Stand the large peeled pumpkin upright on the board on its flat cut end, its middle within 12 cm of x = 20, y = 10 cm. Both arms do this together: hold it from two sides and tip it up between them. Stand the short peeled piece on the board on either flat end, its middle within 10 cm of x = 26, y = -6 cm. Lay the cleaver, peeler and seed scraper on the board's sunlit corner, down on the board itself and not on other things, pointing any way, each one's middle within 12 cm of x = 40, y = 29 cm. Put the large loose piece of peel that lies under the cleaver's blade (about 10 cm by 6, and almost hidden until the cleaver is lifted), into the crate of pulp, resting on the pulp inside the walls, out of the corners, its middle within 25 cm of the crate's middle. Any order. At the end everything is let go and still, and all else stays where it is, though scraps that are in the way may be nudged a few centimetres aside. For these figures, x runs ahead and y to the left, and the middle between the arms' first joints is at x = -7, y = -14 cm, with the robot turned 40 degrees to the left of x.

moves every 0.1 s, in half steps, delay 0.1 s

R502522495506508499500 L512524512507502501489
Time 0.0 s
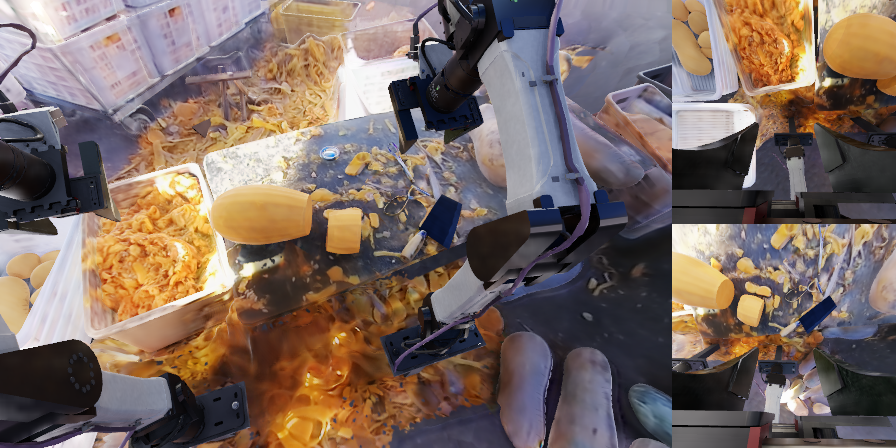C554 R545591366479588543593505536087 L406596324491589545596496526087

R504544489510518498500 L522550525517504503489
R504536489513518499500 L523544522517504503493
R506522499523524498492 L522532534527502507485
R508522507530528499492 L520528550537502510485
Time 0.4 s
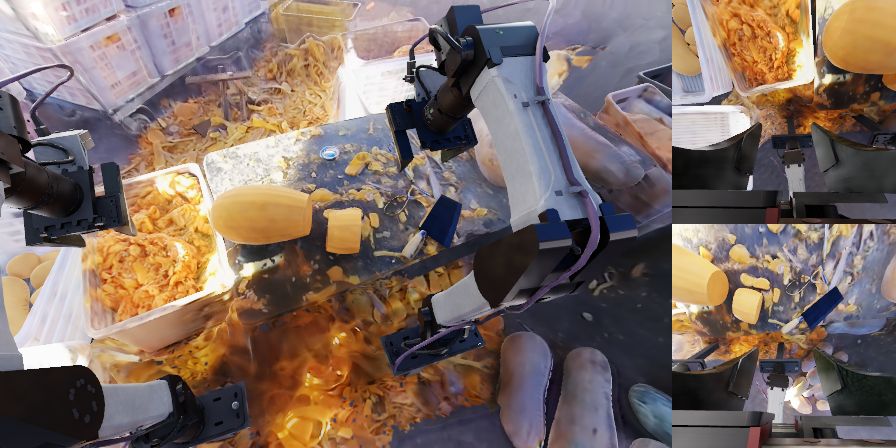C554 R545599363482589541595504532086 L409606324493589545597495524074

R510542502530532498495 L527546551537502510491
R511542504531534497494 L529550555539502509484
R511538510534536498495 L524544564542502510485
R512536512534538498500 L523542566544500511490
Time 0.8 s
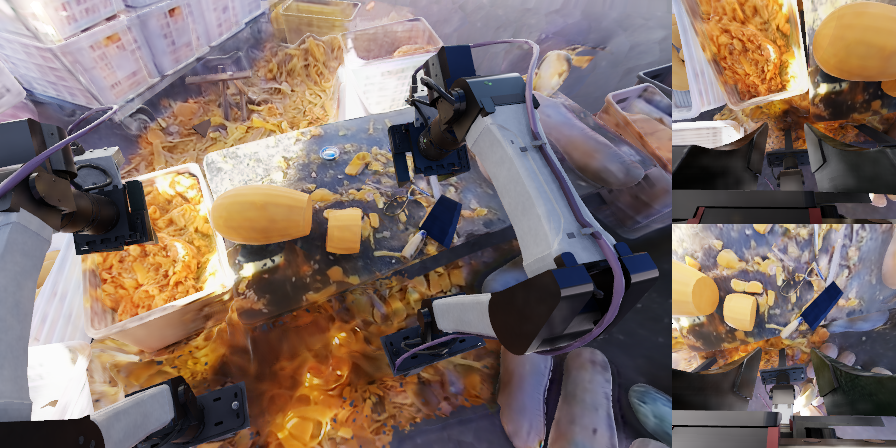C554 R545610358490585551598500520075 L416619328494583556598495518047

R515536513534540498495 L521538567544500511484
R515536513534540498495 L522538569546500510484
R516536510534540498500 L520534570548500509491
R516534510535542500494 L522532569548500509485
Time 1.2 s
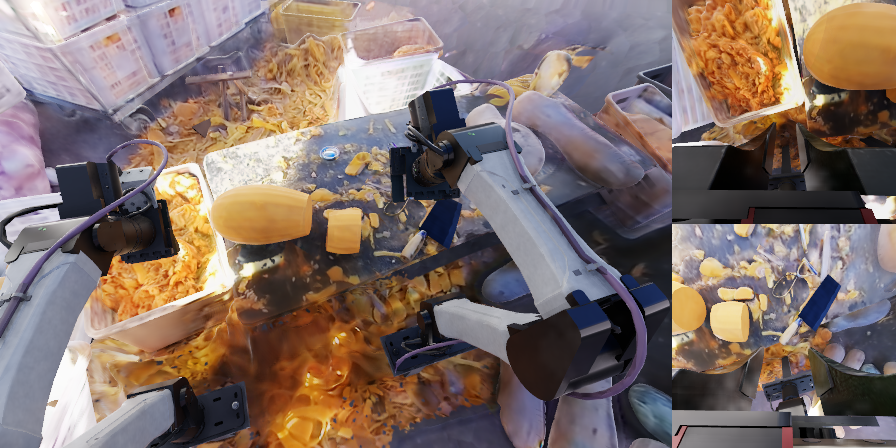C554 R546621355500581559600496506070 L422633334494575566599496514031

R516534510535542500495 L523528571548498509485
R518534510535542500500 L524524573551498510490
R517536508535542500495 L522524573550498508489
R519536507537542499495 L520524574549498506490
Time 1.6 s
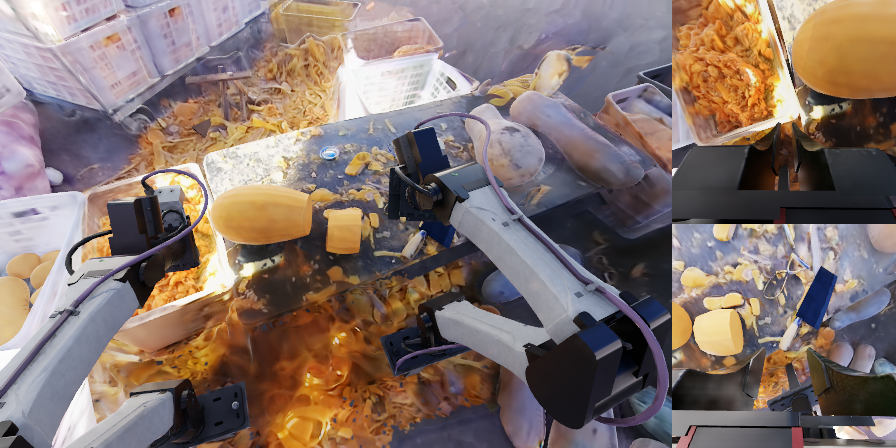C554 R546631353511575565599493491064 L427645339494565576599498510011

R519534507537544499500 L519526577548498505500
R521542504539546500495 L515526581542498505496
R522548501541550499495 L510522585538496502500
R521534504538544501500 L504498577536496501500
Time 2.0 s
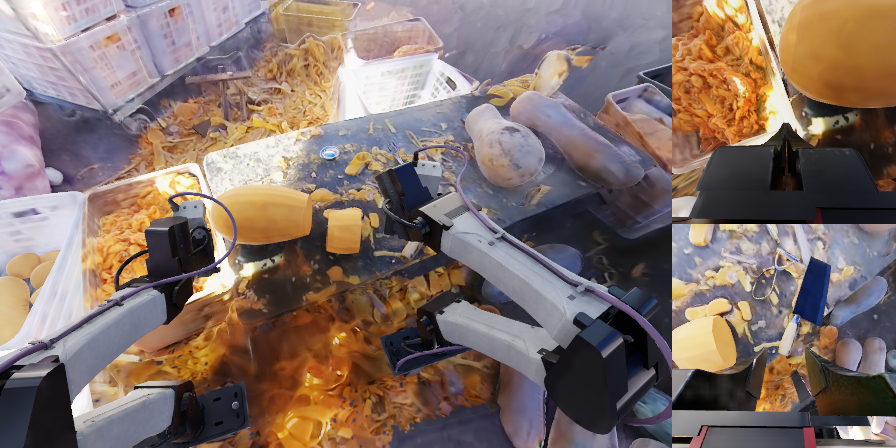C554 R547643349524568570597492475056 L431659346494558581600499508000

R520534504538546502494 L501474565533496500500
R521542504540548502494 L499458557529496500500
R520542500532540499500 L501460546522496501500
R519518503528530498500 L501468541515496500500
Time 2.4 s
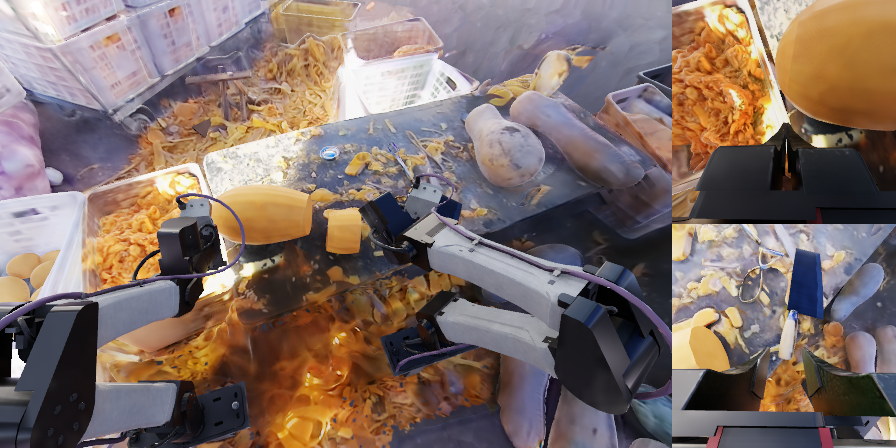C554 R548653347536560571591493459051 L430660351493552585600499509000

R515490513527522501500 L502464543515498500500
R510480513523514503500 L510456546521500497500
R512486508515510500500 L518450545522504495500
R513488505512508497500 L525446546525508491500
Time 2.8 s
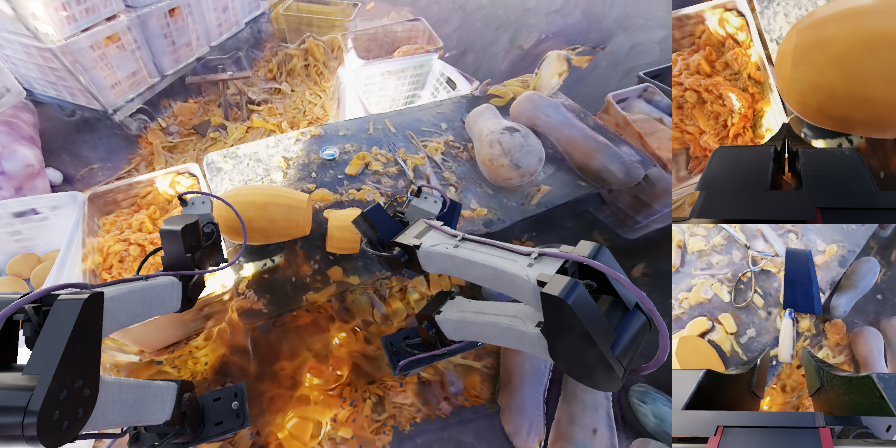C554 R548653348539556572588499453051 L431659353493551586600499509000

R512490503509506496500 L532442547526510490500
R512492501507506497500 L537438549527512488500
R507494501505504498500 L542438549527516488500
R504496500 L532448551522522490500
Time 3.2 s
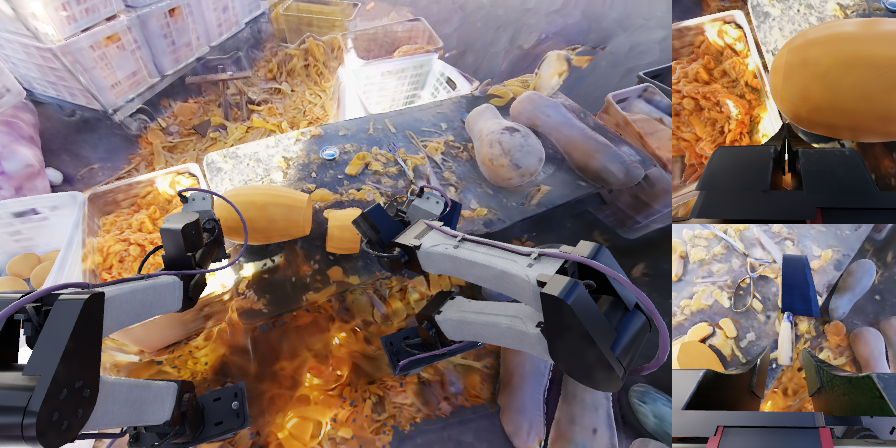C554 R549652348542553573587500450051 L433656356496546589600496506000

L525458555518526492500
L523462562516534493500
L526462563516540493500
L531462563516544493500
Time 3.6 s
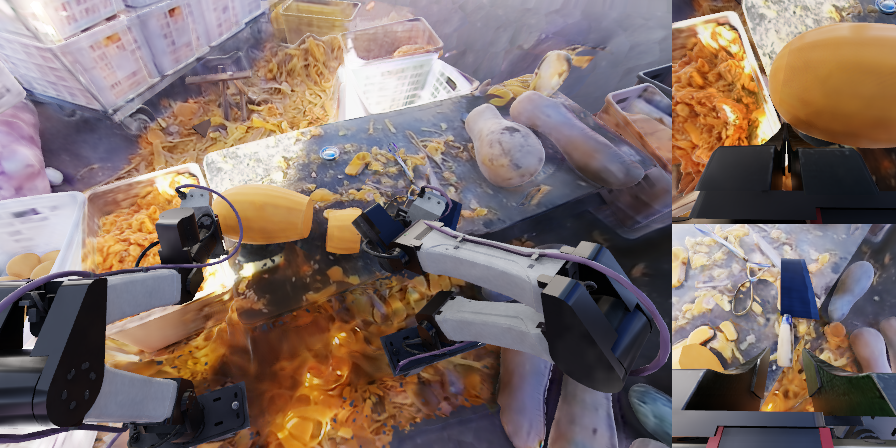C554 R549652348543552574586500450051 L431658359502548588600494501000

L536462561515546493500
L541464558515546493500
L547466556512548492500
L552470551511550491500
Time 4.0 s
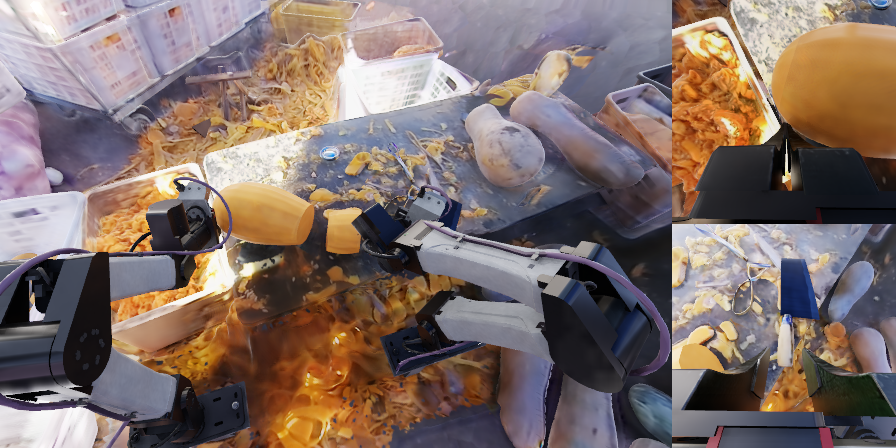C554 R549652348543552574586500450051 L430658364510548587600494492000

L557474549510552489500
L560474536510544489500
L563472524510538489500
L541474514508526494500
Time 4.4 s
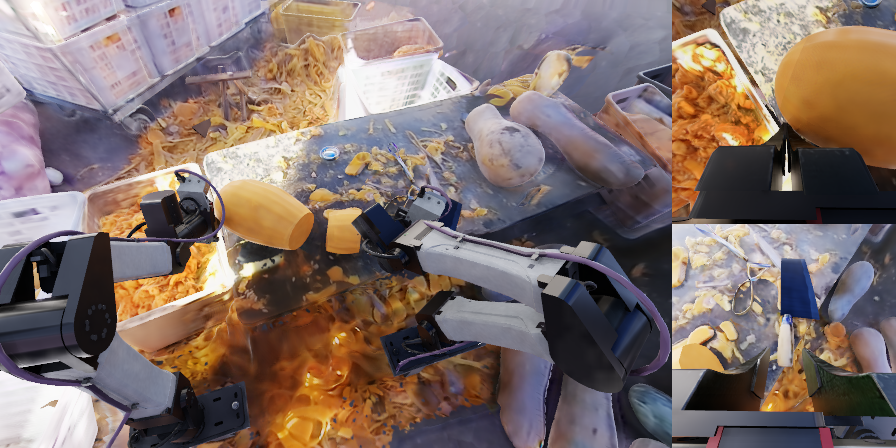C554 R549652348543552574586500450051 L429658369518548586598495483000

L522476514507516497500
L502478514507508501500
L481478515507500506500
L472466497506500504500
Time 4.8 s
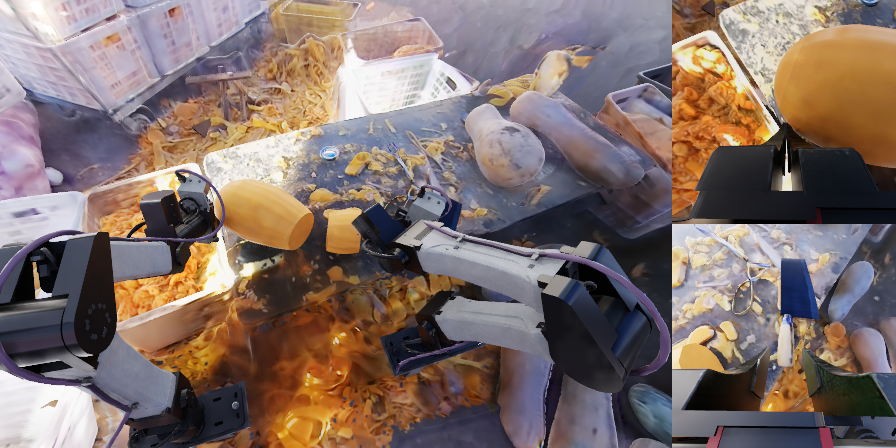C554 R549652348543552574586500450051 L428658369518548586598495482000

L470456483506500504500
L478454481506502504500
L491448480505506502500
L500460476503508501500
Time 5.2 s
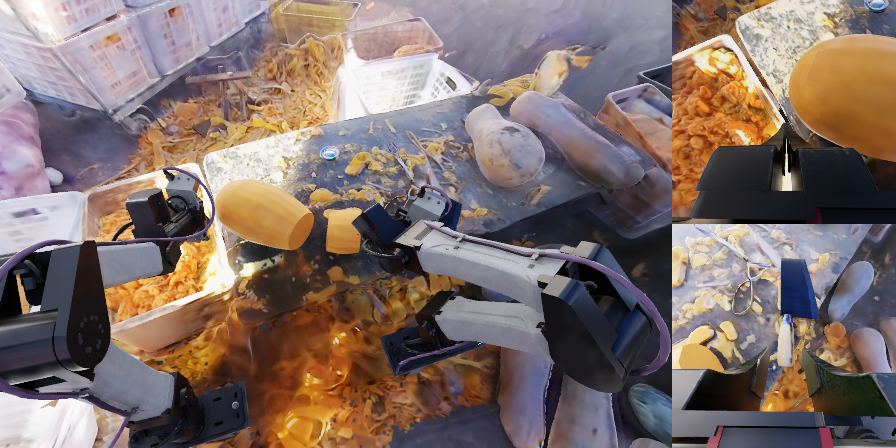C554 R549652348543552574586500450051 L423653367514546588599498485000

L501468473499508498500
L500468476499508498500
L504472479499508498500
L505474482500508500500
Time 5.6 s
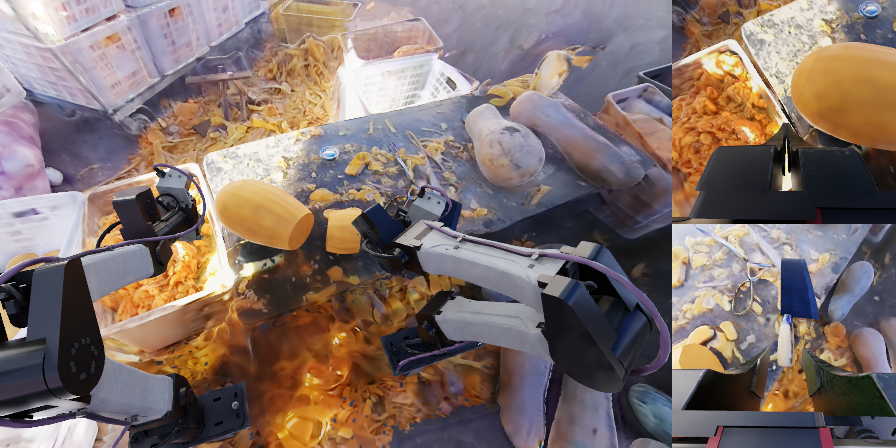C554 R549652348543552574586500450051 L422649364515547587599498485000

L505472487502508499500
L503470488502506499500
L501468488504506500500
L503468492504506500500
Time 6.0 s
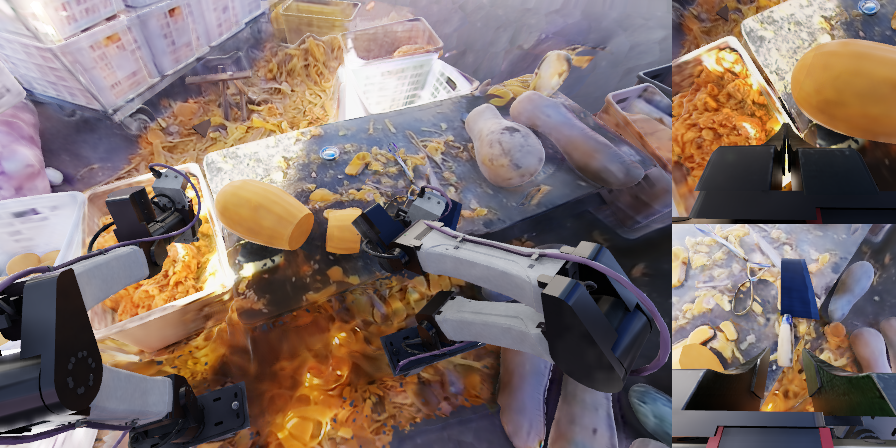C554 R549652348543552574586500450051 L421648362515548586599497485000

L505472496504508500500
L506478499504508500500
L507478501504506500500
L505476502506506499500
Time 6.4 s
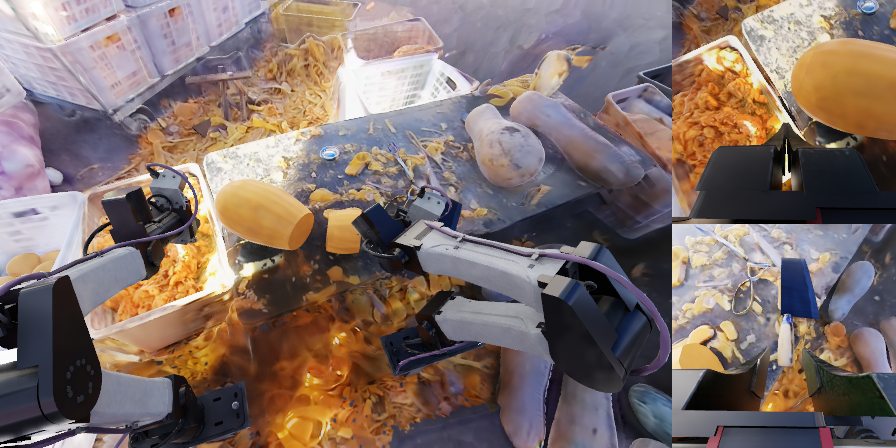C554 R549652348543552574587500450051 L421647361515549586599497484000

L506476504506506499500
L504478505506506499500
L502482505504504500500
L500486504
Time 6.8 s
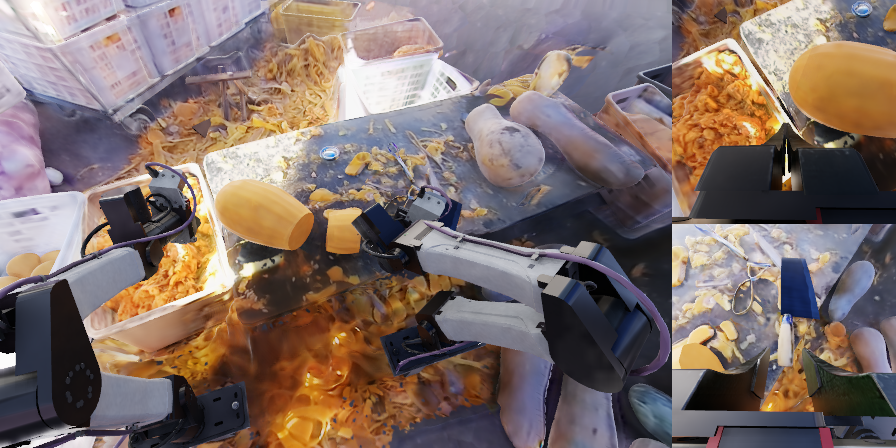C554 R549652348543552574587500450051 L422646361517547586598497482000

L498490505
L498492505
L499496503
hold
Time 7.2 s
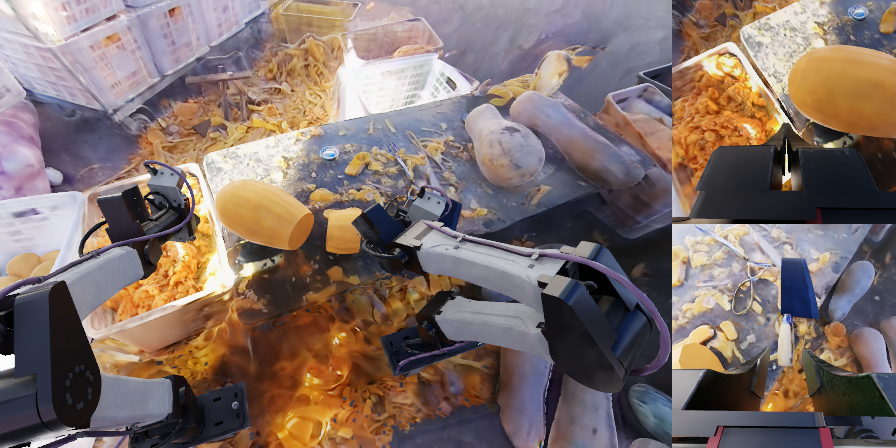C554 R549652348543552574587500450051 L422645361518547587598497481000

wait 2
R511514515 L486484478494490501514
R521530528 L473470455488482499510
R519528529500502500500 L471472456488482499508
R511524539 L463474447483476497511
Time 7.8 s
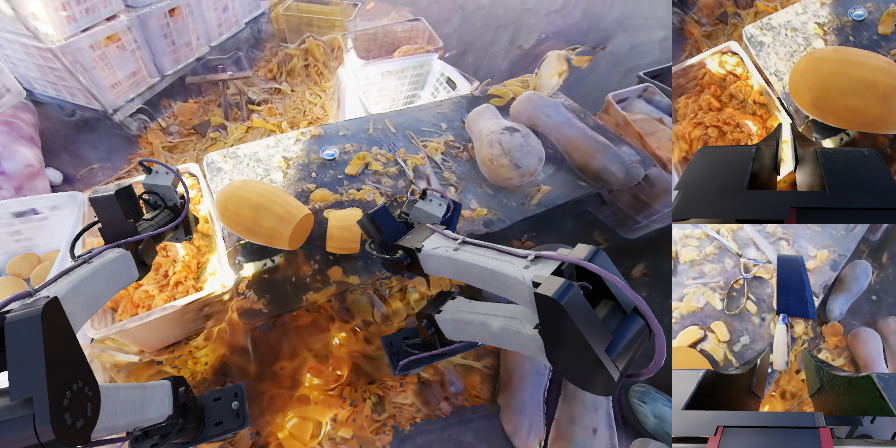C554 R553656348545554571585496448051 L420638358515546587599497484011

R504518549509498505500 L462490436475470494512
R514526551509502505500 L457492423470466492508
R511526550509500505500 L456484417467464491513
R506522552511498506500 L455484415467462491513
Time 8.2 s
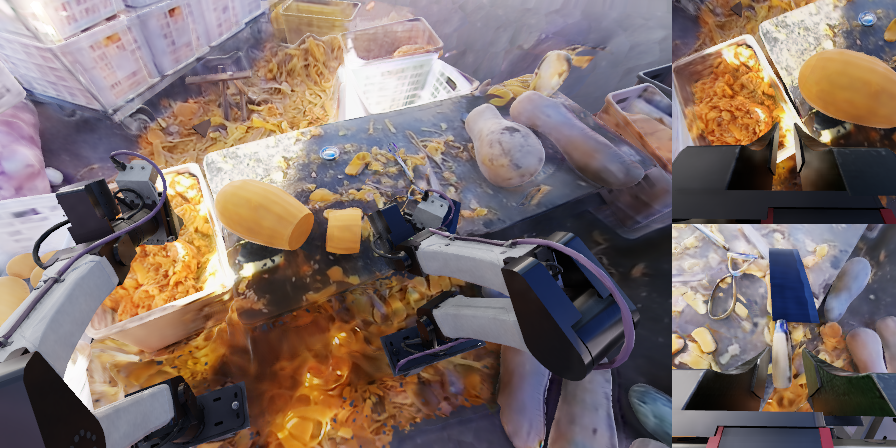C554 R556662352547555569585494447051 L414631350506552585600495496027

R503518551514498507500 L457490414466462489508
R502514548514498507500 L460496411464462488513
R499508542514498507500 L459494409464462488513
R499508536512496508500 L462492412465464490508
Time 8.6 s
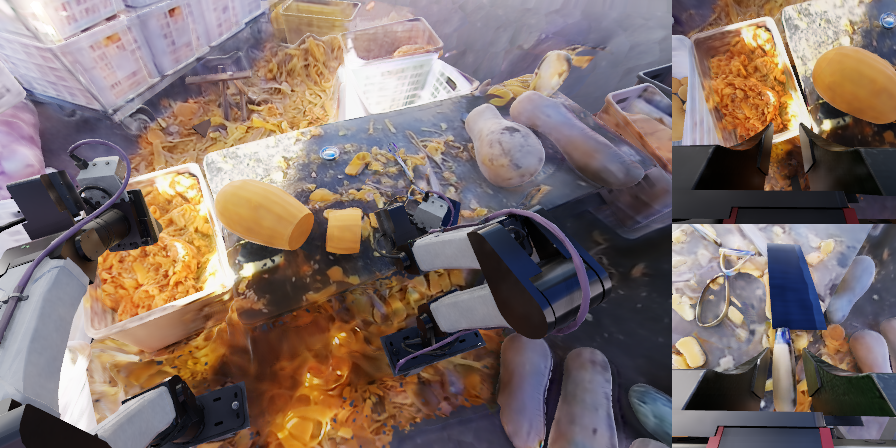C554 R558667357547554570585496447051 L407624340495560580599493512047

R498506525509496505500 L463490409465464490514
R498506514504498505500 L464490406465464490513
R499506507 L465490408466464489508
R500506504 L466490406466464489513
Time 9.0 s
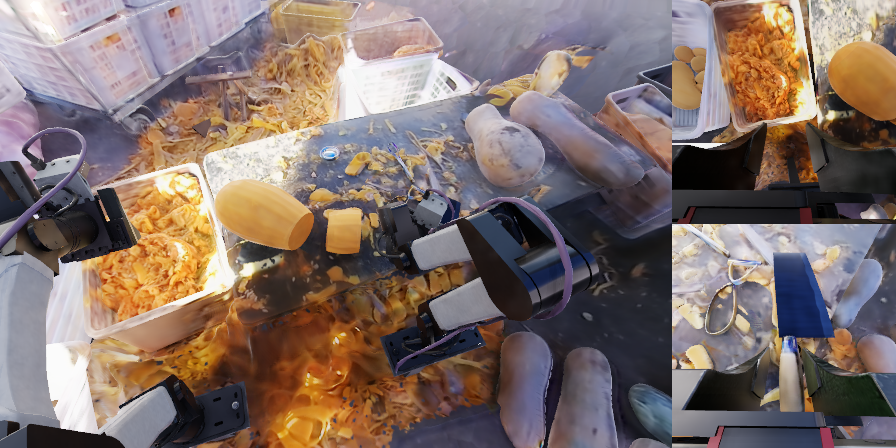C554 R558667359546552572585499447051 L400617329485569571596492528061

R500506504 L469488407466464487513
R500506504 L471490410466466487509
R501506502 L480504432471474489500
R500506500 L485516441470478487514
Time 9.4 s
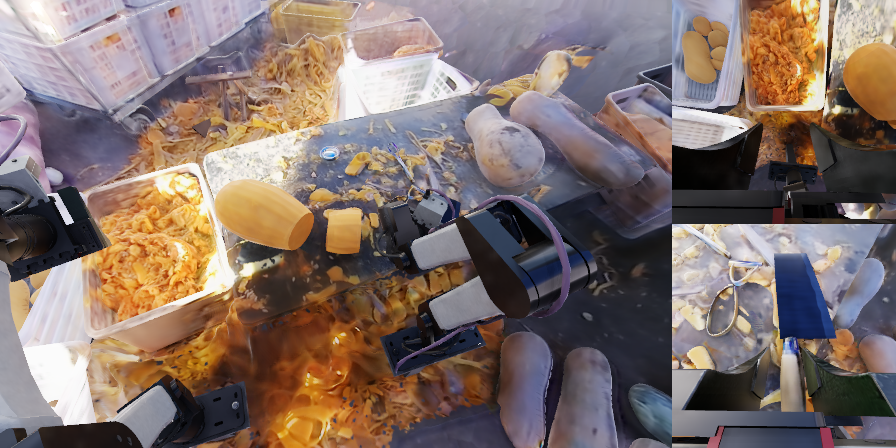C554 R558667360545552573585500447051 L394610318476574563590493543074

R501506497 L487520447472480486513
R500504496 L482512449475480489508
R500504496 L484510455477484493500
R500504496 L488512459479486492500
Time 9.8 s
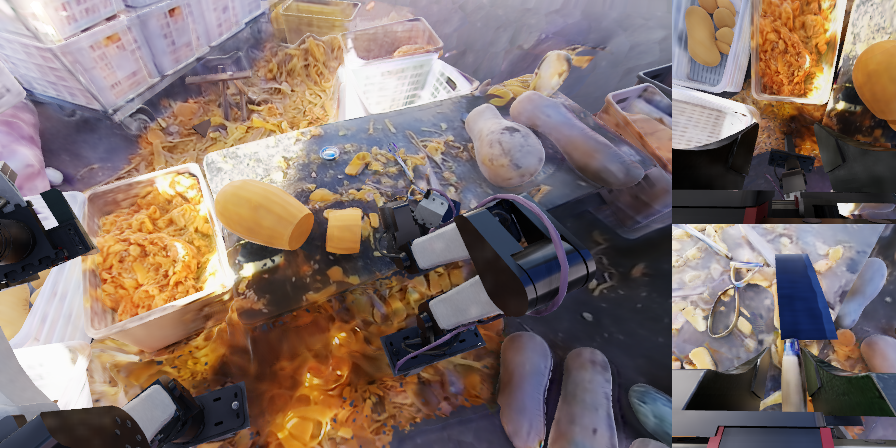C554 R558667360545552573585501447051 L392608313474579556586493550087

R500504496 L489514466480488494500
R500504496 L488516468480490494500
R500504496 L489516470481490493500
R500504496 L487516471482490495500
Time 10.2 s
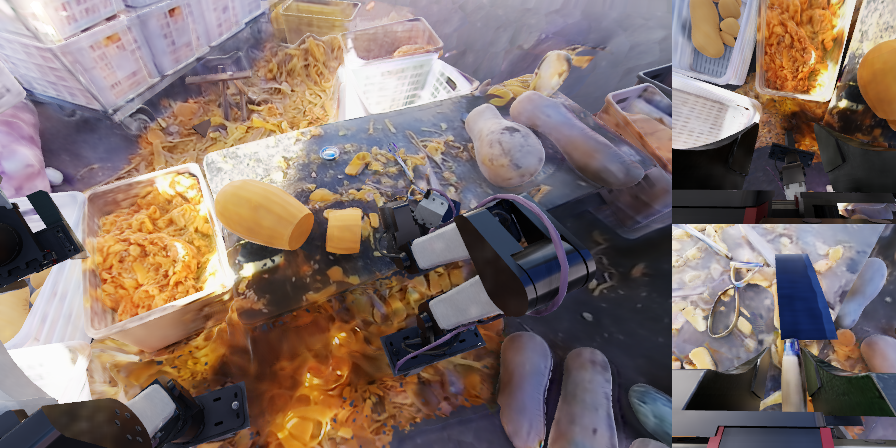C554 R558667360545552573585501447051 L391607310473581553584493554087

R500504496 L488516473482490495500
R500504496 L490518478482492495500
R500504496 L492518482485494496500
R501502497 L493522485485496496500
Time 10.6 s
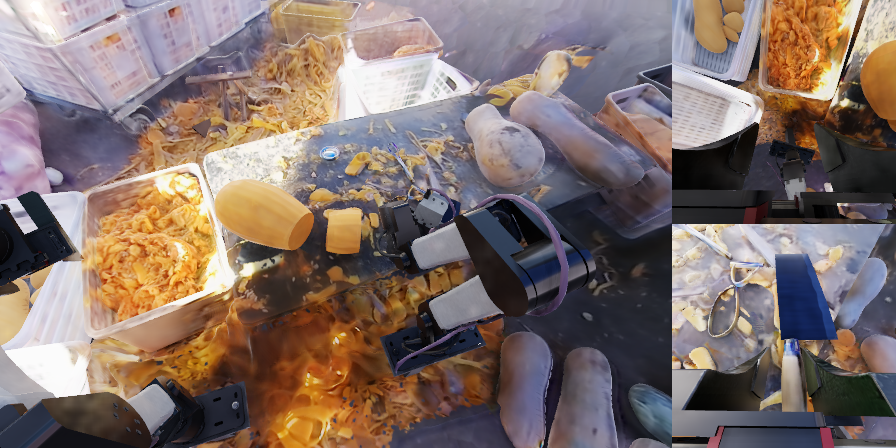C554 R558667360545552573585501447051 L390606308472582550583494556087

L493522485487496495500
L493520485487496495500
L494520487487496495500
L495518489489496496500
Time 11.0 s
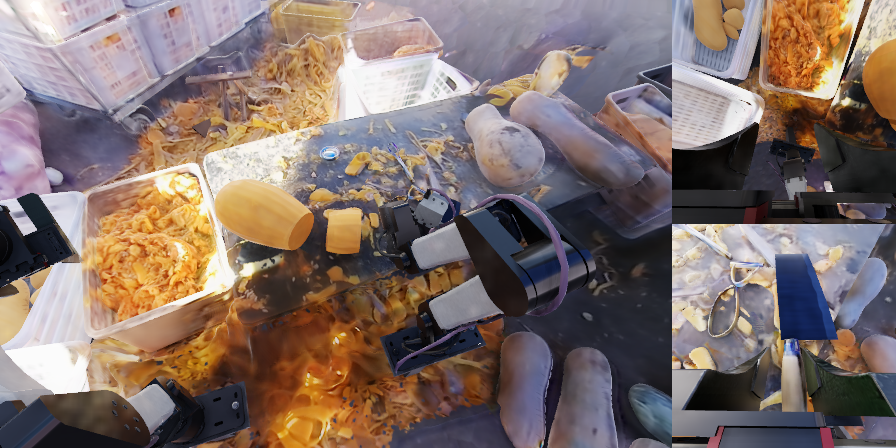C554 R558667360545552573585501447051 L390607307473583549582494556087

L497510493493498499500
L500504496
L501504497
hold
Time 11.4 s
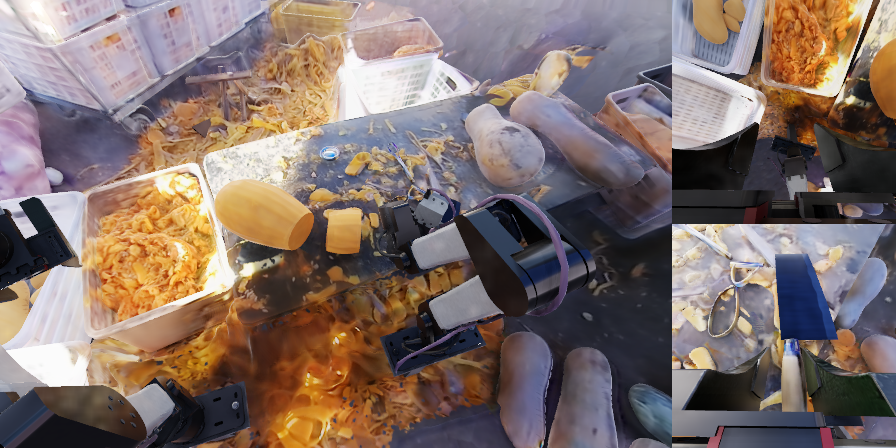C554 R558667360545552573585501447051 L389609306472585545582496558087

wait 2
R501506497
R501510497
R501510497499500498460
R501510497499500498460
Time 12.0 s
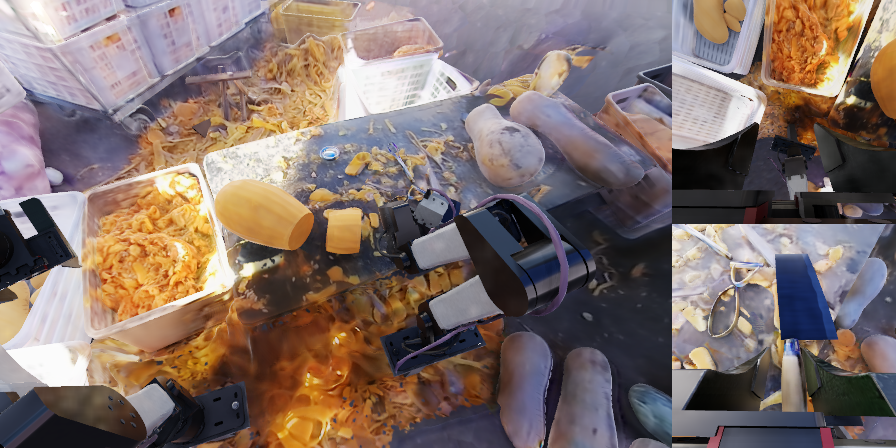C554 R558667361545551573585501447043 L389609306472585545582496558087

R500508496497498499465
R497510497499498503471
R497510497499498503471
R497510497499498503471
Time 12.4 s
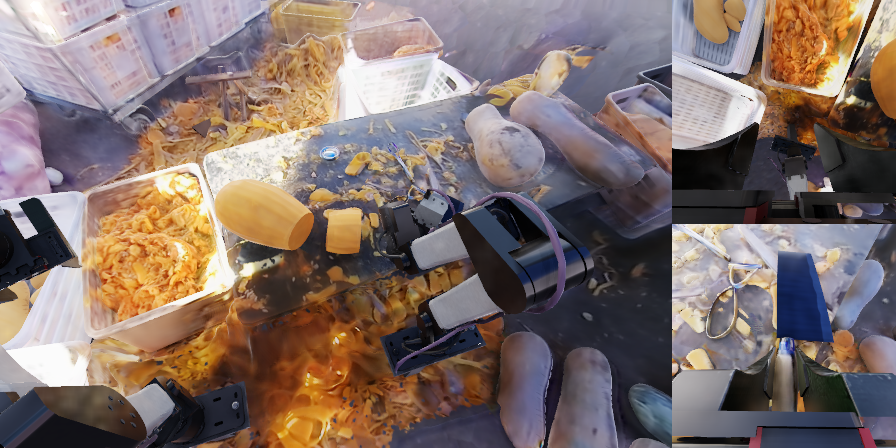C554 R558667361546551573585500447030 L389609306472585545582496558087

R497482497502498499490
R497456497504498498490
R497428497506498495490
R501402506514502492490
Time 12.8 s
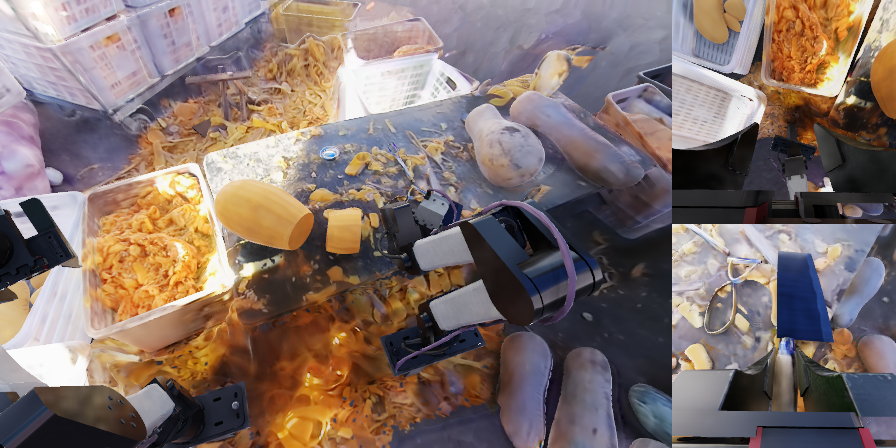C554 R558666357544555571586497449030 L389609306472585545582496558087

R500376524526504489490
R497352541535506491490
R497368547538508492490
R504392544536512493490
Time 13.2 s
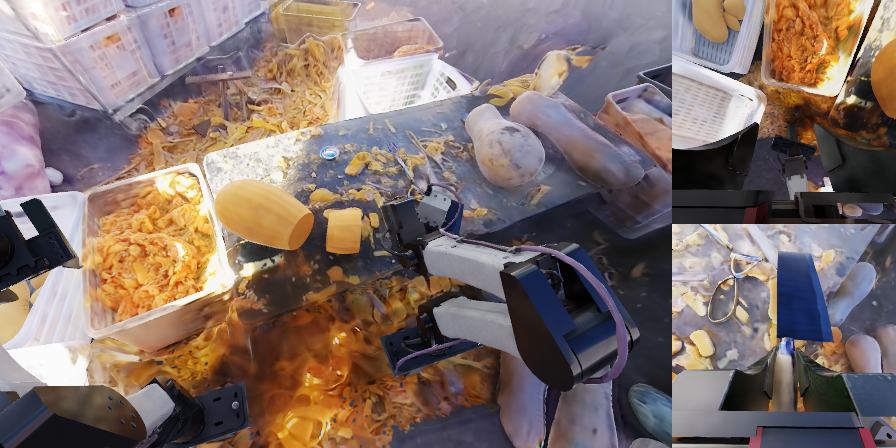C554 R557658355542555572588494453030 L389609306473585545582496558087

R506416539532514494490
R505420541533514496490
R503416547539514498490
R501414552541514499490
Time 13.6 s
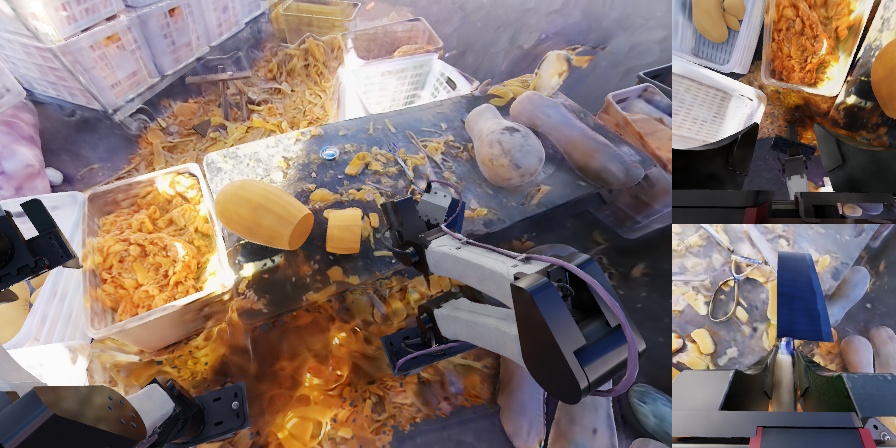C554 R558657354543556571588491454030 L389609306473585545582496558087

R501418550539514500490
R503430540535512500490
R504450529526510499490
R506470517520508500490
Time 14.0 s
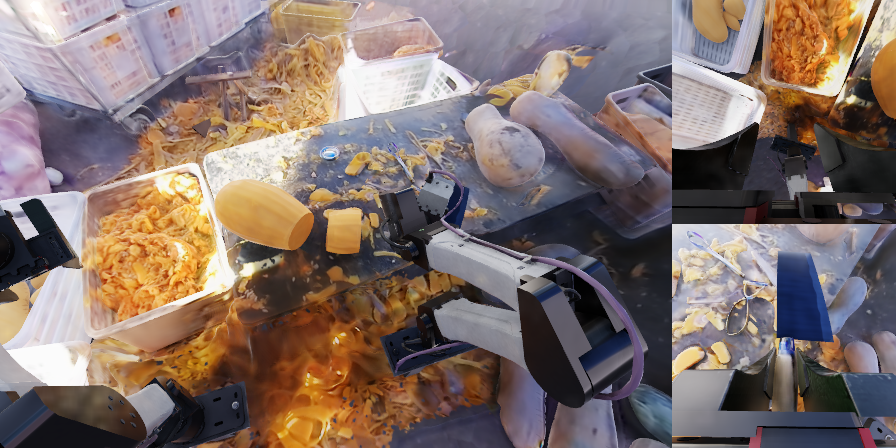C554 R558650358546548575587496450030 L389609306473585545582496558087

R503482512511506500490
R500490509507502501490
R498496505
R497500503
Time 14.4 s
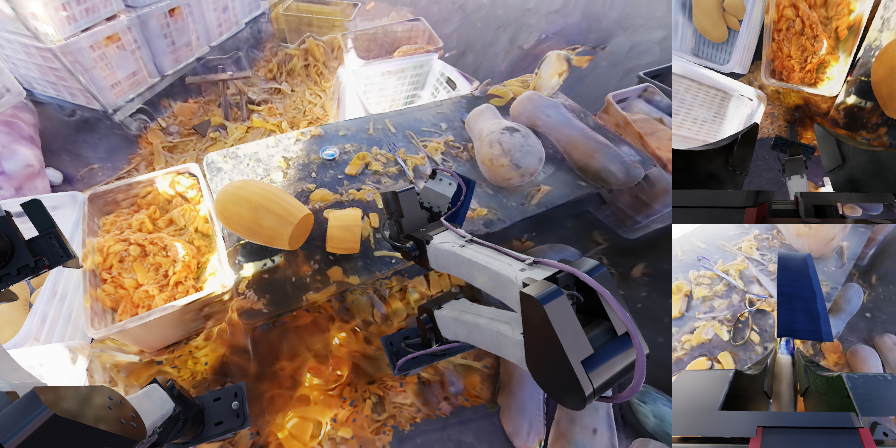C554 R558647360548543576585498448030 L389609306473585545582496558087

hold
R500504500
R499504498
R499504498
R499504498
R499504498
R499504498
R499504498
R497504499
R487488515498490501490
R478470530498482501490
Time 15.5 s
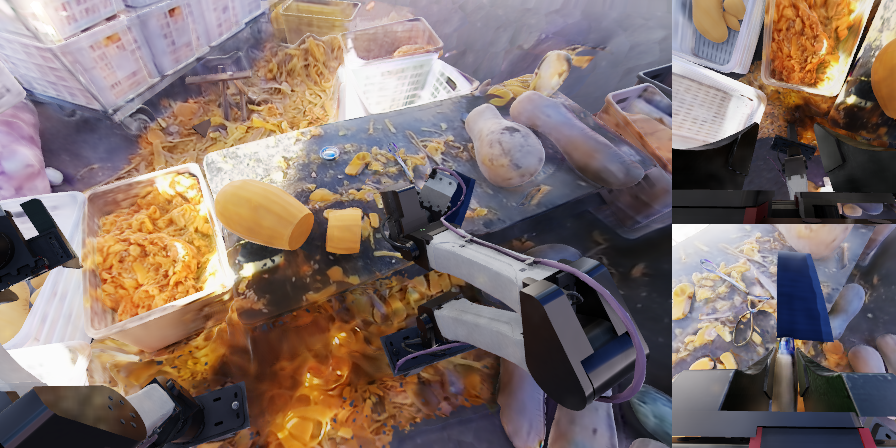C554 R558647360547543577586498449030 L389609306473585545582496558087

R463462554500470500490
R453462571501462502490
R458476567500464500490
R451478572500460500490
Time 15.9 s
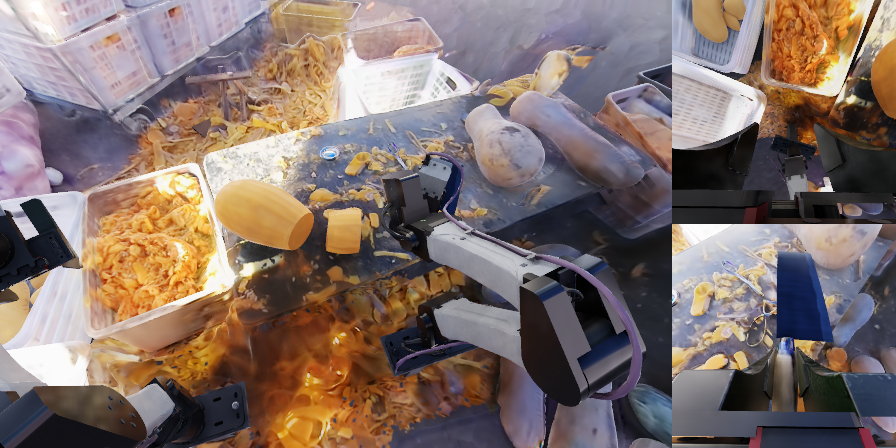C554 R554643366538544582591498459030 L389609306473585545582496558087

R443474578503456503490
R446470575506460504490
R440464582510456507490
R436462586510452507490
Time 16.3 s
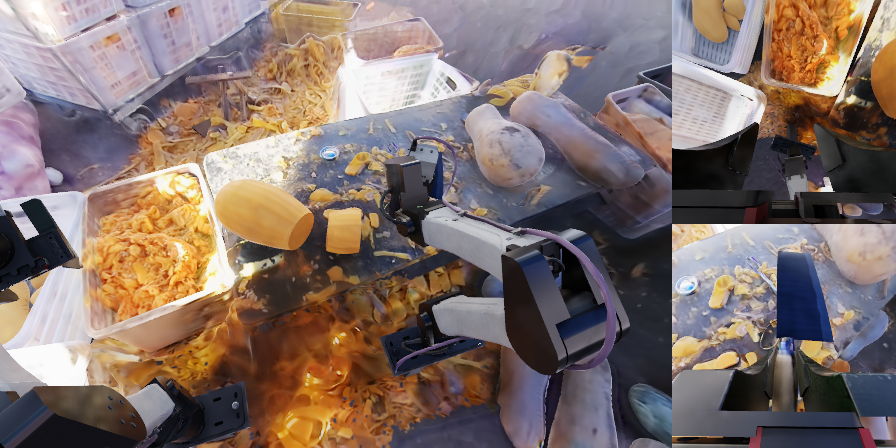C554 R549642375523547585597495476030 L389609306473585545582496558087

R440464577510458507490
R432462579511454506490
R424462580512450508490
R434464573512456508490
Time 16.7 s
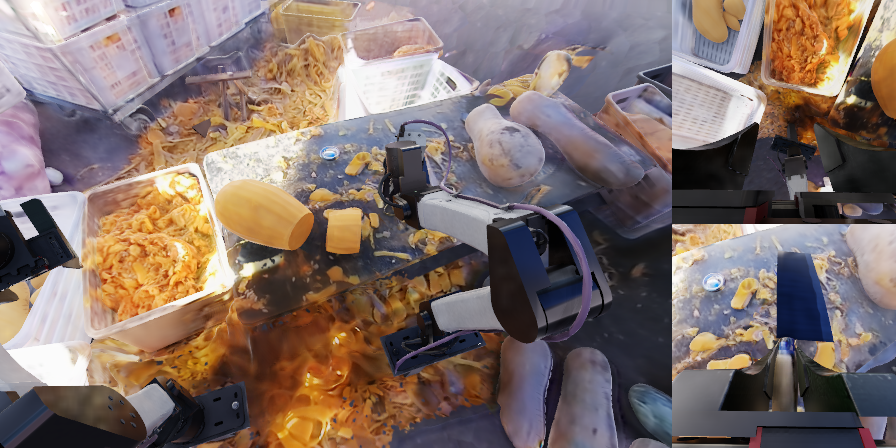C554 R542640386505549587600495497030 L389609306473585545582496558087

R425464573513452509490
R419464574513448509490
R427466566513456509490
R420466567514452511490
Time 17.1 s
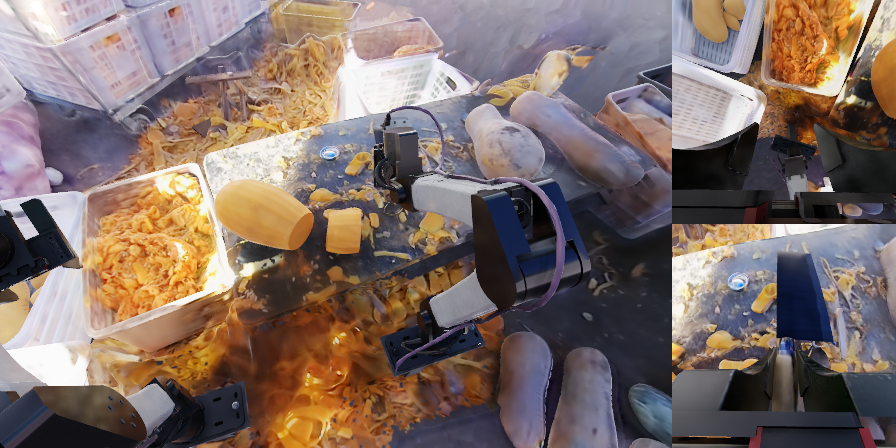C554 R534639394488551585599497516030 L389609306473585545582496558087

R413468565514448511490
R425468558516456510490
R420468560516452510490
R413466561516448510490
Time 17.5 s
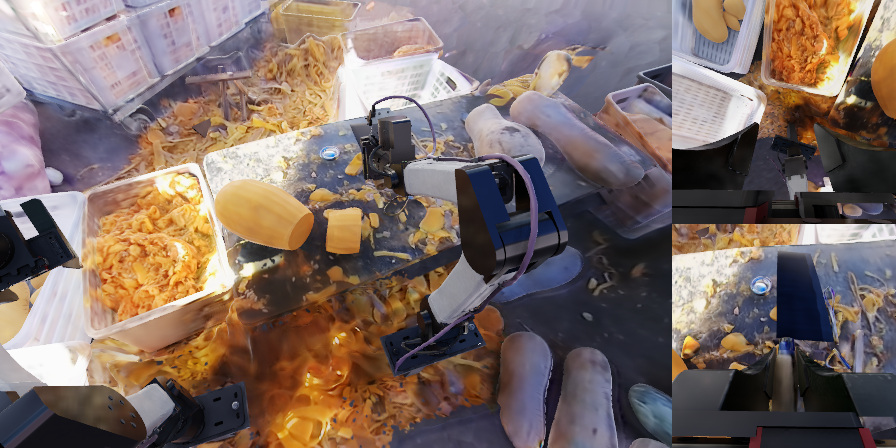C554 R527639401473551582594498533030 L389609306473585545582496558087

R423464559516454510490
R418466557514450511490
R413470555512446512490
R425472547511452510490
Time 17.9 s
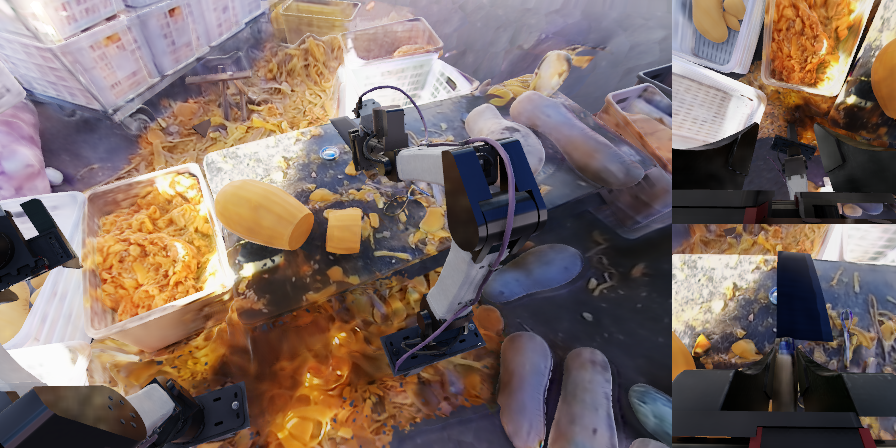C554 R518638410457549576587499550030 L389609306473585545582496558087

R420482541509450509490
R415490536504446509490
R424492532504452509490
R415498525501448508490
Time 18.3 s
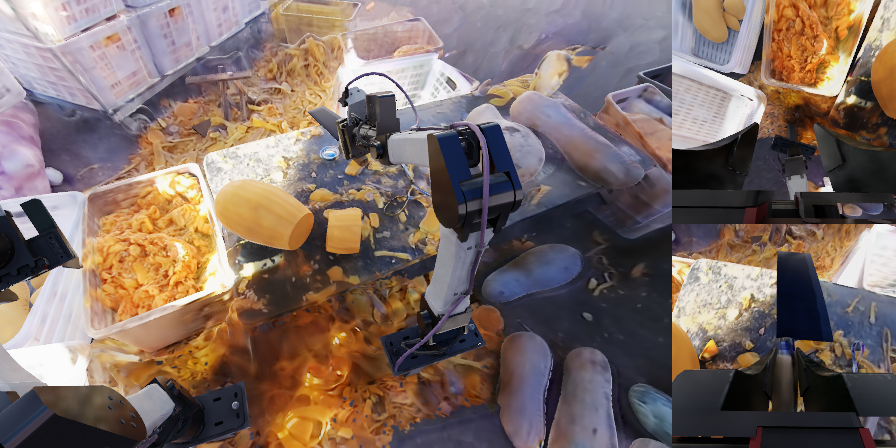C554 R509636419443546568576498565030 L389609306473585545582496558087

R407502518501444508490
R413500515501448508490
R407506509500446509490
R397512500497442508490
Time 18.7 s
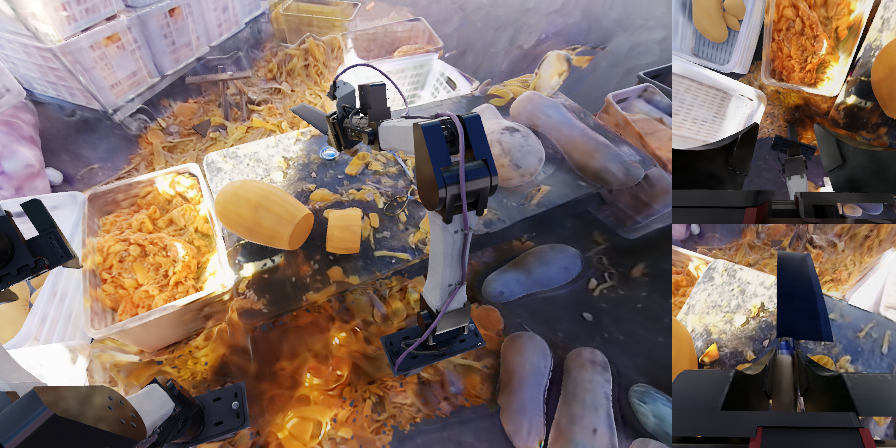C554 R501637426433546558565498576030 L389609306473585545582496558087

R400510497497446508490
R396514492497442508490
R394520488495440509490
R406516490495446509490
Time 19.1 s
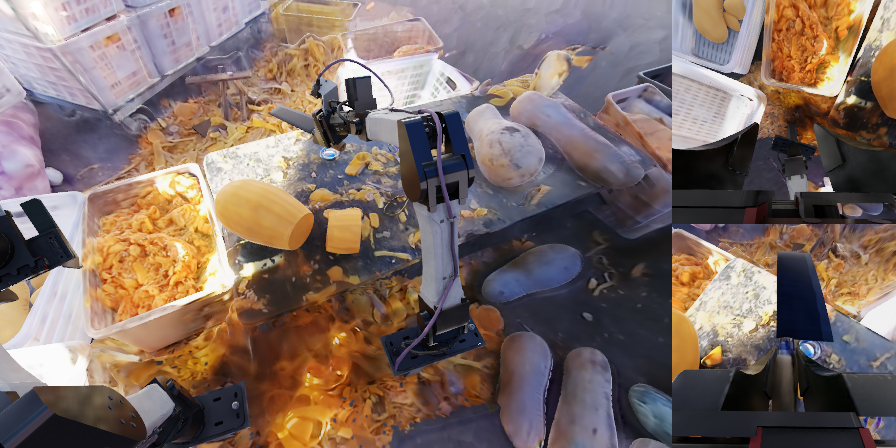C554 R489639431423546544549497587030 L389609306473585545582496558087

R404522486493444510490
R401524481491440509490
R408522480493446510490
R420546473491450509490
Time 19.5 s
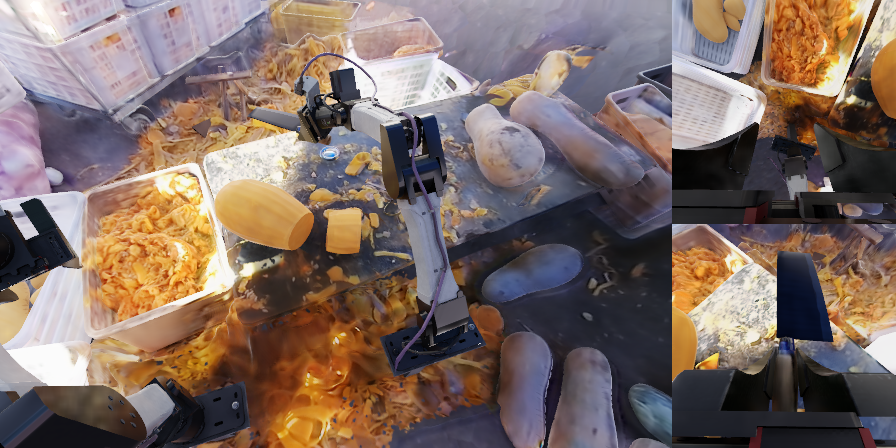C554 R477640438416545531532494595030 L389609306473585545582496558087

R430570466485454507490
R432584476486458508490
R448598473486466508490
R461604467484472507490
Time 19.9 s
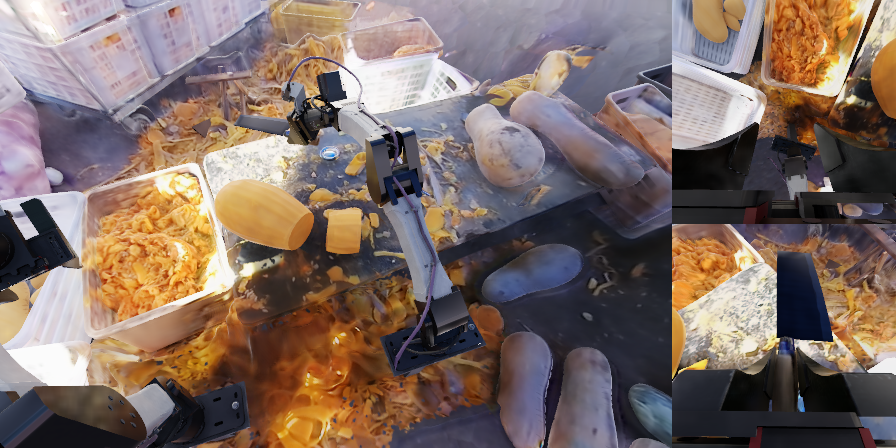C554 R469651441414546521520494598030 L389609306473585545582496558087

R470578463484476509490
R470552467490478511490
R471534469493480514490
R472528471496480515490
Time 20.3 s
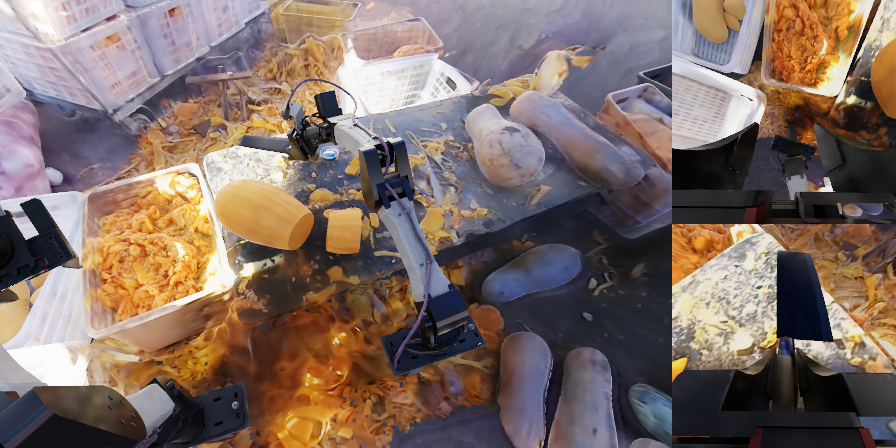C554 R469663440415550517519499598030 L389609306473585545582496558087

R470536472497480517490
R471538469496480515490
R473538464493480514490
R475534463491480513527
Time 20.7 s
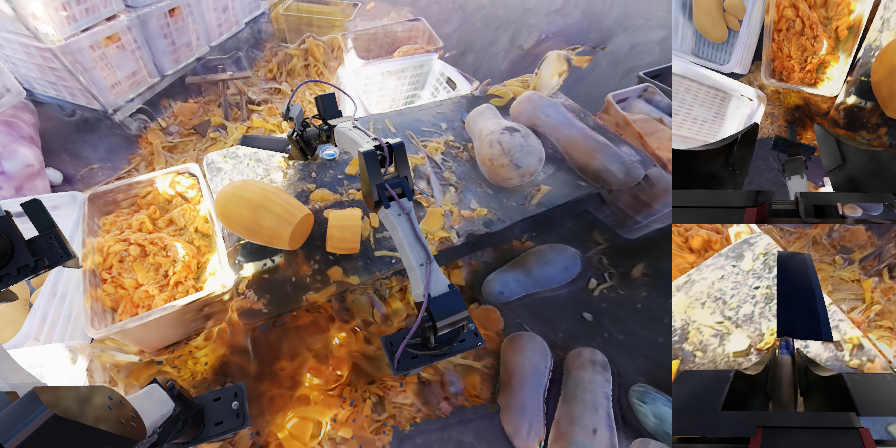C554 R469664441414548518519497598030 L389609306473585545582496558087

R473526464493480514527
R473522464493480514524
R479534459486482508500
R485542456482484504500
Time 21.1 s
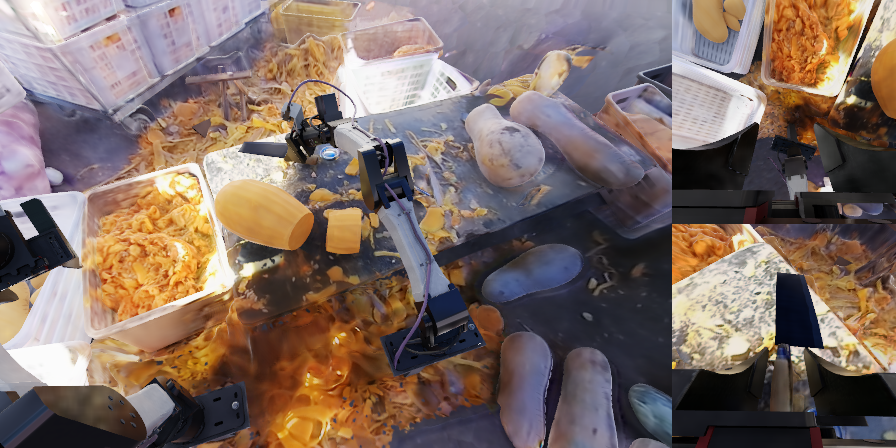C554 R467662441411543517515493599056 L389609306473585545582496558087

R492544462481488502500
R498544470482492499500
R508510479486496498500
R515476485488500497500
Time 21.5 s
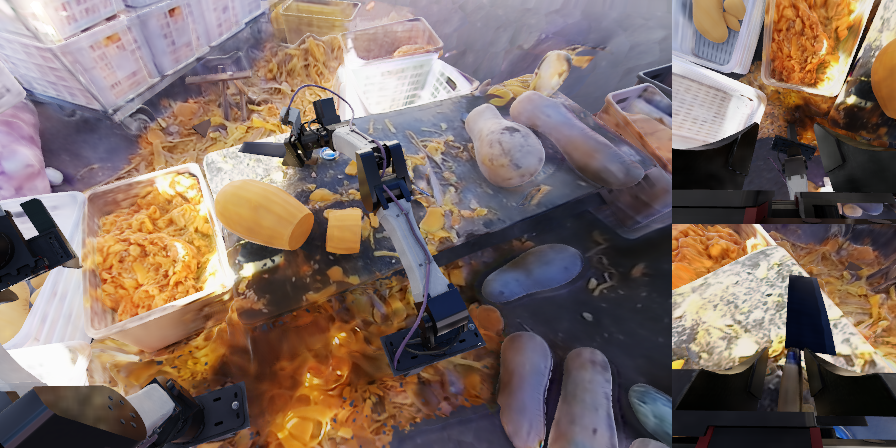C554 R465664438409541510509496599056 L389609306473585545582496558087

R519450485488502497500
R521420488490502498500
R523386496
R522354501
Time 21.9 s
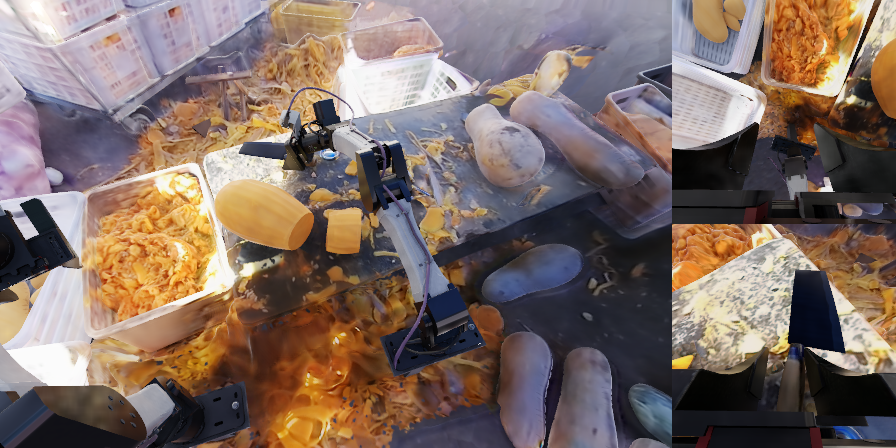C554 R466666435410544506508503600056 L389609306473585545582496558087

R517356508507502501500
R518376510508504503500
R519404507508504503500
R519420507507504501500
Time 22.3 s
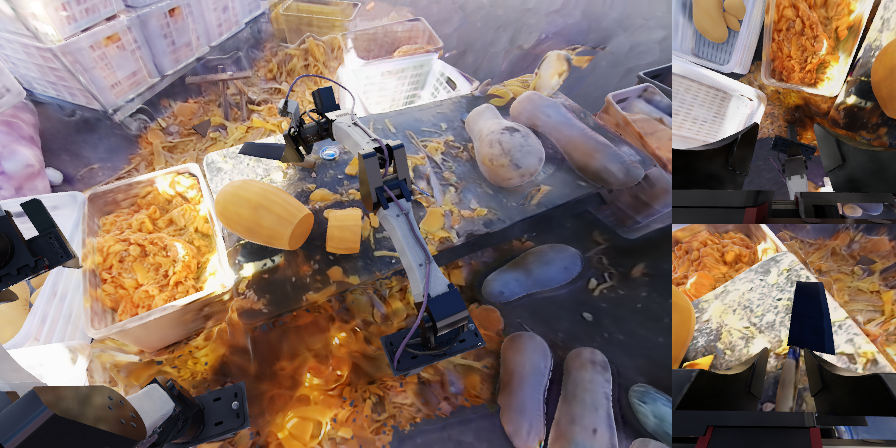C554 R466657435410544505508504600056 L389609306473585545582496558087

R519424509507504501500
R518424511508504503500
R515422515511504504500
R509428516512504503500
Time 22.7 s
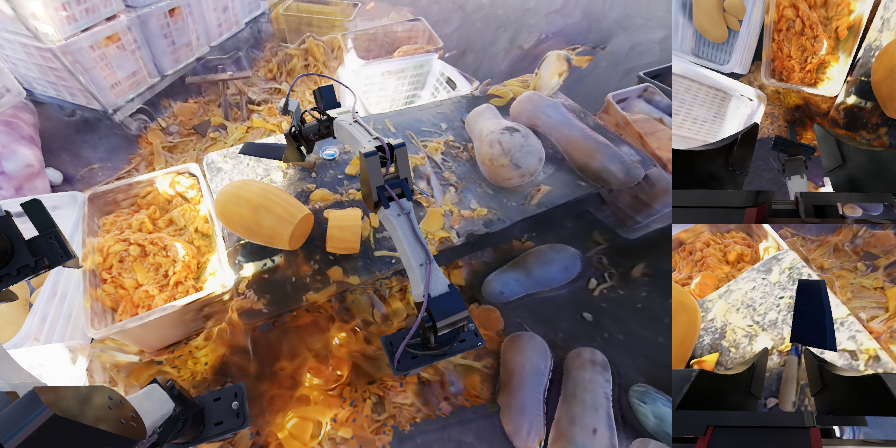C554 R468654435411545505509506599056 L389609306473585545582496558087

R502450510511502504500
R497482503
R497512499
R497528499
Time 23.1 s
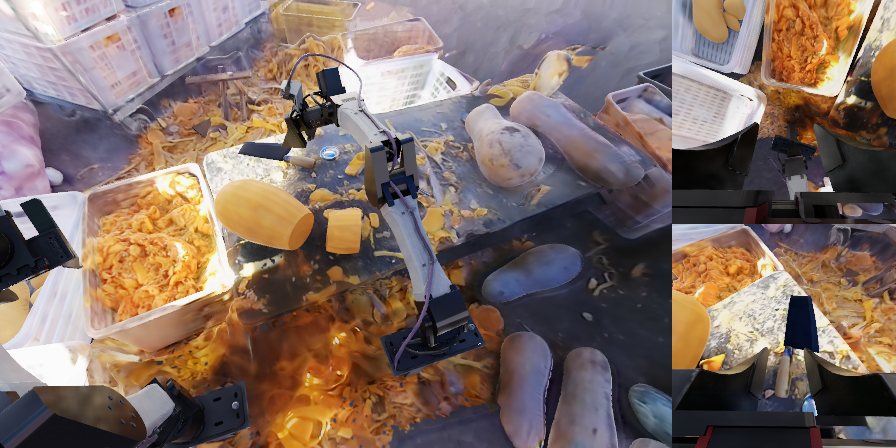C554 R468644436410542508509500600056 L389609306473585545582496558087

R497530499
R498528501
R496524502
R496520502
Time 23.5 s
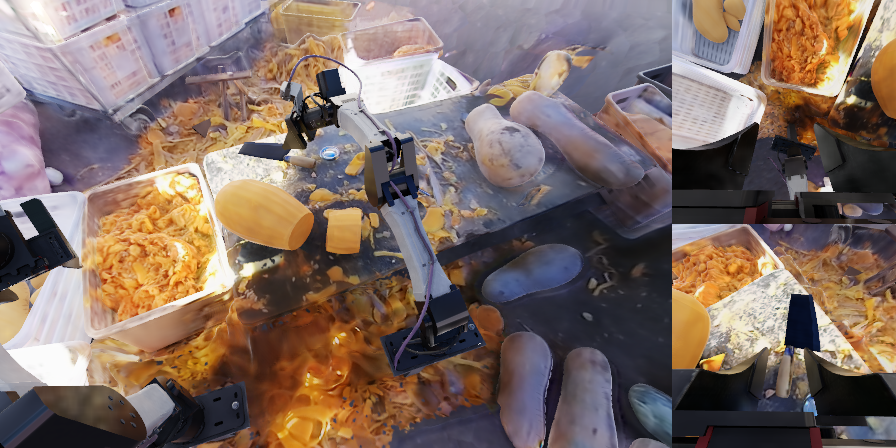C554 R468645436410542508509500600056 L389609306473585545582496558087

R496520502
R499520503
R501518502
R501516502
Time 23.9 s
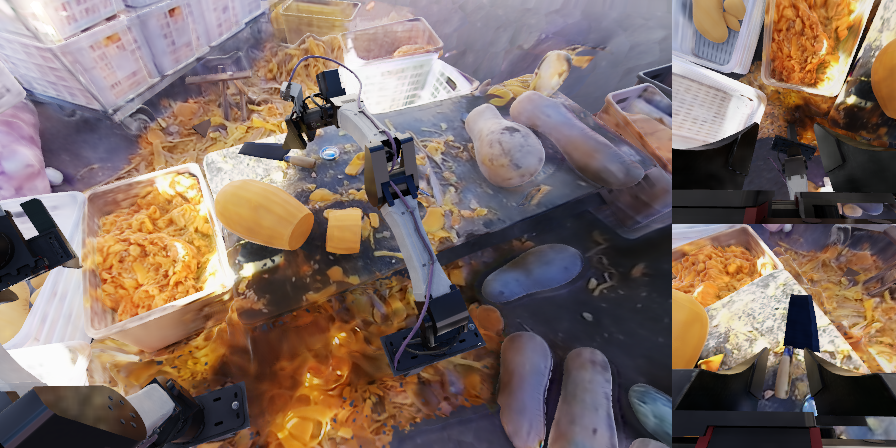C554 R468645436410542508509500600056 L389609306473585545582496558087

R500516500
R500514500
R500508500
hold
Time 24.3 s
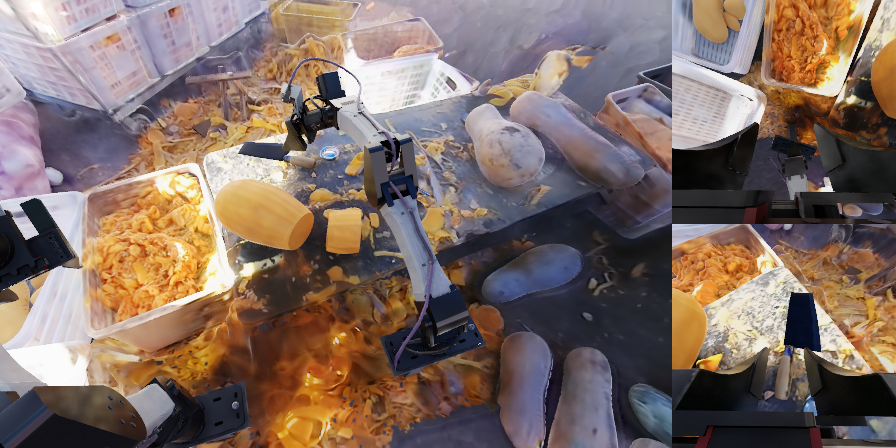C554 R468647436410543508509501600056 L389609306473585545582496558087

hold
hold
R516496491497512497500
R529492481494524496500
R545468469494540496500
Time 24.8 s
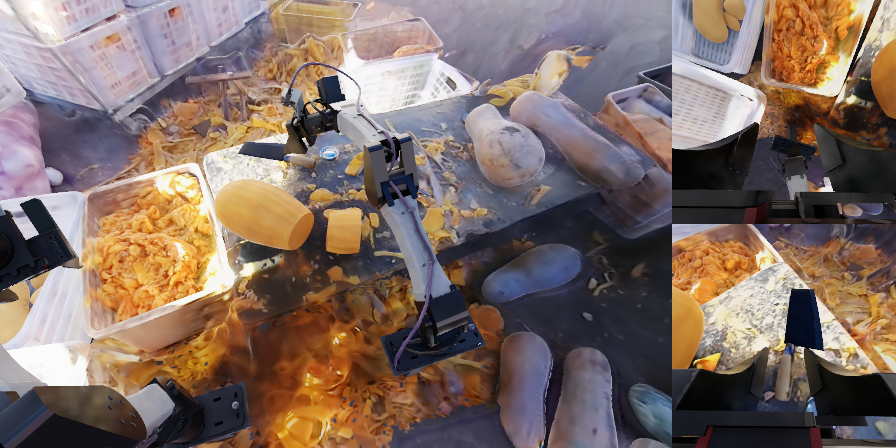C554 R471658432412547507513510599056 L389609306473585545582496558087

R545400484510548502500
R552390488512556503500
R552398494512558503500
R554414493510560502500
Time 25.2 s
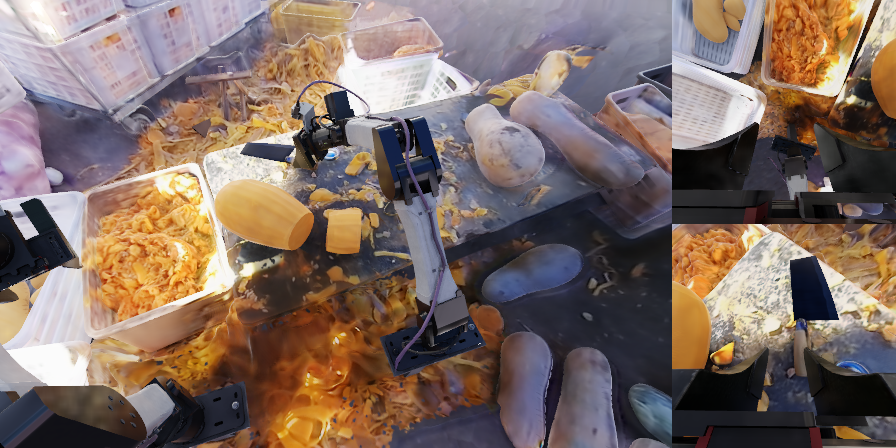C554 R480654424418552525536512593056 L389609306473585545582496558087

R553422491510560502500
R553426487510560502500
R552426483510560502500
R550424484510560502500
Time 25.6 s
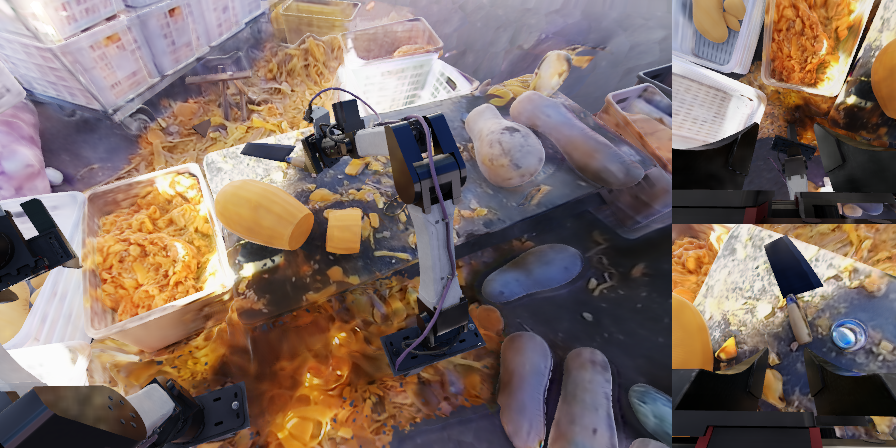C554 R489654417431557544561513578056 L389609306473585545582496558087

R552426483510560502500
R555430482507562501500
R559434480507562501500
R560436477507562501500
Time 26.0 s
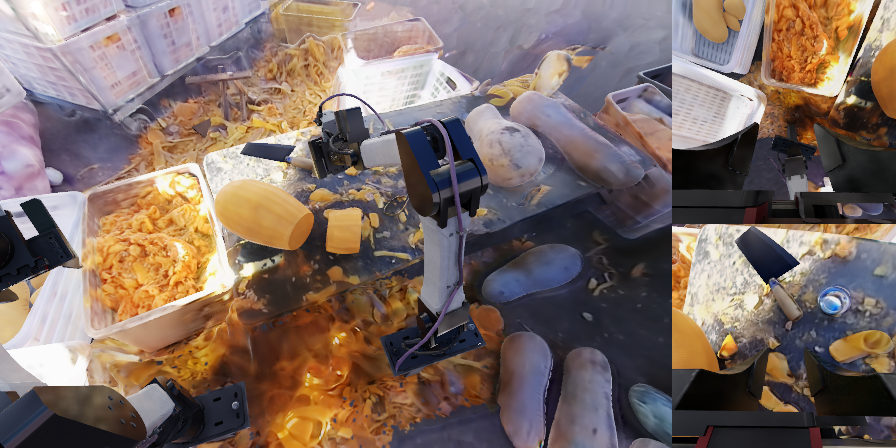C554 R497651411447560559580512559056 L389609306473585545582496558087

R563442474506562499500
R566446470504562500500
R569454464502564499500
R575466457499564498500
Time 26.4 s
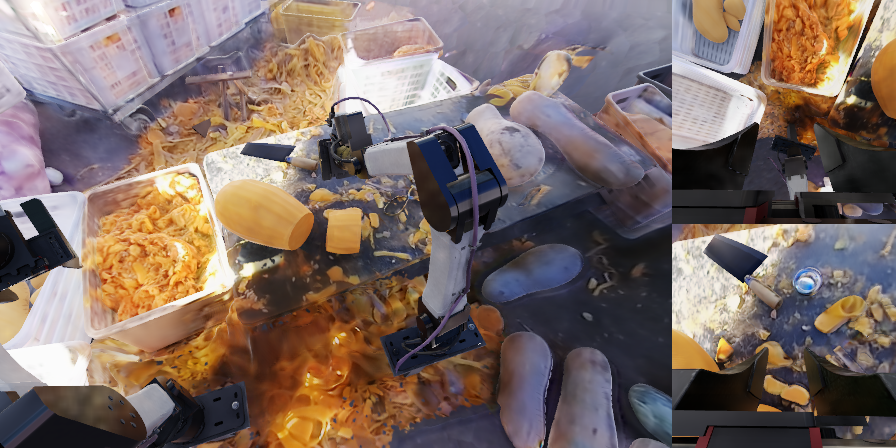C554 R505648405466562571593511535056 L389609306473585545582496558087

R577476452496564495500
R577484448494564496500
R579488447493564494500
R580492444493564494506
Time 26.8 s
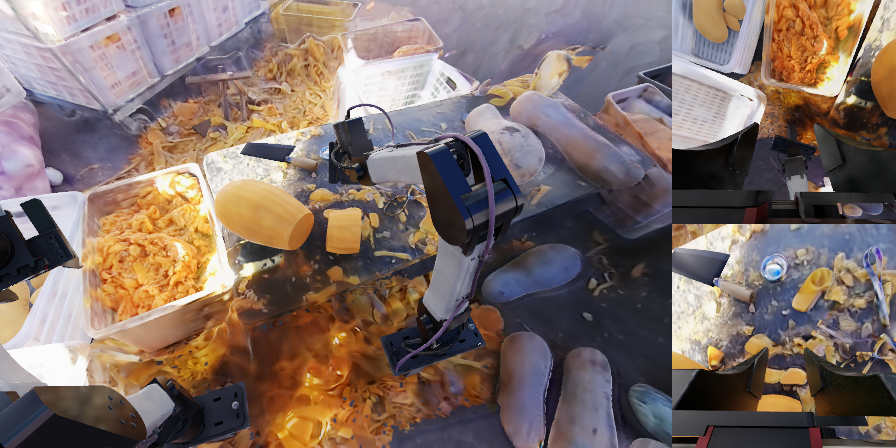C554 R513649398488565575599510507056 L389609306473585545582496558087

R581492442495564494506
R582494439495564494506
R583494436494564492500
R580492440494560492500
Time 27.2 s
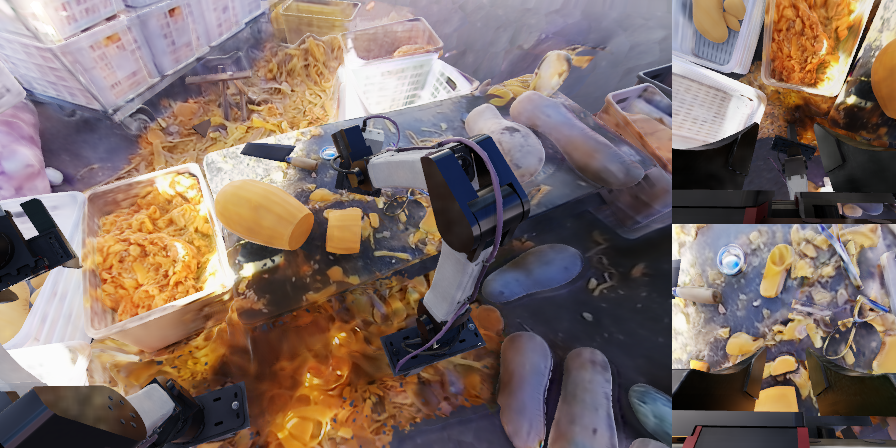C554 R522652392510569571597508478064 L389609306473585545582496558087

R573490443494554492500
R565488449497548493500
R550480460499534492500
R544478467500528491505
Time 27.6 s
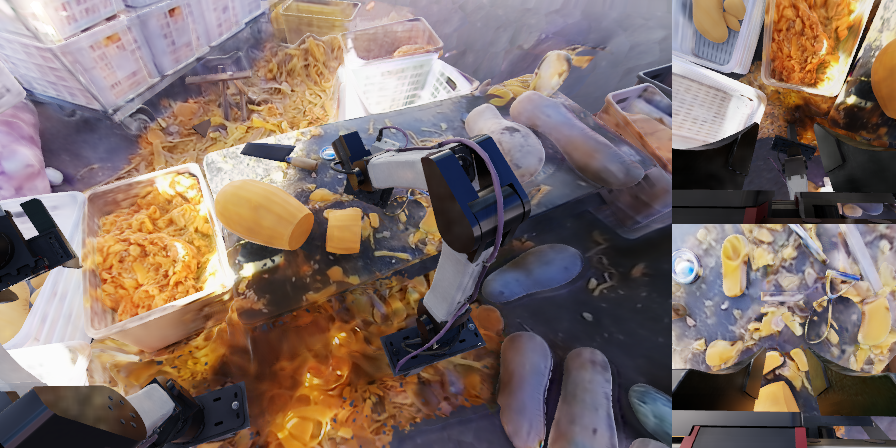C554 R528655386526572564590505457064 L389609306473585545582496558087

R542478470500526491505
R540476471501524493500
R539476474500522491500
R537476475500520491500
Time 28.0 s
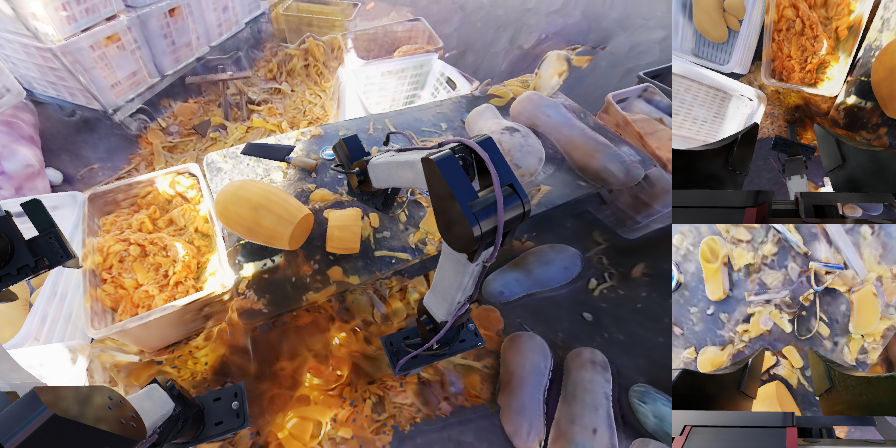C554 R531656383532573561586505449068 L389609306473585545582496558087

R537476475500520491500
R538478476499520492500
R535476480500516491500
R530474484500512491500
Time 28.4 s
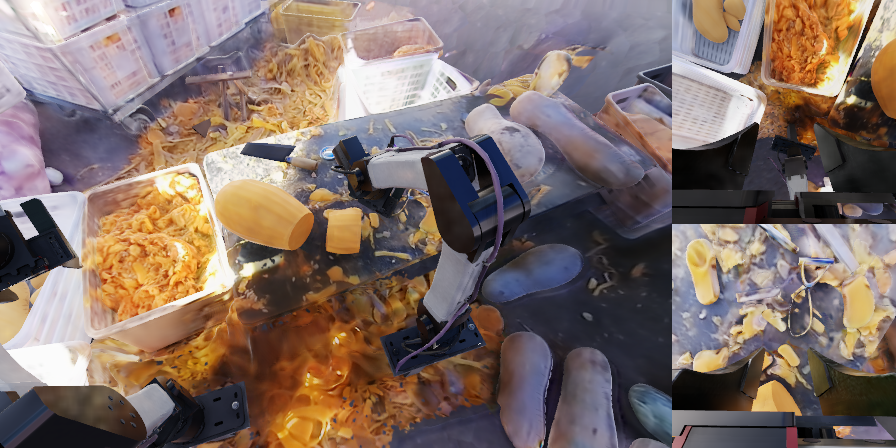C554 R532656381536573558583504444068 L389609306473585545582496558087

R527472488500510491500
R526472489500508491500
R525472491502508490500
R524472494502506490500
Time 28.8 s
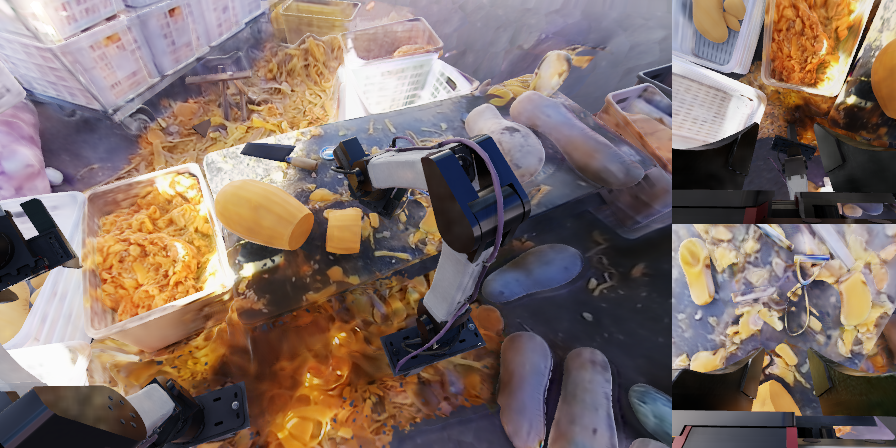C554 R533656380537573557582503442068 L389609306473585545582496558087

R520472495503506492500
R514474498503504497500
R507478501
R503488501
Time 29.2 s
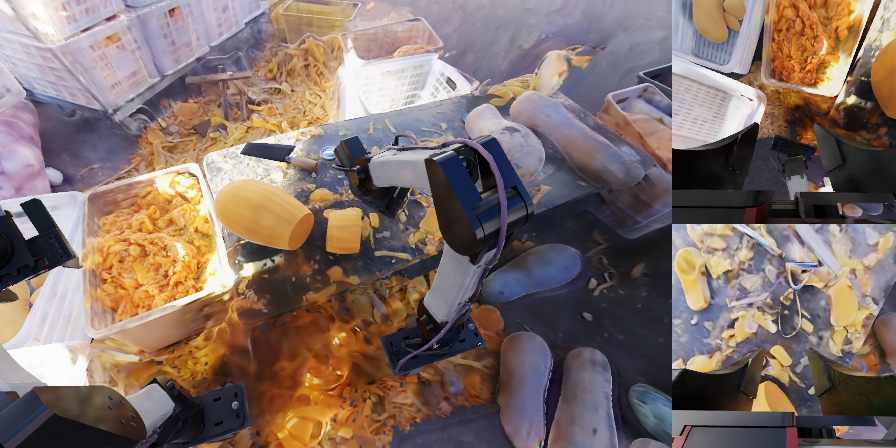C554 R535653380541571557580502440068 L389609306473585545582496558087

hold
hold
R498504501
R498504501
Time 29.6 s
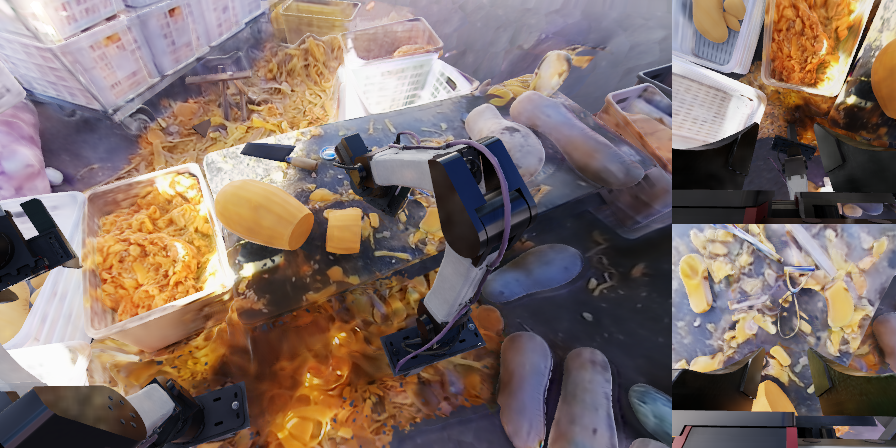C554 R536653380541571557580501440068 L389609306473585545582496558087

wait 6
R499504498
R513520509
R526536523
R534552533500498500494
R532566532497496499494
R519562527496494500500
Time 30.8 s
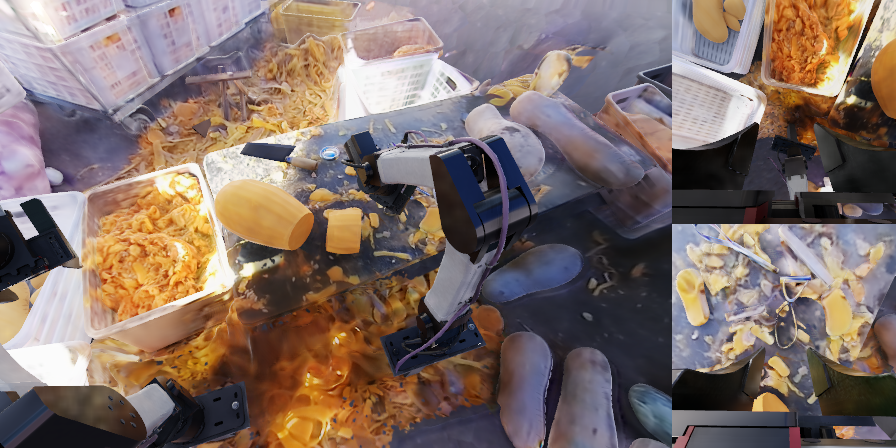C554 R542656383544571556578501437063 L389609306473585545582496558087

R510554526498492501500
R506546524499492503500
R506546517498492501500
R506544513496494502500
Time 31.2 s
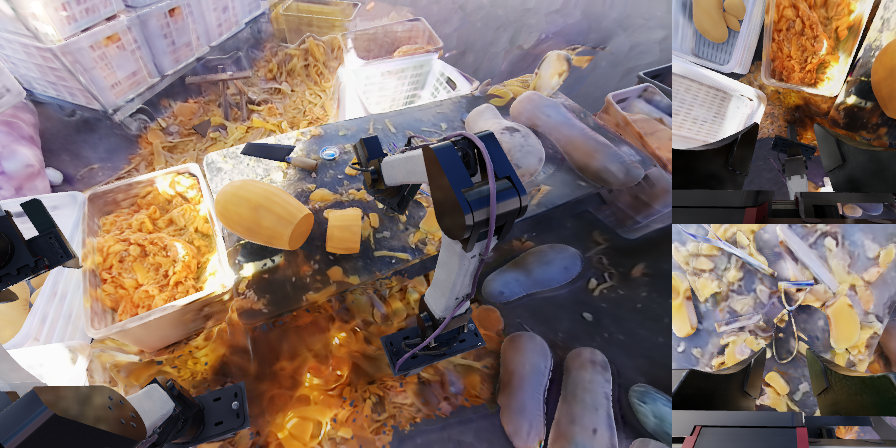C554 R544660387543571556578502438063 L389609306473585545582496558087

R501540508496494502500
R500540504496494502500
R501540502498494501500
R503542501496494500500
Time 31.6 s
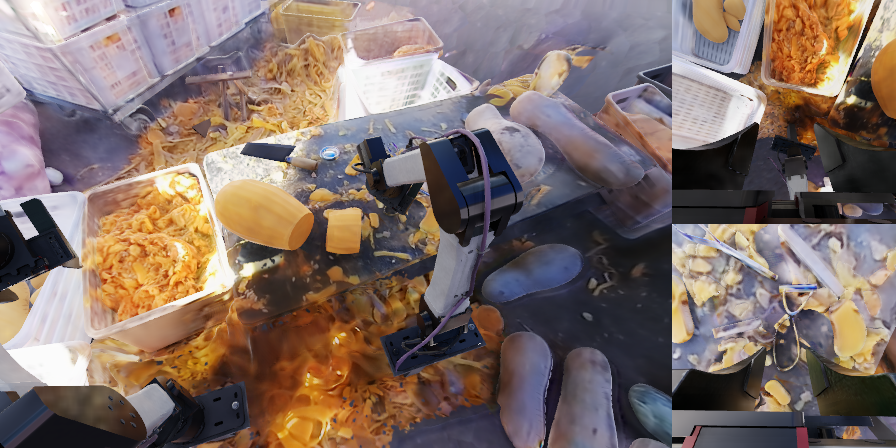C554 R546663389543571557579502438063 L389609306473585545582496558087

R503542501496496500500
R501536502
R498530501
R495526498496494502500
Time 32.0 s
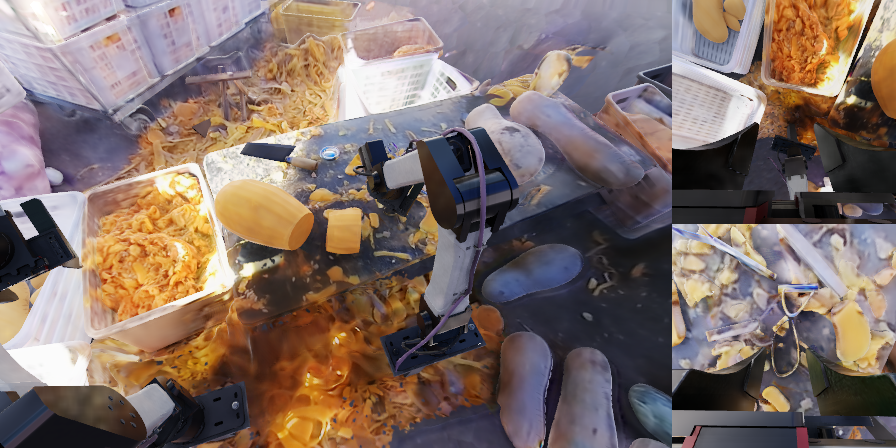C554 R547665390543571556579501438063 L389609306473585545582496558087

R497524497496494502500
R496526495496496502500
R498522495496496502460
R498514496498498501460
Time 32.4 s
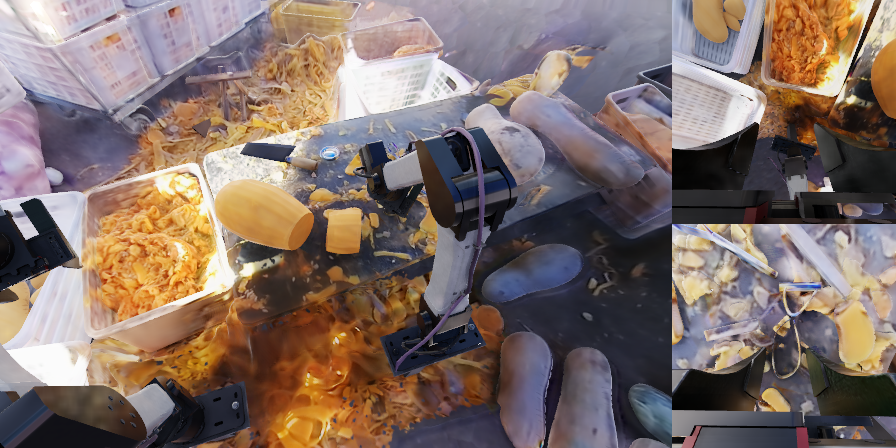C554 R546667390541571557580503439047 L389609306473585545582496558087

R501512493496498500460
R500512491496500500460
R500512491496500500460
R500512491496500500460
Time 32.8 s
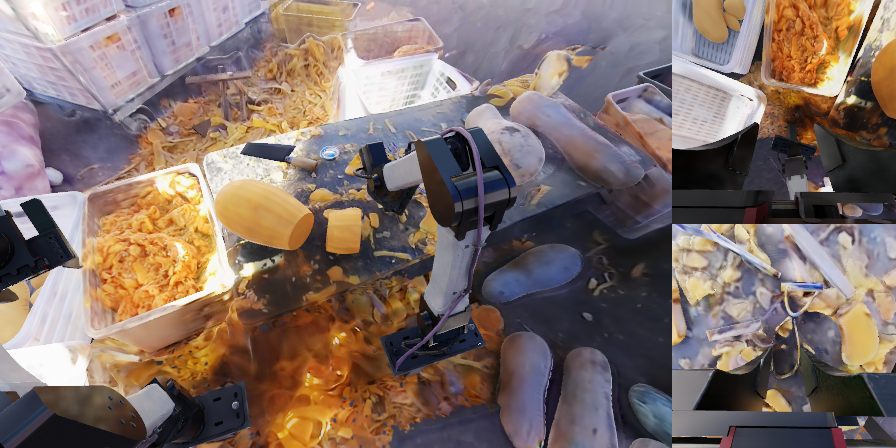C554 R546667391541570558580503440044 L389609306473585545582496558087

R500512491
R500512491
R500512491
R500512491
R500512491
R500512491
R500512491
R500512491
R500512491
R500512491
R500512491
R500512491
R500512491
R500478491
R500446491
R499402492496498500490
R492356497
R467344510505482502490
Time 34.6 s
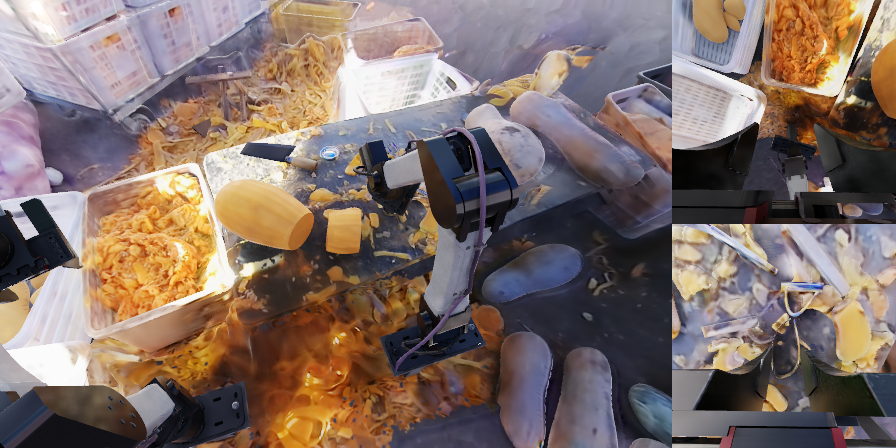C554 R546663388541574554581498441045 L389609306473585545582496558087

R444352521510468502490
R428396515506456499490
R414426514504448498490
R408436519506446499490
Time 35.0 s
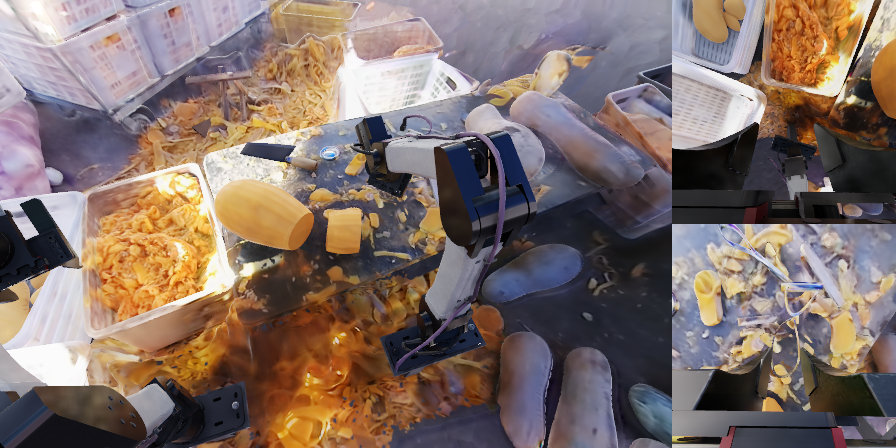C554 R538651390530574560589499455045 L389609306473585545582496558087

R407430531510446502490
R400424541515444504490
R395420549519444507490
R393426550521444508490
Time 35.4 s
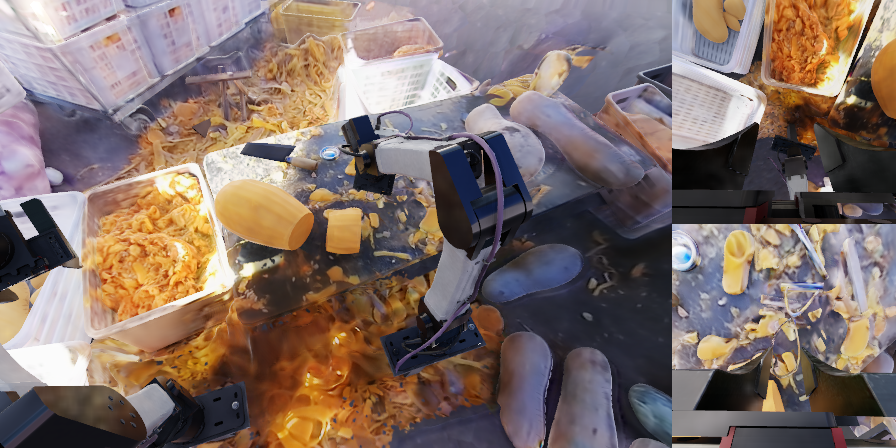C554 R528650391514577562598497481045 L389609306473585545582496558087

R391432551519444509490
R389440550519442509490
R386442549519442509490
R385440547519442509490
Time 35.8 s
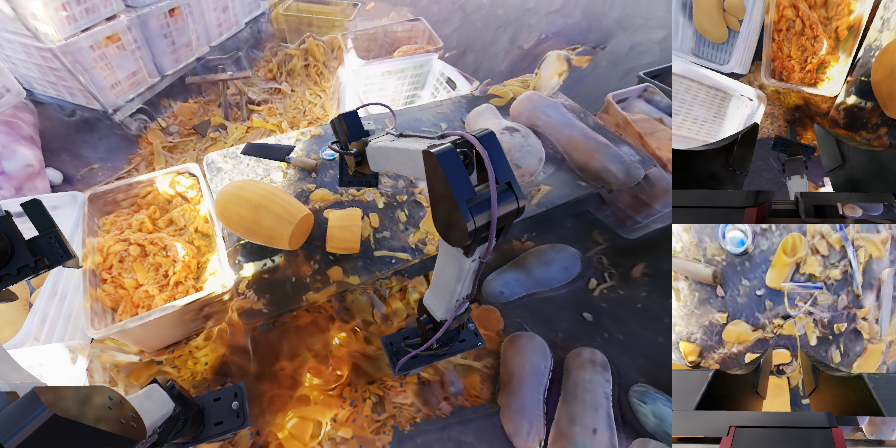C554 R516649394496577563600499507045 L389609306473585545582496558087

R383436548520442511490
R382434549519442513490
R383434546519442513490
R382436544519440513490
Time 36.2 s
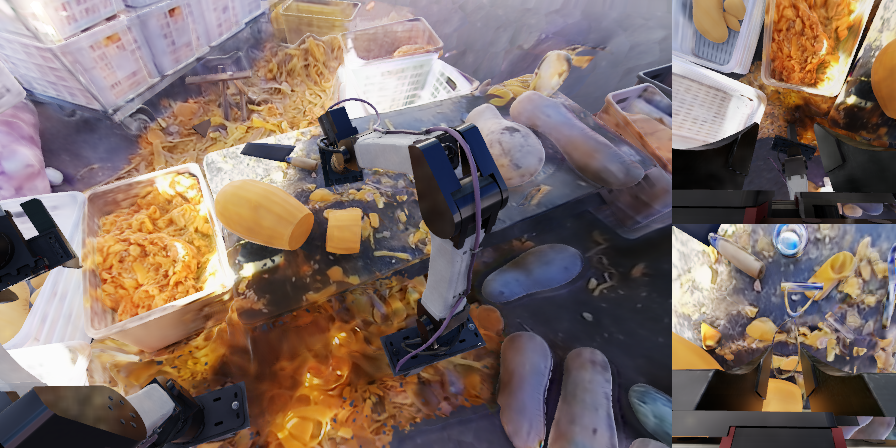C554 R504649398478578559594501533045 L389609306473585545582496558087

R380436541519440513490
R378436540519440513490
R377436538519440513490
R379438533517438514490
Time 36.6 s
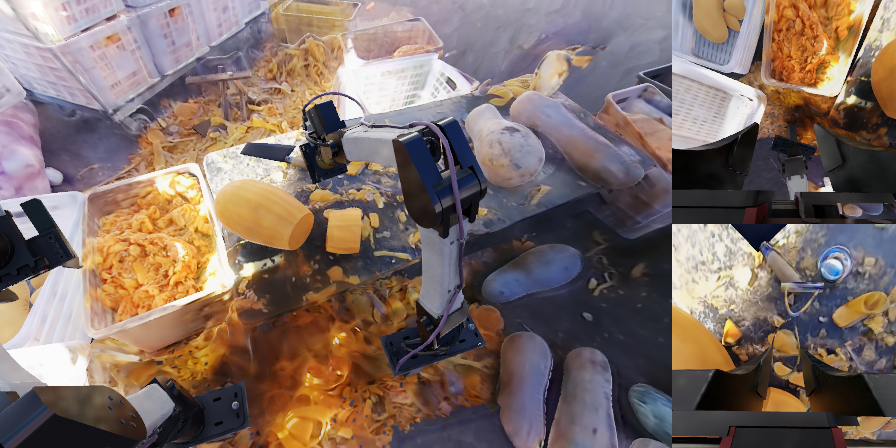C554 R493649402464577553584503554045 L389609306473585545582496558087

R381444527515438513490
R385450521513438509490
R387456516510438508490
R390462508508438507490
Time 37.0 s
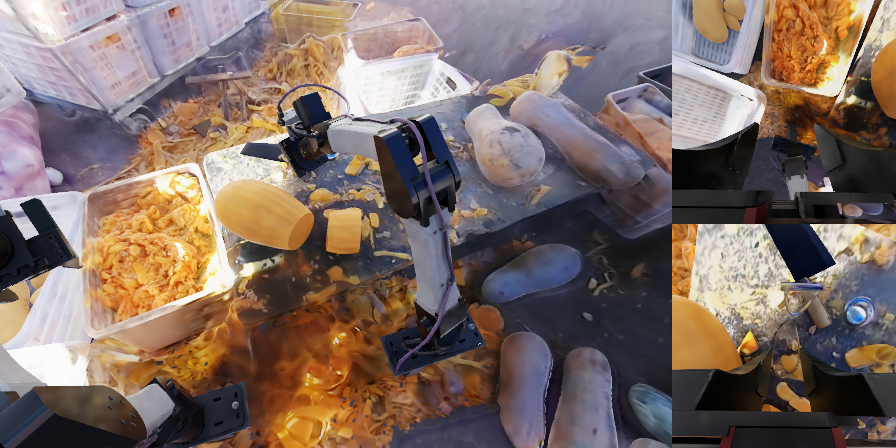C554 R477649408447574541564503577045 L389609306473585545582496558087

R391464505508438507490
R393466502508438507490
R394466499506438508490
R400480497505440506490
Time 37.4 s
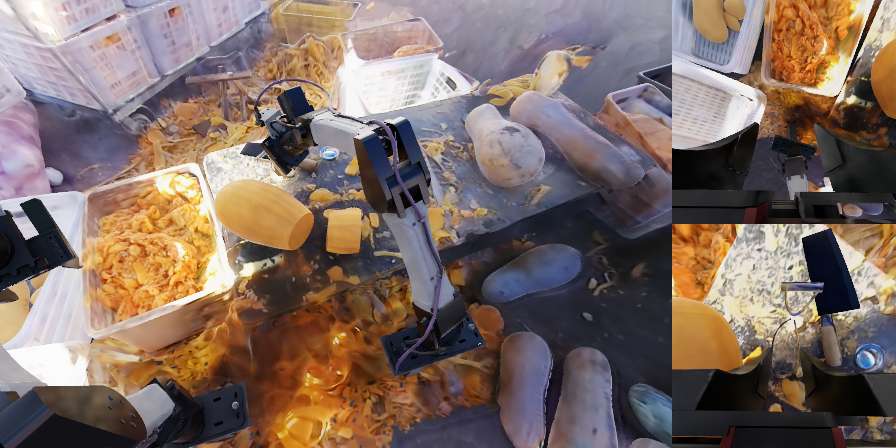C554 R463651413437573526541503591045 L389609306473585545582496558087

R404496495503442507490
R427496484502456504490
R449516479500468504490
R464528479499480503490
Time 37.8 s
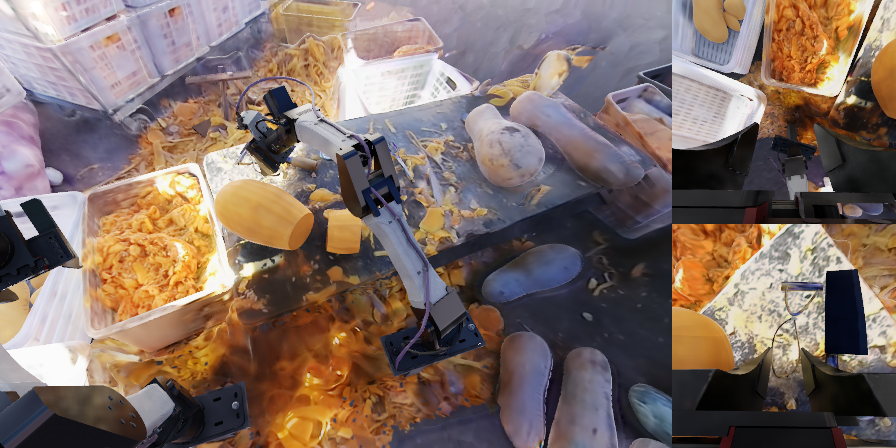C554 R453657416432573512522503598045 L389609306473585545582496558087

R464524492503486507490
R464524499504488509490
R461518502507490510490
R465512500507492510490
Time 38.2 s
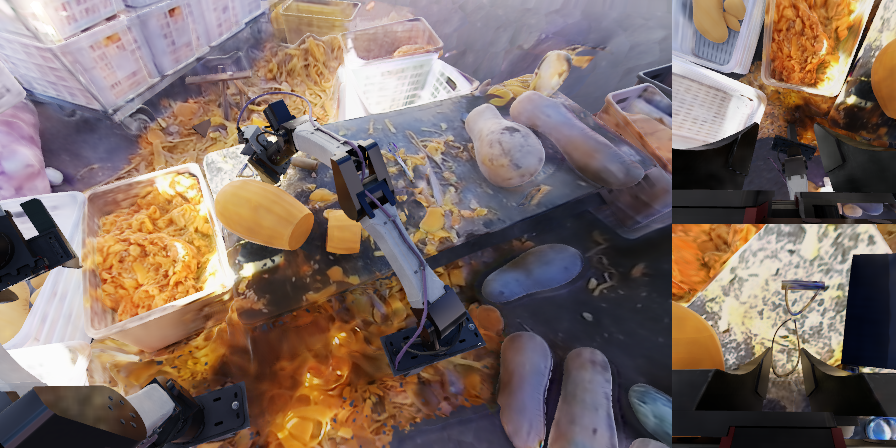C554 R452666415432573509518505598045 L389609306473585545582496558087

R470520496506494508490
R474514492503494507490
R479514488
R486514482497496499514
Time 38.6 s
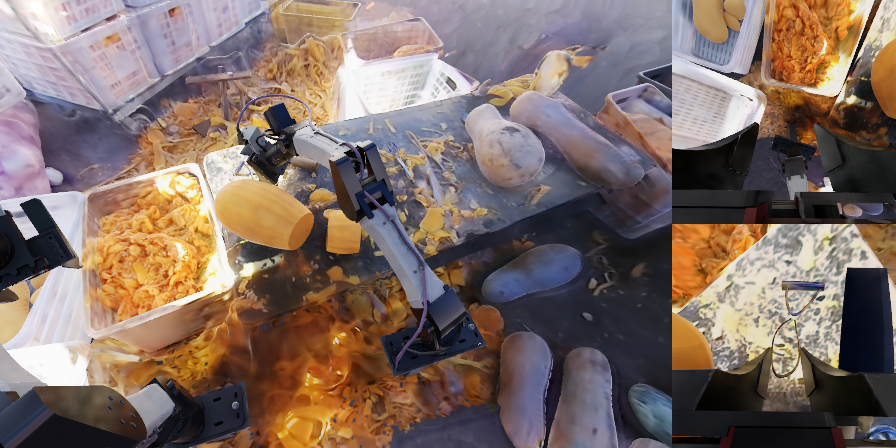C554 R450666417429570511517502599045 L389609306473585545582496558087

R489514481497496497514
R488514479497496497513
R488514479495496498500
R489512481
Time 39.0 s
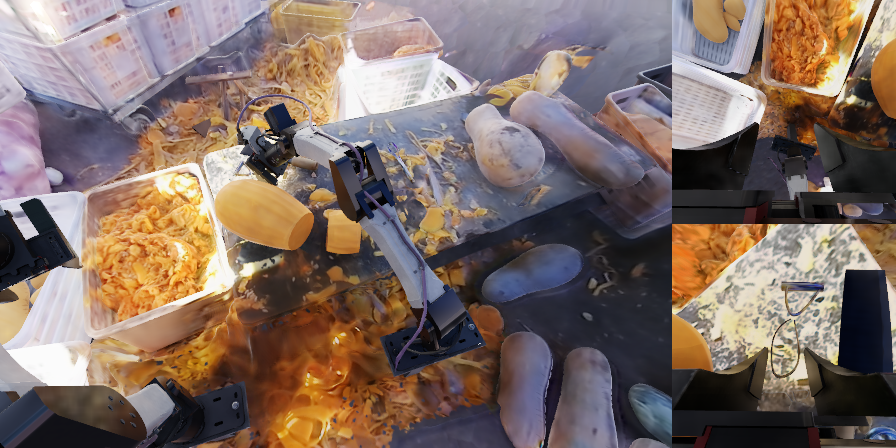C554 R449666418429569511517501599057 L389609306473585545582496558087

R489512481
R489512481
R494490481
R501468482
R510442489
R518418496
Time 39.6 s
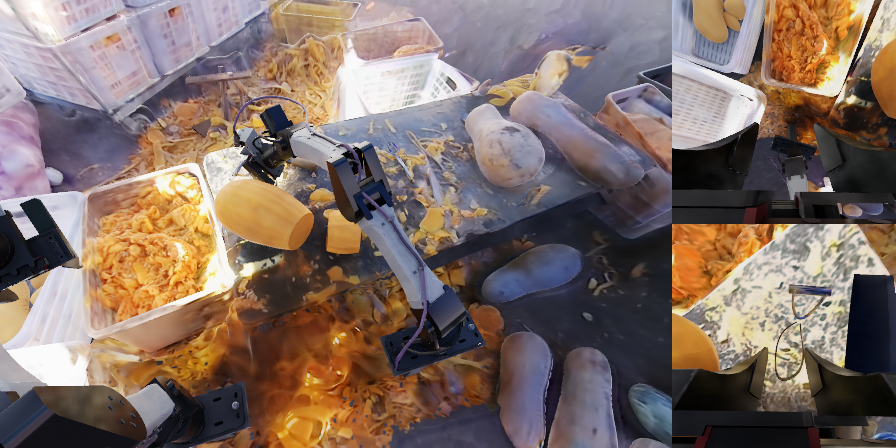C554 R447666415429570509514502599057 L389609306473585545582496558087

R522394501
R522372510504504505500
R515376519510504508500
R511386526513504509500
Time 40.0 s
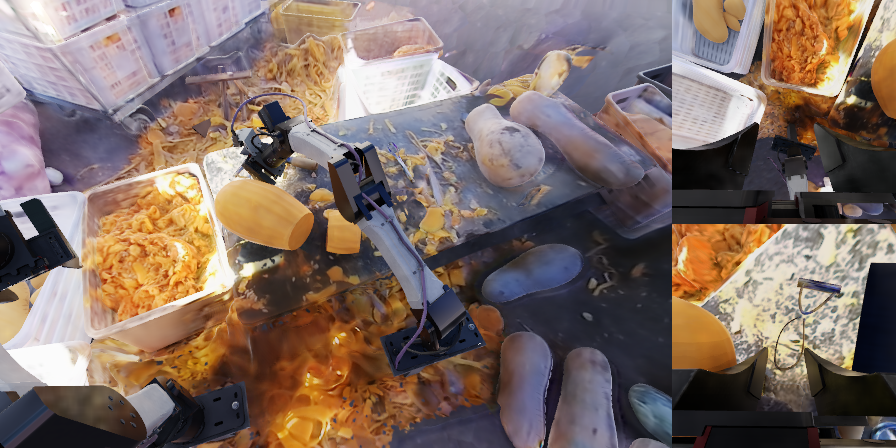C554 R450664411433574503514508599057 L389609306473585545582496558087

R509394529514504511500
R506394532517504512500
R505400535517504514500
R505404535517504514500
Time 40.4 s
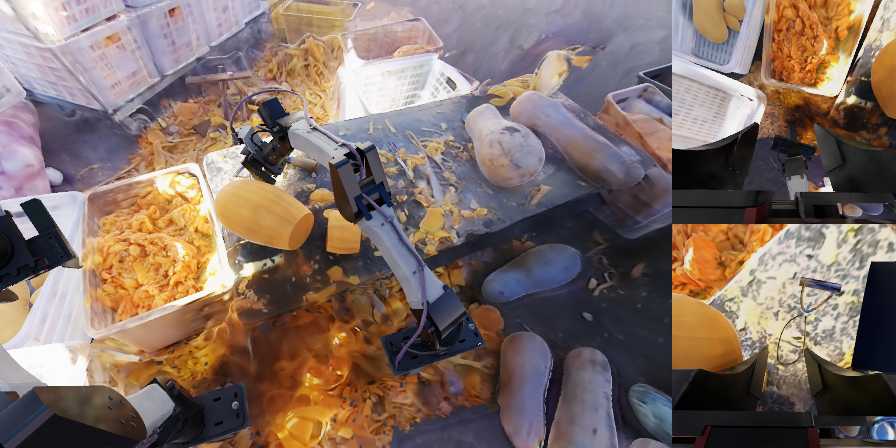C554 R450662410434575502514509599057 L389609306473585545582496558087

R502404534517504514500
R501410530517502512500
R503424525514502511500
R504458514507502506500
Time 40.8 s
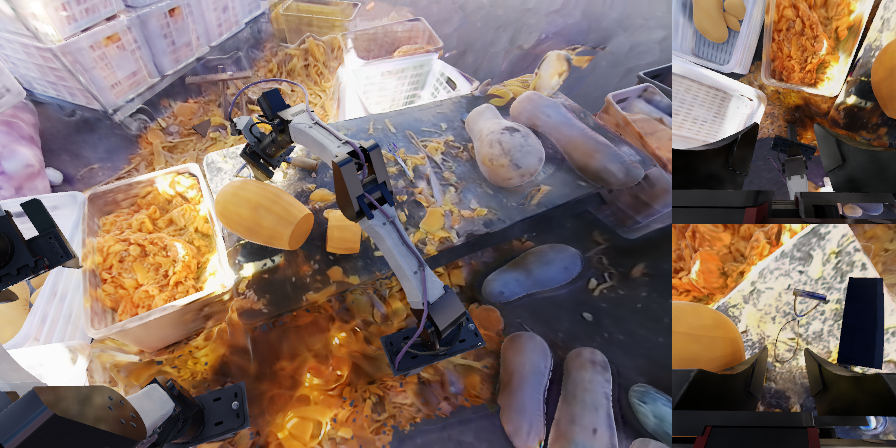C554 R450651414430571508515503599057 L389609306473585545582496558087

R503496503
R500522496
R498530495
R498530495
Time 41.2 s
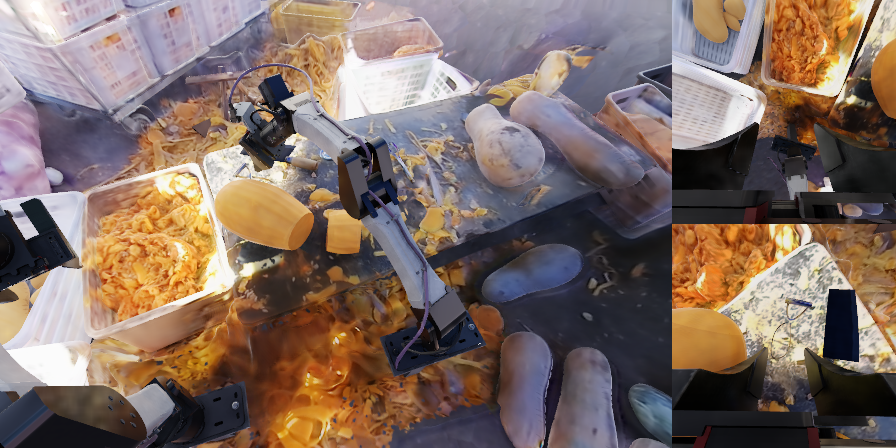C554 R450647415429570510515501599057 L389609306473585545582496558087

R498528495
R498528495
R500528496
R500526496
R501526497
R501522497
R502514499
hold
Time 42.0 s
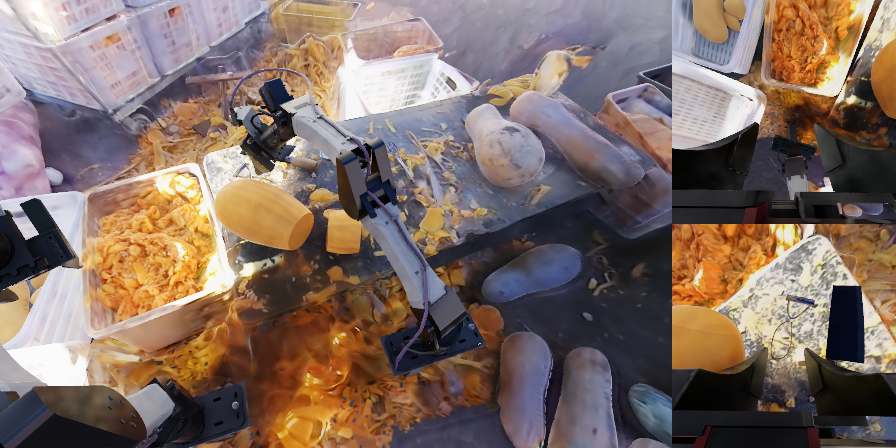C554 R450650414430571509515503599057 L389609306473585545582496558087

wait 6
R499496498
R499496498
hold
R529490502500506500500
R559482504500514500500
R557466509503514503500
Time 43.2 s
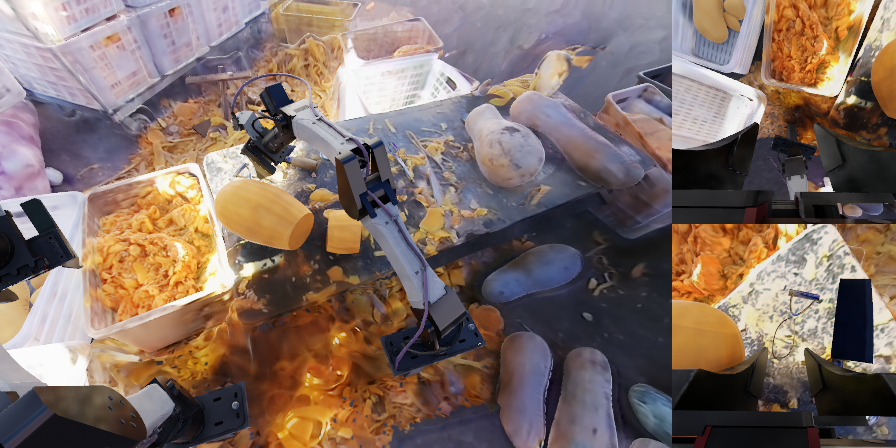C554 R454658410434575504516510598057 L389609306473585545582496558087

R560422536516520510500
R562402549524524514500
R575412541523526512500
R555424539521522508500
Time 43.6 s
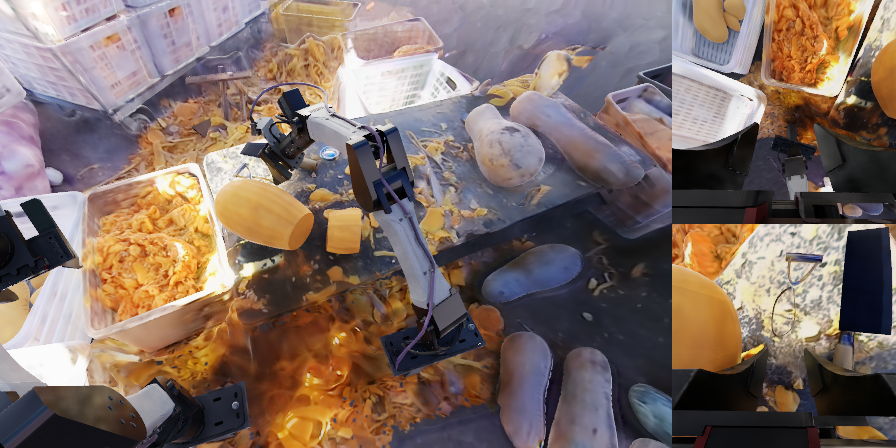C554 R466655411434575508524511596057 L389609306473585545582496558087

R557438540520524506500
R564448539518526505500
R584456530515528504500
R566448538518524505500
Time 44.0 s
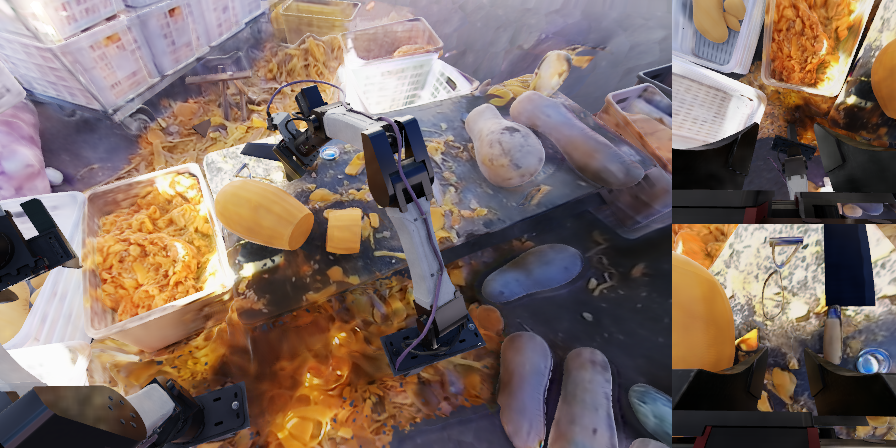C554 R477654411435575514533511594057 L389609306473585545582496558087

R567442542520526504500
R568442540520526504500
R584450530516528502500
R568450533519524503500
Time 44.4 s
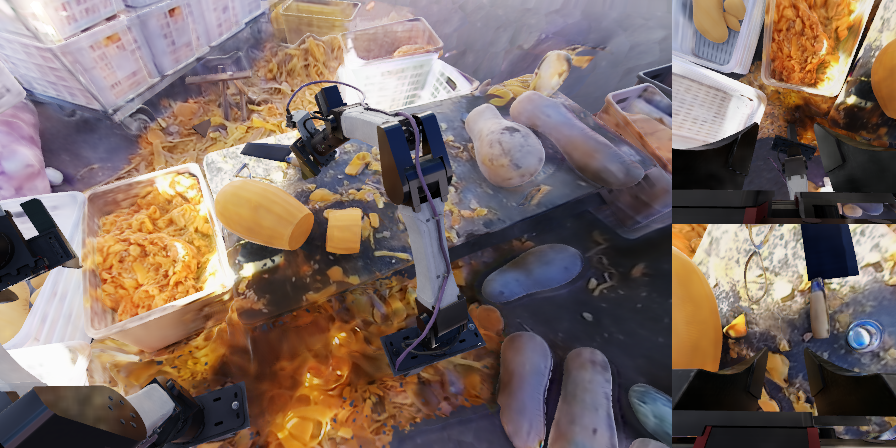C554 R488653413437575521542511590057 L389609306473585545582496558087

R571450536519526503500
R574450533518526501500
R586452529516528502500
R571452532518526501500
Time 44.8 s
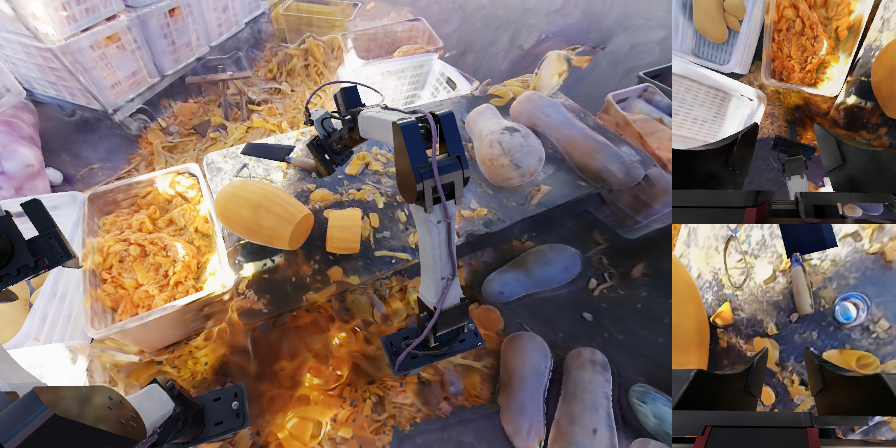C554 R499653414440576527551510585057 L389609306473585545582496558087

R574452533518526501500
R576454532517526499500
R587456529515528500500
R574456528517524499500
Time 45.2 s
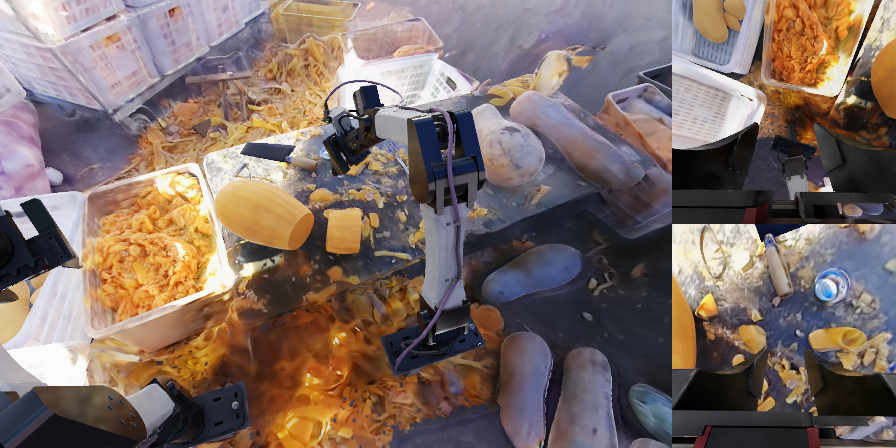C554 R511652415444576533560510580057 L389609306473585545582496558087

R579456528516526497500
R578458526516526497500
R590458525514528498500
R578458526514524498500
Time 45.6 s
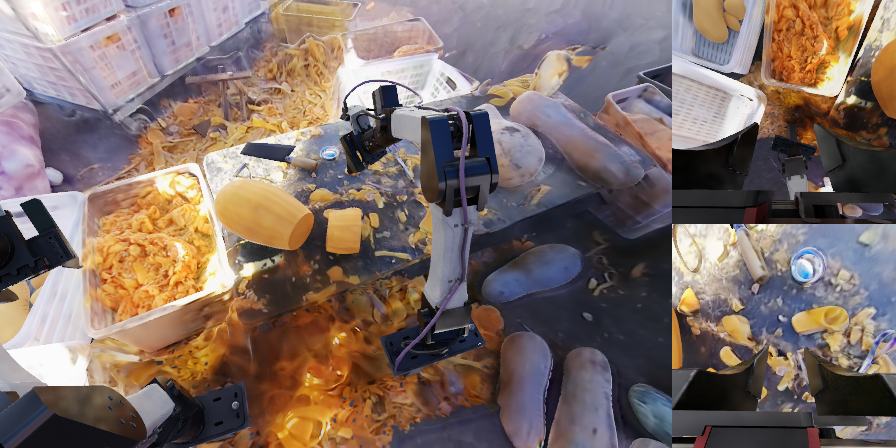C554 R522652415448576538568509573057 L389609306473585545582496558087

R580458527516526497500
R581460523515526495500
R591462523515528495500
R577460525515524495500
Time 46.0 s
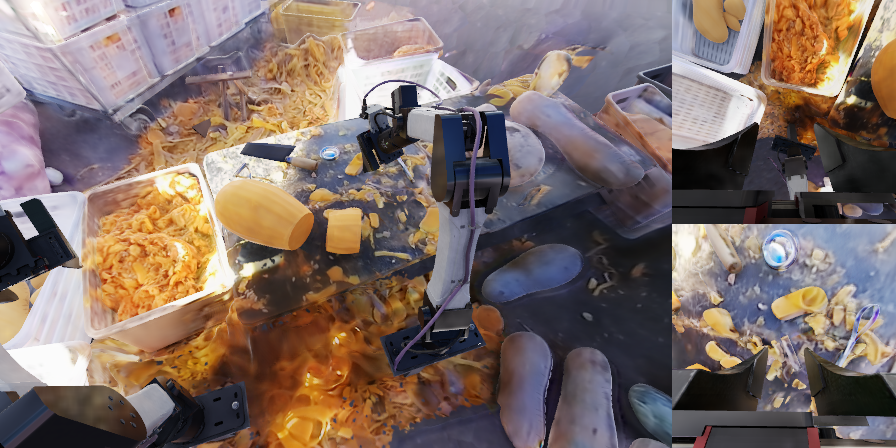C554 R534652416453577543575509566057 L389609306473585545582496558087

R581464523515524495500
R582468522515524495500
R589470522513526494500
R580468521515524493500
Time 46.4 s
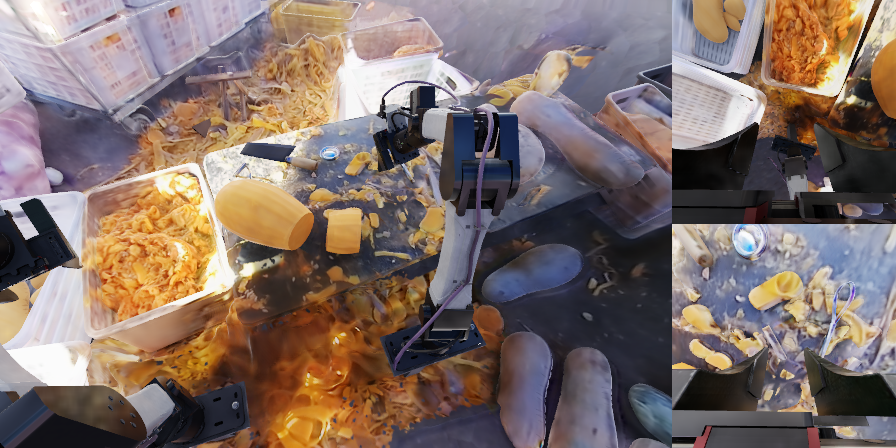C554 R545653417458577547581509558057 L389609306473585545582496558087

R569470522515522493495
R557474520515518493495
R555476519513518494500
R554478517513518494500
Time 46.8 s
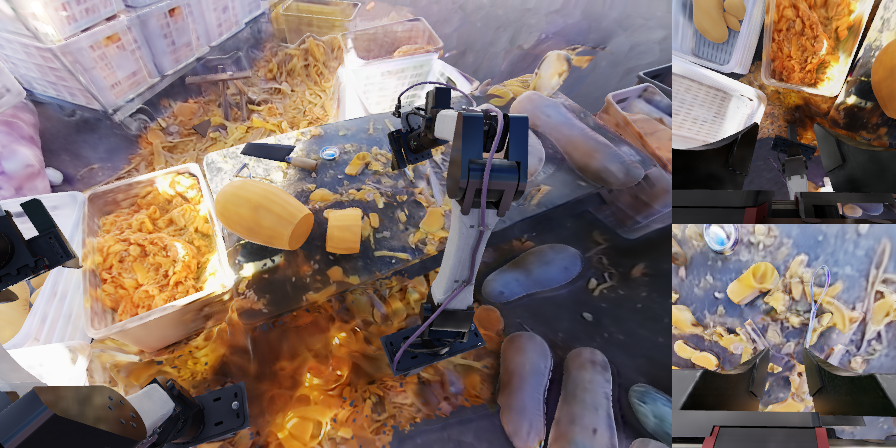C554 R553653418462577551585508552053 L389609306473585545582496558087

R548480518513516494500
R540482517511514495500
R536482517511512495500
R536484517511512495500
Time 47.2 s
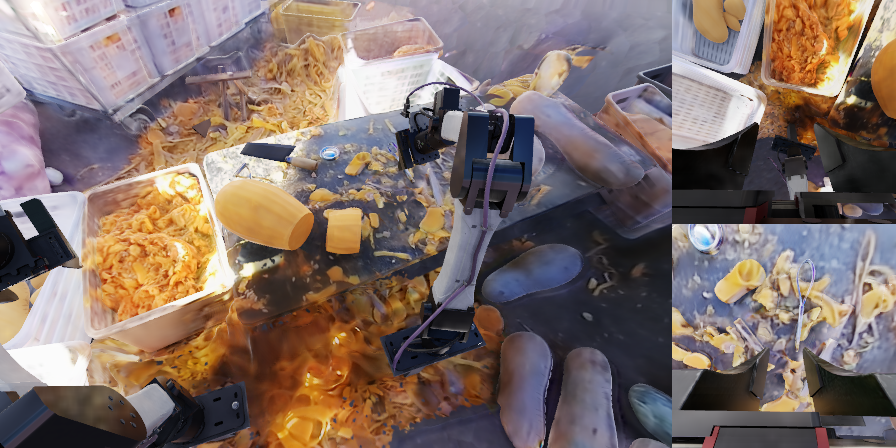C554 R557653418464577553587507549053 L389609306473585545582496558087

R536486517511512495500
R536488517510512493500
R531490515508512494500
R525490513508510494500
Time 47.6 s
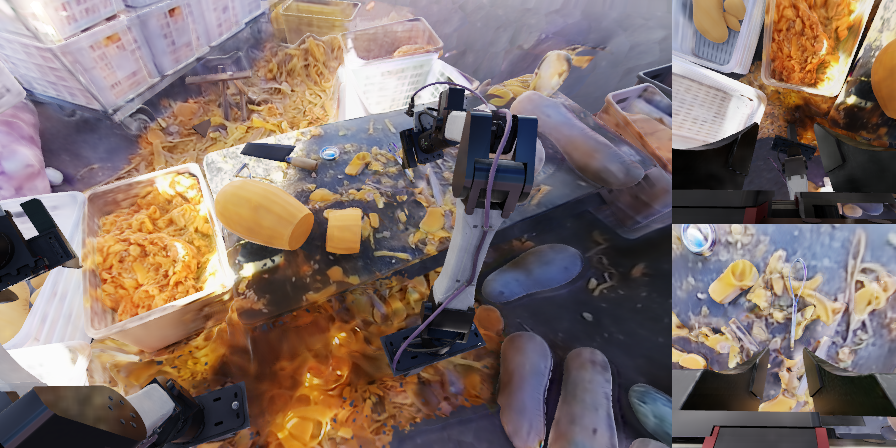C554 R560653419465577554588507547053 L389609306473585545582496558087

R521490512508510494500
R521490512508508494500
R521490512508508494500
R521490512509508496500
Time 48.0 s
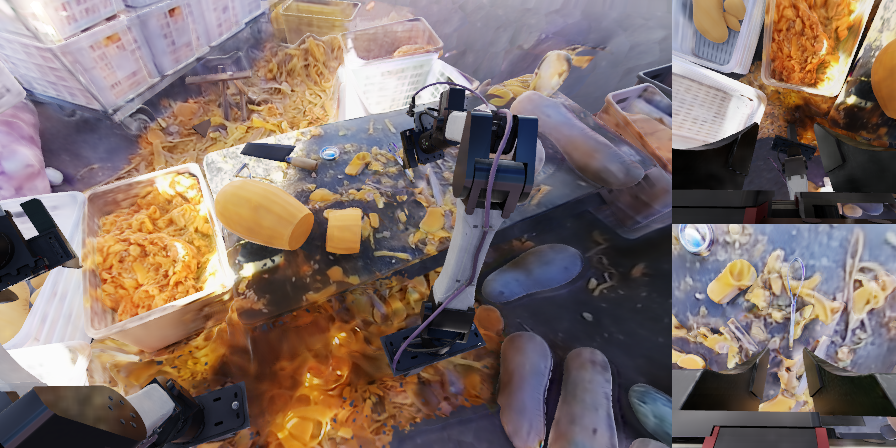C554 R560653419466577555588506547053 L389609306473585545582496558087

R518490510507508497500
R512488508505506498500
R505486506505504498500
R502486504
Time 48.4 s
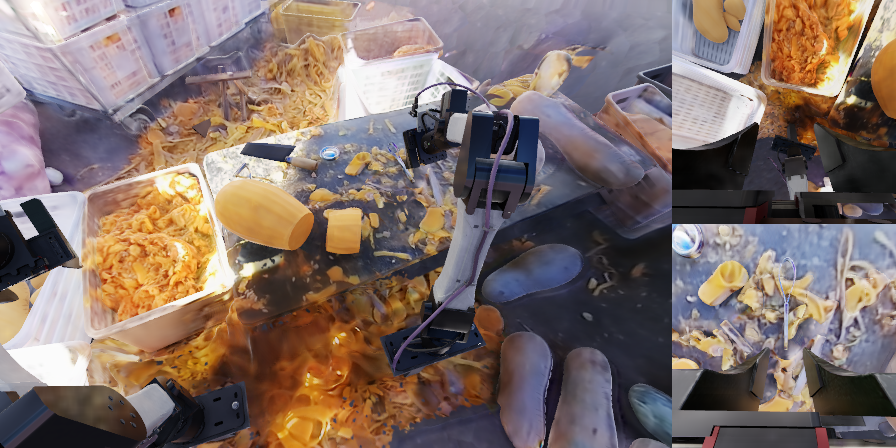C554 R562653420469576557590504544053 L389609306473585545582496558087

R499488503
R498488501
R498488501
R498490501
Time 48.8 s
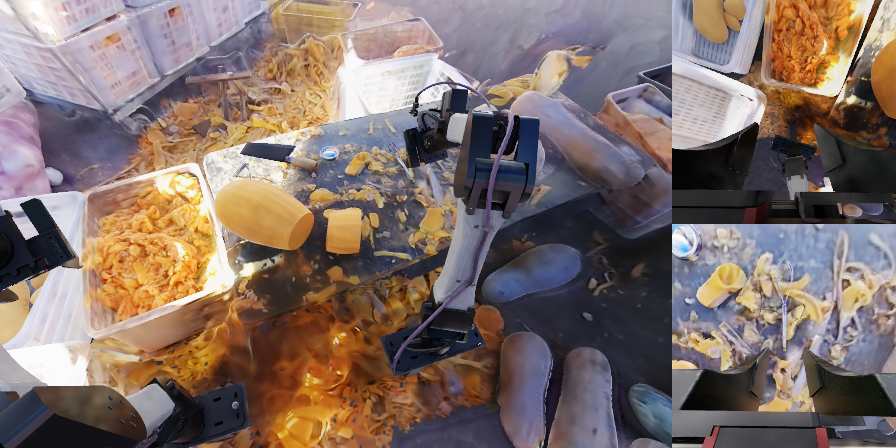C554 R563652420470575558590503543053 L389609306473585545582496558087

R497496499
hold
hold
hold
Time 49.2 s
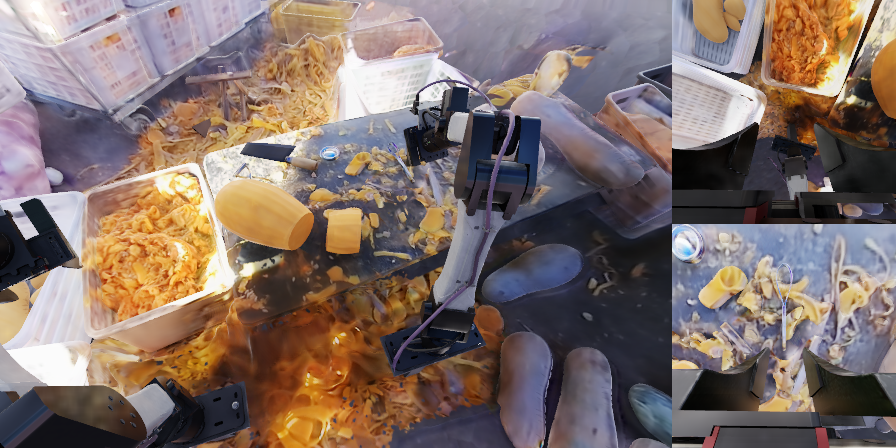C554 R563651420470575559590503543053 L389609306473585545582496558087

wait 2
R488520521498498501495
R480536539498500501495
R482538543
R478552549
R480554544
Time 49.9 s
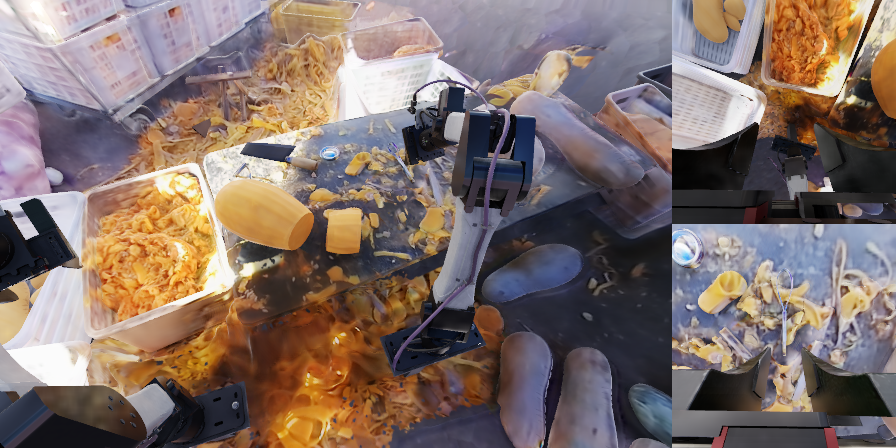C554 R561654423470575559590503543048 L389609306473585545582496558087

R486550546
R487544543
R489538538
R491536533
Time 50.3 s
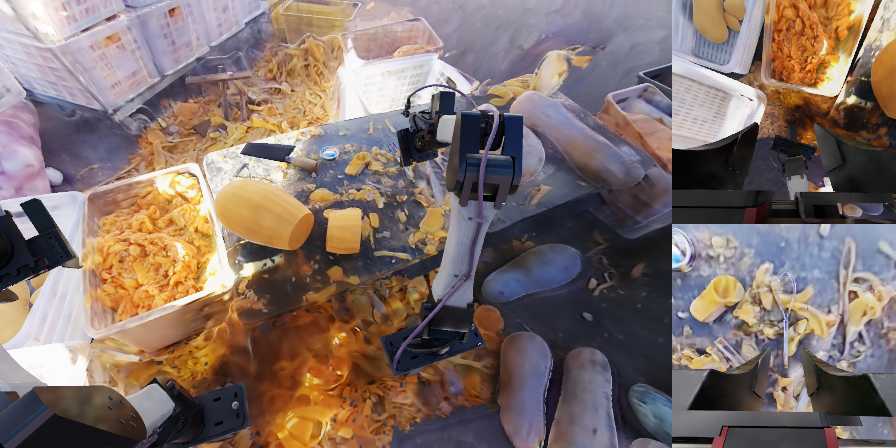C554 R559659427470575559590503543048 L389609306473585545582496558087

R491536528
R493538527
R492540526
R492542526
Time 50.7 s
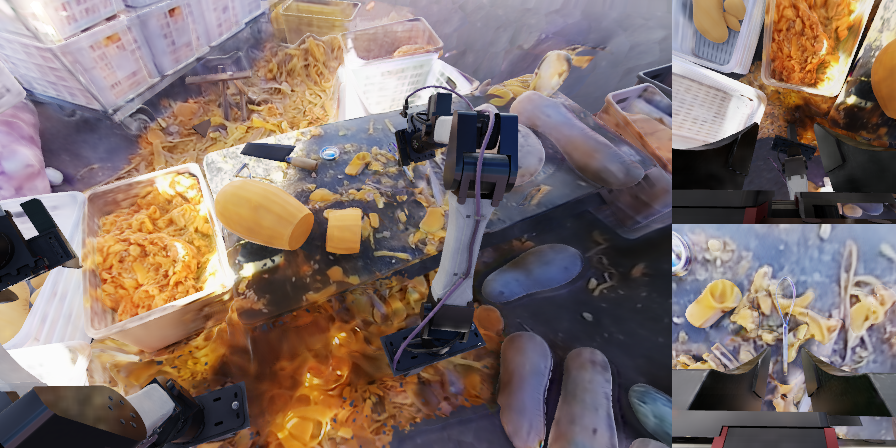C554 R558661429470575559590503543048 L389609306473585545582496558087

R491538524
R492532521
R493526519
R495524518
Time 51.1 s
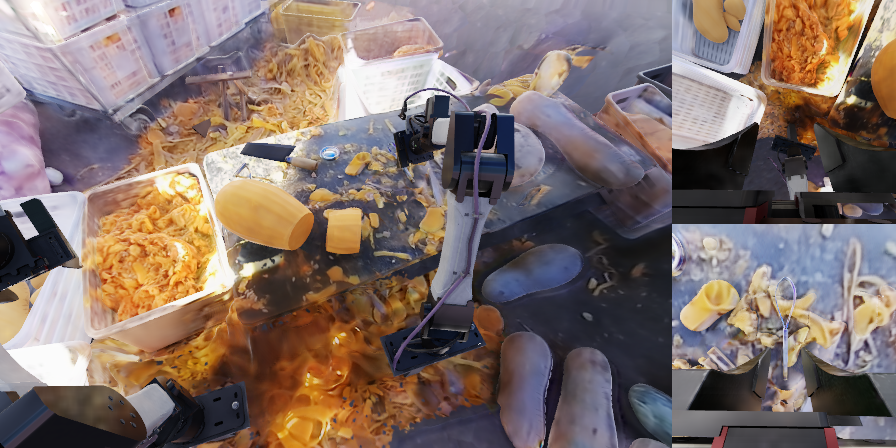C554 R558662430470575559590503542048 L389609306473585545582496558087

R495524518
R494522511497500499460
R497516503497500499460
R498506501500500500469
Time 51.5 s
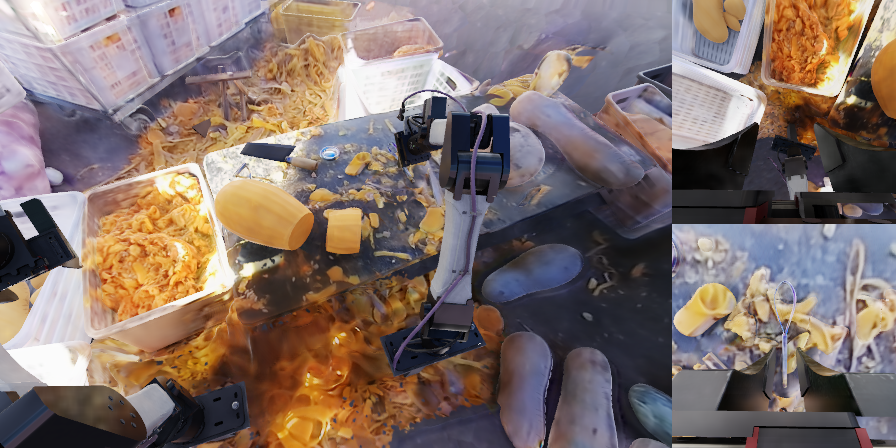C554 R557666432470576558590503543008 L389609306473585545582496558087

R501500502502500499493
R501500502500500500494
R501500502500500500494
R500500500500500500494
hold
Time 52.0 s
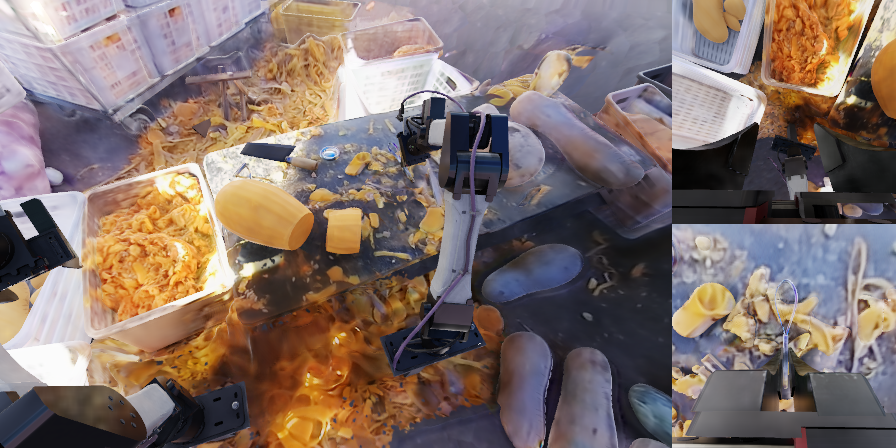C554 R557665432470576558590503543007 L389609306473585545582496558087

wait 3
R500468500
R500436500
R490396498500498500494
R480366489500496500494
R453374477498488501494
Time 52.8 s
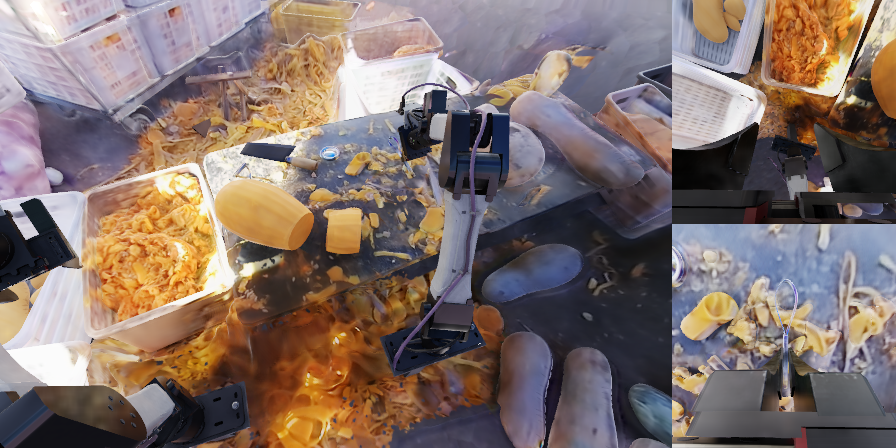C554 R557659435470575559590502543007 L389609306473585545582496558087

R429388468499482503494
R416414463498480501494
R409440460496476502494
R408450462496476502494
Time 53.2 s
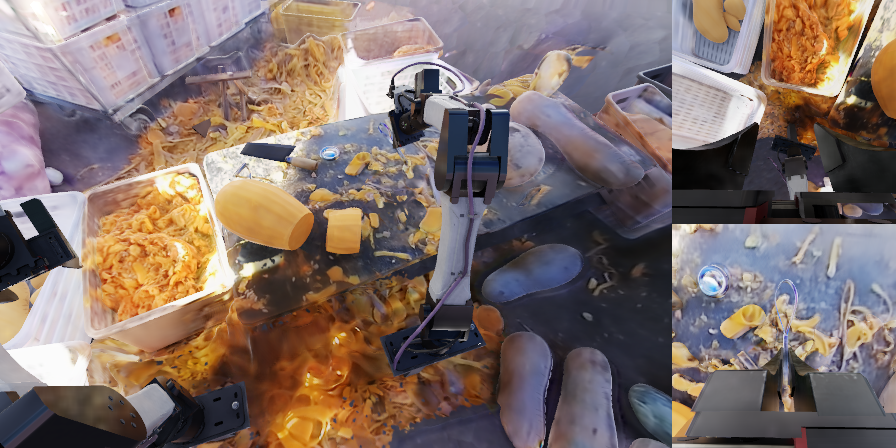C554 R547648434466575557587502549007 L389609306473585545582496558087

R413446467501474502494
R410440470503474503494
R408440471504472505494
R406438472506472504494
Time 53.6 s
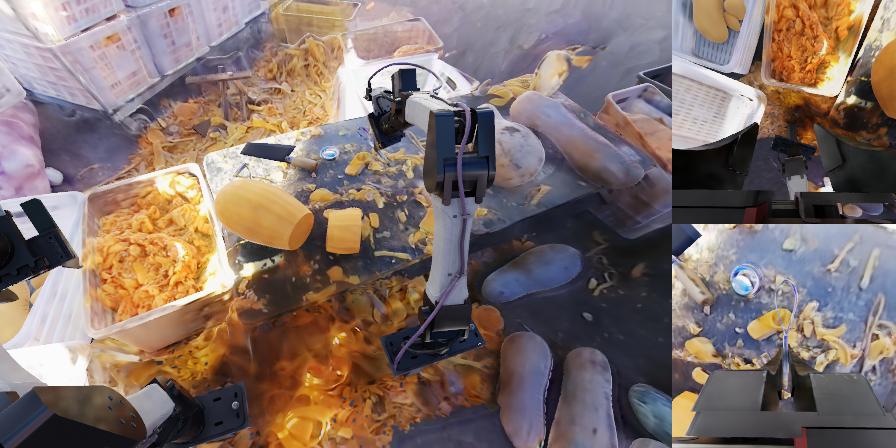C554 R531648430459576550580504560007 L389609306473585545582496558087

R437444476506478504494
R437450476503478503494
R433454473503476503494
R418454473503474503494
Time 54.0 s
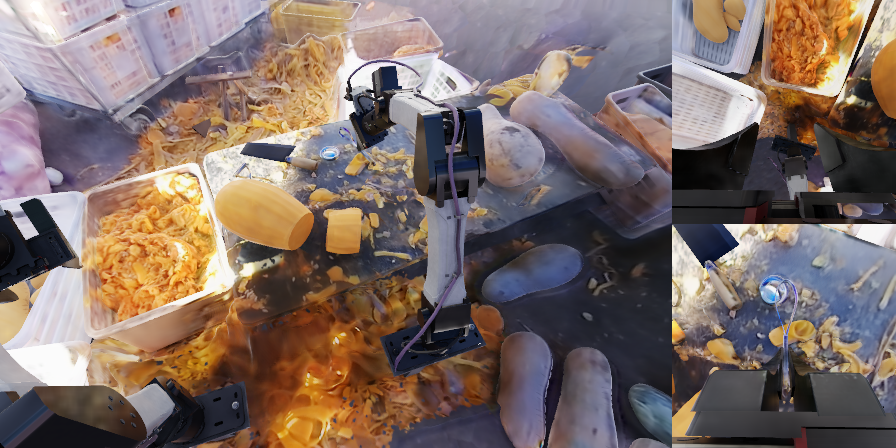C554 R520645429455575548575503567007 L389609306473585545582496558087

R405464468502470504494
R401474466500468504494
R406484468499470503494
R412500470496470502494
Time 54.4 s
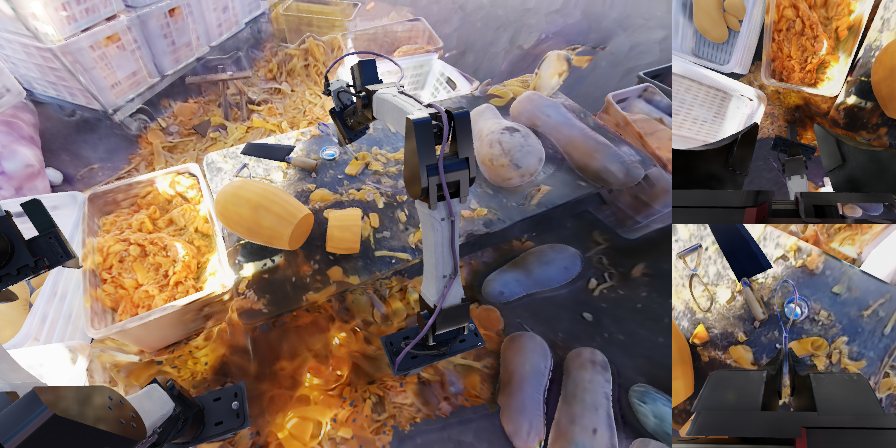C554 R504639427447572545565501576007 L389609306473585545582496558087

R412512470493470499494
R411518468491470500494
R412520465491470500494
R413518462493470499494
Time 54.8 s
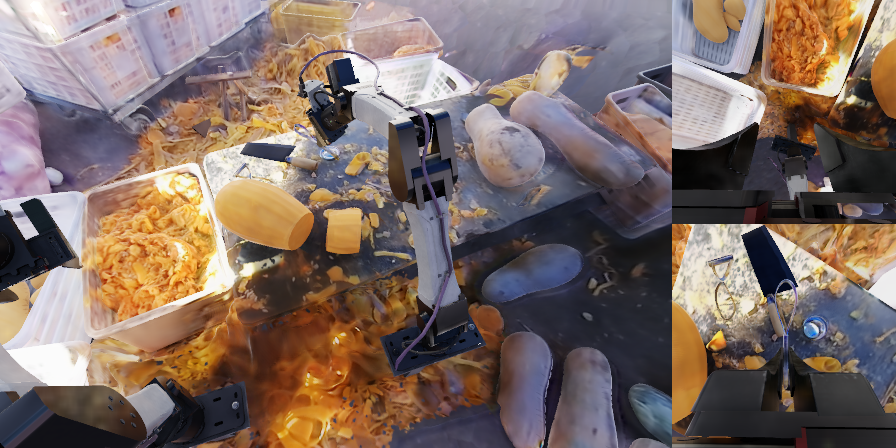C554 R489641426442572538555500583007 L389609306473585545582496558087

R414516464493470499494
R418528469493472499494
R423542471493472499494
R435554472490476498494
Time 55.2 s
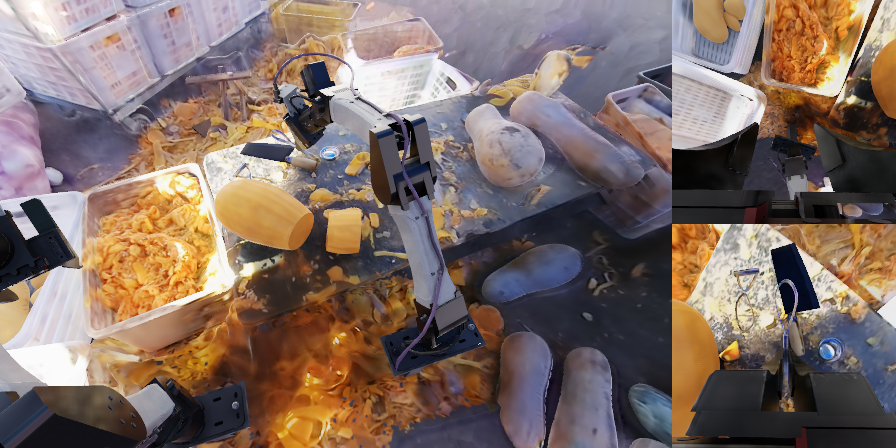C554 R476642424438571532546500589007 L389609306473585545582496558087

R458572479490482498494
R476582486493486499494
R490572493496490500494
R494566496498492501494
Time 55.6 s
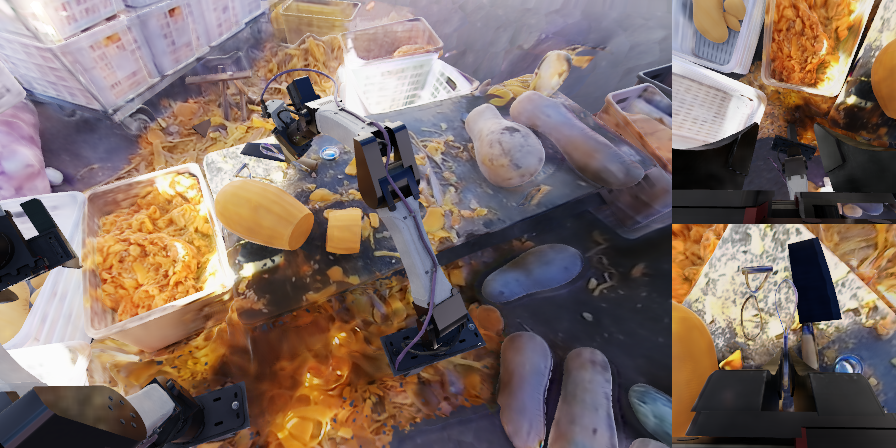C554 R469653423437573526540502592007 L389609306473585545582496558087

R494566496498492501494
R495564494499492503494
R497562493499492503494
R498546490496492502494
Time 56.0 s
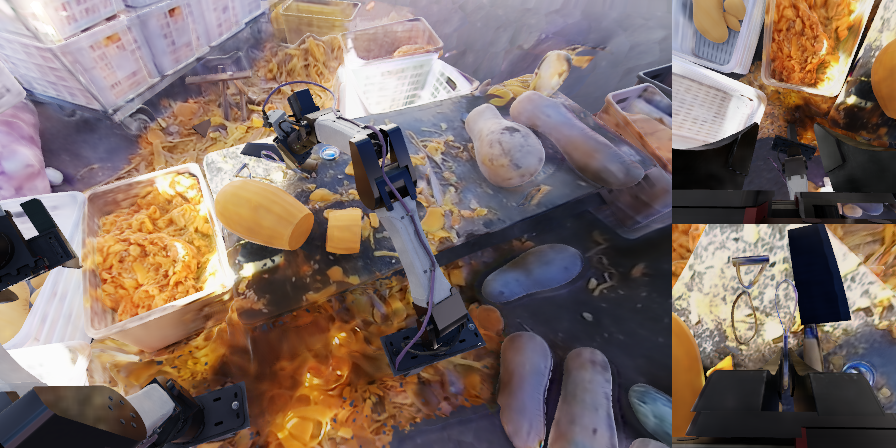C554 R468661423437573526540502592007 L389609306473585545582496558087

R497530493499492503494
R496518491499492503516
R498514490499492503516
R501516487496492502513
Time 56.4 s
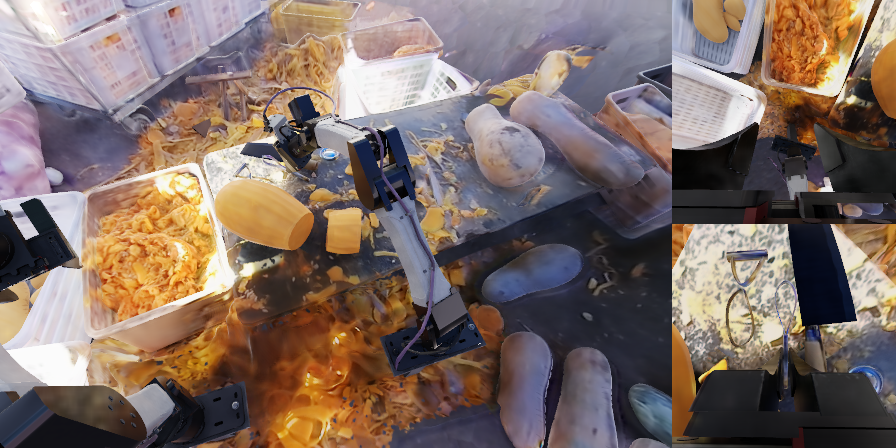C554 R468663424436572527540501592022 L389609306473585545582496558087

R502520484496494500500
R502516486496494500500
R502510490
R505480496
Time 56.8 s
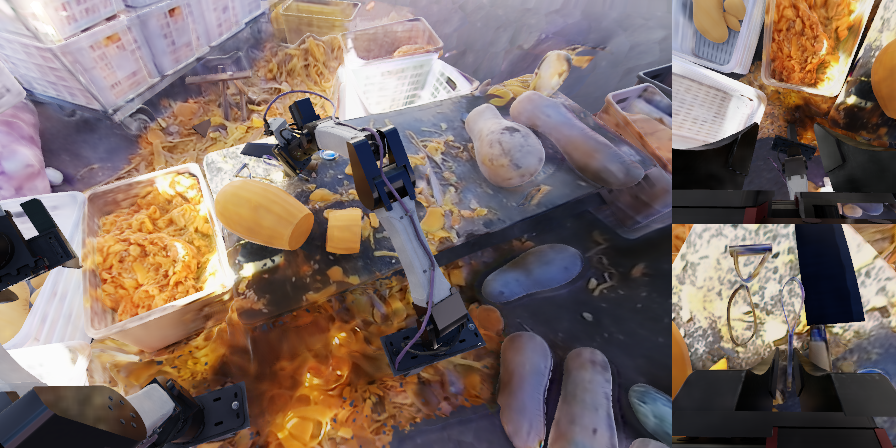C554 R468665423436573524537502593022 L389609306473585545582496558087

R509456496
R513434494
R516410491
R516382493
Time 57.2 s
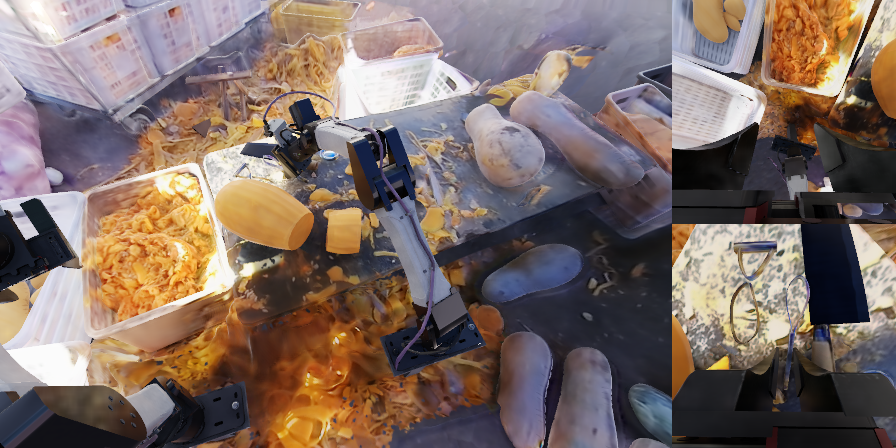C554 R468665421436574521536505593022 L389609306473585545582496558087

R517356499
R514366502506502504500
R514390502506504504500
R515422500
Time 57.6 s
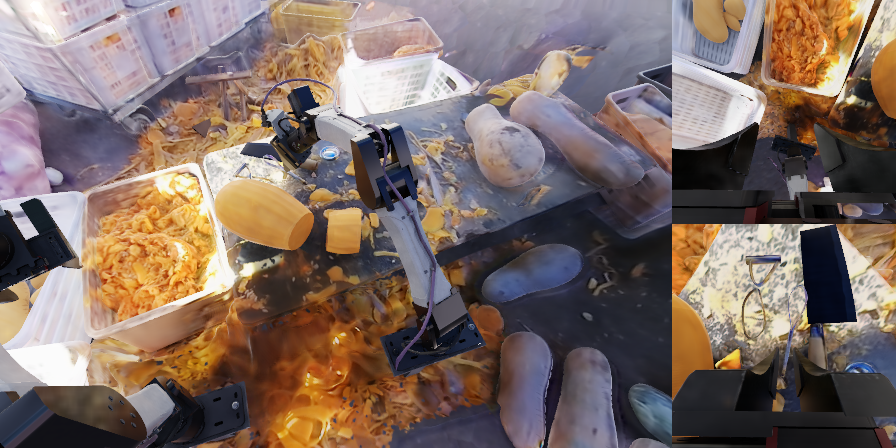C554 R468655421435573521535504594022 L389609306473585545582496558087

R516440497
R515442500
R514442502
R511442506505504502500
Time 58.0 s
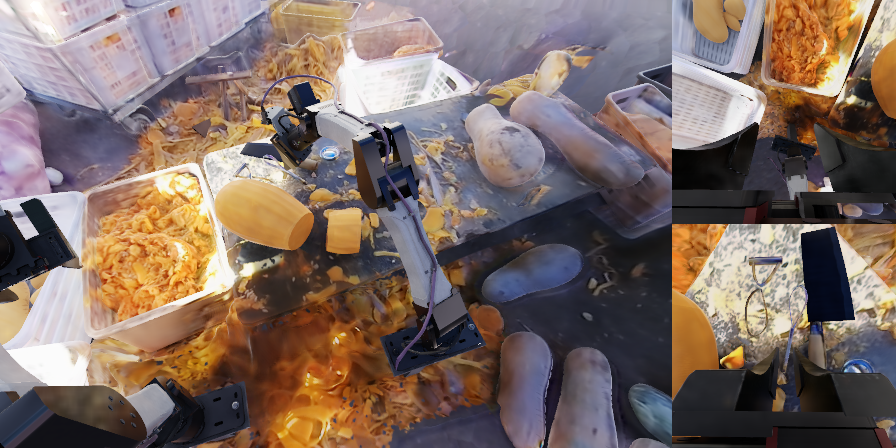C554 R469654420436574520535505593022 L389609306473585545582496558087

R508448507505502502500
R502468505
R502496499
R502516495
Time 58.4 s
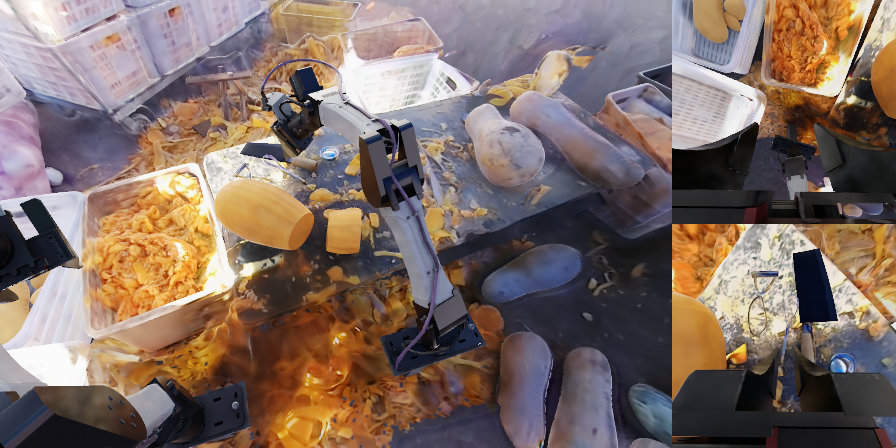C554 R470645422435572524536502593022 L389609306473585545582496558087

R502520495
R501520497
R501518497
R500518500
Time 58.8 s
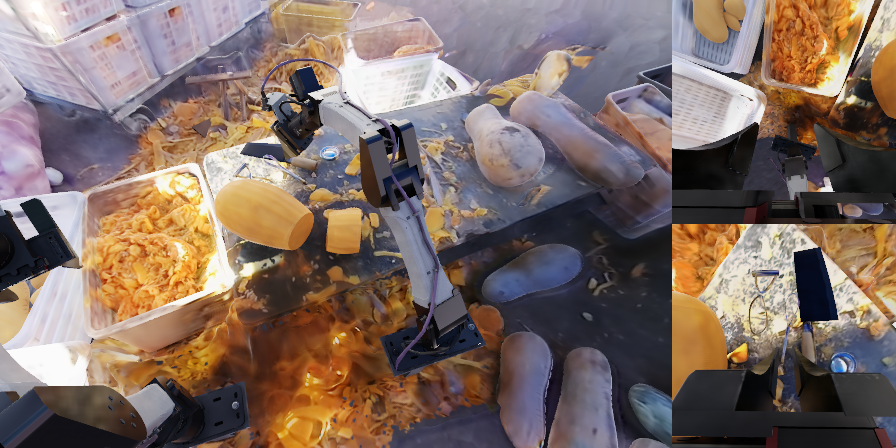C554 R470645421435572523536503593022 L389609306473585545582496558087

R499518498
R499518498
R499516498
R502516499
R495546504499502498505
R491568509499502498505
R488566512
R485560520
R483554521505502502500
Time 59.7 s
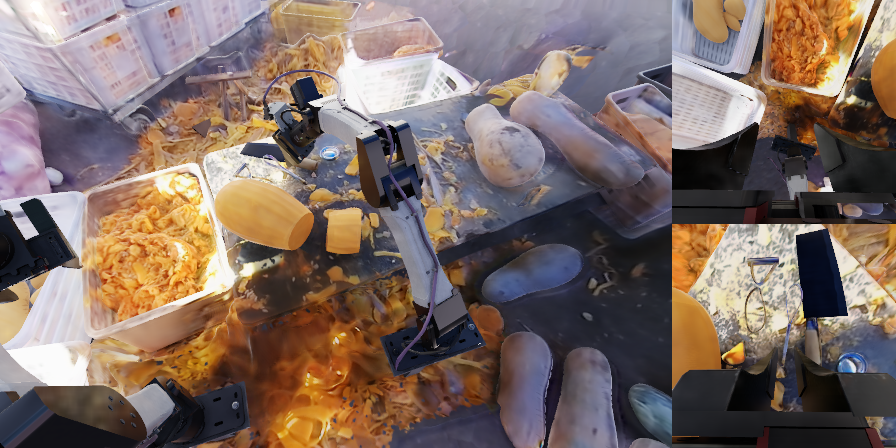C554 R470652421437574522537504593027 L389609306473585545582496558087

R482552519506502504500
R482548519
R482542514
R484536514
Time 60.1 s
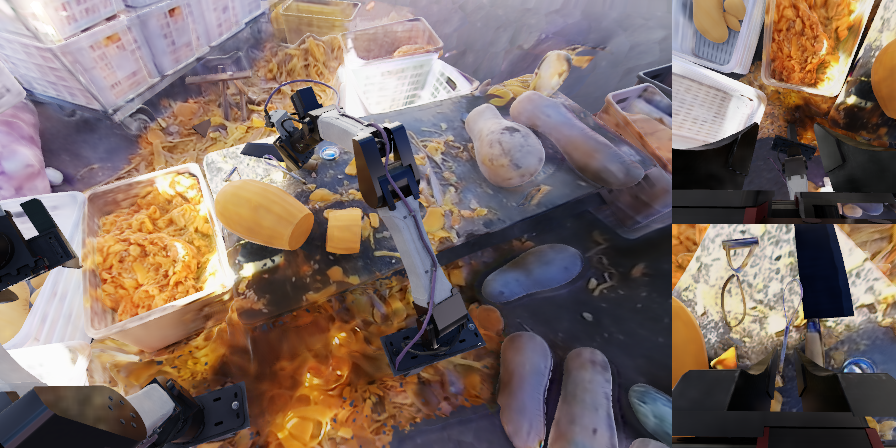C554 R470659422437574522537503593027 L389609306473585545582496558087

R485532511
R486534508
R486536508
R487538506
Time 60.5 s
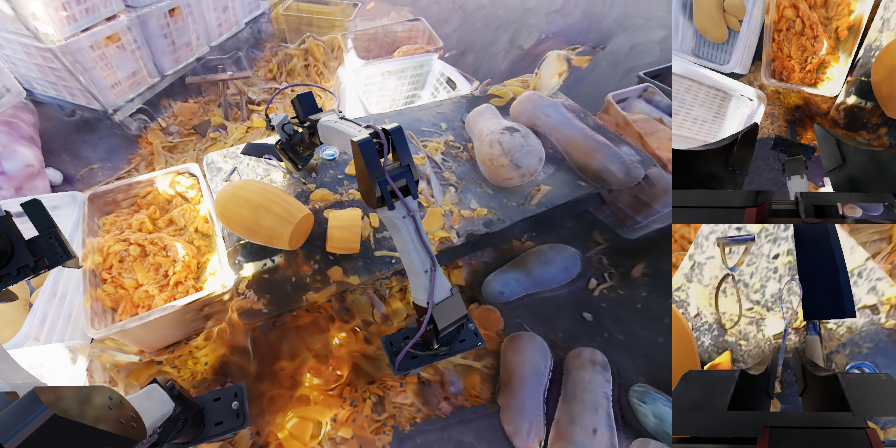C554 R470661423436574523537503593027 L389609306472585545582496558087

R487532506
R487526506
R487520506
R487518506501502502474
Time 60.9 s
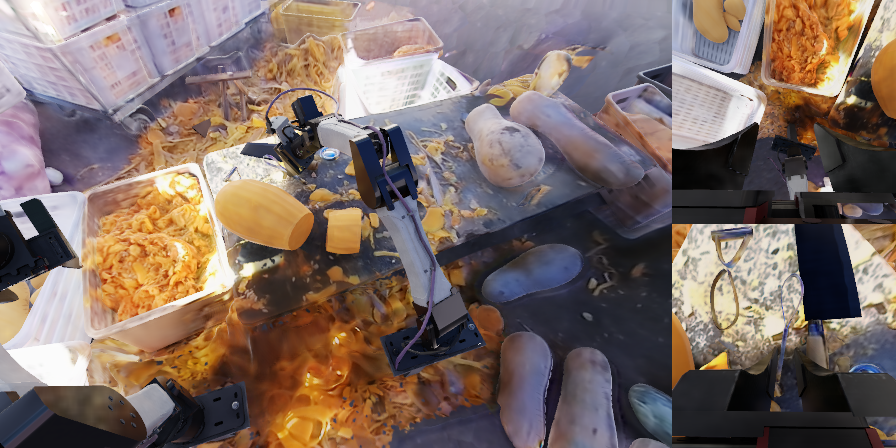C554 R470663423436573523537503593027 L389609306472585545582496558087

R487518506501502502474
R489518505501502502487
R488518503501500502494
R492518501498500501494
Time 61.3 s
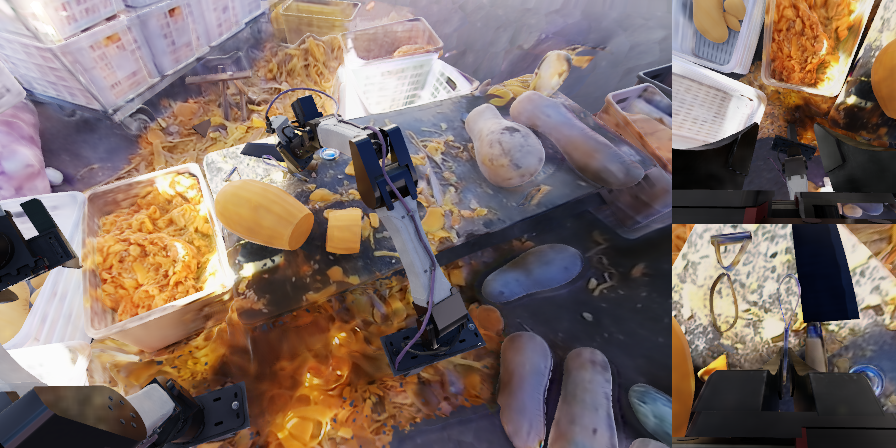C554 R469663424435572525538502593007 L389609306472585545582496558087

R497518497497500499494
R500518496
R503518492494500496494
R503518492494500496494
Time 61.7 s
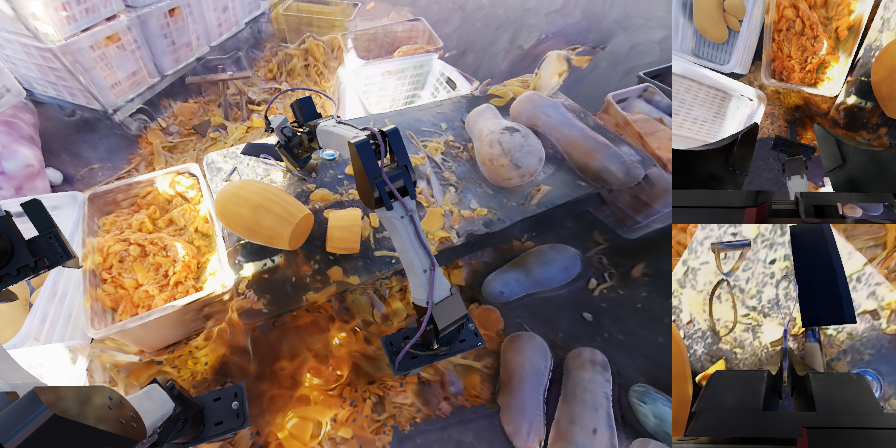C554 R468663425434571526538501593007 L389609306472585545582496558087

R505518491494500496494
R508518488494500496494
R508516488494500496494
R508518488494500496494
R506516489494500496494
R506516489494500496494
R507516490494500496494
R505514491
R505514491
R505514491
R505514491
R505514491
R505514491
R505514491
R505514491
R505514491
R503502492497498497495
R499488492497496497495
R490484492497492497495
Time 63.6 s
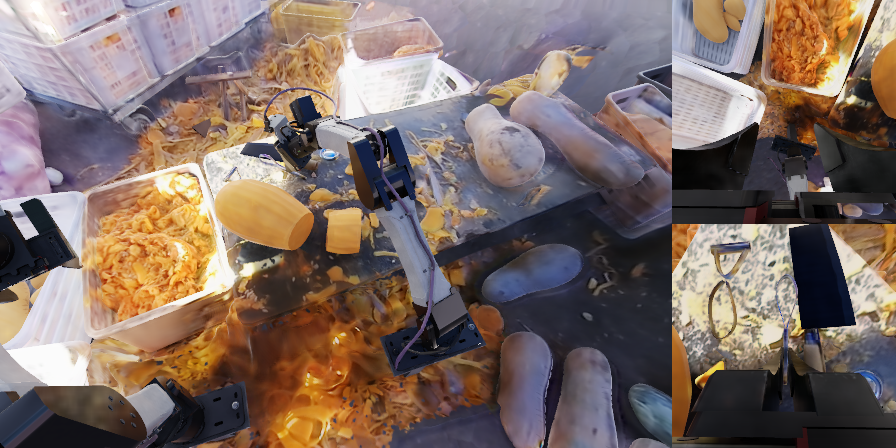C554 R467663425434571526538501593007 L389609306472585545582496558087

R478480490497490497495
R468484488497488499495
R460486485498486501495
R467494486501488502494
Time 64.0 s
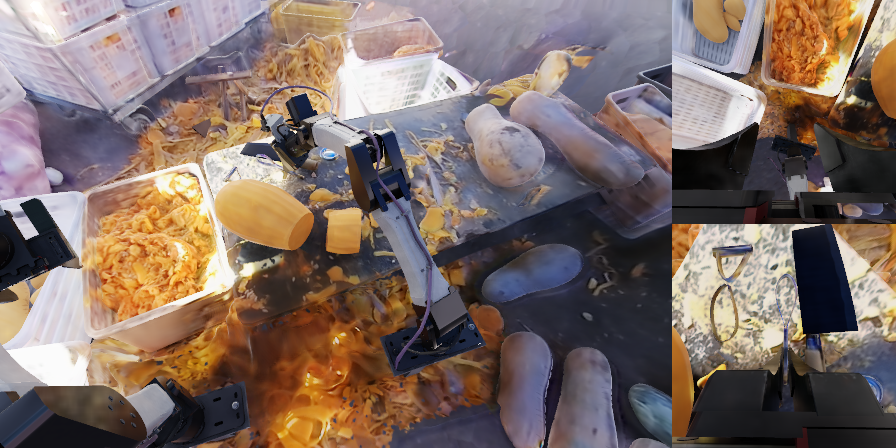C554 R464663425435572523536502593007 L389609306472585545582496558087

R476504486499490503494
R488504488498492501494
R489502490498492501494
R491502489498492501494
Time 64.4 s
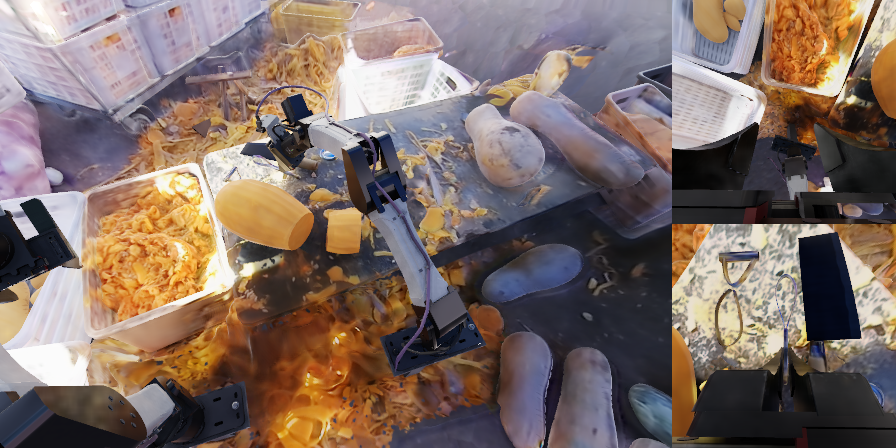C554 R462663425434572523534501594007 L389609306472585545582496558087

R491502489498492501494
R492502488498494501521
R492502488498494501521
R492500488498494501517
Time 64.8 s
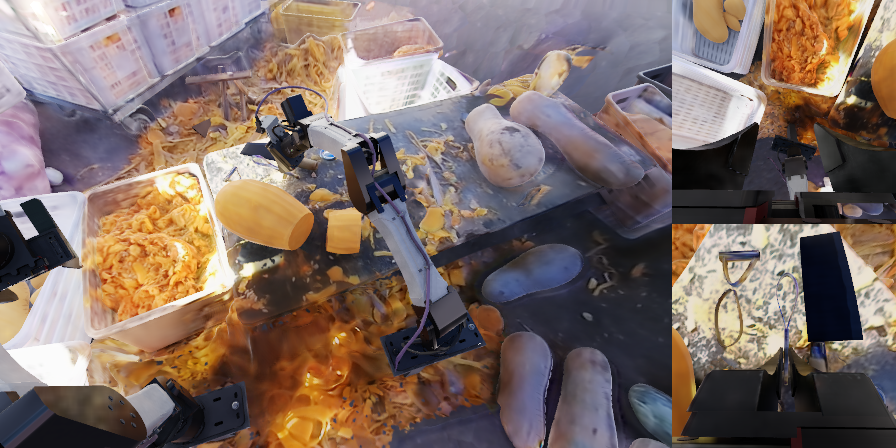C554 R462666423435574520533504594026 L389609306472585545582496558087

R494482501504496505500
R494482501504498505500
R494482501
R495482502
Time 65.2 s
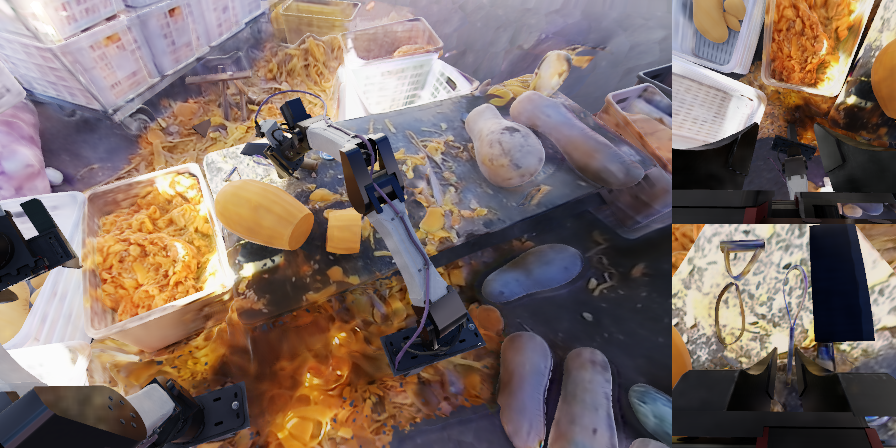C554 R462666423435574519532503595027 L389609306472585545582496558087

R496466502
R496450502
R502420499
R506386499502500505500
R511356500505500506500
R505358511511500510500
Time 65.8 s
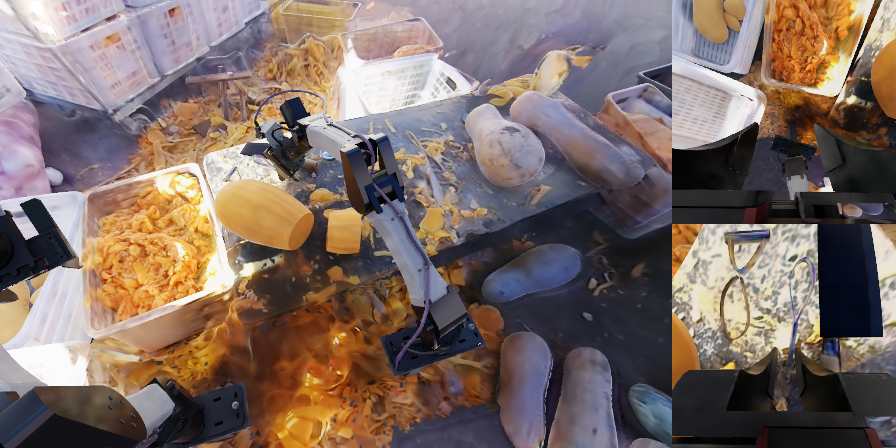C554 R463664420438577514531508595027 L389609306472585545582496558087

R507340516517502512500
R507354521518502511500
R502358530522502514500
R500370533523502516500
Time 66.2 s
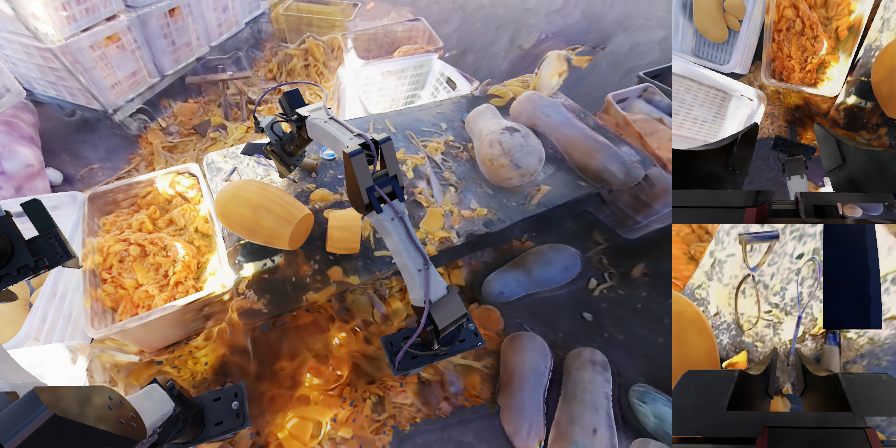C554 R464659418439578511531510595027 L389609306472585545582496558087

R500380533523502516500
R498384534524502515500
R496386535524502515500
R495392533524502515500
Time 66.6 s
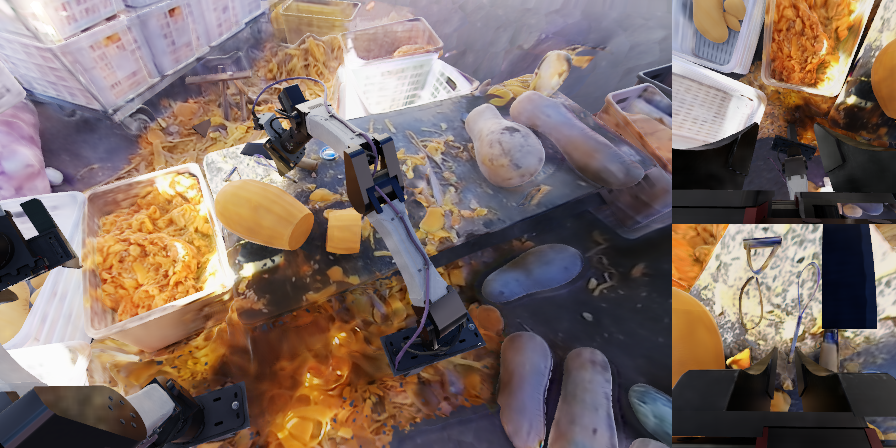C554 R464657418438578511530510595027 L389609306472585545582496558087

R497402528522502514500
R501424522516502510500
R499458518510502507500
R499494512
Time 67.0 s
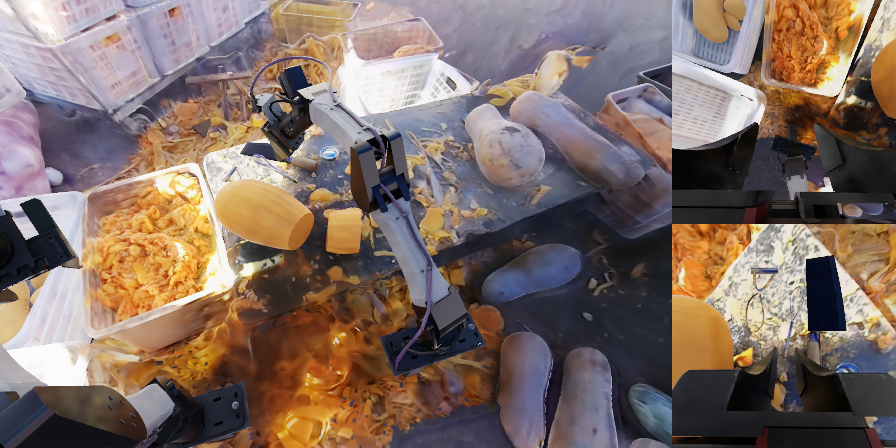C554 R464642421433572519530503595027 L389609306472585545582496558087

R499518503
R497524499
R497524499
R499524498
R499524498
R499524498
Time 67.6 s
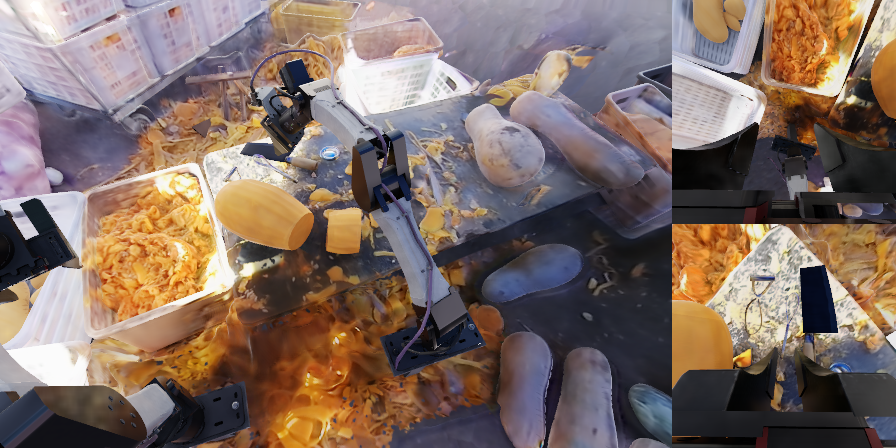C554 R464641422433571520530502595027 L389609306472585545582496558087

R501526497
R501524497
R501524497
R501522497
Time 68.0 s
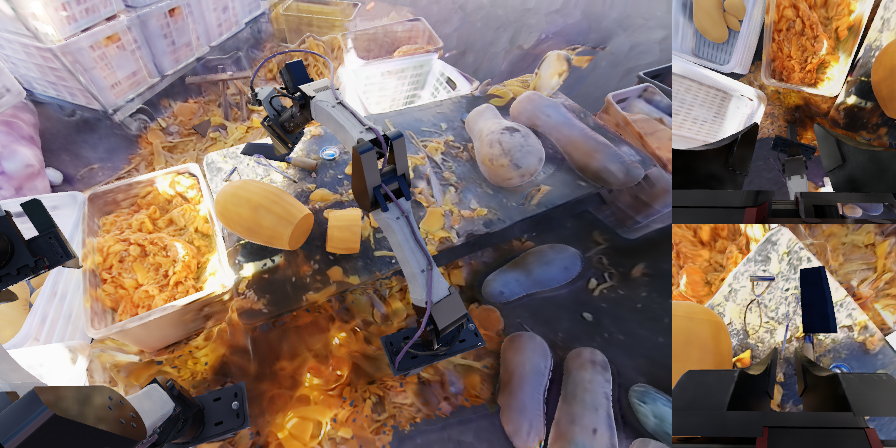C554 R464643422433572520530502595027 L389609306472585545582496558087

R501514497
R501504497
hold
hold
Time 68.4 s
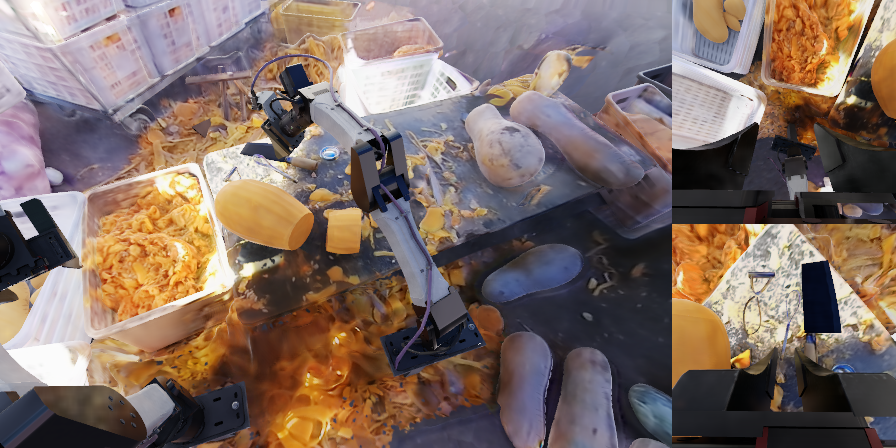C554 R464644422434572519530503595027 L389609306472585545582496558087

hold
R522500486500512500500
R546502475500524500500
R568484467503538501500
R567422494519546509500
R550388524530544513500
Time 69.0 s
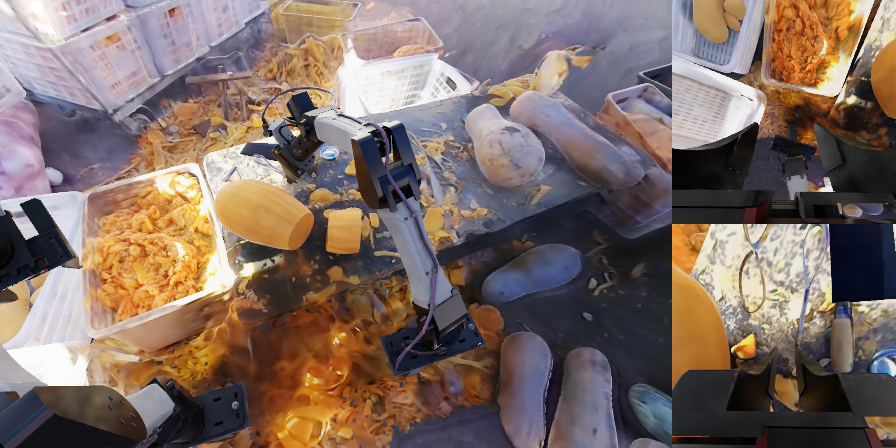C554 R474659410442580515541513590027 L389609306472585545582496558087

R554390528530546513500
R564416515524548509500
R564442502516544506500
R570444499513548505500
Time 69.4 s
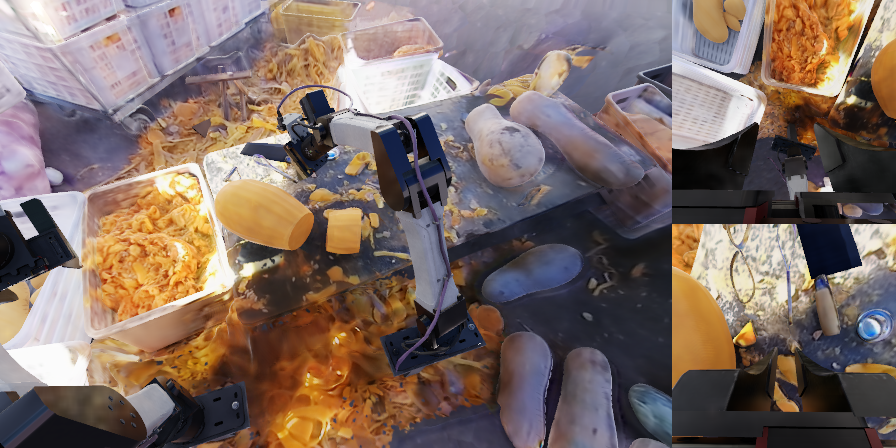C554 R483653406445578529557509582027 L389609306472585545582496558087

R572438500516550506500
R566436501516546506500
R569432502518548505500
R572436500517550503500
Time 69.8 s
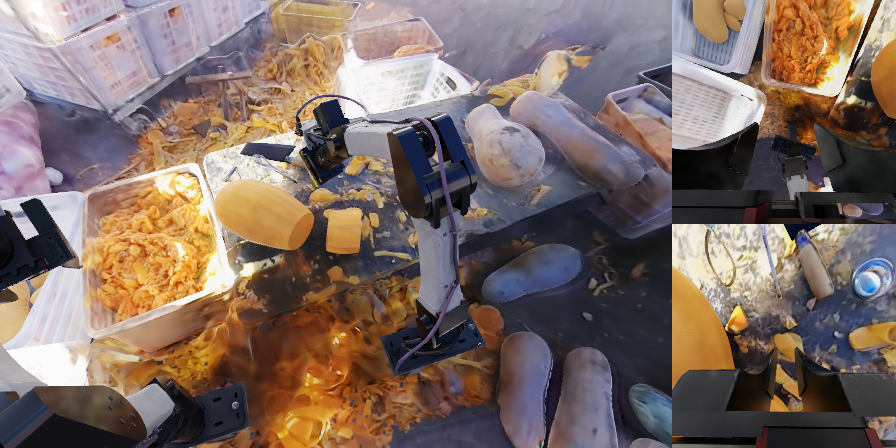C554 R493653401452579539571509569027 L389609306472585545582496558087

R567444498514544502500
R573446496514548502500
R578448493514552502500
R569450493514546502500
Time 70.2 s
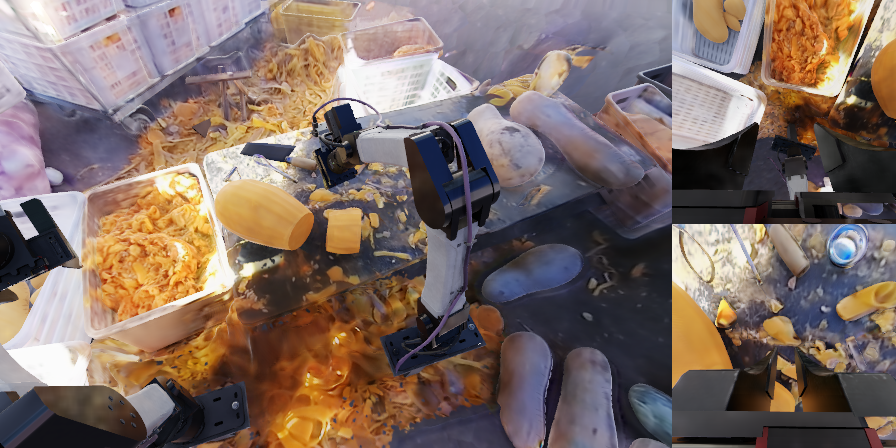C554 R503652396462580546583508554027 L389609306472585545582496558087

R572448494514548502500
R577450492514552502500
R571456492514546502500
R577456490513548501500
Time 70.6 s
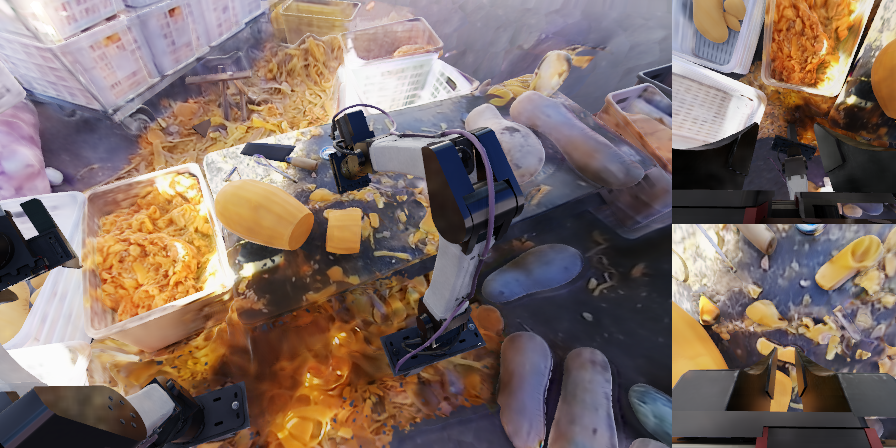C554 R513651391473581552593507537027 L389609306472585545582496558087

R581458485513550501500
R573460487511546500500
R580460482511548500500
R585464475508550499500
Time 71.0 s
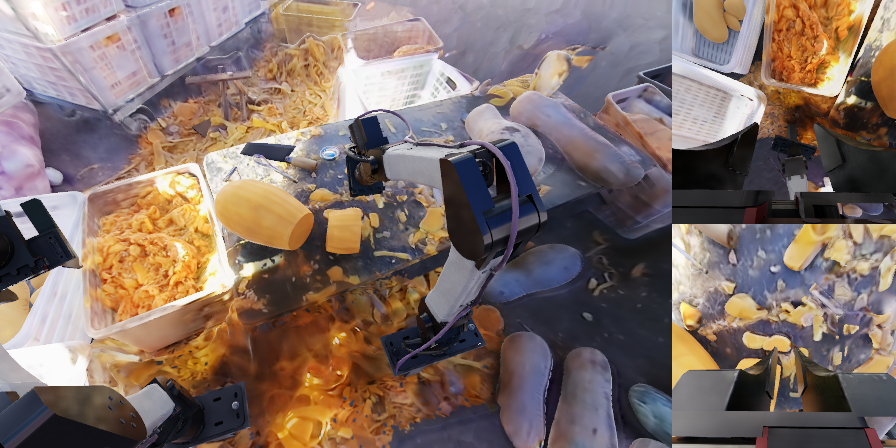C554 R521650388483580558598507520027 L389609306472585545582496558087

R579472471505546498500
R586474466505548496500
R588476462502550495500
R586478461502546495500
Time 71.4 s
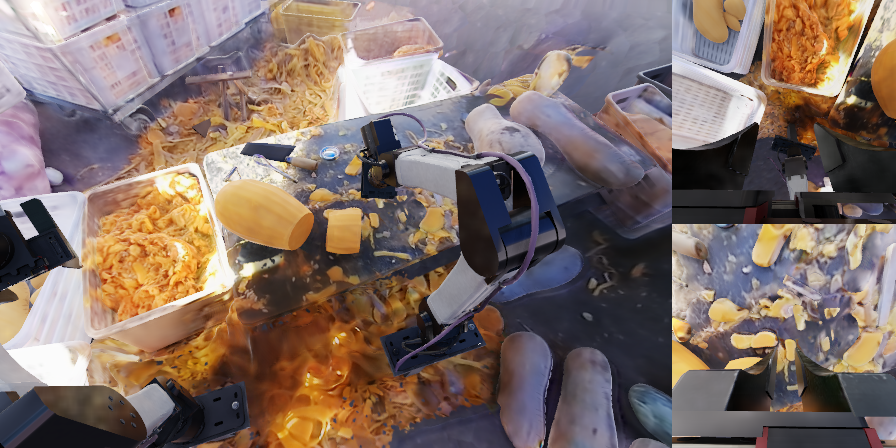C554 R531649383494580560600507500027 L389609306472585545582496558087

R589478460502548495505
R593482454501548493505
R585484455501544493500
R589488454501546493518
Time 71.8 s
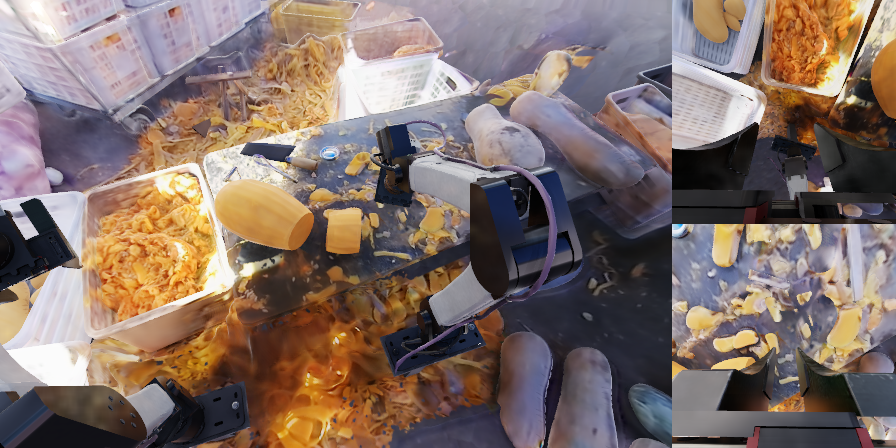C554 R542649377507581559598506480032 L389609306472585545582496558087

R585492455501544493518
R585494455499544494511
R563488465501534493500
R552488470501530493531
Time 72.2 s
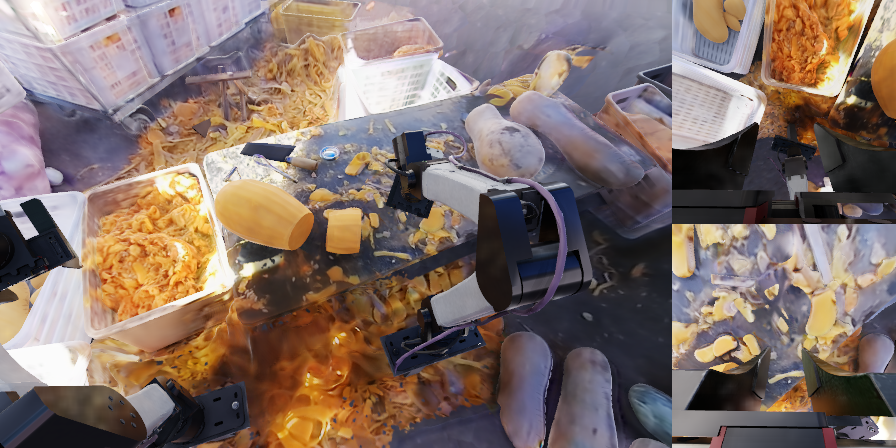C554 R551651372517582555593505464049 L389609306472585545582496558087

R549490472501526493531
R552492470501526493519
R550490471501524493500
R543486474503522492500
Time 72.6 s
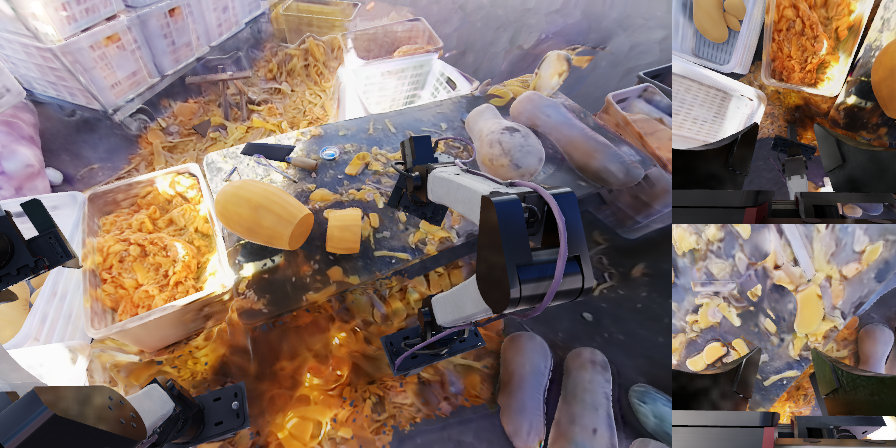C554 R555652370521582553590505457080 L389609306472585545582496558087

R538486476503520492500
R536486477503518492500
R538486476503518492500
R538486478503518492500
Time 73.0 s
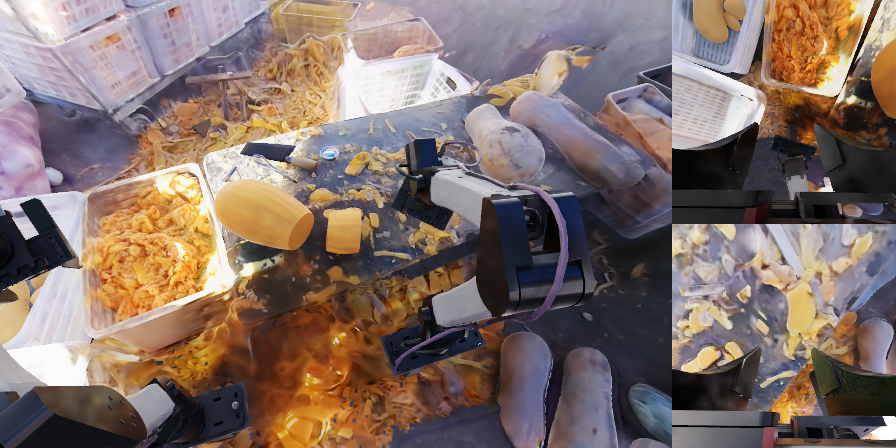C554 R558654368524582551587504451080 L389609306472585545582496558087

R533484481503516492500
R527482486503514492500
R523480488504512494500
R520480487504510494500
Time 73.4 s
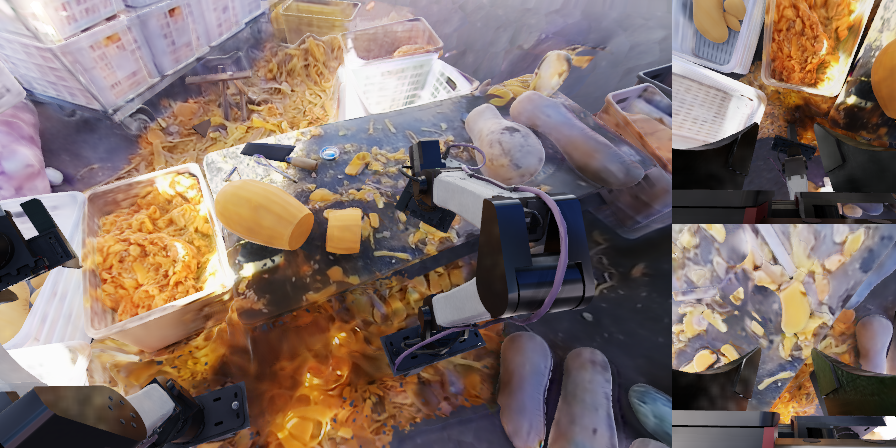C554 R560654367526582551586504449080 L389609306472585545582496558087

R520482487503510492500
R520482487503510492500
R518486487501508493500
R513492490500506496500
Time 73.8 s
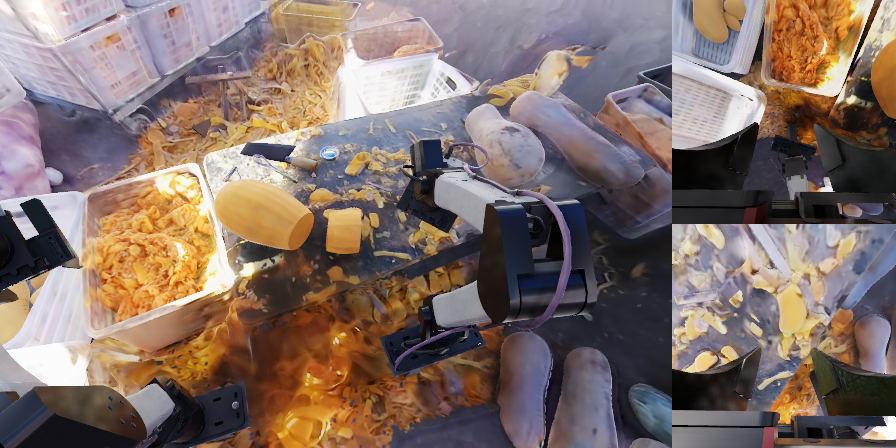C554 R561652367529581551584504447080 L389609306472585545582496558087

R507498492
R503500497
hold
hold
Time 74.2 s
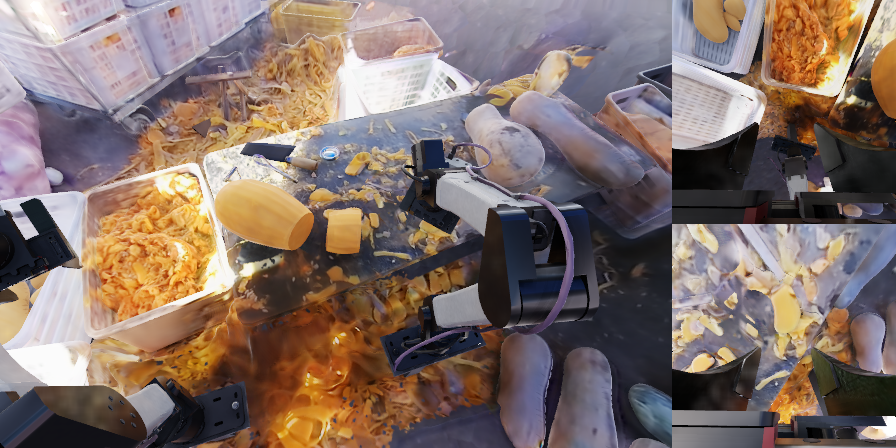C554 R562652366531581550584502445080 L389609306472585545582496558087

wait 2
R512516517500494500500
R525532531500490500500
R533546549501486502500
R525550561503480503500
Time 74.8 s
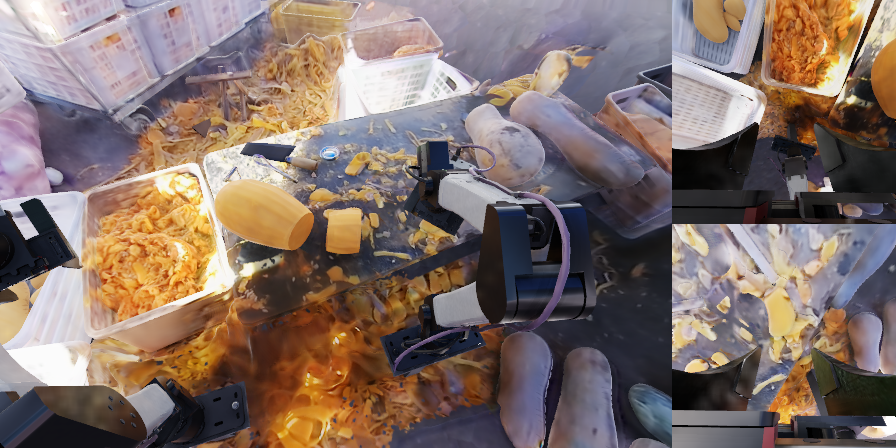C554 R567655366533582547582500443080 L389609306472585545582496558087

R513536562506478504500
R505528559510478502500
R501524556511480504500
R501524550510482502500
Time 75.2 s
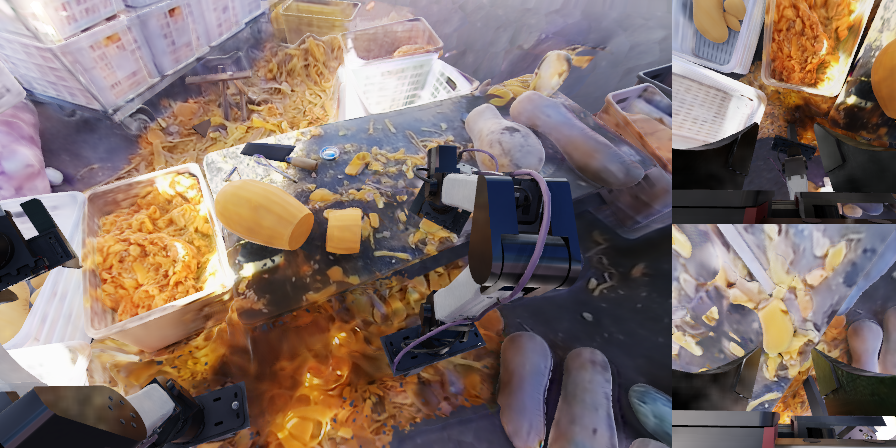C554 R571661371530582549585500448080 L389609306472585545582496558087

R502524543508484503500
R498520538508486503500
R497518537508488503500
R495518533506490504500
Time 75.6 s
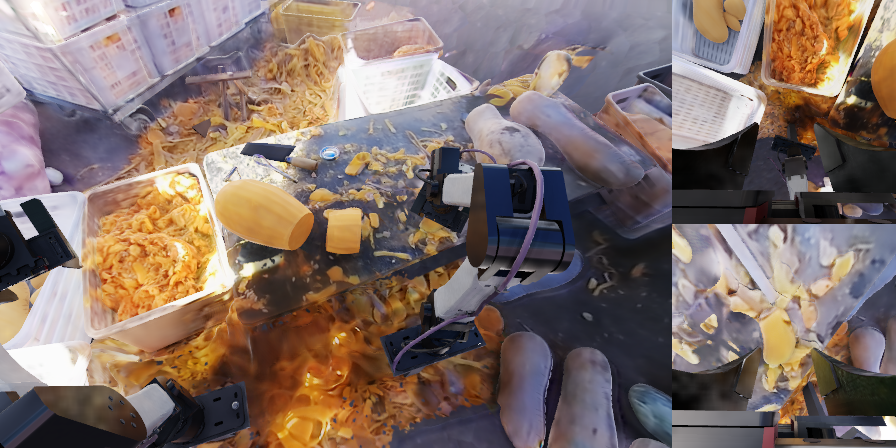C554 R572664374529582550586500450080 L389609306472585545582496558087

R496520530506490504500
R496522530506490504500
R495518528505490502500
R492512526505490502500
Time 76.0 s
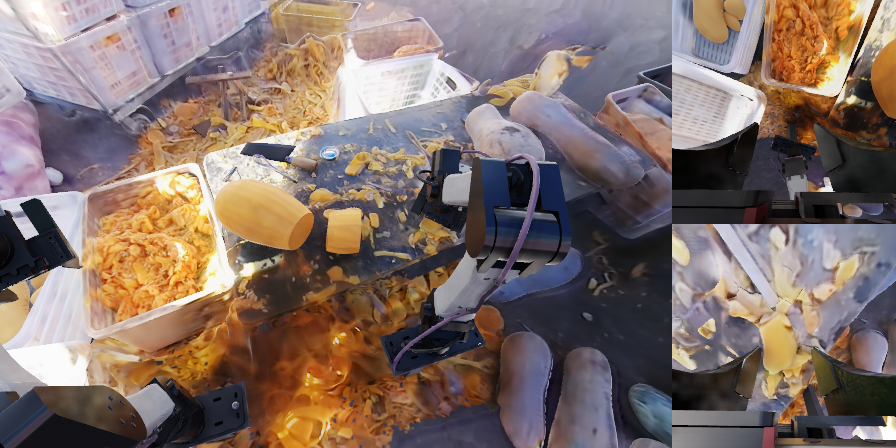C554 R573666375529582550587501450080 L389609306472585545582496558087

R491508524505490502500
R490506522506492504500
R492508521506492504500
R491508519503492503460
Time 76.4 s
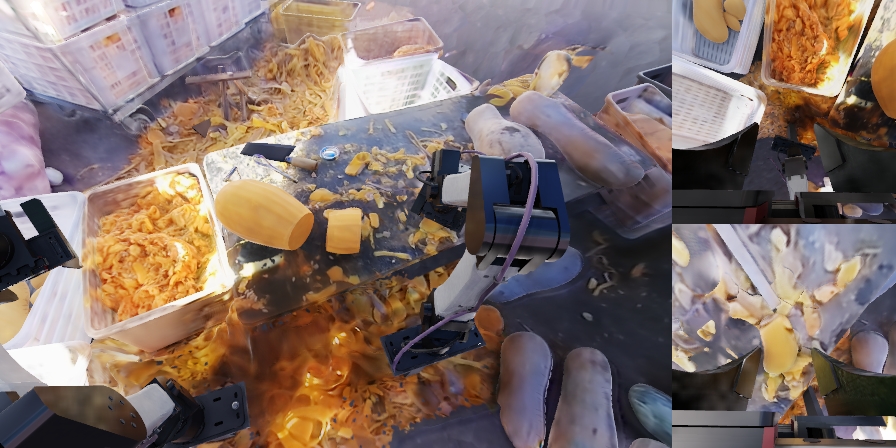C554 R573666376528581551587501451080 L389609306472585545582496558087

R492506517503492503460
R494502511503494501460
R495502509503496501460
R496502506501498502460
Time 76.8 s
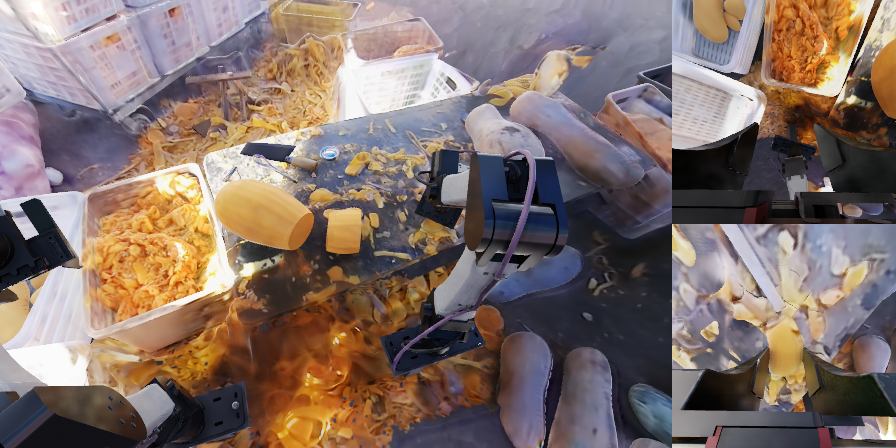C554 R573667378527581553588501453051 L389609306472585545582496558087

R498502505501500502460
R497500503
R497500503
R497500503
R497500503
R497500503
R497500503
R497500503
R497500503
R497500503
R497500503
R497500503
R497500503
R497500503
R497466503
R497434503
R492390501501498502490
R489350494
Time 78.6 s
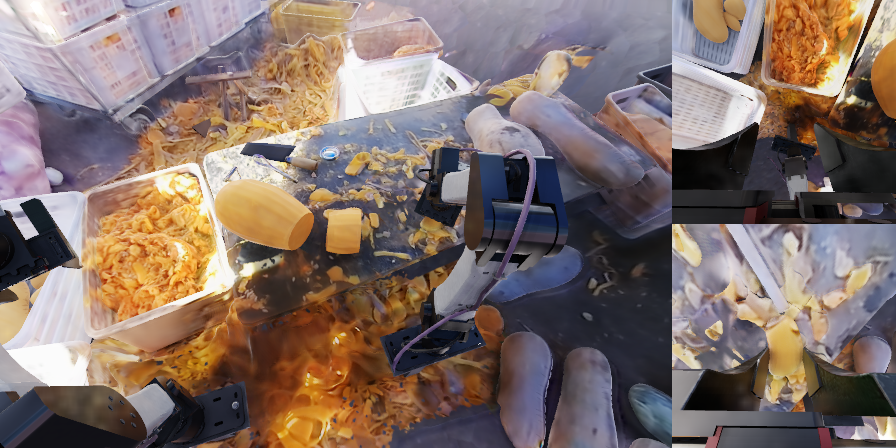C554 R572663379524581553589503455051 L389609306472585545582496558087

R456348471504490498490
R427372445499482498490
R409420425491476500490
R417444423488480499490
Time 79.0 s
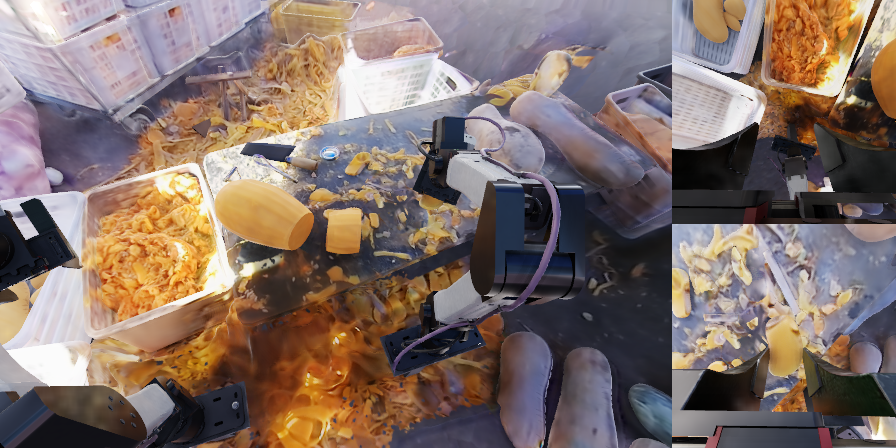C554 R562643378518578560593506465051 L389609306472585545582496558087

R430450433493484499490
R456456450497492497490
R457450453501492497490
R455446454503492497490
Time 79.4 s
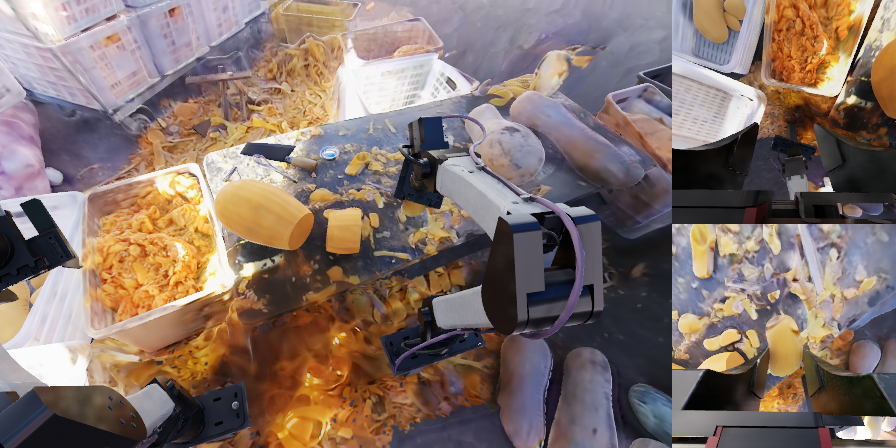C554 R551640371509580559597506476051 L389609306472585545582496558087

R440438450505488496490
R462442460506494495490
R467444460506496495490
R465446456506494493490
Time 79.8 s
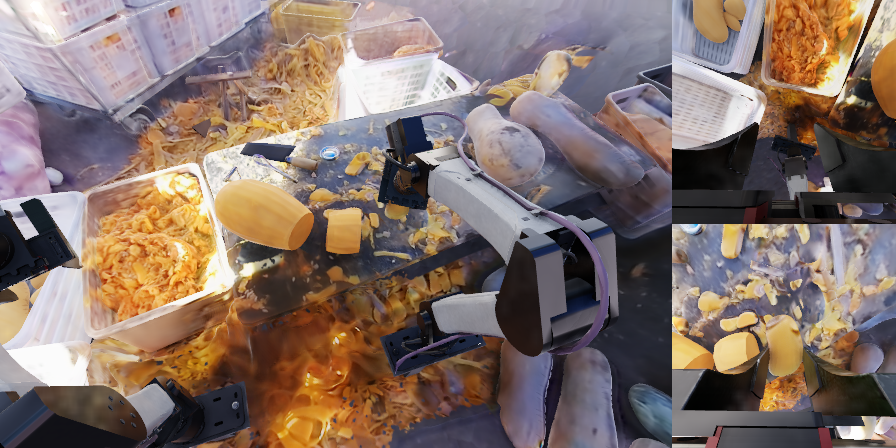C554 R540636367502580560599508487051 L389609306472585545582496558087

R450440452506490495490
R468444462508494494490
R470448463509496496490
R465452461508494494490
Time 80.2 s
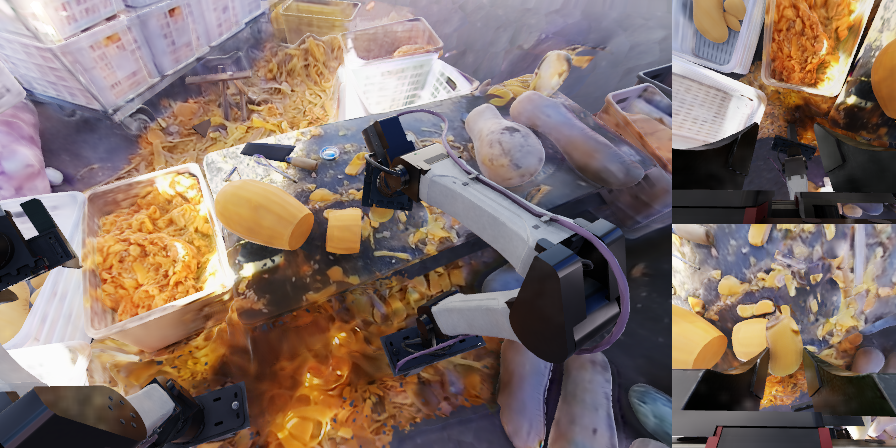C554 R530632362496579561600508497051 L389609306472585545582496558087

R448448458509490496490
R468450468509496496490
R472456473509498496490
R466464474506494495490
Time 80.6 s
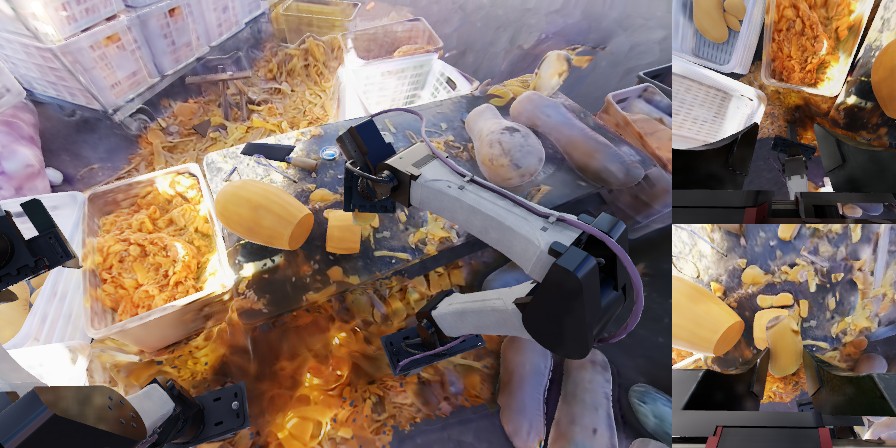C554 R519628358488577562599509508051 L389609306472585545582496558087

R447466471506488495490
R466470478506494493490
R466472482508494494490
R460474483508492494490
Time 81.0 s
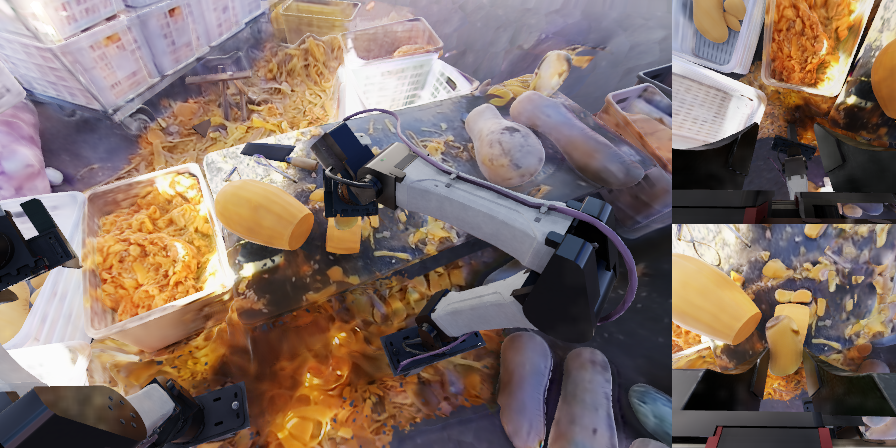C554 R508627354481577561598509518051 L389609306472585545582496558087

R443472480509488496490
R459472488510492498490
R457470493513494499490
R447466495513492501490
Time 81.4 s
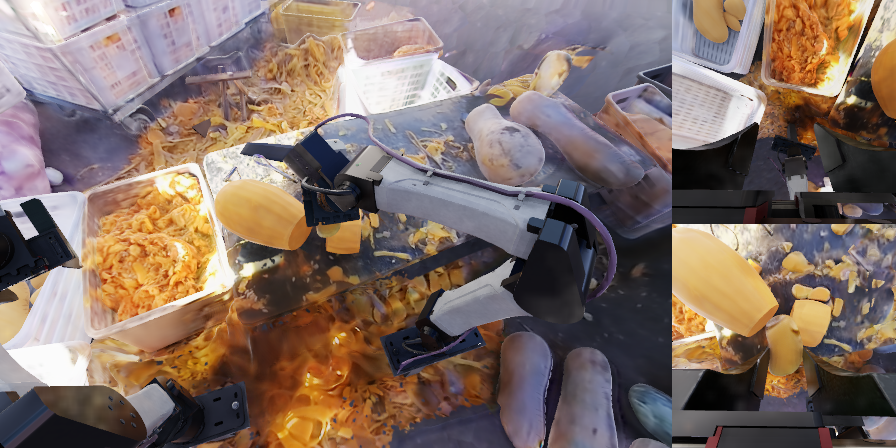C554 R499628350477578558596507528051 L389609306472585545582496558087

R427464493514486502490
R445464499515490504490
R445464500516490506490
R438462499516488506490
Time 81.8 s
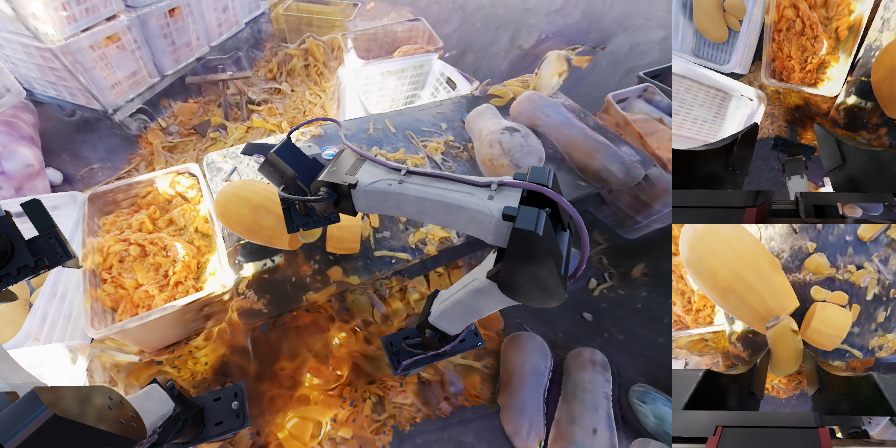C554 R488629348471578556593507537051 L389609306472585545582496558087

R420460497516482506490
R438462499515486504490
R440462498515486504490
R435462496515484504490
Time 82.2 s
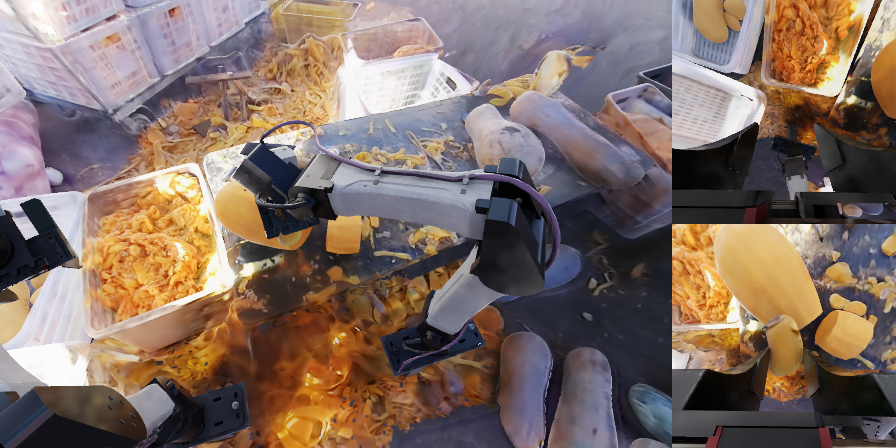C554 R477629346465576555589508546051 L389609306472585545582496558087

R417462491515478504490
R436464494513484505490
R437466496513484505490
R430468494511482506490
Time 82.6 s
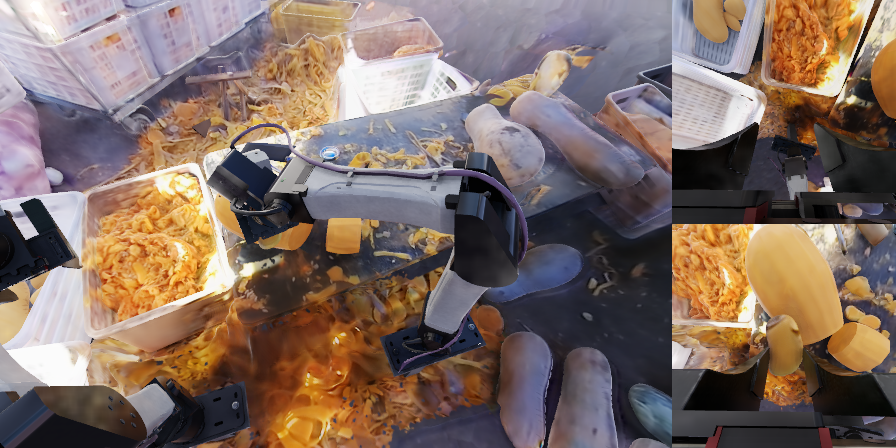C554 R467629345460575553584506554051 L389609306472585545582496558087

R411470492511476506490
R431472492510480507490
R433476493510480507490
R428478495510480507490
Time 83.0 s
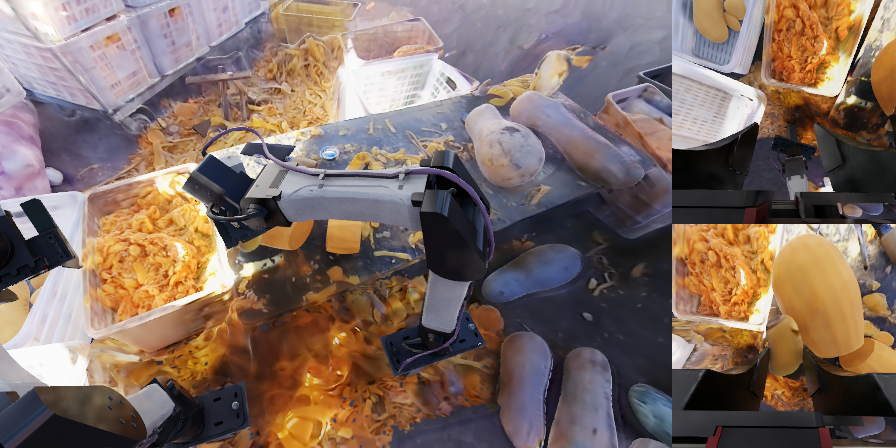C554 R455631343454574549577506563051 L389609306472585545582496558087

R408480495510476507490
R427480493510480507490
R431484494510480507490
R426486496510480507490
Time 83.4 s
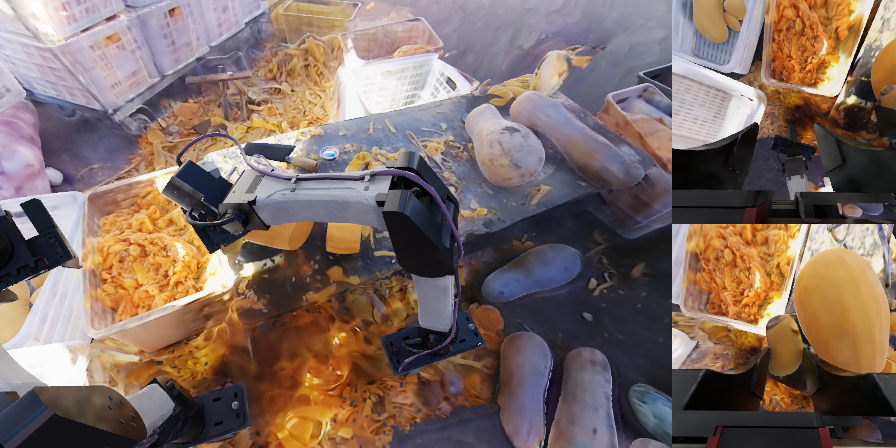C554 R445634343450573545571505570051 L389609306472585545582496558087

R408488500510476508490
R427486498510482507490
R432490495510480507490
R426488496510480508490
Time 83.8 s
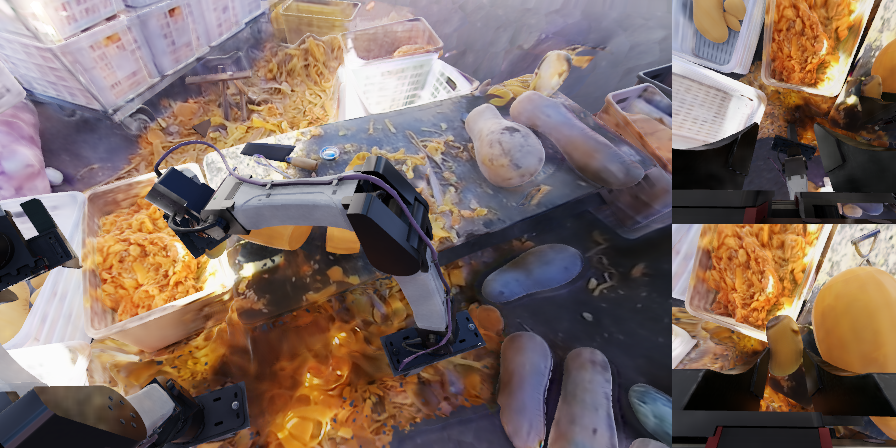C554 R434639343445573541563504577051 L389609306472585545582496558087

R407490498509476511490
R426488496509480509490
R428490495508480507490
R423488495508478507490
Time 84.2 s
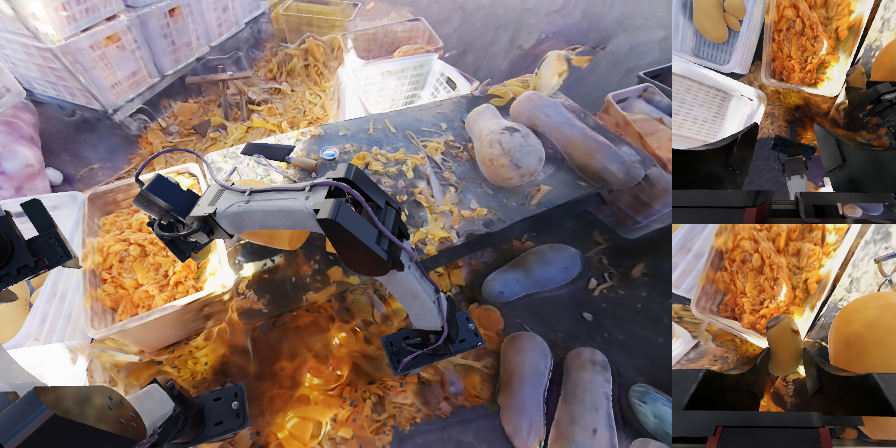C554 R424643344440572537556504583051 L389609306472585545582496558087

R406490496509476509490
R430490494507480506490
R434498490508480503490
R428498491509478505490
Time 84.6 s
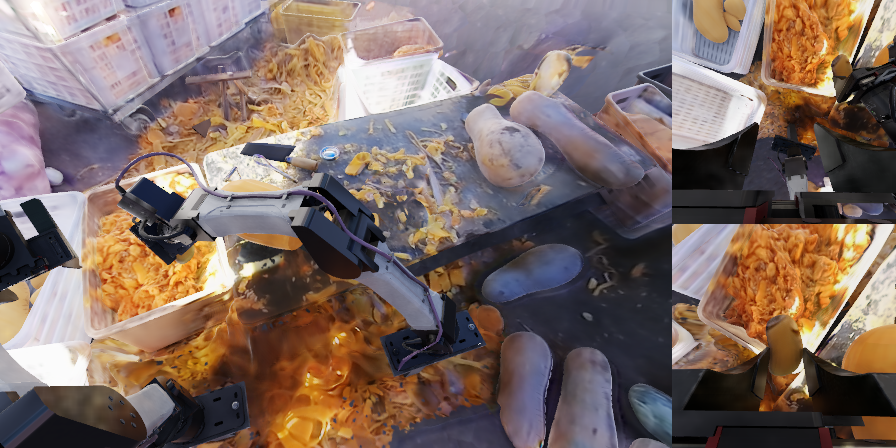C554 R411647345435570531547504588051 L389609306472585545582496558087

R415502492509476505490
R442502489507480501490
R457522487505484498490
R466536487504486494490
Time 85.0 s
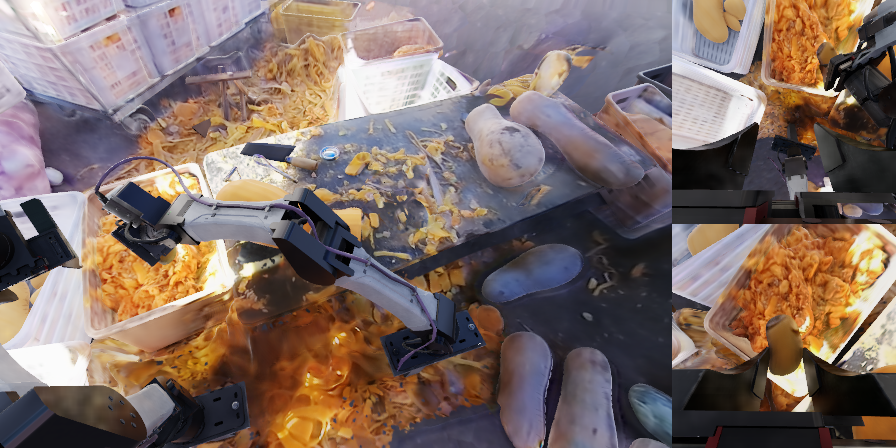C554 R400652346430567527539503592051 L389609306472585545582496558087

R454546490503486497490
R470536487502488495490
R485546487501492493490
R491548489502496495490
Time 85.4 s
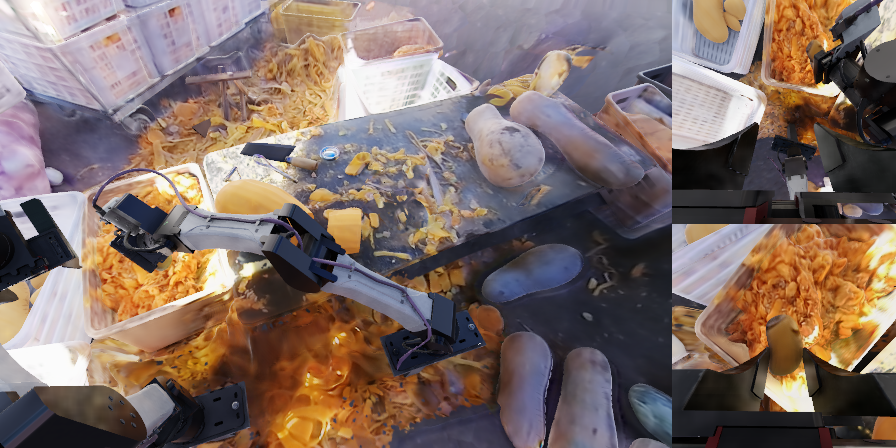C554 R394662346430567523534503594051 L389609306472585545582496558087

R483552492
R480534496
R476534495504498505490
R469532499506498508490
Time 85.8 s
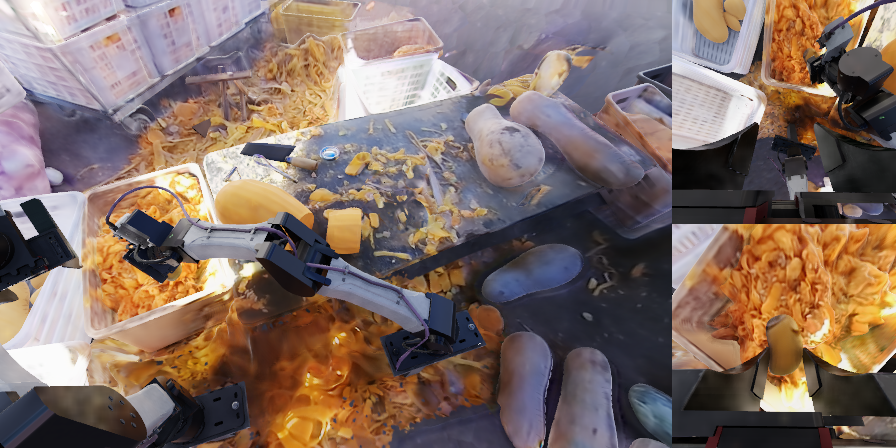C554 R394675346433571522534503594051 L389609306472585545582496558087

R466510498508498512490
R472508497507498510490
R478502495506498508490
R478490495506498508490
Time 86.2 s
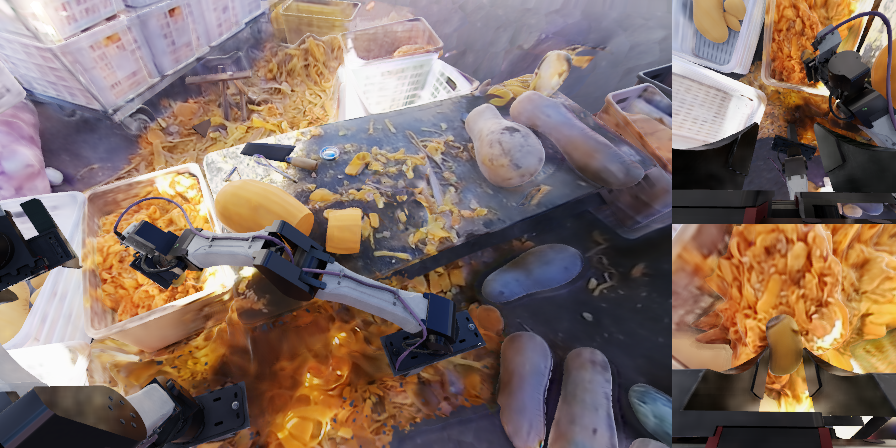C554 R393682347432570522533503594051 L389609306472585545582496558087

R482486495505498506490
R484480494505498506516
R484476494505498506516
R486478493505498506514
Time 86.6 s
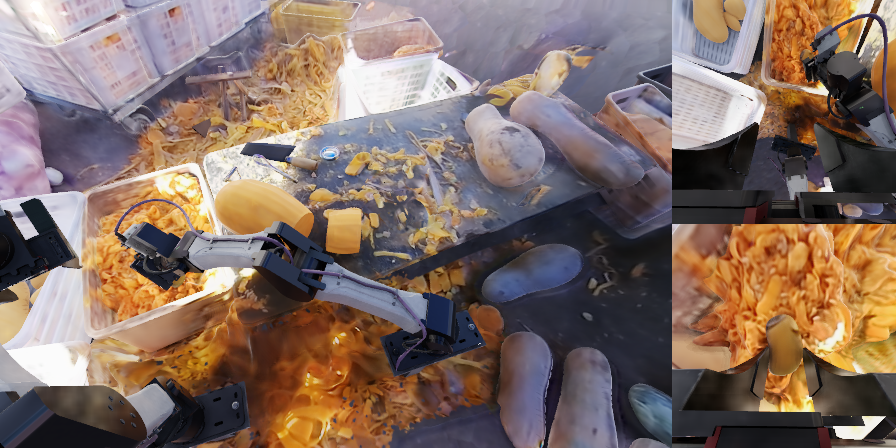C554 R392683347431569522533503594065 L389609306472585545582496558087

R490482492
R492484493
R498488495
R499488498
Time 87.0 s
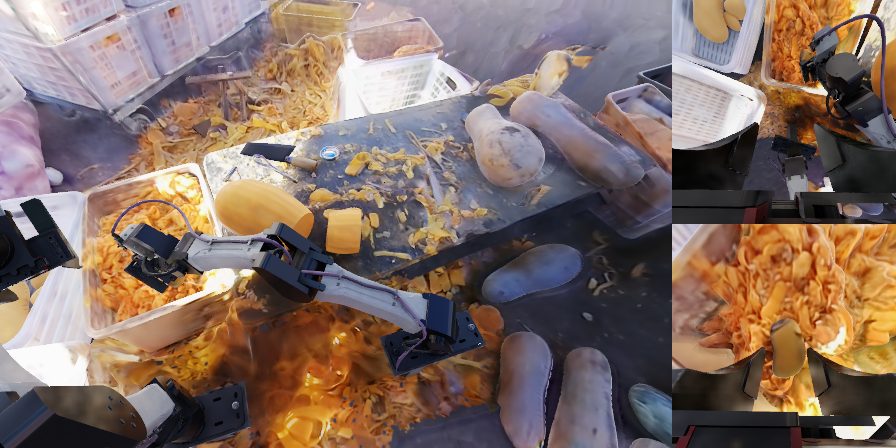C554 R391682345429567522532502595066 L389609306472585545582496558087

R503462501
R506436499
R510408498
R510378498
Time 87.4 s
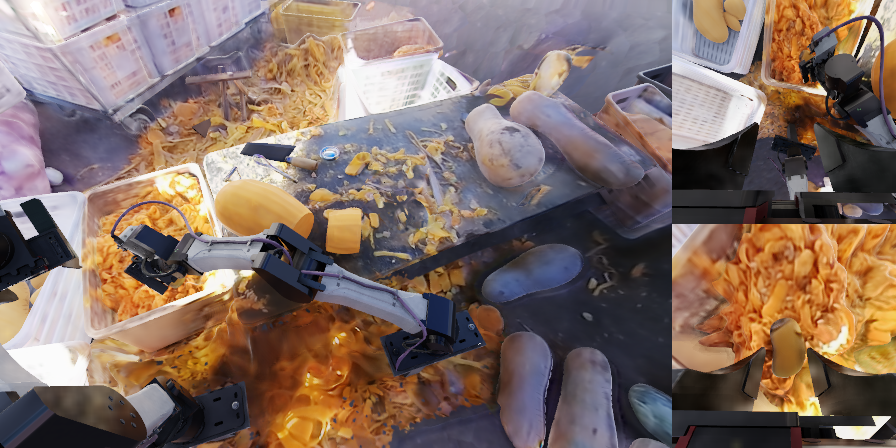C554 R391682345430568522532502595066 L389609306472585545582496558087

R513358499
R516358497
R523368496
R524376496
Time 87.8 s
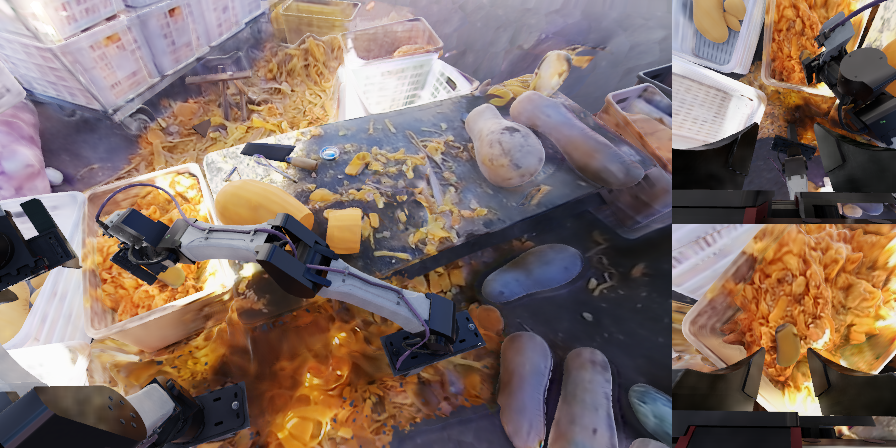C554 R391664345428566522531502595066 L389609306472585545582496558087

R521404497
R519426498
R519448498
R517456499
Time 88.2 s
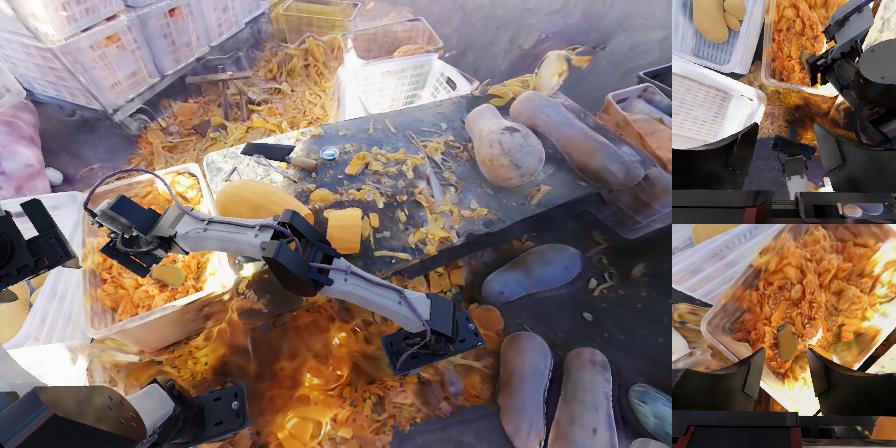C554 R392658344429567522531502595066 L389609306472585545582496558087

R513454501
R512450501
R507452501
R503460503
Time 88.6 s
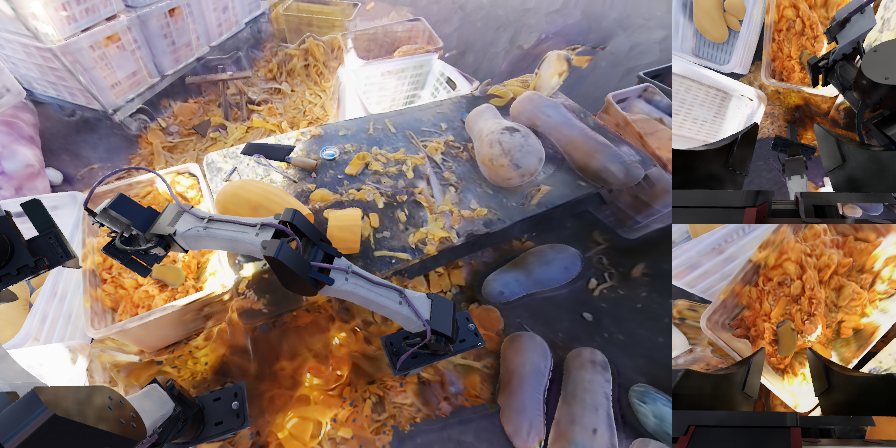C554 R394655344430568522531502595066 L389609306472585545582496558087

R499478503
R501496502
R501508502
R503514501
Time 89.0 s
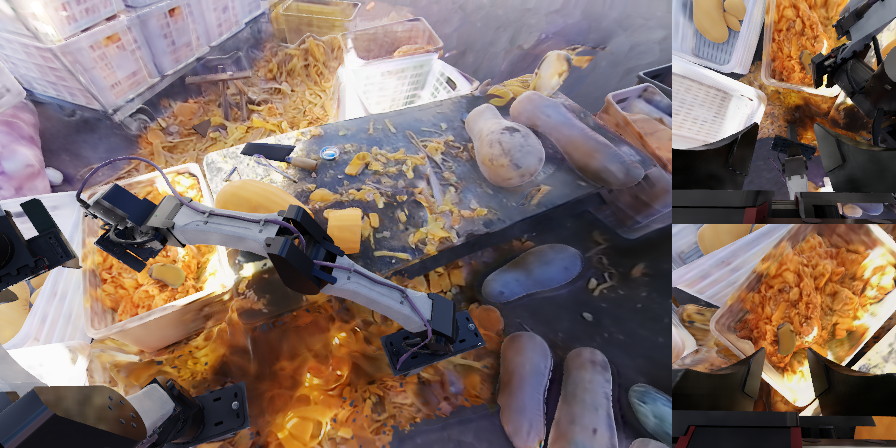C554 R394651344429566523532502595066 L389609306472585545582496558087

R500512500
R500512500
R500510500
R500510500
R500510500
R500510500
R500510500
R527492507496512495500
R557474514494522492500
R591442523490536492500
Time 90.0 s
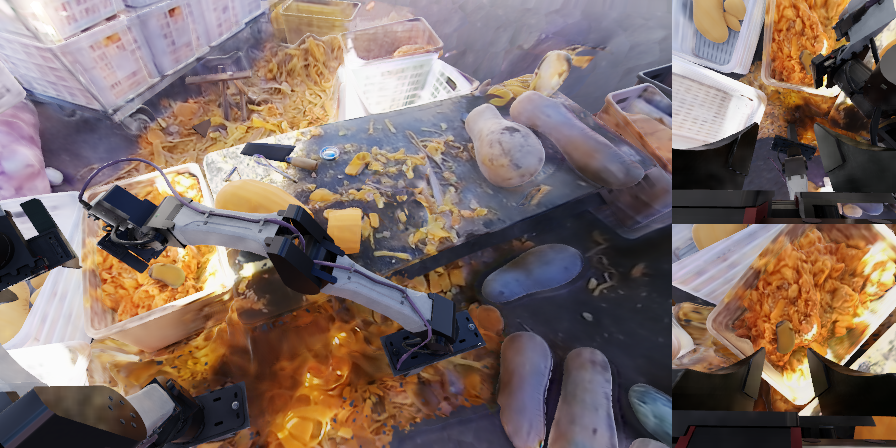C554 R397654344433570524535501594066 L389609306472585545582496558087

R611400531489546494500
R620378538489552496500
R629386547489558494500
R631428548486556489500
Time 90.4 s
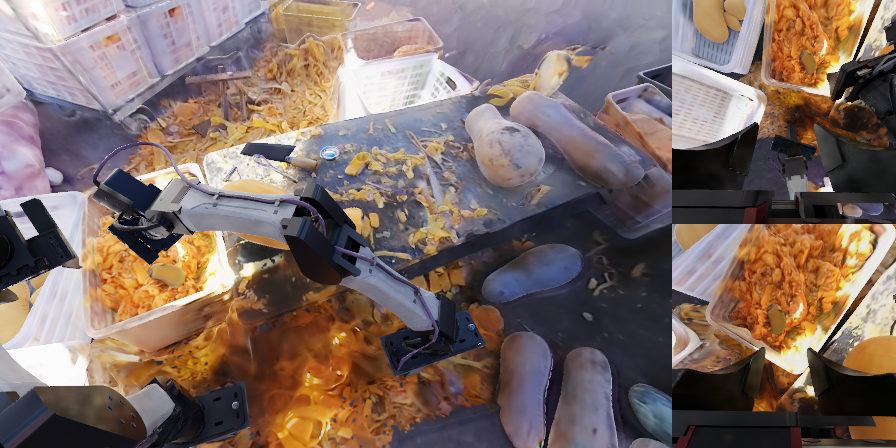C554 R409639345438572532549504587066 L389609306472585545582496558087

R628466541486550482500
R620488532484546479500
R588500520487532482500
R590496519488532483500
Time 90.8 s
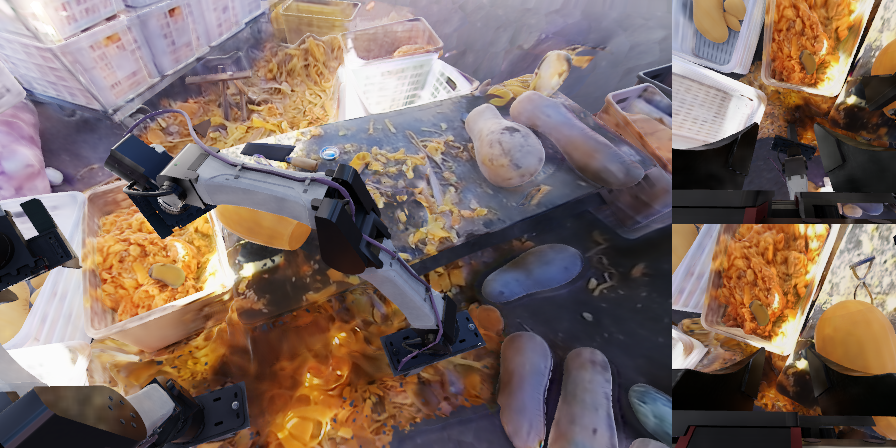C554 R425629350451577541569506572066 L389609306472585545582496558087

R599488521489536485500
R610480525487540486500
R617478531488542488500
R619486530489544485500
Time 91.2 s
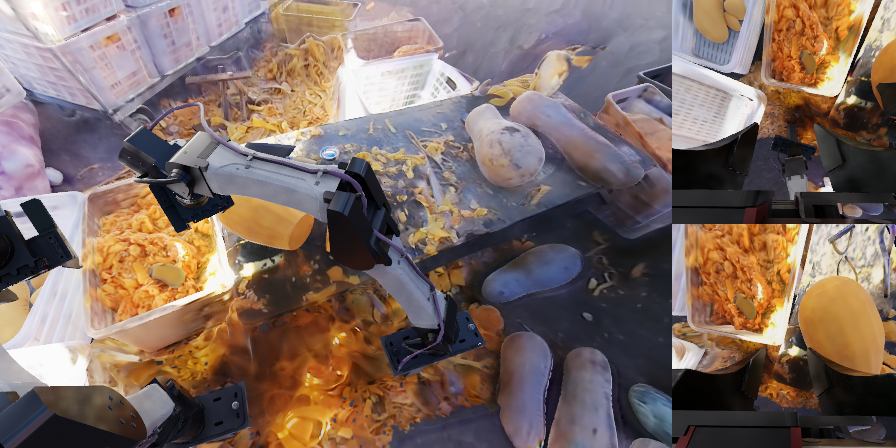C554 R436627353460581544579506561066 L389609306472585545582496558087

R615498523488542483500
R615504521488542483500
R618508519488542483500
R615504521488540483500
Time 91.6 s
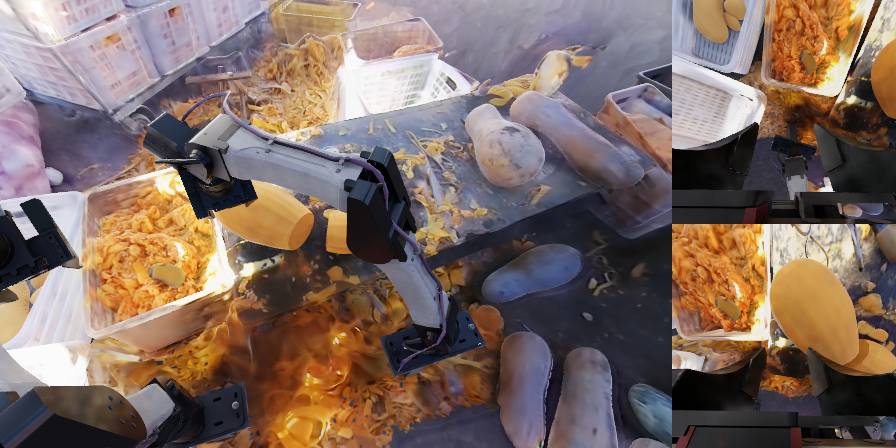C554 R450626356473585546589504546066 L389609306472585545582496558087

R615500523489542485500
R616498520489542485500
R614502515488540483500
R616508514487540482481
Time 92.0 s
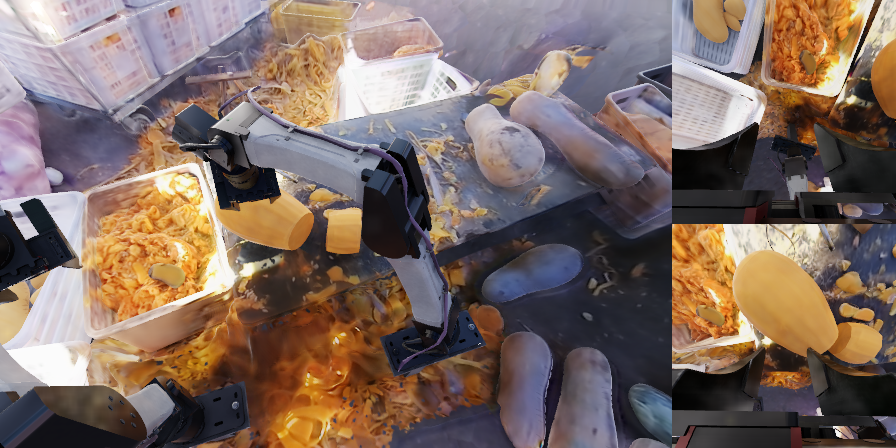C554 R463626360484587546596502529066 L389609306472585545582496558087

R618514513486542482481
R617520511486540482488
R592514505489530485500
R577512500492526486460
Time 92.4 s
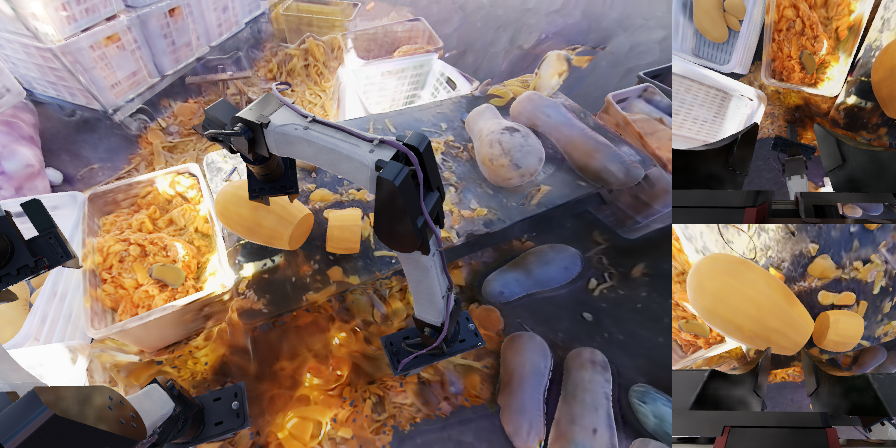C554 R475628363496590543599499512047 L389609306472585545582496558087

R569514497492522488460
R570518499492522486470
R571516501492520486495
R562512501494518487500
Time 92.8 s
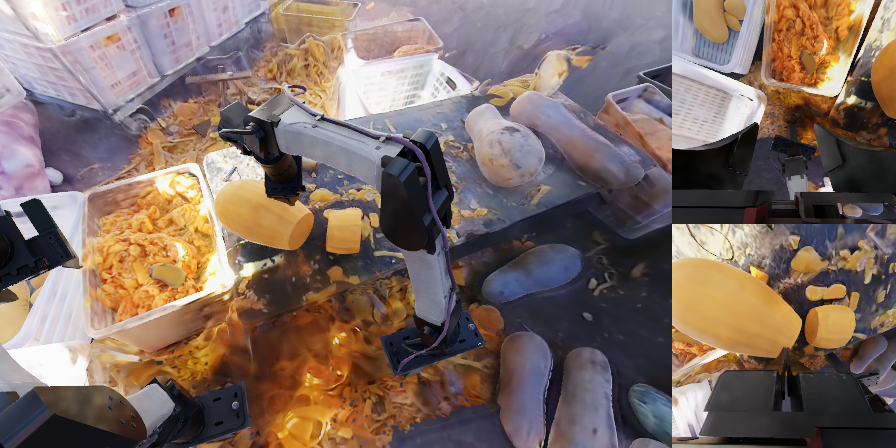C554 R481630364501591541600497505000 L389609306472585545582496558087

R556508497495516489500
R551506497496514491500
R549504498496514491500
R548506500496514491500
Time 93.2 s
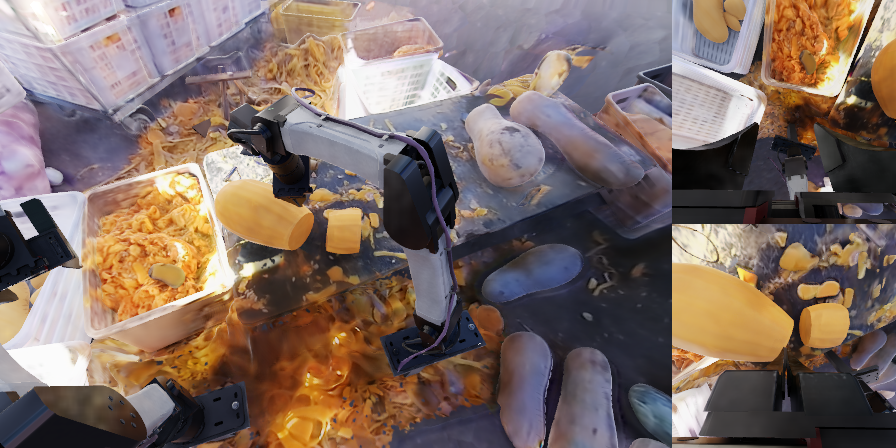C554 R484632364504592540600495501000 L389609306472585545582496558087

R547506501496514491500
R541504499496512491500
R536502497497510493500
R532500494497508493500
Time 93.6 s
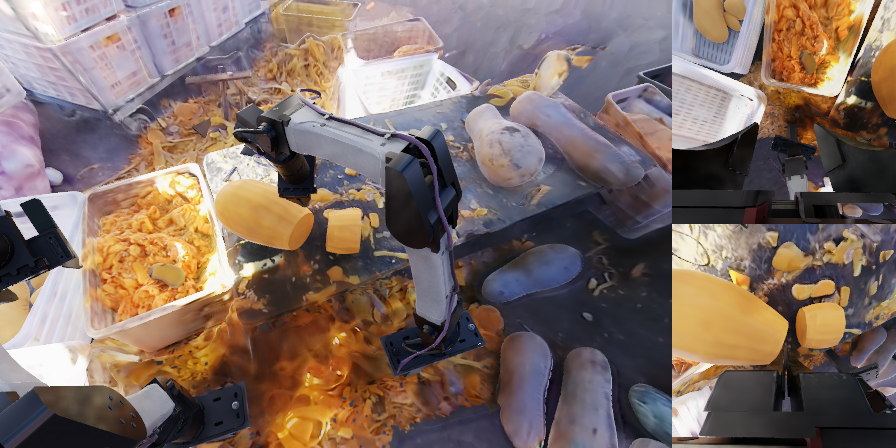C554 R486633365506592539600495498000 L389609306472585545582496558087

R531500495497508493500
R531498495497508493500
R531498495497508493500
R529498496497506493500
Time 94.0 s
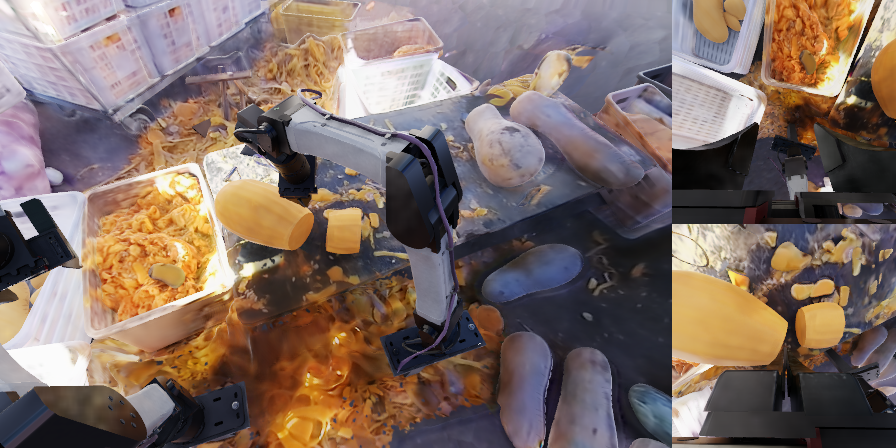C554 R487633365507592539600495496000 L389609306472585545582496558087

R524500494497504493500
R515500493498502495500
R506502495
R503502497
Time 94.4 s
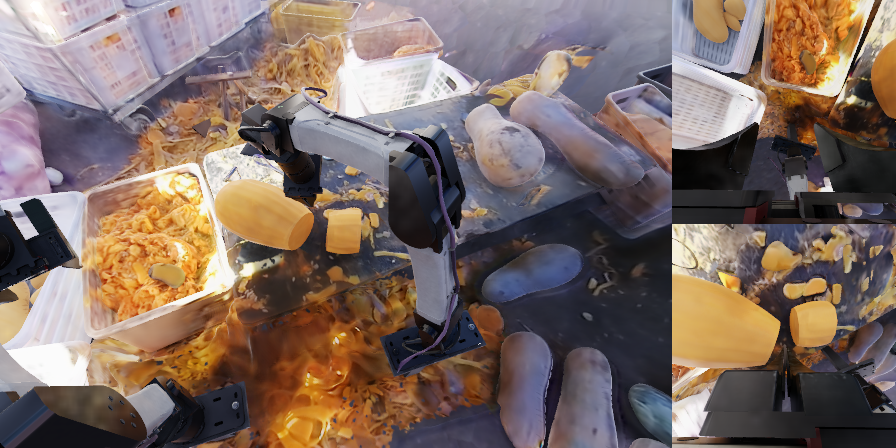C554 R490632364510592538599492494000 L389609306472585545582496558087

hold
hold
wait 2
R506526499495500504500 L511512515504502489500
R513550499493502508500 L524524529507504481500
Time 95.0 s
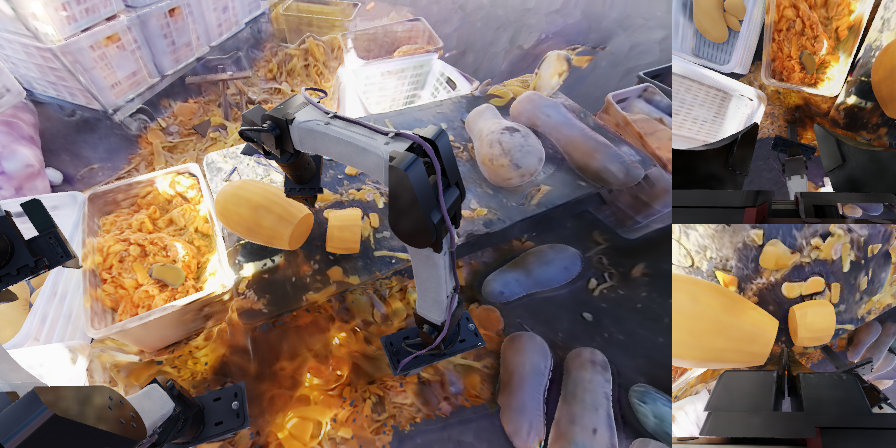C554 R491633364511592537599490494000 L389609306472585545581496558087

R514572502490504511500 L538540546512506468500
R500576509493504519500 L551554565517508455500
R480570513496500521500 L556556576521508449500
R470560516501496522500 L558552581525508447500
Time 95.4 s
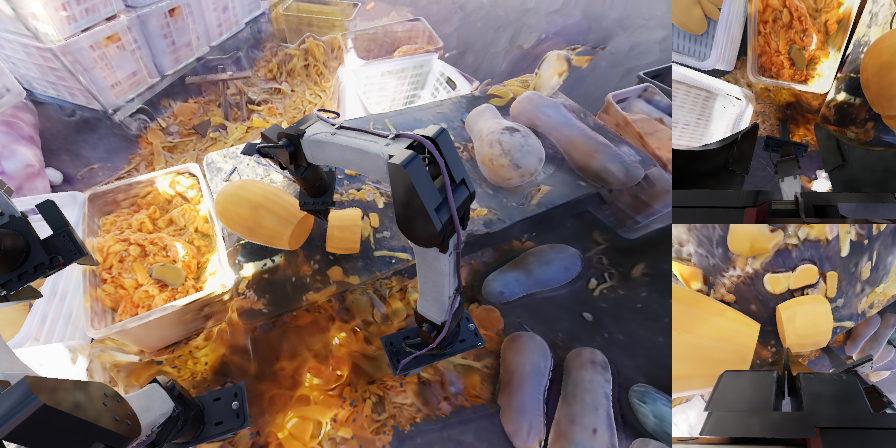C554 R498646362515594529599487490000 L394616311487587548581481556087

R464548518503494521500 L561548582527510448500
R470552516503496516500 L561544582527510448500
R482552514499496513500 L561542582529510447500
R496554515499498512500 L561540582529510447500
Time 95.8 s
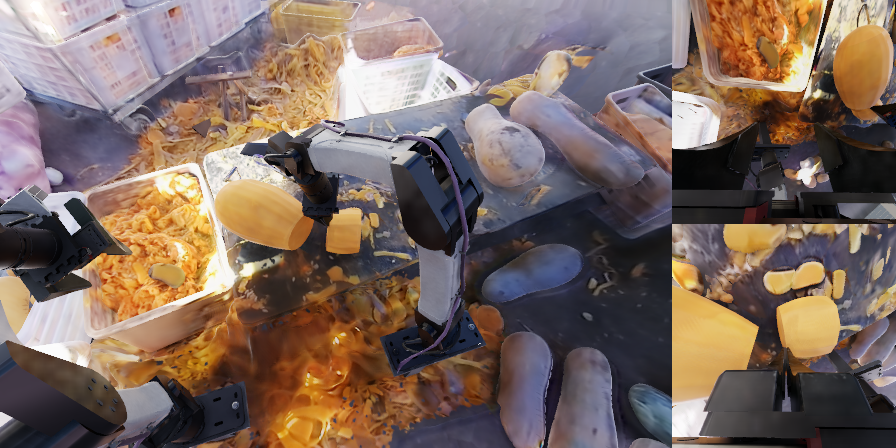C554 R498647362511594532599492491000 L401624321509583555575458551087

R508550514498498510500 L563538581528510446500
R519548513496498506500 L563536581528510446500
R530544513 L564534579528510446500
R540538511493498494500 L563534577530508445500
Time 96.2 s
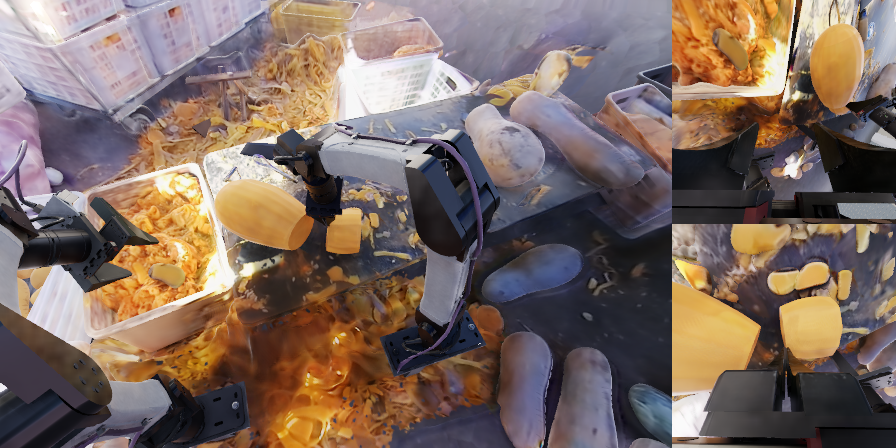C554 R499647362502594533600501491000 L409633330529573562564437544087

R549532511495498489500 L563530577530510445500
R558524511496498486500 L563530577529510443500
R566518510497498484500 L563528577529510443500
R574514508495498480500 L562526575529510443500
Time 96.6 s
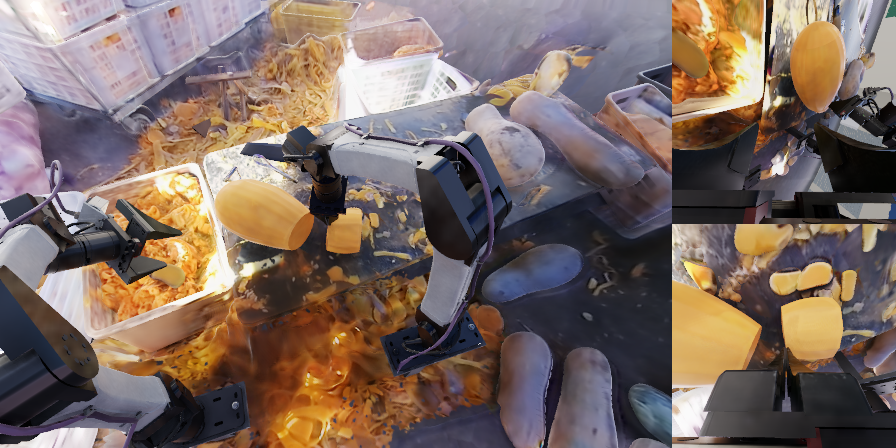C554 R501646362497594533599507491000 L416641340547558567548420536087

R577510505495498478500 L561524573530510445500
R576510499495496478500 L560520574532510444500
R570506495494496481500 L561520571532512444500
R561500490493494485500 L561518571532512444500
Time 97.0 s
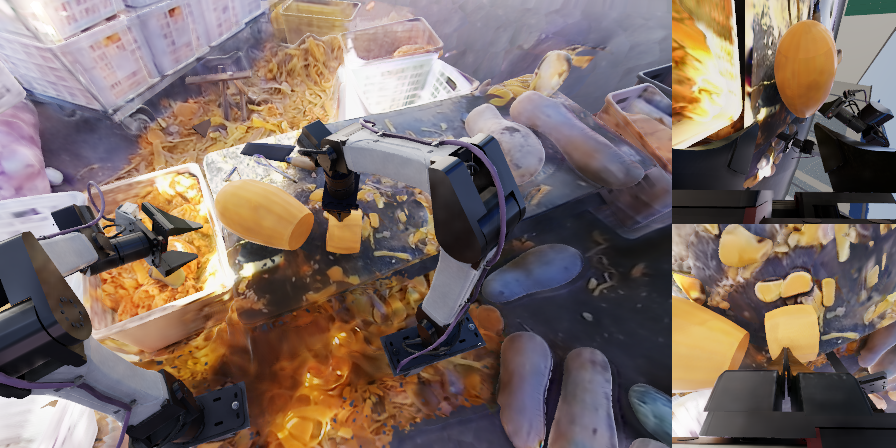C554 R509645364501594534599502489000 L425650351560539570527408528087

R544502491494494487500 L543500551528510459500
R538502492494494492500 L527480530523510474500
R536500493495494494500 L510464513520508487500
R541500495496494495500 L511472504514508492500
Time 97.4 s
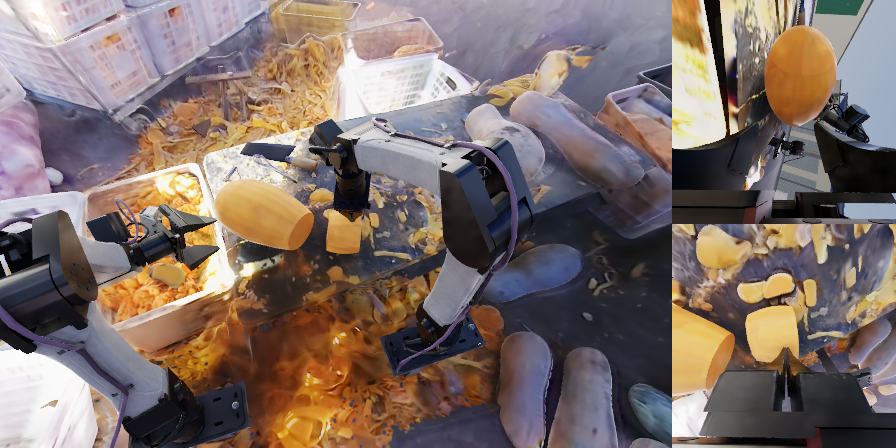C554 R516645363505594532599498489000 L428652357564524573514403519087

R541498495497494497500 L514484496507510492500
R538498496497492499500 L514488492505510491500
R534498498497492499500 L514494492504508494500
R532498499498492501500 L510498493500506496500
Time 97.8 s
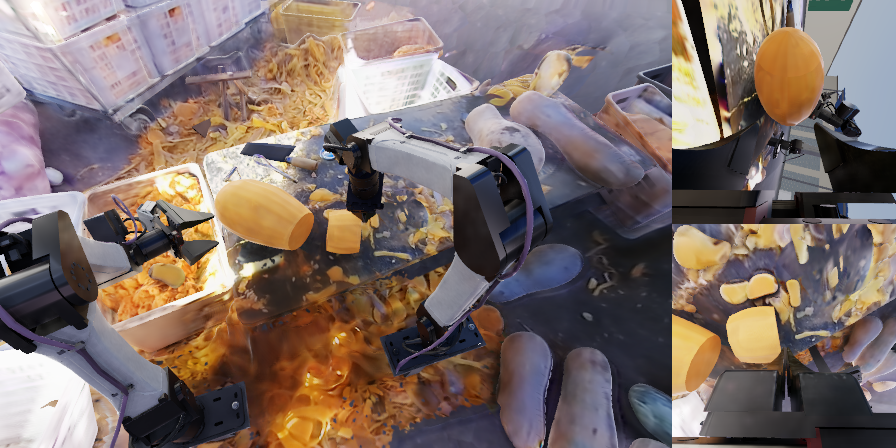C554 R523644362507595532599496488000 L429650358567519572512402515087

R532498499498492501500 L506504495
R535490500499492503500 L505508496
R538482501497492503500 L503508497
R538474502495484509500 L501508497
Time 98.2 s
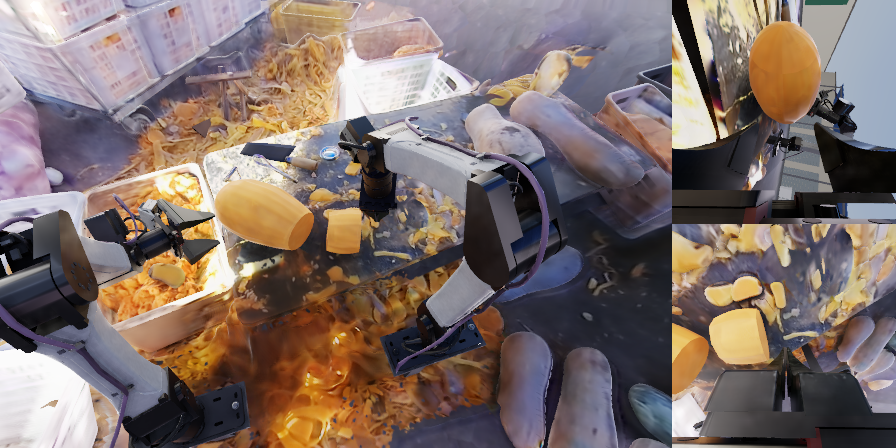C554 R530642362509594532599495488000 L430649357568518571511402514087

R539472504492476512500 L501506497
R527478512489462520500 L501506497
R515484519489450525500 L501506497
R502486528490442531500 L499504498
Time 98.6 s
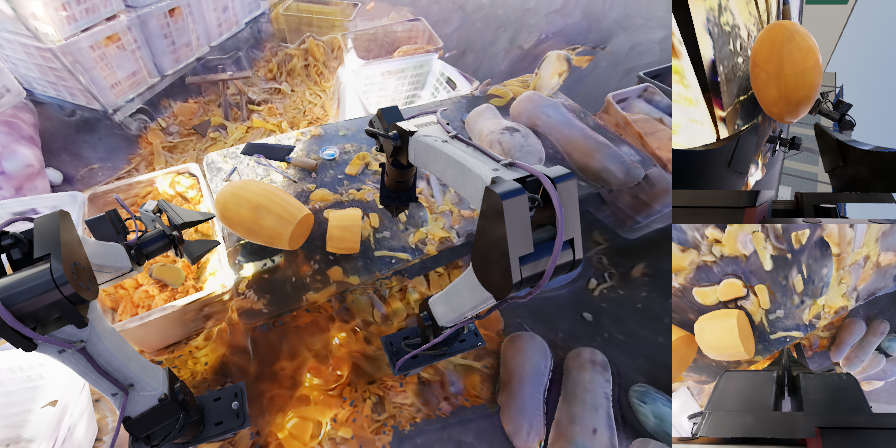C554 R540639363503596528600499495000 L430650357568518571511402515087

R494484536491438535500 L500504500
R491486539491438535500
R489494534492442532500
R486498528491448528500
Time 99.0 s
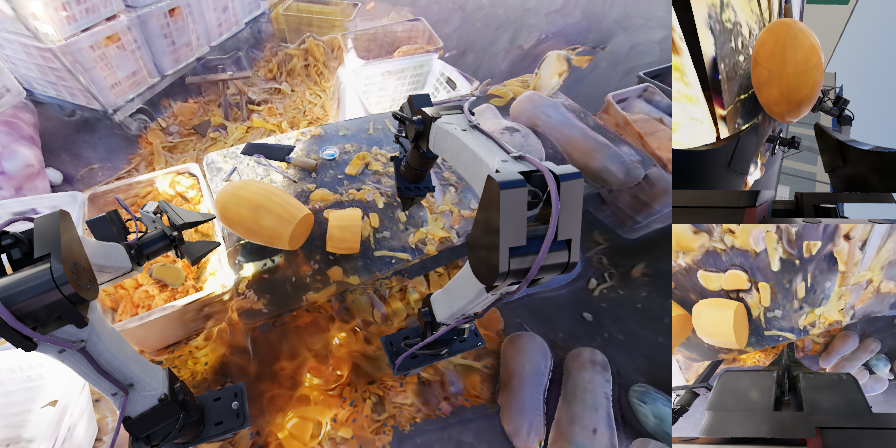C554 R545638367486596522598511516000 L430650357568519571510402516087

R481496522495460524500
R482494523497464523500
R484496523497468523500
R490496526497468523500
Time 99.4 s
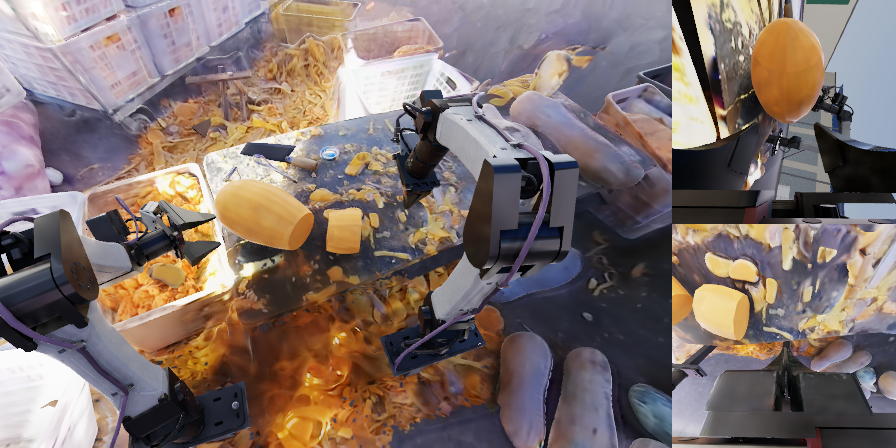C554 R546637369477596517594518530000 L430650357568519570510402516087

R491498528495468524500
R486498524496472521500
R482498519499478518500
R480498513500484515500
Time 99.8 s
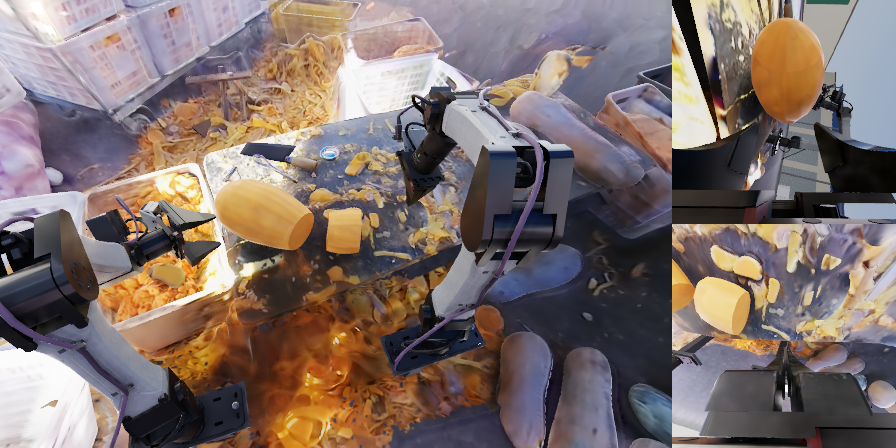C554 R547637371471595512590523538000 L430650357568519570510402516087

R481498515501488513500
R481498517501492513500
R482498519501492513500
R485500515500494511500
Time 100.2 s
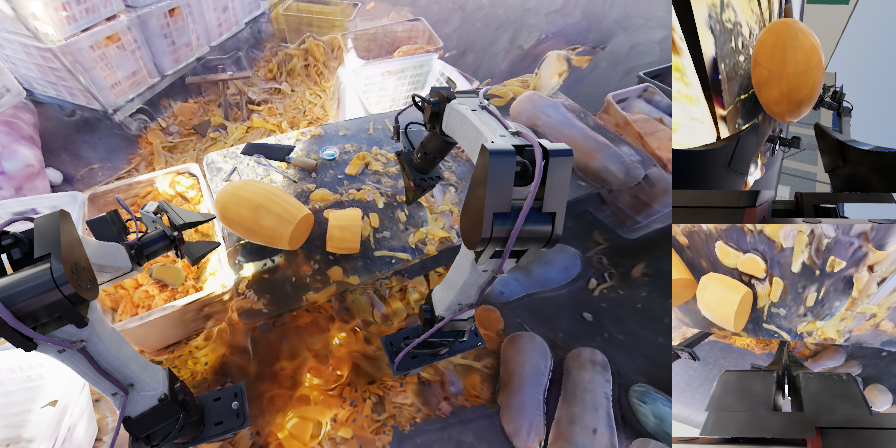C554 R546637371468594511588525541000 L430650357568519571511402516087

R489500509501496506500
R494500505
R497498503
hold
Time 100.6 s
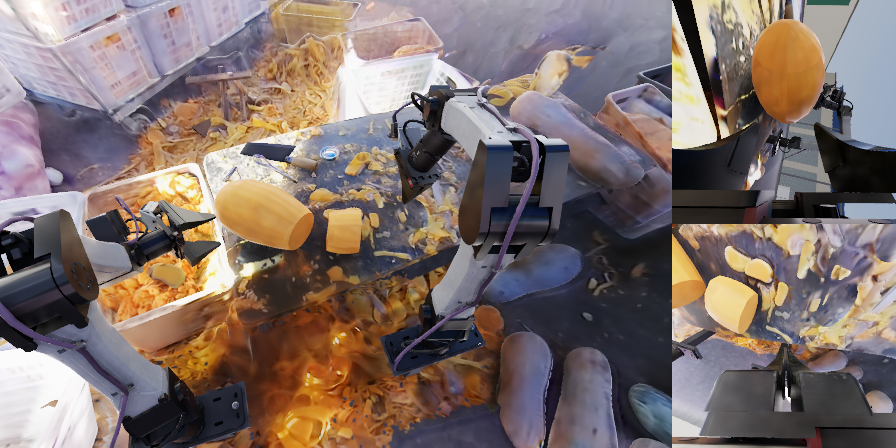C554 R545637372465593510586528543000 L430650357568519571511402516087

hold
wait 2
R478500499502510495500
R452498495506520489500
R429496493510532482500
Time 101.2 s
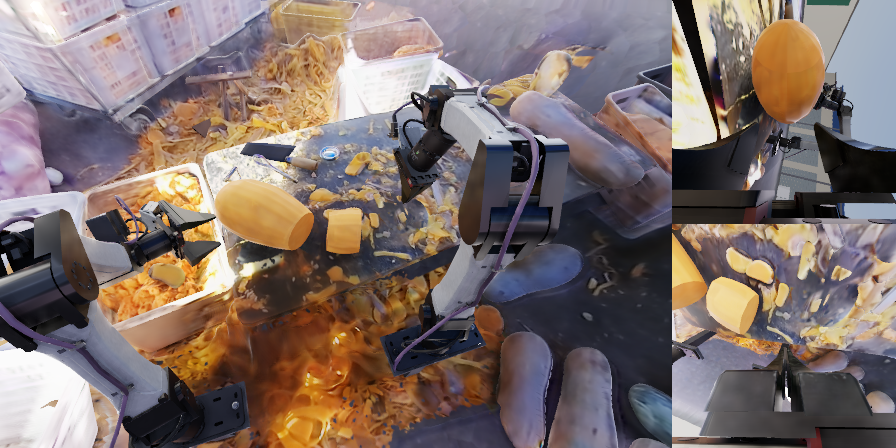C554 R542637372466593510587528540000 L430650357568519571511402516087

R418494489512540479500
R443492495516542482500
R446492502520548480500
R444494503519552478500
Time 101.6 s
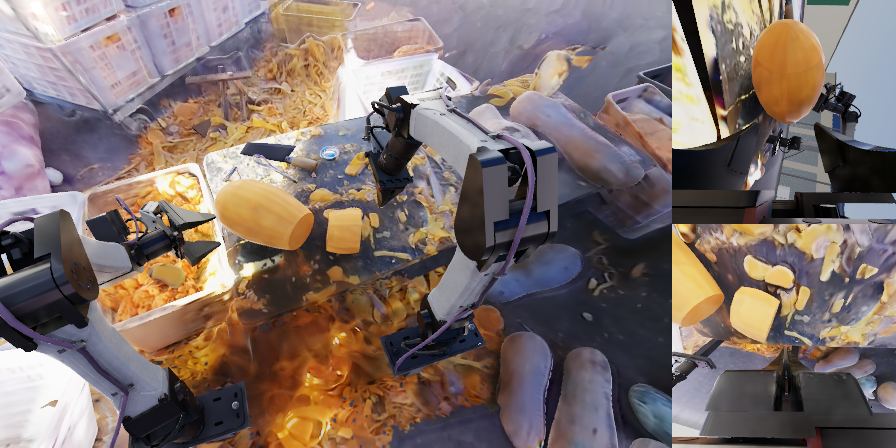C554 R528636369475596515593520531000 L430650357568519571511402516087

R451496504520546480500
R445492505520546480500
R443490510523552479500
R450488516522546481500
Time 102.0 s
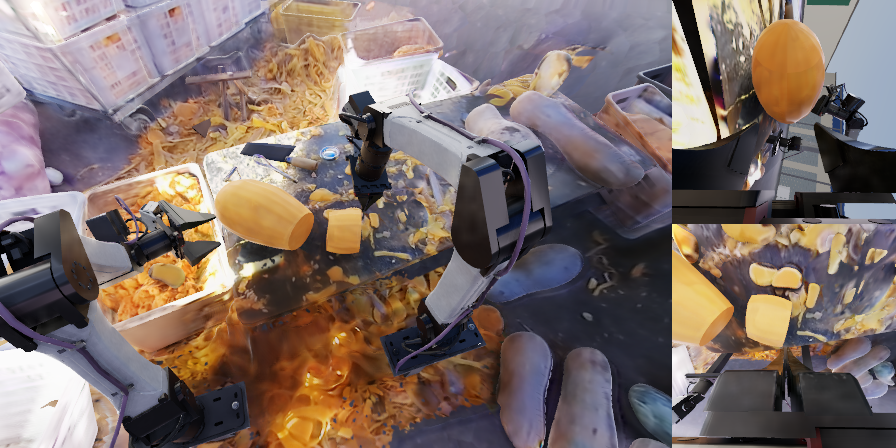C554 R517636366487597522598510516000 L430650357568519571511402516087

R442494508520546480500
R446498507517548479500
R451498502516546477500
R454508496513534481500
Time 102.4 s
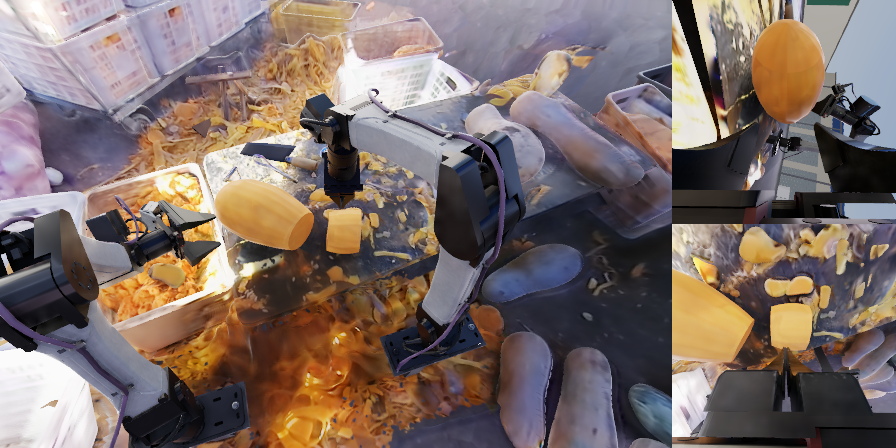C554 R503635366497595530600503501000 L430650357568519571511402516087

R468512497510528484500
R478514499509522487500
R481512502508518490500
R487508501509512491500
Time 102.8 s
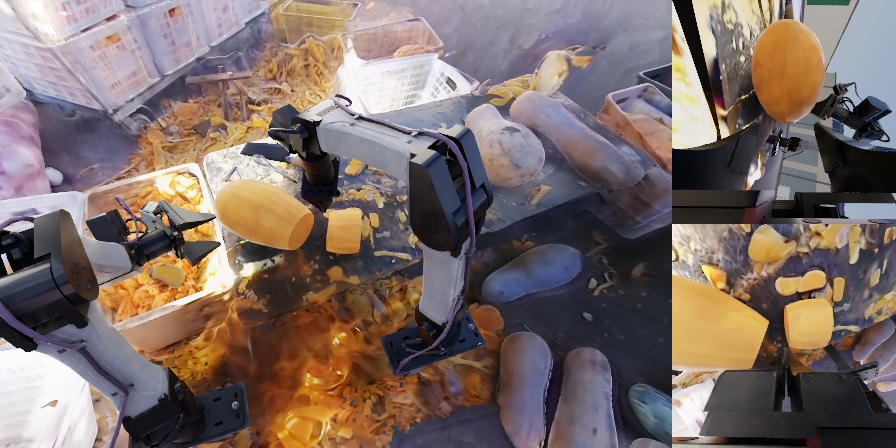C554 R496637364503595531600500493000 L430650357568519571511402516087

R493510503509510491500
R497512503509508491500
R498514505507506492500
R498516505507506492500
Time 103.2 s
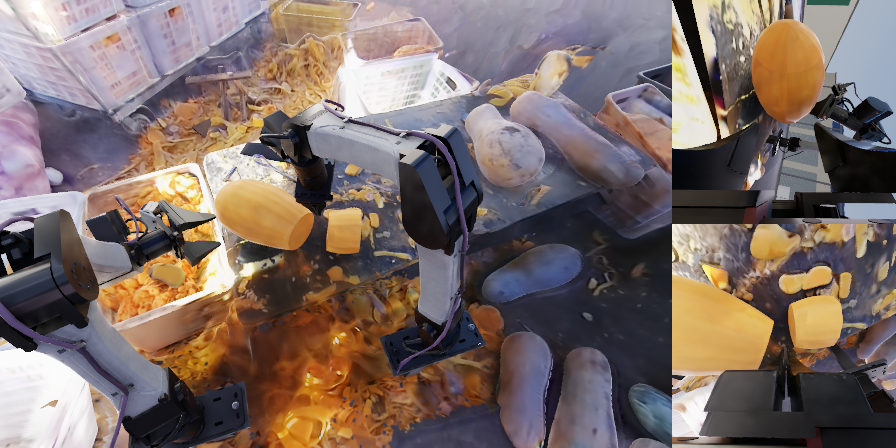C554 R494639363504595530600499491000 L430650357568519571511402516087

R497516508510506493500
R494516507510504493500
R495514509511504495500
R498512510511504495500
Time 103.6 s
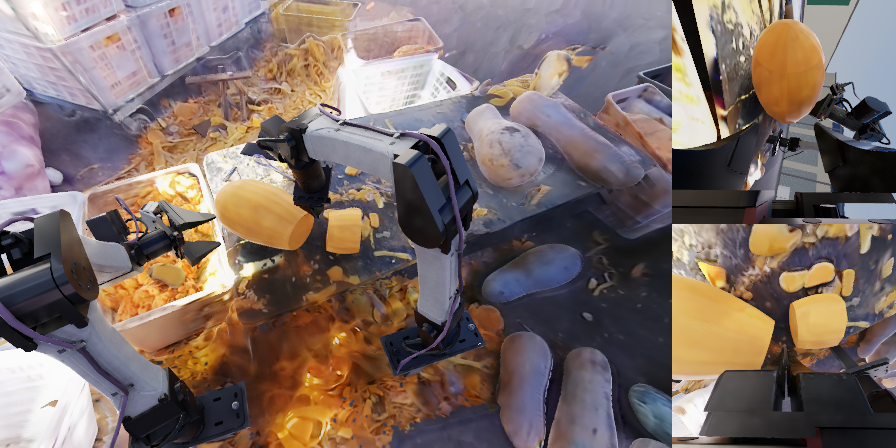C554 R493641363505595530599498490000 L430650357568519571511402516087

R500510511511504495500
R502510510511504495500
R502510510511504495500
R502510510510504493500
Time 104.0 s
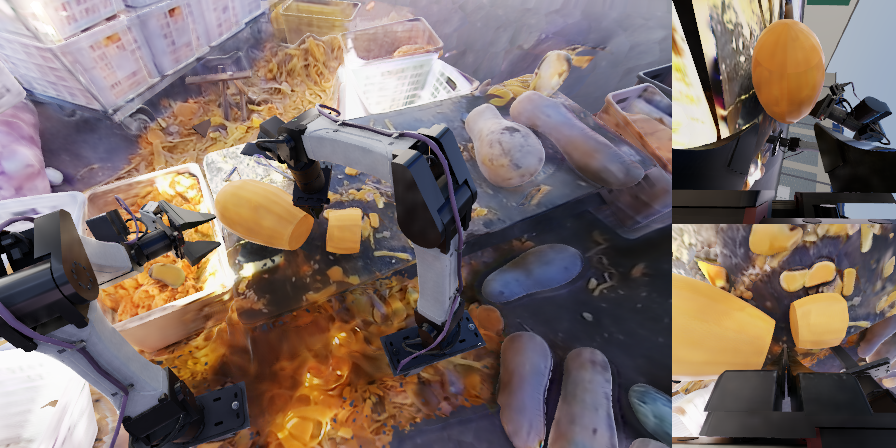C554 R492641363505595531599498489000 L430650357568519571511402516087

R505510506506502495500
R506510504505502496500
R505506502
hold
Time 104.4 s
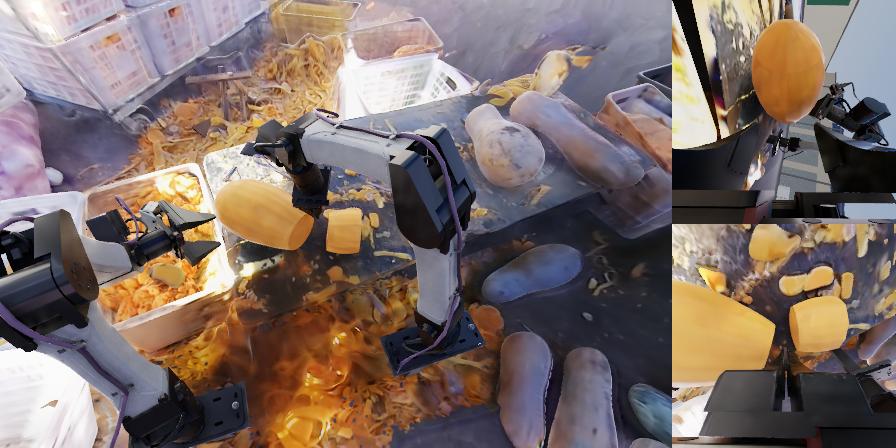C554 R493642364508594534599496488000 L430650357568519571511402516087

hold
hold
hold
R502518499
R504536500
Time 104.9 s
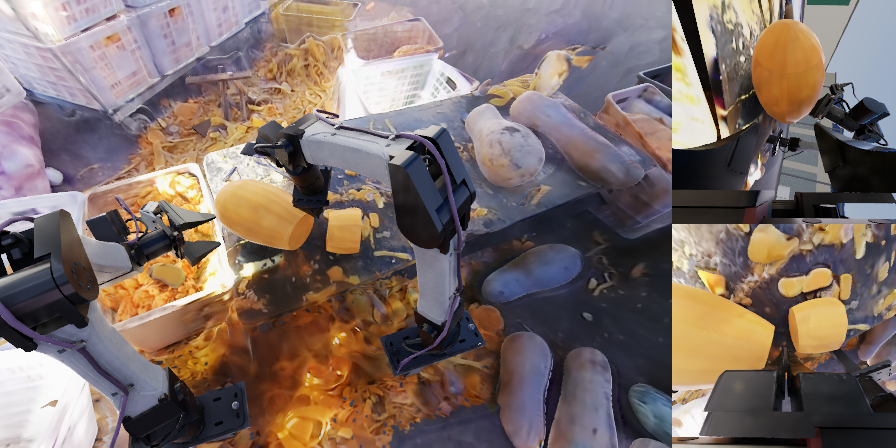C554 R493643364508594534599496488000 L430650357568519571511402516087

R504534500
R501532506
R498528510
R500530509
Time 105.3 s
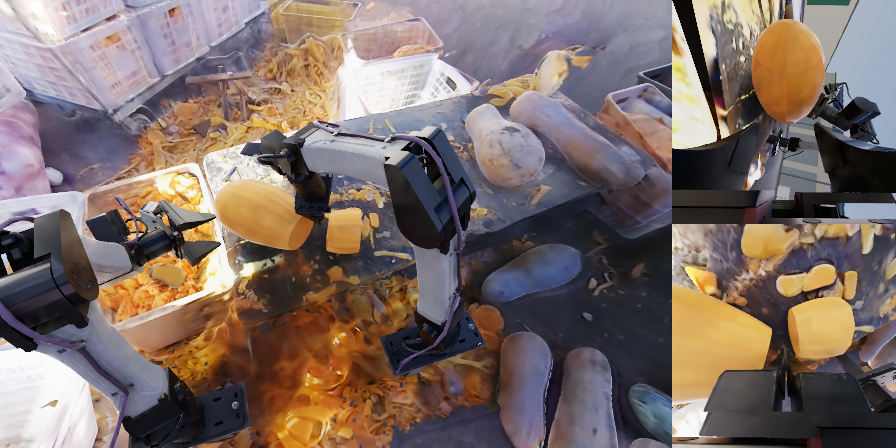C554 R494648363508594534599496488000 L430650357568519571511402516087

R501528506
R501522506
R502520505
R502520505
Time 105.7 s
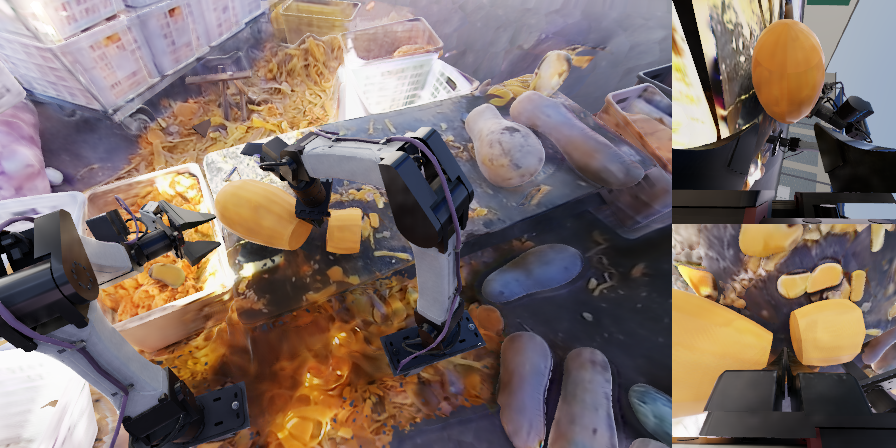C554 R493652363508594534599496488000 L430650357568519571511402516087

R502522505
R503522503
R503516503
R503510503
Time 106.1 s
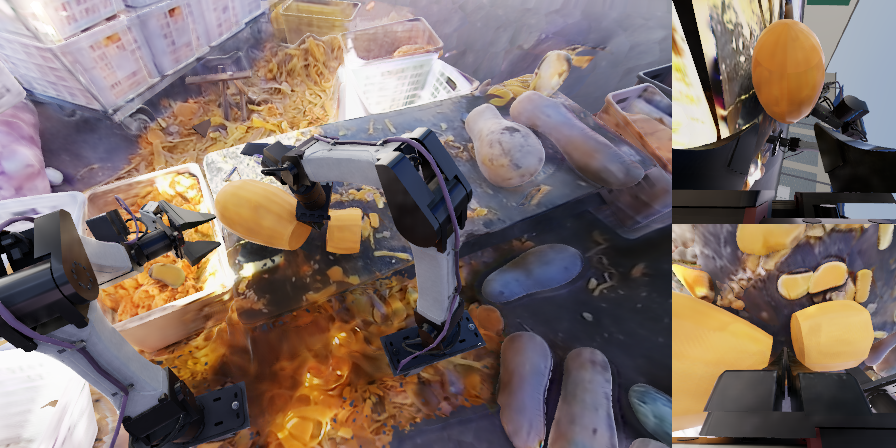C554 R494655363508594534599496488000 L430650357568519571511402516087

R502504505
R503504503
R505504502
R505504502
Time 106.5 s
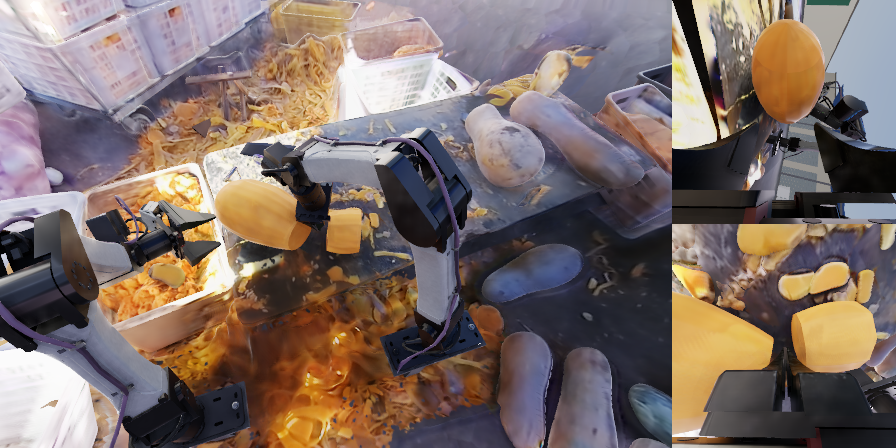C554 R493655364507593535599497488000 L430650357568519571511402516087

R505504502
R504504500
R504502500
hold
hold
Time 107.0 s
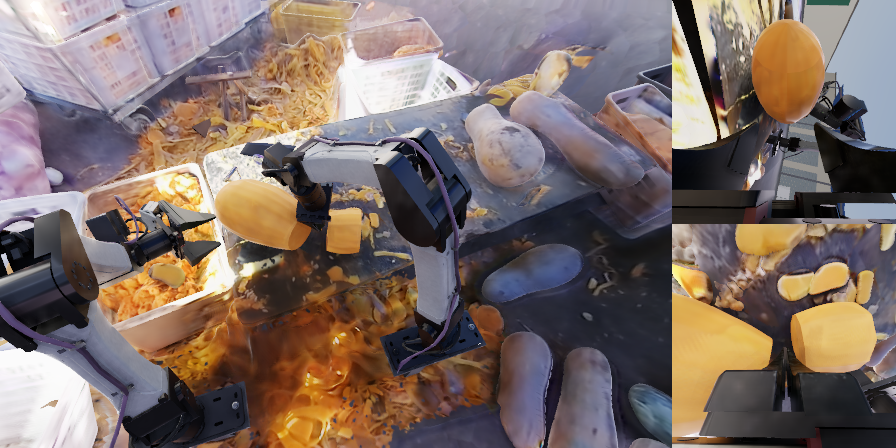C554 R494655364508594534599496488000 L430650357568519571511402516087

hold
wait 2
R510500498
R523500498
R532498499
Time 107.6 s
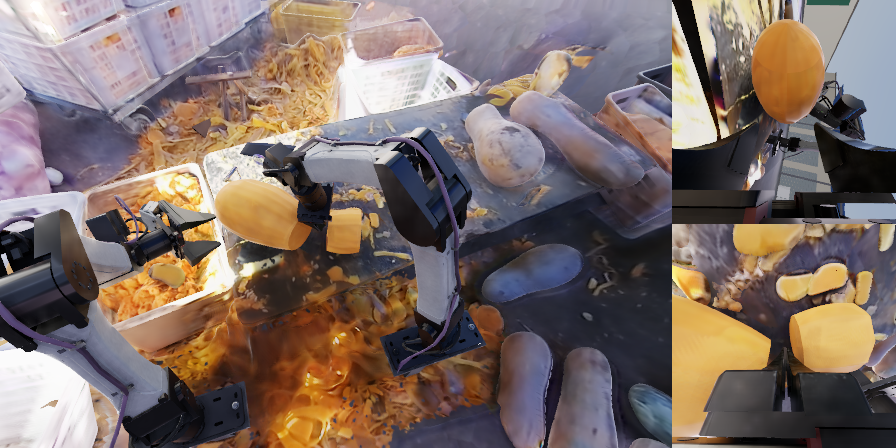C554 R496657364510594533599494488000 L430650357568519571511402516087

R531486501
R528472503505498506500
R539466500
R547464501
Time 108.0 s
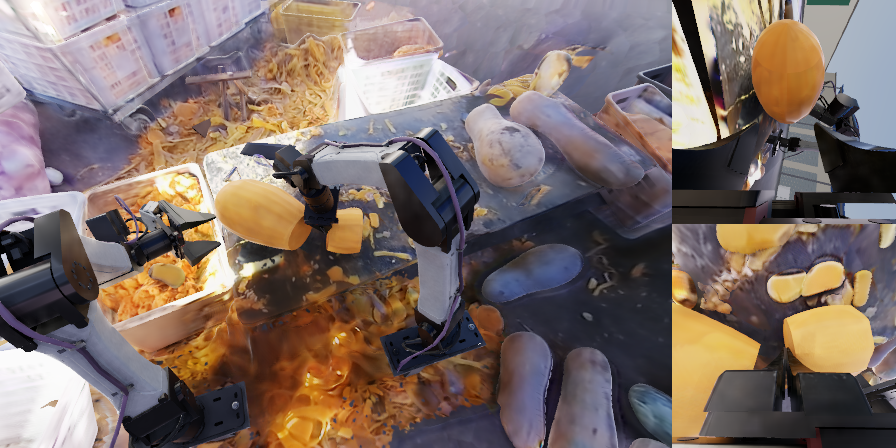C554 R498657364506594533599498489000 L430650357568519571511402516087

R552464499
R557464496501498493500
R561462494502498490500
R565464493501500488500
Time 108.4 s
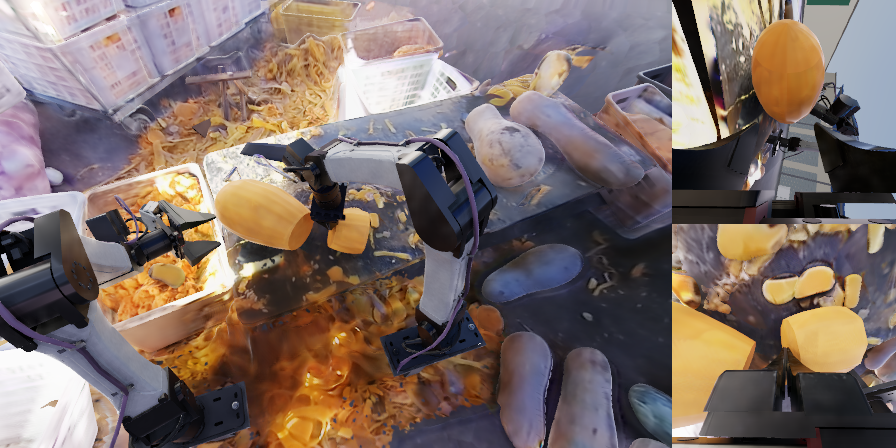C554 R502654365502594534599502489000 L430650357568519571511402516087

R568464491501500488500
R569466489501500487500
R570468484498498486500
R570470480495498485500
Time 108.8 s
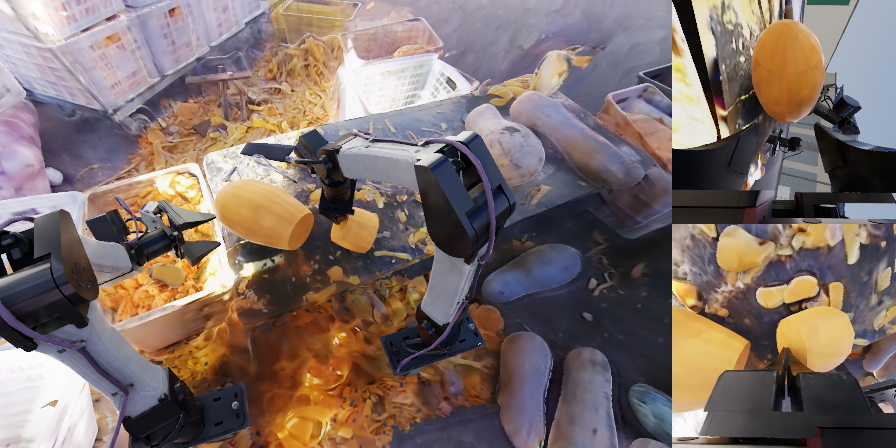C554 R506651366501593536599503488000 L430650357568519571511402516087

R572472481495498485500
R576474479495500485500
R578478478497500484500
R578484478495500485500
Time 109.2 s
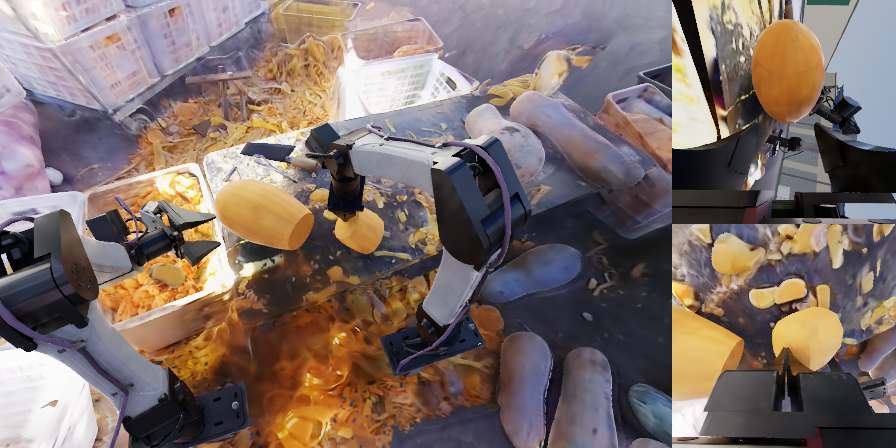C554 R512647366500593536599504489000 L430650357568519571511402516087

R576488479495500485500
R574492480495500485500
R570494480495500485500
R563496480496498486500
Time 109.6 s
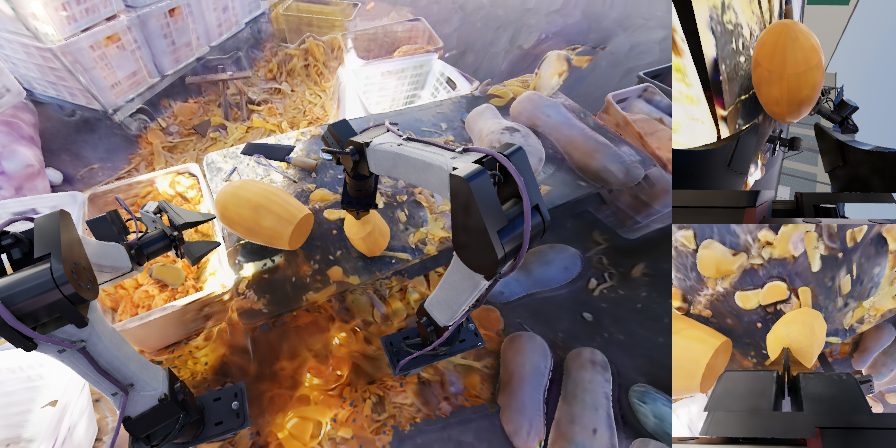C554 R520646365503593536599501488000 L430650357568519571511402516087

R557492481496498491500
R555478482497498493500
R562468483498498495500
R560454486497490497500
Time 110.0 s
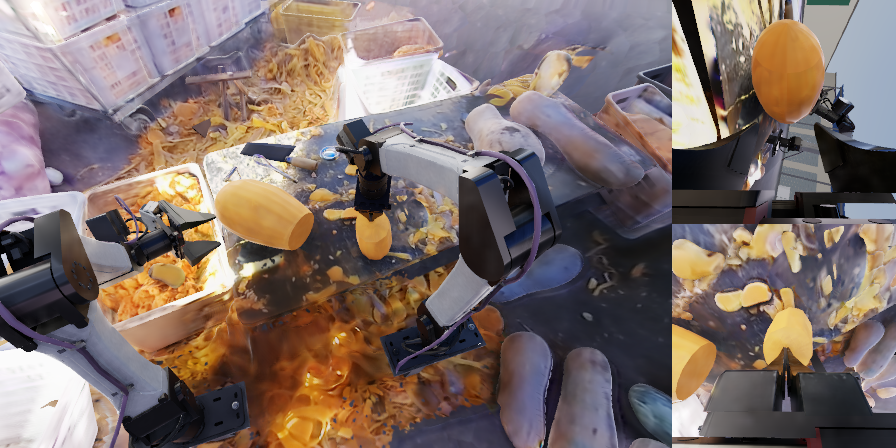C554 R528646365507594534599498487000 L430650357568519571511402516087

R554442489499484503500
R539450498494470511500
R521458508492458517500
R507462516492448521500
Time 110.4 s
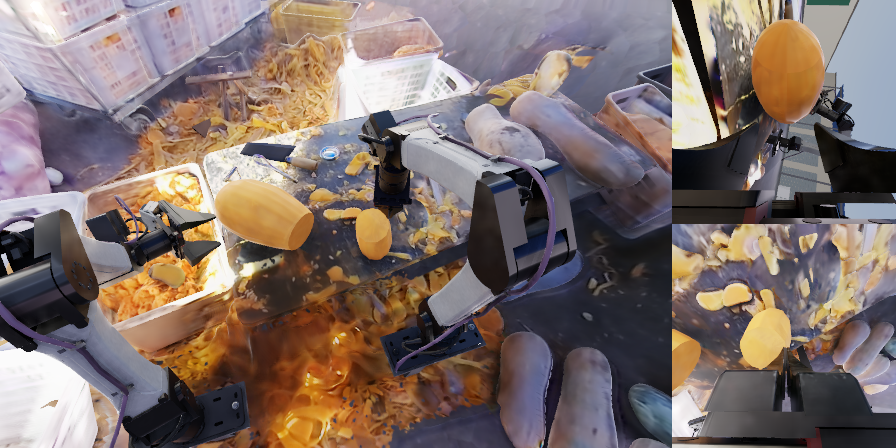C554 R538642365503595530600499494000 L430650357568519571511402516087

R499464522494442525500
R497470523490440526500
R496476521487440525500
R493476519489442525500
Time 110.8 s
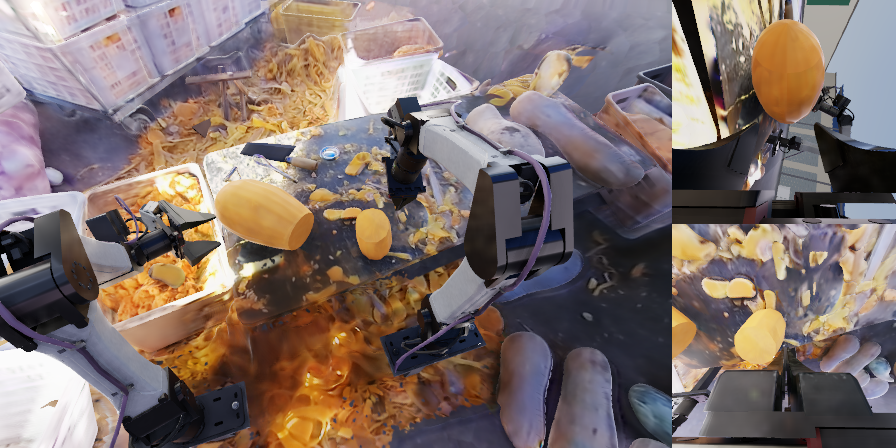C554 R541640371487596524598509517000 L430650357568519571511402516087

R491476513491448524500
R491474509493454523500
R490476507494460520500
R492476506494462520500
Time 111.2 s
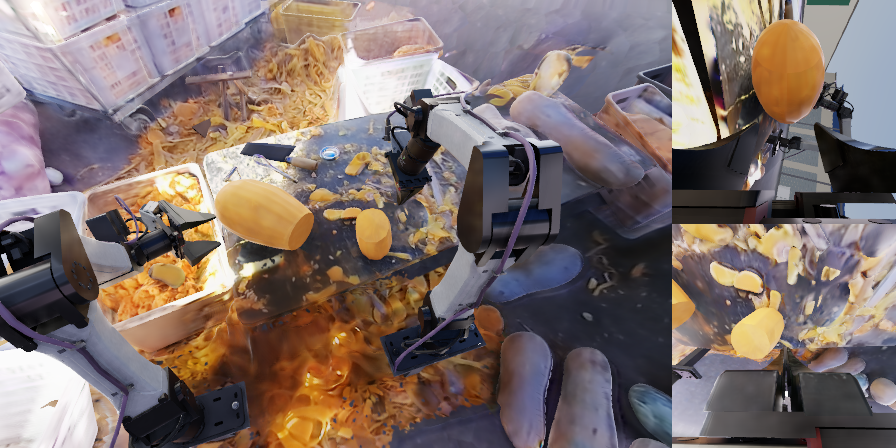C554 R543640374475596515591518537000 L430650357568519571511402516087

R492476506494464520500
R491476504495470518500
R488476499496478515500
R486476493496486511500
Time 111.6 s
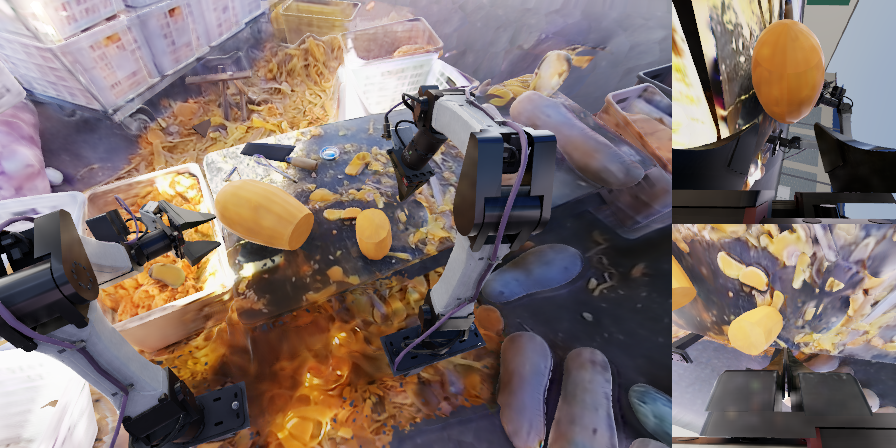C554 R544640377468594509584524548000 L430650357568519571511402516087

R486476493498492510500
R489478494499494507500
R489478494499496507500
R489478496499498507500
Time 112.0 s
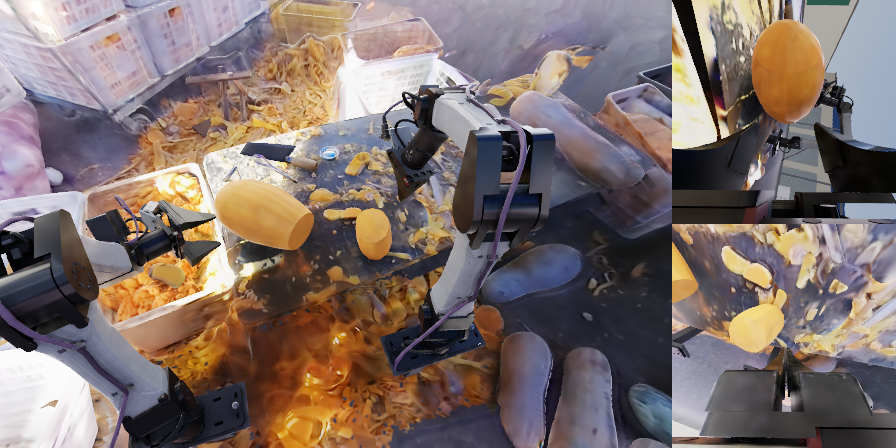C554 R543639376467594507582525551000 L430650357568519571511402516087

R489482496501498506500
R492488497
R496494495
R497494499
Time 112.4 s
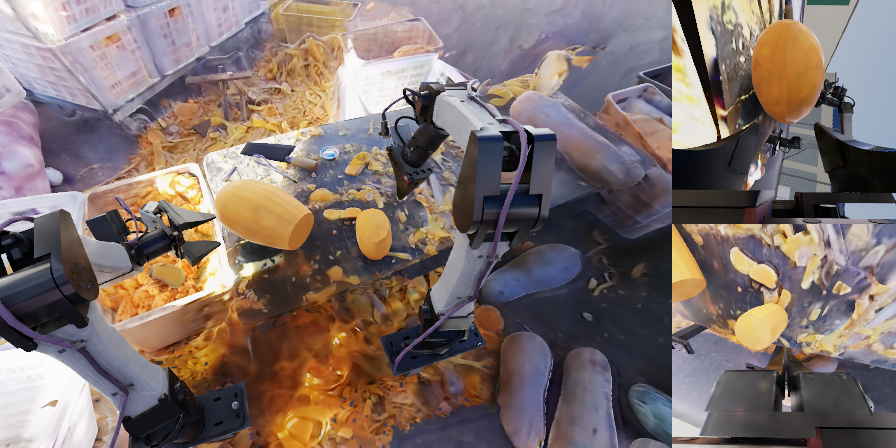C554 R542638376464593506581528551000 L430650357568519571511402516087

R498494501
R501496502
R501496502
R501496502
R501496502
R501496502
R501496502
R501496502
R501496502
R497510503499490503500
R494524507498478505500
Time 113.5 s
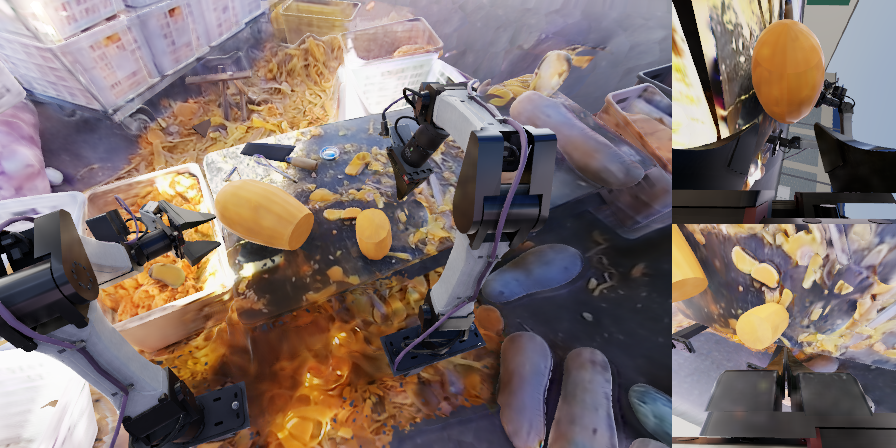C554 R542638376464593506581528552000 L430650357568519571511402516087

R491544509493466510500
R490562511488456512500
R489578509484450514500
R488580503482446514500
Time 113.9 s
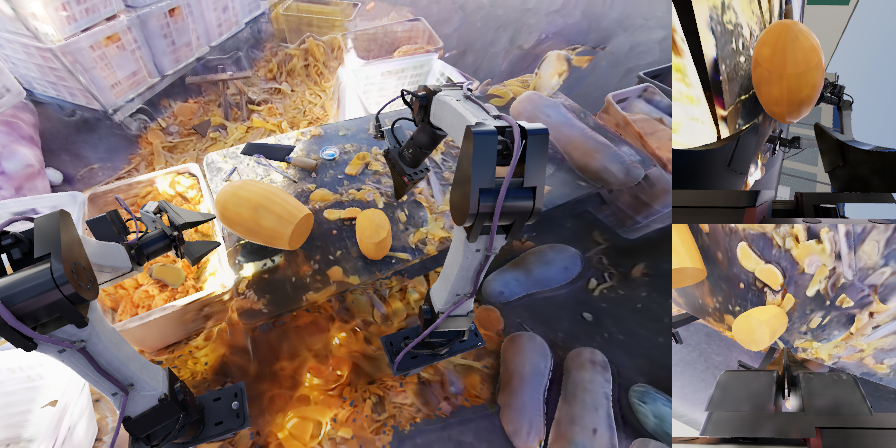C554 R541643379460591498568532566000 L430650357568519571511402516087

R488586499484454514500
R489592494486460513500
R489596490489474509500
R491598489490484507500
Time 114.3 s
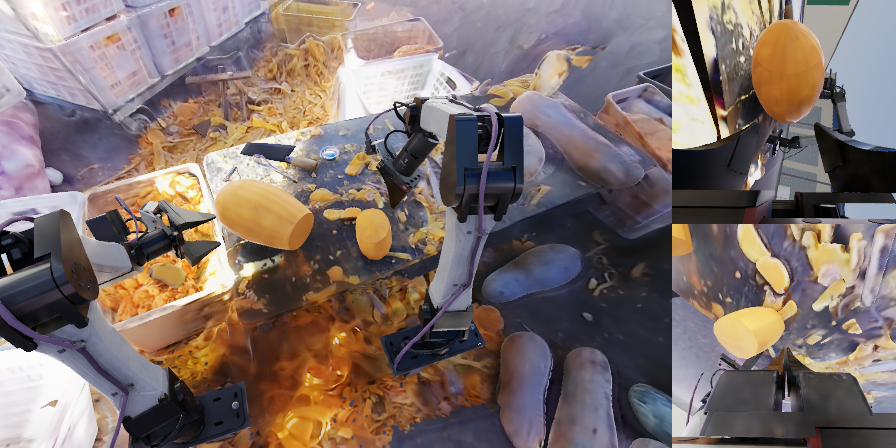C554 R540653380457589486552538576000 L430650357568519571511402516087

R481582478494492505500
R473566470493496503500
R469548466493498503500
R463532466
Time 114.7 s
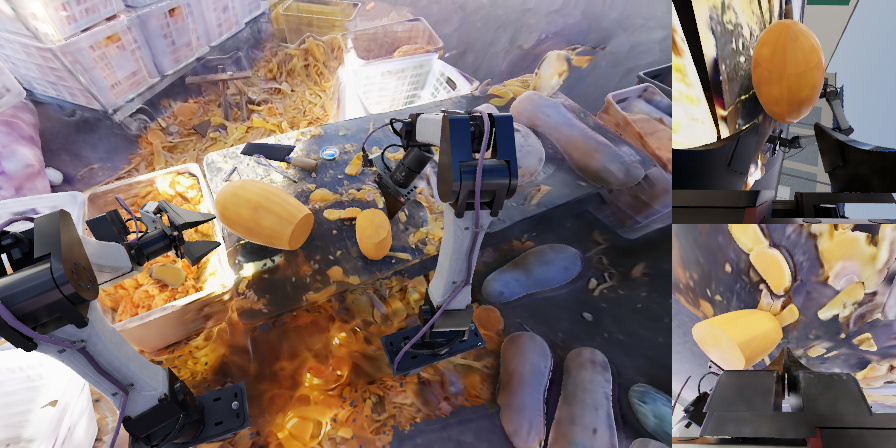C554 R538662378457588483549540578000 L430650357568519571511402516087

R465522465
R465512465
R463510457
R457510449490502502500
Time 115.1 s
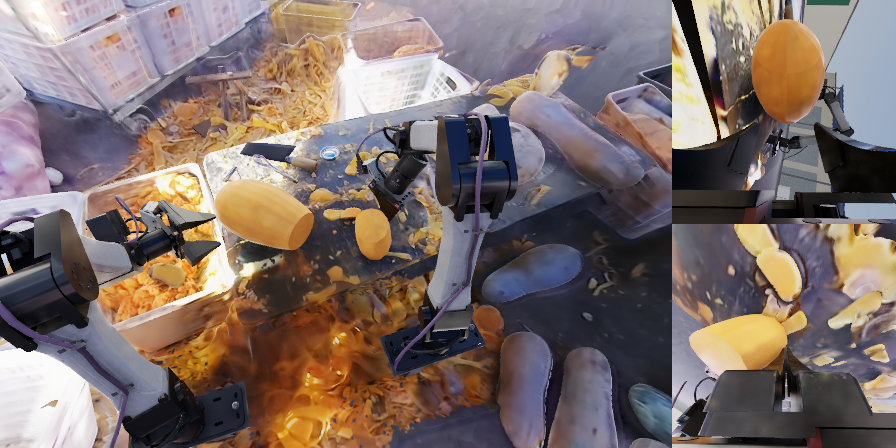C554 R535663376457589485548537579000 L430650357568519571511402516087

R459510442487502501500
R459510437486504502500
R468510444484504503500
R478510451484506503500
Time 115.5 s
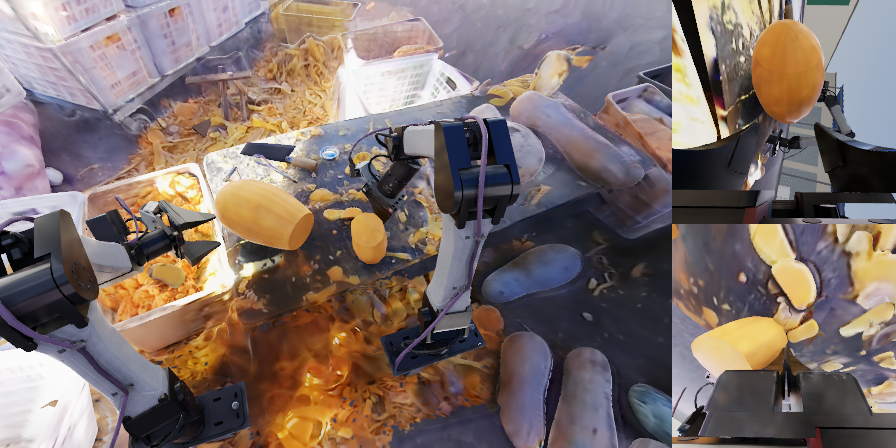C554 R531663373457589487548534581000 L430650357568519571511402516087

R500502476481504502500
R520494495481504502500
R529460507483504501500
R534440511483502501500
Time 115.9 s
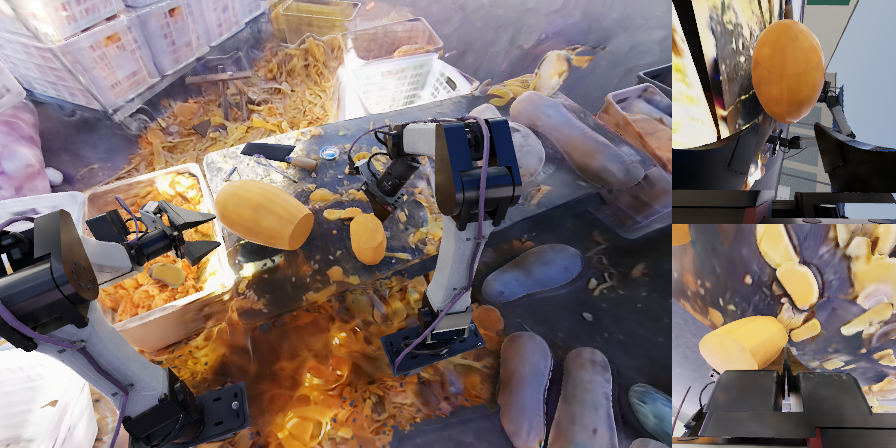C554 R532658376456589489549534580000 L430650357568519571511402516087

R512416497482500504500
R488404483481498506500
R456434480482498514500
R433464486485498520500
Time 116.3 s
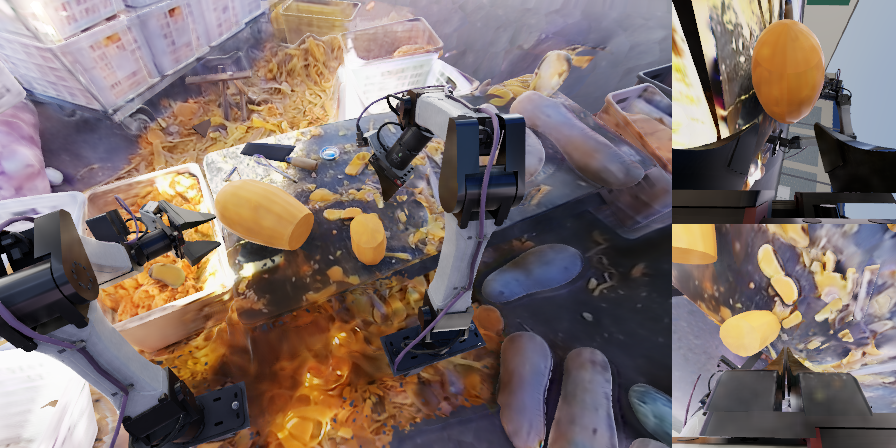C554 R534644382454589492549533581000 L430650357568519571511402516087

R413488493486498524500
R428500495487500519500
R426510507489502520500
R421520520493504523500
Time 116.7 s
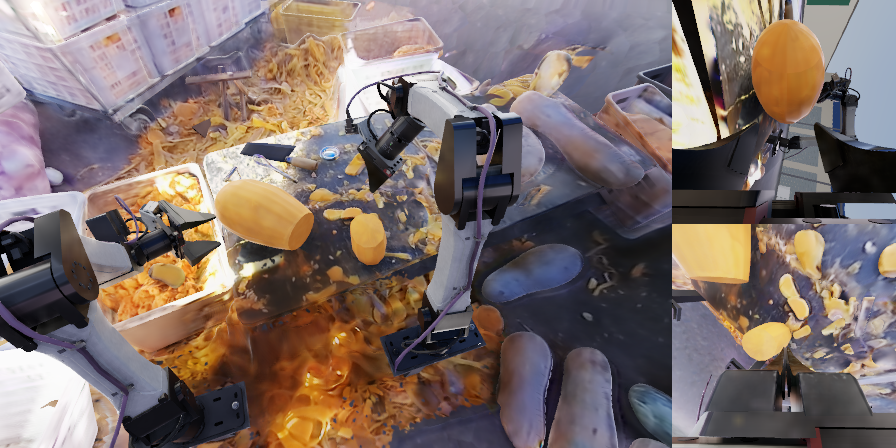C554 R524637382446583491543537582000 L430650357568519571511402516087

R407524533498504525500
R421522533499504522500
R417520540502504523500
R413518546505504526500
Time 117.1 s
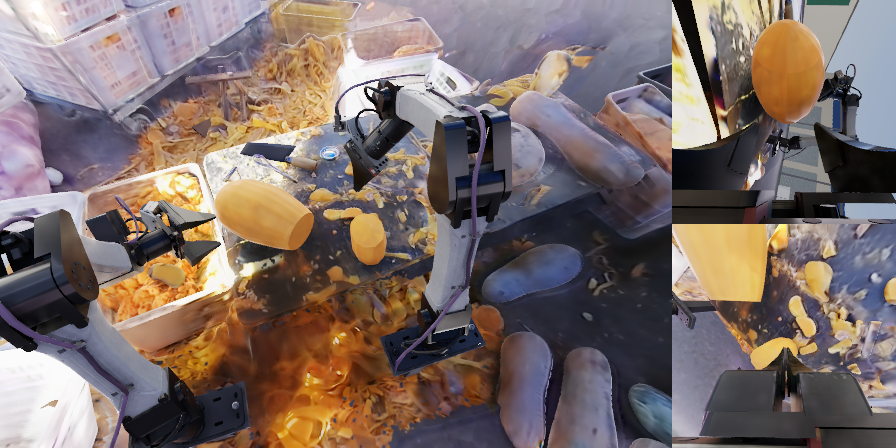C554 R515638383439579491540540582000 L430650357568519571511402516087

R399520550506504528500
R418520541504502524500
R417520544504504524500
R412520548505504526500
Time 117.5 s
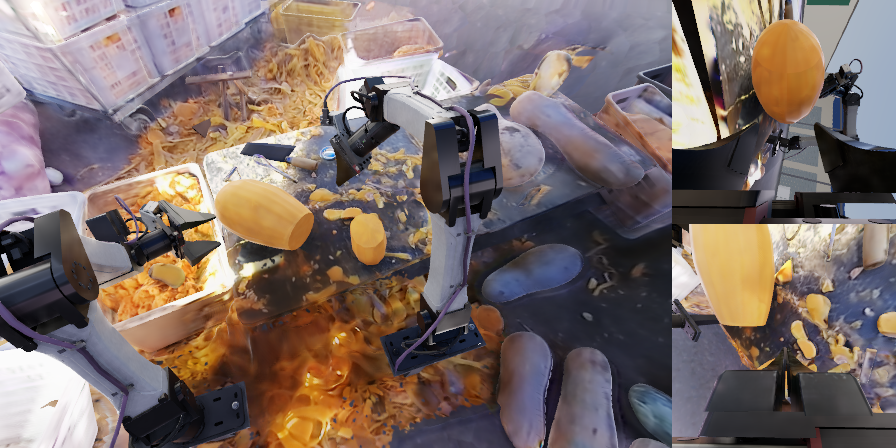C554 R504638388430571495536541584000 L430650357568519571511402516087

R398520552509502529500
R413522541506502524500
R412518544507502525500
R409516547508502527500
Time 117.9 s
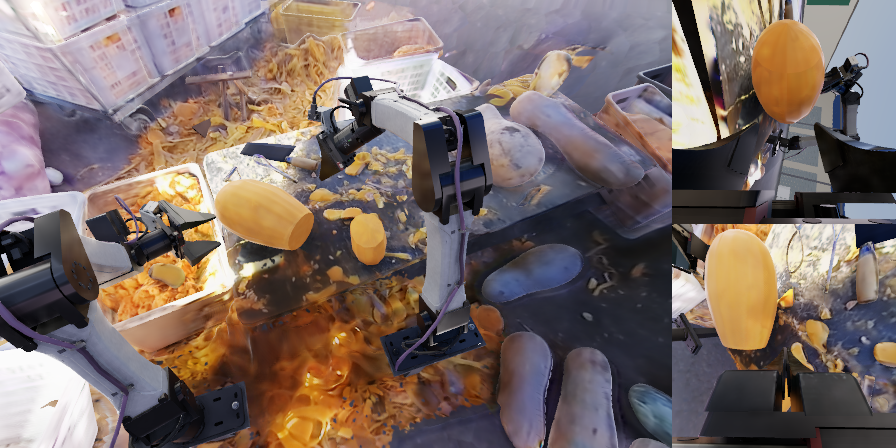C554 R493638393423564499532540586000 L430650357568519571511402516087

R403522548507502530500
R415524540504500524500
R423518539505500522500
R433516537505500522500
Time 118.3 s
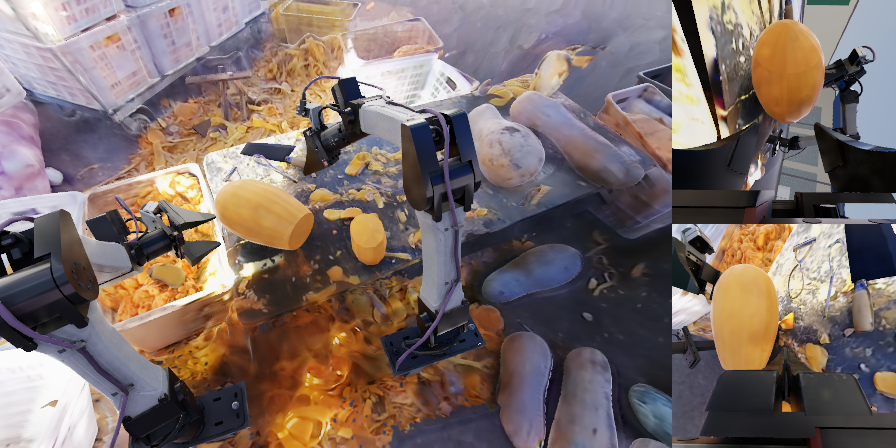C554 R483639398417556501529540587000 L430650357568519571511402516087

R435514536506500519500
R439514530506500517500
R445516525505500515500
R451516522504500514500
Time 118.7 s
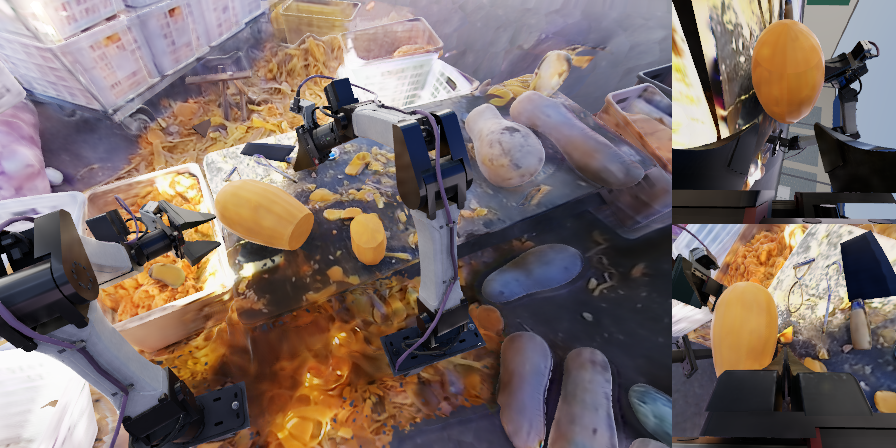C554 R477639401414551504527539588000 L430650357568519571511402516087

R457518522501500513500
R458522519501498513500
R460522518500498511500
R459522516502498510500
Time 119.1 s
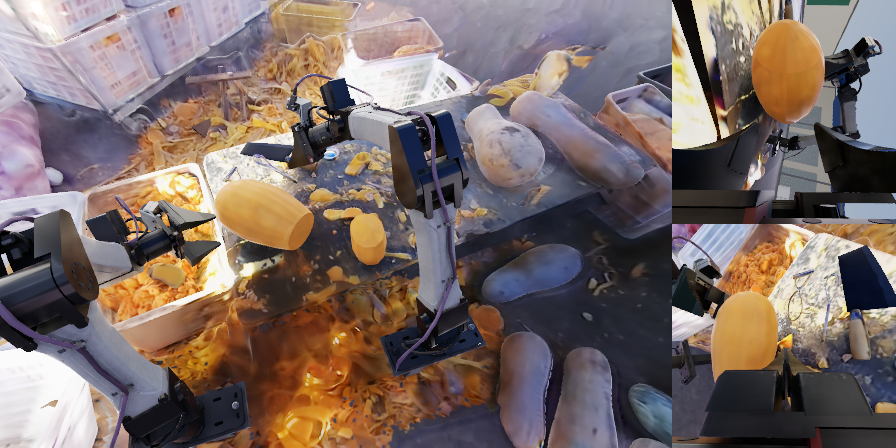C554 R475639402412548505526539588000 L430650357568519571511402516087

R463520515502498510500
R468520512501498508500
R474522511501498506500
R476524511501498506500
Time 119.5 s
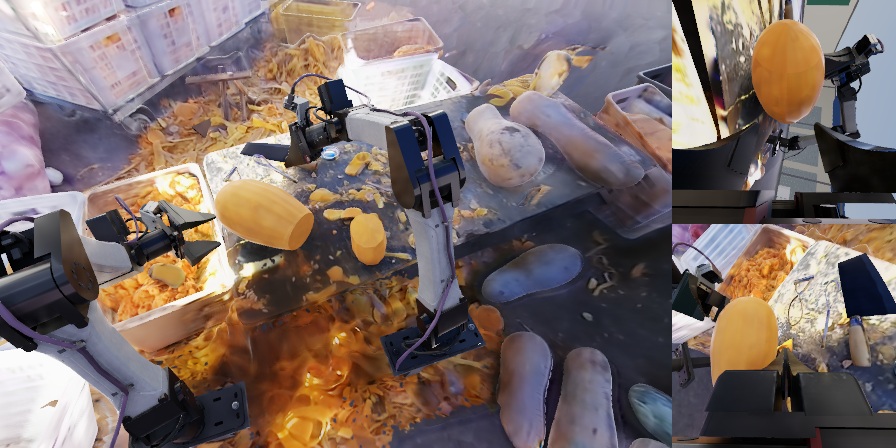C554 R473638403411546506525538589000 L430650357568519571511402516087

R477524508
R477524508
R480522505
R486512504
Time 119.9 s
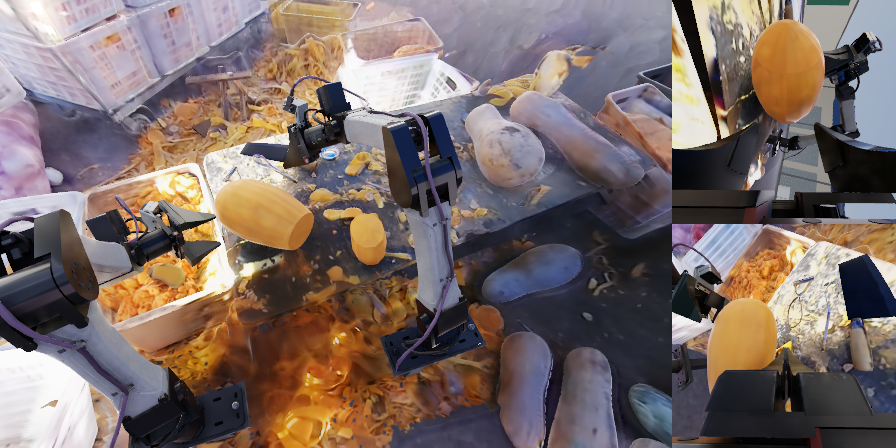C554 R471641404411545505524539589000 L430650357568519571511402516087

R493498503
R499494503
hold
hold
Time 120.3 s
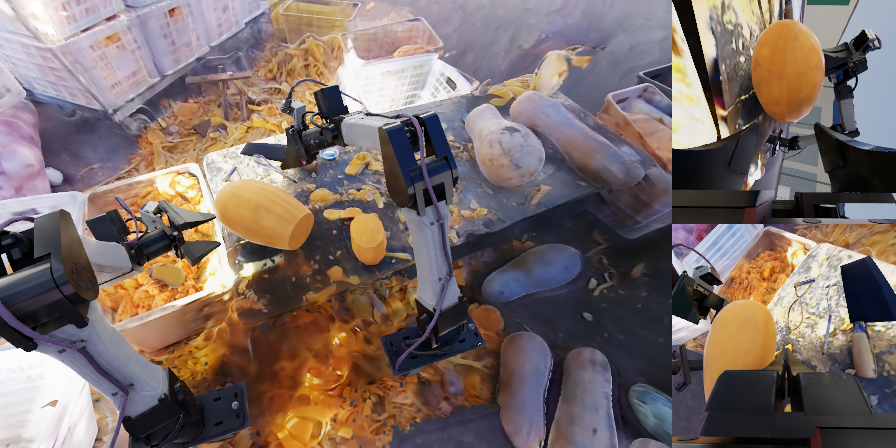C554 R470641404410543505523539589000 L430650357568519571511402516087

hold
hold
R493510494491494500500 L503504501504500498500
R485522491484490503500 L506508504505500496500
R478534486476484504500 L511512504507500492500
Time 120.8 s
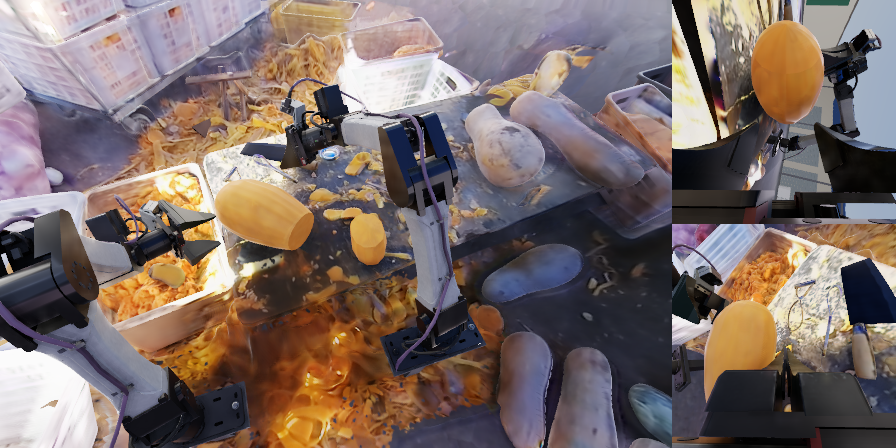C554 R468640405409542503521539590000 L430650358568518571511402514087

R478548475467482504500 L518518501507500490500
R476552467461480502500 L522518499508502490500
R475548463460478503500 L521512502510502489500
R474544461460478505500 L519508503513502490500
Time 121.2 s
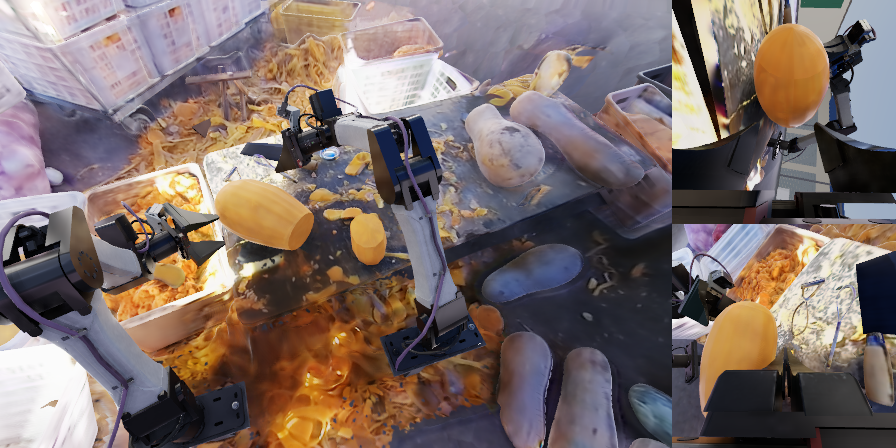C554 R464647406408538491512549586000 L432654360568513572506401512087

R477544458460478505500 L518506501513502490500
R478544457458478504500 L519504503514502492500
R479544459458478504500 L520502506514502492500
R479542459457476502500 L520500506511502495500
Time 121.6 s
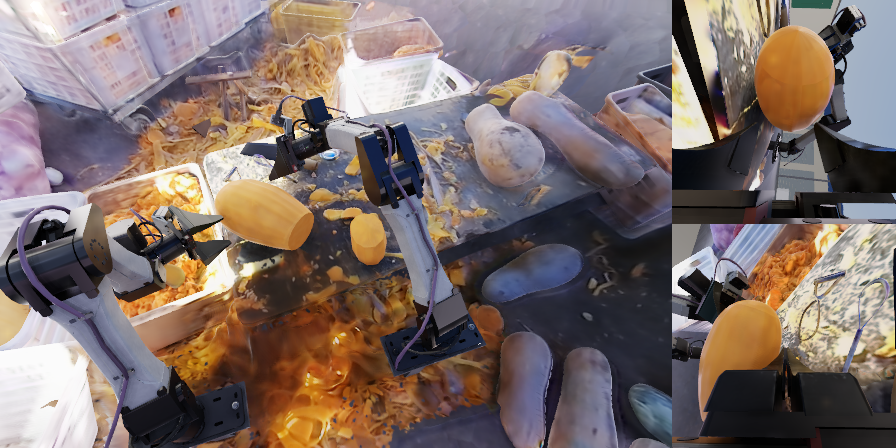C554 R459653405408531477501560580000 L434656361568507573501400508087

R482544455457476502500 L519498507509502496500
R483544446461480500500 L510494508506500499500
R488544440466484498500 L506498508
R491538441472488497500 L502500510
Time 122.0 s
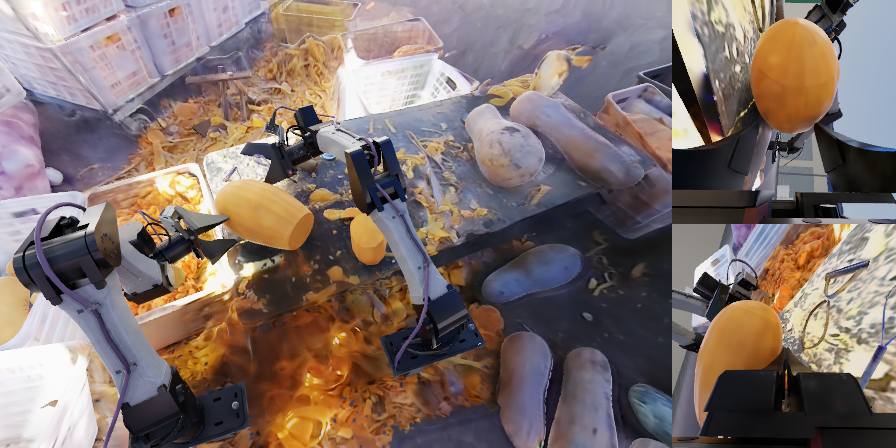C554 R454659402410525465492570571000 L436656362570504571499400506087

R496526456479492498500 L500500511
R500530461481496497500 L501502513
R501532464483498497500 L502502514
R496524467488498497500 L502502514
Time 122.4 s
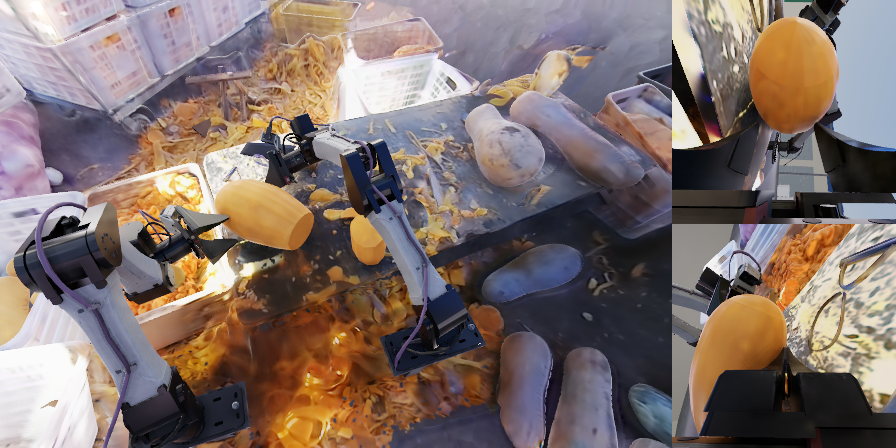C554 R453664397411524461491575566000 L436656362570503571499400505087

R495502478494498501500 L502502514
R492492482 L505504515
R495492480 L506504517
R495492478 L505504515
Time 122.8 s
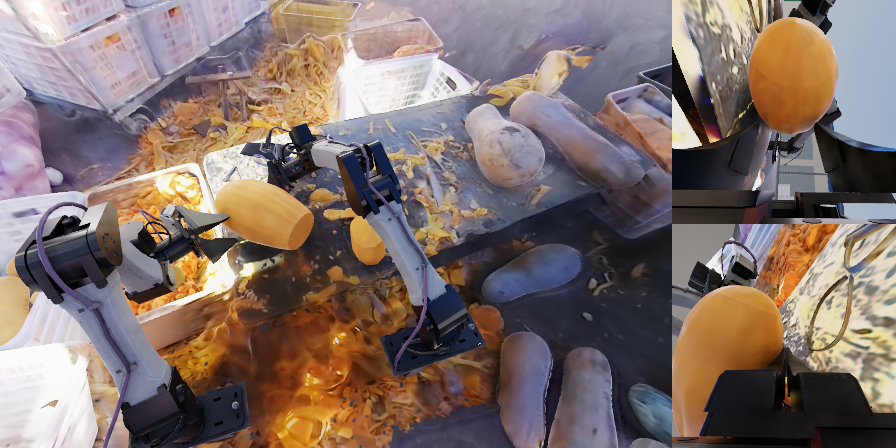C554 R452668395411523460491576564000 L437656363570503571499400504087

R495488478 L506506513
R495488480 L505508511
R495488480 L505508511
R497488479 L505508511
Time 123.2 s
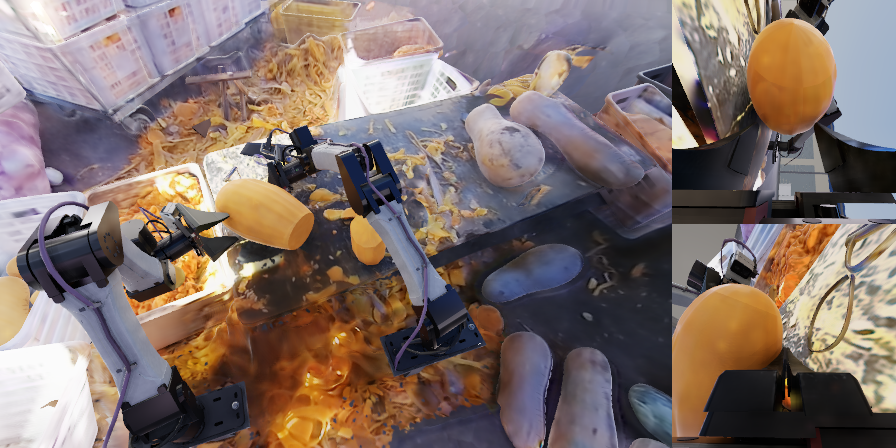C554 R452668395411522461490575565000 L437655363571502571499400504087

R500488480 L504508509
R502488484 L504510509
R502486484 L502510505
R502488486 L502512504
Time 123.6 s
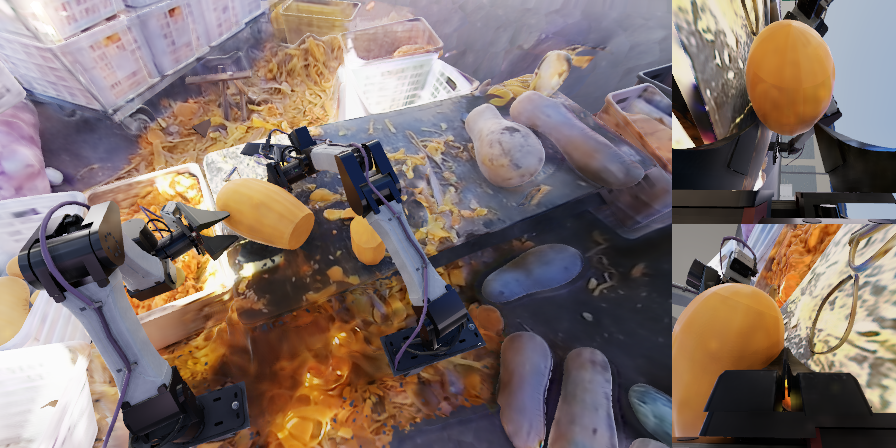C554 R451668394411522461490575565000 L437655364570502571500400502087

R501488487 L502512504
R500488489 L502512504
R498486490 L502512504
R498486490 L502512504
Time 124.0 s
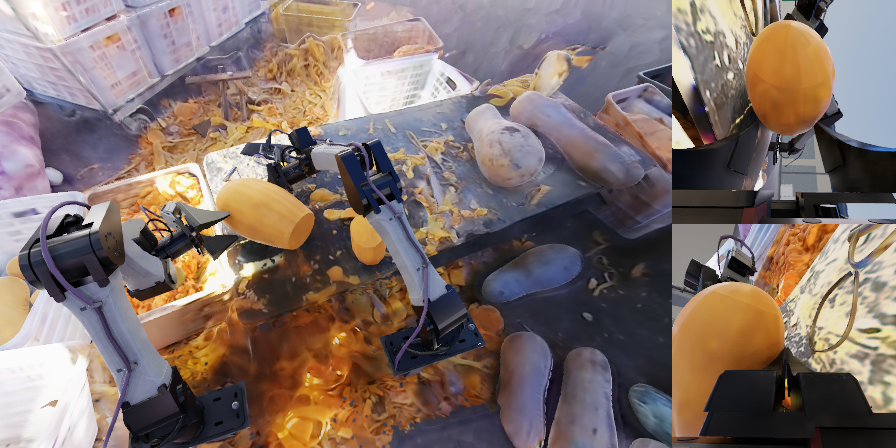C554 R452668394411523462492575565000 L437655364570502571500400502087

R498486490 L502512504
R499488492 L502512504
R499488492 L502512504496496500500
R499488492 L502512504
R499488492 L502512504496496500500
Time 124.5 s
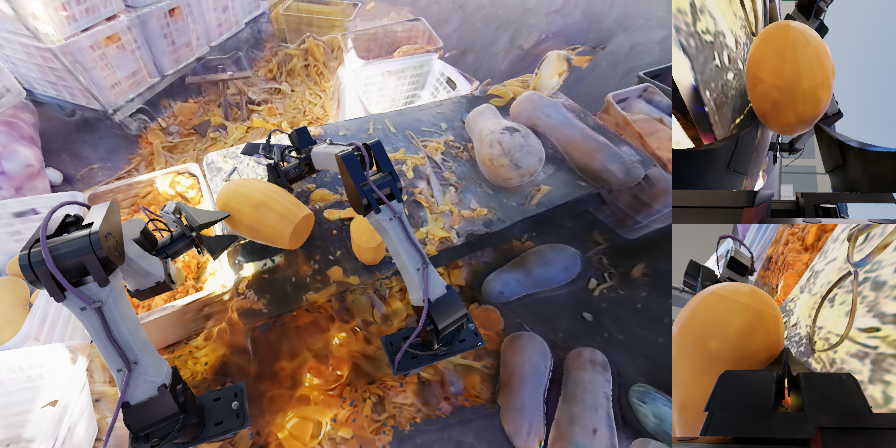C554 R452668394411524462492575565000 L437655364570501571500400502087

R499488492 L502512504495496498500
R499488492 L502512504495496498500
R499488492 L502512504495496498500
R499488492 L502512504495496498500
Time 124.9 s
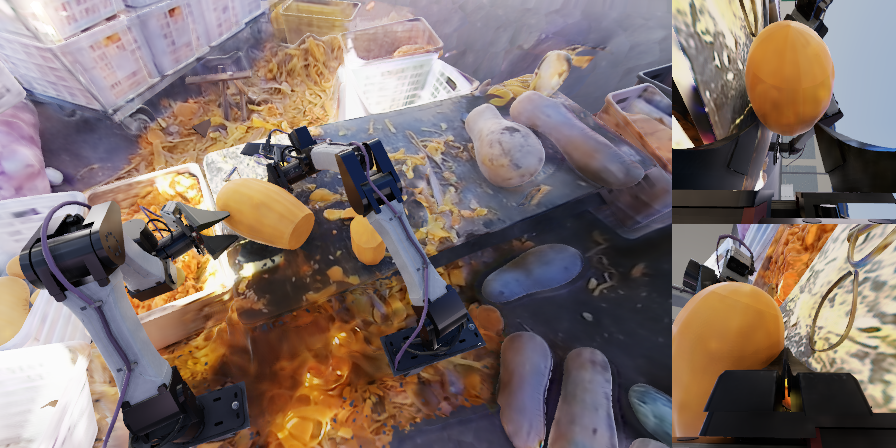C554 R452668394411524462492575565000 L437655364570501571500400502087

R499488492 L502512504493496499500
R499488492 L502512504494496501500
R499490492 L502512504493496499500
R497488493 L502512504493496499500
R499488492 L502512504493496499500
R499480492499496507500 L503506503497496503500
R499474492501496513500 L507498501501498508500
R500464491506496517500 L509492500506498513500
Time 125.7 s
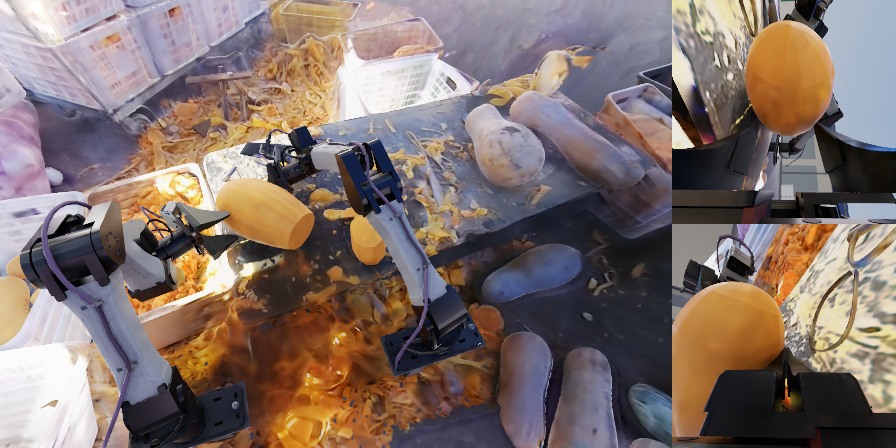C554 R452668394411524462493575566000 L437655364570501571500400501087

R500456489506494524500 L513484499508498518500
R500452489505492526500 L515482495509496520500
R498452490506492528500 L517482494507496521500
R496454491509490529500 L513484494506494519500
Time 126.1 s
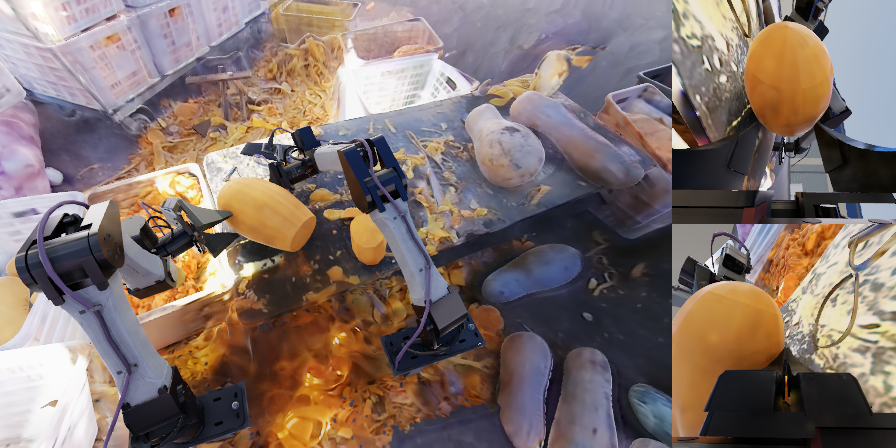C554 R453666393409522464490571569000 L439653363571502570508400495087

R496454491508492527500 L511484495506494519500
R496456491507494525500 L510486493506494517500
R495458489505496522500 L508488494505494515500
R496458491505496520500 L507490492503494516500
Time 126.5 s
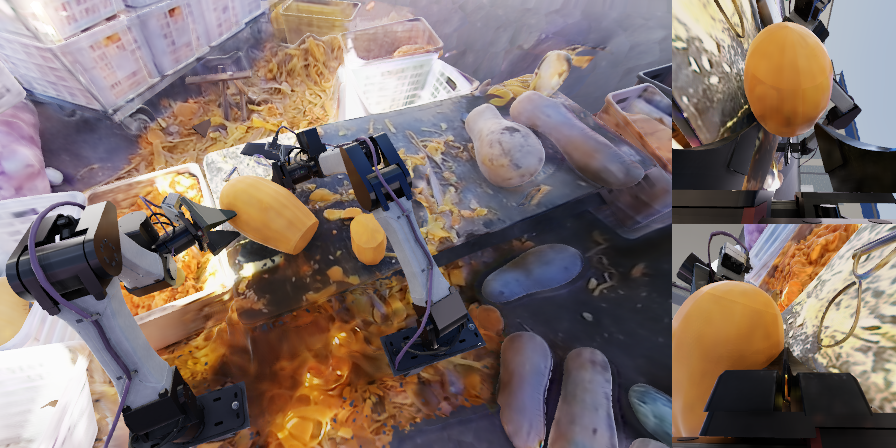C554 R455664393407517466486568572000 L441651363571505570515402491087

R494460492504496518500 L506490493502492514500
R493460490503494516500 L506492493500494511500
R493462490502492514500 L506494493501496508500
R494464492501492513500 L505496491
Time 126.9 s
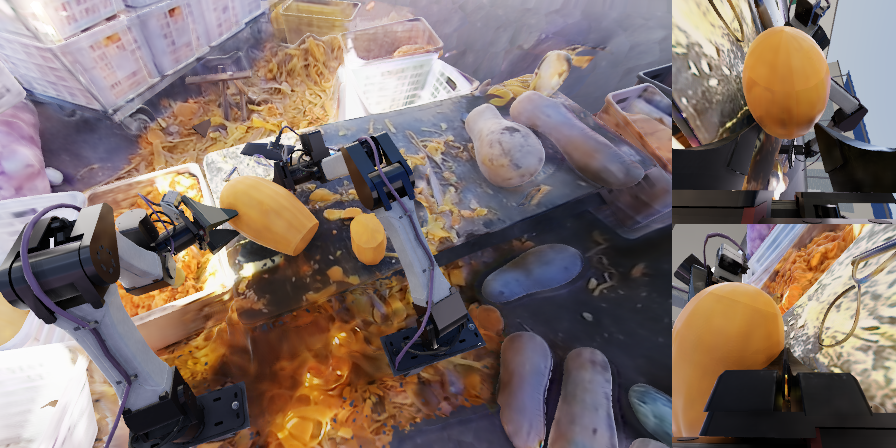C554 R455664393406514468485567573000 L441650363569507572520403490087

R493464490501492513500 L505496491
R493464490501492513500 L505496491
R493464490501492513500 L507496490
R493464490503490512500 L507496490
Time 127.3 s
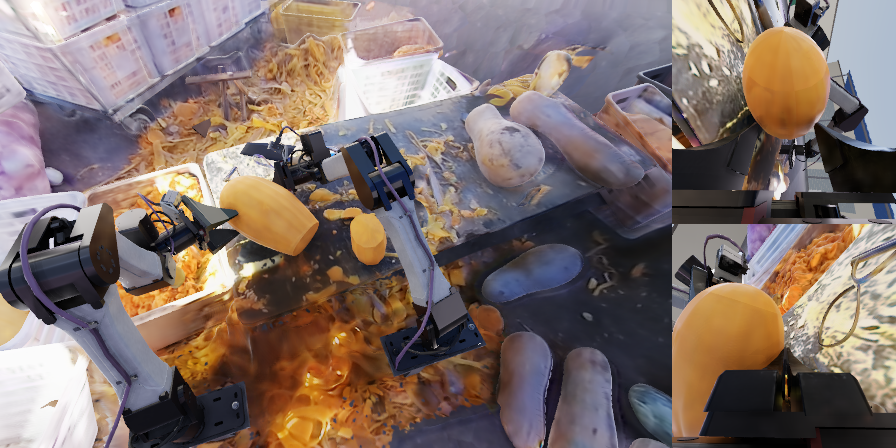C554 R455664393406514468486568572000 L441650363569507572520403490087

R493464490503490512500 L507496490
R493464490503490512500 L505496491
R493464490503490512500 L505496491
R493464490503490512500 L507496490
R493466490503490512500 L507496490
R494466492503490512500 L507496492
R489458481503488512500 L504490498503496507500
R487452471502488514500 L500482504508494512500
R484444464503486516500 L499472512512492517500
R481436454501482517500 L497464517517488519500
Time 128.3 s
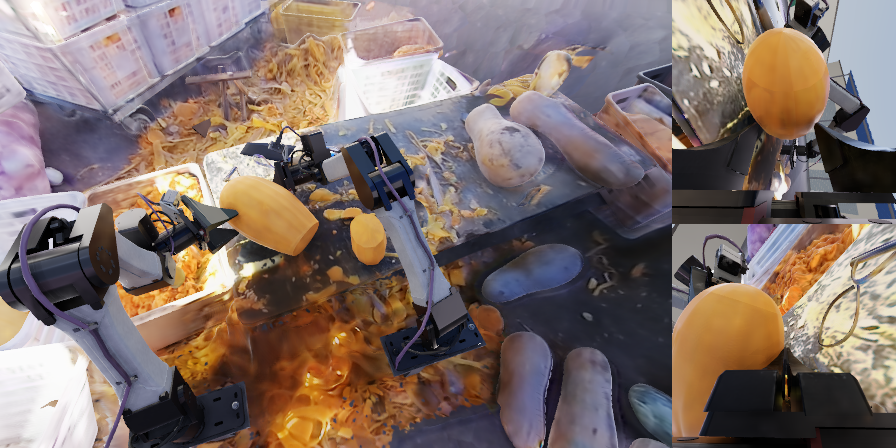C554 R455663393406513470486567573000 L441650363568508573523403489087

R475428445499478518500 L495458522520488520500
R473422440499476518500 L494452525522486521500
R459424444499474518500 L479456531522486519500
R447426451498470516500 L465458540519486518500
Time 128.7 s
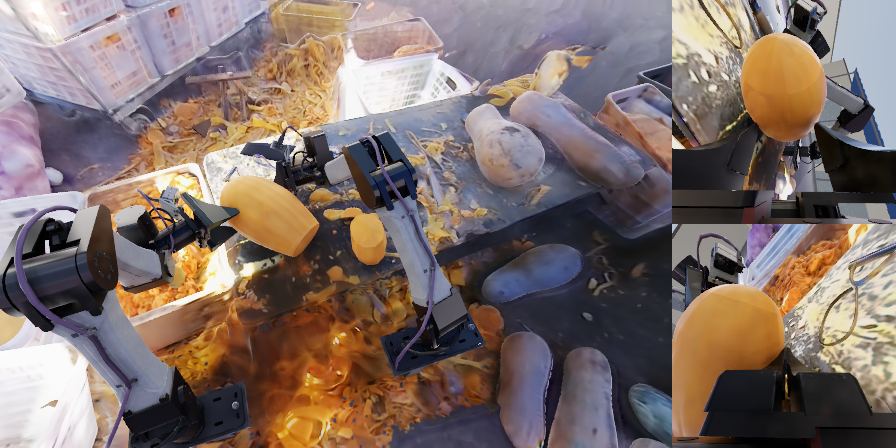C554 R456663393405512472487566574000 L441648363567509573526404487087

R433424458501468517500 L452460545518486516500
R422422463501466517500 L442460550518486516500
R410424466505466520500 L433462556518484516500
R406428466506466519500 L429464556517484514500
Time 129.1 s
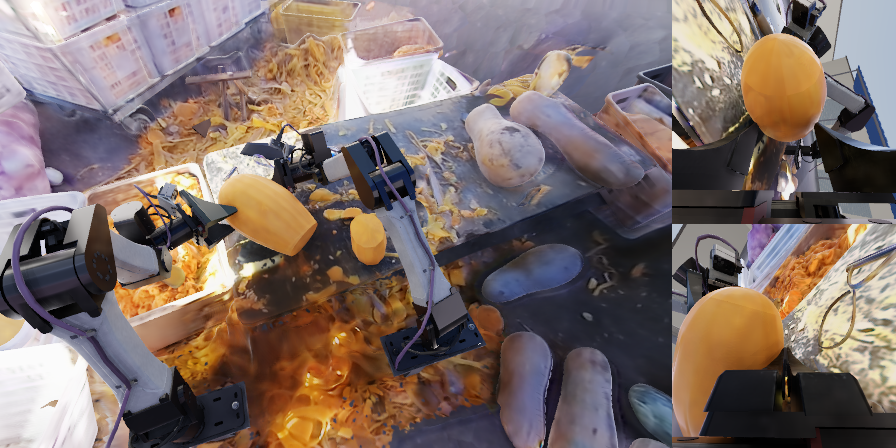C554 R453661395405512470486568572000 L438647365568509573529405485087

R407434463506466519500 L431470555514486511500
R408436460506466517500 L432472555514486511500
R426430457509470520500 L459466536514490516500
R443424451512472523500 L484460518516494521500
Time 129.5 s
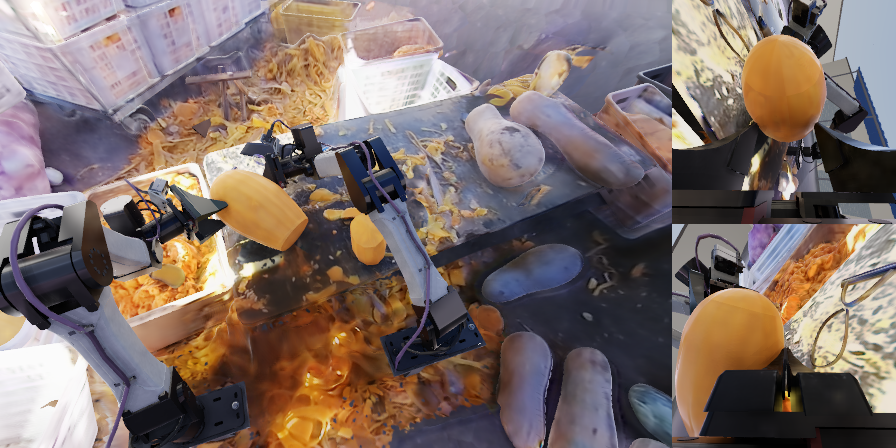C554 R447662398406513469486570570000 L433648368568510573528405487087

R457418449514476527500 L505456502515498524500
R464416450514478527500 L520454491516500526500
R475408454517480528500 L528448490518504529500
R484398459518482525500 L534440487524508533500
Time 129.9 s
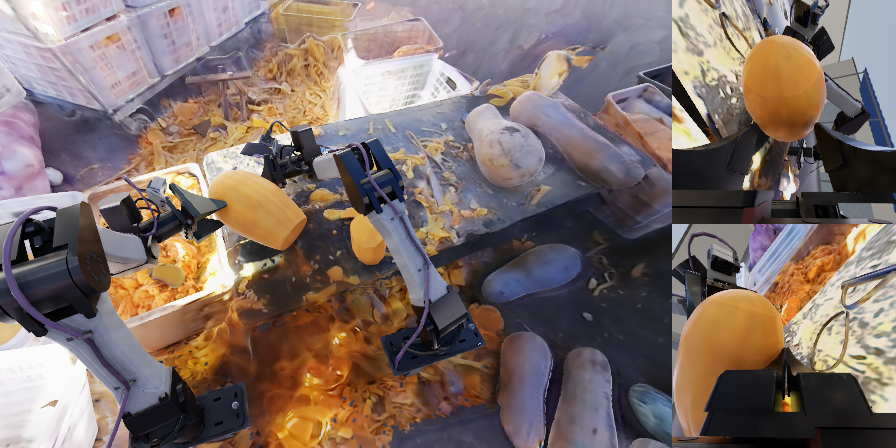C554 R447662397405511470485570570000 L434647367566515574533406490087

R493392466520486524500 L539434489527514536500
R500390471520488524500 L542432492531516539500
R508394479521490521500 L544432496527518540500
R511398486520492520500 L547434501525518541500
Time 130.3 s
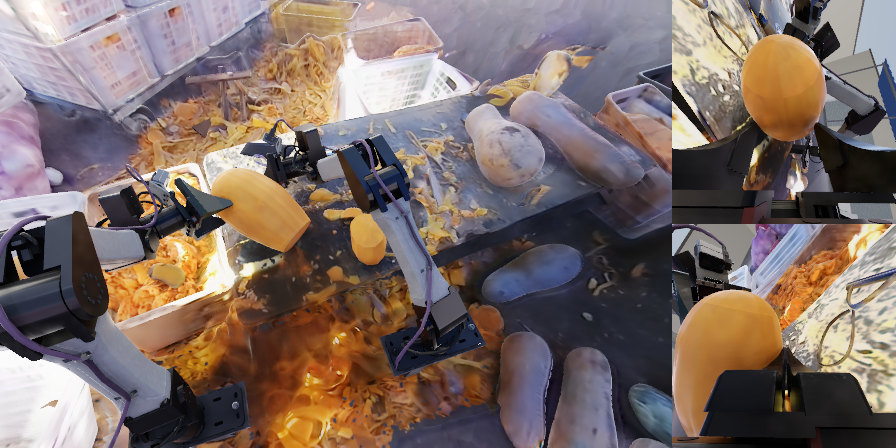C554 R450658396405509471485568571000 L437643366566521572543411486087

R514404492519494518500 L546438504522518538500
R512410492521494517500 L542444501518516536500
R507416492521494517500 L537452499517514532500
R498422490523492516500 L525462497515510524500
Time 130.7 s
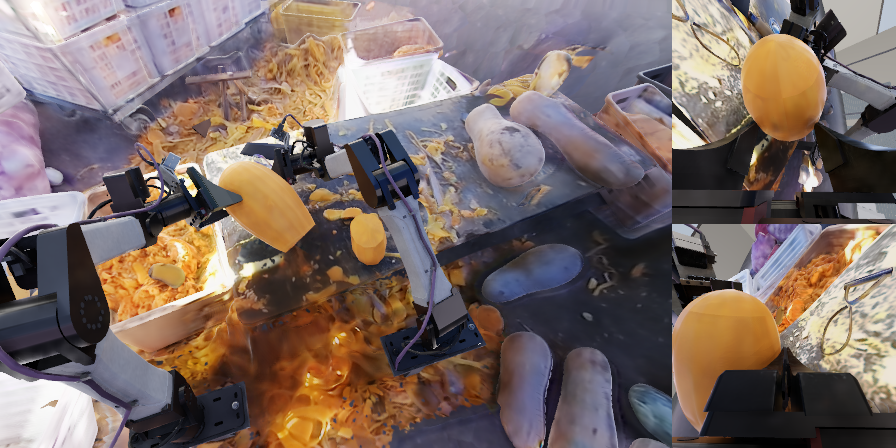C554 R455654396404509474487569572000 L443637366566528569555419480087

R494426492523492516500 L523466496513510520500
R495428494523494516500 L520470495513508518500
R499428494522494514500 L524468496512508521500
R503428497522496514500 L526470495512508521500
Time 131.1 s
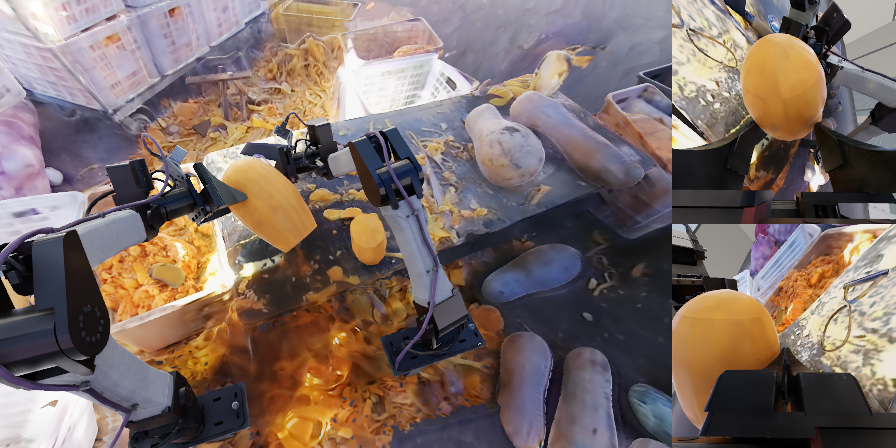C554 R457653396404509475487568573000 L446635366566533568561424477087

R503430497519496513500 L524472496510508522500
R498434496519496513500 L518476496509508516500
R492436497519494513500 L512480497509506511500
R488438497519494513500 L507484497509504509500
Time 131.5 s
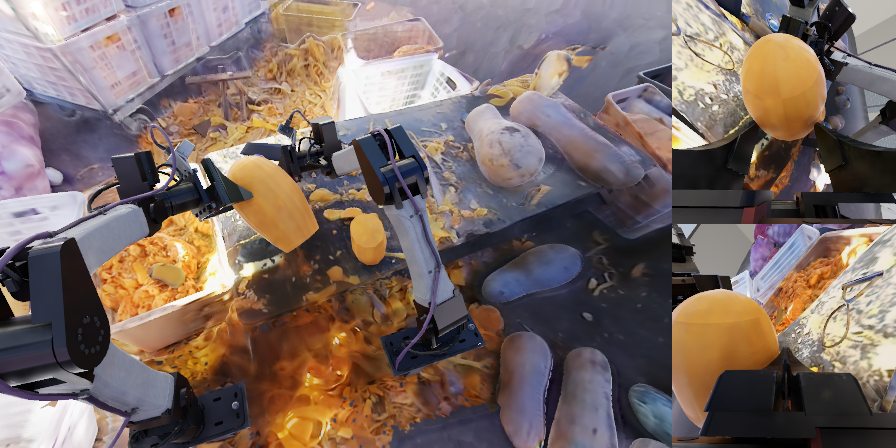C554 R459651396403509476488567573000 L448633366565536567565428475087

R488440497518494511500 L506484495508504507500
R488440497518494511500 L506484495508504507500
R488440497517494512500 L506486495508504507500
R488440497517494512500 L506486495508504507500
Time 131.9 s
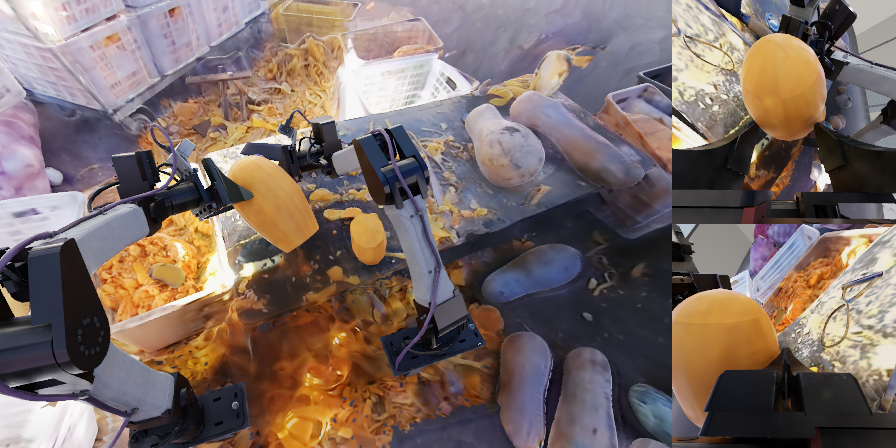C554 R459651396403509476488566574000 L448633366565536567565429475087

R488440497517494512500 L506486495507504506500
R488440497517494512500 L506486495507504506500
R488440497517494512500 L506486495507504506500
R488440497517494512500 L506486495507504506500
R488440497517494512500 L506486495507504506500
R488440497517494512500 L506486495507504506500
R488440497517494512500 L506486495507504506500
R500500500500500500500 L500500500500500500500
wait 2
R499496498
R499494498 L504498498
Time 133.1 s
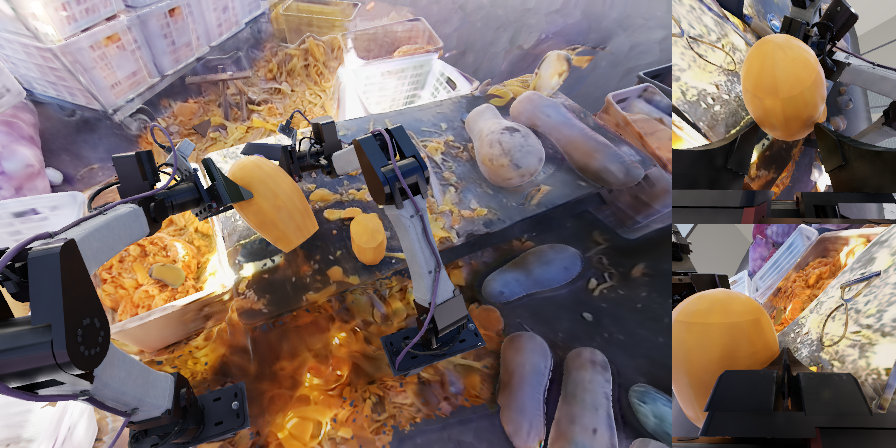C554 R459652396403510477489566574000 L448633366563537568566429476087

R499492498 L503498497
R499492498 L503498497
R497462493509494509500 L516488497505504506500
R497432488515492515500 L531478495511506515500
R496418486518490516500 L538472492513508518500
R502418484517492514500 L543472489511508526500
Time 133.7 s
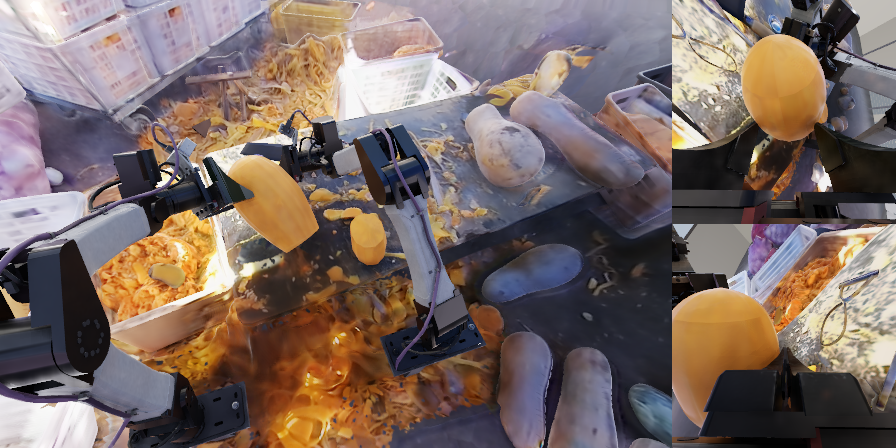C554 R461651397403510477490567574000 L450632367562538569569432475087

R505420482517492512500 L541478488510506528500
R510424482518494510500 L541480488512504532500
R511426482517496508500 L541484488513502534500
R511430480516496506500 L536488488513498534500
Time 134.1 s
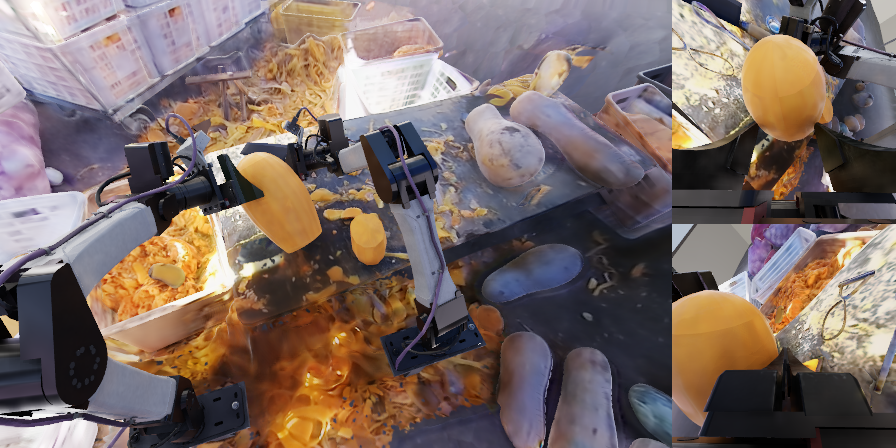C554 R465648396403510479490565575000 L456628365557543570577443471087

R510434478513496505500 L532496488515494533500
R506436475511496504500 L525502487515488533500
R504438474510496502500 L518508486517484532500
R502440471509496500500 L512510488520482530500
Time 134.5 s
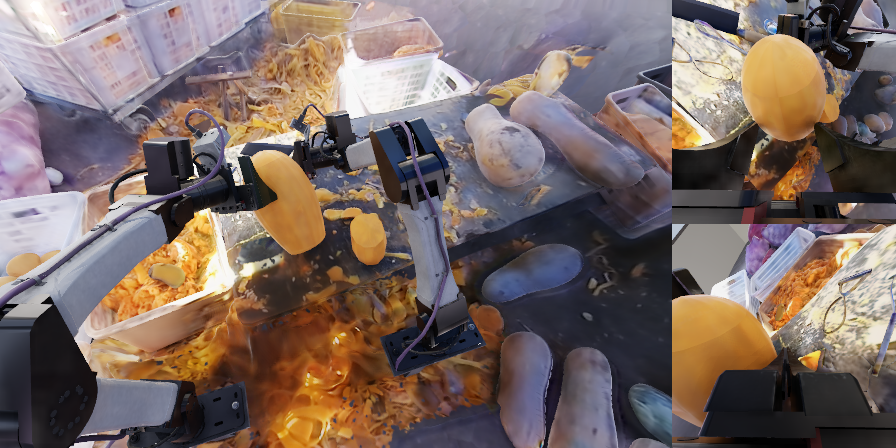C554 R469646394403512480492564576000 L463625361550546573585458468087

R502442471507496501500 L505512491523480527500
R504442470507496501500 L500514496525480526500
R506444469507498501500 L496514502529480524500
R510448469505498502500 L492516501529480524500
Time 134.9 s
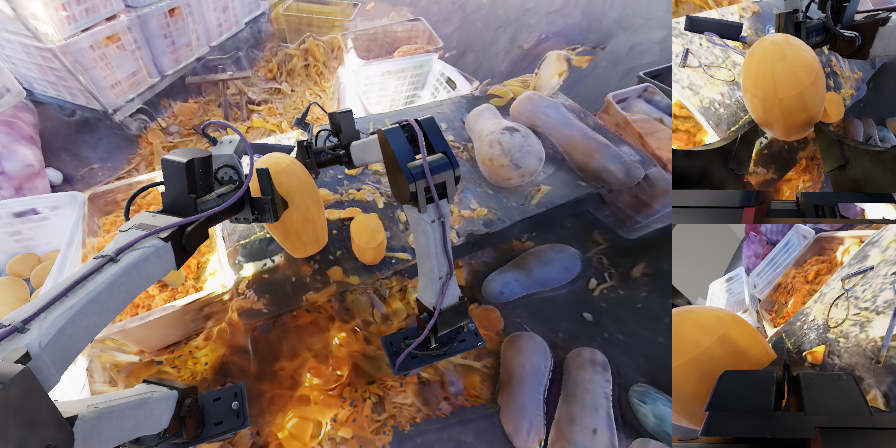C554 R472643391403516481495563578000 L469624355543544579590471468087

R513450466505498502500 L486510502532480523500
R515452465504498505500 L481510502532480523500
R516456462504498505500 L477510504532478523500
R515460460502496505500 L475510503532476523500
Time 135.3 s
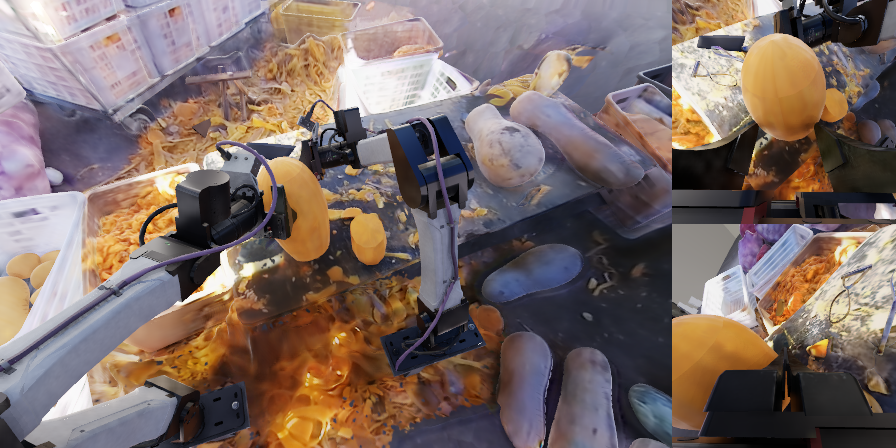C554 R476639388403517484498560580000 L473624350539538584592483464087

R514472459500494504500 L471508504533474520500
R514484454497492503500 L467508504533472520500
R516492453495492502500 L466508502532474518500
R518492452493492503500 L463508501528474518500
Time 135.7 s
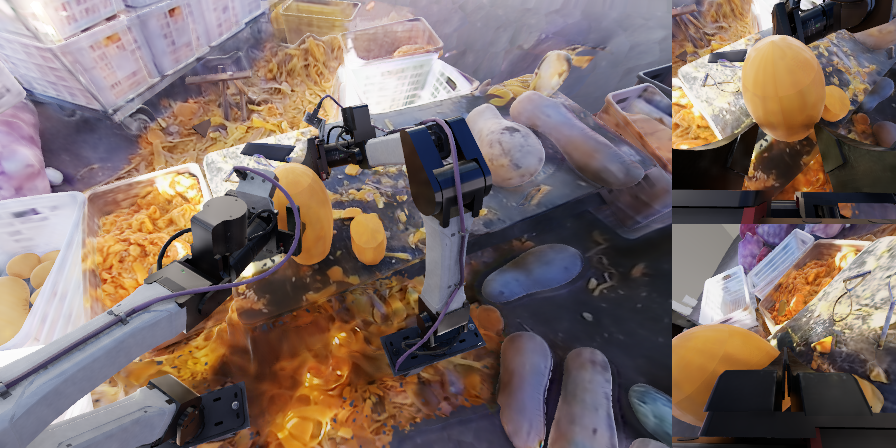C554 R479635384403517485497556583000 L478626345537529588593496463087

R517494451490492502500 L461506502525474517500
R514496454490492502500 L456502504522472514500
R513498455487492501500 L453500508521472512500
R512504477487494501500 L449506508513474509500
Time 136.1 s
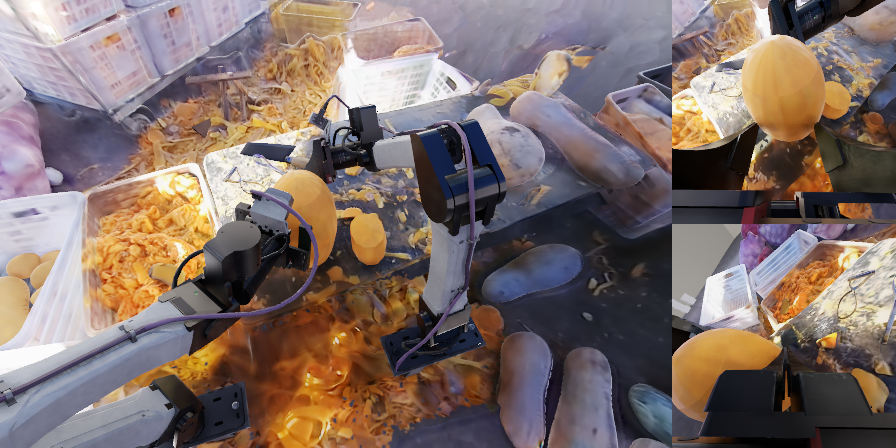C554 R482632380402516485496555583000 L481628340536525590592506462087

R512508497489496500500 L444512508508476507500
R512514517489498500500 L443520504501478506500
R514514535493502499500 L442530498496478506500
R516518556497506497500 L444540492491480509500
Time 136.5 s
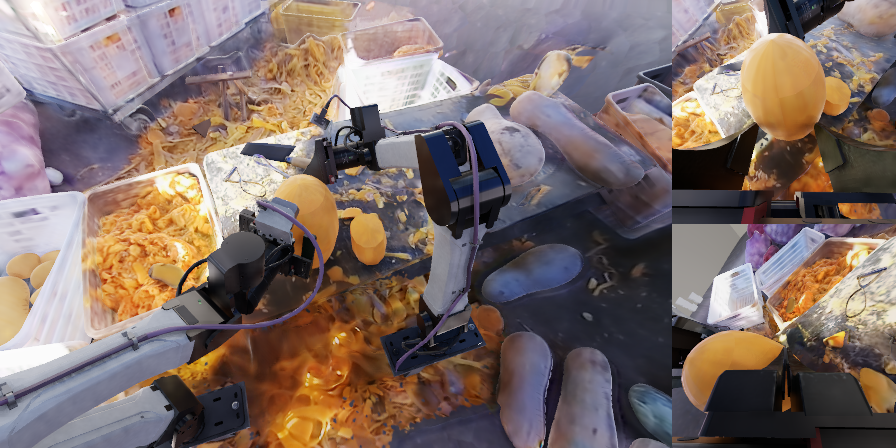C554 R483629377403513480491558581000 L482629338536524590592509461087

R520532574499512494500 L444552483487480510500
R522550582502518490500 L441546481485480511500
R522570589505522487500 L433532482488476512500
R526578596506526484500 L428512471486476513500
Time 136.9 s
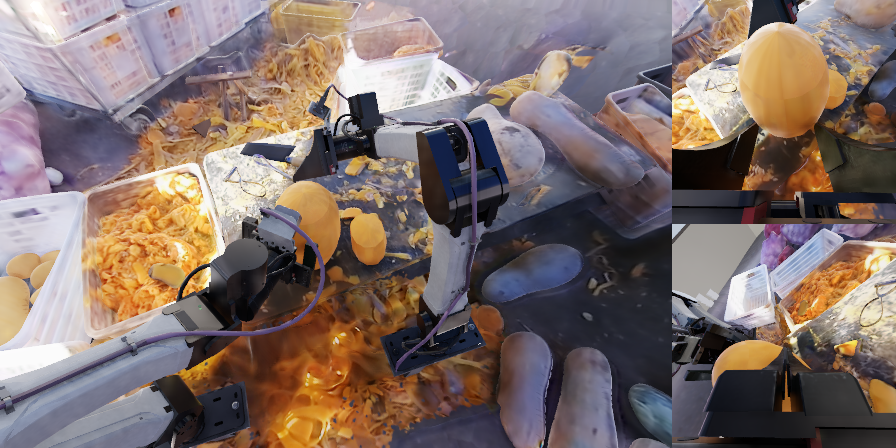C554 R482624377404508472483561577000 L482632335537529588591507459087

R527576609509526485500 L429500455484478514500
R528574617510526484500 L440480439483484510500
R528576617510526484500 L457466438484488503500
R530580610508526483500 L462462445485488500500
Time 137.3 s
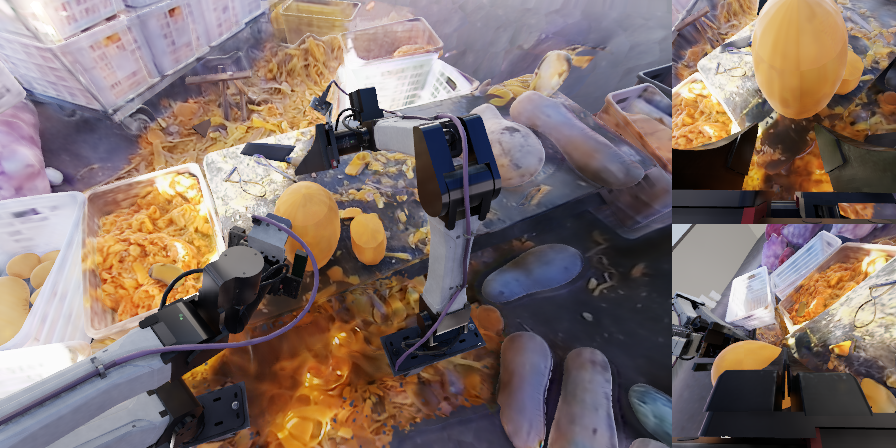C554 R483623383404507473483561578000 L475631327530538588592512463087

R527584595508526483500 L463478462489488500500
R528584592508526483500 L465488465489488500500
R528584592510524482500 L466488469491490500500
R527582595510524482500 L472476473492490497500
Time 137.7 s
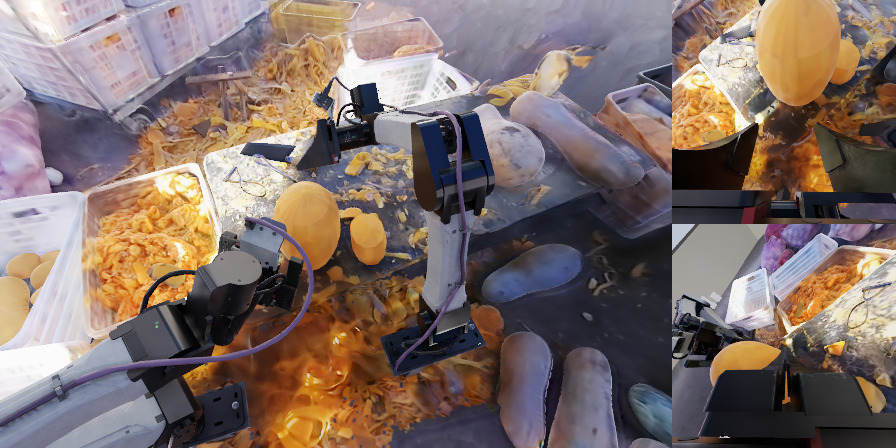C554 R484623386404507473483561577000 L473630321527545585592513464087

R527584593510526482500 L475468478496490495500
R528586586509526481500 L477470482498490495500
R528586586509524481500 L477476482498490495500
R529586588509524481500 L475476483499490494500
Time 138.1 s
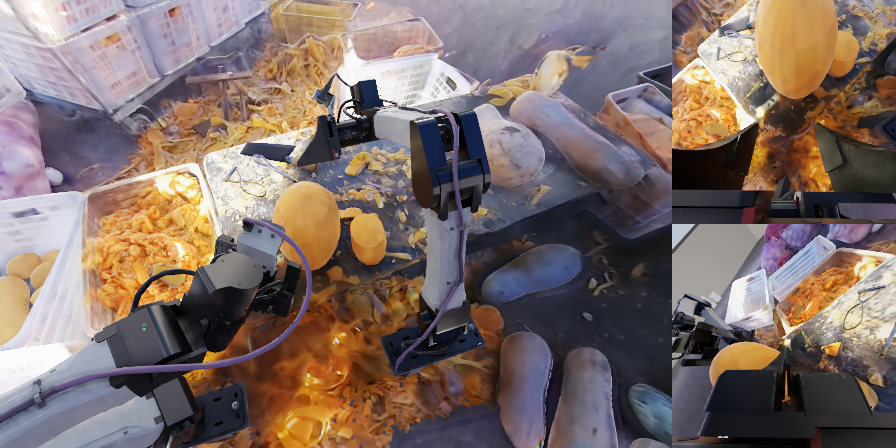C554 R484623388404507473483561577000 L472628318526548583592513463087

R529588590510524482500 L476474485499490492500
R530590585507526481500 L477472488500492491500
R528590582507524481500 L480474494501492493500
R527588580509524481500 L483478497503492492500
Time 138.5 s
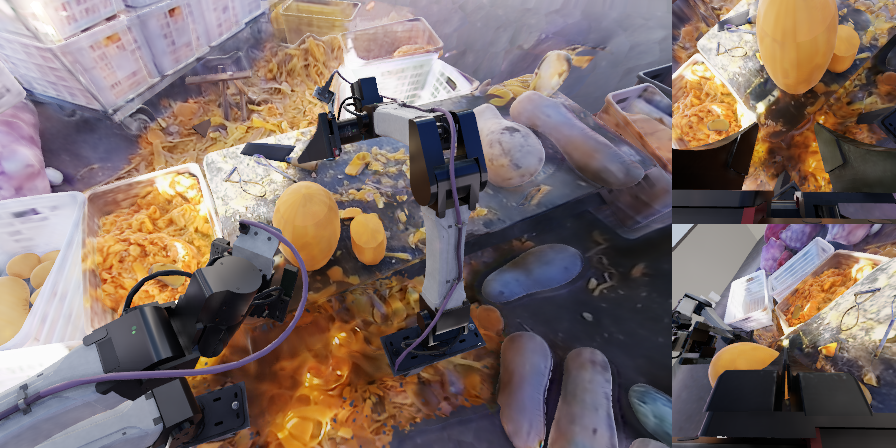C554 R484623390404507473483561578000 L471627316526550583592512464087

R526588578509524481500 L484480498503492492500
R528588577510524482500 L485480500505492491500
R528590577510524482500 L486478502505492491500
R523586571507524481500 L486478504505492491500
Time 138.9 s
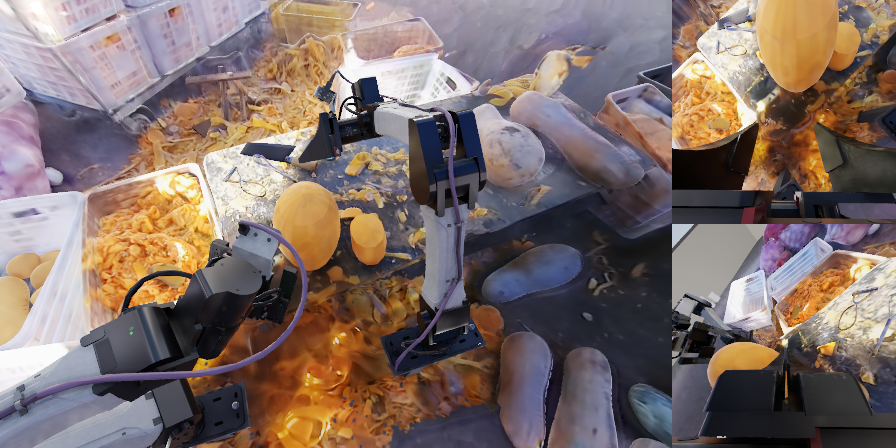C554 R486625392403507475484561578000 L471627315526550582592512464087

R512572556510520482500 L488480503505492491500
R502550539510514484500 L491488504502494495500
R499532527509510487500 L493496503
R499520518505508491500 L495500502
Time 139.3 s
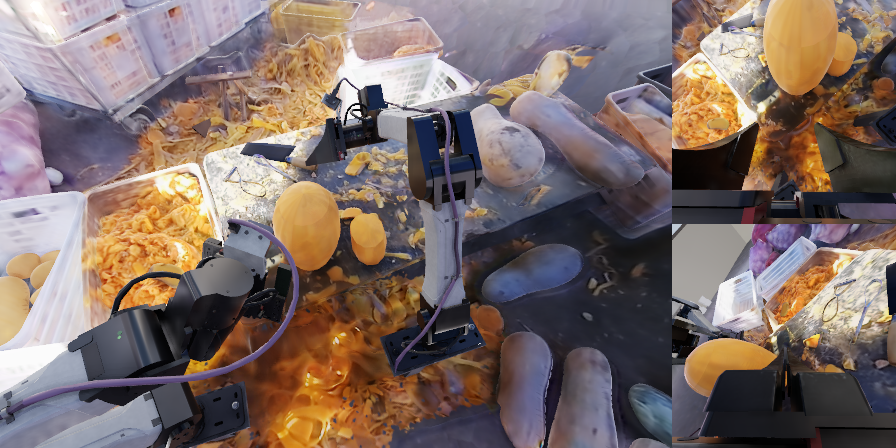C554 R488632397403513481492560580000 L470625315525548584594510466087

R499514512501506493500
R500510504
R499508498
R498504496
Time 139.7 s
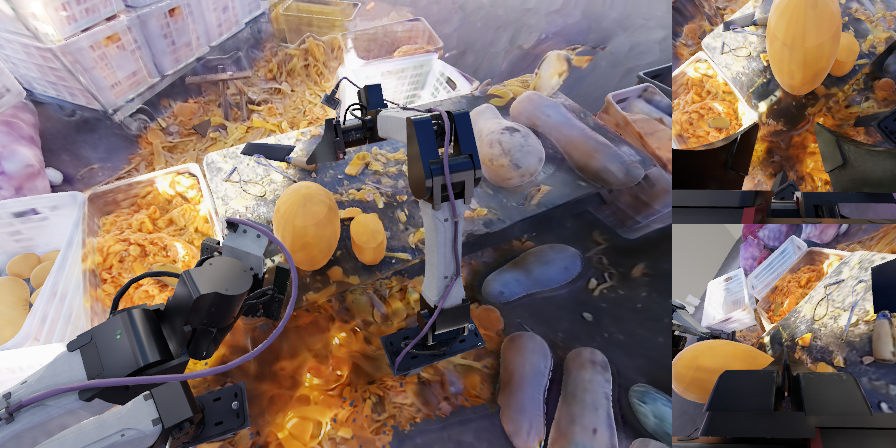C554 R488633399403516484496557582000 L470625315525548584594510467087

R498502495
R500502496
R500500496
hold
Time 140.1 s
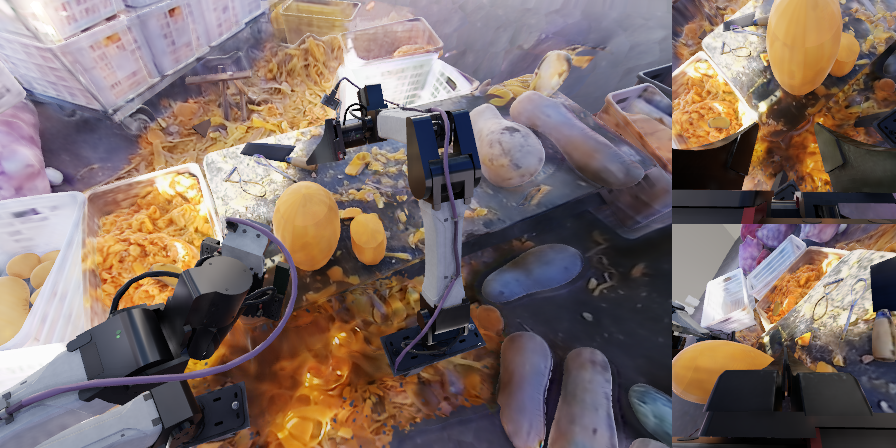C554 R488633399403516484497558581000 L470625315525548584594510467087

R500500496
R500500496
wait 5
R501500497500498500540
R500500496498498501540
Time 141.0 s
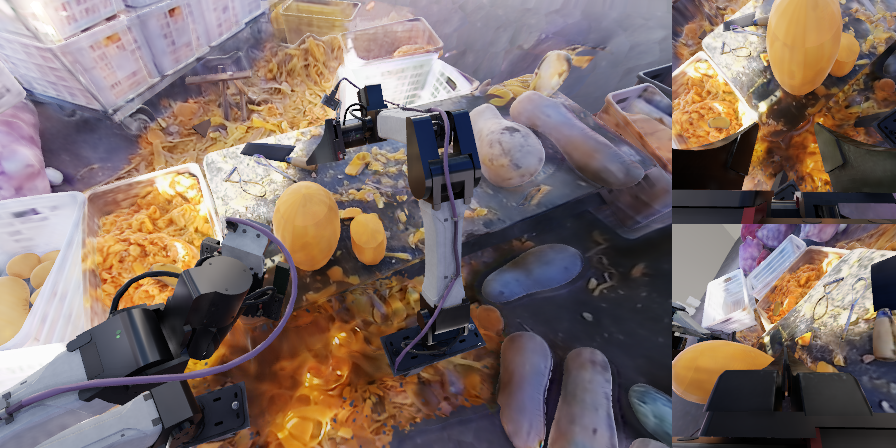C554 R488633399403516484497558581011 L470625315525548584594510467087

R501500497498498501540
R499498498501500502540
R499496498501500502540
R499496498503500501525
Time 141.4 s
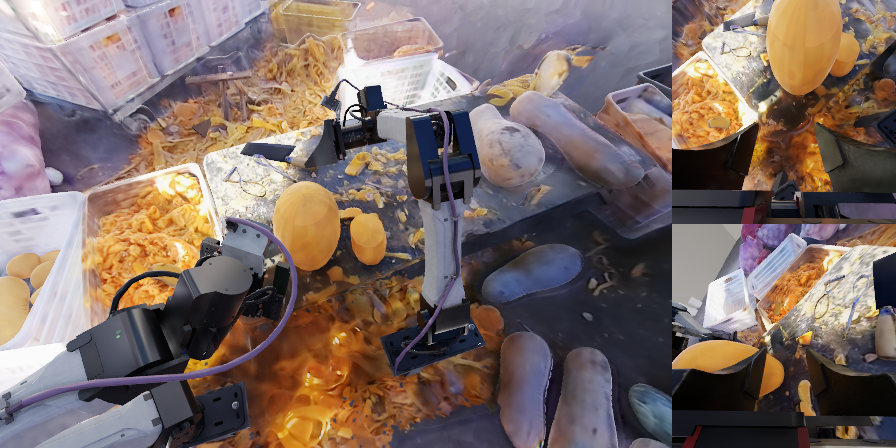C554 R488634399403516484497560580081 L470625315525548584594510467087

R500496500503500501507
hold
hold
hold
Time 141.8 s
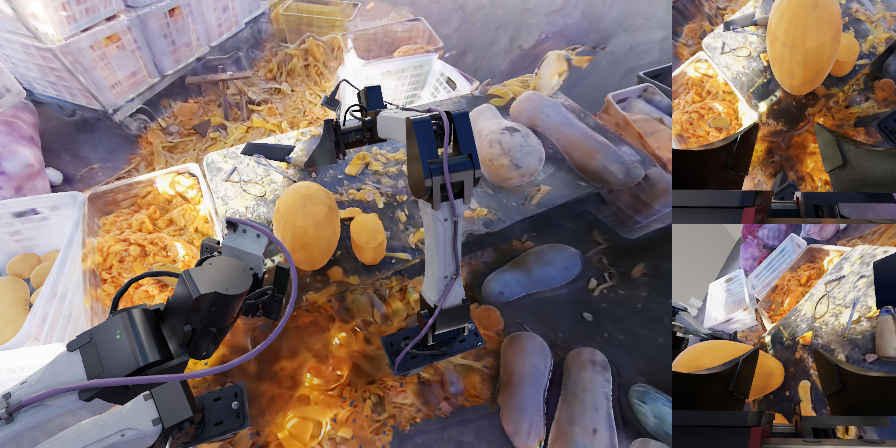C554 R488634399403516484497560580087 L470625315525548584594510467087

hold
R500494500
R500494500
R500496500
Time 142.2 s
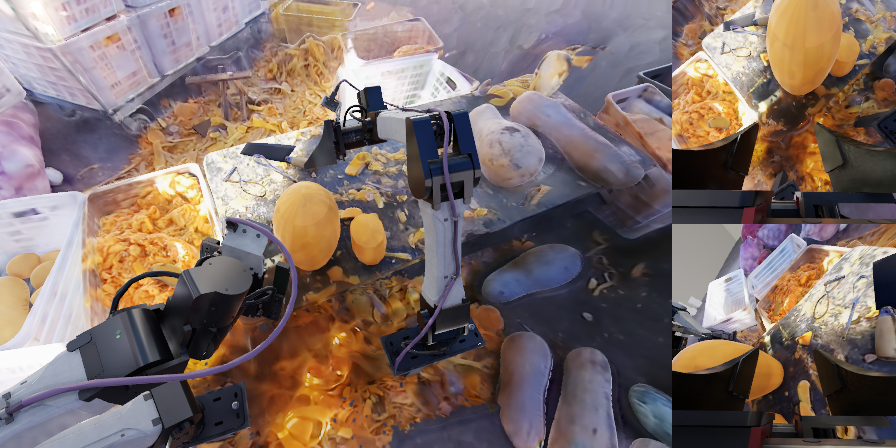C554 R488634399403516484496559581087 L470625315525548584594510467087

R500494500
R500494500
R500494500
R500494500
R500496500
R500496500
R500496500
R500496500
R500496500
R500496500
R500496500
R500496500
R500496500
R500496500
R500496500
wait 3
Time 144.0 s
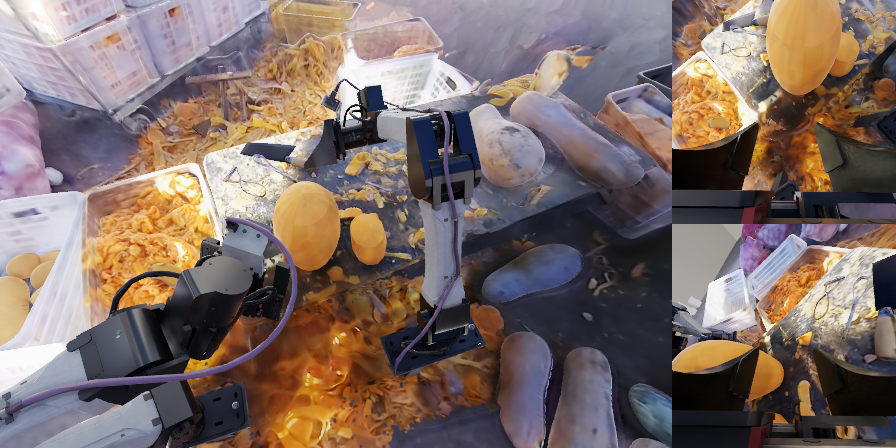C554 R488634399403516484496559581087 L470625315525548584594509467087

hold
hold
hold
hold
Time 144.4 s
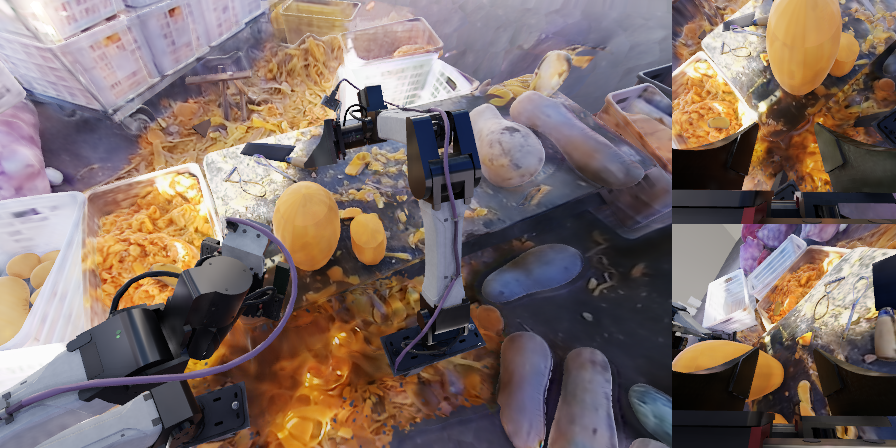C554 R488634399403516484496559581087 L470625315525548584594509467087

done
